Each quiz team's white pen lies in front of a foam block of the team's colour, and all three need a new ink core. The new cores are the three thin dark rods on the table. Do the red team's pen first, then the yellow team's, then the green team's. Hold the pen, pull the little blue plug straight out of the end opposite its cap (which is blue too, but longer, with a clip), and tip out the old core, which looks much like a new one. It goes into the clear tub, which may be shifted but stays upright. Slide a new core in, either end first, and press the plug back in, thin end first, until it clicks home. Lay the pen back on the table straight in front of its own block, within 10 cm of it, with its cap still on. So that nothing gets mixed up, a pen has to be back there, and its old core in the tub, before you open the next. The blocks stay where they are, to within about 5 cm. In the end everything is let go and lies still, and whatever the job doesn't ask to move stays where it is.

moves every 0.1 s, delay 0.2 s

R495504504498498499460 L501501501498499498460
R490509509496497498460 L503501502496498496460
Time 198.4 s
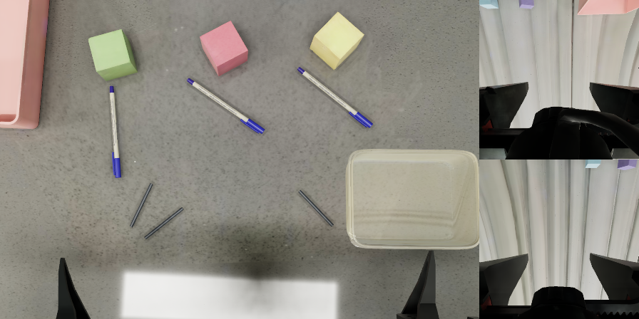C583 R564640245501503600400502500085 L439643243501510599400497501084

R483514515494494497464 L503501503493495494460
R480516519493493496483 L504499504492492492474
R481512518495494496494 L502500504493492492486
R481511519496494497500 L501500504493491491500
R479513521495493496500 L503499505492492491500
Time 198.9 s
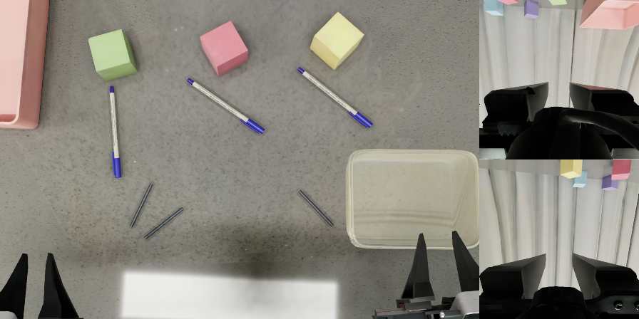C583 R557647250492516598401506491035 L442644245499520598400504498026

R477513522495492496500 L503499505491492491500
R476513522495492496500 L503501504491492490500
R475514522494491497500 L504502504491492490500
R475516522494491496500 L505502504491492491500
R474518521493491496500 L505501505491491491500
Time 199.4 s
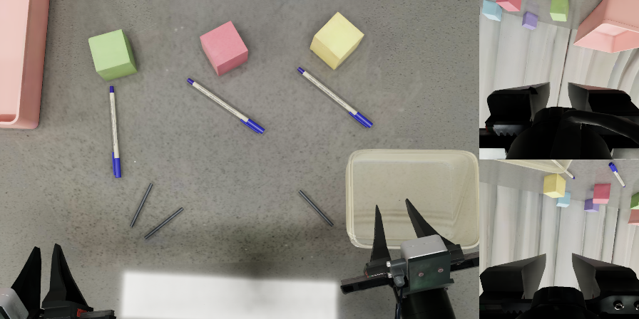C583 R547657259482530594403511478035 L445645247493535594403518486024

R475520521492491496500 L504502504490491491500
R475520521492491496500 L504502504490492491500
R474522520491491496500 L504503504490492491500
R474524519491491496500 L505503504491492491500
R475526518490490496500 L506503504491493491500
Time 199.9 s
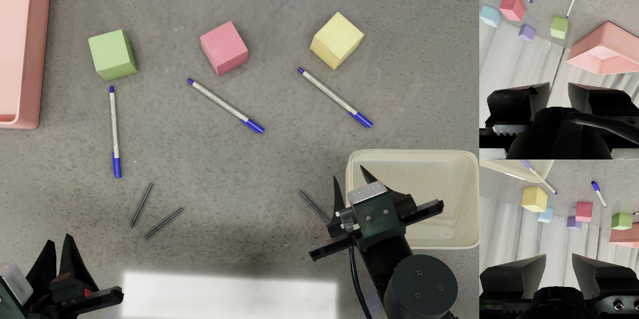C583 R536666270472544586408514463035 L448646249490550586408529472024

R475526517489490496500 L507502504490493490500
R475526517489490495500 L507503503490493490500
R475528516489491495500 L506504503490493491500
R476529515489491495500 L506504503490493491500
R475529515489490495500 L506503504490493491500
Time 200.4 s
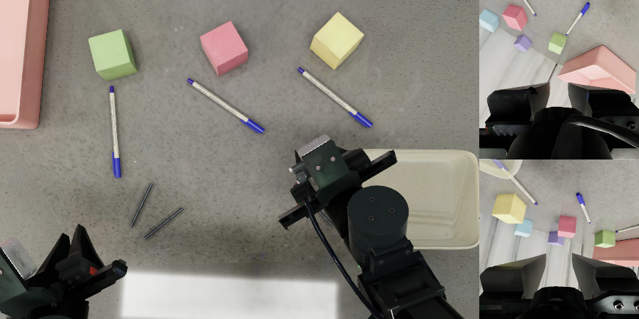C583 R524676280465558574415514448035 L452647251490564576417537458024

R475529515489490495500 L506503503490493491500
R476530514488490495500 L506503503489493491500
R476531513488491495500 L506503503489493491500
R477532512488491495500 L506504503490493492500
R476532512488490495500 L506504503490493492500
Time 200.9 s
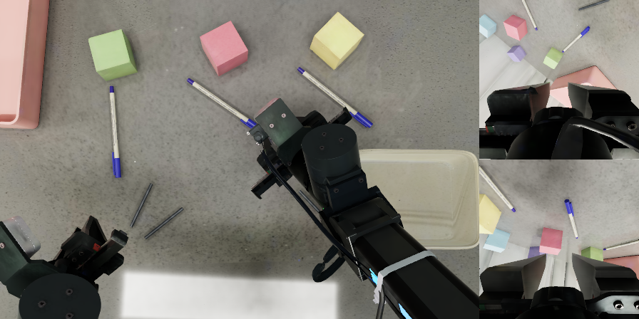C583 R513687290461571559425512435035 L456648253494576565428542444024

R477533512487490495500 L506503503489493491500
R479532510488491495500 L506503503490493492500
R486525502491493497500 L503503501493495495500
R489523499492494498500 L502503501494495496500
R489522501493495498500 L502502502493495495500
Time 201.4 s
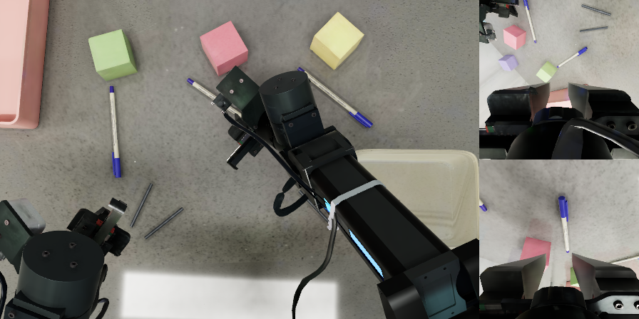C583 R503698299460581542434506425035 L459649255500585552440542432024

R490523501493495498500 L503502503493496495500
R491521499493496498500 L502502501494497496500
R492518498494496498500 L502501501495497497500
R493516497495497498500 L501501501496497498500
R495514495496498499500 L500501501497498499500
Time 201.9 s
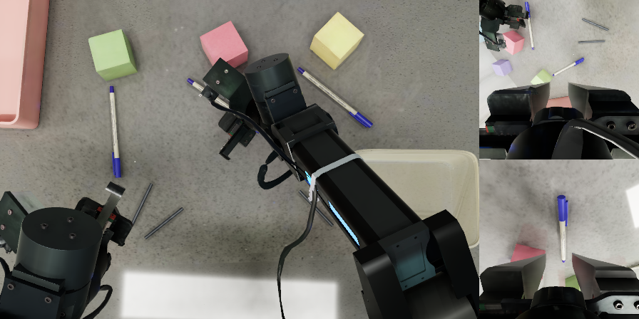C583 R499704302460585534439503421035 L461649256505589545448540425024

R496514495496498499500 L501502501496497497500
R496515496497498500500 L502502502494496495500
R496516496496498500500 L504502503492495494500
R495516496496498499500 L504502502491495495500
R497512496497498499500 L502502501494496497500
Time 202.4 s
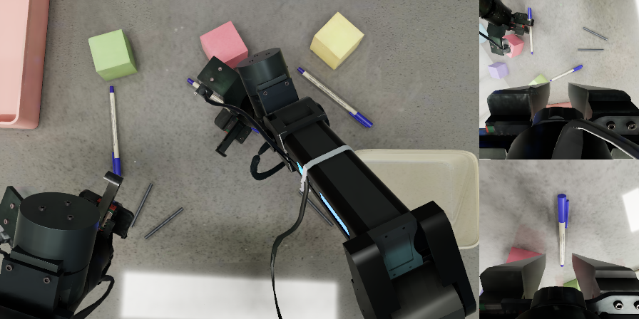C583 R497707303461587531441502419035 L463650257509591540454539420024

R498510494498498500500 L499502499497498499500
R498509494 L498501500
R498509495 L498501500
R498508496 L498501500
R498508496 L498501500
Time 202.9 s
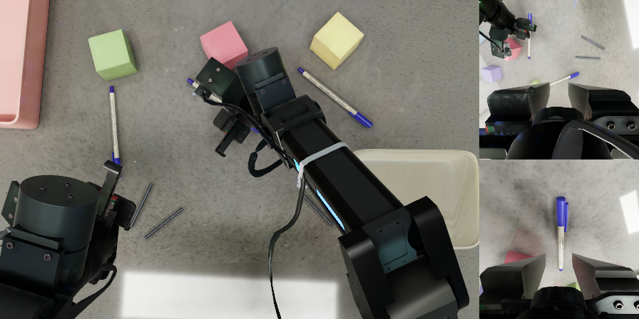C583 R497708303461587529442501419035 L464650257512593535458536417024

R498506497 L498501500
R498503498
R499502499
hold
hold
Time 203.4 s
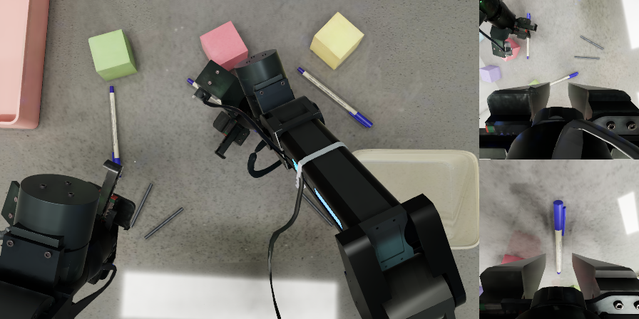C583 R496710302460587528443500418035 L464651257512593534459535416024

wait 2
R500504500
R500508500
R500507499
R500506500
R500506500
R500507500
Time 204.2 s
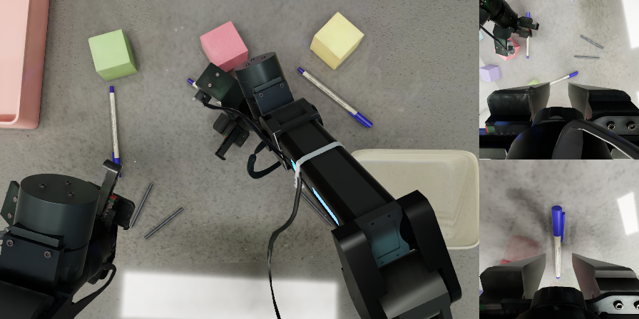C583 R496712302460587528443500418035 L464651257511593534459535416024

R500507500
R500506500
R501507499
R502508498
R503508497
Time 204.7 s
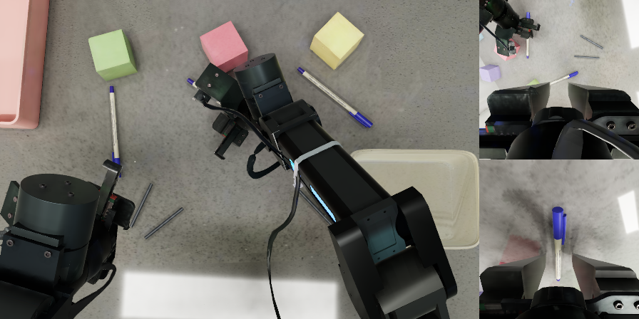C583 R496714302459587528443500418035 L464651257511593534459535416024

R504508496498501498500
R504508496498501497500
R504508496498501497500
R505508495498501497500
R504507495498501498500
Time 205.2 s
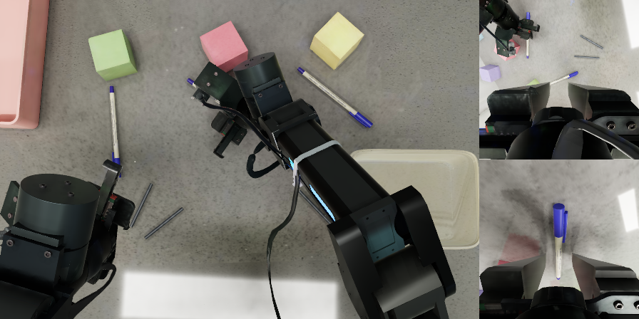C583 R495714303458586529443500418035 L464651257511593534459535416024

R504507496498501498500
R504507496498501498500
R504507496498501498500
R504507496498501498500
R504506496
R504506496
R503506497
R503506497
R504506496
R504506496
R504506497
R503505497
R503506497
R503506497
R504504496
R504502496
R503502497498501498465
R503503497498501498465
R507503501500502497480
R510504503501503497493
R510503503501503497493
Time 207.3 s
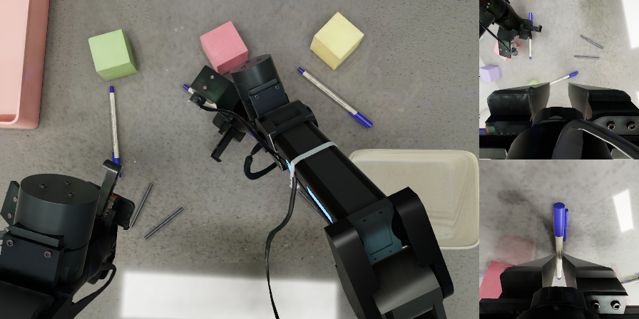C583 R493714301456586526445497417008 L464651257511593534459535416024

R510503503500503496493
R511497502500502496493 L504501501498499499500
R511491501500501497493 L509502501496498497500
R514479495500498497493 L517503501494496493500
R513466490500494499493 L523504501491494491500
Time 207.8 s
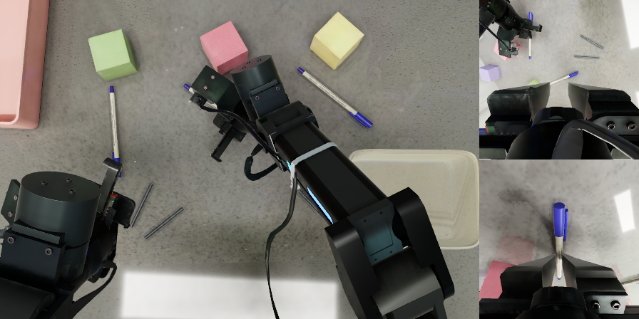C583 R494714301458587527444498417008 L464651258511594533459534415024

R506463492502493502494 L522503501492494491500
R503461492503491504494 L521504500491494491500
R505462486502489504494 L522503500491494491500
R507459483502488504494 L524504500490494491500
R503467490502491504494 L517503499493496493500
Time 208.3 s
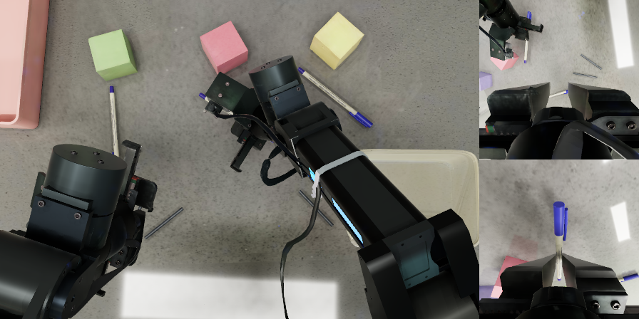C583 R502704295461589522449499414008 L473652260519595523470529409024

R503469489502491504494 L517503499493496493500
R506466484502490504494 L520503500492495492500
R509460482502488504494 L524504500490494490500
R504468489502491504494 L517503499492495492500
R504470487501491504494 L517503499492495493500
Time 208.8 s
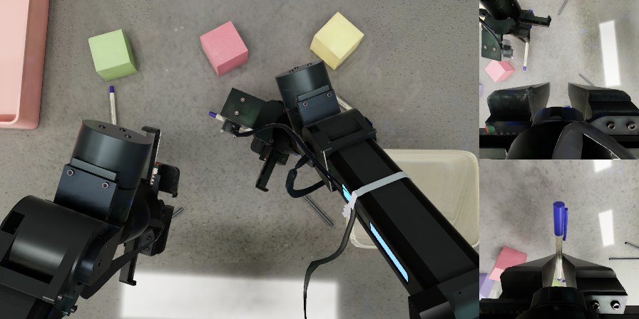C583 R509692287458589516461499408008 L481654262529595515480521404024

R506467482501490504494 L520503500491495492500
R509461480502488505494 L524504500490495491500
R504469487502491505494 L518503498492496493500
R505471485502491505494 L517502498493496493500
R507467481501490504494 L519502500492495493500
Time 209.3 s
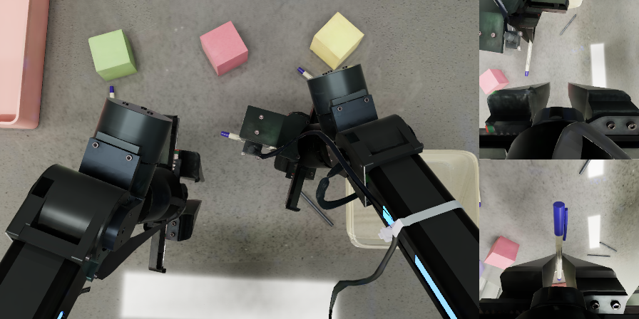C583 R515681280456589511474498404008 L489655263538592507489512401024

R510461479502488504494 L522503500491495492500
R505470486502491505494 L516503498493496493500
R504473486501492505494 L511501498494497495500
R503473486501492505494 L509501498495498496500
R503472486502492505494 L508502498496498497500
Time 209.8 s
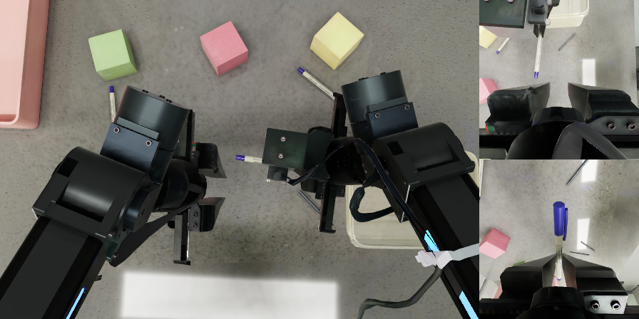C583 R521671272454589505486498401007 L496656265546589502496505400024

R502475489502493505494 L507501497496498497500
R501478491502494504494 L506500498497499497500
R499481493502496504494 L506501498497499498500
R497482495502497505494 L505501498498499498500
R497483496502497505494 L504500497
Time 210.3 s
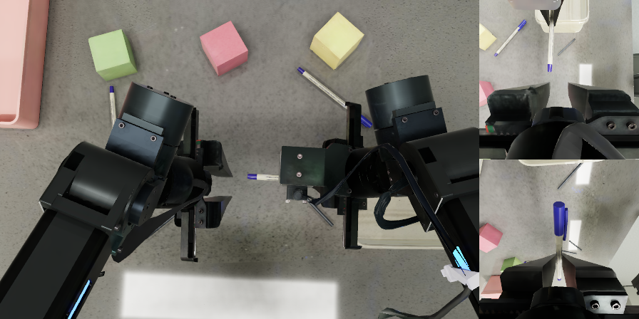C583 R525664267454589500495498400008 L498657265549587500498501400024

R498483496502497505494 L503500497
R497482496502497505494 L502501496
R497482496502497505494 L502501496
R496484497502497505494 L501501496
R496486499502498505494 L501501497
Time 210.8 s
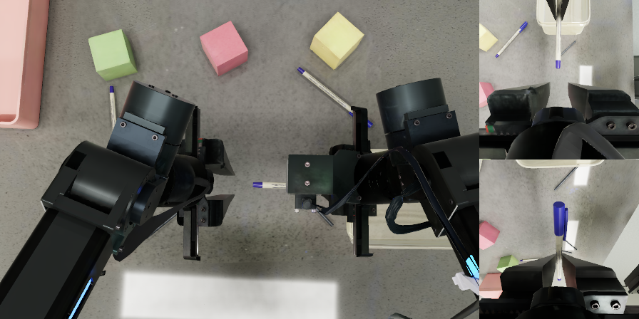C583 R527661265454589499498497400008 L498657265550587501499501400024

R495488500502499505494
R494488500502499505494
R493488500502499504494
R494488501502499504494
R495492501502499503494
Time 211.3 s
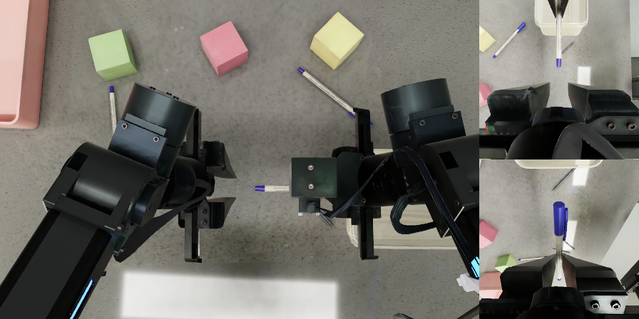C583 R527660264453588498499497400008 L499657264550586500499500400024

R497496500
R498497500
hold
hold
hold
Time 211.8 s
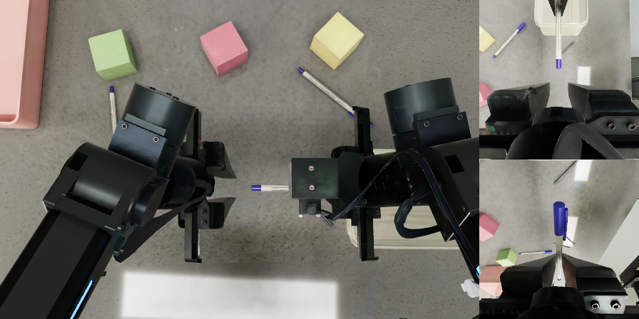C583 R526658264451587499500499400008 L499657264550586499499500400024

hold
L502500500500500503500
L504500500500500505500
L508501501500500511500
L510502501501500515500
L510503500501499514500
L507502500500499512500
L503502502500499508500
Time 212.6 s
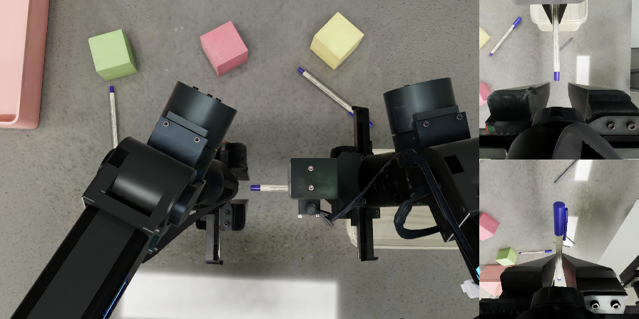C583 R526658264451587499500499400008 L503657264539592498497499400024

L501502502500499505500
L499501502
L499500502
L499500502501499501476
L499500503501500501476
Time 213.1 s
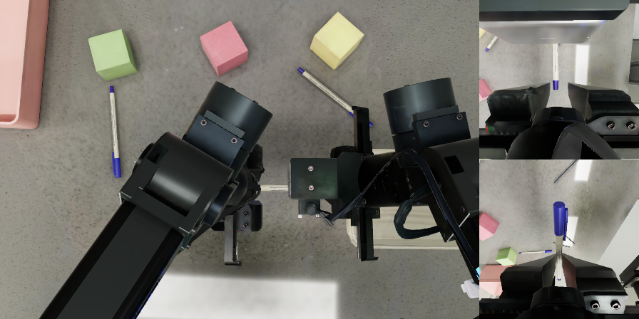C583 R526657264451587499500499400008 L506658263532595498498498400024

L499500502501500501490
L499500501500500501495
L499500501500500500495
L499500501500500500495
L500501500
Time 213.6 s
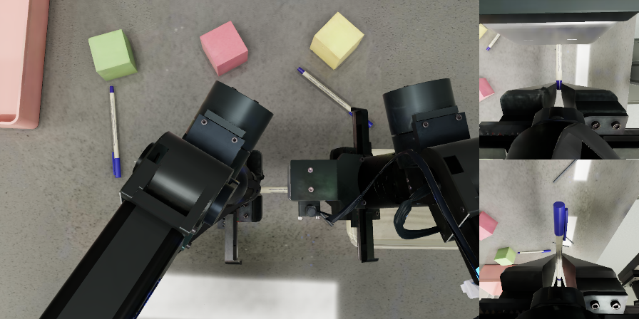C583 R526657264450587498501499400008 L505658264531595498499499400006

hold
R505502500500501499494 L493501501500500502495
R510503500500501497494 L487502501501500503495
R514504500500501496494 L482503501500500505495
R518505500500500494494 L477504501500499507495
R522506499499501493494 L472505501500499509495
R526507499499501491494 L466506501500499511495
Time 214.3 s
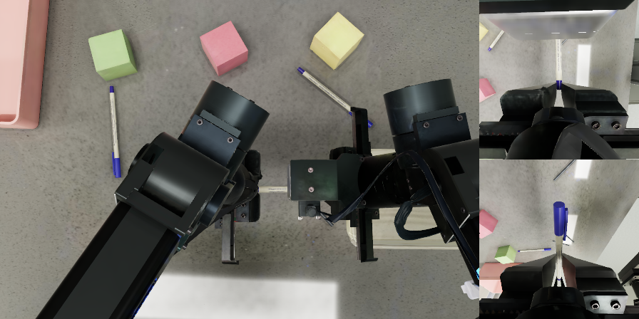C583 R525657264449586499501499400008 L505657264532595499498500400006

R531509499499501488494 L461508502500499513495
R535511499499502486494 L457510502500498515495
R535513499499502485494 L457511502500497516495
R520508498499501492493 L475506500500499510495
R507503496499499498494 L492501499501501503495
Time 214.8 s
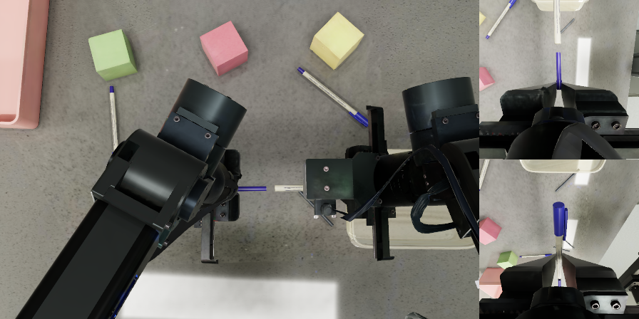C583 R533658265455589500500500400008 L496658264524597499499499400006

R508503497499499497494 L491501500501501503495
R506502497 L493500500
R503499497499499502494 L494499500500501498495
R501496497499499506494 L494498500500501493495
R499494497499499509494 L496496501500500490495
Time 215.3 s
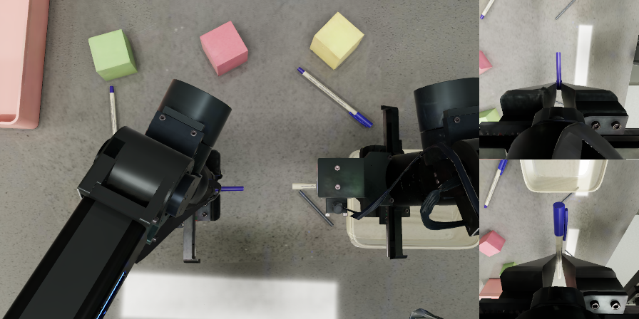C583 R537660265460591500500500400007 L491659264519598499499499400006

R498493496499499509494 L499494501500500489495
R498495496499499506494 L502496500500501492495
R498498496499499503494 L502498500501501496495
R499500496
R499500497
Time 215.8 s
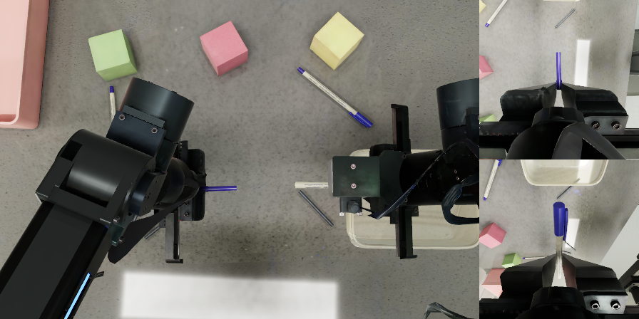C583 R537658265451587500500500400007 L489658264530595498500498400006

R499500497
R499499497
R500500498
hold
hold
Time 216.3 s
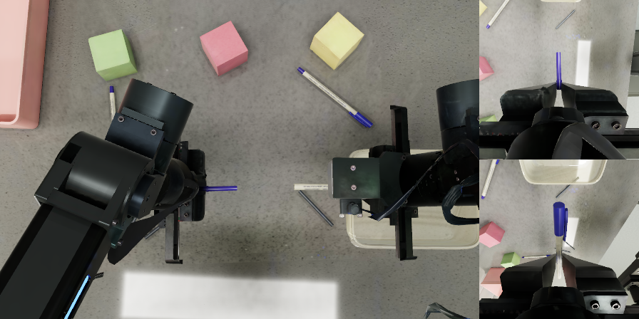C583 R536658264450587500500500400008 L489657264531595499499499400006

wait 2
R507503499499501500494 L500508500
R514506498499502500494 L500516500500498500495
R525511496499504499494 L501527501500496500495
R532514495500504498494 L502535503500495499495
R531512497501504498494 L502534504500495499495
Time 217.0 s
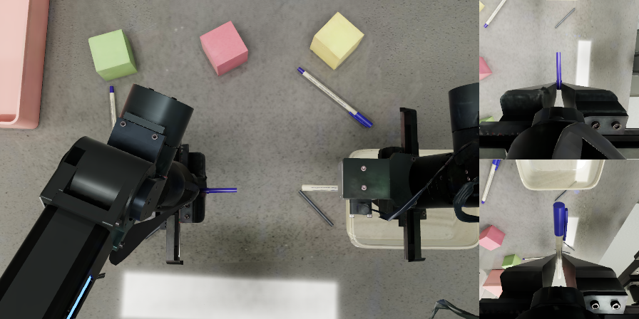C583 R540659264450587499498498400008 L489661264531595499500499400006

R532512497501504497494 L501533505501494499495
R534514496501504497494 L501535505501494499495
R537515496501504497494 L501538504500494500495
R524510498501502497494 L502524503501495500495
R524511497500502497494 L502524503501495499495
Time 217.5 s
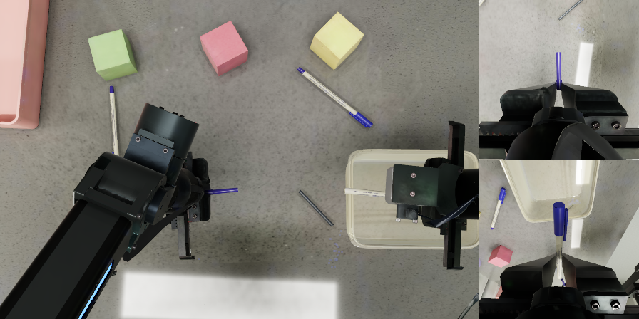C583 R556665262451587503489498401008 L489679264532595501507499400006

R530514496500502496494 L500531504501494500495
R538517495499504496494 L499539503500494500495
R525512496499502497494 L500525504501496500495
R524512496499502496494 L501524505501496500495
R529514495499502496494 L500530504501495500495
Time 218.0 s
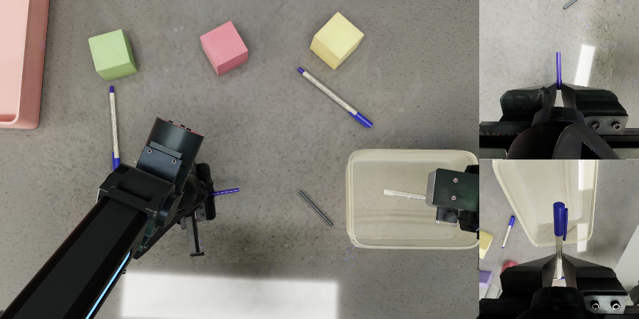C583 R569670260454589506483498401007 L490693264533594503514498401006

R537517494499503495494 L498539501500494501495
R525511496499501496494 L499525502500495501495
R525511496499501496494 L500520504501496500495
R530514495499502495494 L500522503501496500495
R535516493498503494494 L499526501500496501495
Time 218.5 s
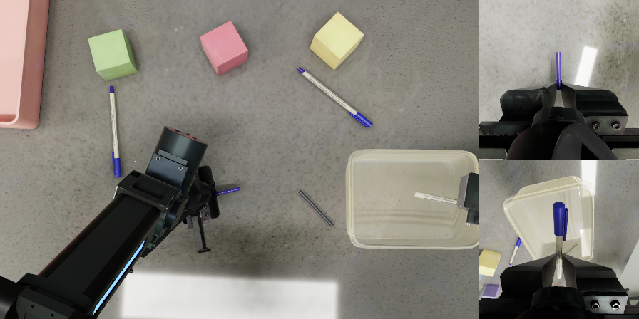C583 R581675259458590508479499402007 L490706265533594505520499402006

R530513495498503491494 L498519501500497501495
R525511496497502488494 L498513501
R514507498495501483494 L498508501
R505503499493501480494 L498506500
R499499501493501479494 L498504500500499501517
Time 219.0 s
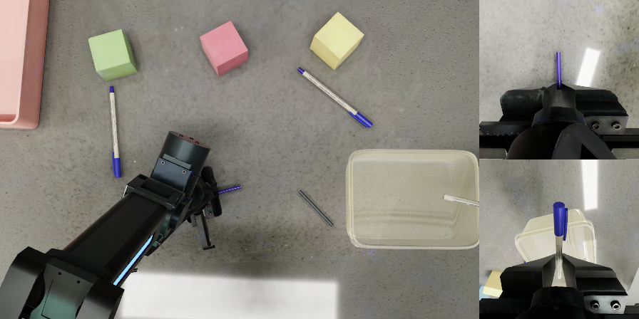C583 R594681257470595507475500403008 L490714266533594507522499403006

R500498500493502479494 L498504500500499501517
R500498500493502479494 L497504499499499501511
R500498500494502478494 L496504499
R499498501494502478494 L496504500
R498498502494502478494 L497504500
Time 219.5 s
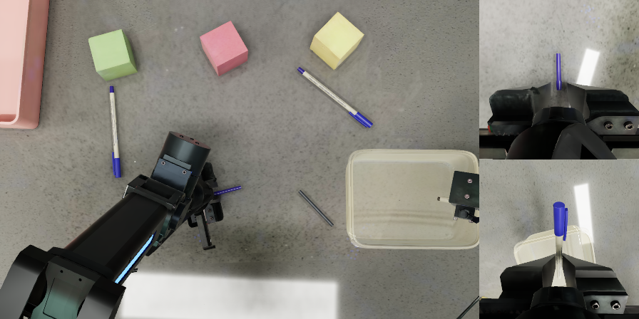C583 R592680258501600498477498403008 L491714265534594507522499403021

R497498502494502479494 L497503500
R497499500495502481494 L497503501
R499499499496502485494 L497503500
R499499499496502485494 L497503500
R499498500496502484494 L497503500
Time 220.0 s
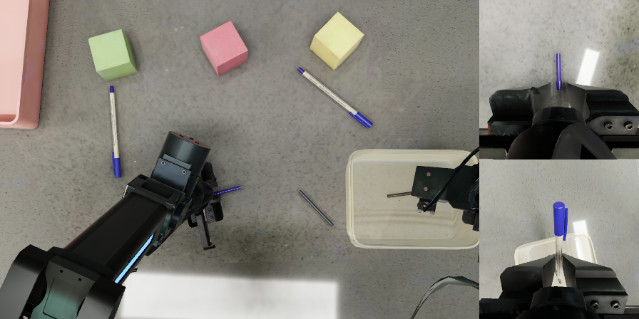C583 R589679259530595491477498403008 L491714265534594507522499403021

R499498500497501487494 L497503500
R501498499497501490494 L497503500
R501498499498501491494 L497503500
R501498499499501493494 L497503500
R502498499499501495494 L497503500
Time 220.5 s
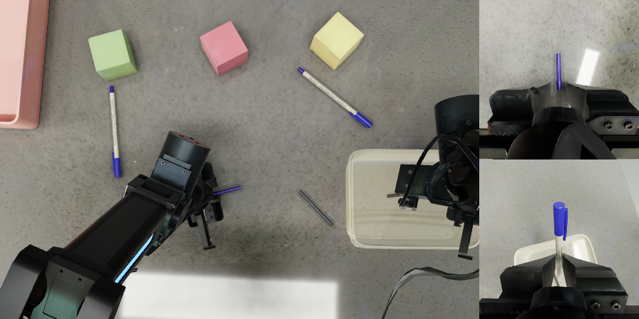C583 R587679259545588486475497403008 L491714265534594507523499403021

R504499499499501497494 L497503500
R503499499 L497503500
R503499499 L497503500
R503499499 L497503500
R502500499 L497503500
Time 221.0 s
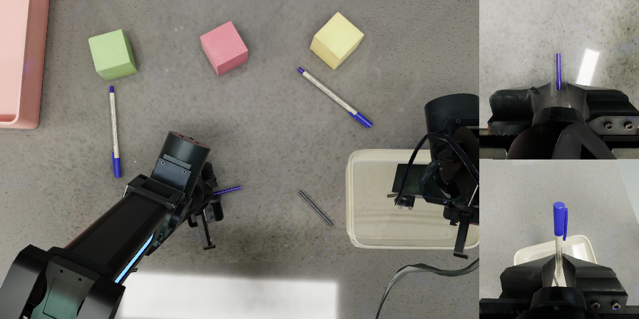C583 R587678259548587485475497403008 L491714265534594507523499403021

L497503500
L497503500
L497503500
L497503500
L497503500
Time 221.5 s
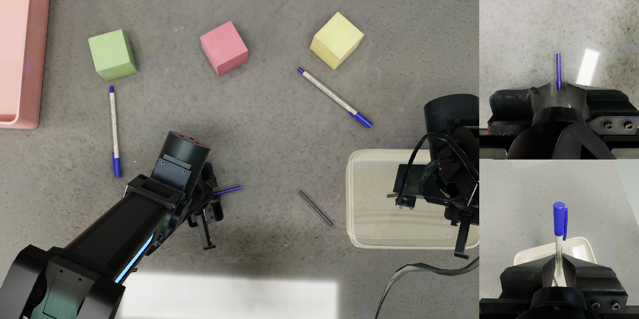C583 R588678259549586485474497403008 L491714265534594507523499403021

L497503500
R498495500 L497498500
R497490501501499501494 L497492500
R489483502502498506494 L492480497500497502500
R481478503502497511494 L490468495500495501500
R472481503502496515494 L481472490499491501500
R468486502502496517494 L473481483498488502500
R471490502502496515494 L473488483498488502500
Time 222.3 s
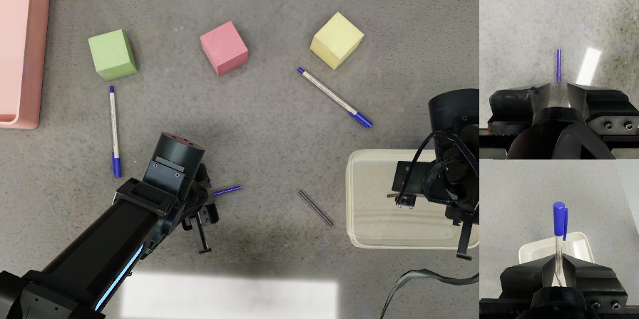C583 R583672260543589487476498403008 L488706264531594509527500404021

R473492503502497514494 L474493485499488501500
R472493503502496514494 L471497484499487501500
R470492503502496515494 L468500482499486501500
R479494503502497510494 L481498491500491500500
R476493503502497512494 L483504492501492500500
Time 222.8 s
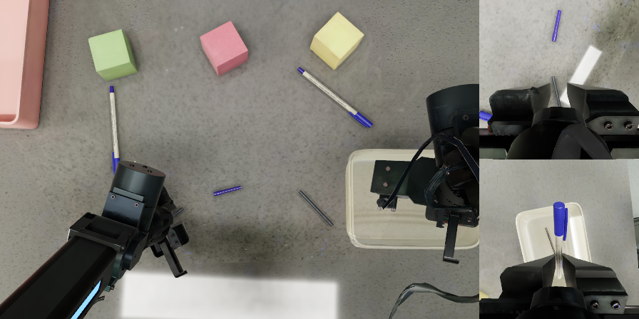C583 R571668261523597491481495402008 L473703255526596512546498411021

R468492504503496515494 L478510488501490501500
R470492504503496514494 L479509488500490501500
R468492504503496515494 L489506496501493500500
R464491505503496518494 L495506500501496499500
R470491504503497515494 L497505499
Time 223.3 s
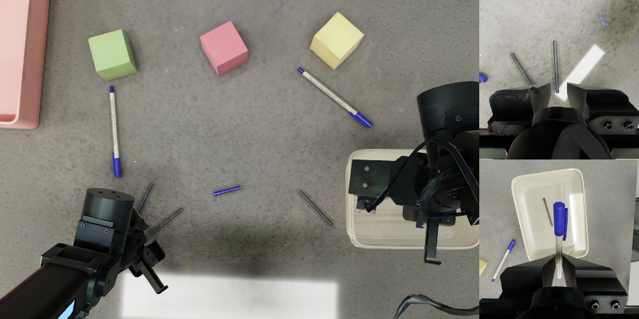C583 R560665262506600494486495401008 L463707249521597514559499419021

R469491504503496515494
R464490506504496517494
R469492506504496515494
R469491506504496516494
R468491506504496516494
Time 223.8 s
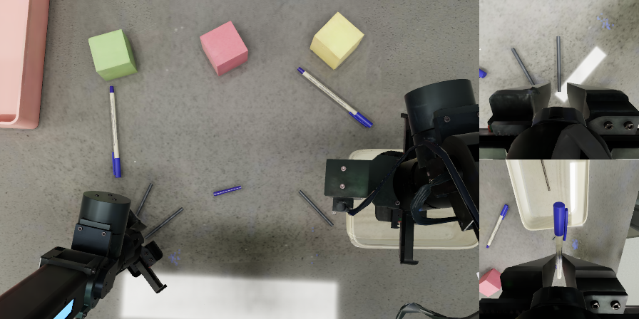C583 R546663262483599496491494401008 L462709249521597516560500420021

R469491506504496515494
R473492505504497513494
R477492505504497512494
R479492504504497511494
R483493504503498509494
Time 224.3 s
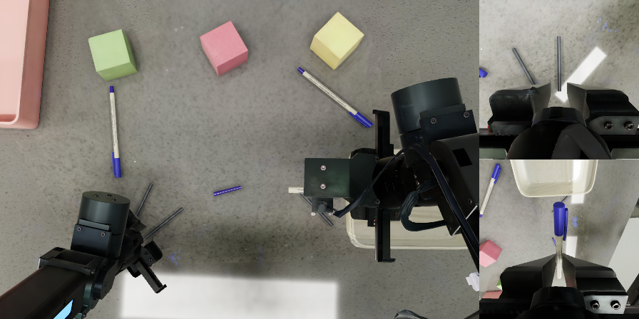C583 R534661263465594497496496400008 L462709249521596516561500421021

R485494504503498507494
R488494504503498506494
R488495503502499506494
R488495503502499507494
R487495503502499507494
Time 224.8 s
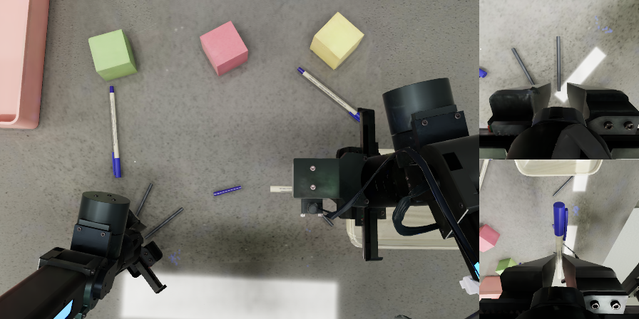C583 R529660264457590498499497400008 L462709249521596516561500421021

R489495503502499506494
R492495503502499505494
R494496502502499504494
R496497502501499503494
R496496502
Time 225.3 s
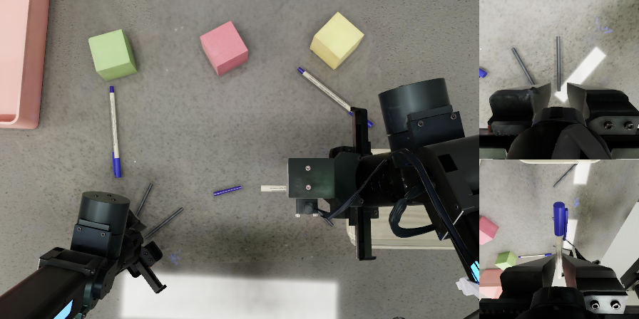C583 R526659264453588498500498400008 L462709249521596516561500421021

R496496502
R496497502
R497498502
R498498501
R499499501
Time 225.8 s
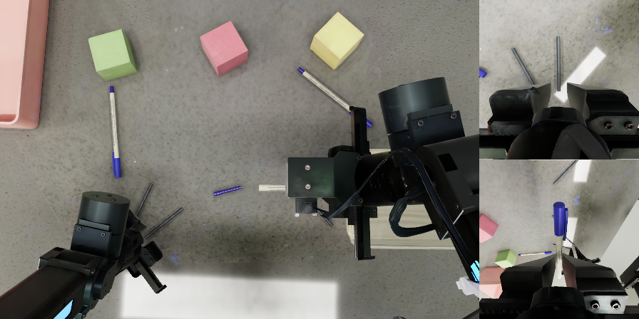C583 R525659264451587498500498400008 L462709249521596516561500421021

hold
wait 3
L500505500
L500510501
L500512501
L500510502
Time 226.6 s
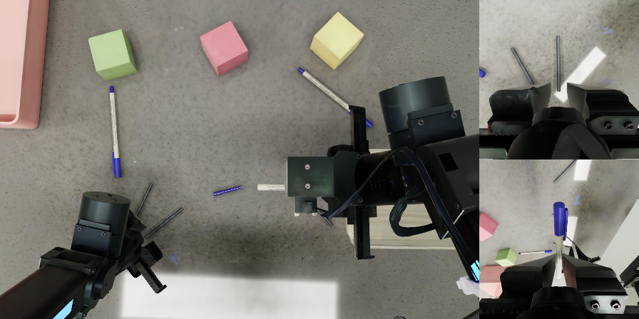C583 R525658264451587498500498400008 L462710249521597515561499421021

L500508502
L500506502
L501504502
L501502501
L500501501501500500479
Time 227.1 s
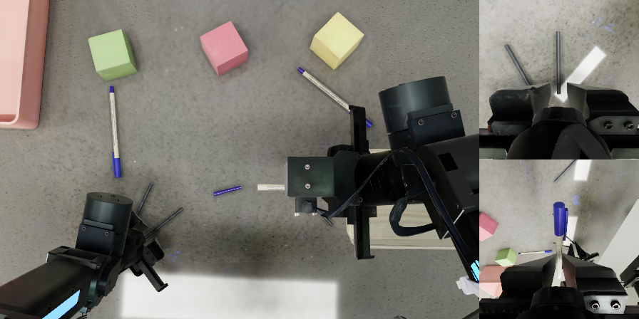C583 R525658265451587498500498400008 L462714249521597515561499421021

L500501501500500501479
L500501499499500501492
L501501499
hold
hold
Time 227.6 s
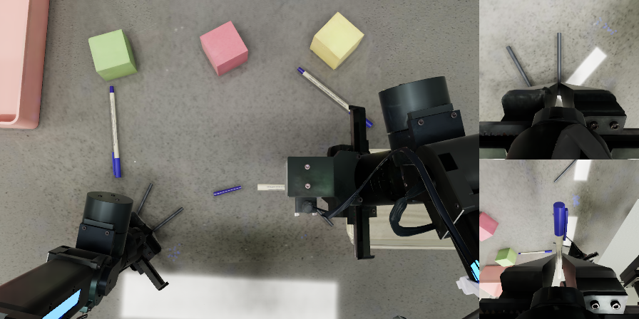C583 R525658265451587498500498400008 L462714249521596516561500421004

L500496499500501500497
L500490500
L502476503501505497497
L505466506502509495497
L509458511503513493497
L511455513503517492497
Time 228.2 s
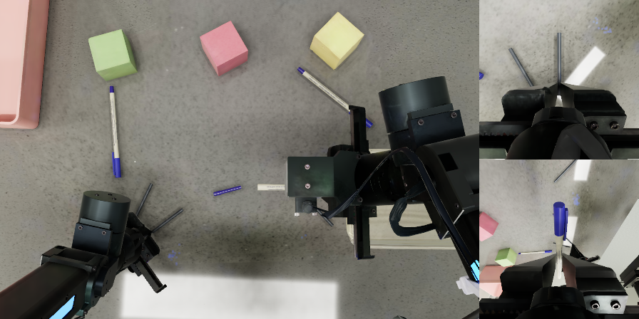C583 R525658265451587498500498400008 L463708249523596515558499419004

L512454513502518491497
L513454513502519491497
L514455513503519491497
L515454513503519491497
L517454513503519491497
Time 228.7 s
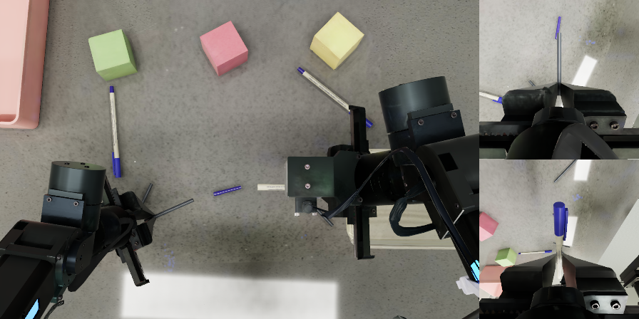C583 R525658265451587498500498400008 L468687256539591511536496407004

L518455514503519490497
L522460512503517491497
L525465510503516492497
L523477505502511494497
L517488502501506496497
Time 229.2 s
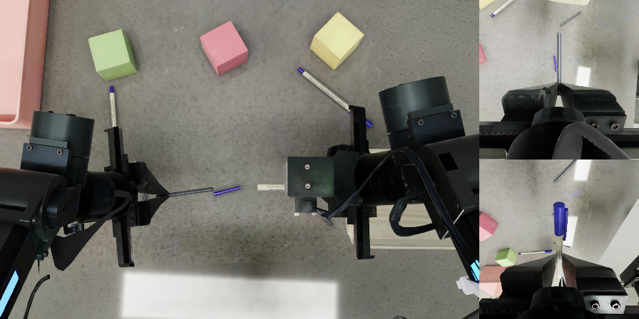C583 R525658265451587498500498400008 L477668263553585502508498400004

L512494502501503498497
L510493504502502499497
L509493504
L507494504502501499497
L506496504
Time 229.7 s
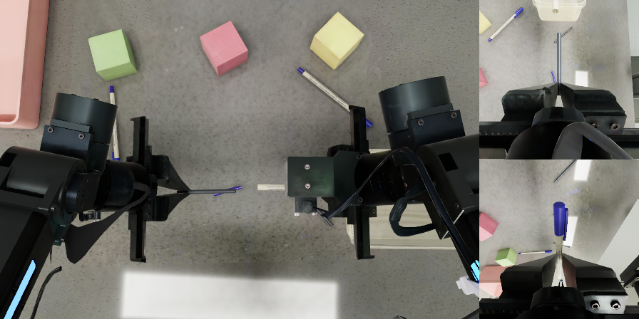C583 R525658265451587498500498400008 L484663263556583498499498400004

L507497504
L508496504
L505496505
L502496506
L501496506
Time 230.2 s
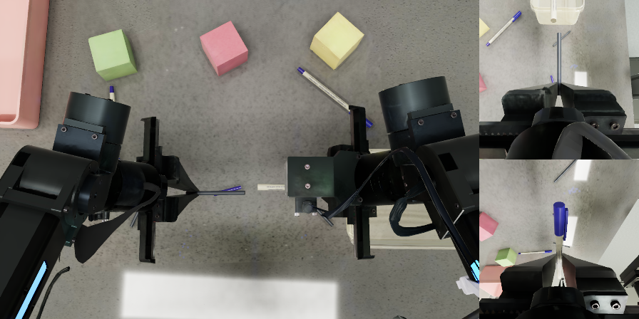C583 R525658265451587498500498400008 L486663263556583497498498400004

L501496505
L501497505
L501497505
L501497504
L500498502
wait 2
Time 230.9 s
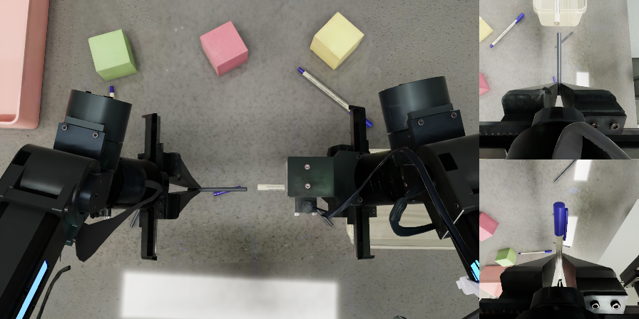C583 R525658265451587498500498400008 L487663264557582498498499400004

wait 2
L502499501
L505498501
L507499500
L507500499
L504501499
L502501500
hold
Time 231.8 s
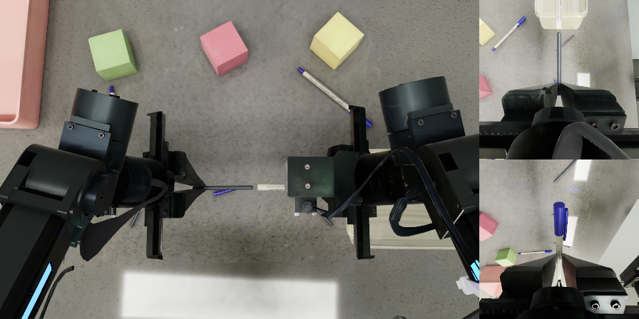C583 R525658265451587498500498400008 L489662265557582499498500400004

hold
L501502499
L501502499
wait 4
L501501500
L501502500
L503501500
L504501500
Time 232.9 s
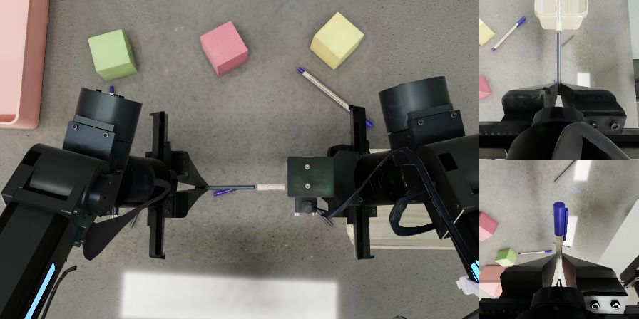C583 R525658265451587498500498400008 L489662265557582499498500400004

L505500500
L504500500
L503500500
L503501500
L502502500
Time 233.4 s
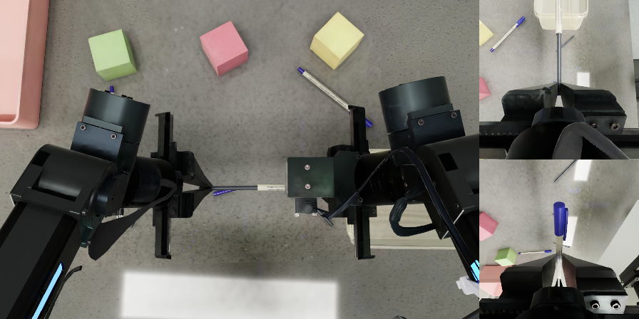C583 R525658265451587498501499400008 L491663265556583499499500400004

L501503500
L501504499
L501505499
L500500499499499505497
L499496498500499511497
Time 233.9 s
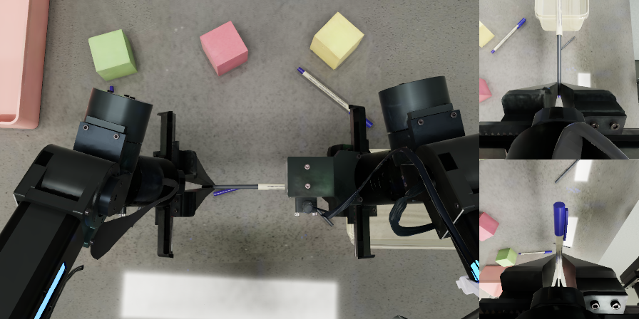C583 R525658265451587499501499400008 L492663265557582499498500400004

R498499499 L498492498500499515497
R498499499 L498491498500499516497
L498490498499499516497
L499491498499499516497
L499495498499499510497
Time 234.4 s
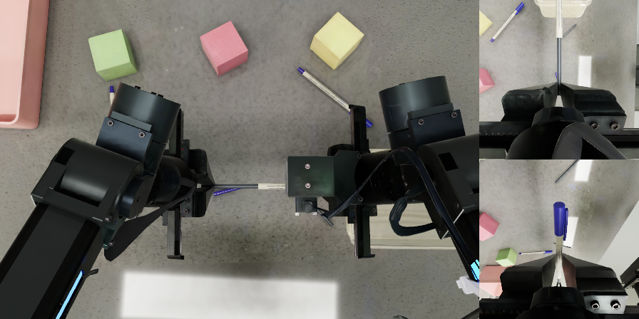C583 R525658265451587499501499400008 L492660265541591500499500400004

L497499499500499505497
R502501500 L496501499
R502501500 L497501500
R502501500 L497501500
L498500500
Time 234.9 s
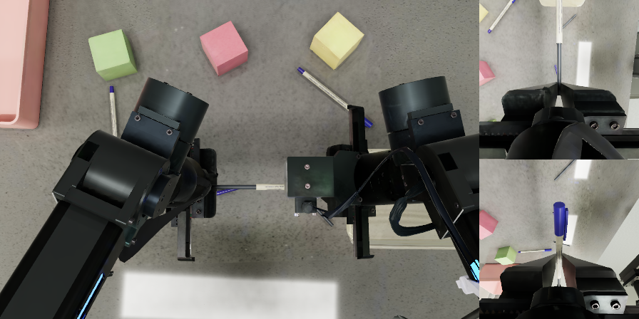C583 R525658265450586498501499400008 L492658265531595500499500400004

L498500499
hold
hold
hold
hold
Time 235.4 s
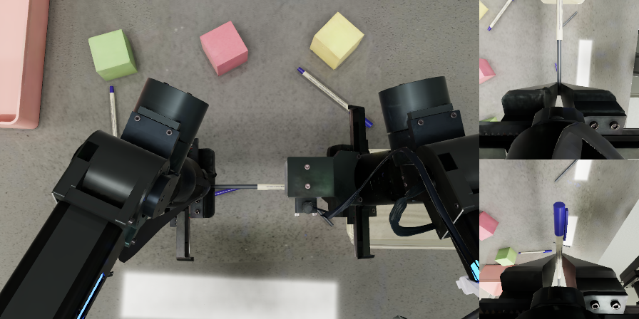C583 R525658265450587499501499400008 L492658265530595500500500400004

L506499499499500501497
L513499499499501503497
L518499500
L516499500
L512500500
L510500500
L509500500
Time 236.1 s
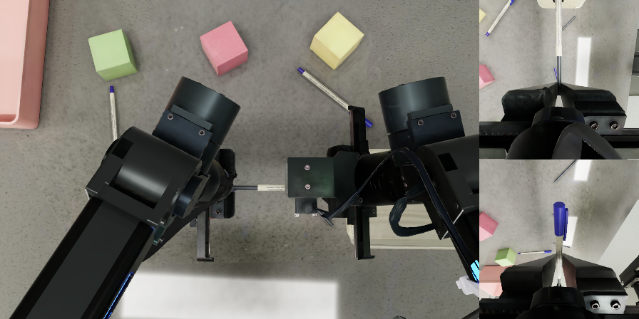C583 R525658264451587498501499400008 L497658265527596499499499400004

L509500500
L509500500
L508500501
L507500501
L506500500
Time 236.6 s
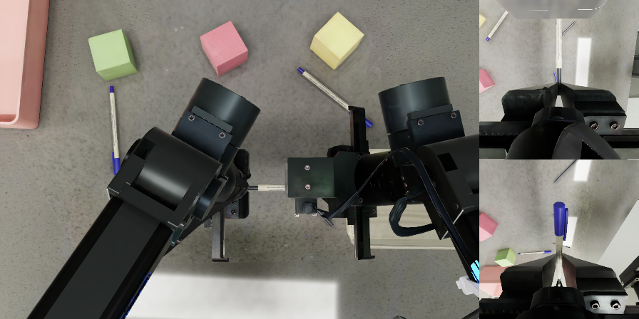C583 R525659264451587498501498400008 L501658265527596499499499400004

L504499500
L502499501
hold
hold
hold
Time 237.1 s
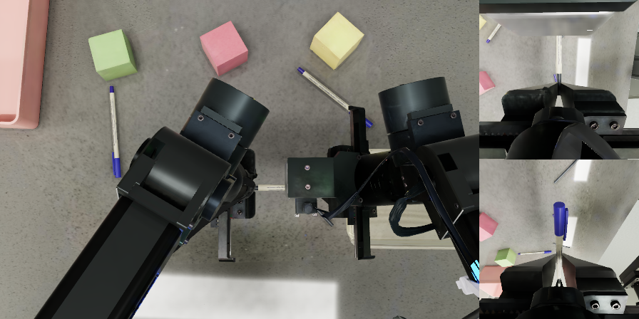C583 R525659264451587498501498400008 L503658265527596499499499400004

hold
hold
L501500500500500500519
L501500500500500500519
L501500500500500500512
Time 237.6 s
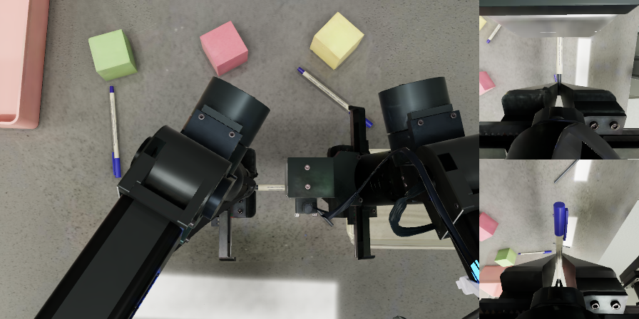C583 R525659264451587498501499400008 L503658265527596499499499400006

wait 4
L495501500
L489502500
L479511501500498500500
L474519502501497499500
R500500500501500502494 L479529503501496499500
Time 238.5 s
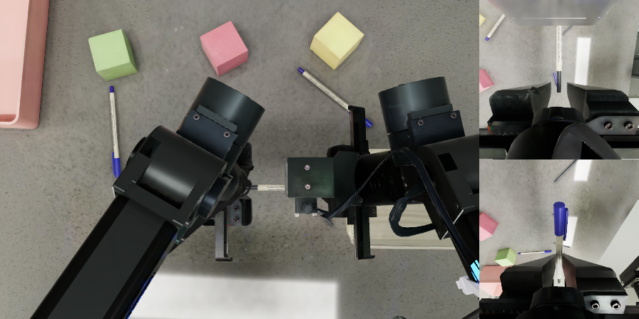C583 R525658264451587498501499400008 L500659265526596498500498400021

R500500500501500504494 L487533504501495499500
R500500500500500505494 L492534504502495499500
R500499501500500508494 L494535504501494498500
R499500500501500511494 L495537504501494499500
R499500500501500512494 L496538504501494499500
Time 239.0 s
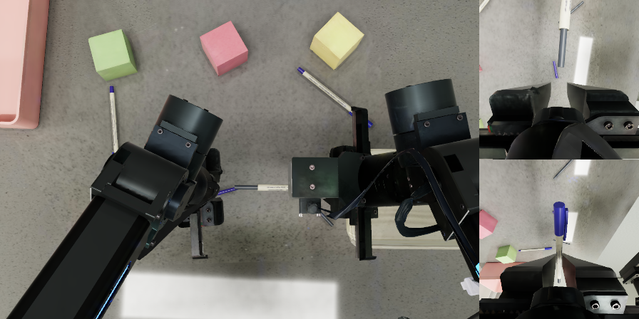C583 R525658264446584499500498400008 L492673265527596500507498400021

R499499500501499508494 L498524503501496499500
R499498501501499509494 L498524503502495499500
R499500500501499511494 L497531503502494499500
R499501500501500513494 L496538502500494500500
R499501500501500509494 L497525503501496500500
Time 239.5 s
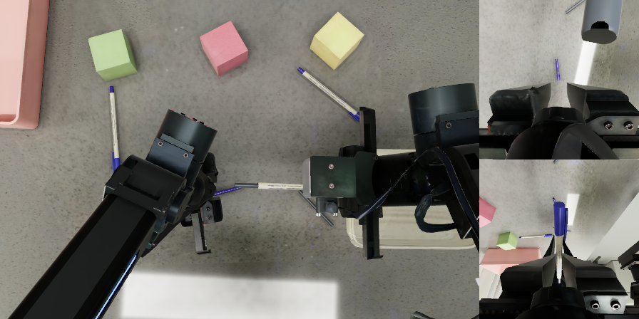C583 R525658265433574500500499400008 L491688265528596503515499401021

R499500500501499508494 L498520503502496500500
R499500500500499509494 L498520502501496500500
R500501499500500509494 L497522501500497500500
R500501499500500507494 L497518501501497500500
R499500500500500506494 L497514501
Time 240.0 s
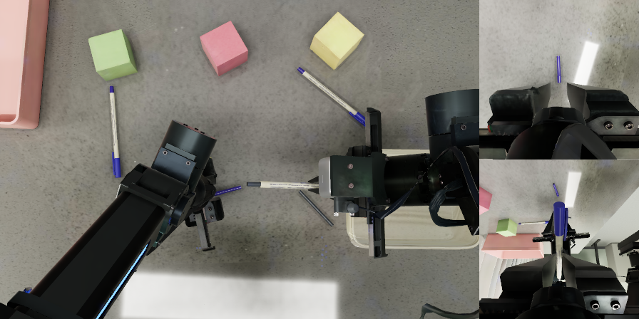C583 R524658265422563500499499400008 L490701266528596505521499402021

R499501500500499505494 L497511501
R500502499500499503494 L498507500
R501502499500500503494 L497507500500498501500
R501501499500500504494 L497508499
R500501500500500505494 L497509499
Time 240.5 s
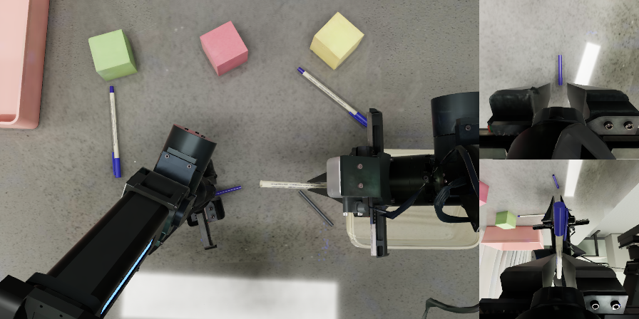C583 R524658265418557500500500400008 L490706266528596506523499403021

R500501499500500505494 L497509499
R500501499500500504494 L498508499
R500502500500500498494 L498505499
R501503499499500492494 L498502499
R501504499499500484494 L498501499
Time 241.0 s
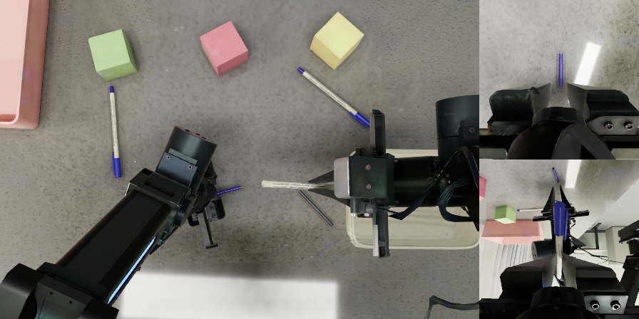C583 R524657265414552501499500400008 L490709266528596506525499403021

R502503498498500480494 L498501499
R503504498498500478494 L498501499
R505506497497501478494
R505506497497502479494
R505505497498502479494
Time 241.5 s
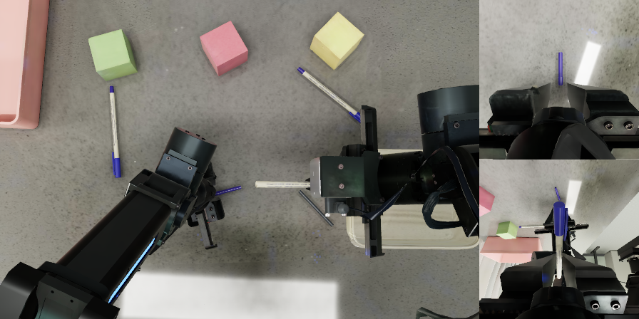C583 R524657265430571500501501400008 L490709266527596506525499403021

R504504498498501484494
R504503498498501488494
R504504499498501493494
R503504498499501496494
R503504498
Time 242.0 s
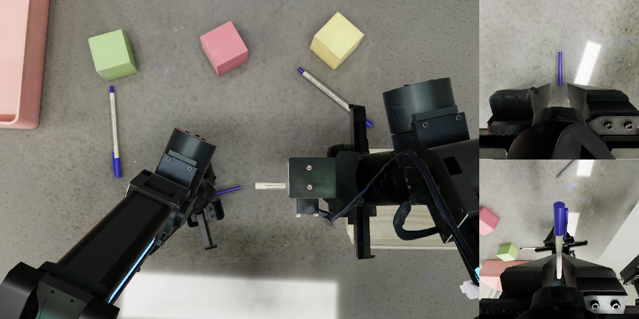C583 R524657265448586500501501400008 L490709266527596506525499403021

R502503499
R502502500
R502502500
hold
hold
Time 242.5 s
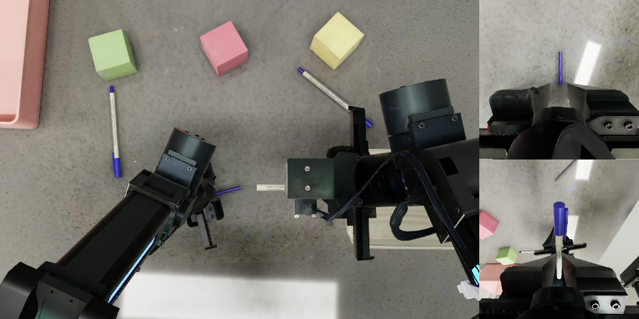C583 R525658264450587499500500400008 L490709266527596506525499403021

hold
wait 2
L501505499
L501510497500502500500
L501513497
L501513497
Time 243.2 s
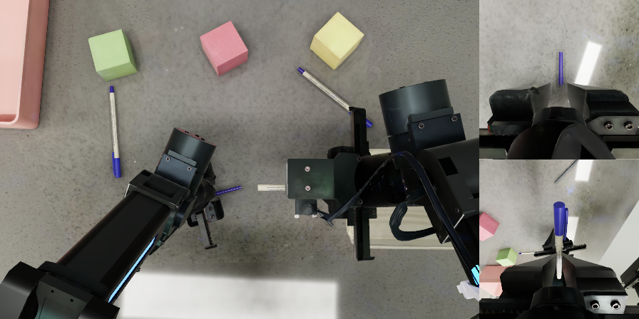C583 R525658264451587499500499400008 L490710266527596507525500403021

L502510499
L501507499
L501504499
L502503499
L501503499500501500478
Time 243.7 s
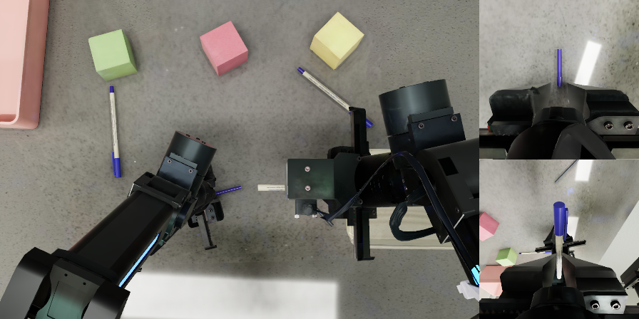C583 R525658264451587499500499400008 L489714265527596506524500403021

L501503498499501500478
L501503496499501500492
L501503496498501500495
L501503496498501500495
L501503496499501500495
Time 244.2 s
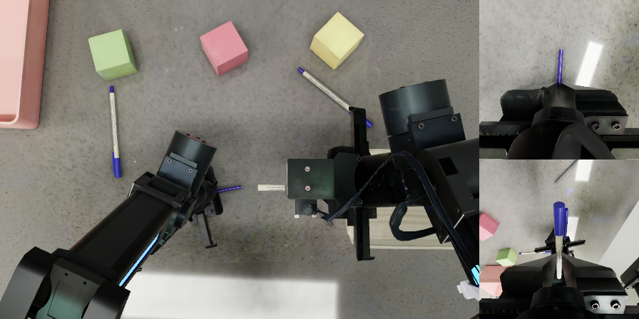C583 R525658264451587499500499400008 L490714266527596507524501403006

L500497497
L500491497499501499495
L498476497499502496495
L497461501501503494495
L494449504502505490495
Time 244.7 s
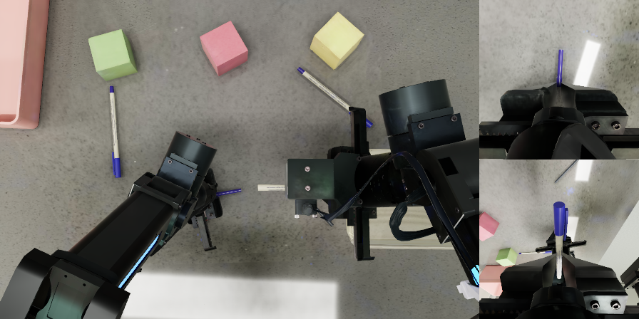C583 R525658264451587499500499400008 L489713264528596505523498403006

L491445502502507489495
L490443500501508488495
L491442500501509487495
L493441500501509487495
L495439501502509487495
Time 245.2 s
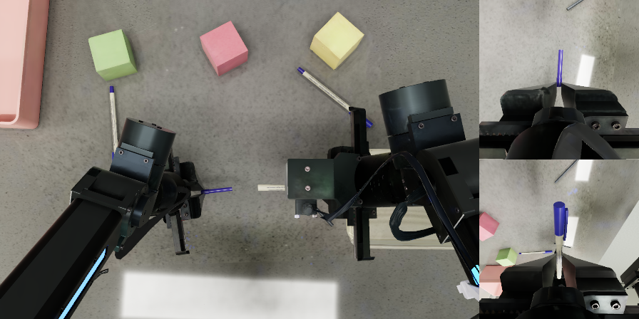C583 R525658264451587499500499400008 L486689265543590504514498401006

L502445500502508488495
L507451499502508489495
L511467499502505492495
L511480500502502495495
L511488502502501498495
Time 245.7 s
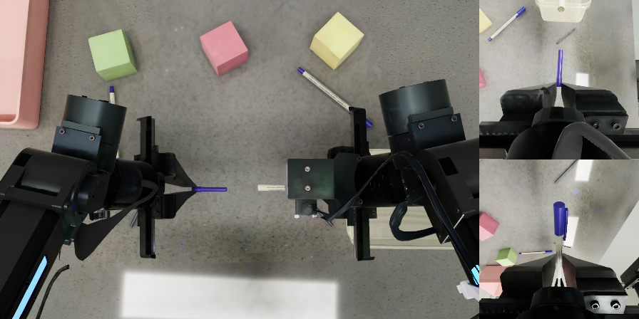C583 R525658264451587499500499400008 L486666264558581499501498400006

L510489503
L509489504502500498495
L505491504
L506492504
L507494503
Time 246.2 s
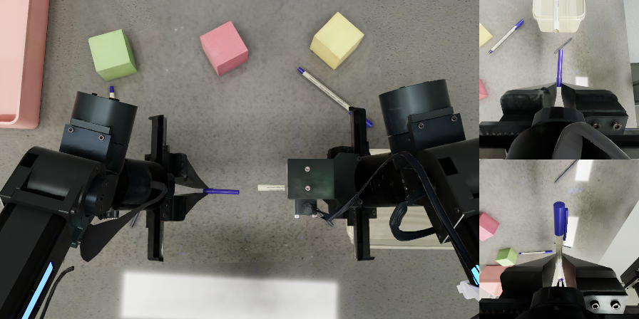C583 R525658264451587499500499400008 L489662264560580498498498400006

L508494504
L505494505
L503494505
L501494505
L501494505
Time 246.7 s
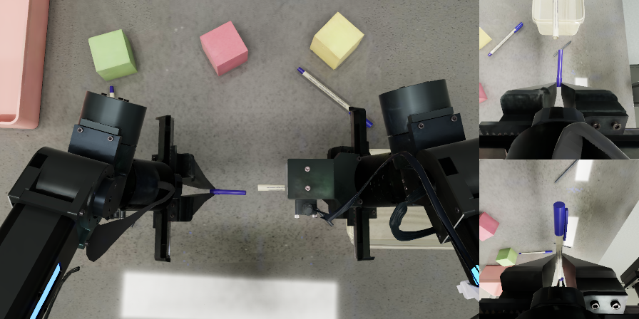C583 R525658264451587499500499400008 L492662264560580497498498400006

L501494505
L501495504
L501496502
L500497501
hold
hold
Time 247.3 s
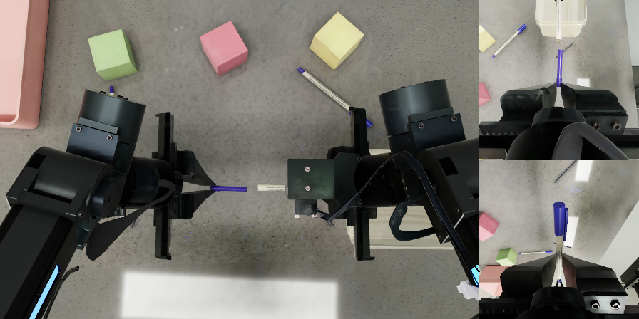C583 R525658264451587499500499400008 L492661265561579499499500400006

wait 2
L503501500499499499495
L506501500
L505501500499499499495
L506502499
L507502499499499500495
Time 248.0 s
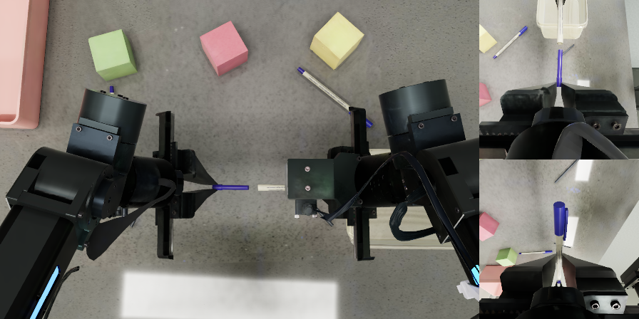C583 R525658264451587499500499400008 L493661265562579499500499400006

L505502499
L502502500
L501502500
L500502500
L500502499
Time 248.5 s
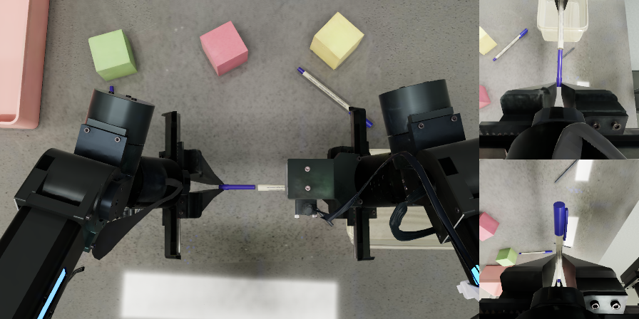C583 R525658264451587499500499400008 L495660265562578500501499400006

L500502499
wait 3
L501502499
L501503499
L503503499
L504502499
L505501499
L505500499
L504501499
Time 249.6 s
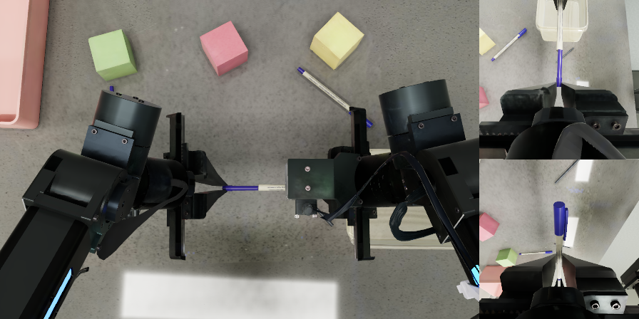C583 R525659264451587500500500400008 L496661265561579499501498400006

R498499500 L504501499
R498499500 L504501499
L502503499
L502504499
R498499499 L502504499
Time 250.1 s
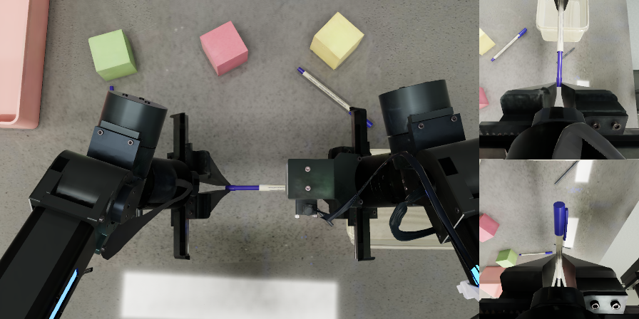C583 R526659264452588499500499400008 L497662265561579500501499400006

R498498499 L501500499500500506495
R497498500 L500497499500500512495
R497498500 L499494500501499516495
R497498500 L499494499500499516495
R497499499 L500494498500499516495
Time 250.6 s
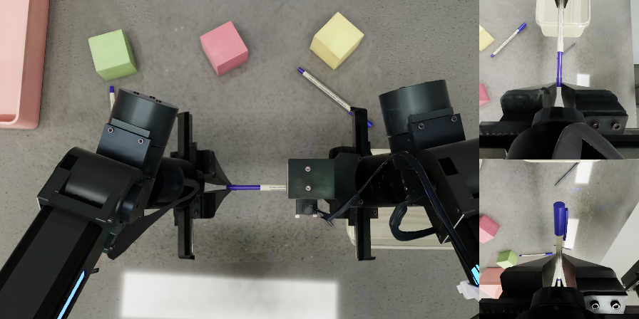C583 R526659264452588500500500400008 L497661265554584500501499400006

R498499499 L501494498499500516495
L500496498499500510495
L498499499499499505495
L498501500
R502501500 L498501500
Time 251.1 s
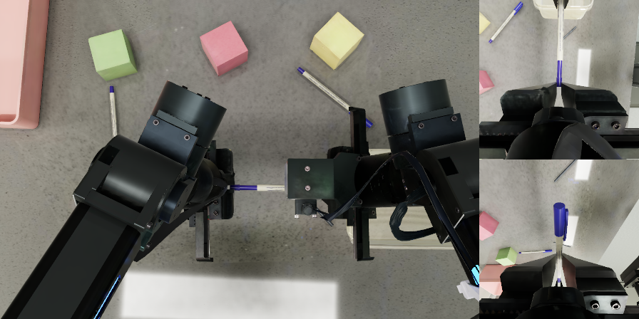C583 R525658264450587499500499400007 L498659265536593500501499400006

R502501500 L498501501
R502501501 L498501501
R502501501 L498501501
R502501501
R502501501
R502501501
R502500501
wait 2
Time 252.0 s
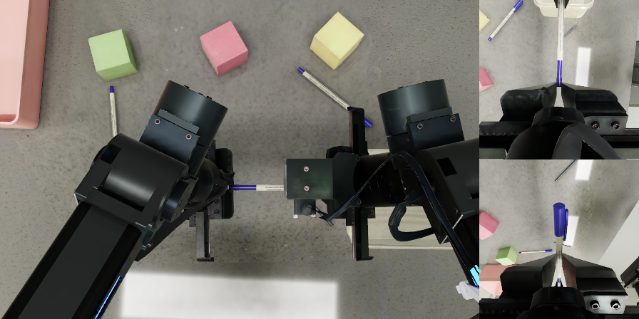C583 R525658264450587500500500400007 L498659265534594500502499400006

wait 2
L503500499
L506500499
L510500499
L513499499
L510499499
L509499499
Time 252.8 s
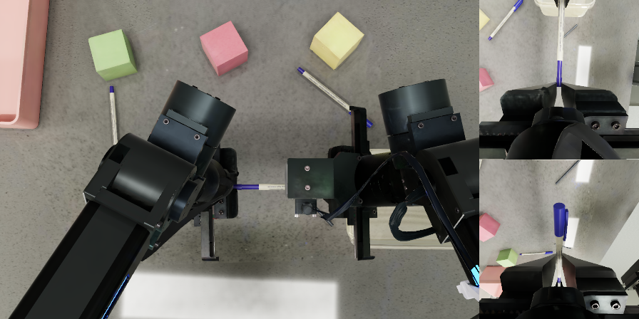C583 R525658265452588500500500400007 L499659265533594500502499400006

L510499499
L512499499
L511499499
L510499499
L509499499
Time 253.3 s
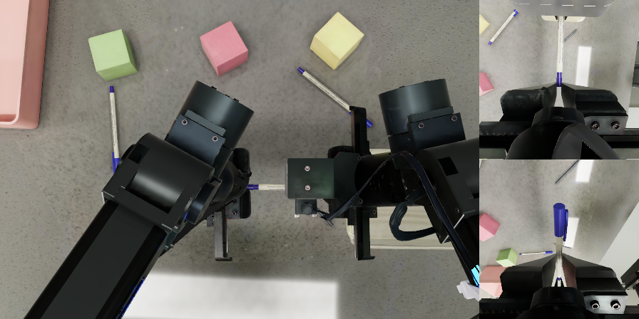C583 R525658265451587500500500400008 L503659265533595500502499400006

R498500499 L508499499500501497495
R498500499 L507499498500501497495
R498500499 L507499498500501497495
R498499499 L507499498500501497495
R498499499 L507499498500501497495
R498499499 L506499499500501497495
R498499499 L505499499500501497495
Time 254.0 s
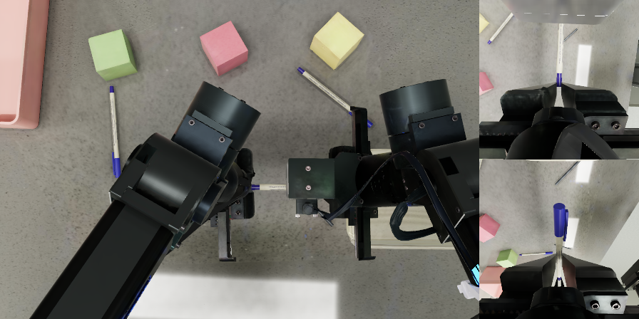C583 R526659265452588500500500400008 L503659265531595500503499400006

R498499500 L505498500
R498499500 L505498500
R498499500 L504498500
R498499500 L504498500
L504498500
L504499499
L504499500
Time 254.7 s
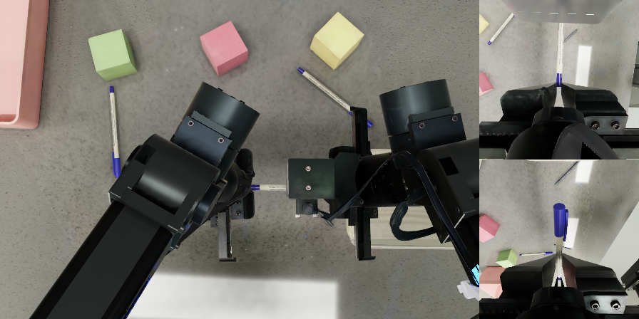C583 R526659264452588500500500400008 L503659265532595500503499400006

L504499500
L503499499
L503499499
L503499500
L503499500
L503499499
L502499499
L502499500
L502499500
L502499499
L502499499
L502499499
R496498500500500503494 L505498499500500498495
R493497500500499504494 L507498499500500497495
R490496500500499505494 L510497499499500495495
R487495499500499507494 L512496499499501494495
R485494499500499508494 L514495498499501494495
R485494500500499508494 L513495498499501494495
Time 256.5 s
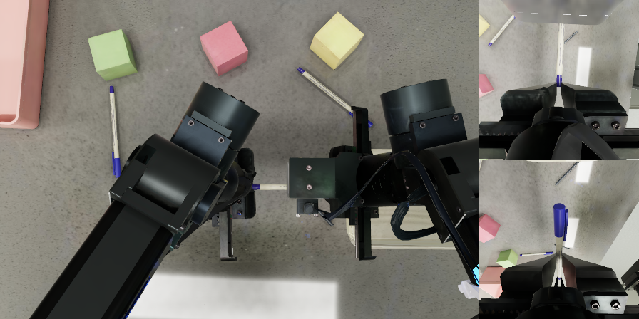C583 R526659265452588500499499400008 L504659265533594500503499400006

R486493500500499507494 L510495499500500495495
R486493500500499507494 L510495498500501495495
R486493500500499507494 L510495499500501495495
R486493499500499507494 L511495498500501495495
R486493499500499507494 L511495498499501495495
R486494500500499507494 L511496498499501495495
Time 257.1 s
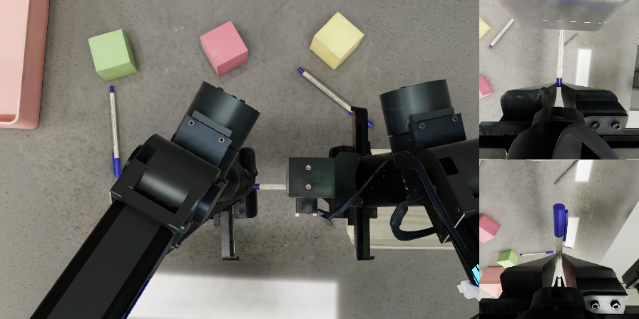C583 R526659264451587500499499400008 L505659265535594500503499400006

R486494500500498507494 L510495498499501495495
R486493499500498507494 L510495498499501495495
R486493499500498507494 L510495498499501495495
R486494499500498507494 L510495498499501495495
R486494499500498507494 L511495497499501495495
R486493499500498507494 L511495497499501495495
R486493499500498507494 L510495498499501495495
R493497499500498504494 L502497498499501499495
R501500499500498500494 L495499498500501502495
L495499498500501502519
L496500499500500501519
R502501499 L494501499500500503512
R517509504501502491494 L480505502500497509500
R518510504502503490494 L477507503500497511500
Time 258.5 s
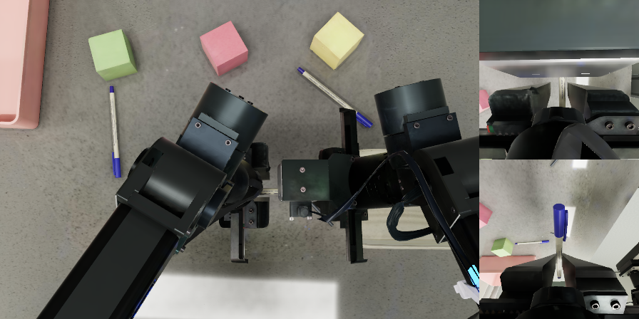C583 R521656263443582497502497400007 L510657264542591499499499400023

R514508503501502492494 L477507503501497511500
R510505503501501494494 L481506504501497509500
R508506505501502496494 L482504503501498506500
R508509507500503497494 L483503502501499504500
R502518515500507499494 L477501502501500501500
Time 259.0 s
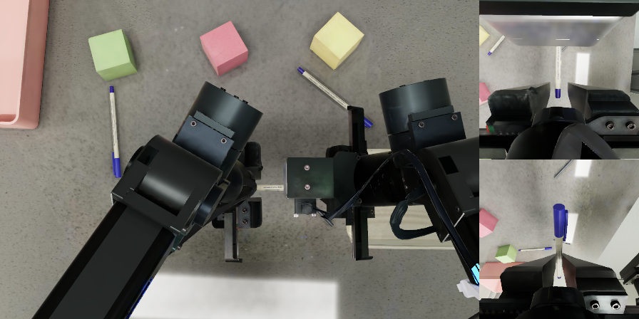C583 R524658264449586499500499400008 L506658264537593499501498400023

R496525523500510499494 L471500502500500499500
R495521521500509499494 L475499502
R491520521501509500494 L477498501500501497500
R487522523501510500494 L474498499500502496500
R484527526500511500494 L468497500500502495500
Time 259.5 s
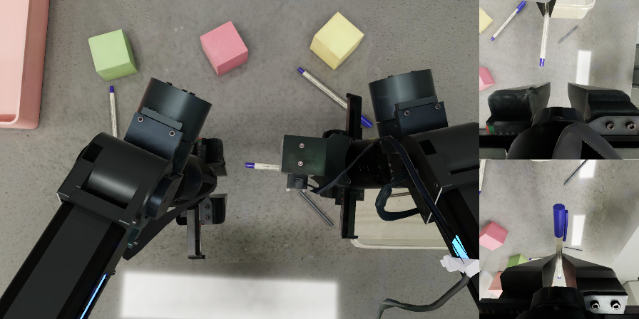C583 R524666271450587504490499400008 L495658265538593500502499400023

R489519519500509499494 L478498500501502497500
R488517519501509500494 L481497499500502496500
R486520523501510500494 L479496499500502495500
R483526525500512500494 L474496499500501495500
R488518518500509499494 L482497498500501497500
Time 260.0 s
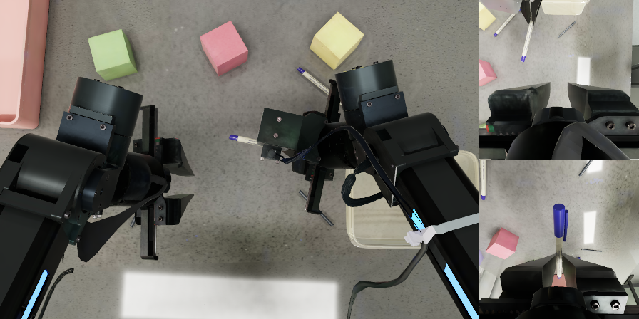C583 R517677280451587510477499403008 L484656265545589500501500400023

R488517519501509500494 L489498498
R486521523501510500494 L491499498499502499500
R483527525500512500494 L489499499499501498500
R488518518500509499494 L492499500
R488517518501509500494 L496499500
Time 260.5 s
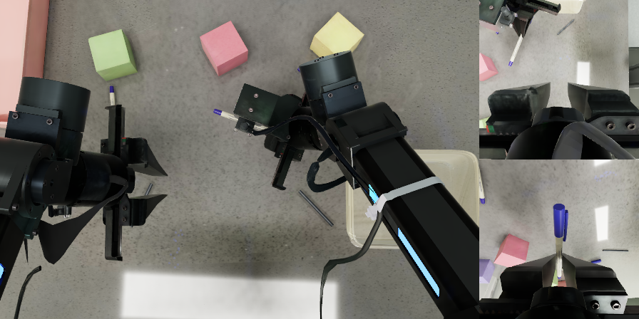C583 R510687289453587517464499407008 L476655265550587499500499400023

R486522522501511500494
R483528524501512500494
R488520517500509499494
R488519517501509500494
R488522519501510500494
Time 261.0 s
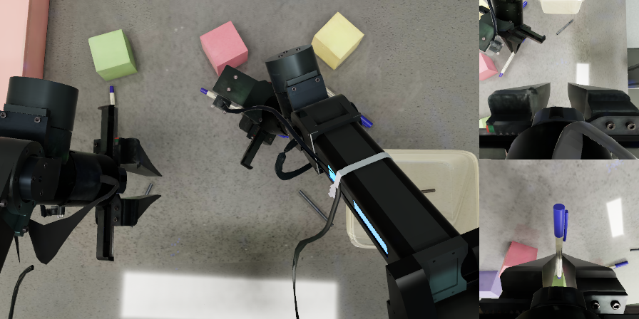C583 R503698297456587523452499413008 L475654265551586499499499400023

R487525518500510499494
R490520514500508499494
R493516512501507500494
R495515509501506500494
R496514507501505500494
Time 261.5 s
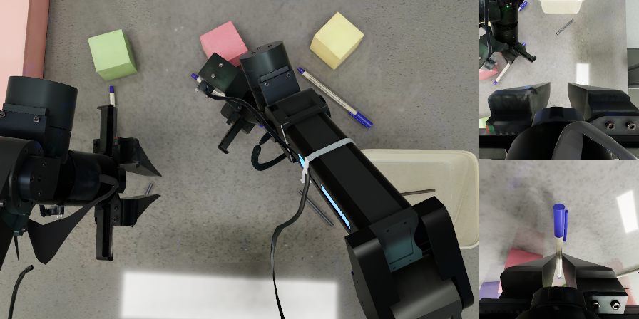C583 R497707304459587528442499419008 L475654265551586499499499400023

R496512506501504499494
R497510506501504499494
R498509505501503499494
R499509504
R500509503
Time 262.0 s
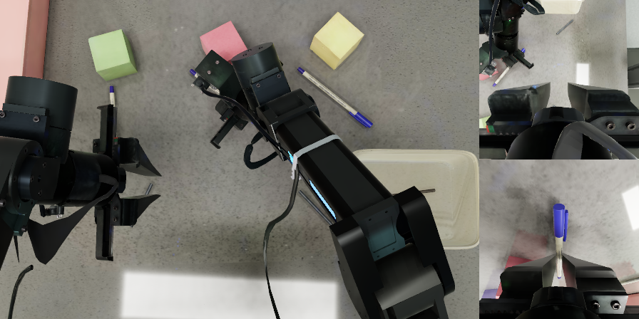C583 R495712306461587530438499422008 L475654265551586499499499400023

R500508502
R500507501
R501507500
R501507499499502499514
R501507499499502499514
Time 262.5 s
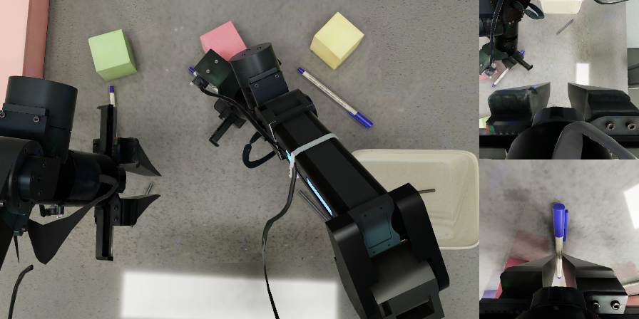C583 R495714307461586531438500422008 L475654265551586499499499400023

R502506499499502499510
R501506498
R501505498
R501505499
R501504498
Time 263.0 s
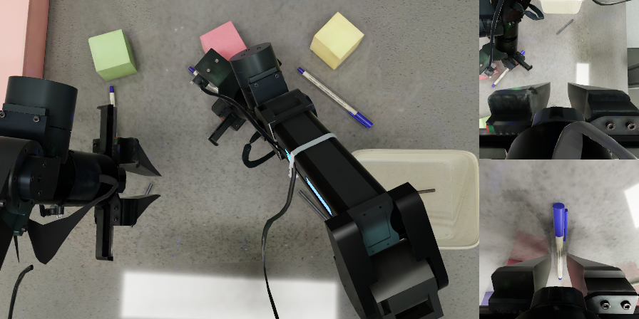C583 R495714308461586531436499423020 L475654265551586499499499400023

R501504498
R501504498
R501504498
R501503498
R502503498
R502503497
R501503498
R501503498
R502503498
R501503498
R501503498
R502503498
R502503498
R502497498
R501491498
R508479498
R515467498
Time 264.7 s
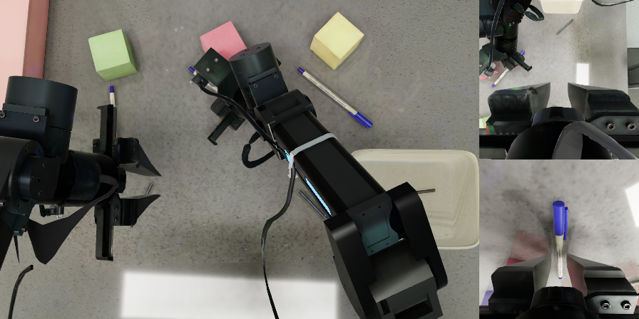C583 R494714308461586532436499423020 L475654265551586499499499400023

R525466503502500501514
R531468508504499502514
R533475506503499503508
R533481505503498503500
R532483506503498503500
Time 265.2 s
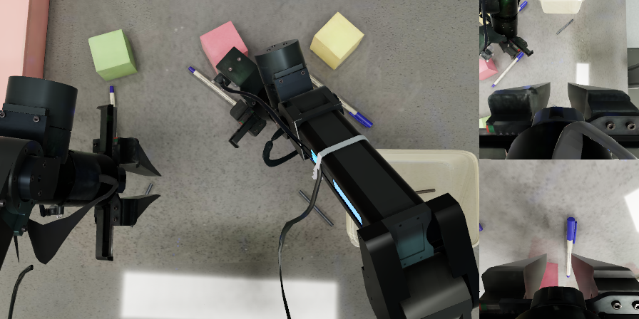C583 R506707305465589529434499424033 L475654265551586499499499400023

R534485506504498503500
R524485506504498503500
R524486507504498503500
R527487507504497503500
R533489507504498503500
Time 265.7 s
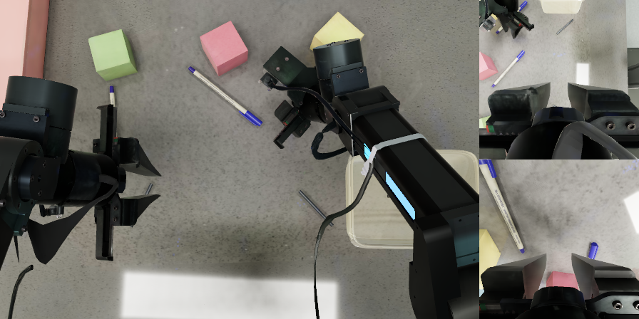C583 R523707304465589528434498425034 L475654265551586499499499400023

R526489506504498502500
R519490506504498502500
R515492506505498503500
R516493507504498503500
R514492508505498503500
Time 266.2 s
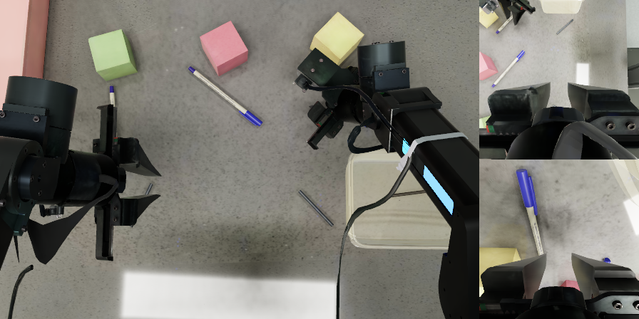C583 R536708304464589527435497424034 L475654265551586499499499400023

R510492507504498502500
R507494506504499502500
R504492507504499502500
R503493508503499503500
R503494508503499503500
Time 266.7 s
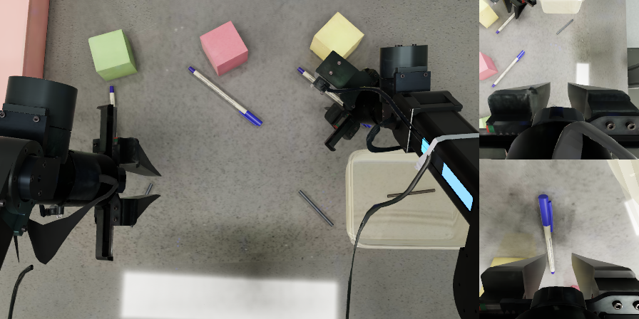C583 R542710303464589528435498424034 L475654265551586499499499400023

R504495507503499503500
R504495506504499502500
R502493507504499502500
R500491508504499502500
R500490509504499502500
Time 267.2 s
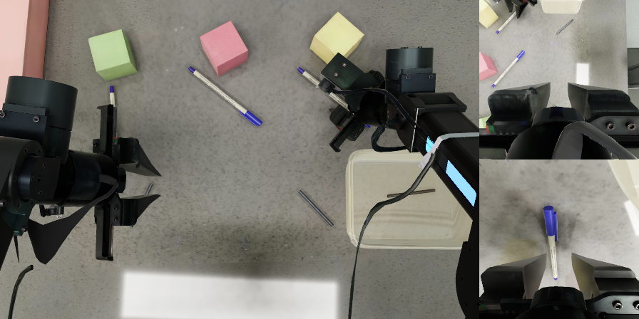C583 R544712303464589528435498424034 L475654265551586499499499400023

R500490509504499502500
R500489508504499502500
R500489508504499503500
R499491507503499502500
R499493505
R499495502
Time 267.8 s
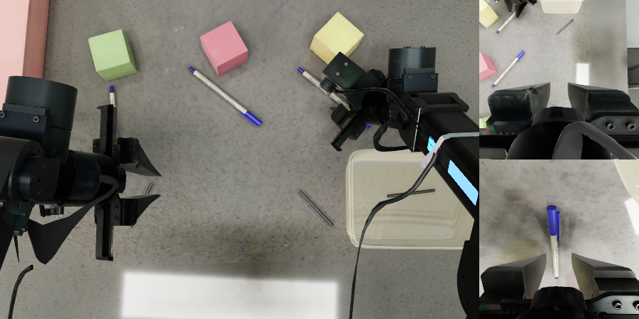C583 R544711304463588529436498424034 L475654265551586499499499400023

R499497501
hold
hold
hold
hold
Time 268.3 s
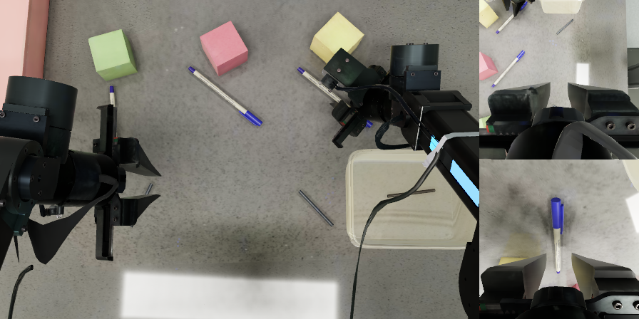C583 R544710305462587530436499423034 L475654265551586499499499400023

R500505499
R499511499
R500513500
R500515499
R500511499
R500509500
R500506500
R500505499
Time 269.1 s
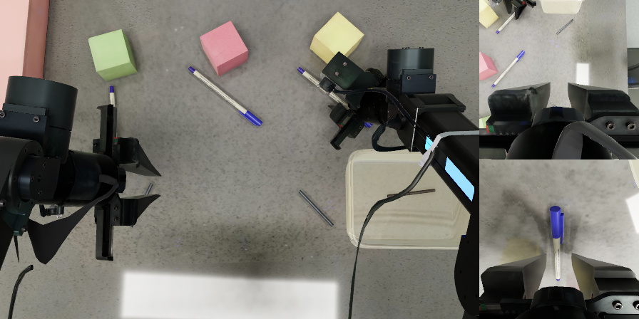C583 R544714305462587530436499423034 L475654265551586499499499400023

R500504499500501500466
R500504499500501500466
R502505499500501499481
R503505499499501498494
R503504499499501498494
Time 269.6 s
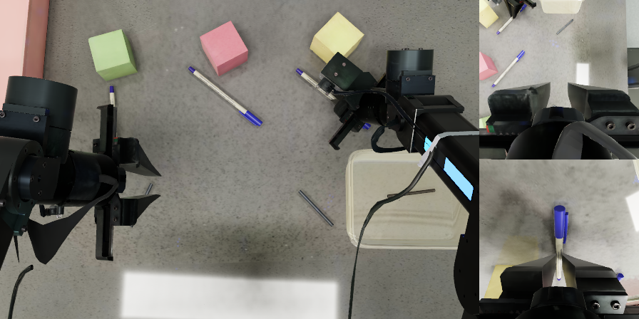C583 R543714306460586531436499423007 L475654265551586499499499400023

R502504498499501499494
R501497497499500499494 L507501499
R501490496499499499494 L513502499
R498478491499496499494 L524504499
R494466488500492500494 L530506499
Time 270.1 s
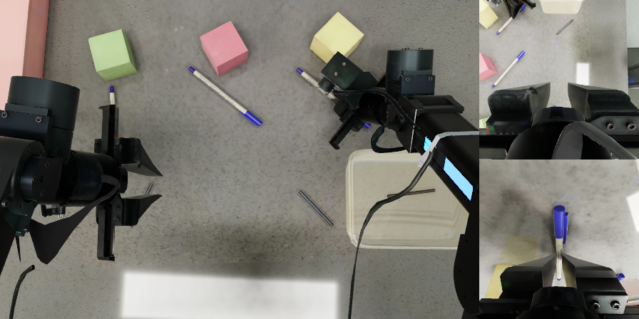C583 R543714306461587531436499423007 L476654265551586499499499400023

R491464491501491502494 L528507499
R489465487501490502494 L525506499
R487465481500489503494 L525506500
R485462480501487503494 L527506499
R487470487501490503494 L519504501
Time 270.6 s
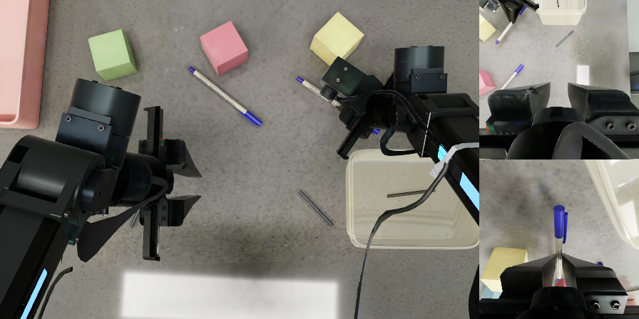C583 R543702299461589526444499417007 L489656265551586498498499400023

R488472485500490503494 L512502501
R487469481500489503494 L509502501
R485462479501488503494 L511502500
R486471485501491503494 L509501501
R487473483500490503494 L504500501
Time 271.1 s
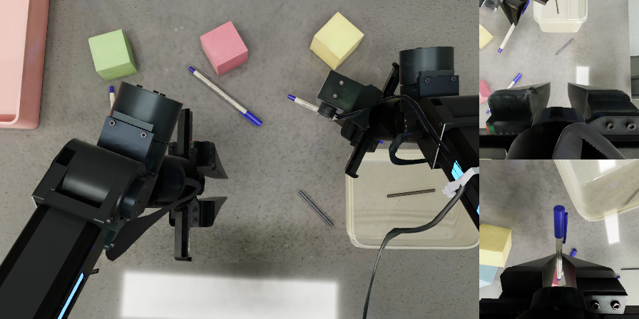C583 R539689292457588519457499410007 L496658264551586498498499400023

R487470479500489503494
R484463476501488503494
R486471482501491504494
R487473481500491504494
R487471477499489503494
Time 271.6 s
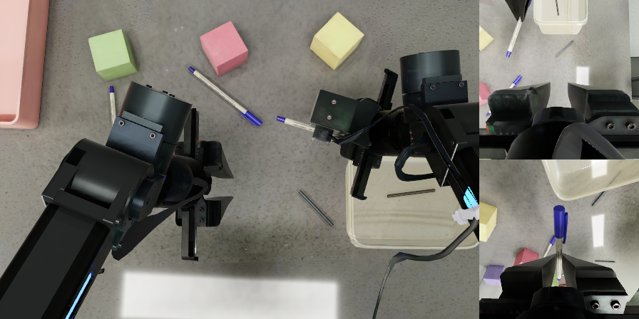C583 R535677283455588513471500404007 L498658265551586498499499400023

R484465474500488503494
R486472481500491503494
R488478482500492503494
R488481481500492503494
R488481482500492504494
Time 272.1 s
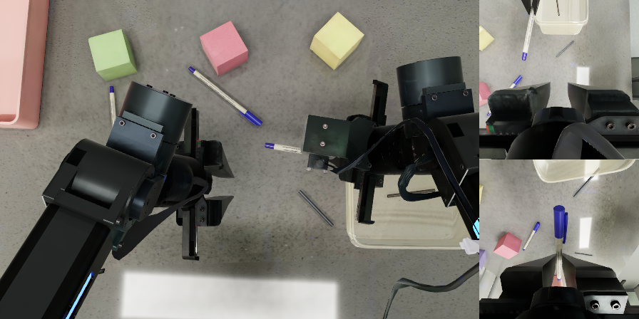C583 R531666275453588507485499401007 L498658265551586499499499400023

R489482485500493504494
R491485487500495503494
R491486489501495503494
R493489493501497503494
R493491493500497503494
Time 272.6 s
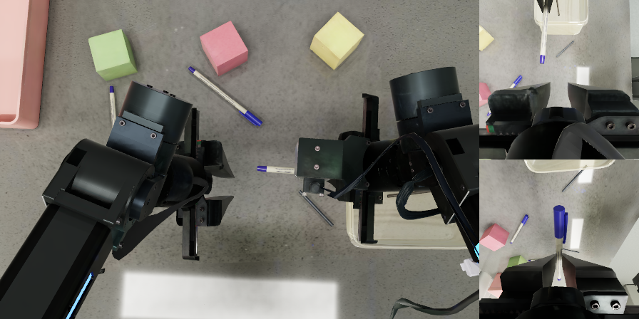C583 R529661269453588502494499400008 L498658265551586499499499400023

R493491492500497503494
R492491490500496504494
R492491490500496504494
R492491492500497504494
R494491495500498503494
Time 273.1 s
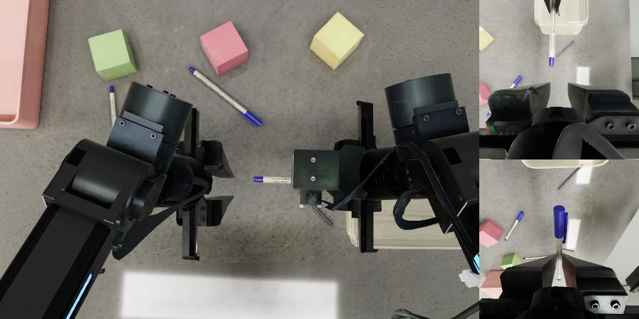C583 R527660266453588500498499400008 L498658265551586499499499400023

R495492497501499503494
R495492498501499503494
R495492498501499503494
R496493499501499503494
R496494499500499503494
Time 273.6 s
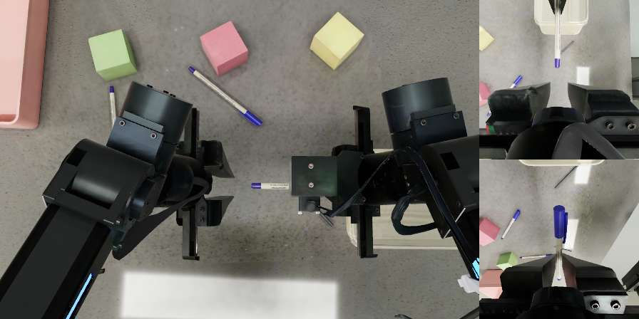C583 R527660265452588499499499400008 L498658265551586499499499400023

R498497499
R499498499
hold
hold
hold
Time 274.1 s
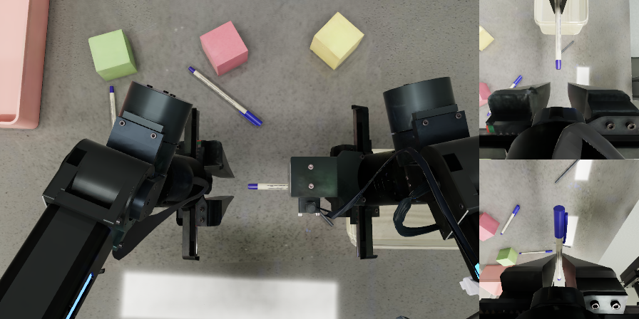C583 R526658265450587499500499400008 L498658265551586499499499400023

hold
L502501500500500503500
L505501500500500505500
L509500500501500510500
L510499500501500514500
L510500500500500513500
L508501499500499511500
L505501499500499507500
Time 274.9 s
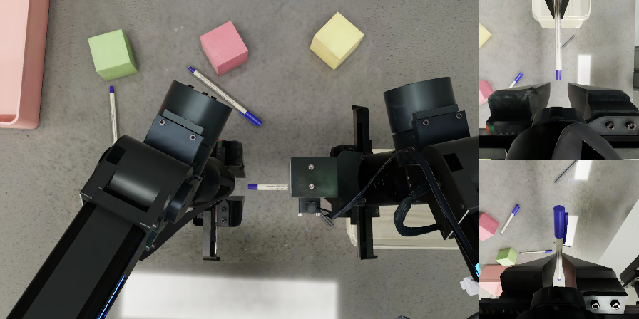C583 R526658265450587499500499400008 L502658265539592499498500400023

L503500500500499504500
hold
hold
L500499500499500500477
L500499500500500500477
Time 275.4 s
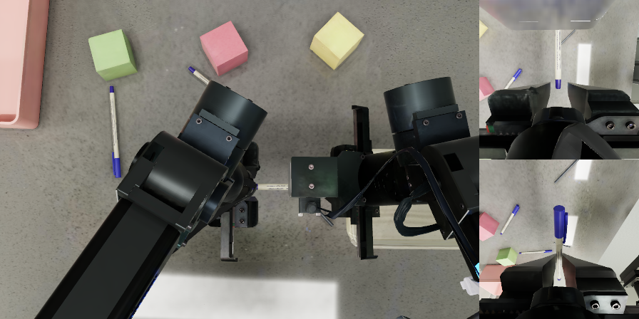C583 R526658265450587499500499400008 L504659265531595499498500400023

L500500500500500500490
L500500500500500500495
L500500500500500500495
L500500500500500500495
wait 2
R504501500500500499494 L494501500500500501495
R509502500500500497494 L488501500500500503495
R513504500500500496494 L482502501500500505495
R517505499500501494494 L477504501500499507495
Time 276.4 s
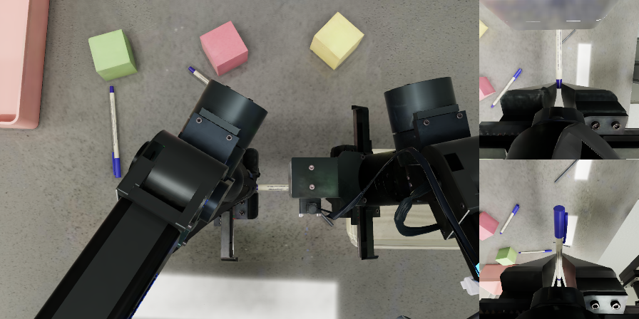C583 R526658265450586499501499400008 L504659265531595499499500400006

R521507499500501492494 L472505501500499508495
R526508499500501490494 L467506502500499510495
R531510499499501488494 L462508503500499513495
R534512499499502486494 L458509503500498515495
R534512499499502485494 L457510503500497516495
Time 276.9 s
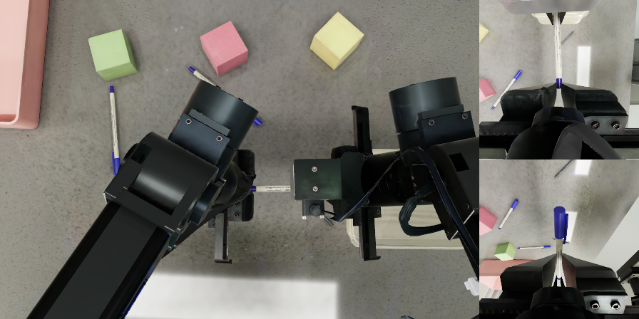C583 R525657264446584498503500400007 L504657264534594499497500400006

R536514499499503484494 L454511504500497517495
R516506498499501493494 L479504500500500508495
R508503498499499497494 L491501498500501503495
R506502499 L493501499
R503500499500500501494 L494499500500500497495
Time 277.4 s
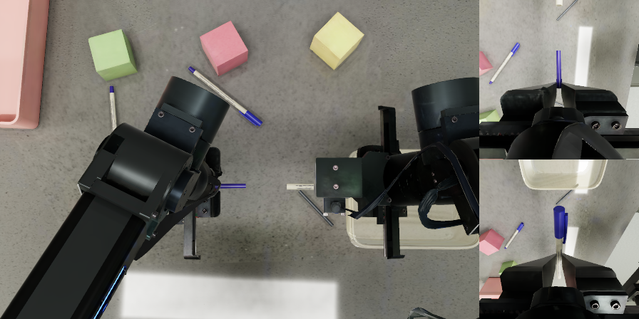C583 R536660265458591500500499400007 L491660265519598499500499400006

R501498498499500505494 L494498500500501493495
R500495499499500508494 L496496500500501490495
R498494498500500509494 L499495500500501489495
R498497498500499506494 L501497500500501492495
R499499499 L501499500500501496495
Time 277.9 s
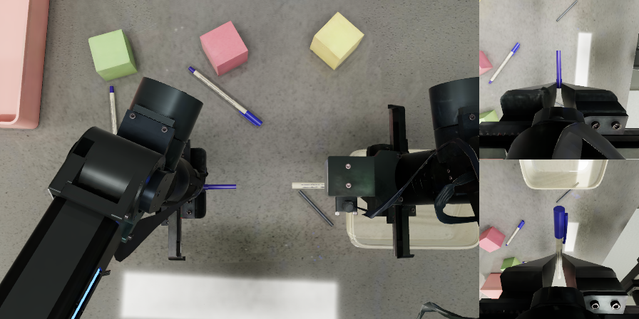C583 R537659265453588500499499400007 L488659265526596499500499400006

hold
hold
hold
hold
hold
hold
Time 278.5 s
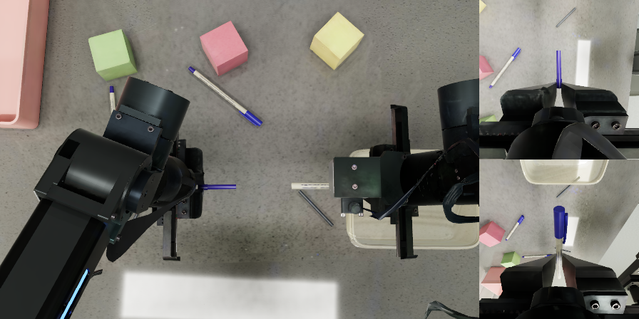C583 R537658265450586500500500400007 L488659265531595499499499400006

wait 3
R507502499499502499494 L500507500500497500495
R514505497 L500515501500494500495
R526510495500504499494 L501526502500490500495
R533513494500504498494 L503533503501487500495
R532511497501504498494 L503532503501487500495
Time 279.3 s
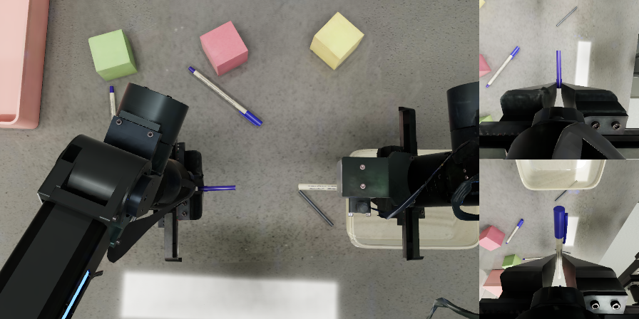C583 R540660264450586499498498400008 L488663264531595500503499400006

R532511497501503497494 L502533505501486500495
R534513496501503497494 L501535505501485500495
R537514495501504497494 L502537504501485500495
R524510497501502497493 L502523504502490500495
R524510497500502496493 L502523505502490500495
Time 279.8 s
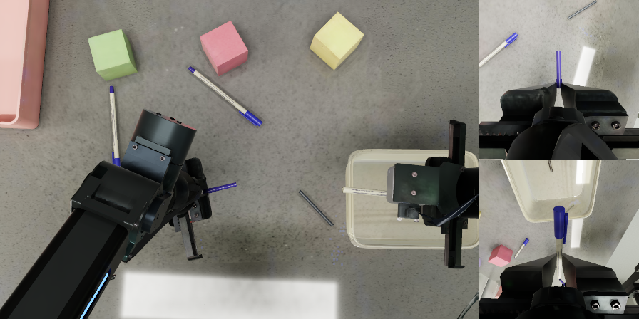C583 R556665262451587503490498401008 L488679264531595506523498403006

R530513496500503496493 L502530504501488500495
R538516494499504496493 L501538502500486501495
R525511496500502497493 L501524502500490501495
R524510496500501496493 L501523504501489500495
R530512495500502496494 L501529503501487500495
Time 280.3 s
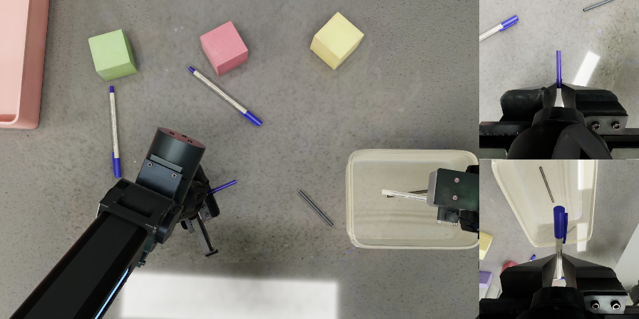C583 R569670260454588506483498401008 L489693265530595511539499408006

R538515494499503495493 L500537501500486500495
R525510496499502496493 L501524502501490500495
R524510496499501496493 L501520504501492500495
R530512495499502495493 L501522503501492500495
R536515493499503494493 L500526500500491501495
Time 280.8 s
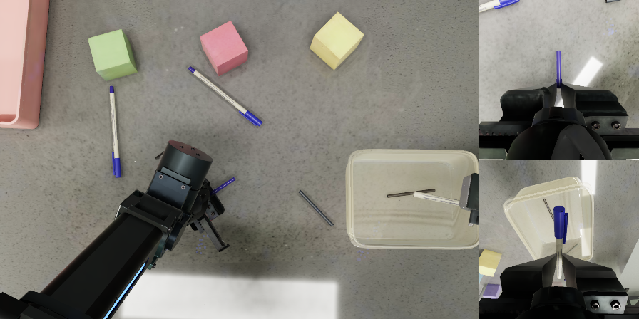C583 R582675259457590508479499402008 L489706266528595517554499416006

R531512494498502491493 L500520500500493501495
R526510495496502487493 L501515501501496500495
R514505498495501483493 L500509500
R505502499494501481493 L500505499
R498498501494501479493 L499506497499499501517
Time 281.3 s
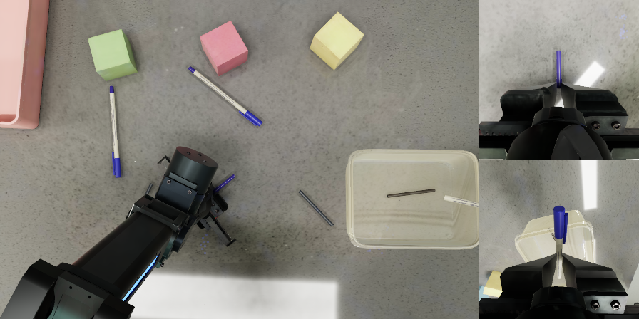C583 R595680257469595507475499403008 L489714267527594520561499421006

R499497501493501478493 L498505496498499501517
R500497501493502478493 L498505497499499502512
R500497500494502478493 L496505498
R498496501494502478493 L496505498
R497496502495502478493 L496505498
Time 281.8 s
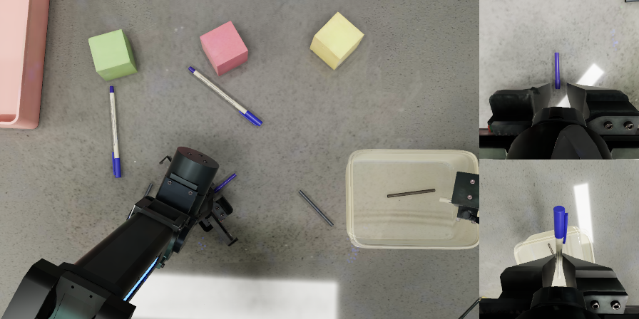C583 R593680257500600498477498403008 L490714267528594520561499421021

R497497501495502479493 L496505498
R497498500495502481493 L496505498
R499498500496502485493 L496505498
R499497500496502486493 L496505498
R499497500496502484493 L496505498
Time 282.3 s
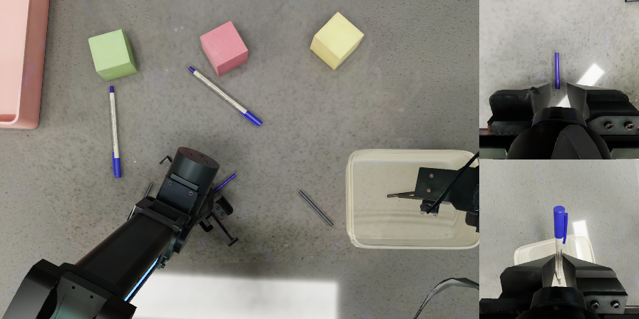C583 R590678258530595491477498403008 L490714267528594520561499421021

R498497500497501486493 L496505498
R499497500498501489493 L496505498
R501497500498501491493 L496505498
R502498499499501493493 L496505498
R502498499499501496493 L496505498
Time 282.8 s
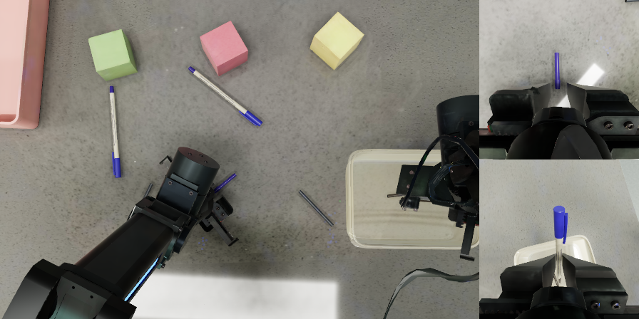C583 R587678259545588486475497403008 L490714267528594520561499421021

R503498499500501497493 L496505498
R502498499 L496505498
R502498499 L496505498
R502498500 L496505498
L496505498
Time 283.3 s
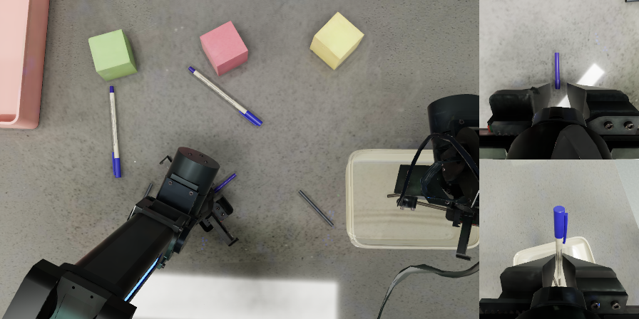C583 R588678259548586485474497403008 L490714267528594521561499421021

L496505498
L496505498
L495505498
L496505498
L496505498
L496505498
R498495500 L496499498
R497490501500499502493 L496493498
R489483502501498507493 L489481496498497502500
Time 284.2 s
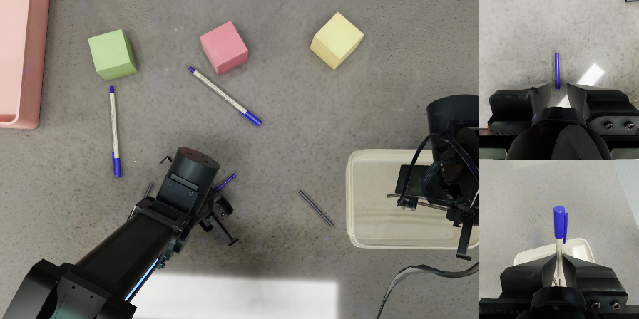C583 R588677259549586485474498403008 L490714267528594521561499421021

R480480502502497511493 L486469495498495501500
R473484502501496514493 L476474493498490501500
R470489502501496515493 L468485489498487501500
R472492502501496515493 L465491488497487502500
R472493502501496514493 L466495490498487501500
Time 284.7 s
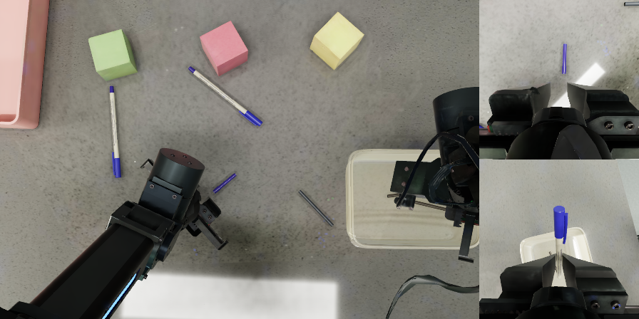C583 R581669260539591489477498403008 L483704265524595521568500427022

R472494503502497514493 L466499490499487501500
R471495503502497514493 L464501489498486501500
R479496503501497511493 L476499494499490501500
R476495503501496512493 L477504495500490501500
R471494503502496515493 L473511492500489500500
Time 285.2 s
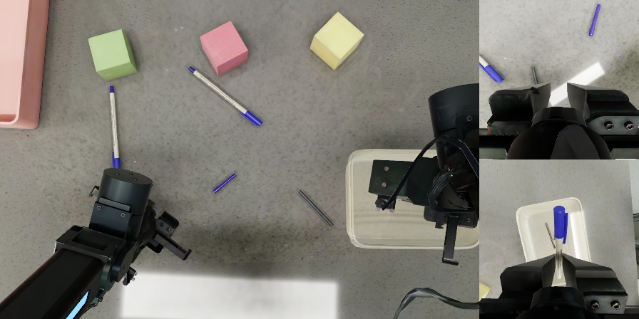C583 R570666261520598492481496402008 L466703259517596522582499443022

R470494503502496515493 L472511493499489501500
R467493504503496516493 L483510497500492500500
R462492505503496518493 L491510499500495500500
R470494505503496515493 L495507499500497500500
R469494505503496515493 L498502500
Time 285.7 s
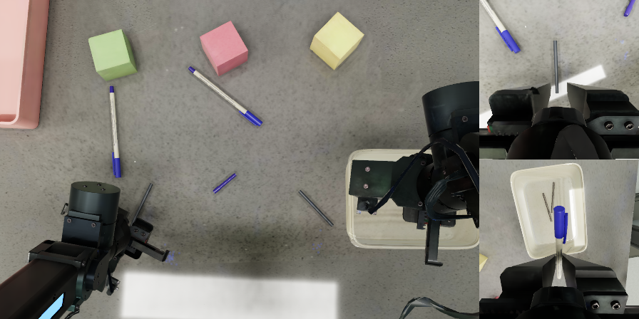C583 R558664261500600495487495401008 L455708255512597523589500455022

R464493506503496517493
R469494505503496515493
R470493506504496515493
R469493506504496516493
R469493505503496515493
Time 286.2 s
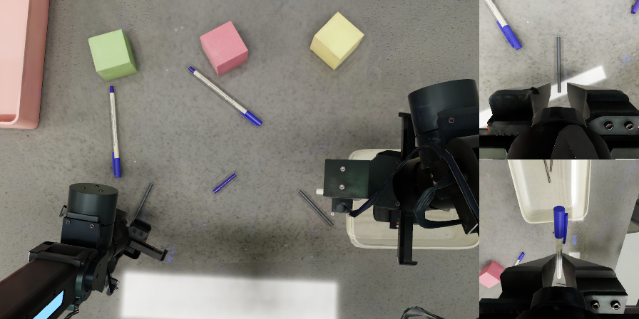C583 R544661262479598497492495400008 L455709255511597523590500456022

R473494505503497513493
R477495505503497511493
R480495504503497510493
R483495504502498509493
R485496503502498508493
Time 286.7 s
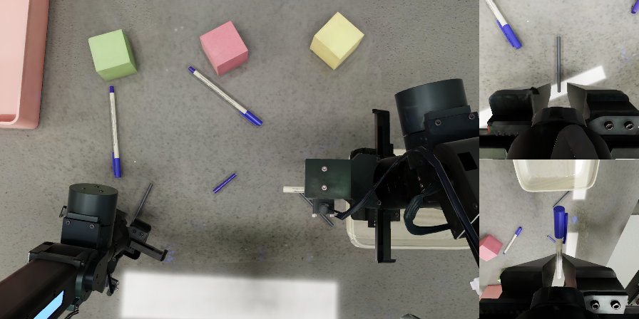C583 R534659263462593498497497400008 L455709255511597523590500457022

R488496503502498507493
R488497503502498506493
R488497503502498506493
R487497503502498506493
R489497503501499506493
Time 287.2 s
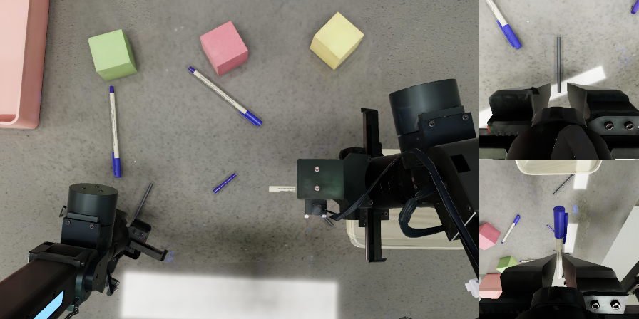C583 R529659264456590499499498400008 L455709255511597523590500457022

R492497503501499505493
R495498503501500503493
R496499503
R496499502
R496499502
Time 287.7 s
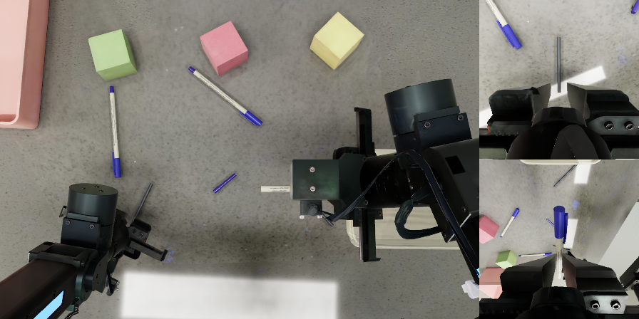C583 R527658264452588499500499400008 L455709255511597523590500457022

R497499501
R498499501
hold
hold
hold
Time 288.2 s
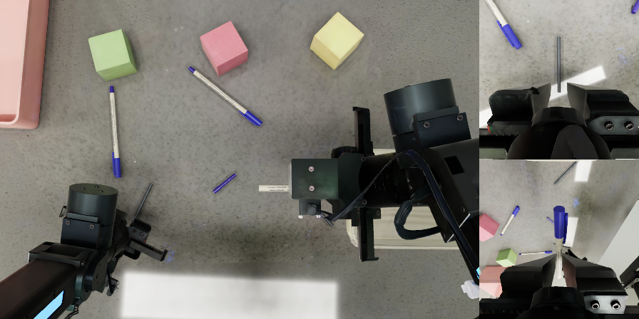C583 R526658264451587499500499400008 L455709255511597523590500457022

L500505500
L500509500
L500511501
L500511502
L500509502
L501506503
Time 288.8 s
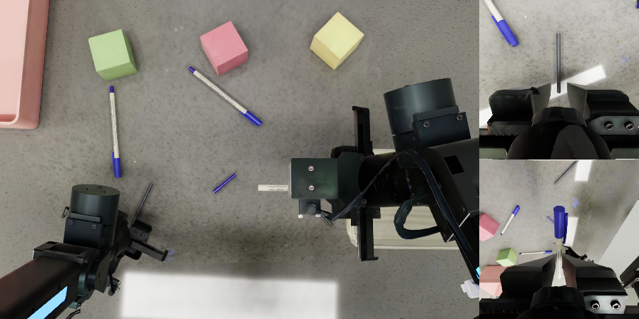C583 R526658264451587499500499400008 L454712255511597523590499457022

L501503502
L501502502
L501502501501500500478
L501502501501500500478
L502502500500501499491
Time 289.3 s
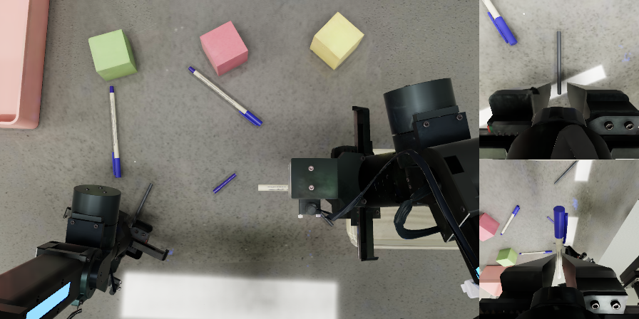C583 R526658264451587499500499400008 L454714255511597523590500457015

L501502499
hold
L500502499
L501497499
L501492499500502499497
L503481500500506498497
L505473502501510497497
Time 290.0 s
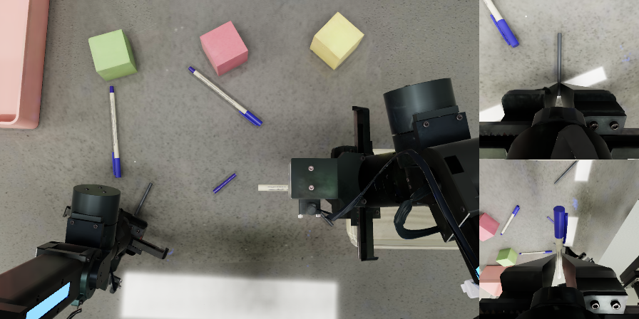C583 R526658264451587499500499400008 L454713255511596524590500457004

L509470503502515496497
L511470505503519495497
L513470505503521495497
L513470505503521495497
L514470505503521494497
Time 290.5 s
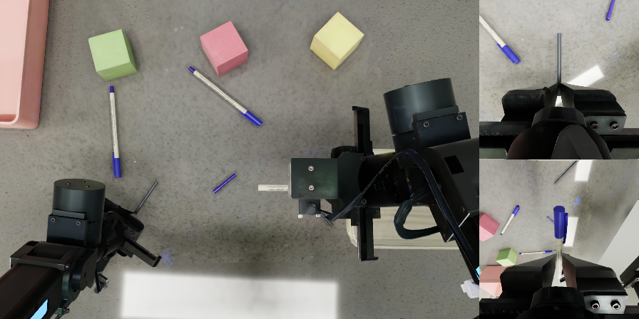C583 R526658264451587499500499400008 L457701257521595524580497441004

L515470506503521494497
L516469506503522494497
L516469506504522494497
L515470505504521495497
L516470505504521495497
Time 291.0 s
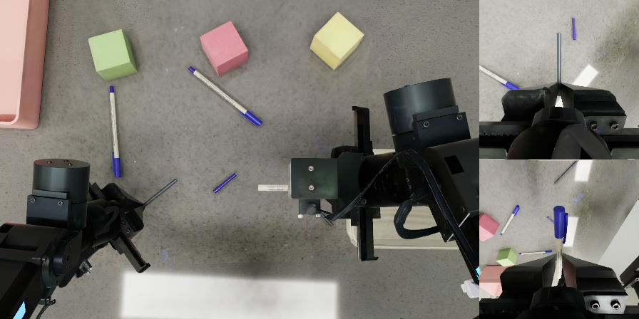C583 R526658264451587499500499400008 L464687260537591519557494418004

L517470506504521494497
L518470505504521494497
L519471505504521494497
L520471504503522494497
L522475503503520495497
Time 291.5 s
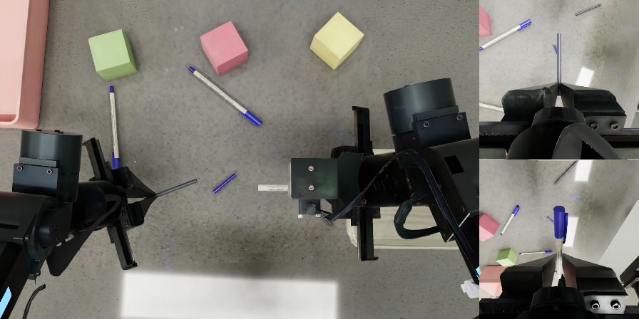C583 R526658264451587499500499400008 L471673263549587511528496404004

L524478502503519495497
L522486501503513496497
L517492501502507498497
L513495501501504499497
L510495502502503499497
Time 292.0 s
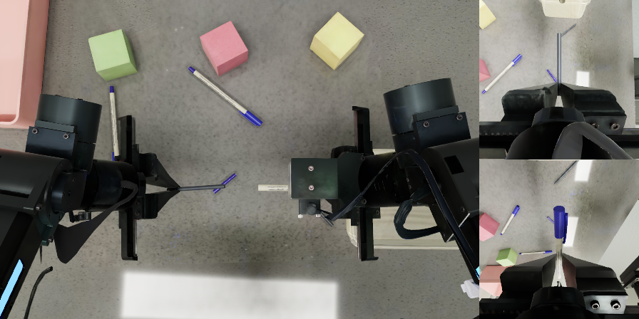C583 R526658264451587499500499400008 L480664264556583500503498400004

L509496502
L507496503
L508496504
L509496504
L509497504
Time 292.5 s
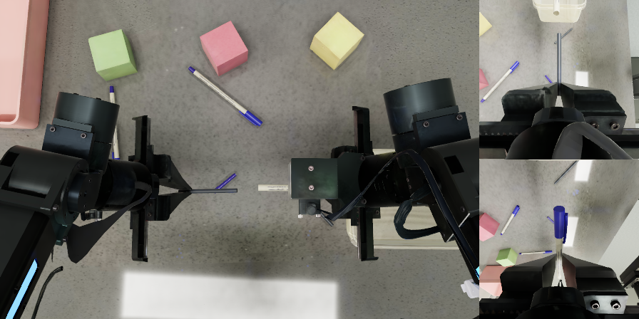C583 R526658264451587499500499400008 L484663264556583498499498400004

L506497504
L503498504
L502497504
L502497504
L502498504
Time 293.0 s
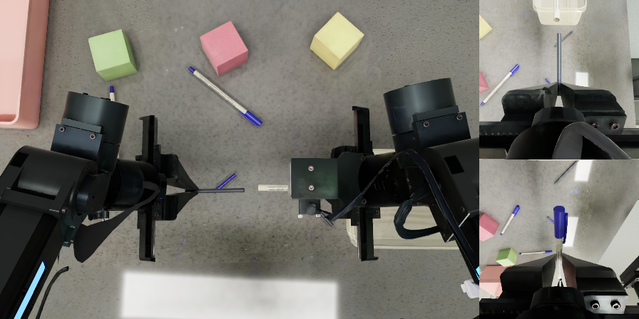C583 R526658264451587499500499400008 L486663264557582498499498400004

L502498504
L502498503
L501499502
hold
hold
hold
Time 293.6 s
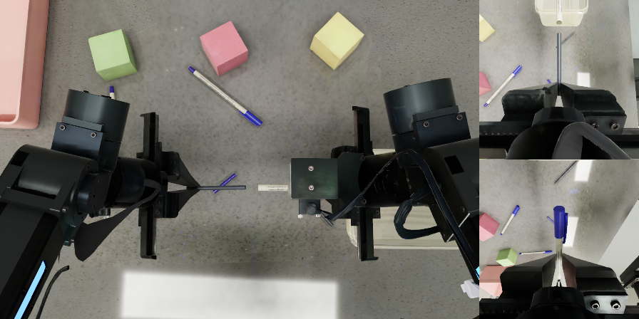C583 R526658264451587499500499400008 L487663265557582499499500400004

hold
L503499500
L506498499
L505499499
L504499499
L505499500499499500497
L504499500
hold
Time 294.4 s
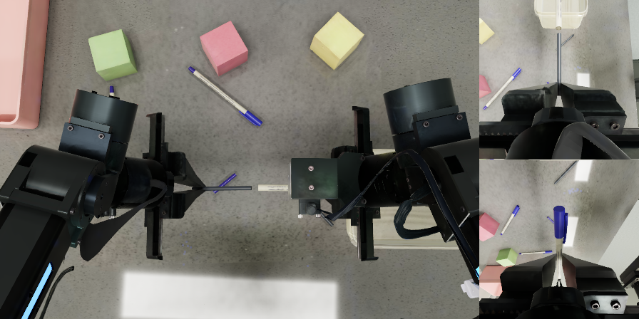C583 R526658264451587499500499400008 L489662265557582499499499400004

hold
hold
L501500499
L501501498
L503501499
L504501499
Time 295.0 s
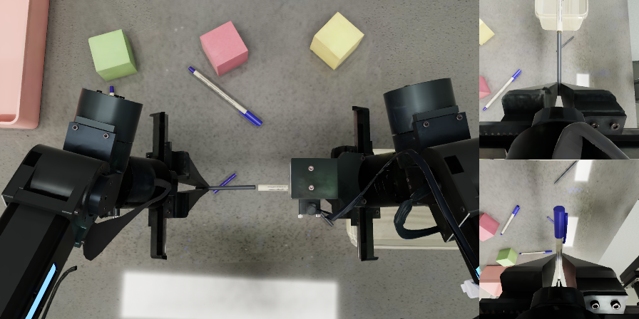C583 R526658264451587499500499400008 L490662265557582499499499400004

L504501499
L504500500
L504501500
L504502500
L503502500
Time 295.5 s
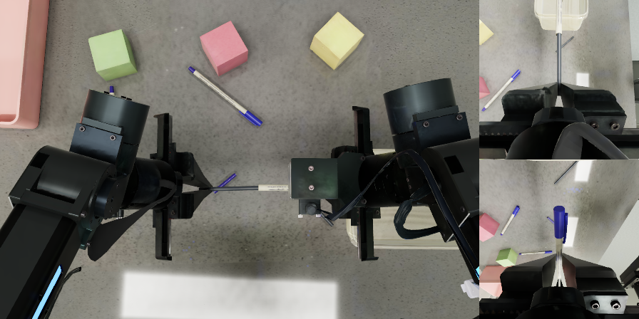C583 R526658264451587499500499400008 L491662264556583499500499400004

L502503500
L501504499
L501505499
L500500498500500506497
L499496498500500512497
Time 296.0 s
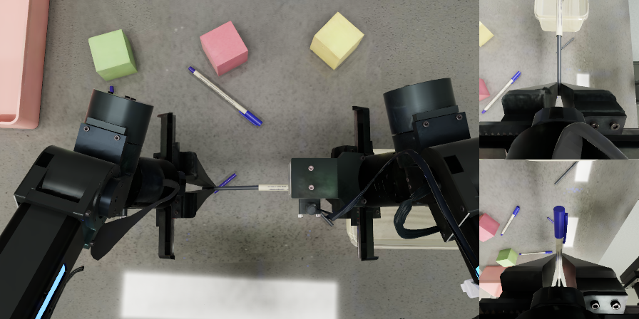C583 R526658264451587499500499400008 L492663265557582499499499400004

L498492499501500516497
R498499499 L498491498500500516497
L499492498500499516497
L499492498500499516497
L498495498499499510497
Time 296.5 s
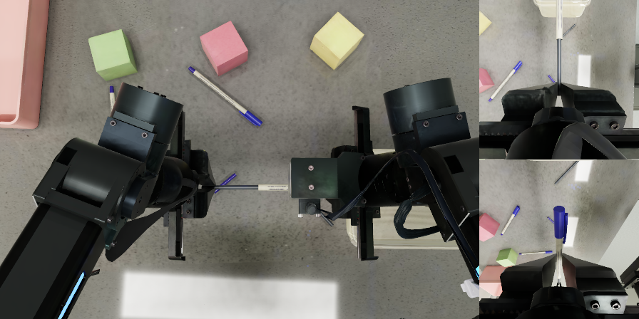C583 R526658264451587499500499400008 L492660265540592500499500400004

L496499498499499505497
R502501501 L497501499
R502501501 L498501500
R502501501 L498501500
R502501501 L498501500
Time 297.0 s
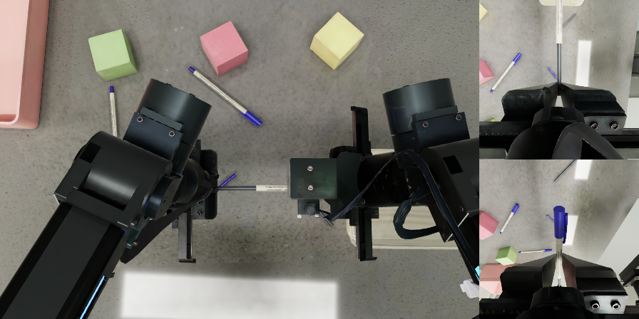C583 R525658264450587499500499400008 L492658264530595499500499400004

hold
hold
hold
L505500500
L511500500500501502497
L516500500
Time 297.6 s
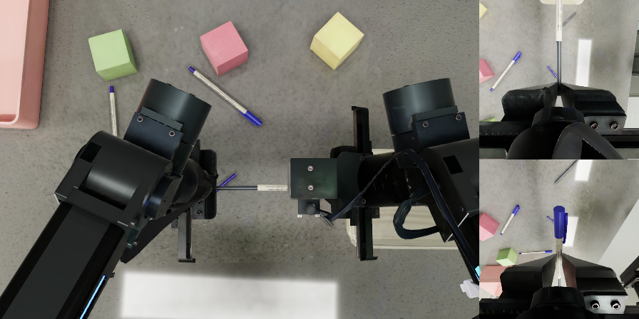C583 R526658264451587499500499400008 L492658265529596499500499400004

L516500499
L512500499
L510500499
L508500500
L508500499
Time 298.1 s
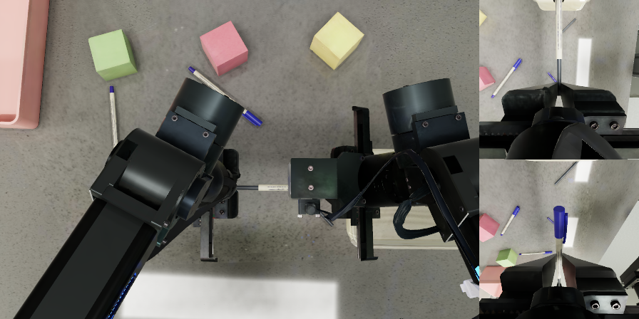C583 R526658264451587499500499400008 L498658265528596499499500400004

L508500499
L507500500
L506500500
L505500500
L504500500
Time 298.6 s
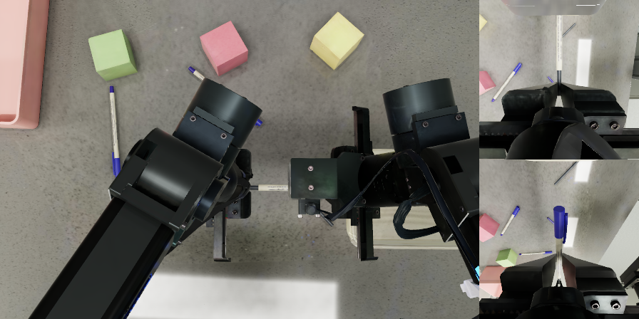C583 R526658264451587499500499400008 L502658265528596499499499400004

L502500500
hold
hold
L501501500500500500519
L501500500500500500519
L501500500500500500512
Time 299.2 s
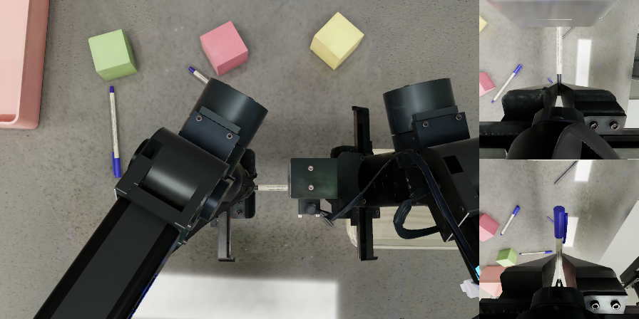C583 R526658264451587499500499400008 L503658265528596499499499400006

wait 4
L495500500
L490501500
L481508501500497499500
L476515502500494499500
R500500500500500503494 L479525503500490499500
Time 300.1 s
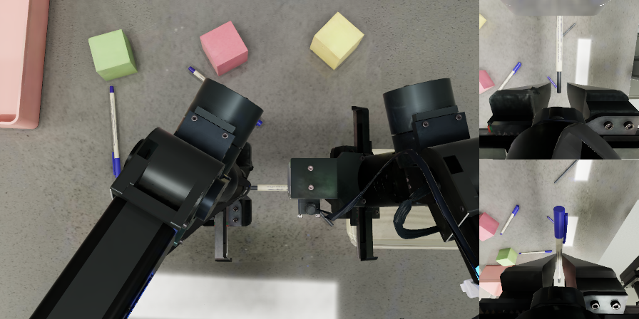C583 R526658264451587499500499400008 L501659264527596499500499400021

R500500500500500506494 L485531503501487499500
R499499499500500506493 L492526503501488499500
R497498499500499509493 L494526505502487499500
R497498499501499513494 L495531504502486499500
R497498500501500513494 L495530503501487500500
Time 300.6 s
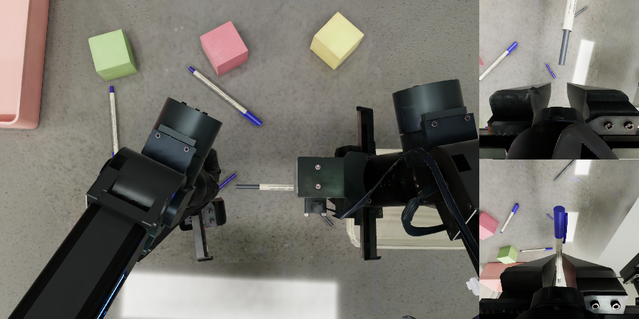C583 R526658264446584499499498400008 L493671264527596503516498401021

R497497500501499514494 L497531504501486499500
R496496500501499516494 L497534504501485499500
R497497500501499515494 L497532503500487499500
R496498500501499515494 L498532503501486500500
R497497500501500515494 L499533503501486500500
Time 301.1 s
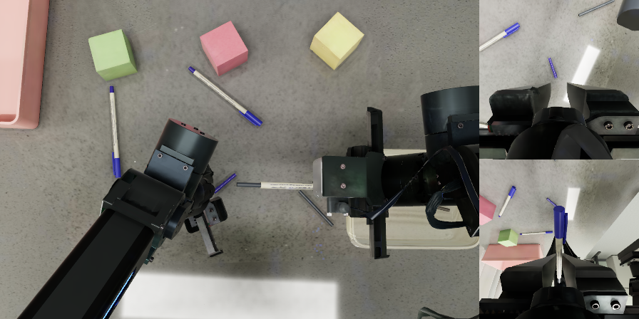C583 R526658265430571500499499400008 L490686265526596509537499407021

R497497499500500514494 L499532502501487499500
R497497500501500511494 L499526502501489499500
R498498499501499508494 L499520501501491499500
R498498499500499506494 L500517500500493499500
R498498499500500505494 L500514500500495500500
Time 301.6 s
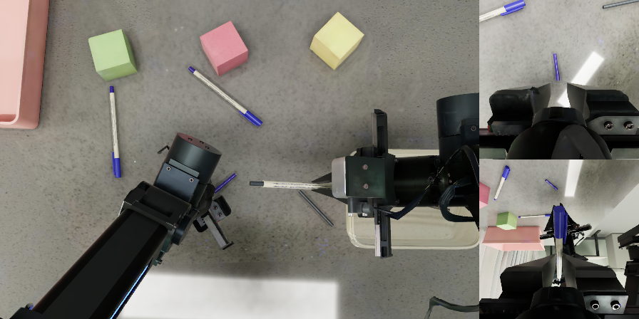C583 R525658265417556500499500400008 L490701266523596515554500416021

R499498499499500505494 L499512499500496500500
R499498499499500504494 L499509498500497500500
R499499499499500500494 L499509498499497500500
R499499498499500497494 L499509498
R499500498499500495494 L499509498499498500500
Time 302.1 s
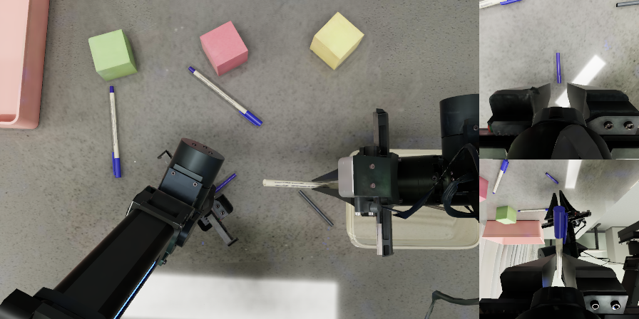C583 R525658265414552501499500400008 L489706267522596517560500420021

R499500498499500494494 L500507499
R500501498498500489494 L500504499
R501501498498500483494 L500502499
R501501497498500479494
R502502497497501479494
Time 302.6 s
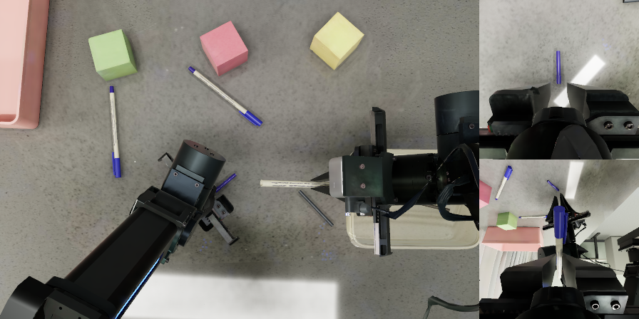C583 R525658265421561500501501400008 L489709267522596516562500421021

R502503497497502480494
R503503497497502480494
R503502497498501485494 L499501498
R503501497498501489494 L499500498
R502501498498501494494 L499501498
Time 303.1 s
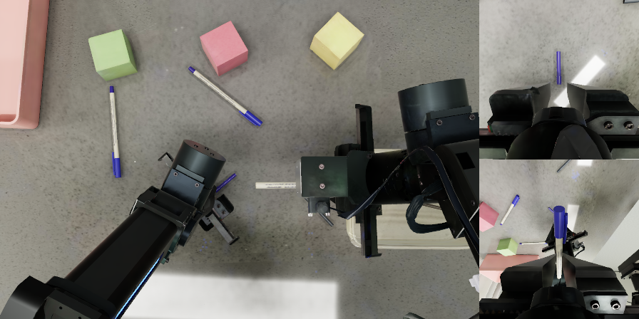C583 R525658265443582500502501400008 L489709267522596517562500421021

hold
R500501498
R500501498
hold
hold
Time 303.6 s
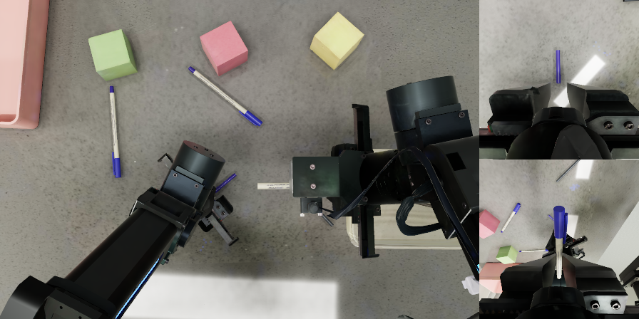C583 R526658265449586499501500400008 L489709266522596516562500421021

hold
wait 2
L502504501501499499500
L503509503
L502512502
L502511501
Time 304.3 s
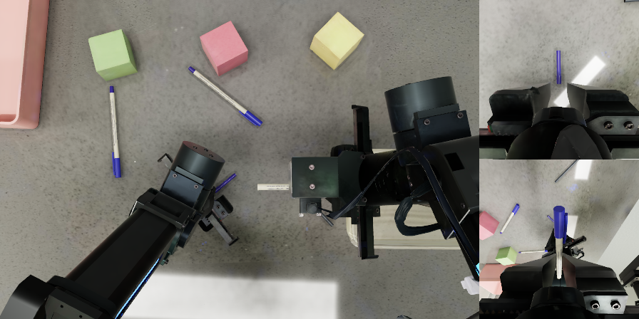C583 R526658265450586499501499400008 L489710267522596517562500422021

L502508502
L502506502
L502503502
L502503500
L501503500499499500478
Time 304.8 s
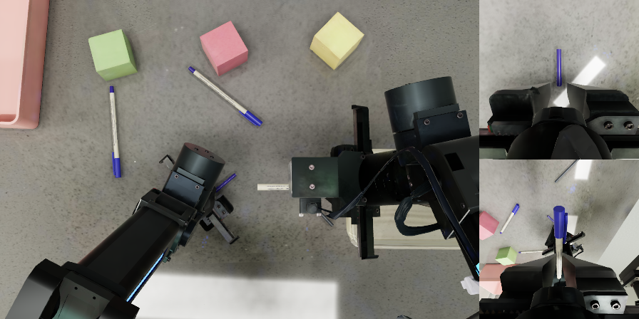C583 R526658265450586499501499400008 L489714267522596517562500422021

L501503500499499500478
L501503497499500500492
L500503497499500501495
L500502498499500501495
L500502497499500501495
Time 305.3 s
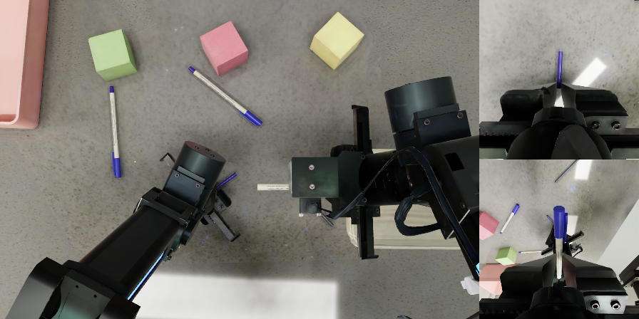C583 R526658265450586499501499400008 L490714268522596518563500422006

L500497497499501500495
L500491497499502500495
L498477497500506498495
L497464500502509495495
L495456503504514492495
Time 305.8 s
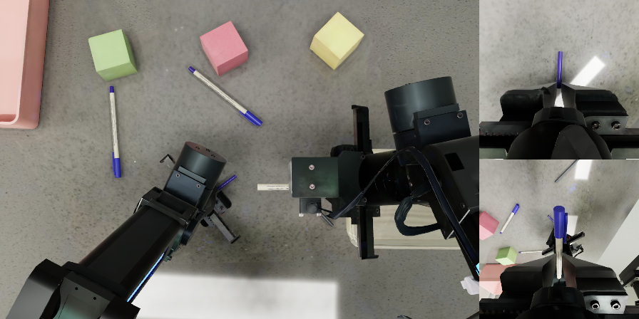C583 R526658265450586499501499400008 L490713266522596516562499422006

L492455501504517491495
L492454499504519491495
L492453498504519491495
L493453498504520491495
L493452499504520490495
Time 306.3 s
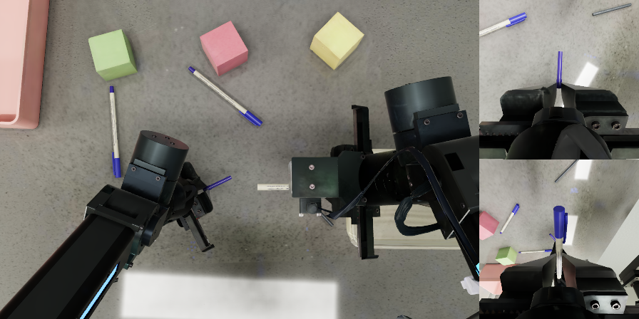C583 R526658265450586499501499400008 L487693266538591514543496410006

L494451500505520490495
L495450499505520490495
L501454498505518491495
L506457497504517491495
L511471498503512494495
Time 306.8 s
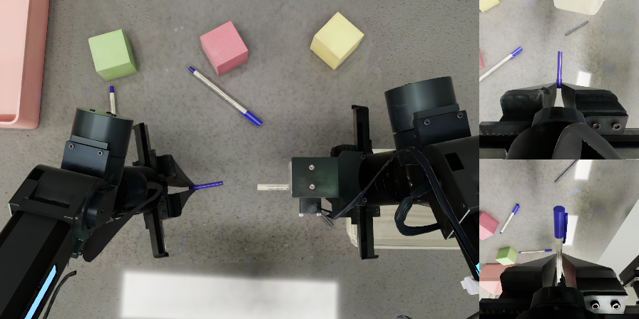C583 R526658265450586499501499400008 L484672265554584505515496401006

L511482499503507497495
L510490500502504498495
L508491502503502498495
L507491503503502498495
L505492504503501499495
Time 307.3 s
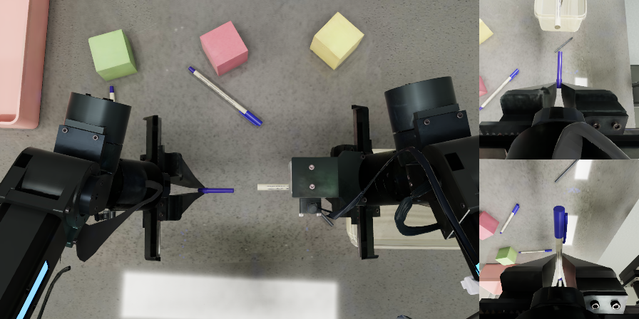C583 R526658265450586499501499400008 L488663264560580498500497400006

L506492504
L507494503
L507494504
L504494505
L502495505
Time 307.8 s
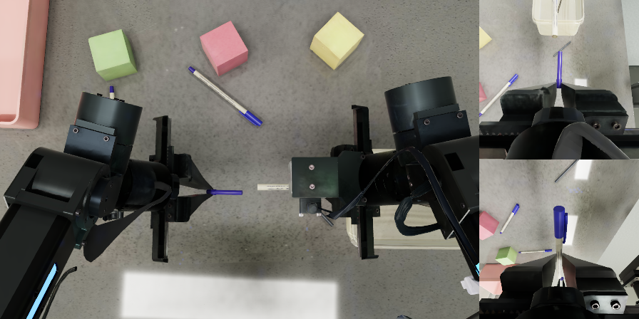C583 R526658265450586499501499400008 L491662263561579497498497400006

L501495505
L500495505
L500495505
L500495505
L499496504
L499497502
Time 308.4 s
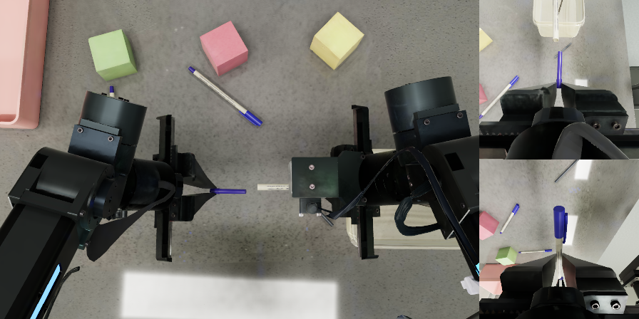C583 R526658265450586499501499400008 L492662264561579498499498400006

L499498502
hold
hold
hold
hold
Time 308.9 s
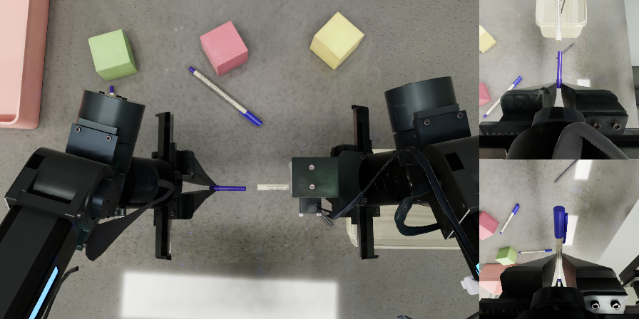C583 R526658265450586499501499400008 L492661265561579499499500400006

L503499500
L506498500499498499495
L506499500
L507499499
L508499498
L506499499
L503500500
L501500499
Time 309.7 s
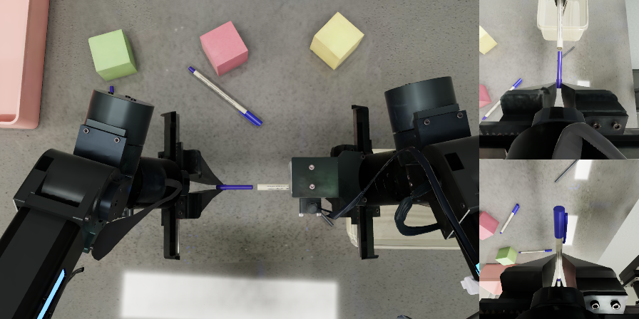C583 R526658265450586499501499400008 L494660265562579500501499400006

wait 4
L502501499
L502502498
L504502498
L505501499
L505501500
L505500500
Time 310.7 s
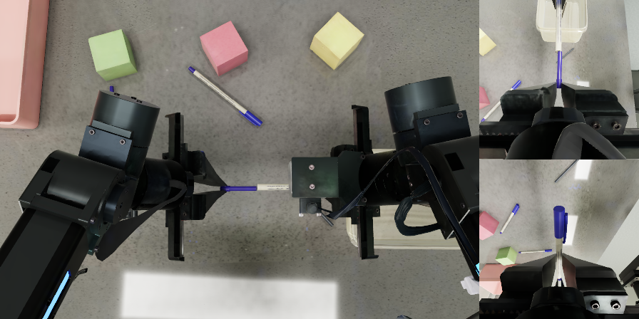C583 R526658265450587499501499400008 L496660264562579500501499400006

L504501500
R498499500 L504502500
R498498500 L504502500
R498498500 L504503499
R498499500 L503503499
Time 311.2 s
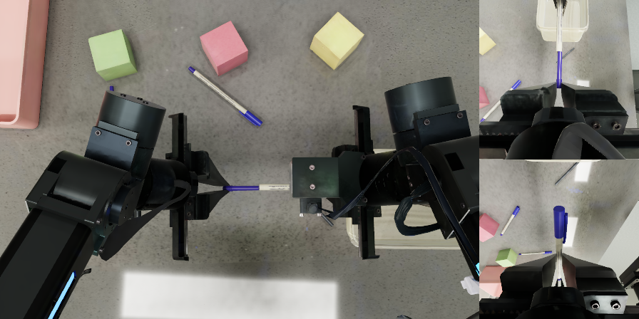C583 R526658265451587499501499400008 L496661265561579500501499400006

L502503499
L501500498499499505495
L501497499500499511495
L500495500500500515495
L500494499500500516495
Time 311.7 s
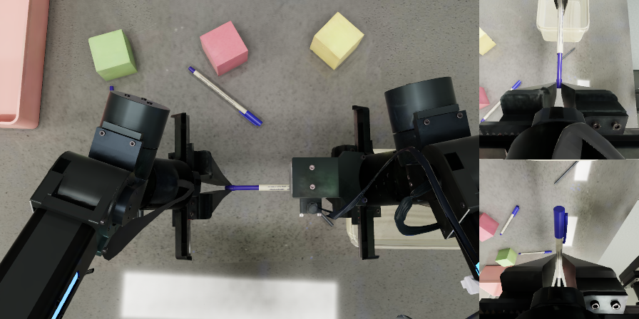C583 R526658265451587499501499400008 L497661265558581500502499400006

L501494498500500516495
L501493498500499516495
L501496498499499509495
L500499499499499503495
R502501500
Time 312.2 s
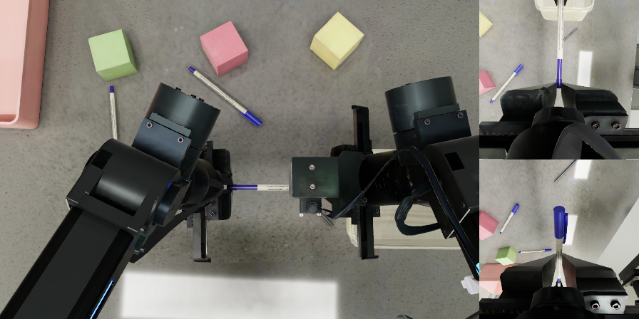C583 R525658265449586498501499400008 L498658265537593501502500400006

R502501500
R502501500
R502501500
R502501500
R502501500
R502500501
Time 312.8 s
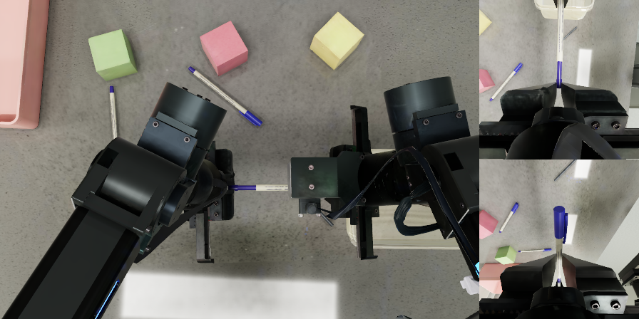C583 R525658264449586498501499400008 L498658265536593500502500400006

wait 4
L502500500
L505500500
L509500499
L511500499
L508500499
L507500499
L509500500
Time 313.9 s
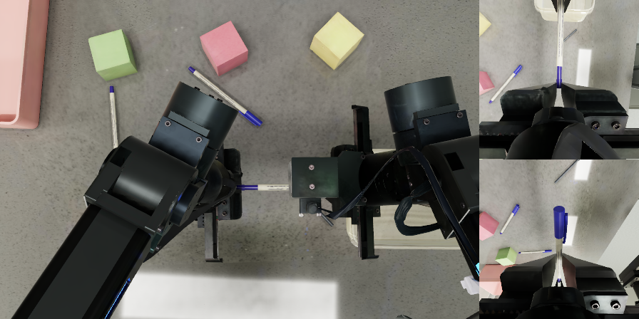C583 R526658265450587499501499400008 L500658265535594500503499400006

L510500499
L510500499
L509500499
L507500499
R498500499 L505500499
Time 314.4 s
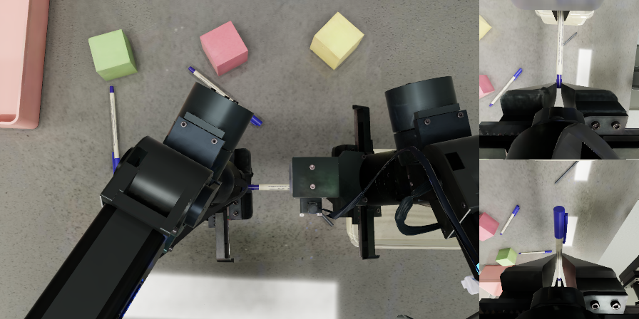C583 R526658265451587499501499400008 L503658265535594501503500400006

R497499499 L505500499
R497499499 L505499499
R497499499 L505499499
R498499499 L505499499
R498499499 L505499499
R498499499 L504499499
R498499500 L503499500
R498499500 L503499500
R498499500 L503499500
R498499500 L503499500
R498499500 L503499500
R498499500 L502499500
R498499500 L502499500
R498499499 L502499500
R498499499 L502499500
L502499500
R495498500500500503494 L505498500500501498495
R493497500500500504494 L508498500500501497495
R490495500500500506494 L510497499500501495495
R487494500500500507494 L512496499500501494495
R485493500501499508494 L514495499500501493495
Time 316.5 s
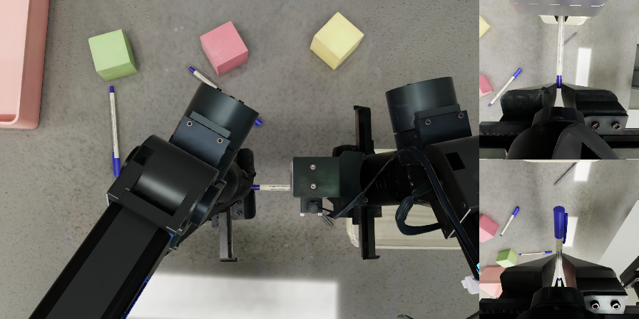C583 R526658264451587499500498400008 L504659265534594500503499400006

R486493499501499508494 L514496498499501493495
R486493499500499508494 L514496498499501493495
R486493499500499508494 L514495498499501493495
R486493499500499508494 L514495498499501494495
R486493499500498508494 L514496497499501494495
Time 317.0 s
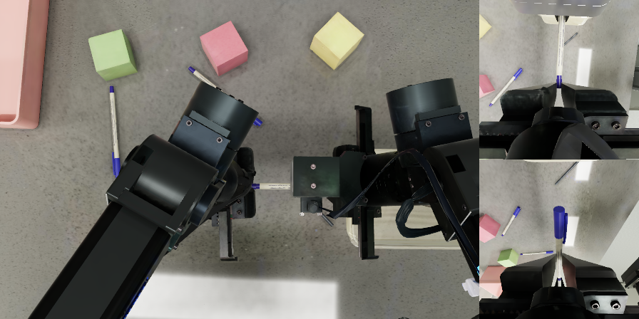C583 R526658265451587500499499400008 L504659265534594501503499400006

R486493499500498508494 L514495497499501493495
R486493499500498508494 L514495498500501493495
R486493499500498508494 L514495498500501493495
R486493499500498507494 L514495498499501494495
R486493499500498508494 L514495498499502494495
R486493499500498508494 L513495497499502494495
R486493498500498508494 L513496497500502493495
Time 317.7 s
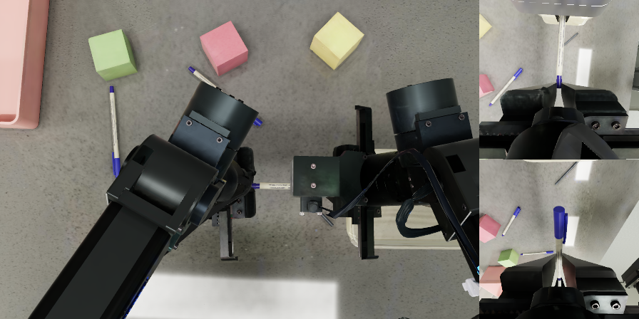C583 R526658265451587500499499400008 L504659265534594501504499400006

R486493498500498508494 L514496497500502493495
R486493499500498508494 L514495497500502494495
R486493499500498507494 L514495497499502494495
R486493498500498508494 L513495497499502494495
R489494498500498506494 L511496497499501495495
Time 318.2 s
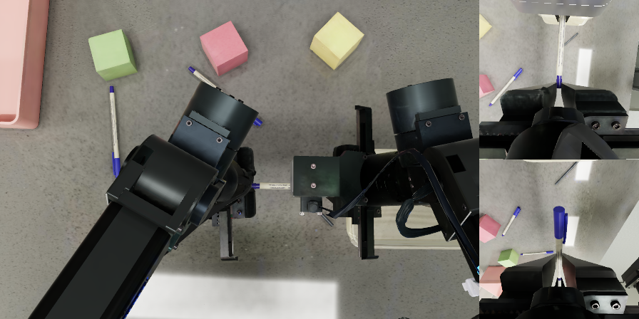C583 R526658265451587500499499400008 L504659265534594501504499400006

R491496498500498505494 L508497497499502496495
R494497498500498503494 L505498497500502498495
R497498498500498502494 L503499497500501499495
R497498499 L503499498
R497498499 L503499498
R496498499 L503499498
R496499499 L503499498
R496499499 L503499498
R496499499 L503499498
R496499499 L503499499
R496499499 L502499499
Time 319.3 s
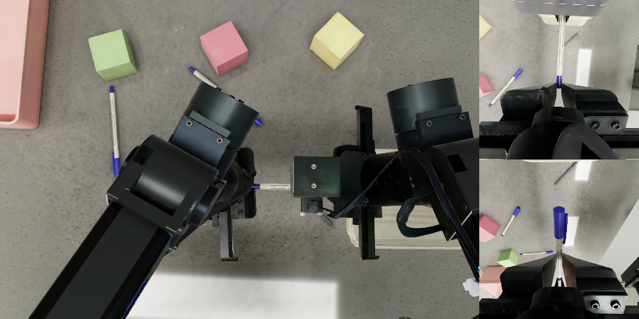C583 R527658265451587499499499400008 L504659265534594501504499400006

R496499499 L502499499
R497499499 L502499499
R497499500 L503499499
R497499500 L503499500
R497499500 L503499500
R497499500 L502499500
R494497500500500503494 L505499499500501498495
R491496500500500504494 L508498499500501496495
R489495500500500505494 L511497499500501495495
R486494500500499507494 L514496499499501494495
R485494500500499507494 L515496499499501494495
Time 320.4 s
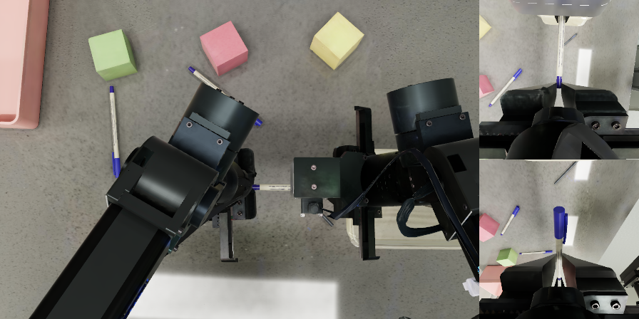C583 R526658264450587499500499400008 L504658265534594501503499400006

R485493500500499507494 L515496499499501494495
R485493500500499507494 L514496499499501494495
R487493500500500507494 L512496499499501494495
R487493500500499507494 L512496499500501494495
R486493500500499507494 L513496499500501494495
R486493500501499507493 L513496499500501494495
R487493500501499507494 L513496499499501494495
R486493500500499507494 L512496499499501494495
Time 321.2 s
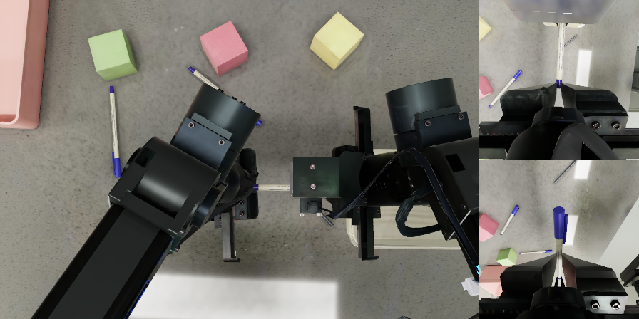C583 R526658264450586499499498400007 L505659265535594501504499400006

R486493500500499507494 L512495499499501494495
R487493500500499507494 L513495499500501494495
R487493500500499507494 L513496499499501494495
R486493500500499507494 L512495499499501494495
R486493500500499507494 L512495499500501494495
R494496500500499503494 L503498500500501498495
R502499500500499499494 L494500500500501501495
L495500500500501501519
L496500500499501501519
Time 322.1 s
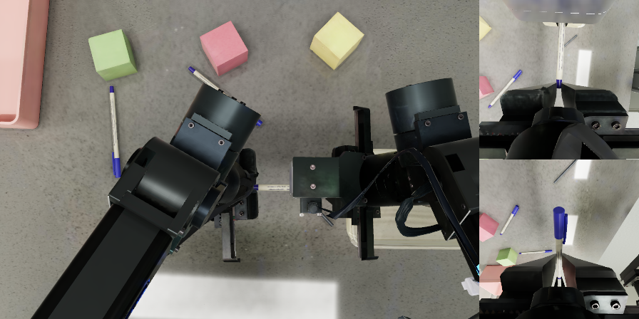C583 R526658264450586499500498400007 L505659265535594501504499400006

R503502500 L494502500499500502512
R518510504501503489494 L482506504500497508500
R520511505502503489494 L479508505501497509500
R516509504502502491494 L478508505501497509500
R512506503501501493494 L482507504501497508500
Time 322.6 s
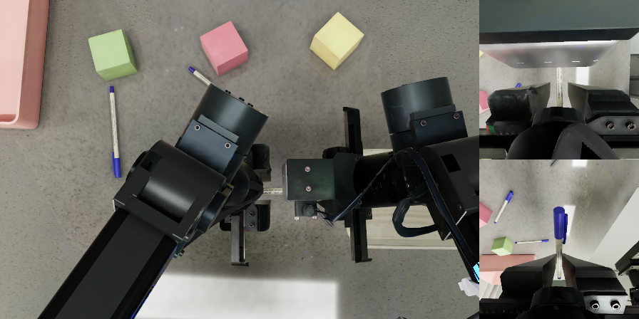C583 R522656263443582497502497400007 L509656264542591499499499400023

R513506504501503495494 L482505502500498506500
R515507507501504497494 L482503501500500504500
R518513515500508498494 L477503503502503504510
R520519523500511499494 L474503504504506504510
R518518521500510499494 L478503504504506504506
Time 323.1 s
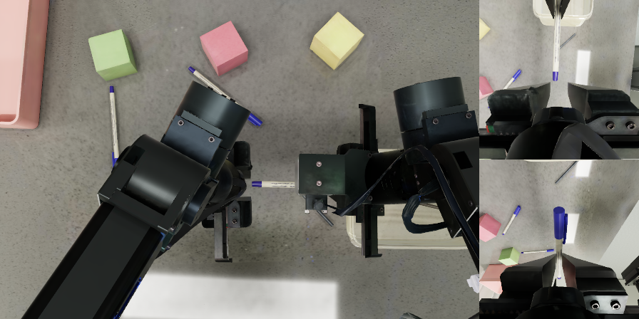C583 R528659266448586500497499400008 L502658265536593500501499400025

R514519522500511499494 L481504505504508505500
R512522526500513499494 L482505506505510506500
R513526530500515499494 L480507507506512507500
R510517520500510499494 L486506505504508505500
R509517520500510499494 L486507505504508506500
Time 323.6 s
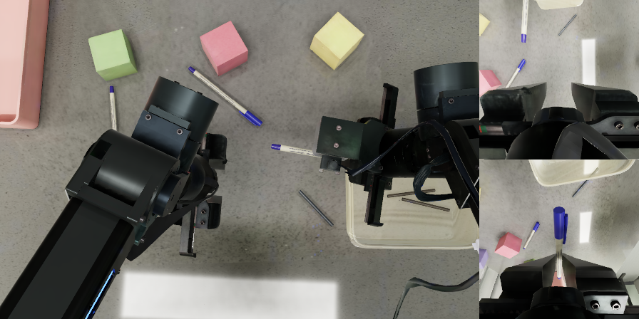C583 R534669276449586509480498402008 L494660266530595502489505401033

R509521525500512499494 L484507507505510506500
R511527529500515499494 L481509509506511507500
R508518520500511499494 L486506507505508505500
R508518521501511499494 L487506507505509506500
R509523525500512499494 L485507508505510506500
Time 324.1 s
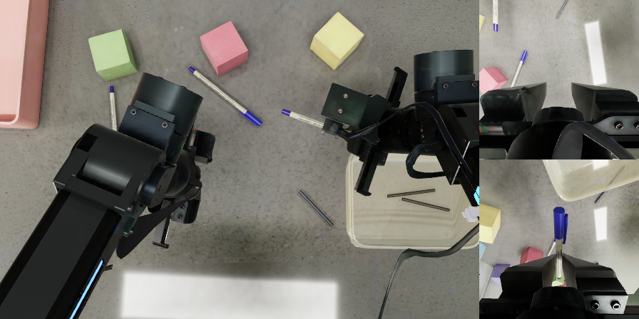C583 R537678286452586517464498407008 L487662269524597504474510404033

R511529528500515499494 L482509510506511507500
R508519519500511499494 L486507507505508506500
R507519519501511499494 L487506508505509506500
R508525523501512499494 L485507509506510506500
R510532525500515499494 L482508511507511507500
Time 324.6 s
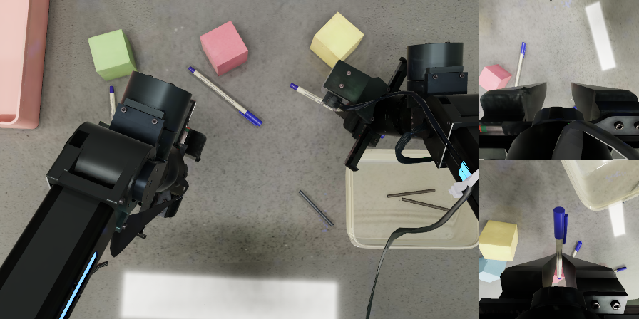C583 R540688296456586524449498414008 L482665271517598507460514410033

R508521517500511499494 L487505508505508505500
R507521516500511499494 L487505509505509505500
R507528518501513499494 L484507510506511507500
R507535518500514499494 L481508511507512508500
R506534514500513499494 L479509513508514509500
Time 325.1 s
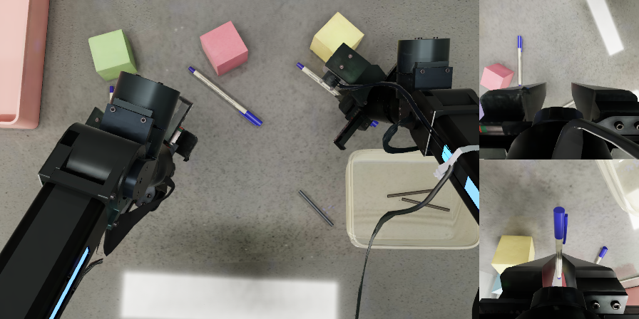C583 R542700304461586531435498424008 L476668274512599511445516418033

R504532512501512499494 L476511516509517509500
R503523508501508499494 L474511518511518510500
R502515505501504499494 L474510518511519511500
R502507504 L484505513508513507500
R502505502 L486503513507511506500
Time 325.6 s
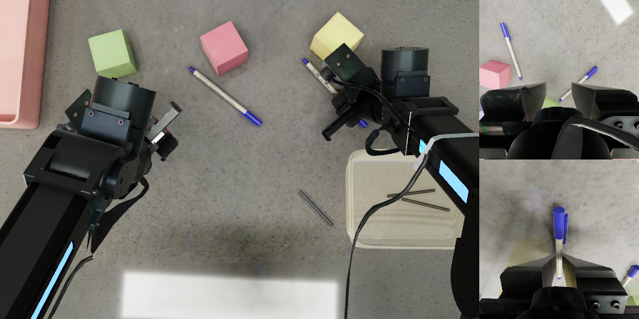C583 R543713308466587536425498434008 L466674278503598520425516435033

R502505500 L486504512507511506500
R502505499 L484505512507511507500
R502505499 L489502509506507505500
R502505499499501499514 L491501509505506504500
R501504498499501499514 L491501508505506504500
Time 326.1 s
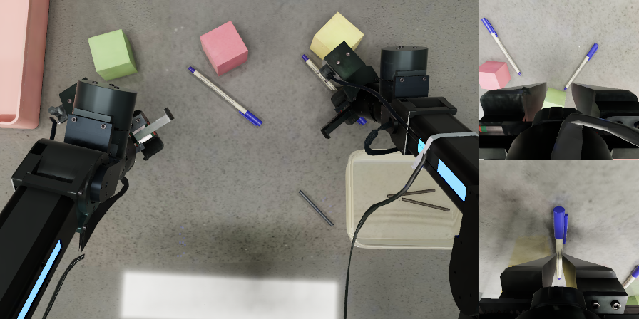C583 R543714309466586538424499435008 L460678282499596528414513451033

R501503498499501499510 L490502508505506504500
R499503496 L491502507504505504500
R499503496 L491501508505505504500
R499502497 L491501508505505504500
R499502497 L492501507504504503500
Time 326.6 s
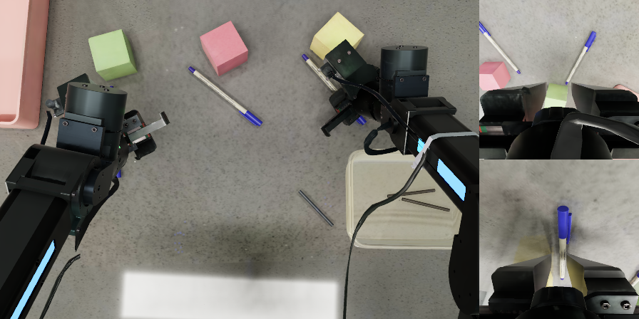C583 R544714310468586539423501436019 L457679283498595532409512460033

R499502497 L495499506503502502500
R499501498 L497499504
L498499503
L497499503
L498499503
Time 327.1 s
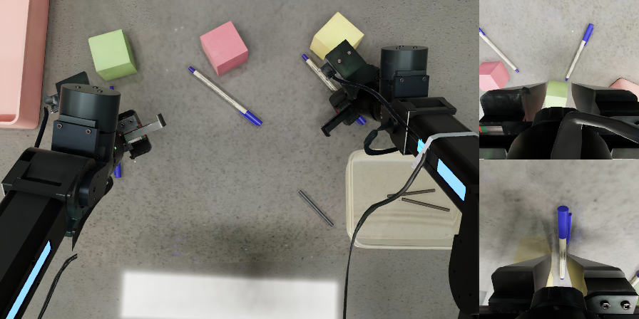C583 R544714310468586539423501436019 L455680285497594534407510464033

L498499502
hold
hold
hold
hold
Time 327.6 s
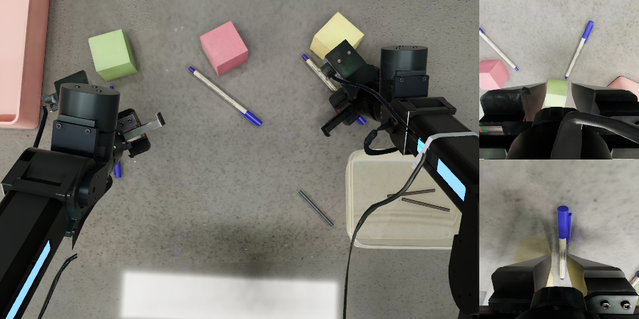C583 R544714310468586539423501436019 L455680285496593536407510464033

hold
R499492500 L498506502501502501500
R500484500 L495512503502504502500
R499472496498501501500 L491521506503506503500
R500459499499503502500 L489527508504508504500
R500457505501504503500 L491524508504507503500
R498460499499506504500 L492524508504508503500
R495463490495508505500 L492527509505509504500
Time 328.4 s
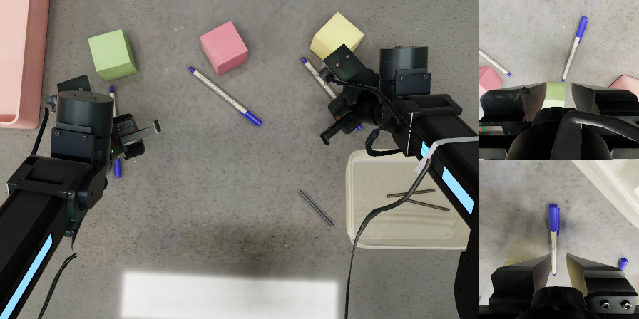C583 R542707304468589531423494437020 L451688287495592539404507472033

R492460487494508506500 L492531509505510504500
R495469495498506505500 L495520507504507502500
R496471494498507505500 L497516507503506502500
R494468490496508505500 L498518506503506501500
R491463488496508506500 L498523504503506501500
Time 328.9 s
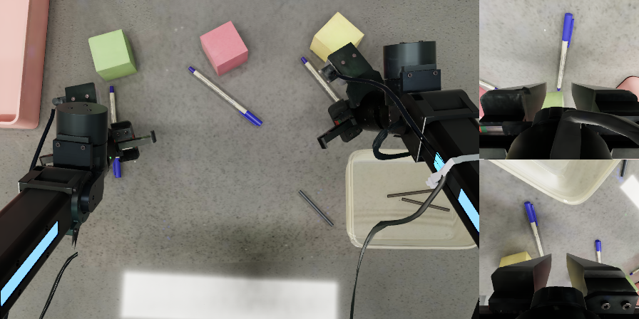C583 R539695296466591523418483446020 L446701289494589544401502483033

R494470494498506505500 L499516504502505501500
R496475496498506504500 L502509504502504500500
R497476497499505504500 L503505503
R496475498500505504500 L502504502
R497478500501504503500 L502504500
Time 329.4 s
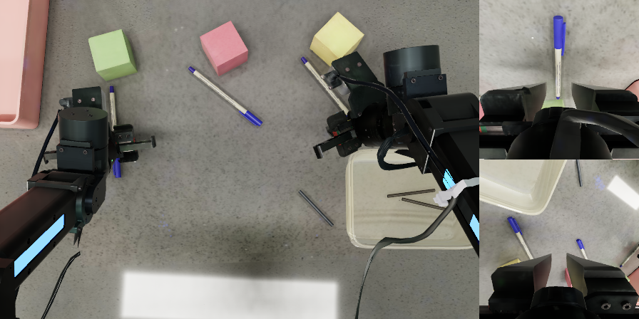C583 R536685287464592515414473457020 L445708291494588547401499489033

R498481502502503503500 L502504500
R498483504503503503500 L503504499
R499484505503503503500 L503503499
R499484506503502502500 L503503500
R499484506503502502500 L503503500500502499500
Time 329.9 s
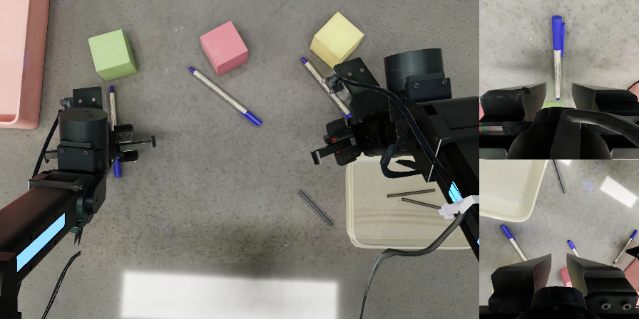C583 R534680283462592511413468463020 L444709291494588548401499490033

R499483506504502502500 L503503500
R500485508505502502500 L503502500
R501488510505502502500 L502502499
R501489511505501502500 L502502499
R501489511505501501500 L503502499
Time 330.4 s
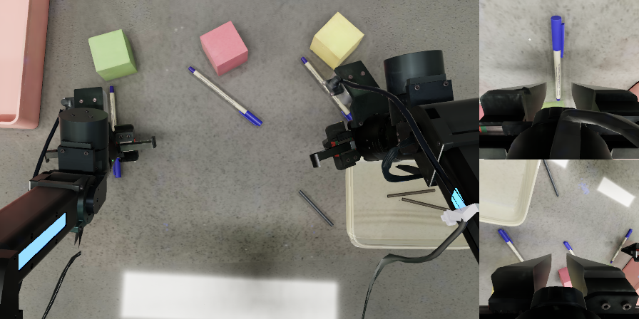C583 R534678281461592509412466465020 L444709291494587548400499491033

R502490512506501501500 L502502499
R502490512506501501500 L501501500
R502492510505501501500
R501495506
R501497503
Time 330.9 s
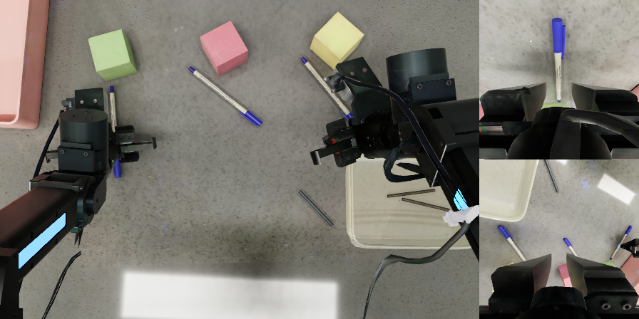C583 R533676282460591512412466465020 L445710291495588548400500491033

R500498502
hold
hold
hold
hold
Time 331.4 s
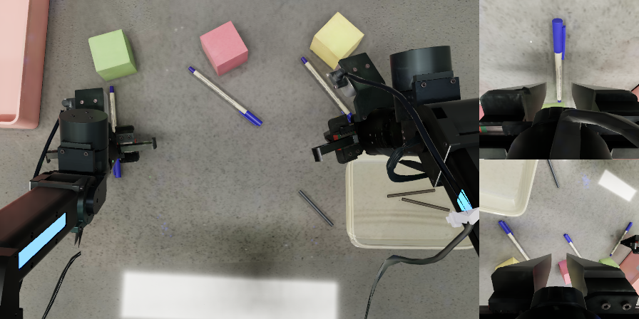C583 R534675283460591514412467465020 L445710291496588548400500491033

L500504500
L500509500
L500511500
L501510501
L501507502
L501505503
L501503502
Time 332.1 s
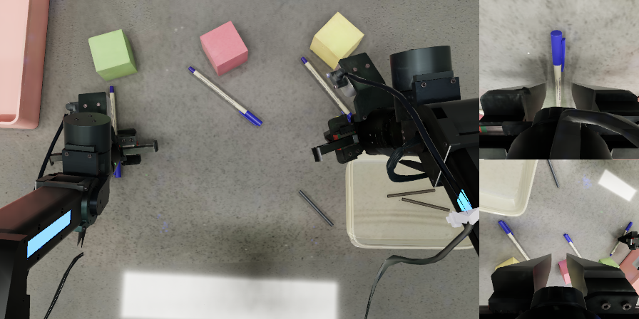C583 R534675283460591514412467465020 L445715290496588547400500491033

L500502499
L500503498499500500466
L500503498499500500466
L500502497499500501481
L499503496499500501493
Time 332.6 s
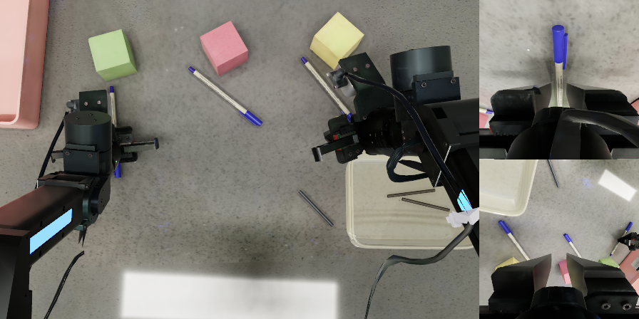C583 R534675283460591514412467465020 L445715292496587549400500492013

L499503497499500501493
L499502497499500501493
R500500500490521504500 L500497497499501501493
R500500500481542508500 L500492497
R501501499475554510500 L503482495499507500493
R501502498473558511500 L506474497500511500493
R502502498473559511500 L510469498502517499493
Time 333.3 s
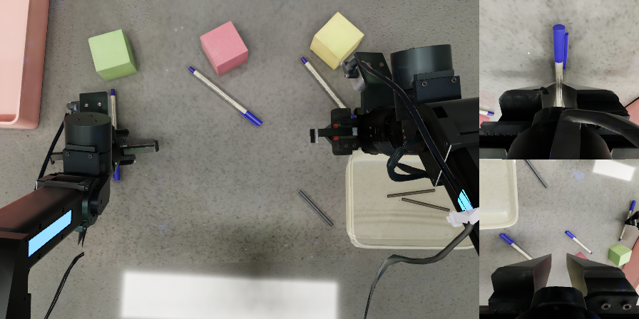C583 R533675284460590514409459499020 L445714290496588547400499493008

R502502499473559510500 L512470495502520499493
R502501500473559510500 L514473492501522498493
R502501500473559510500 L515473493501523498493
R496498496481540507500 L516473492502523498493
R490495491489520503500 L516473491502523499493
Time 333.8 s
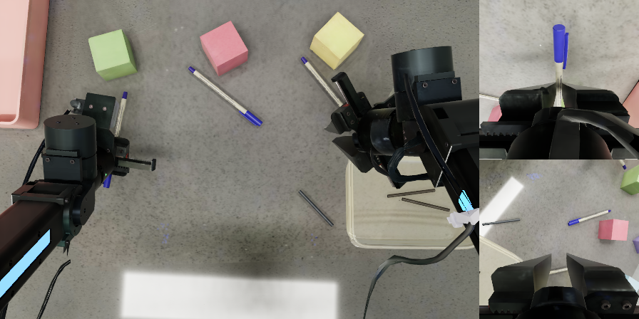C583 R532674284459590514456467584020 L449702286509588546402499520008

R480490485492508502500 L515475492502521499493
R474488480491506502500 L513477493501518499493
R475489480491506502500 L512480494501515498493
R475489480491506502500 L512480496502515498493
R475488480491507502500 L512479497503515498493
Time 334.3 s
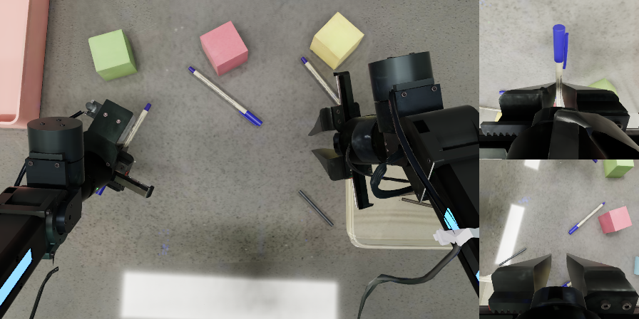C583 R523669280456589511483480597020 L454693281522589540413500549008

R473486478490507502500 L512478497503515498493
R483491484493505501500 L509483500503510497493
R483492484493505501500 L510482499502511497493
R479490482491506501500 L511479497502514498493
R476489480491506501500 L513477497503515498493
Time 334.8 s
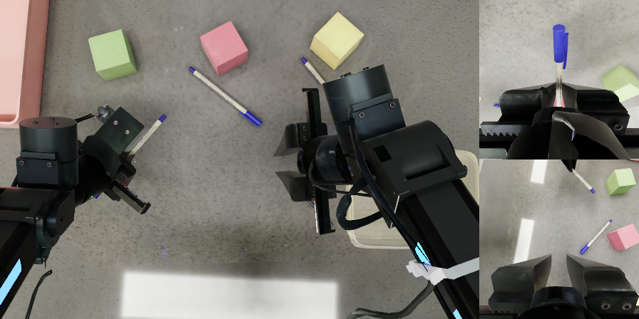C583 R511662272452588505492490599020 L457687278530589535424501565008

R481491483492505501500 L515476494502518497493
R486494487493505500500 L517473491502521497493
R493498492496503499500 L519470489502523497493
R499501495497502499500 L519470489502523497493
R503502497 L519471488501523497493
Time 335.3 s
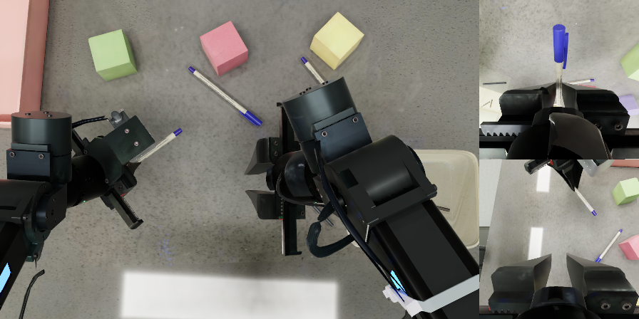C583 R501657266450586500498499600020 L462679274538589526443501582008

R503503497 L519471487501523497493
R503503498 L518472487501522497493
R503503498 L516474488501520497493
R503502498 L514479491501515497493
R502502499 L512482492501512496493
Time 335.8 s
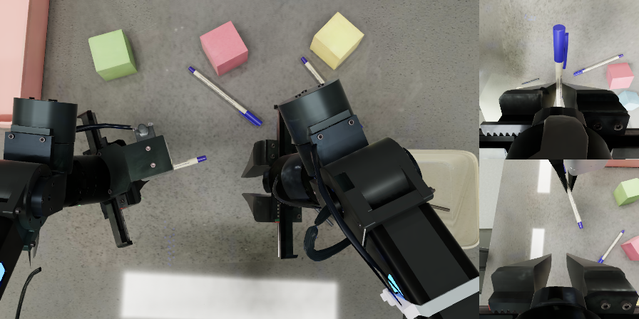C583 R501657265449586499499501600020 L468668269545589511474501596008

R502501500 L511484494501511496493
L510484496501509497493
L510486496501508497493
L509487496501507497493
L507489498501505496493
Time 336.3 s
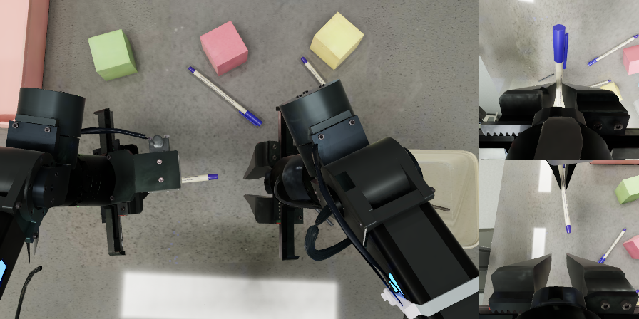C583 R501657265450587498500502600020 L472663266547588503491501600008

L508489499501505496493
L508488498501505496493
L508488498501505496493
L507490499501503496493
L506491500501502497493
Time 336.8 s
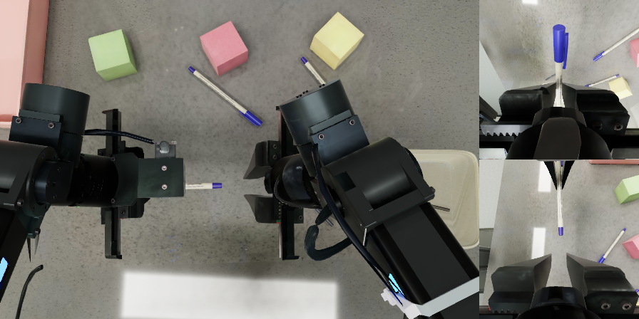C583 R501657265450587499500502600020 L473661265547588499499502600008

L506492501501501497493
L506493501501501497493
L505493501501500497493
L505493501501500497493
L504494501501500497493
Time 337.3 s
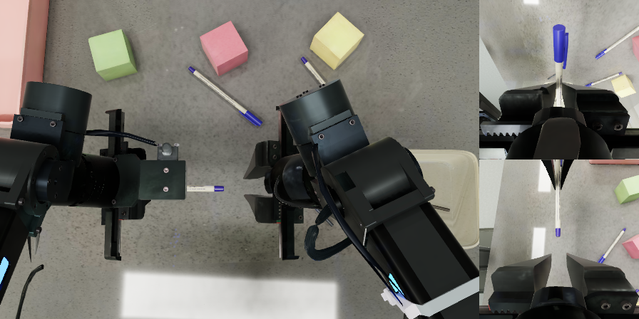C583 R501657265450587499500502600020 L473660264547588498501502600008

L503496501
L501498501
hold
hold
hold
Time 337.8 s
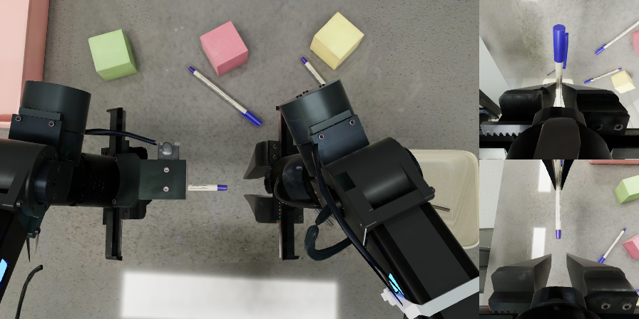C583 R501657265450587499500502600020 L475659265549587499501501600008

R495501500500499496500
R491502500500499491500
R485503498500500486500
R483503497499501484500
R487502497499502488500
R493502497498502493500
R499502499499502497500
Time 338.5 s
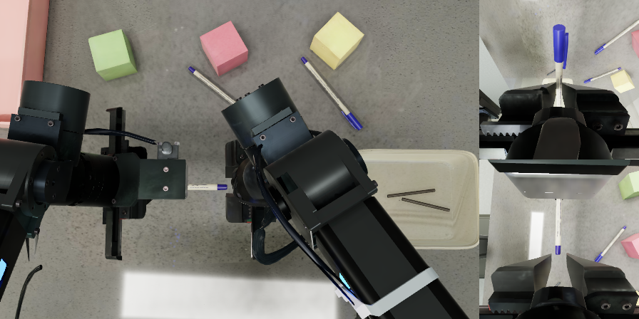C583 R495657265465594499498500600020 L475659265550587499501501600008

R500502499
R500501499499501500480
R499500500499500500480
R499500499500500500493
R499500499500500500495
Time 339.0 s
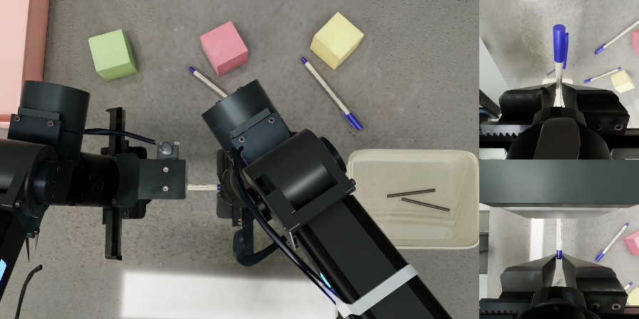C583 R494658265469595499499501600007 L474659265550587499501501600008

R499500499500500500495
R500500499499500500495
hold
hold
R506501499500500498495 L496501500500500502493
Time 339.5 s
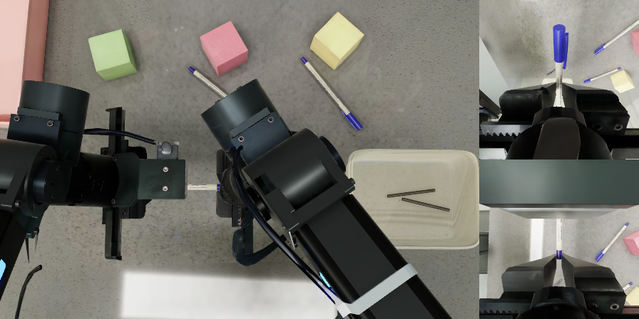C583 R494658265469595499499501600006 L474659265550587499501501600008

R512502499500500497495 L491502500500500503493
R517503499500500495495 L487503500500500504493
R523503500500500493495 L483504501501500506493
R527505500500501491495 L479505502501499507493
R533506500500501490495 L474507503501499509493
R538507501500501488495 L470508503501498511493
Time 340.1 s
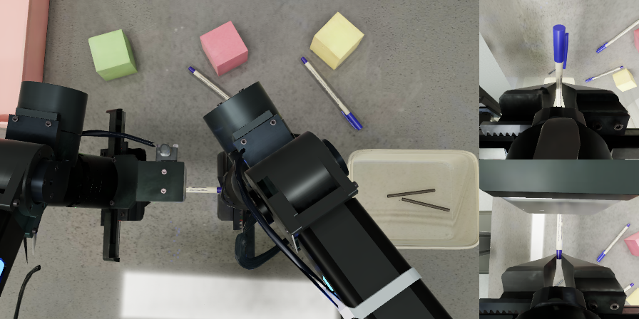C583 R494657264468595498498501600006 L474658264551586498503501600008

R543509501499502485495 L467509504501498513493
R535507501499502487495 L473508503501498511493
R513501500501499495495 L490503499500501504493
R509500501 L492503498499501503493
R511499501501499497495 L490503498499500504493
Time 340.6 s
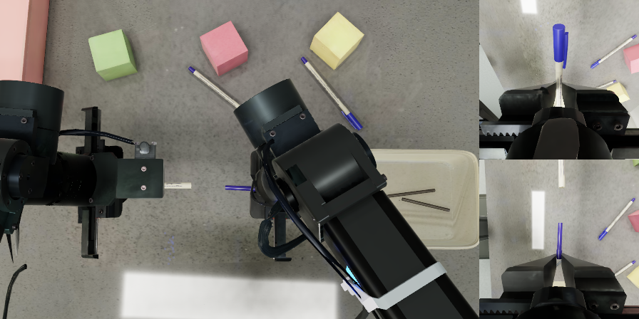C583 R506660264480598498500503600006 L466660265543590500500500600008

R508498502 L493503499500500503493
R507497502501499502495 L496500499500501499493
R506496502502499507495 L498497499499501496493
R505494503502499511495 L499495498499501493493
R502493503502499512495 L501494497499501491493
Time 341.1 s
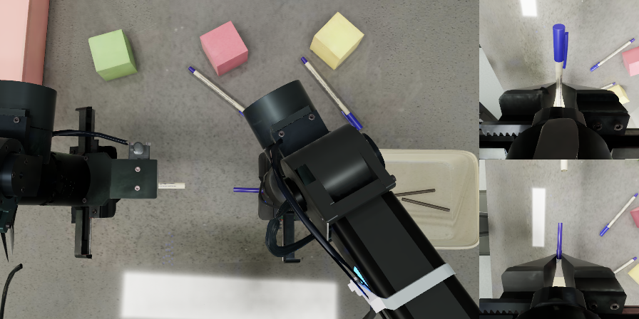C583 R509660264480598497500503600006 L464660265542591500500500600008

R500495503502499508495 L501497498499500494493
R499496503502499503495 L501499497
R499497503 L500501497
R500498502 L500501497
R500499502 L500501497
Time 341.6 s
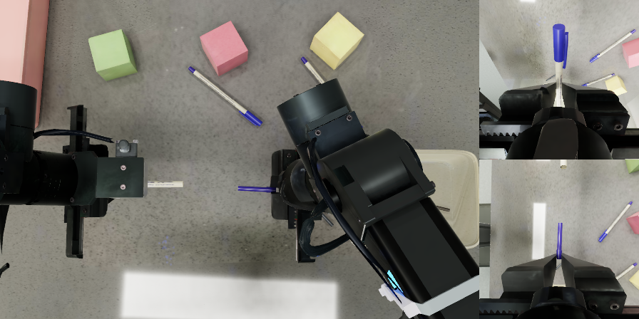C583 R510659264469595498500503600006 L464658266550587500500499600008

R500499502 L500502497
R500498502 L500501497
hold
hold
hold
hold
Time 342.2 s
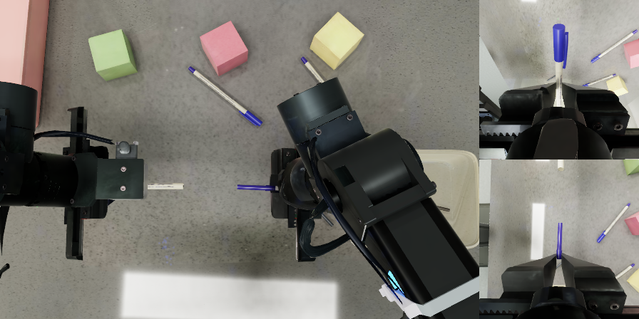C583 R510658264469595498499502600006 L464658265550587500500500600008

R505498495 L507502499497499500493
R510497490 L514504498495498500493
R518495483 L526507496491495500493
R524494477 L533508495488493501493
R520494480 L529506497490493501493
R520494478 L528506497490492500493
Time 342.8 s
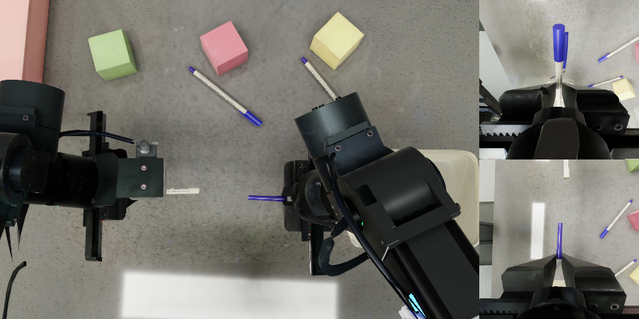C583 R515656260469595499500501600006 L470661263550587493498509600008

R523494475 L531507497489492500493
R525492473 L534508497488492500493
R523493474 L535508496487492500493
R522494474 L536508496487491499493
R519494477 L534507495488492499493
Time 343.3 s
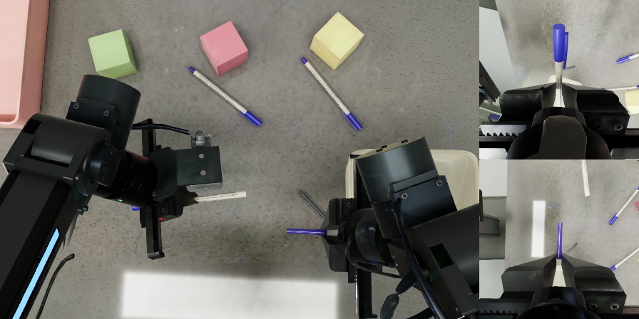C583 R526652249469595500500500600006 L485665260551584482488528595008

R514495482 L534507496488491499493
R510497487 L536508497487491499493
R507498490 L534508497488492499493
R504499493 L535508497488492499493
R501500496 L537508497488492499493
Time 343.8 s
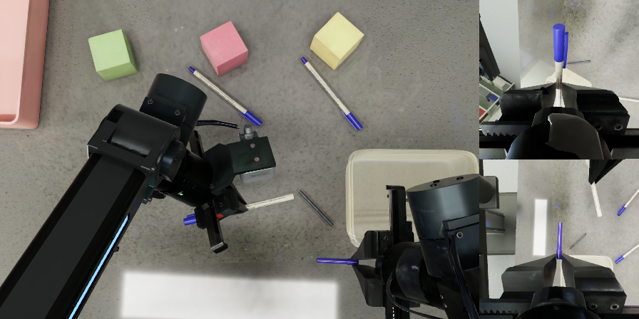C583 R534650241469595500500500600006 L502669257555578471478548585008

R500500498 L535508496489492498493
L535508496488492498493
L537508497488492498493
L535508497488492498493
L535508496488492498493
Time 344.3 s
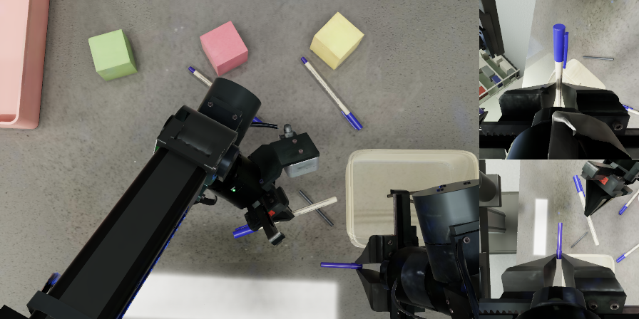C583 R535650240469595500499500600006 L518673255561570462470564571008

L537508497488492498493
L536508497489493498493
L531507498490493498493
L526506500492494498493
L522505500494495498493
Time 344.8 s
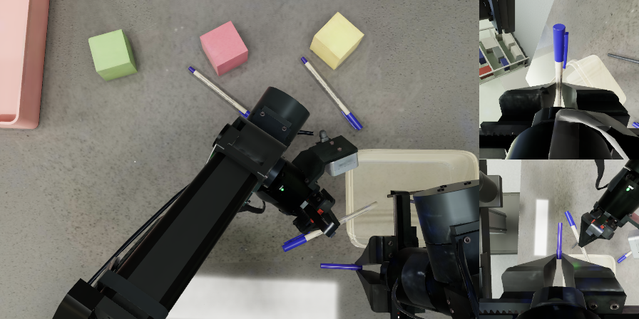C583 R535650240469595499499501600006 L534677251567559456466578552008

L519504500495496499493
L516504501496497499493
L512504501498498499493
L510503502499498499493
L510503502499498499493
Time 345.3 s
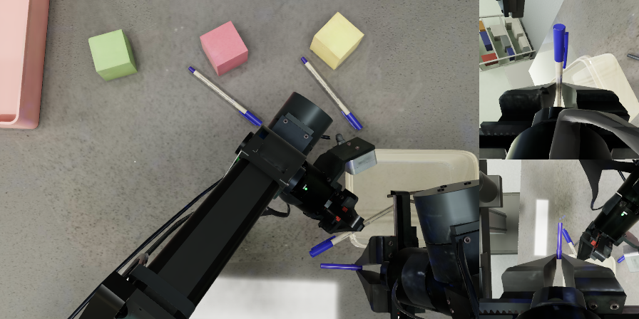C583 R535650240469595499499501600006 L542678250571553454464584541008

L510504501498498499493
L510504501
L510503501499499499493
L507502502488490507493
L504502502476482515493
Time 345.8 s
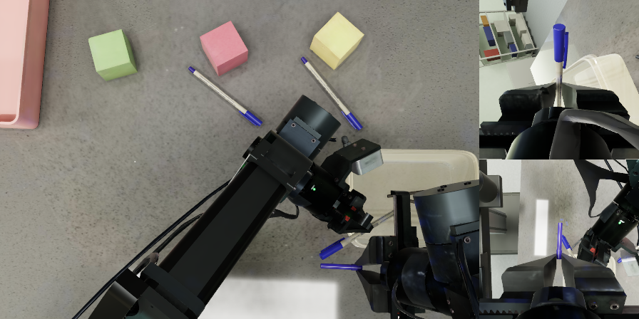C583 R535650240469595499499501600006 L546679250573551454464586537008

L502503502469478520493
L502502502467477522493
L502502502467476522493
L501503502467476522493
L501503503467476522493
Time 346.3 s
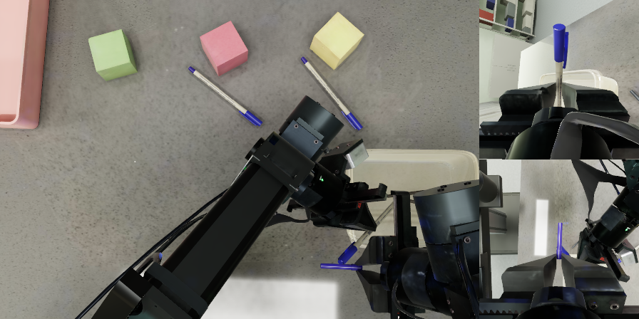C583 R535650240469595499499501600006 L547679250574549454440579488008

L501502503467476522493
L501502503479485515493
L501502502491493507493
L501502502499498502493
L501503503
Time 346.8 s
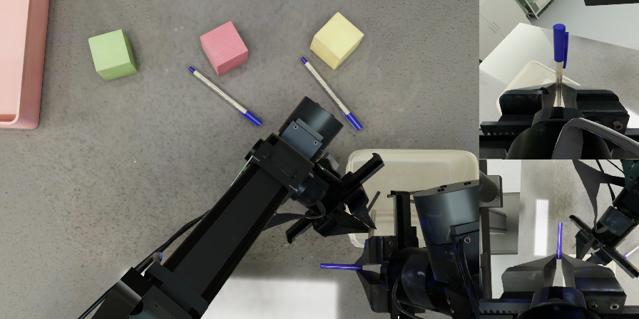C583 R535650240469595499499501600006 L548679250574549454434544440008

L501503502
L501503502
L500503502
L500503502
L500503501
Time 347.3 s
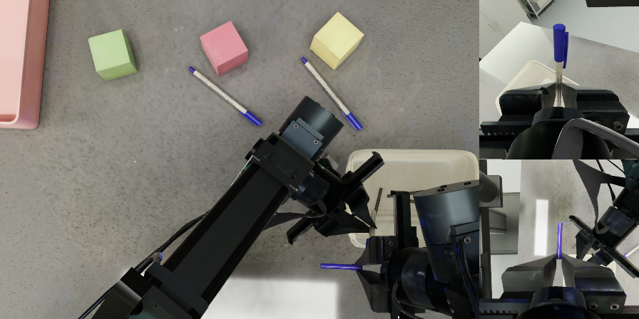C583 R535650240469595499499501600006 L548678250574549454434543438008

L500502501
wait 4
L498493501
L495485501502500501493
L482480504506501502493
L471477507510503503493
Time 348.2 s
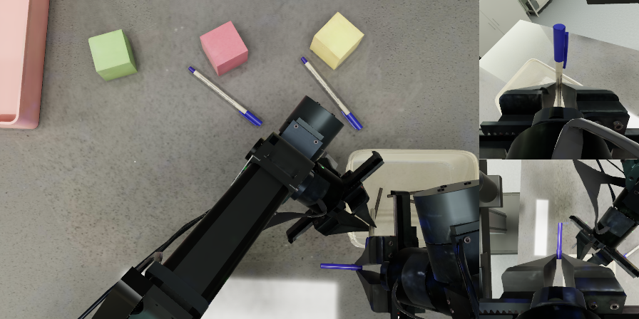C583 R535650240469595499499501600006 L548679251574550455433542439008

L467482508511503503493
L465488506511503504493
L464491505511504504493
L462491506512504504493
L474494504508503503493
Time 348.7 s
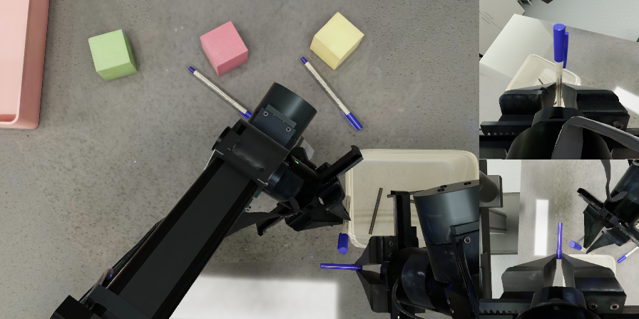C583 R535650240469595499499501600006 L535670254570560461430548448008

R498505502500498500495 L474494504509503503493
R496509504 L468494504510504503493
R494512506500497500495 L461491507512504504493
R495508505 L473494505509503502493
R491515509501496501495 L474495503508503503493
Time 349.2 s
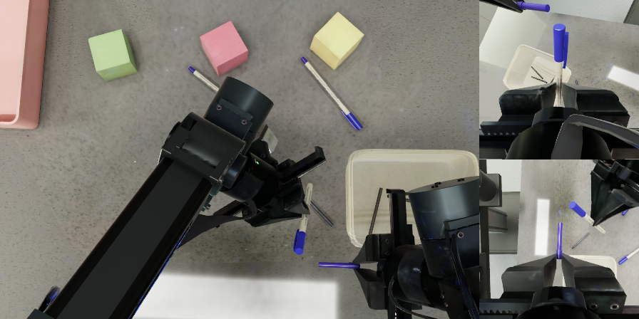C583 R534652241469595498498502600006 L520666256565569468425551459008

R487524513501494501495 L469494504510504503493
R484530515501492500495 L461492508512504504493
R489519511502494500495 L473494505509503503493
R489519512502494500495 L475496503508503503493
R487525514501493500495 L470495504509504503493
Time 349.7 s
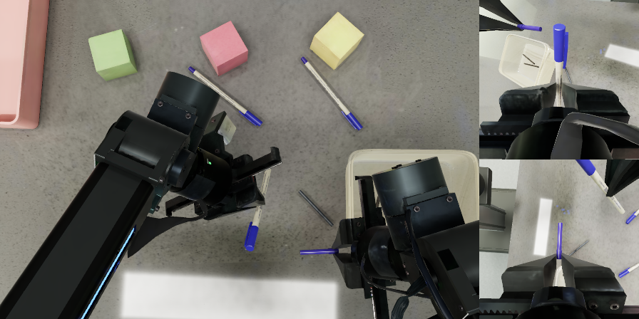C583 R529661244469595495490502599006 L506663259560577477421552469008

R485532517501492500495 L462492508512503503493
R488523513502494500495 L472494505509503503493
R488522513502494500495 L474495504509504503493
R486527514501493500495 L470495504510504503493
R485533516501492500495 L463493507512503503493
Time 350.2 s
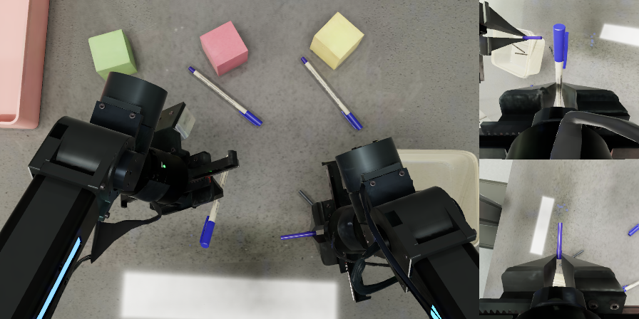C583 R524673250469595492481502598006 L493661261555583486417552480008

R488523512501494500495 L473494505509503503493
R488523512502494501495 L482496503506503502493
R486527514501493500495 L485497501505503502493
R484533515501492500495 L482496502506502502493
R488524510501494500495 L486496502505502501493
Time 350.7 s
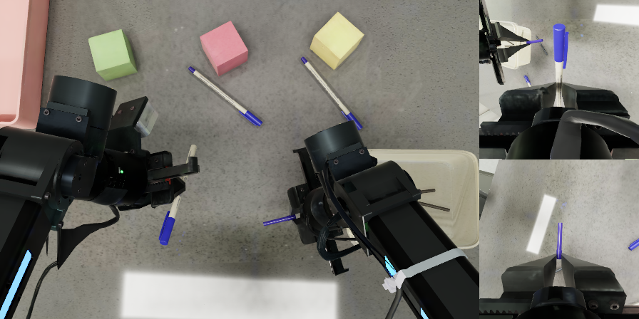C583 R518686255470595489471502596006 L480659264550586495414550489008

R490524510501494500495 L493497500510514500493
R488529512501493500495 L498499498515527499493
R487533512501492500495 L499499498518532499493
R490525508500493500495 L500498499515525499493
R492520507500495500495 L500498499514525499493
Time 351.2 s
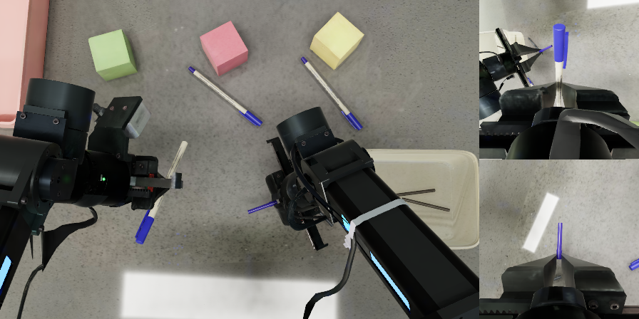C583 R512699261471595486461501592006 L476659264549587498414549515008

R494519505500496500495 L500498499514525499493
R494518503500496500495 L500498499514524499493
R495515502500497500495 L500498499512520499493
R496512502500497500495 L501498499510517499493
R497511501 L501498499508514499493
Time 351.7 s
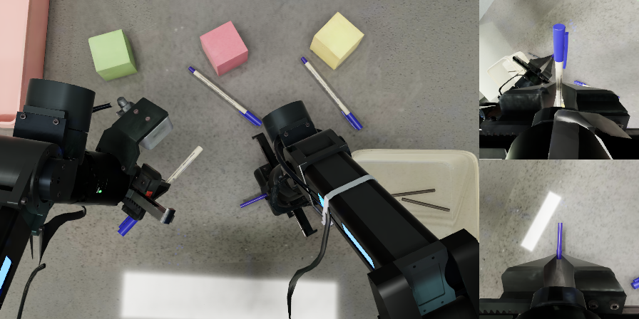C583 R509708264472595484455501589006 L475659264549587498427542554008

R497508500 L501498499505509499493
R498508499 L501498499510517499493
R498509499 L501498498516527499493
R498511499500498500495 L501498498519534499493
R498508499 L501498499514526499493
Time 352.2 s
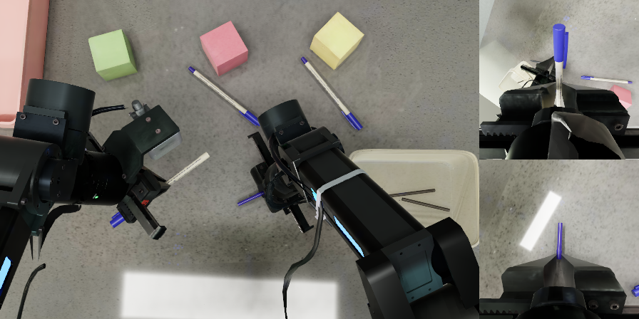C583 R508711265473595484453501588006 L475659264548588499443533575008

R499506499 L501498499519534499493
R499504499 L501497499526546498493
R499504498500500500517 L502497499519534498493
R499504498500500500517 L502497499509516498493
R499504499500500499512 L502497498502504499493
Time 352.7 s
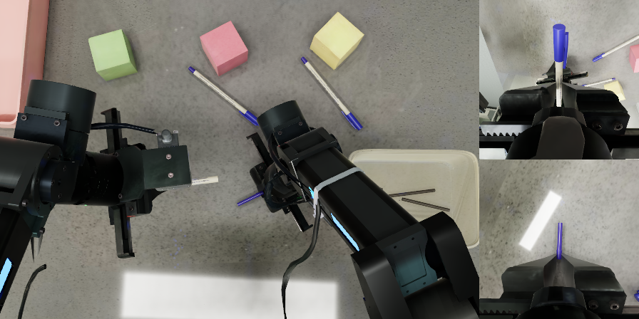C583 R508713265472595484452501588007 L475659265548588499492505600008

R500504500 L502497498
R500504500 L502497498
R501504499 L501497498
R501503499 L501498498
R501503499 L501498499
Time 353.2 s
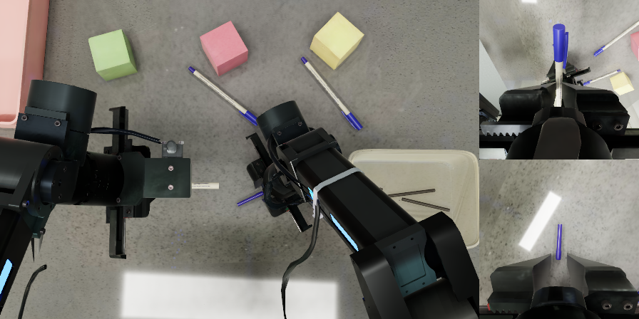C583 R508713265472595484452501588021 L475659265548588499500500600008

R501503499 L501499499
R501503498
R501503498
R501503499
R501503499
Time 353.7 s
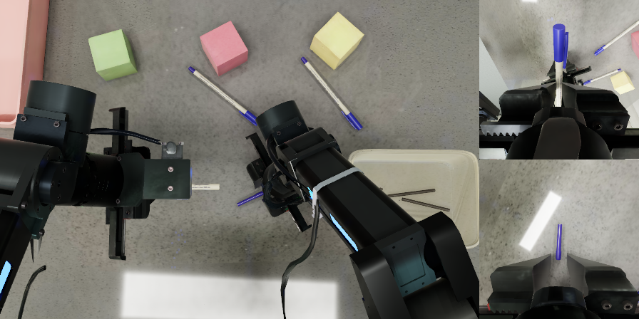C583 R508713265472595484452501588021 L475659265548588499500501600008

R501503498
R501503498
R501503498
R501502499
R501502499
R501503499
R501503499
R501497498
R501491498
R502482499500497500500
R502472499500495500500
R503473500500489501500
R505480500500485501500
R508488497500481501500
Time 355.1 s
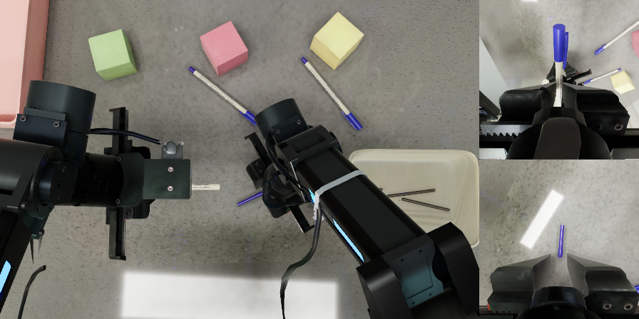C583 R508708264474595483448501586021 L475659265548588499501501600008

R509491497500479500500
R510494497500477500500
R510495497500477501500
R511496497500477501500
R510496498500478501500
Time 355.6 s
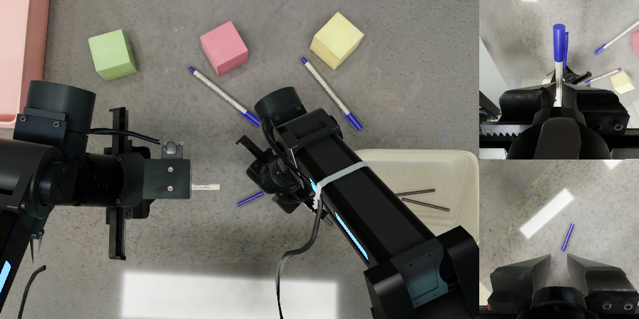C583 R511704264480595477425500566021 L475659265548588499500501600008

R510496498500478501500
R510496497500478501500
R511496498500477501500
R510497498500477501500
R510497498500478501500
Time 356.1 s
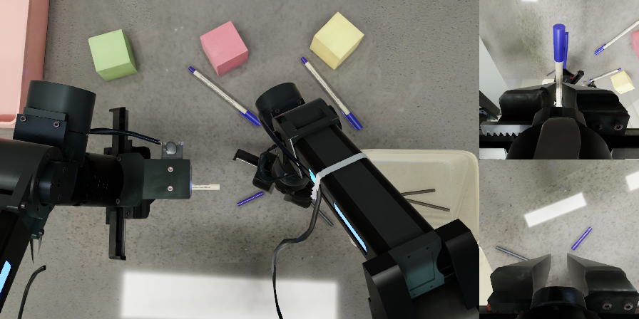C583 R516704263489595472407500536021 L475659265548588499500501600008

R510497498500478501500
R509497499500478501500
R509497499500477501500
R509498498500477501500
R508498498500477501500
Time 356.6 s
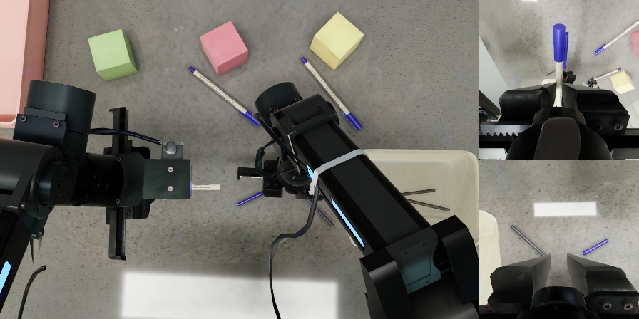C583 R521704263499596471400500503021 L475659265548588499500501600008

R507498498500477501500
R507498498500478501500
R507498499500478502500
R507498501500477502500
R506498502501477502500
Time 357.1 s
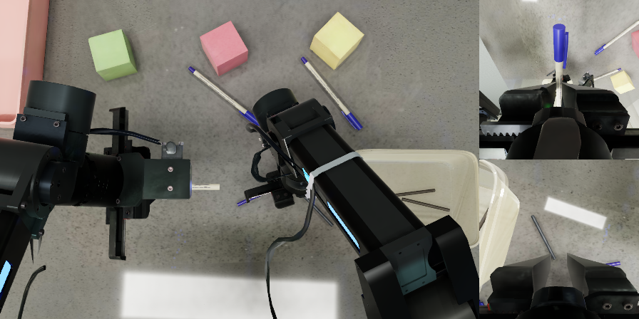C583 R525705262510596473405500468021 L475659265548588499501501600008

R505499502501478502500
R502500502501481503500
R501501502501484503500
R499501503501488503500
R498501503501492502500
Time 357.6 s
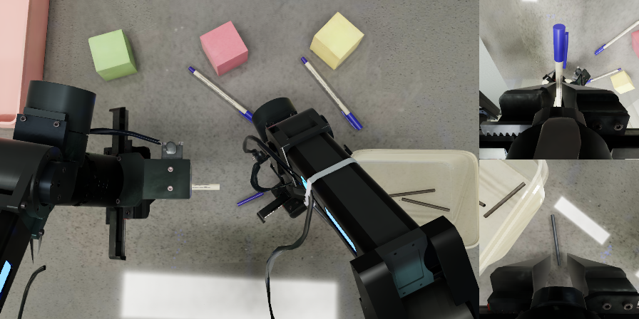C583 R529707261518596477420500439021 L475659265548587499501501600008

R498502503501494502500
R498500501500496502500
R498499501499498503500
R497498500
R497498500
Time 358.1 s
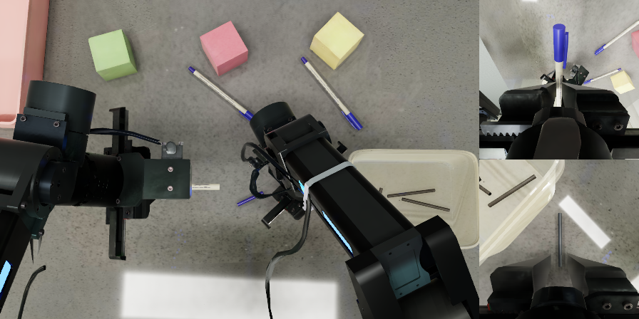C583 R530709262520596480428501431021 L475659265548587499501501600008

R497498500
R497498500
R498498500
R499498500
hold
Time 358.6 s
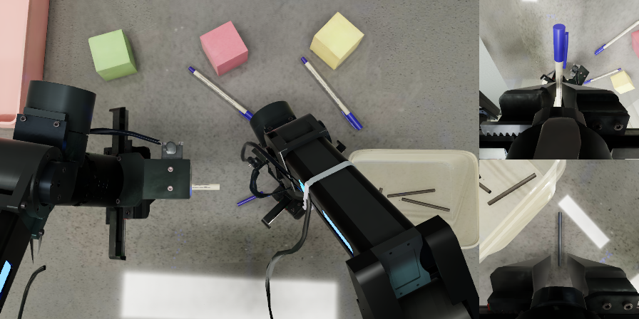C583 R530709262519596480428500430021 L475659265548587499501501600008

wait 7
R499505499
R499510498
R499513498
R499514499
R499512500
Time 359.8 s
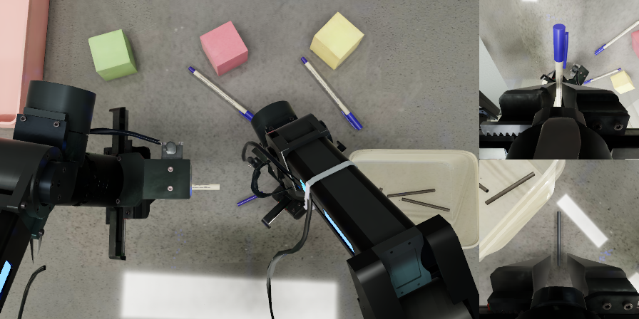C583 R530709262518596480428499431021 L475659265548587499501501600008

R499510500
R499506499
R499504499
R499503499500501499479
R499503500500501499479
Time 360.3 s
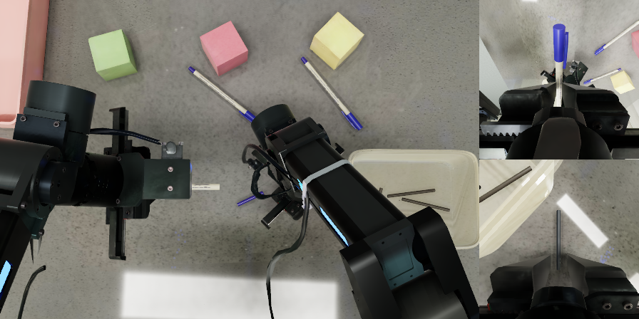C583 R530713262518596480428499431021 L475659265548587499501501600008

R499503499500500499492
R500503498
R500503498
R500503498
R500495499500501501497
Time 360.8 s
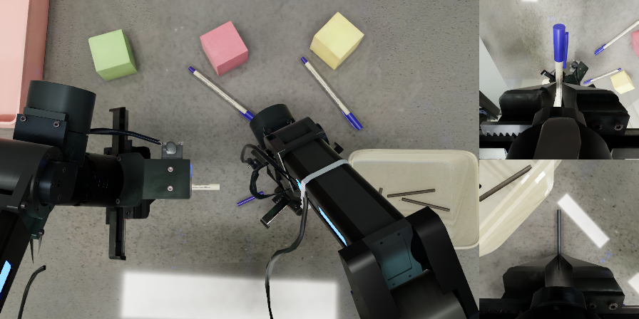C583 R529713262518596480428500431004 L475659265548587499501501600008

R499487499500501502497
R499473499501504508497
R499459503503506513497
R498454505505507517497
R497456504504507518497
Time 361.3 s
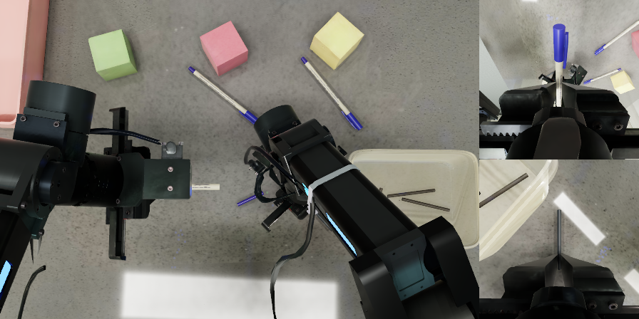C583 R529708261512597480426495433004 L475659265548587499501501600008

R496465503503505515497
R497472503503504511497
R498484501499525503497
R499491502495546496497
R500496502493560492497
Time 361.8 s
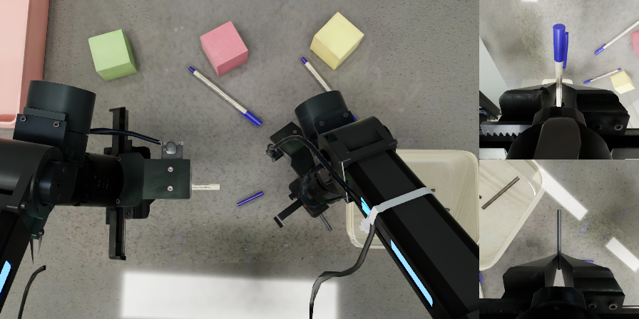C583 R528692262489598484419481444004 L475659265548587499501501600008

R501496502492563492497
R501496503492564491497
R501495505493564491497
R501496504492565490497
R502496503492565490497
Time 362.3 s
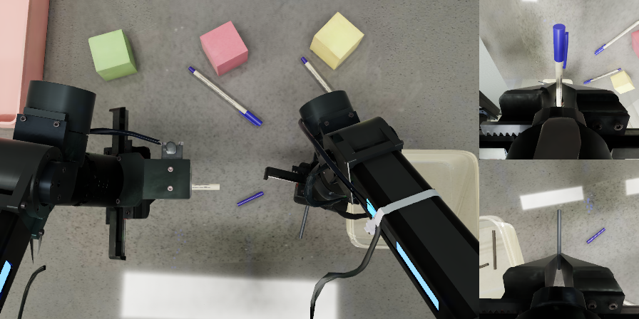C583 R527692261487598483405493531004 L475659265548587499501501600008

R502496504492565490497
R502496503492564490497
R502489504496542496497
R502483504500521502497
R500471505503510509497
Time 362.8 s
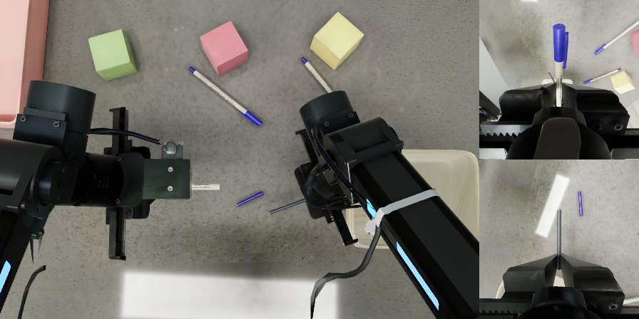C583 R525691262486597483472513595004 L475659265548587499501501600008

R498462504504508514497
R496455503504509517497
R495453502504509518497
R491456502504509518497
R486458502504508517497
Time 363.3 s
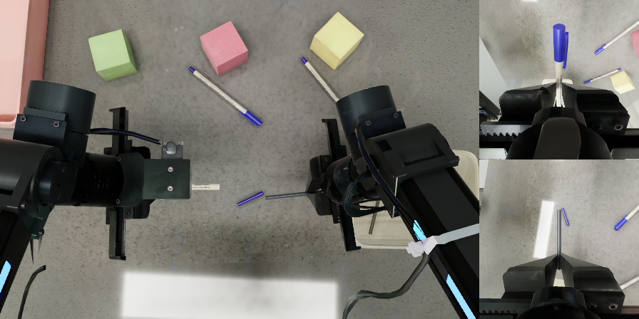C583 R524676264464593491489506599004 L475659265548587499501501600008

R484471502502506512497
R486483503502503507497
R489491503502502503497
R491492503502502502497
R493492503
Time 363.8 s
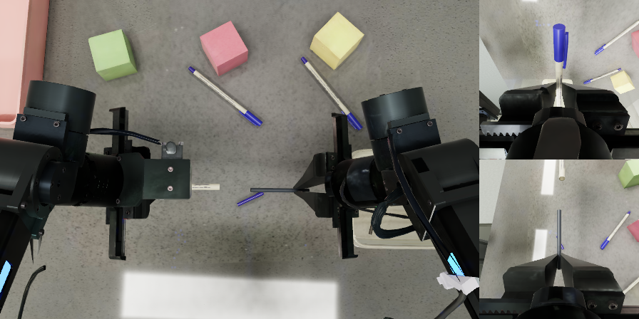C583 R518664264445584497498502600004 L475659265548587499501501600008

R496493502
R496494502
R494495502
R493495503
R496495503
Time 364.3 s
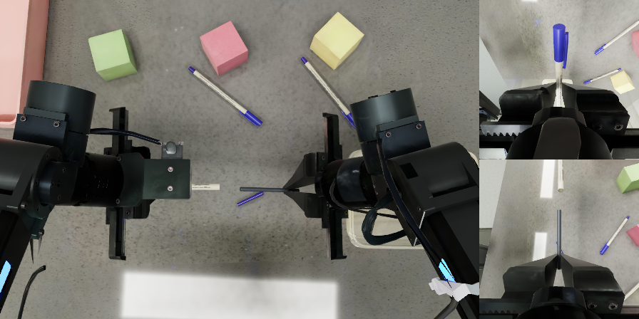C583 R514663264444583497499502600004 L475659265548587499501501600008

R499496503
R501497502
R501497502
R502497502
R502497502
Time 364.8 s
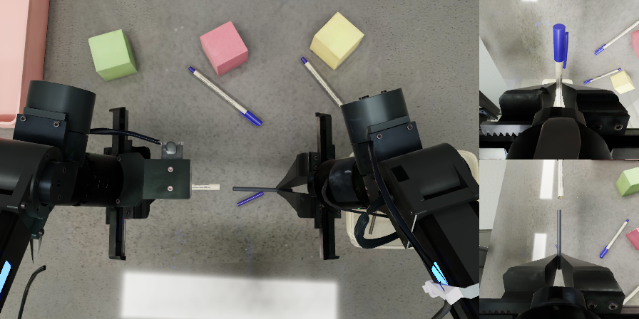C583 R512662264444583498499502600004 L475659265548587499501501600008

R501497502
R501498501
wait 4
R497499501
R494499501500499501497
R495499501
R495500500
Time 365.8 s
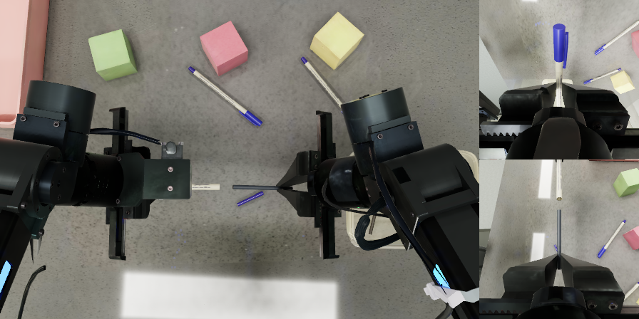C583 R512661265444583499499500600004 L475659265548587499501501600008

R493500500
R494500500
R497501501
hold
hold
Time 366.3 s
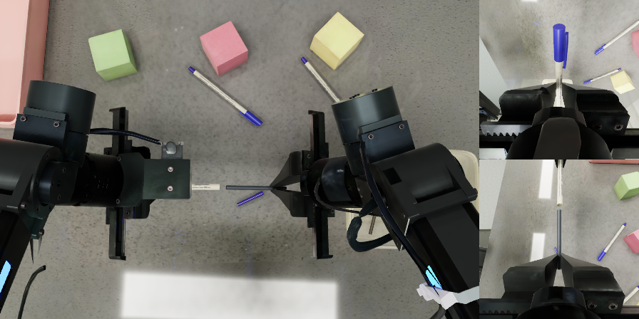C583 R510661265444583499499500600004 L475659265548587499501501600008

hold
hold
hold
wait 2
R499499500
R498499500
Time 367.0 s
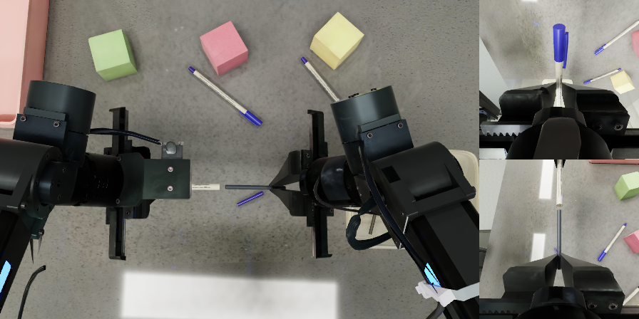C583 R510661265444583499499501600004 L475659265548587499501501600008

R496500500
R494500500
R494500500
R494500500
R496501500
R498503500
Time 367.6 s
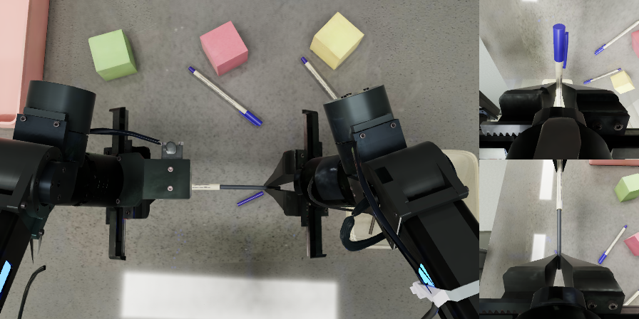C583 R508661265444583498499501600004 L475659265548588499500501600008

R498503499
R498503499
R499503499
R499504499
R500500499500500494497
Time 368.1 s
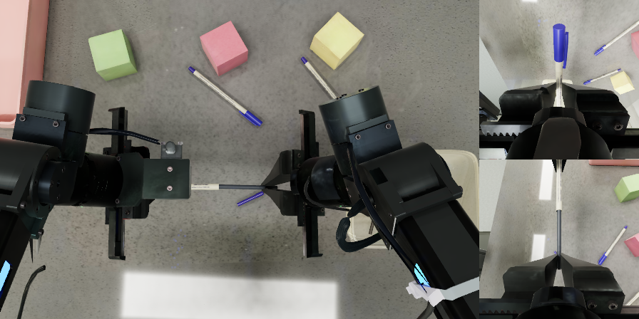C583 R507662265443582499499501600004 L475659265548588499500501600008

R501496499500500488497
R502493499499500484497
R503493498499500484497
R503493498499501484497
R502492498499501484497
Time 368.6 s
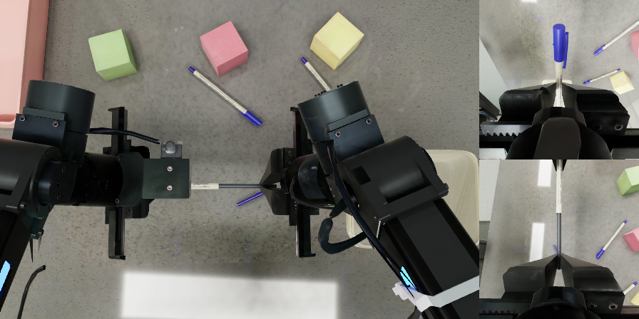C583 R507660265455589499498500600004 L475659265548588499500500600008

R502496498499501490497
R503499498499501496497
R503501499
R502501500
R502501500
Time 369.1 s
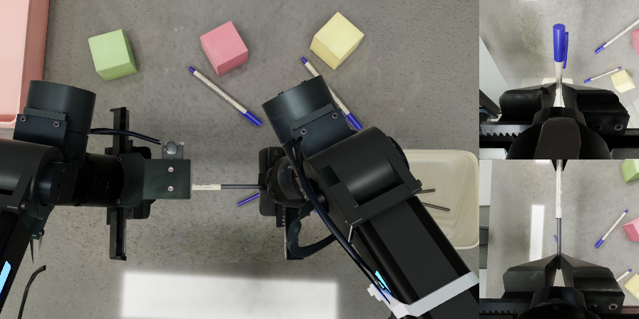C583 R506657265468595499498501600004 L476659265549587499501501600008

R503501500
R502500500
hold
hold
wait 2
R495499500500499497497
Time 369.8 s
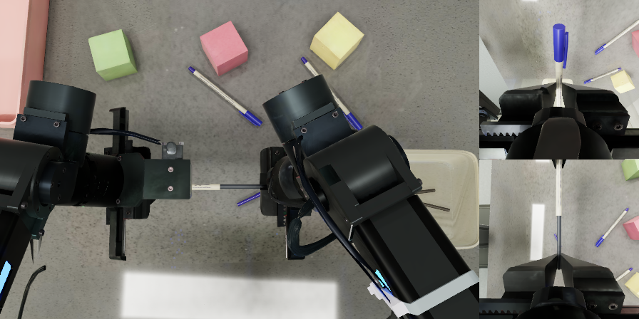C583 R507657265469595498499501600004 L475659265549587499501501600008

R489497499500499495497
R484498499500500496497
R485499499
R487500499
R490500499
R491500499
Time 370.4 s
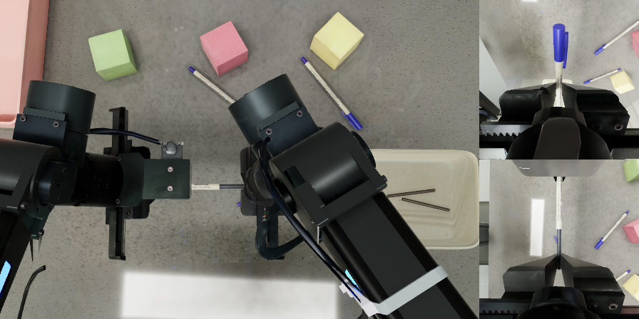C583 R501657265473596499498501600004 L475659265548588499500501600008

R491501499
R491500499
R494500499
R495501499
R495501499
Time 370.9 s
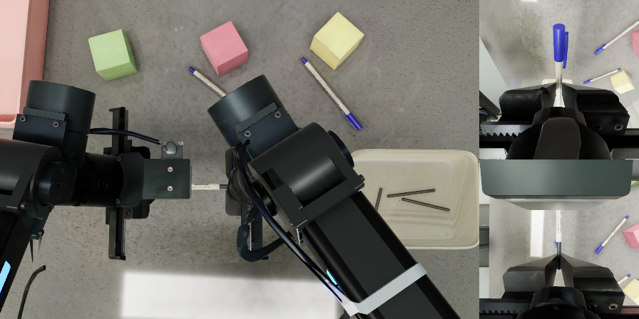C583 R497657265473596499499501600004 L475659265548588499500501600008

R496500499
R498500499
hold
hold
R499501499500499500519
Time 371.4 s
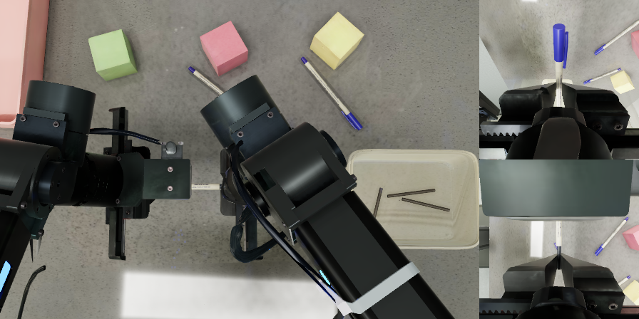C583 R496657265473596498499501600004 L475659265548588499500501600008

R499501499500499500519
R500500499500500500513
hold
hold
hold
hold
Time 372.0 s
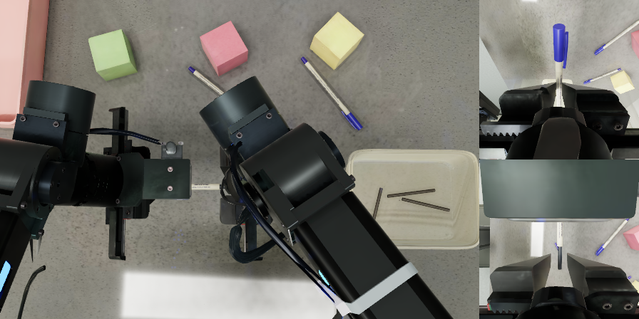C583 R496657265474596498499502600021 L475659265548588499500501600008

R505500500
R510501500
R519510501500496501500
R525518502501493501500
R519528502501491501500 L501500500500500497493
R510532502501489502500 L501500500500500495493
R505533502501489502500 L501500500500500494493
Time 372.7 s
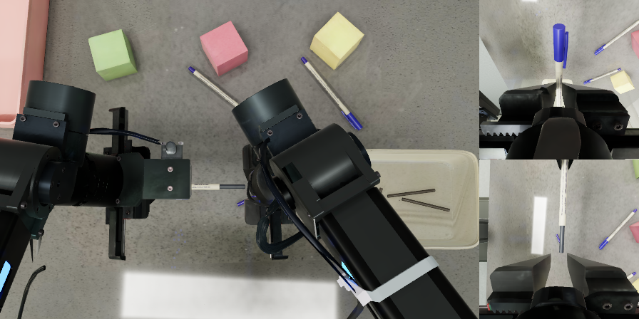C583 R504663264475597496494503600021 L475659265549587499500501600008

R504535502501489502500 L501499500501501491493
R502536503501489502500 L502499500501501489493
R501537503501489502500 L502498501500500487493
R500524503501492501500 L502498501500500491493
R499524503501492501500 L502499500500501490493
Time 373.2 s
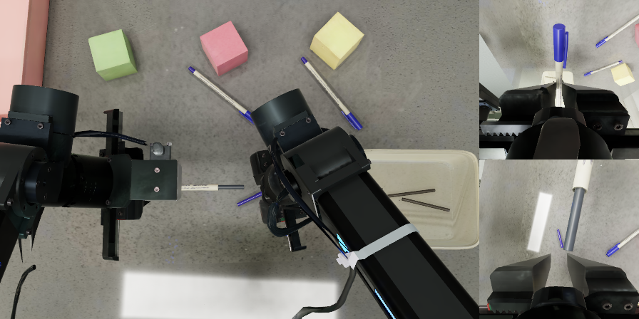C583 R507680264474596492478503598021 L475659265559581499501500600008

R500530502501491501500 L502499500501501488493
R500537501501490501500 L502499500500500487493
R500525502501493501500 L502498500500500490493
R499520503501494502500 L502498500500501491493
R500520502501494502500 L501498500501501490493
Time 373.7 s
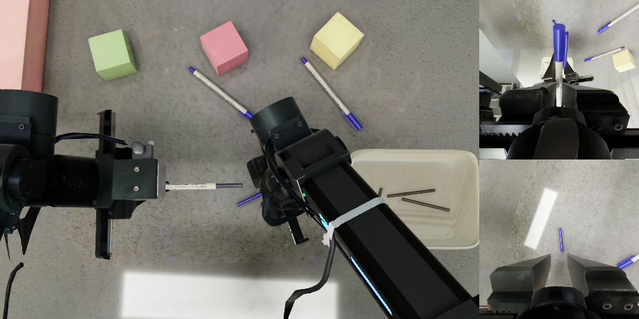C583 R507694263476596488465503594021 L476659265571570499500500600008

R500521501500495501500 L501499500500500490493
R500517501500495501500 L501499500500500492493
R500513502500496501500 L502499500500500493493
R500510501500497501500 L501499499500500495493
R500509501 L501499499500500495493
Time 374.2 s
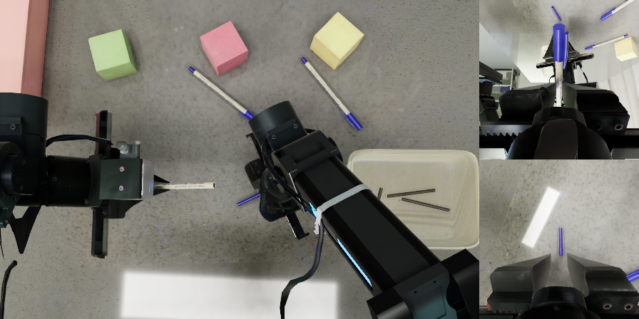C583 R507703264476596487458502591021 L476659265579561499501500600008

R500508501500498501500 L501499500500500495493
R500509501 L500499500500500494493
R500509500 L500499500500500494493
R500506500500499501500 L500499499500500495493
R500503500 L501499499500500502493
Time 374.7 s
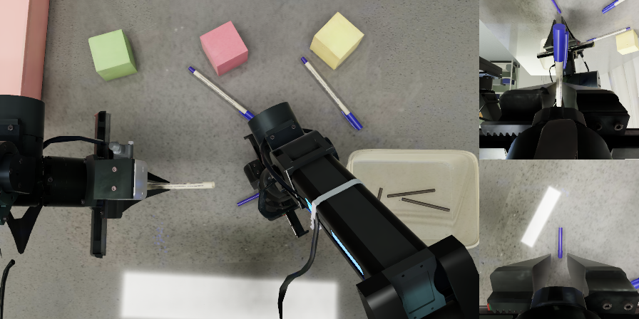C583 R507707264476596486455502590021 L476658265584555499501500600008

L500500499500500507493
L499501499500500515493
L498502500501500519493
L498502500501499521493
L496503501500499522493
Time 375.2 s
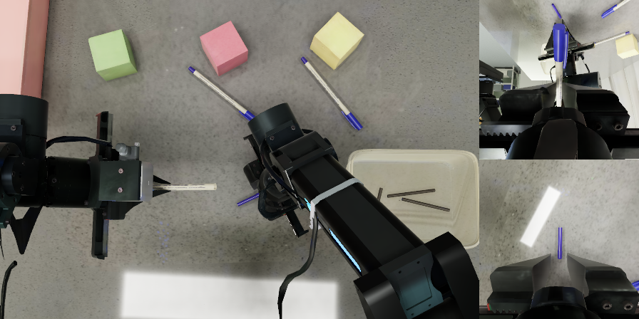C583 R507708264476596486455501589021 L476658265578562499502499600008

L496502501500499521493
L496502500500498520493
L496501500500498515493
L496501501500498511493
L497500501500499506493
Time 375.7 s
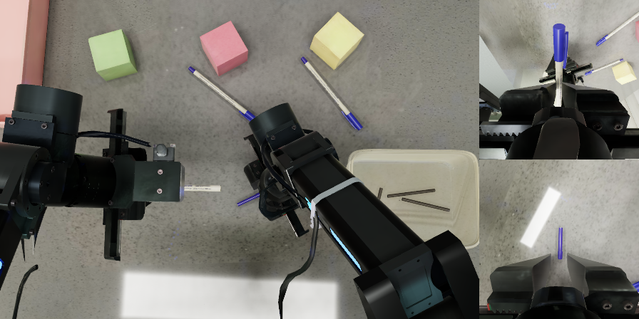C583 R507708264475596486455501589021 L476659265555583499502499600008

hold
hold
hold
hold
hold
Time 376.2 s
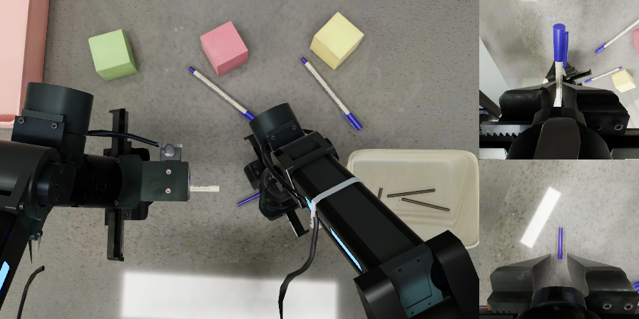C583 R507708264475596486455501589021 L475659265549587499502500600008

hold
hold
R502505501
R503510502500501500500
R502511501
R500510501
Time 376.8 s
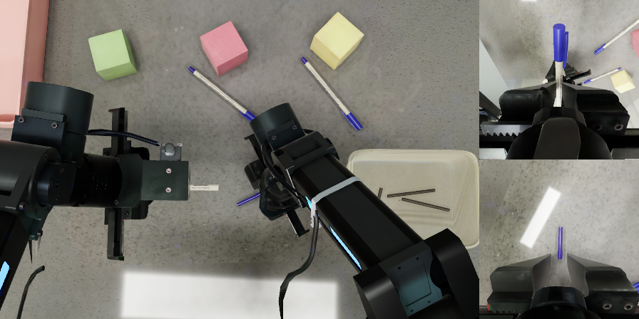C583 R507709264475596486455501589021 L475659265549587499501500600008

R500508501
R500506500
R500503500
R500502501
R500502500500500499478
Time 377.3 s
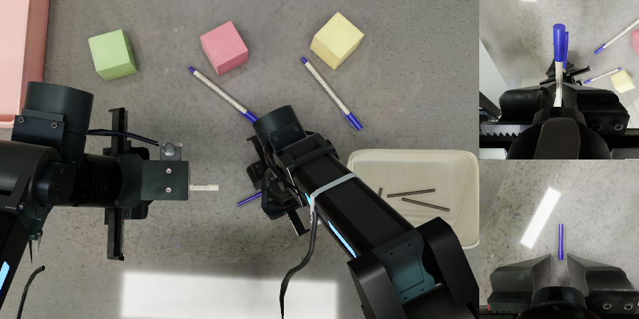C583 R508713264475596486455502590021 L475659265549587499501500600008

R500502500500500499478
R501502498500500499492
R501502497500500499495
R501502498500500499495
R501501499500500499495
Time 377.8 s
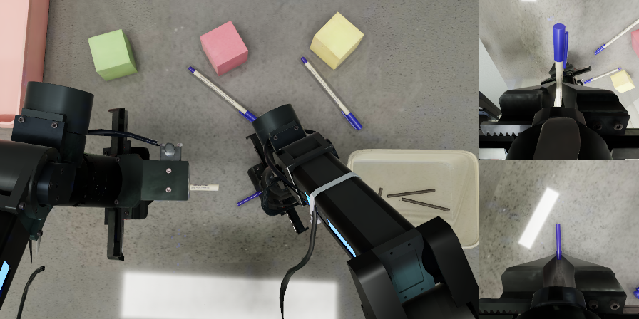C583 R508713265474596487456500590006 L475659265549587499501500600008

R501496499
R501490499500501500495
R504475499499504502495
R504460501499507506495
R505446504499512511495
R507442502498514513495
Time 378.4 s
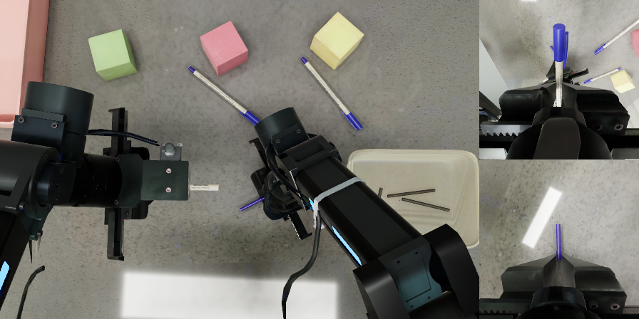C583 R509709263475596486457502590006 L475659265549587499501500600008

R508440501497515514495
R508440501497515514495
R507439500497515514495
R506439499498515514495
R498444499498514514495
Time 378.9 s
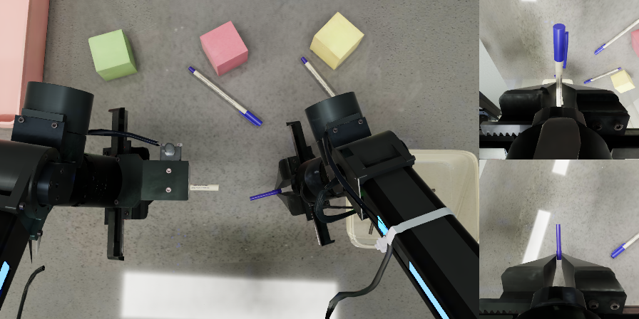C583 R514683264456590491479499598006 L475659265549587499501500600008

R492450500498513513495
R487465501498508509495
R487479502499505506495
R488487500500503504495
R489488501501502504495
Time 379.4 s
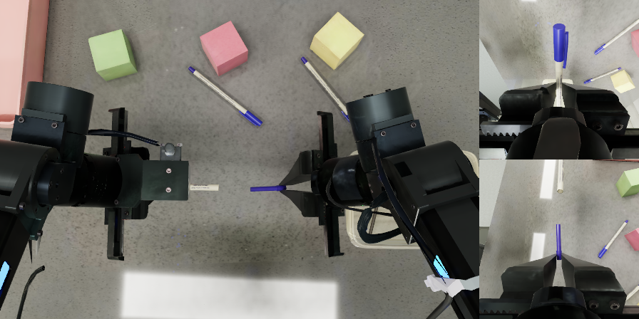C583 R513664265443582498497501600006 L475659265549587499501500600008

R490487503501501504495
R493489503501501504495
R492491502501500504495
R491492502501500503495
R490492502502500503495
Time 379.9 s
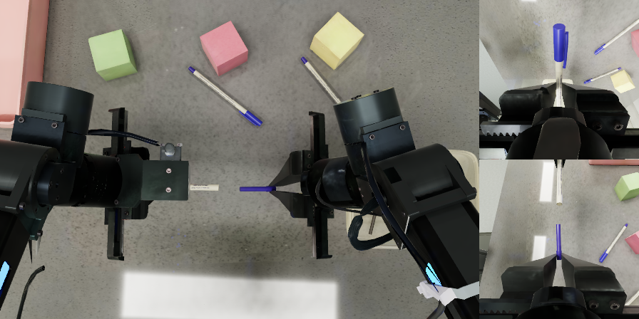C583 R510662264442581498499502600006 L475659265549587499501500600008

R493492503502500503495
R496493503502500503495
R498493503501500503495
R498493502
R498493502501500503495
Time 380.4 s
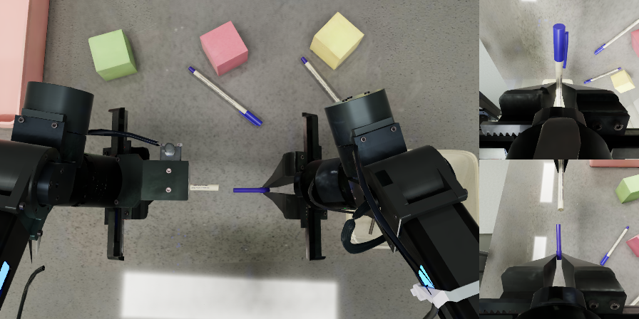C583 R508662264442581498499502600006 L475659265549587499501500600008

R498493503502500503495
R498494503
R499495502
R499497501
hold
hold
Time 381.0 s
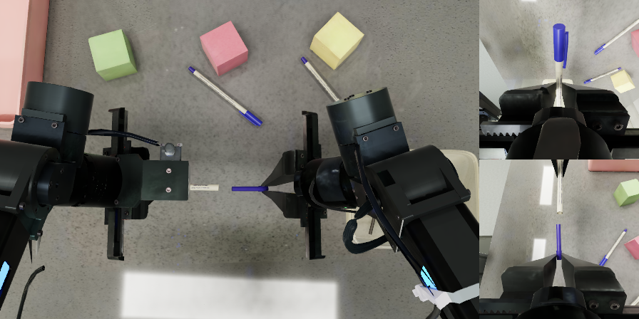C583 R507660264440580498499501600006 L475659265549587499501500600008

hold
R497499500
R494499500499501500495
R493499500
R493500500
R493501500
R495502500
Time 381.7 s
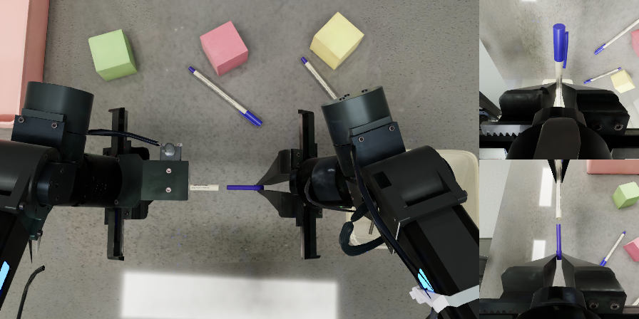C583 R506659265439580499500501600006 L475659265549587499501500600008

R498503500
R500503500
R500503500
R500503500
R500503500
R500502500
hold
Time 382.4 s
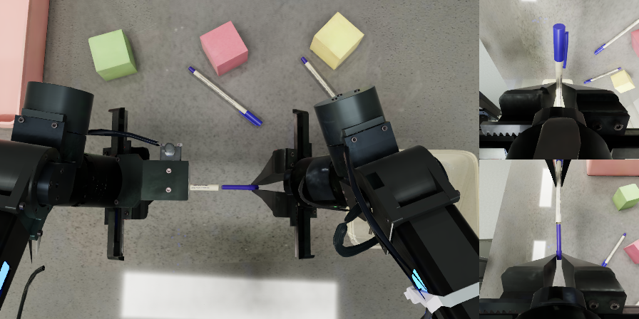C583 R504659265439579499500502600006 L475659265549587499501500600008

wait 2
R499501499
R498501499
R497501499
R496500500
R495500500
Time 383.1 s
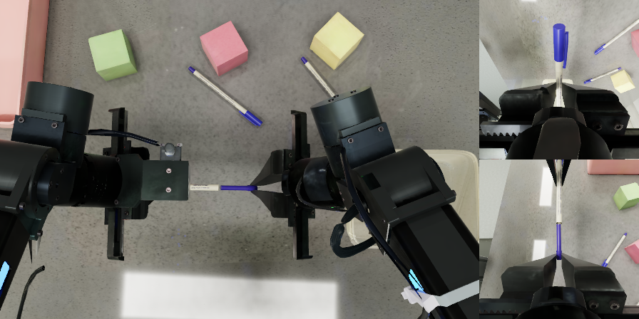C583 R504660264440580499500502600006 L475659265549587499501500600008

R495500501
R496501500
R497501500
R497501500
R498502499
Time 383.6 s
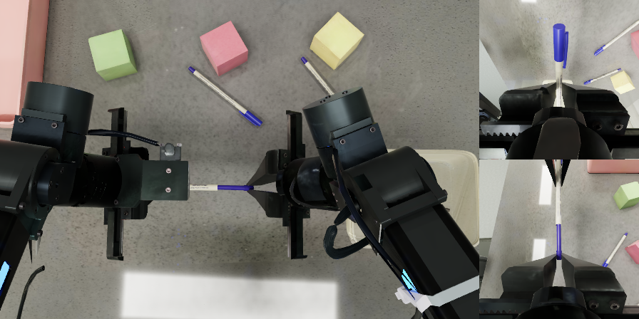C583 R502660265441581499500502600006 L475659265548588500501500600008

R499503499
R499504499
R499500499500501495495 L502499500
R500497499499501489495 L502499499
R500495499499500485495 L502499499
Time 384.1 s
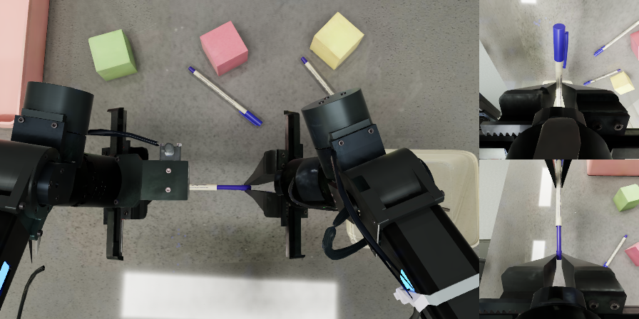C583 R502661265440580499500501600006 L474659265548588500501500600008

R500494498498500485495 L503499499
R500494498499500485495 L502499499
R500494498499501485495 L502499499
R500497498499501490495
R501500498499501496495
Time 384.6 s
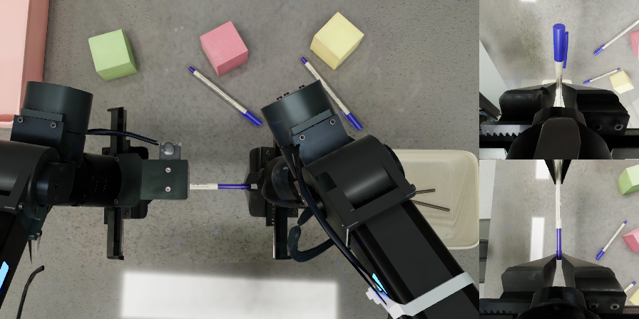C583 R501658265461592499500501600006 L475659265549587500501500600008

L498501500
L498501500
L498501500
L498501500
L498501500
L498501500
L498501500
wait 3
R499500500
R496500500
R492500501
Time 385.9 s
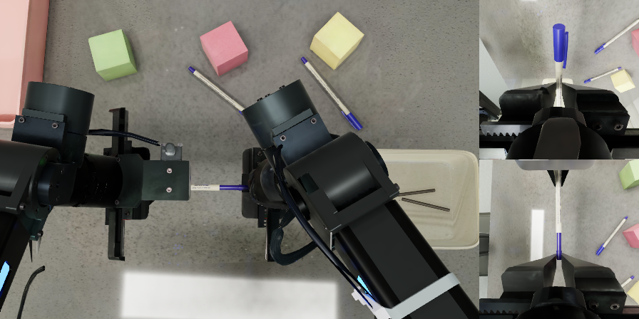C583 R501657265465594499501501600006 L475659265549587499501500600008

R489499500
R492499500
R493499500
R492499500
R489499500
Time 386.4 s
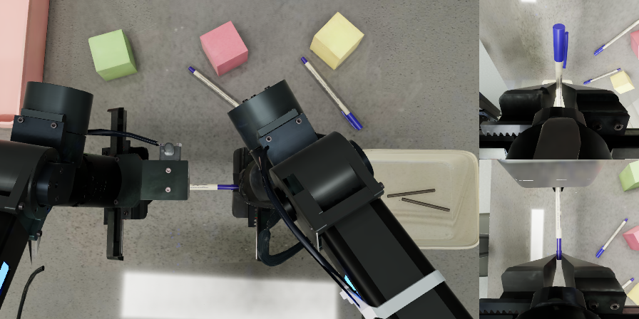C583 R498658265466594499501501600006 L475659265548588500501500600008

R489499500
R490499500 L502499500
R493499500 L502499500
R495499499 L502499500
R496499499 L502499500
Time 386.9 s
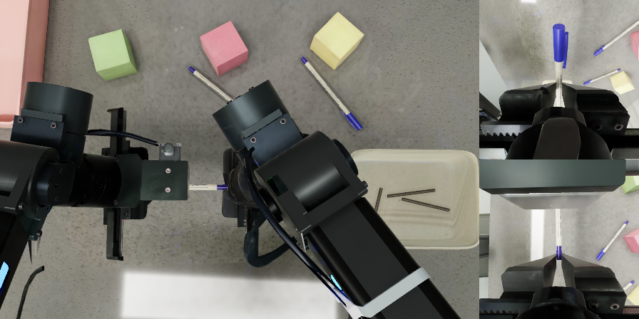C583 R495658265467594499501501600006 L474659265548588500501500600008

R496499499 L502499500
R496499499
R496499499
R496499499
R496499500
R497499500
R497500500
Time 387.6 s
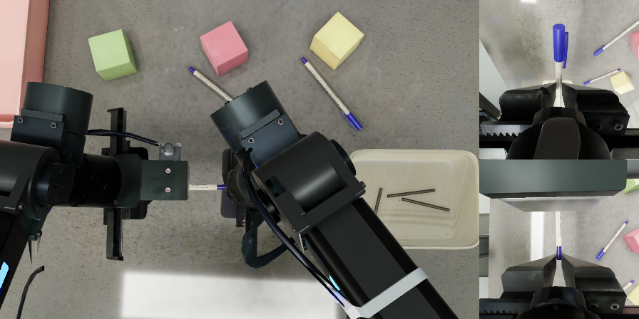C583 R495658265467595499502501600006 L474659265548588500501500600008

R497499500
R497499500
R497499500
R498499500
R498499500
R498500500
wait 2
R496499500500499502495 L504498500500500498493
R493498500500499503495 L507497500500500496493
R490497500500500505495 L510496500500500495493
R488496500500499506495 L512495499499500494493
R485496499500499507495 L515494498499501493493
R486495499499499507495 L515494498499501493493
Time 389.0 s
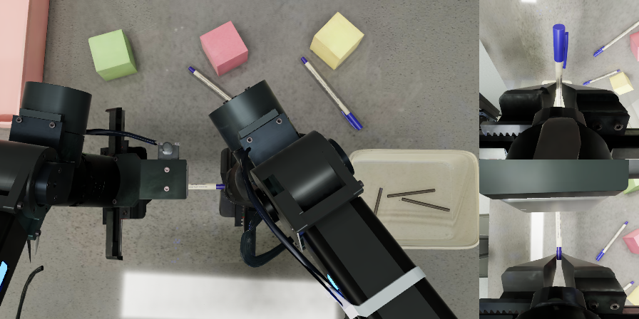C583 R495658265467594500502501600006 L474659265548588500500500600008

R486495499499499507495 L514493498500501493493
R486495499500499506495 L514493498500501493493
R486494499500499507495 L514493498500501493493
R486495499500499507495 L514493498500502493493
R486495499500499506495 L514493498500502493493
R486494499499499506495 L514493498500502493493
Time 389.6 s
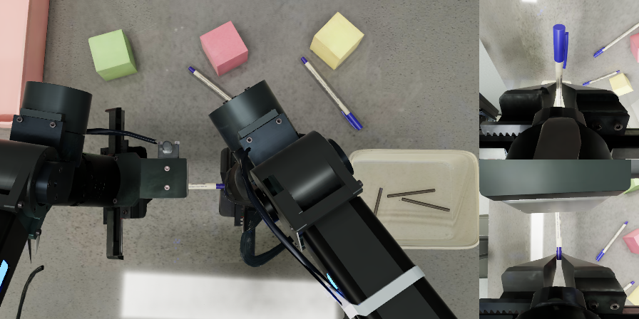C583 R495658265467594500502501600006 L474659265548588500499501600008

R487494499499499506495 L514493498500502493493
R487494498500499507495 L514493498500502493493
R486494498500498507495 L514493498500502493493
R486494499500498506495 L514493498500502493493
R487494498500498506495 L514493498500502493493
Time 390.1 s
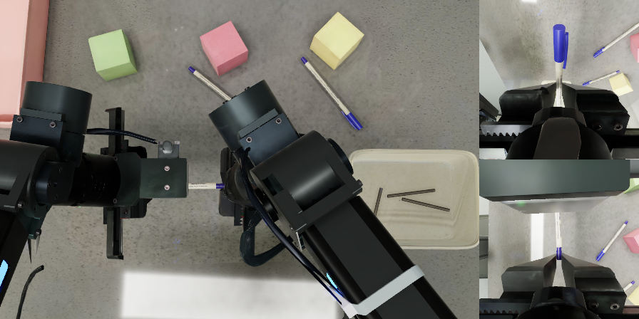C583 R495658265467594500502501600006 L474659265548588500499501600008

R487494498500498506495 L514493498500502493493
R486495499500498506495 L514493498500502493493
R489495498500498505495 L511494498500502494493
R492496498500498504495 L509495498500502495493
R494497498500498503495 L506497498500502497493
R496497498500498501495 L503498498500501498493
R497497498 L503498499
R497498498 L504498499
R496498498 L504498499
R496498498 L504498499
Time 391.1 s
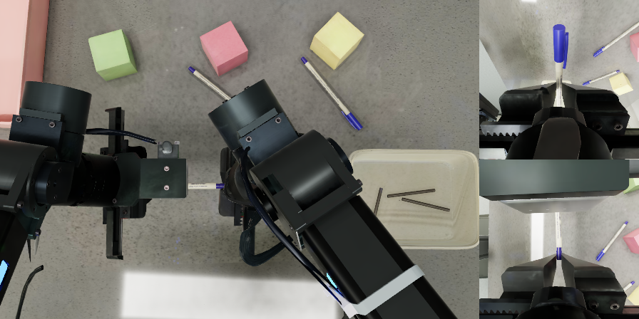C583 R495658265467594499502501600006 L474659265548588500500501600008

R497498498 L504498499
R496498498 L504498499
R497498498 L503498499
R497498499 L503498499
R497499499 L503498499
R497499499 L503499499
R497499499 L503499499
R497499499 L503499499
R497499500 L503499499
R498499500 L503499500
R498499500 L503499500
R497499500 L503499500
R497499500 L503499500
R494498500500500503495 L506498500500501497493
R491498500500500504495 L508497500500501496493
R489497500500500505495 L511496499500500495493
R486496500500500506495 L514495499499500494493
R484496500499500507495 L515494499499501493493
R486496500500500506495 L513494499499500494493
R486496500500500506495 L513494499499501494493
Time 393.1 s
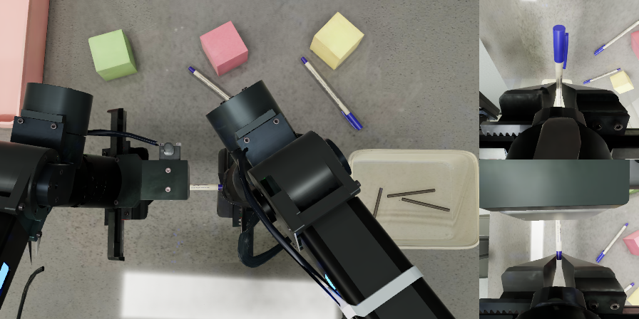C583 R494658265467594499501501600006 L475659265549587500500500600008

R486496500500500506495 L513494499499501494493
R486496500500500506495 L513494499500501494493
R486496500500499506495 L513494499500501494493
R486496500500499506495 L513494500500501494493
R486496500500499506495 L513494500500501494493
R486496500500499506495 L513494499500501494493
R486496500500499506495 L513494499500501494493
R486496500500499506495 L513494500500501494493
R486496500500499506495 L513494500500501494493
R486496500500499506495 L513494499500501494493
R486496500500499506495 L513494499499501494493
R497498500500499503495 L505498500500501497493
R507500499500499500495 L497501500500501501493
R506500499500499500519 L497500500
R504500500499500500519 L497501500
R505501502499501498513 L495502502500499503493
R517506504500503492500 L479510506501497512493
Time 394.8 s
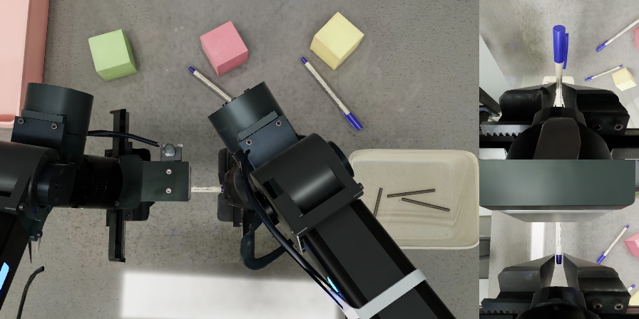C583 R492657264463593498499501600016 L478658264554584498502501600008

R521509503500504491500 L476512507501496514493
R521509503500504491500 L476513506501496514493
R517505504500503493500 L477513505501497513493
R517502503501502496500 L476513506501497511493
R518502501 L475514507501496509493
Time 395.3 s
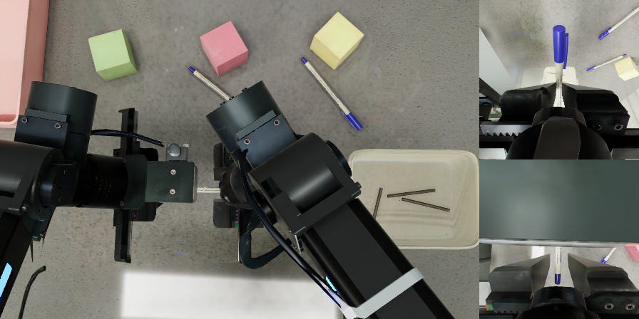C583 R493657264463593498499502600023 L479657264556583498503500600008

R527500500501501499540 L473520514501493507493
R534498500501500499540 L470526519501491507493
R531498500501500499540 L472525518501492507493
R531498497500499500527 L475525519501491506493
R534498495500499500514 L477528522500490506493
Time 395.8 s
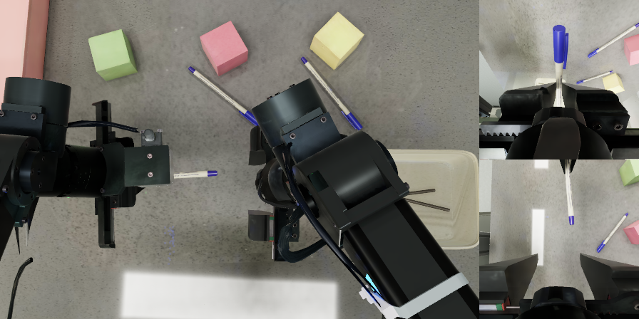C583 R504657265466594499502502600063 L470663269553585503494501600008

R539498495 L476532524500489506493
R526498496 L481523517500492506493
R526499496 L481521519501491506493
R531499495 L480526522501490506493
R539498495 L476531526501488506493
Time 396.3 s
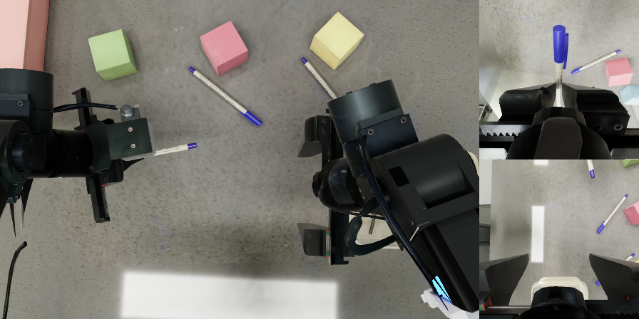C583 R519657263465594499501502600083 L464673277552585508481502598008

R527498496 L480523520501491506493
R526498495 L481522520501491506493
R532498495 L481526523501490506493
R539498494 L478531526501488507493
R527499495 L481523519501491507493
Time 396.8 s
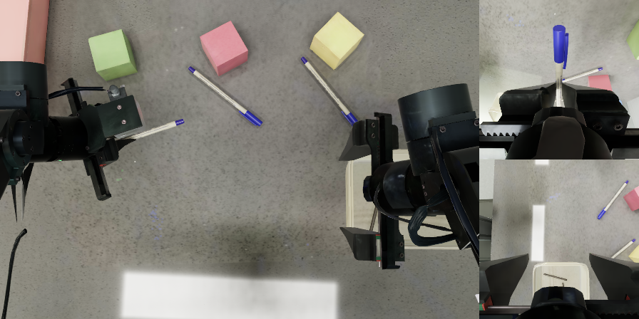C583 R534656262465594499502502600083 L458684285551585515467503594008

R525499495 L481523519501491506493
R529498494 L480527523500489506493
R535498494 L477533526500488506493
R523498495 L481523518500491506493
R515499496 L482524517501491506493
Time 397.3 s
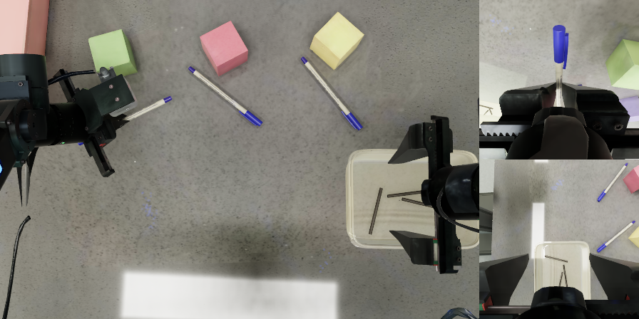C583 R549655261465593499502501600083 L453695294548585521454504589008

R512499497 L482526519501490506493
R512499498 L481529518500489506493
R510499498 L483523515500491506493
R506501498 L485519513501493506493
R503501498 L487518510501494506493
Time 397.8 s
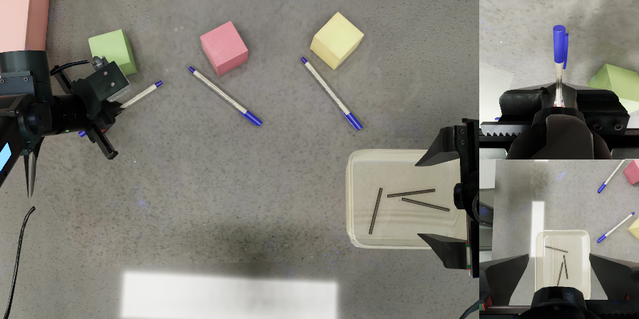C583 R556655260464593500501501600083 L449706301545586526444504583008

R501501499 L487517508500494506493
L487515507500495506493
L487513506500496506493
L487512505500496507493
L488512504500496507493
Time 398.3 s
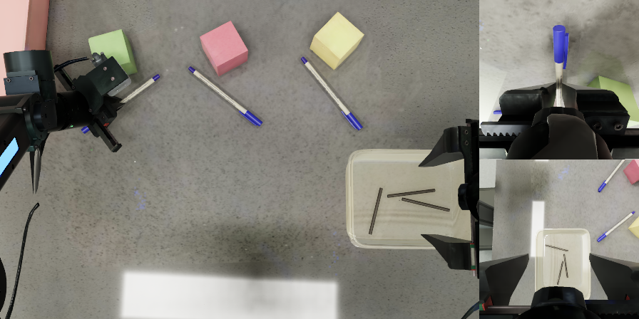C583 R557655260464593500501501600083 L447711304543586528440505580008

L489512503501497506493
L490511503501498506493
L491509502500498506493
L491508501500498506493
L490506502500498506514
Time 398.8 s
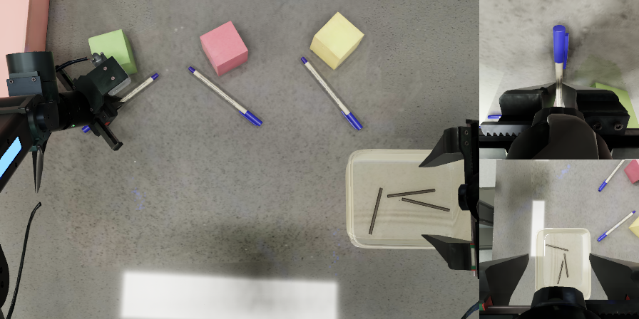C583 R557655260465594499501501600083 L447714305542586529438504579008

L490506502500498506513
L491506501500498506509
L491506501500498506500
L493504501500498504500
L495504500500498503500
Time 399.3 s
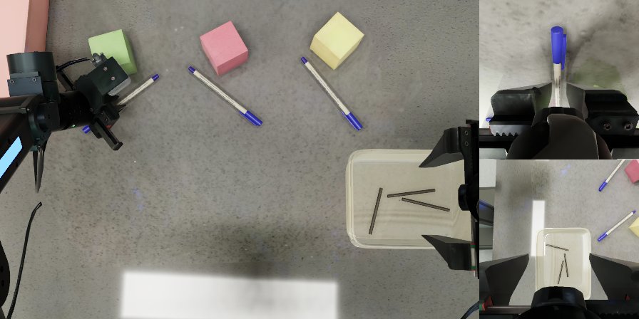C583 R557655260465594499501501600083 L446715305541586529438503578019

L495504499499499503500
L497503499
L497503498
L497503498
L498502498
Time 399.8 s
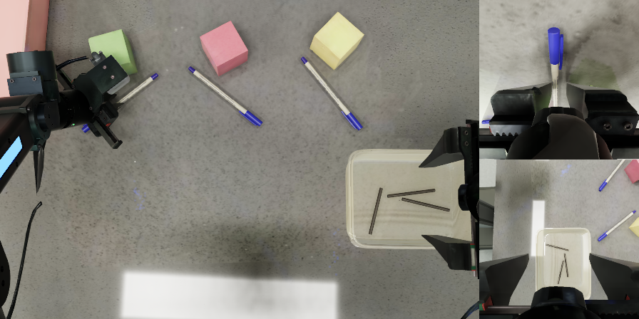C583 R557655260465594499501501600083 L445715306539587530437501578019

L498502498
L498502499
L498502499
L498502499
L498502499
L498502499
L498502499
L498501500
L498501499
L498501499
L499501499
L499501499
hold
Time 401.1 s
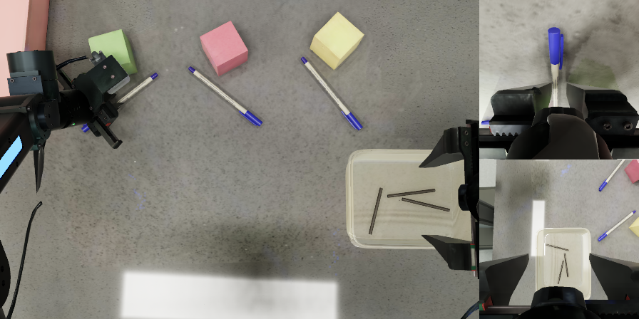C583 R557655260465594499501501600083 L445715306538587530437501578019

L499496499
L499491499
L500478498
L504465497501501497500
L508451494503502494540
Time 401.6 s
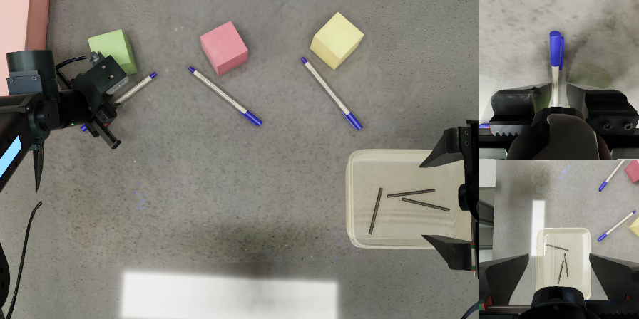C583 R557655260465594499501501600083 L443715305534590529436499577019

L510445490504502493540
L511445479503502493540
L511446471502503493531
L511446467503503493518
L511447465503503493506
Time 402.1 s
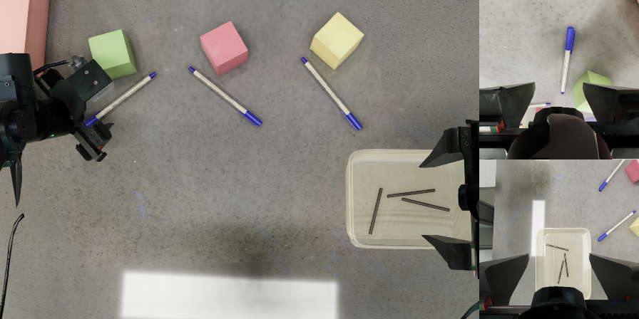C583 R557655260465594499501501600083 L441696296532591528435499576071

L512447465503503493500
L512448464503503493500
L512449463503503493500
L512450462503503493500
L512453464503503493500
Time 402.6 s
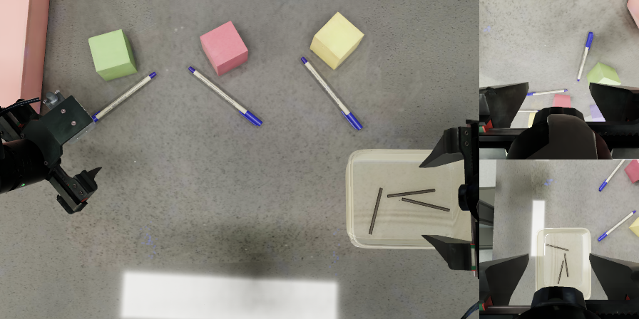C583 R557655260465594499501501600083 L441675277531591528434499575083

L512455465503503492500
L512465474503503492500
L513473483503503492500
L513483493503503492500
L513487499504503492500
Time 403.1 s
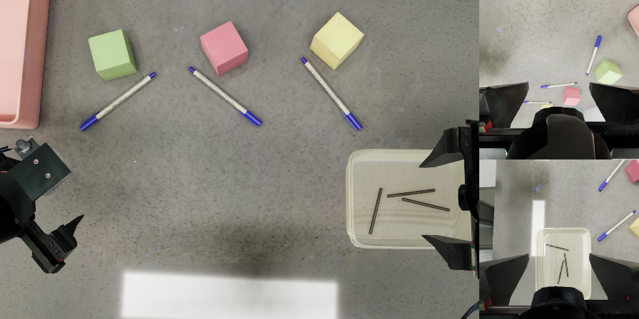C583 R557655260465594499501501600083 L441659262531591528434499575083

L513489502504503493500
L513488503504503493500
L513488503504503493500
L513488503505503493500
L511490503504503494500
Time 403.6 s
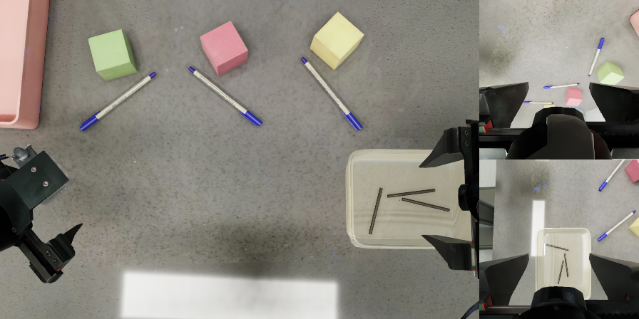C583 R557655260465594499501501600083 L441658260532591527434500575083

L508493503503502496500
L505496502501501497500
L502497501
hold
hold
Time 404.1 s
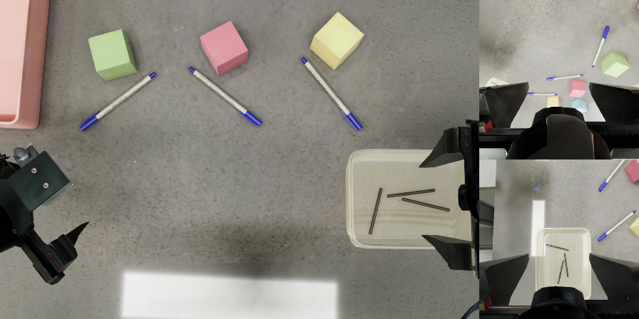C583 R557655260465594499501501600083 L444656260537588530436501577083

hold
hold
hold
hold
hold
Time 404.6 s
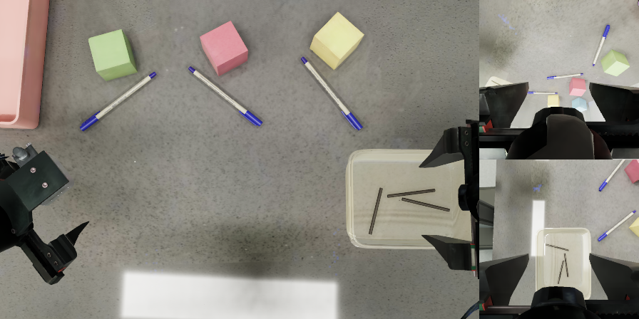C583 R557655260465594499501501600083 L444656260538588530436501577083

hold
hold
hold
hold
hold
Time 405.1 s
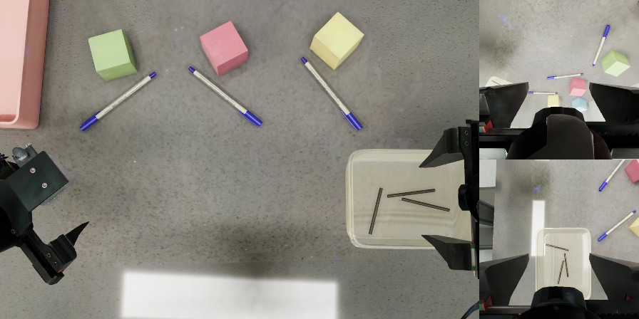C583 R557655260465594499501501600083 L444656260538588530436501577083

hold
hold
hold
hold
hold
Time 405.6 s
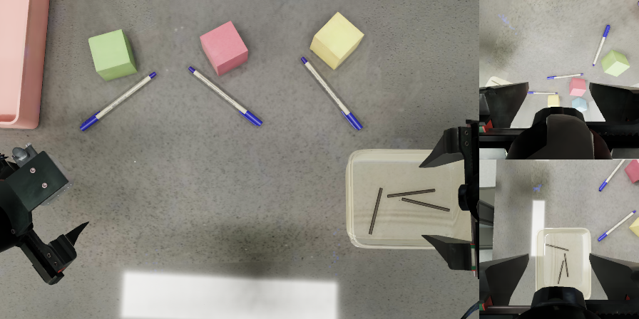C583 R557655260465594499501501600083 L444656260538588530436501577083

done
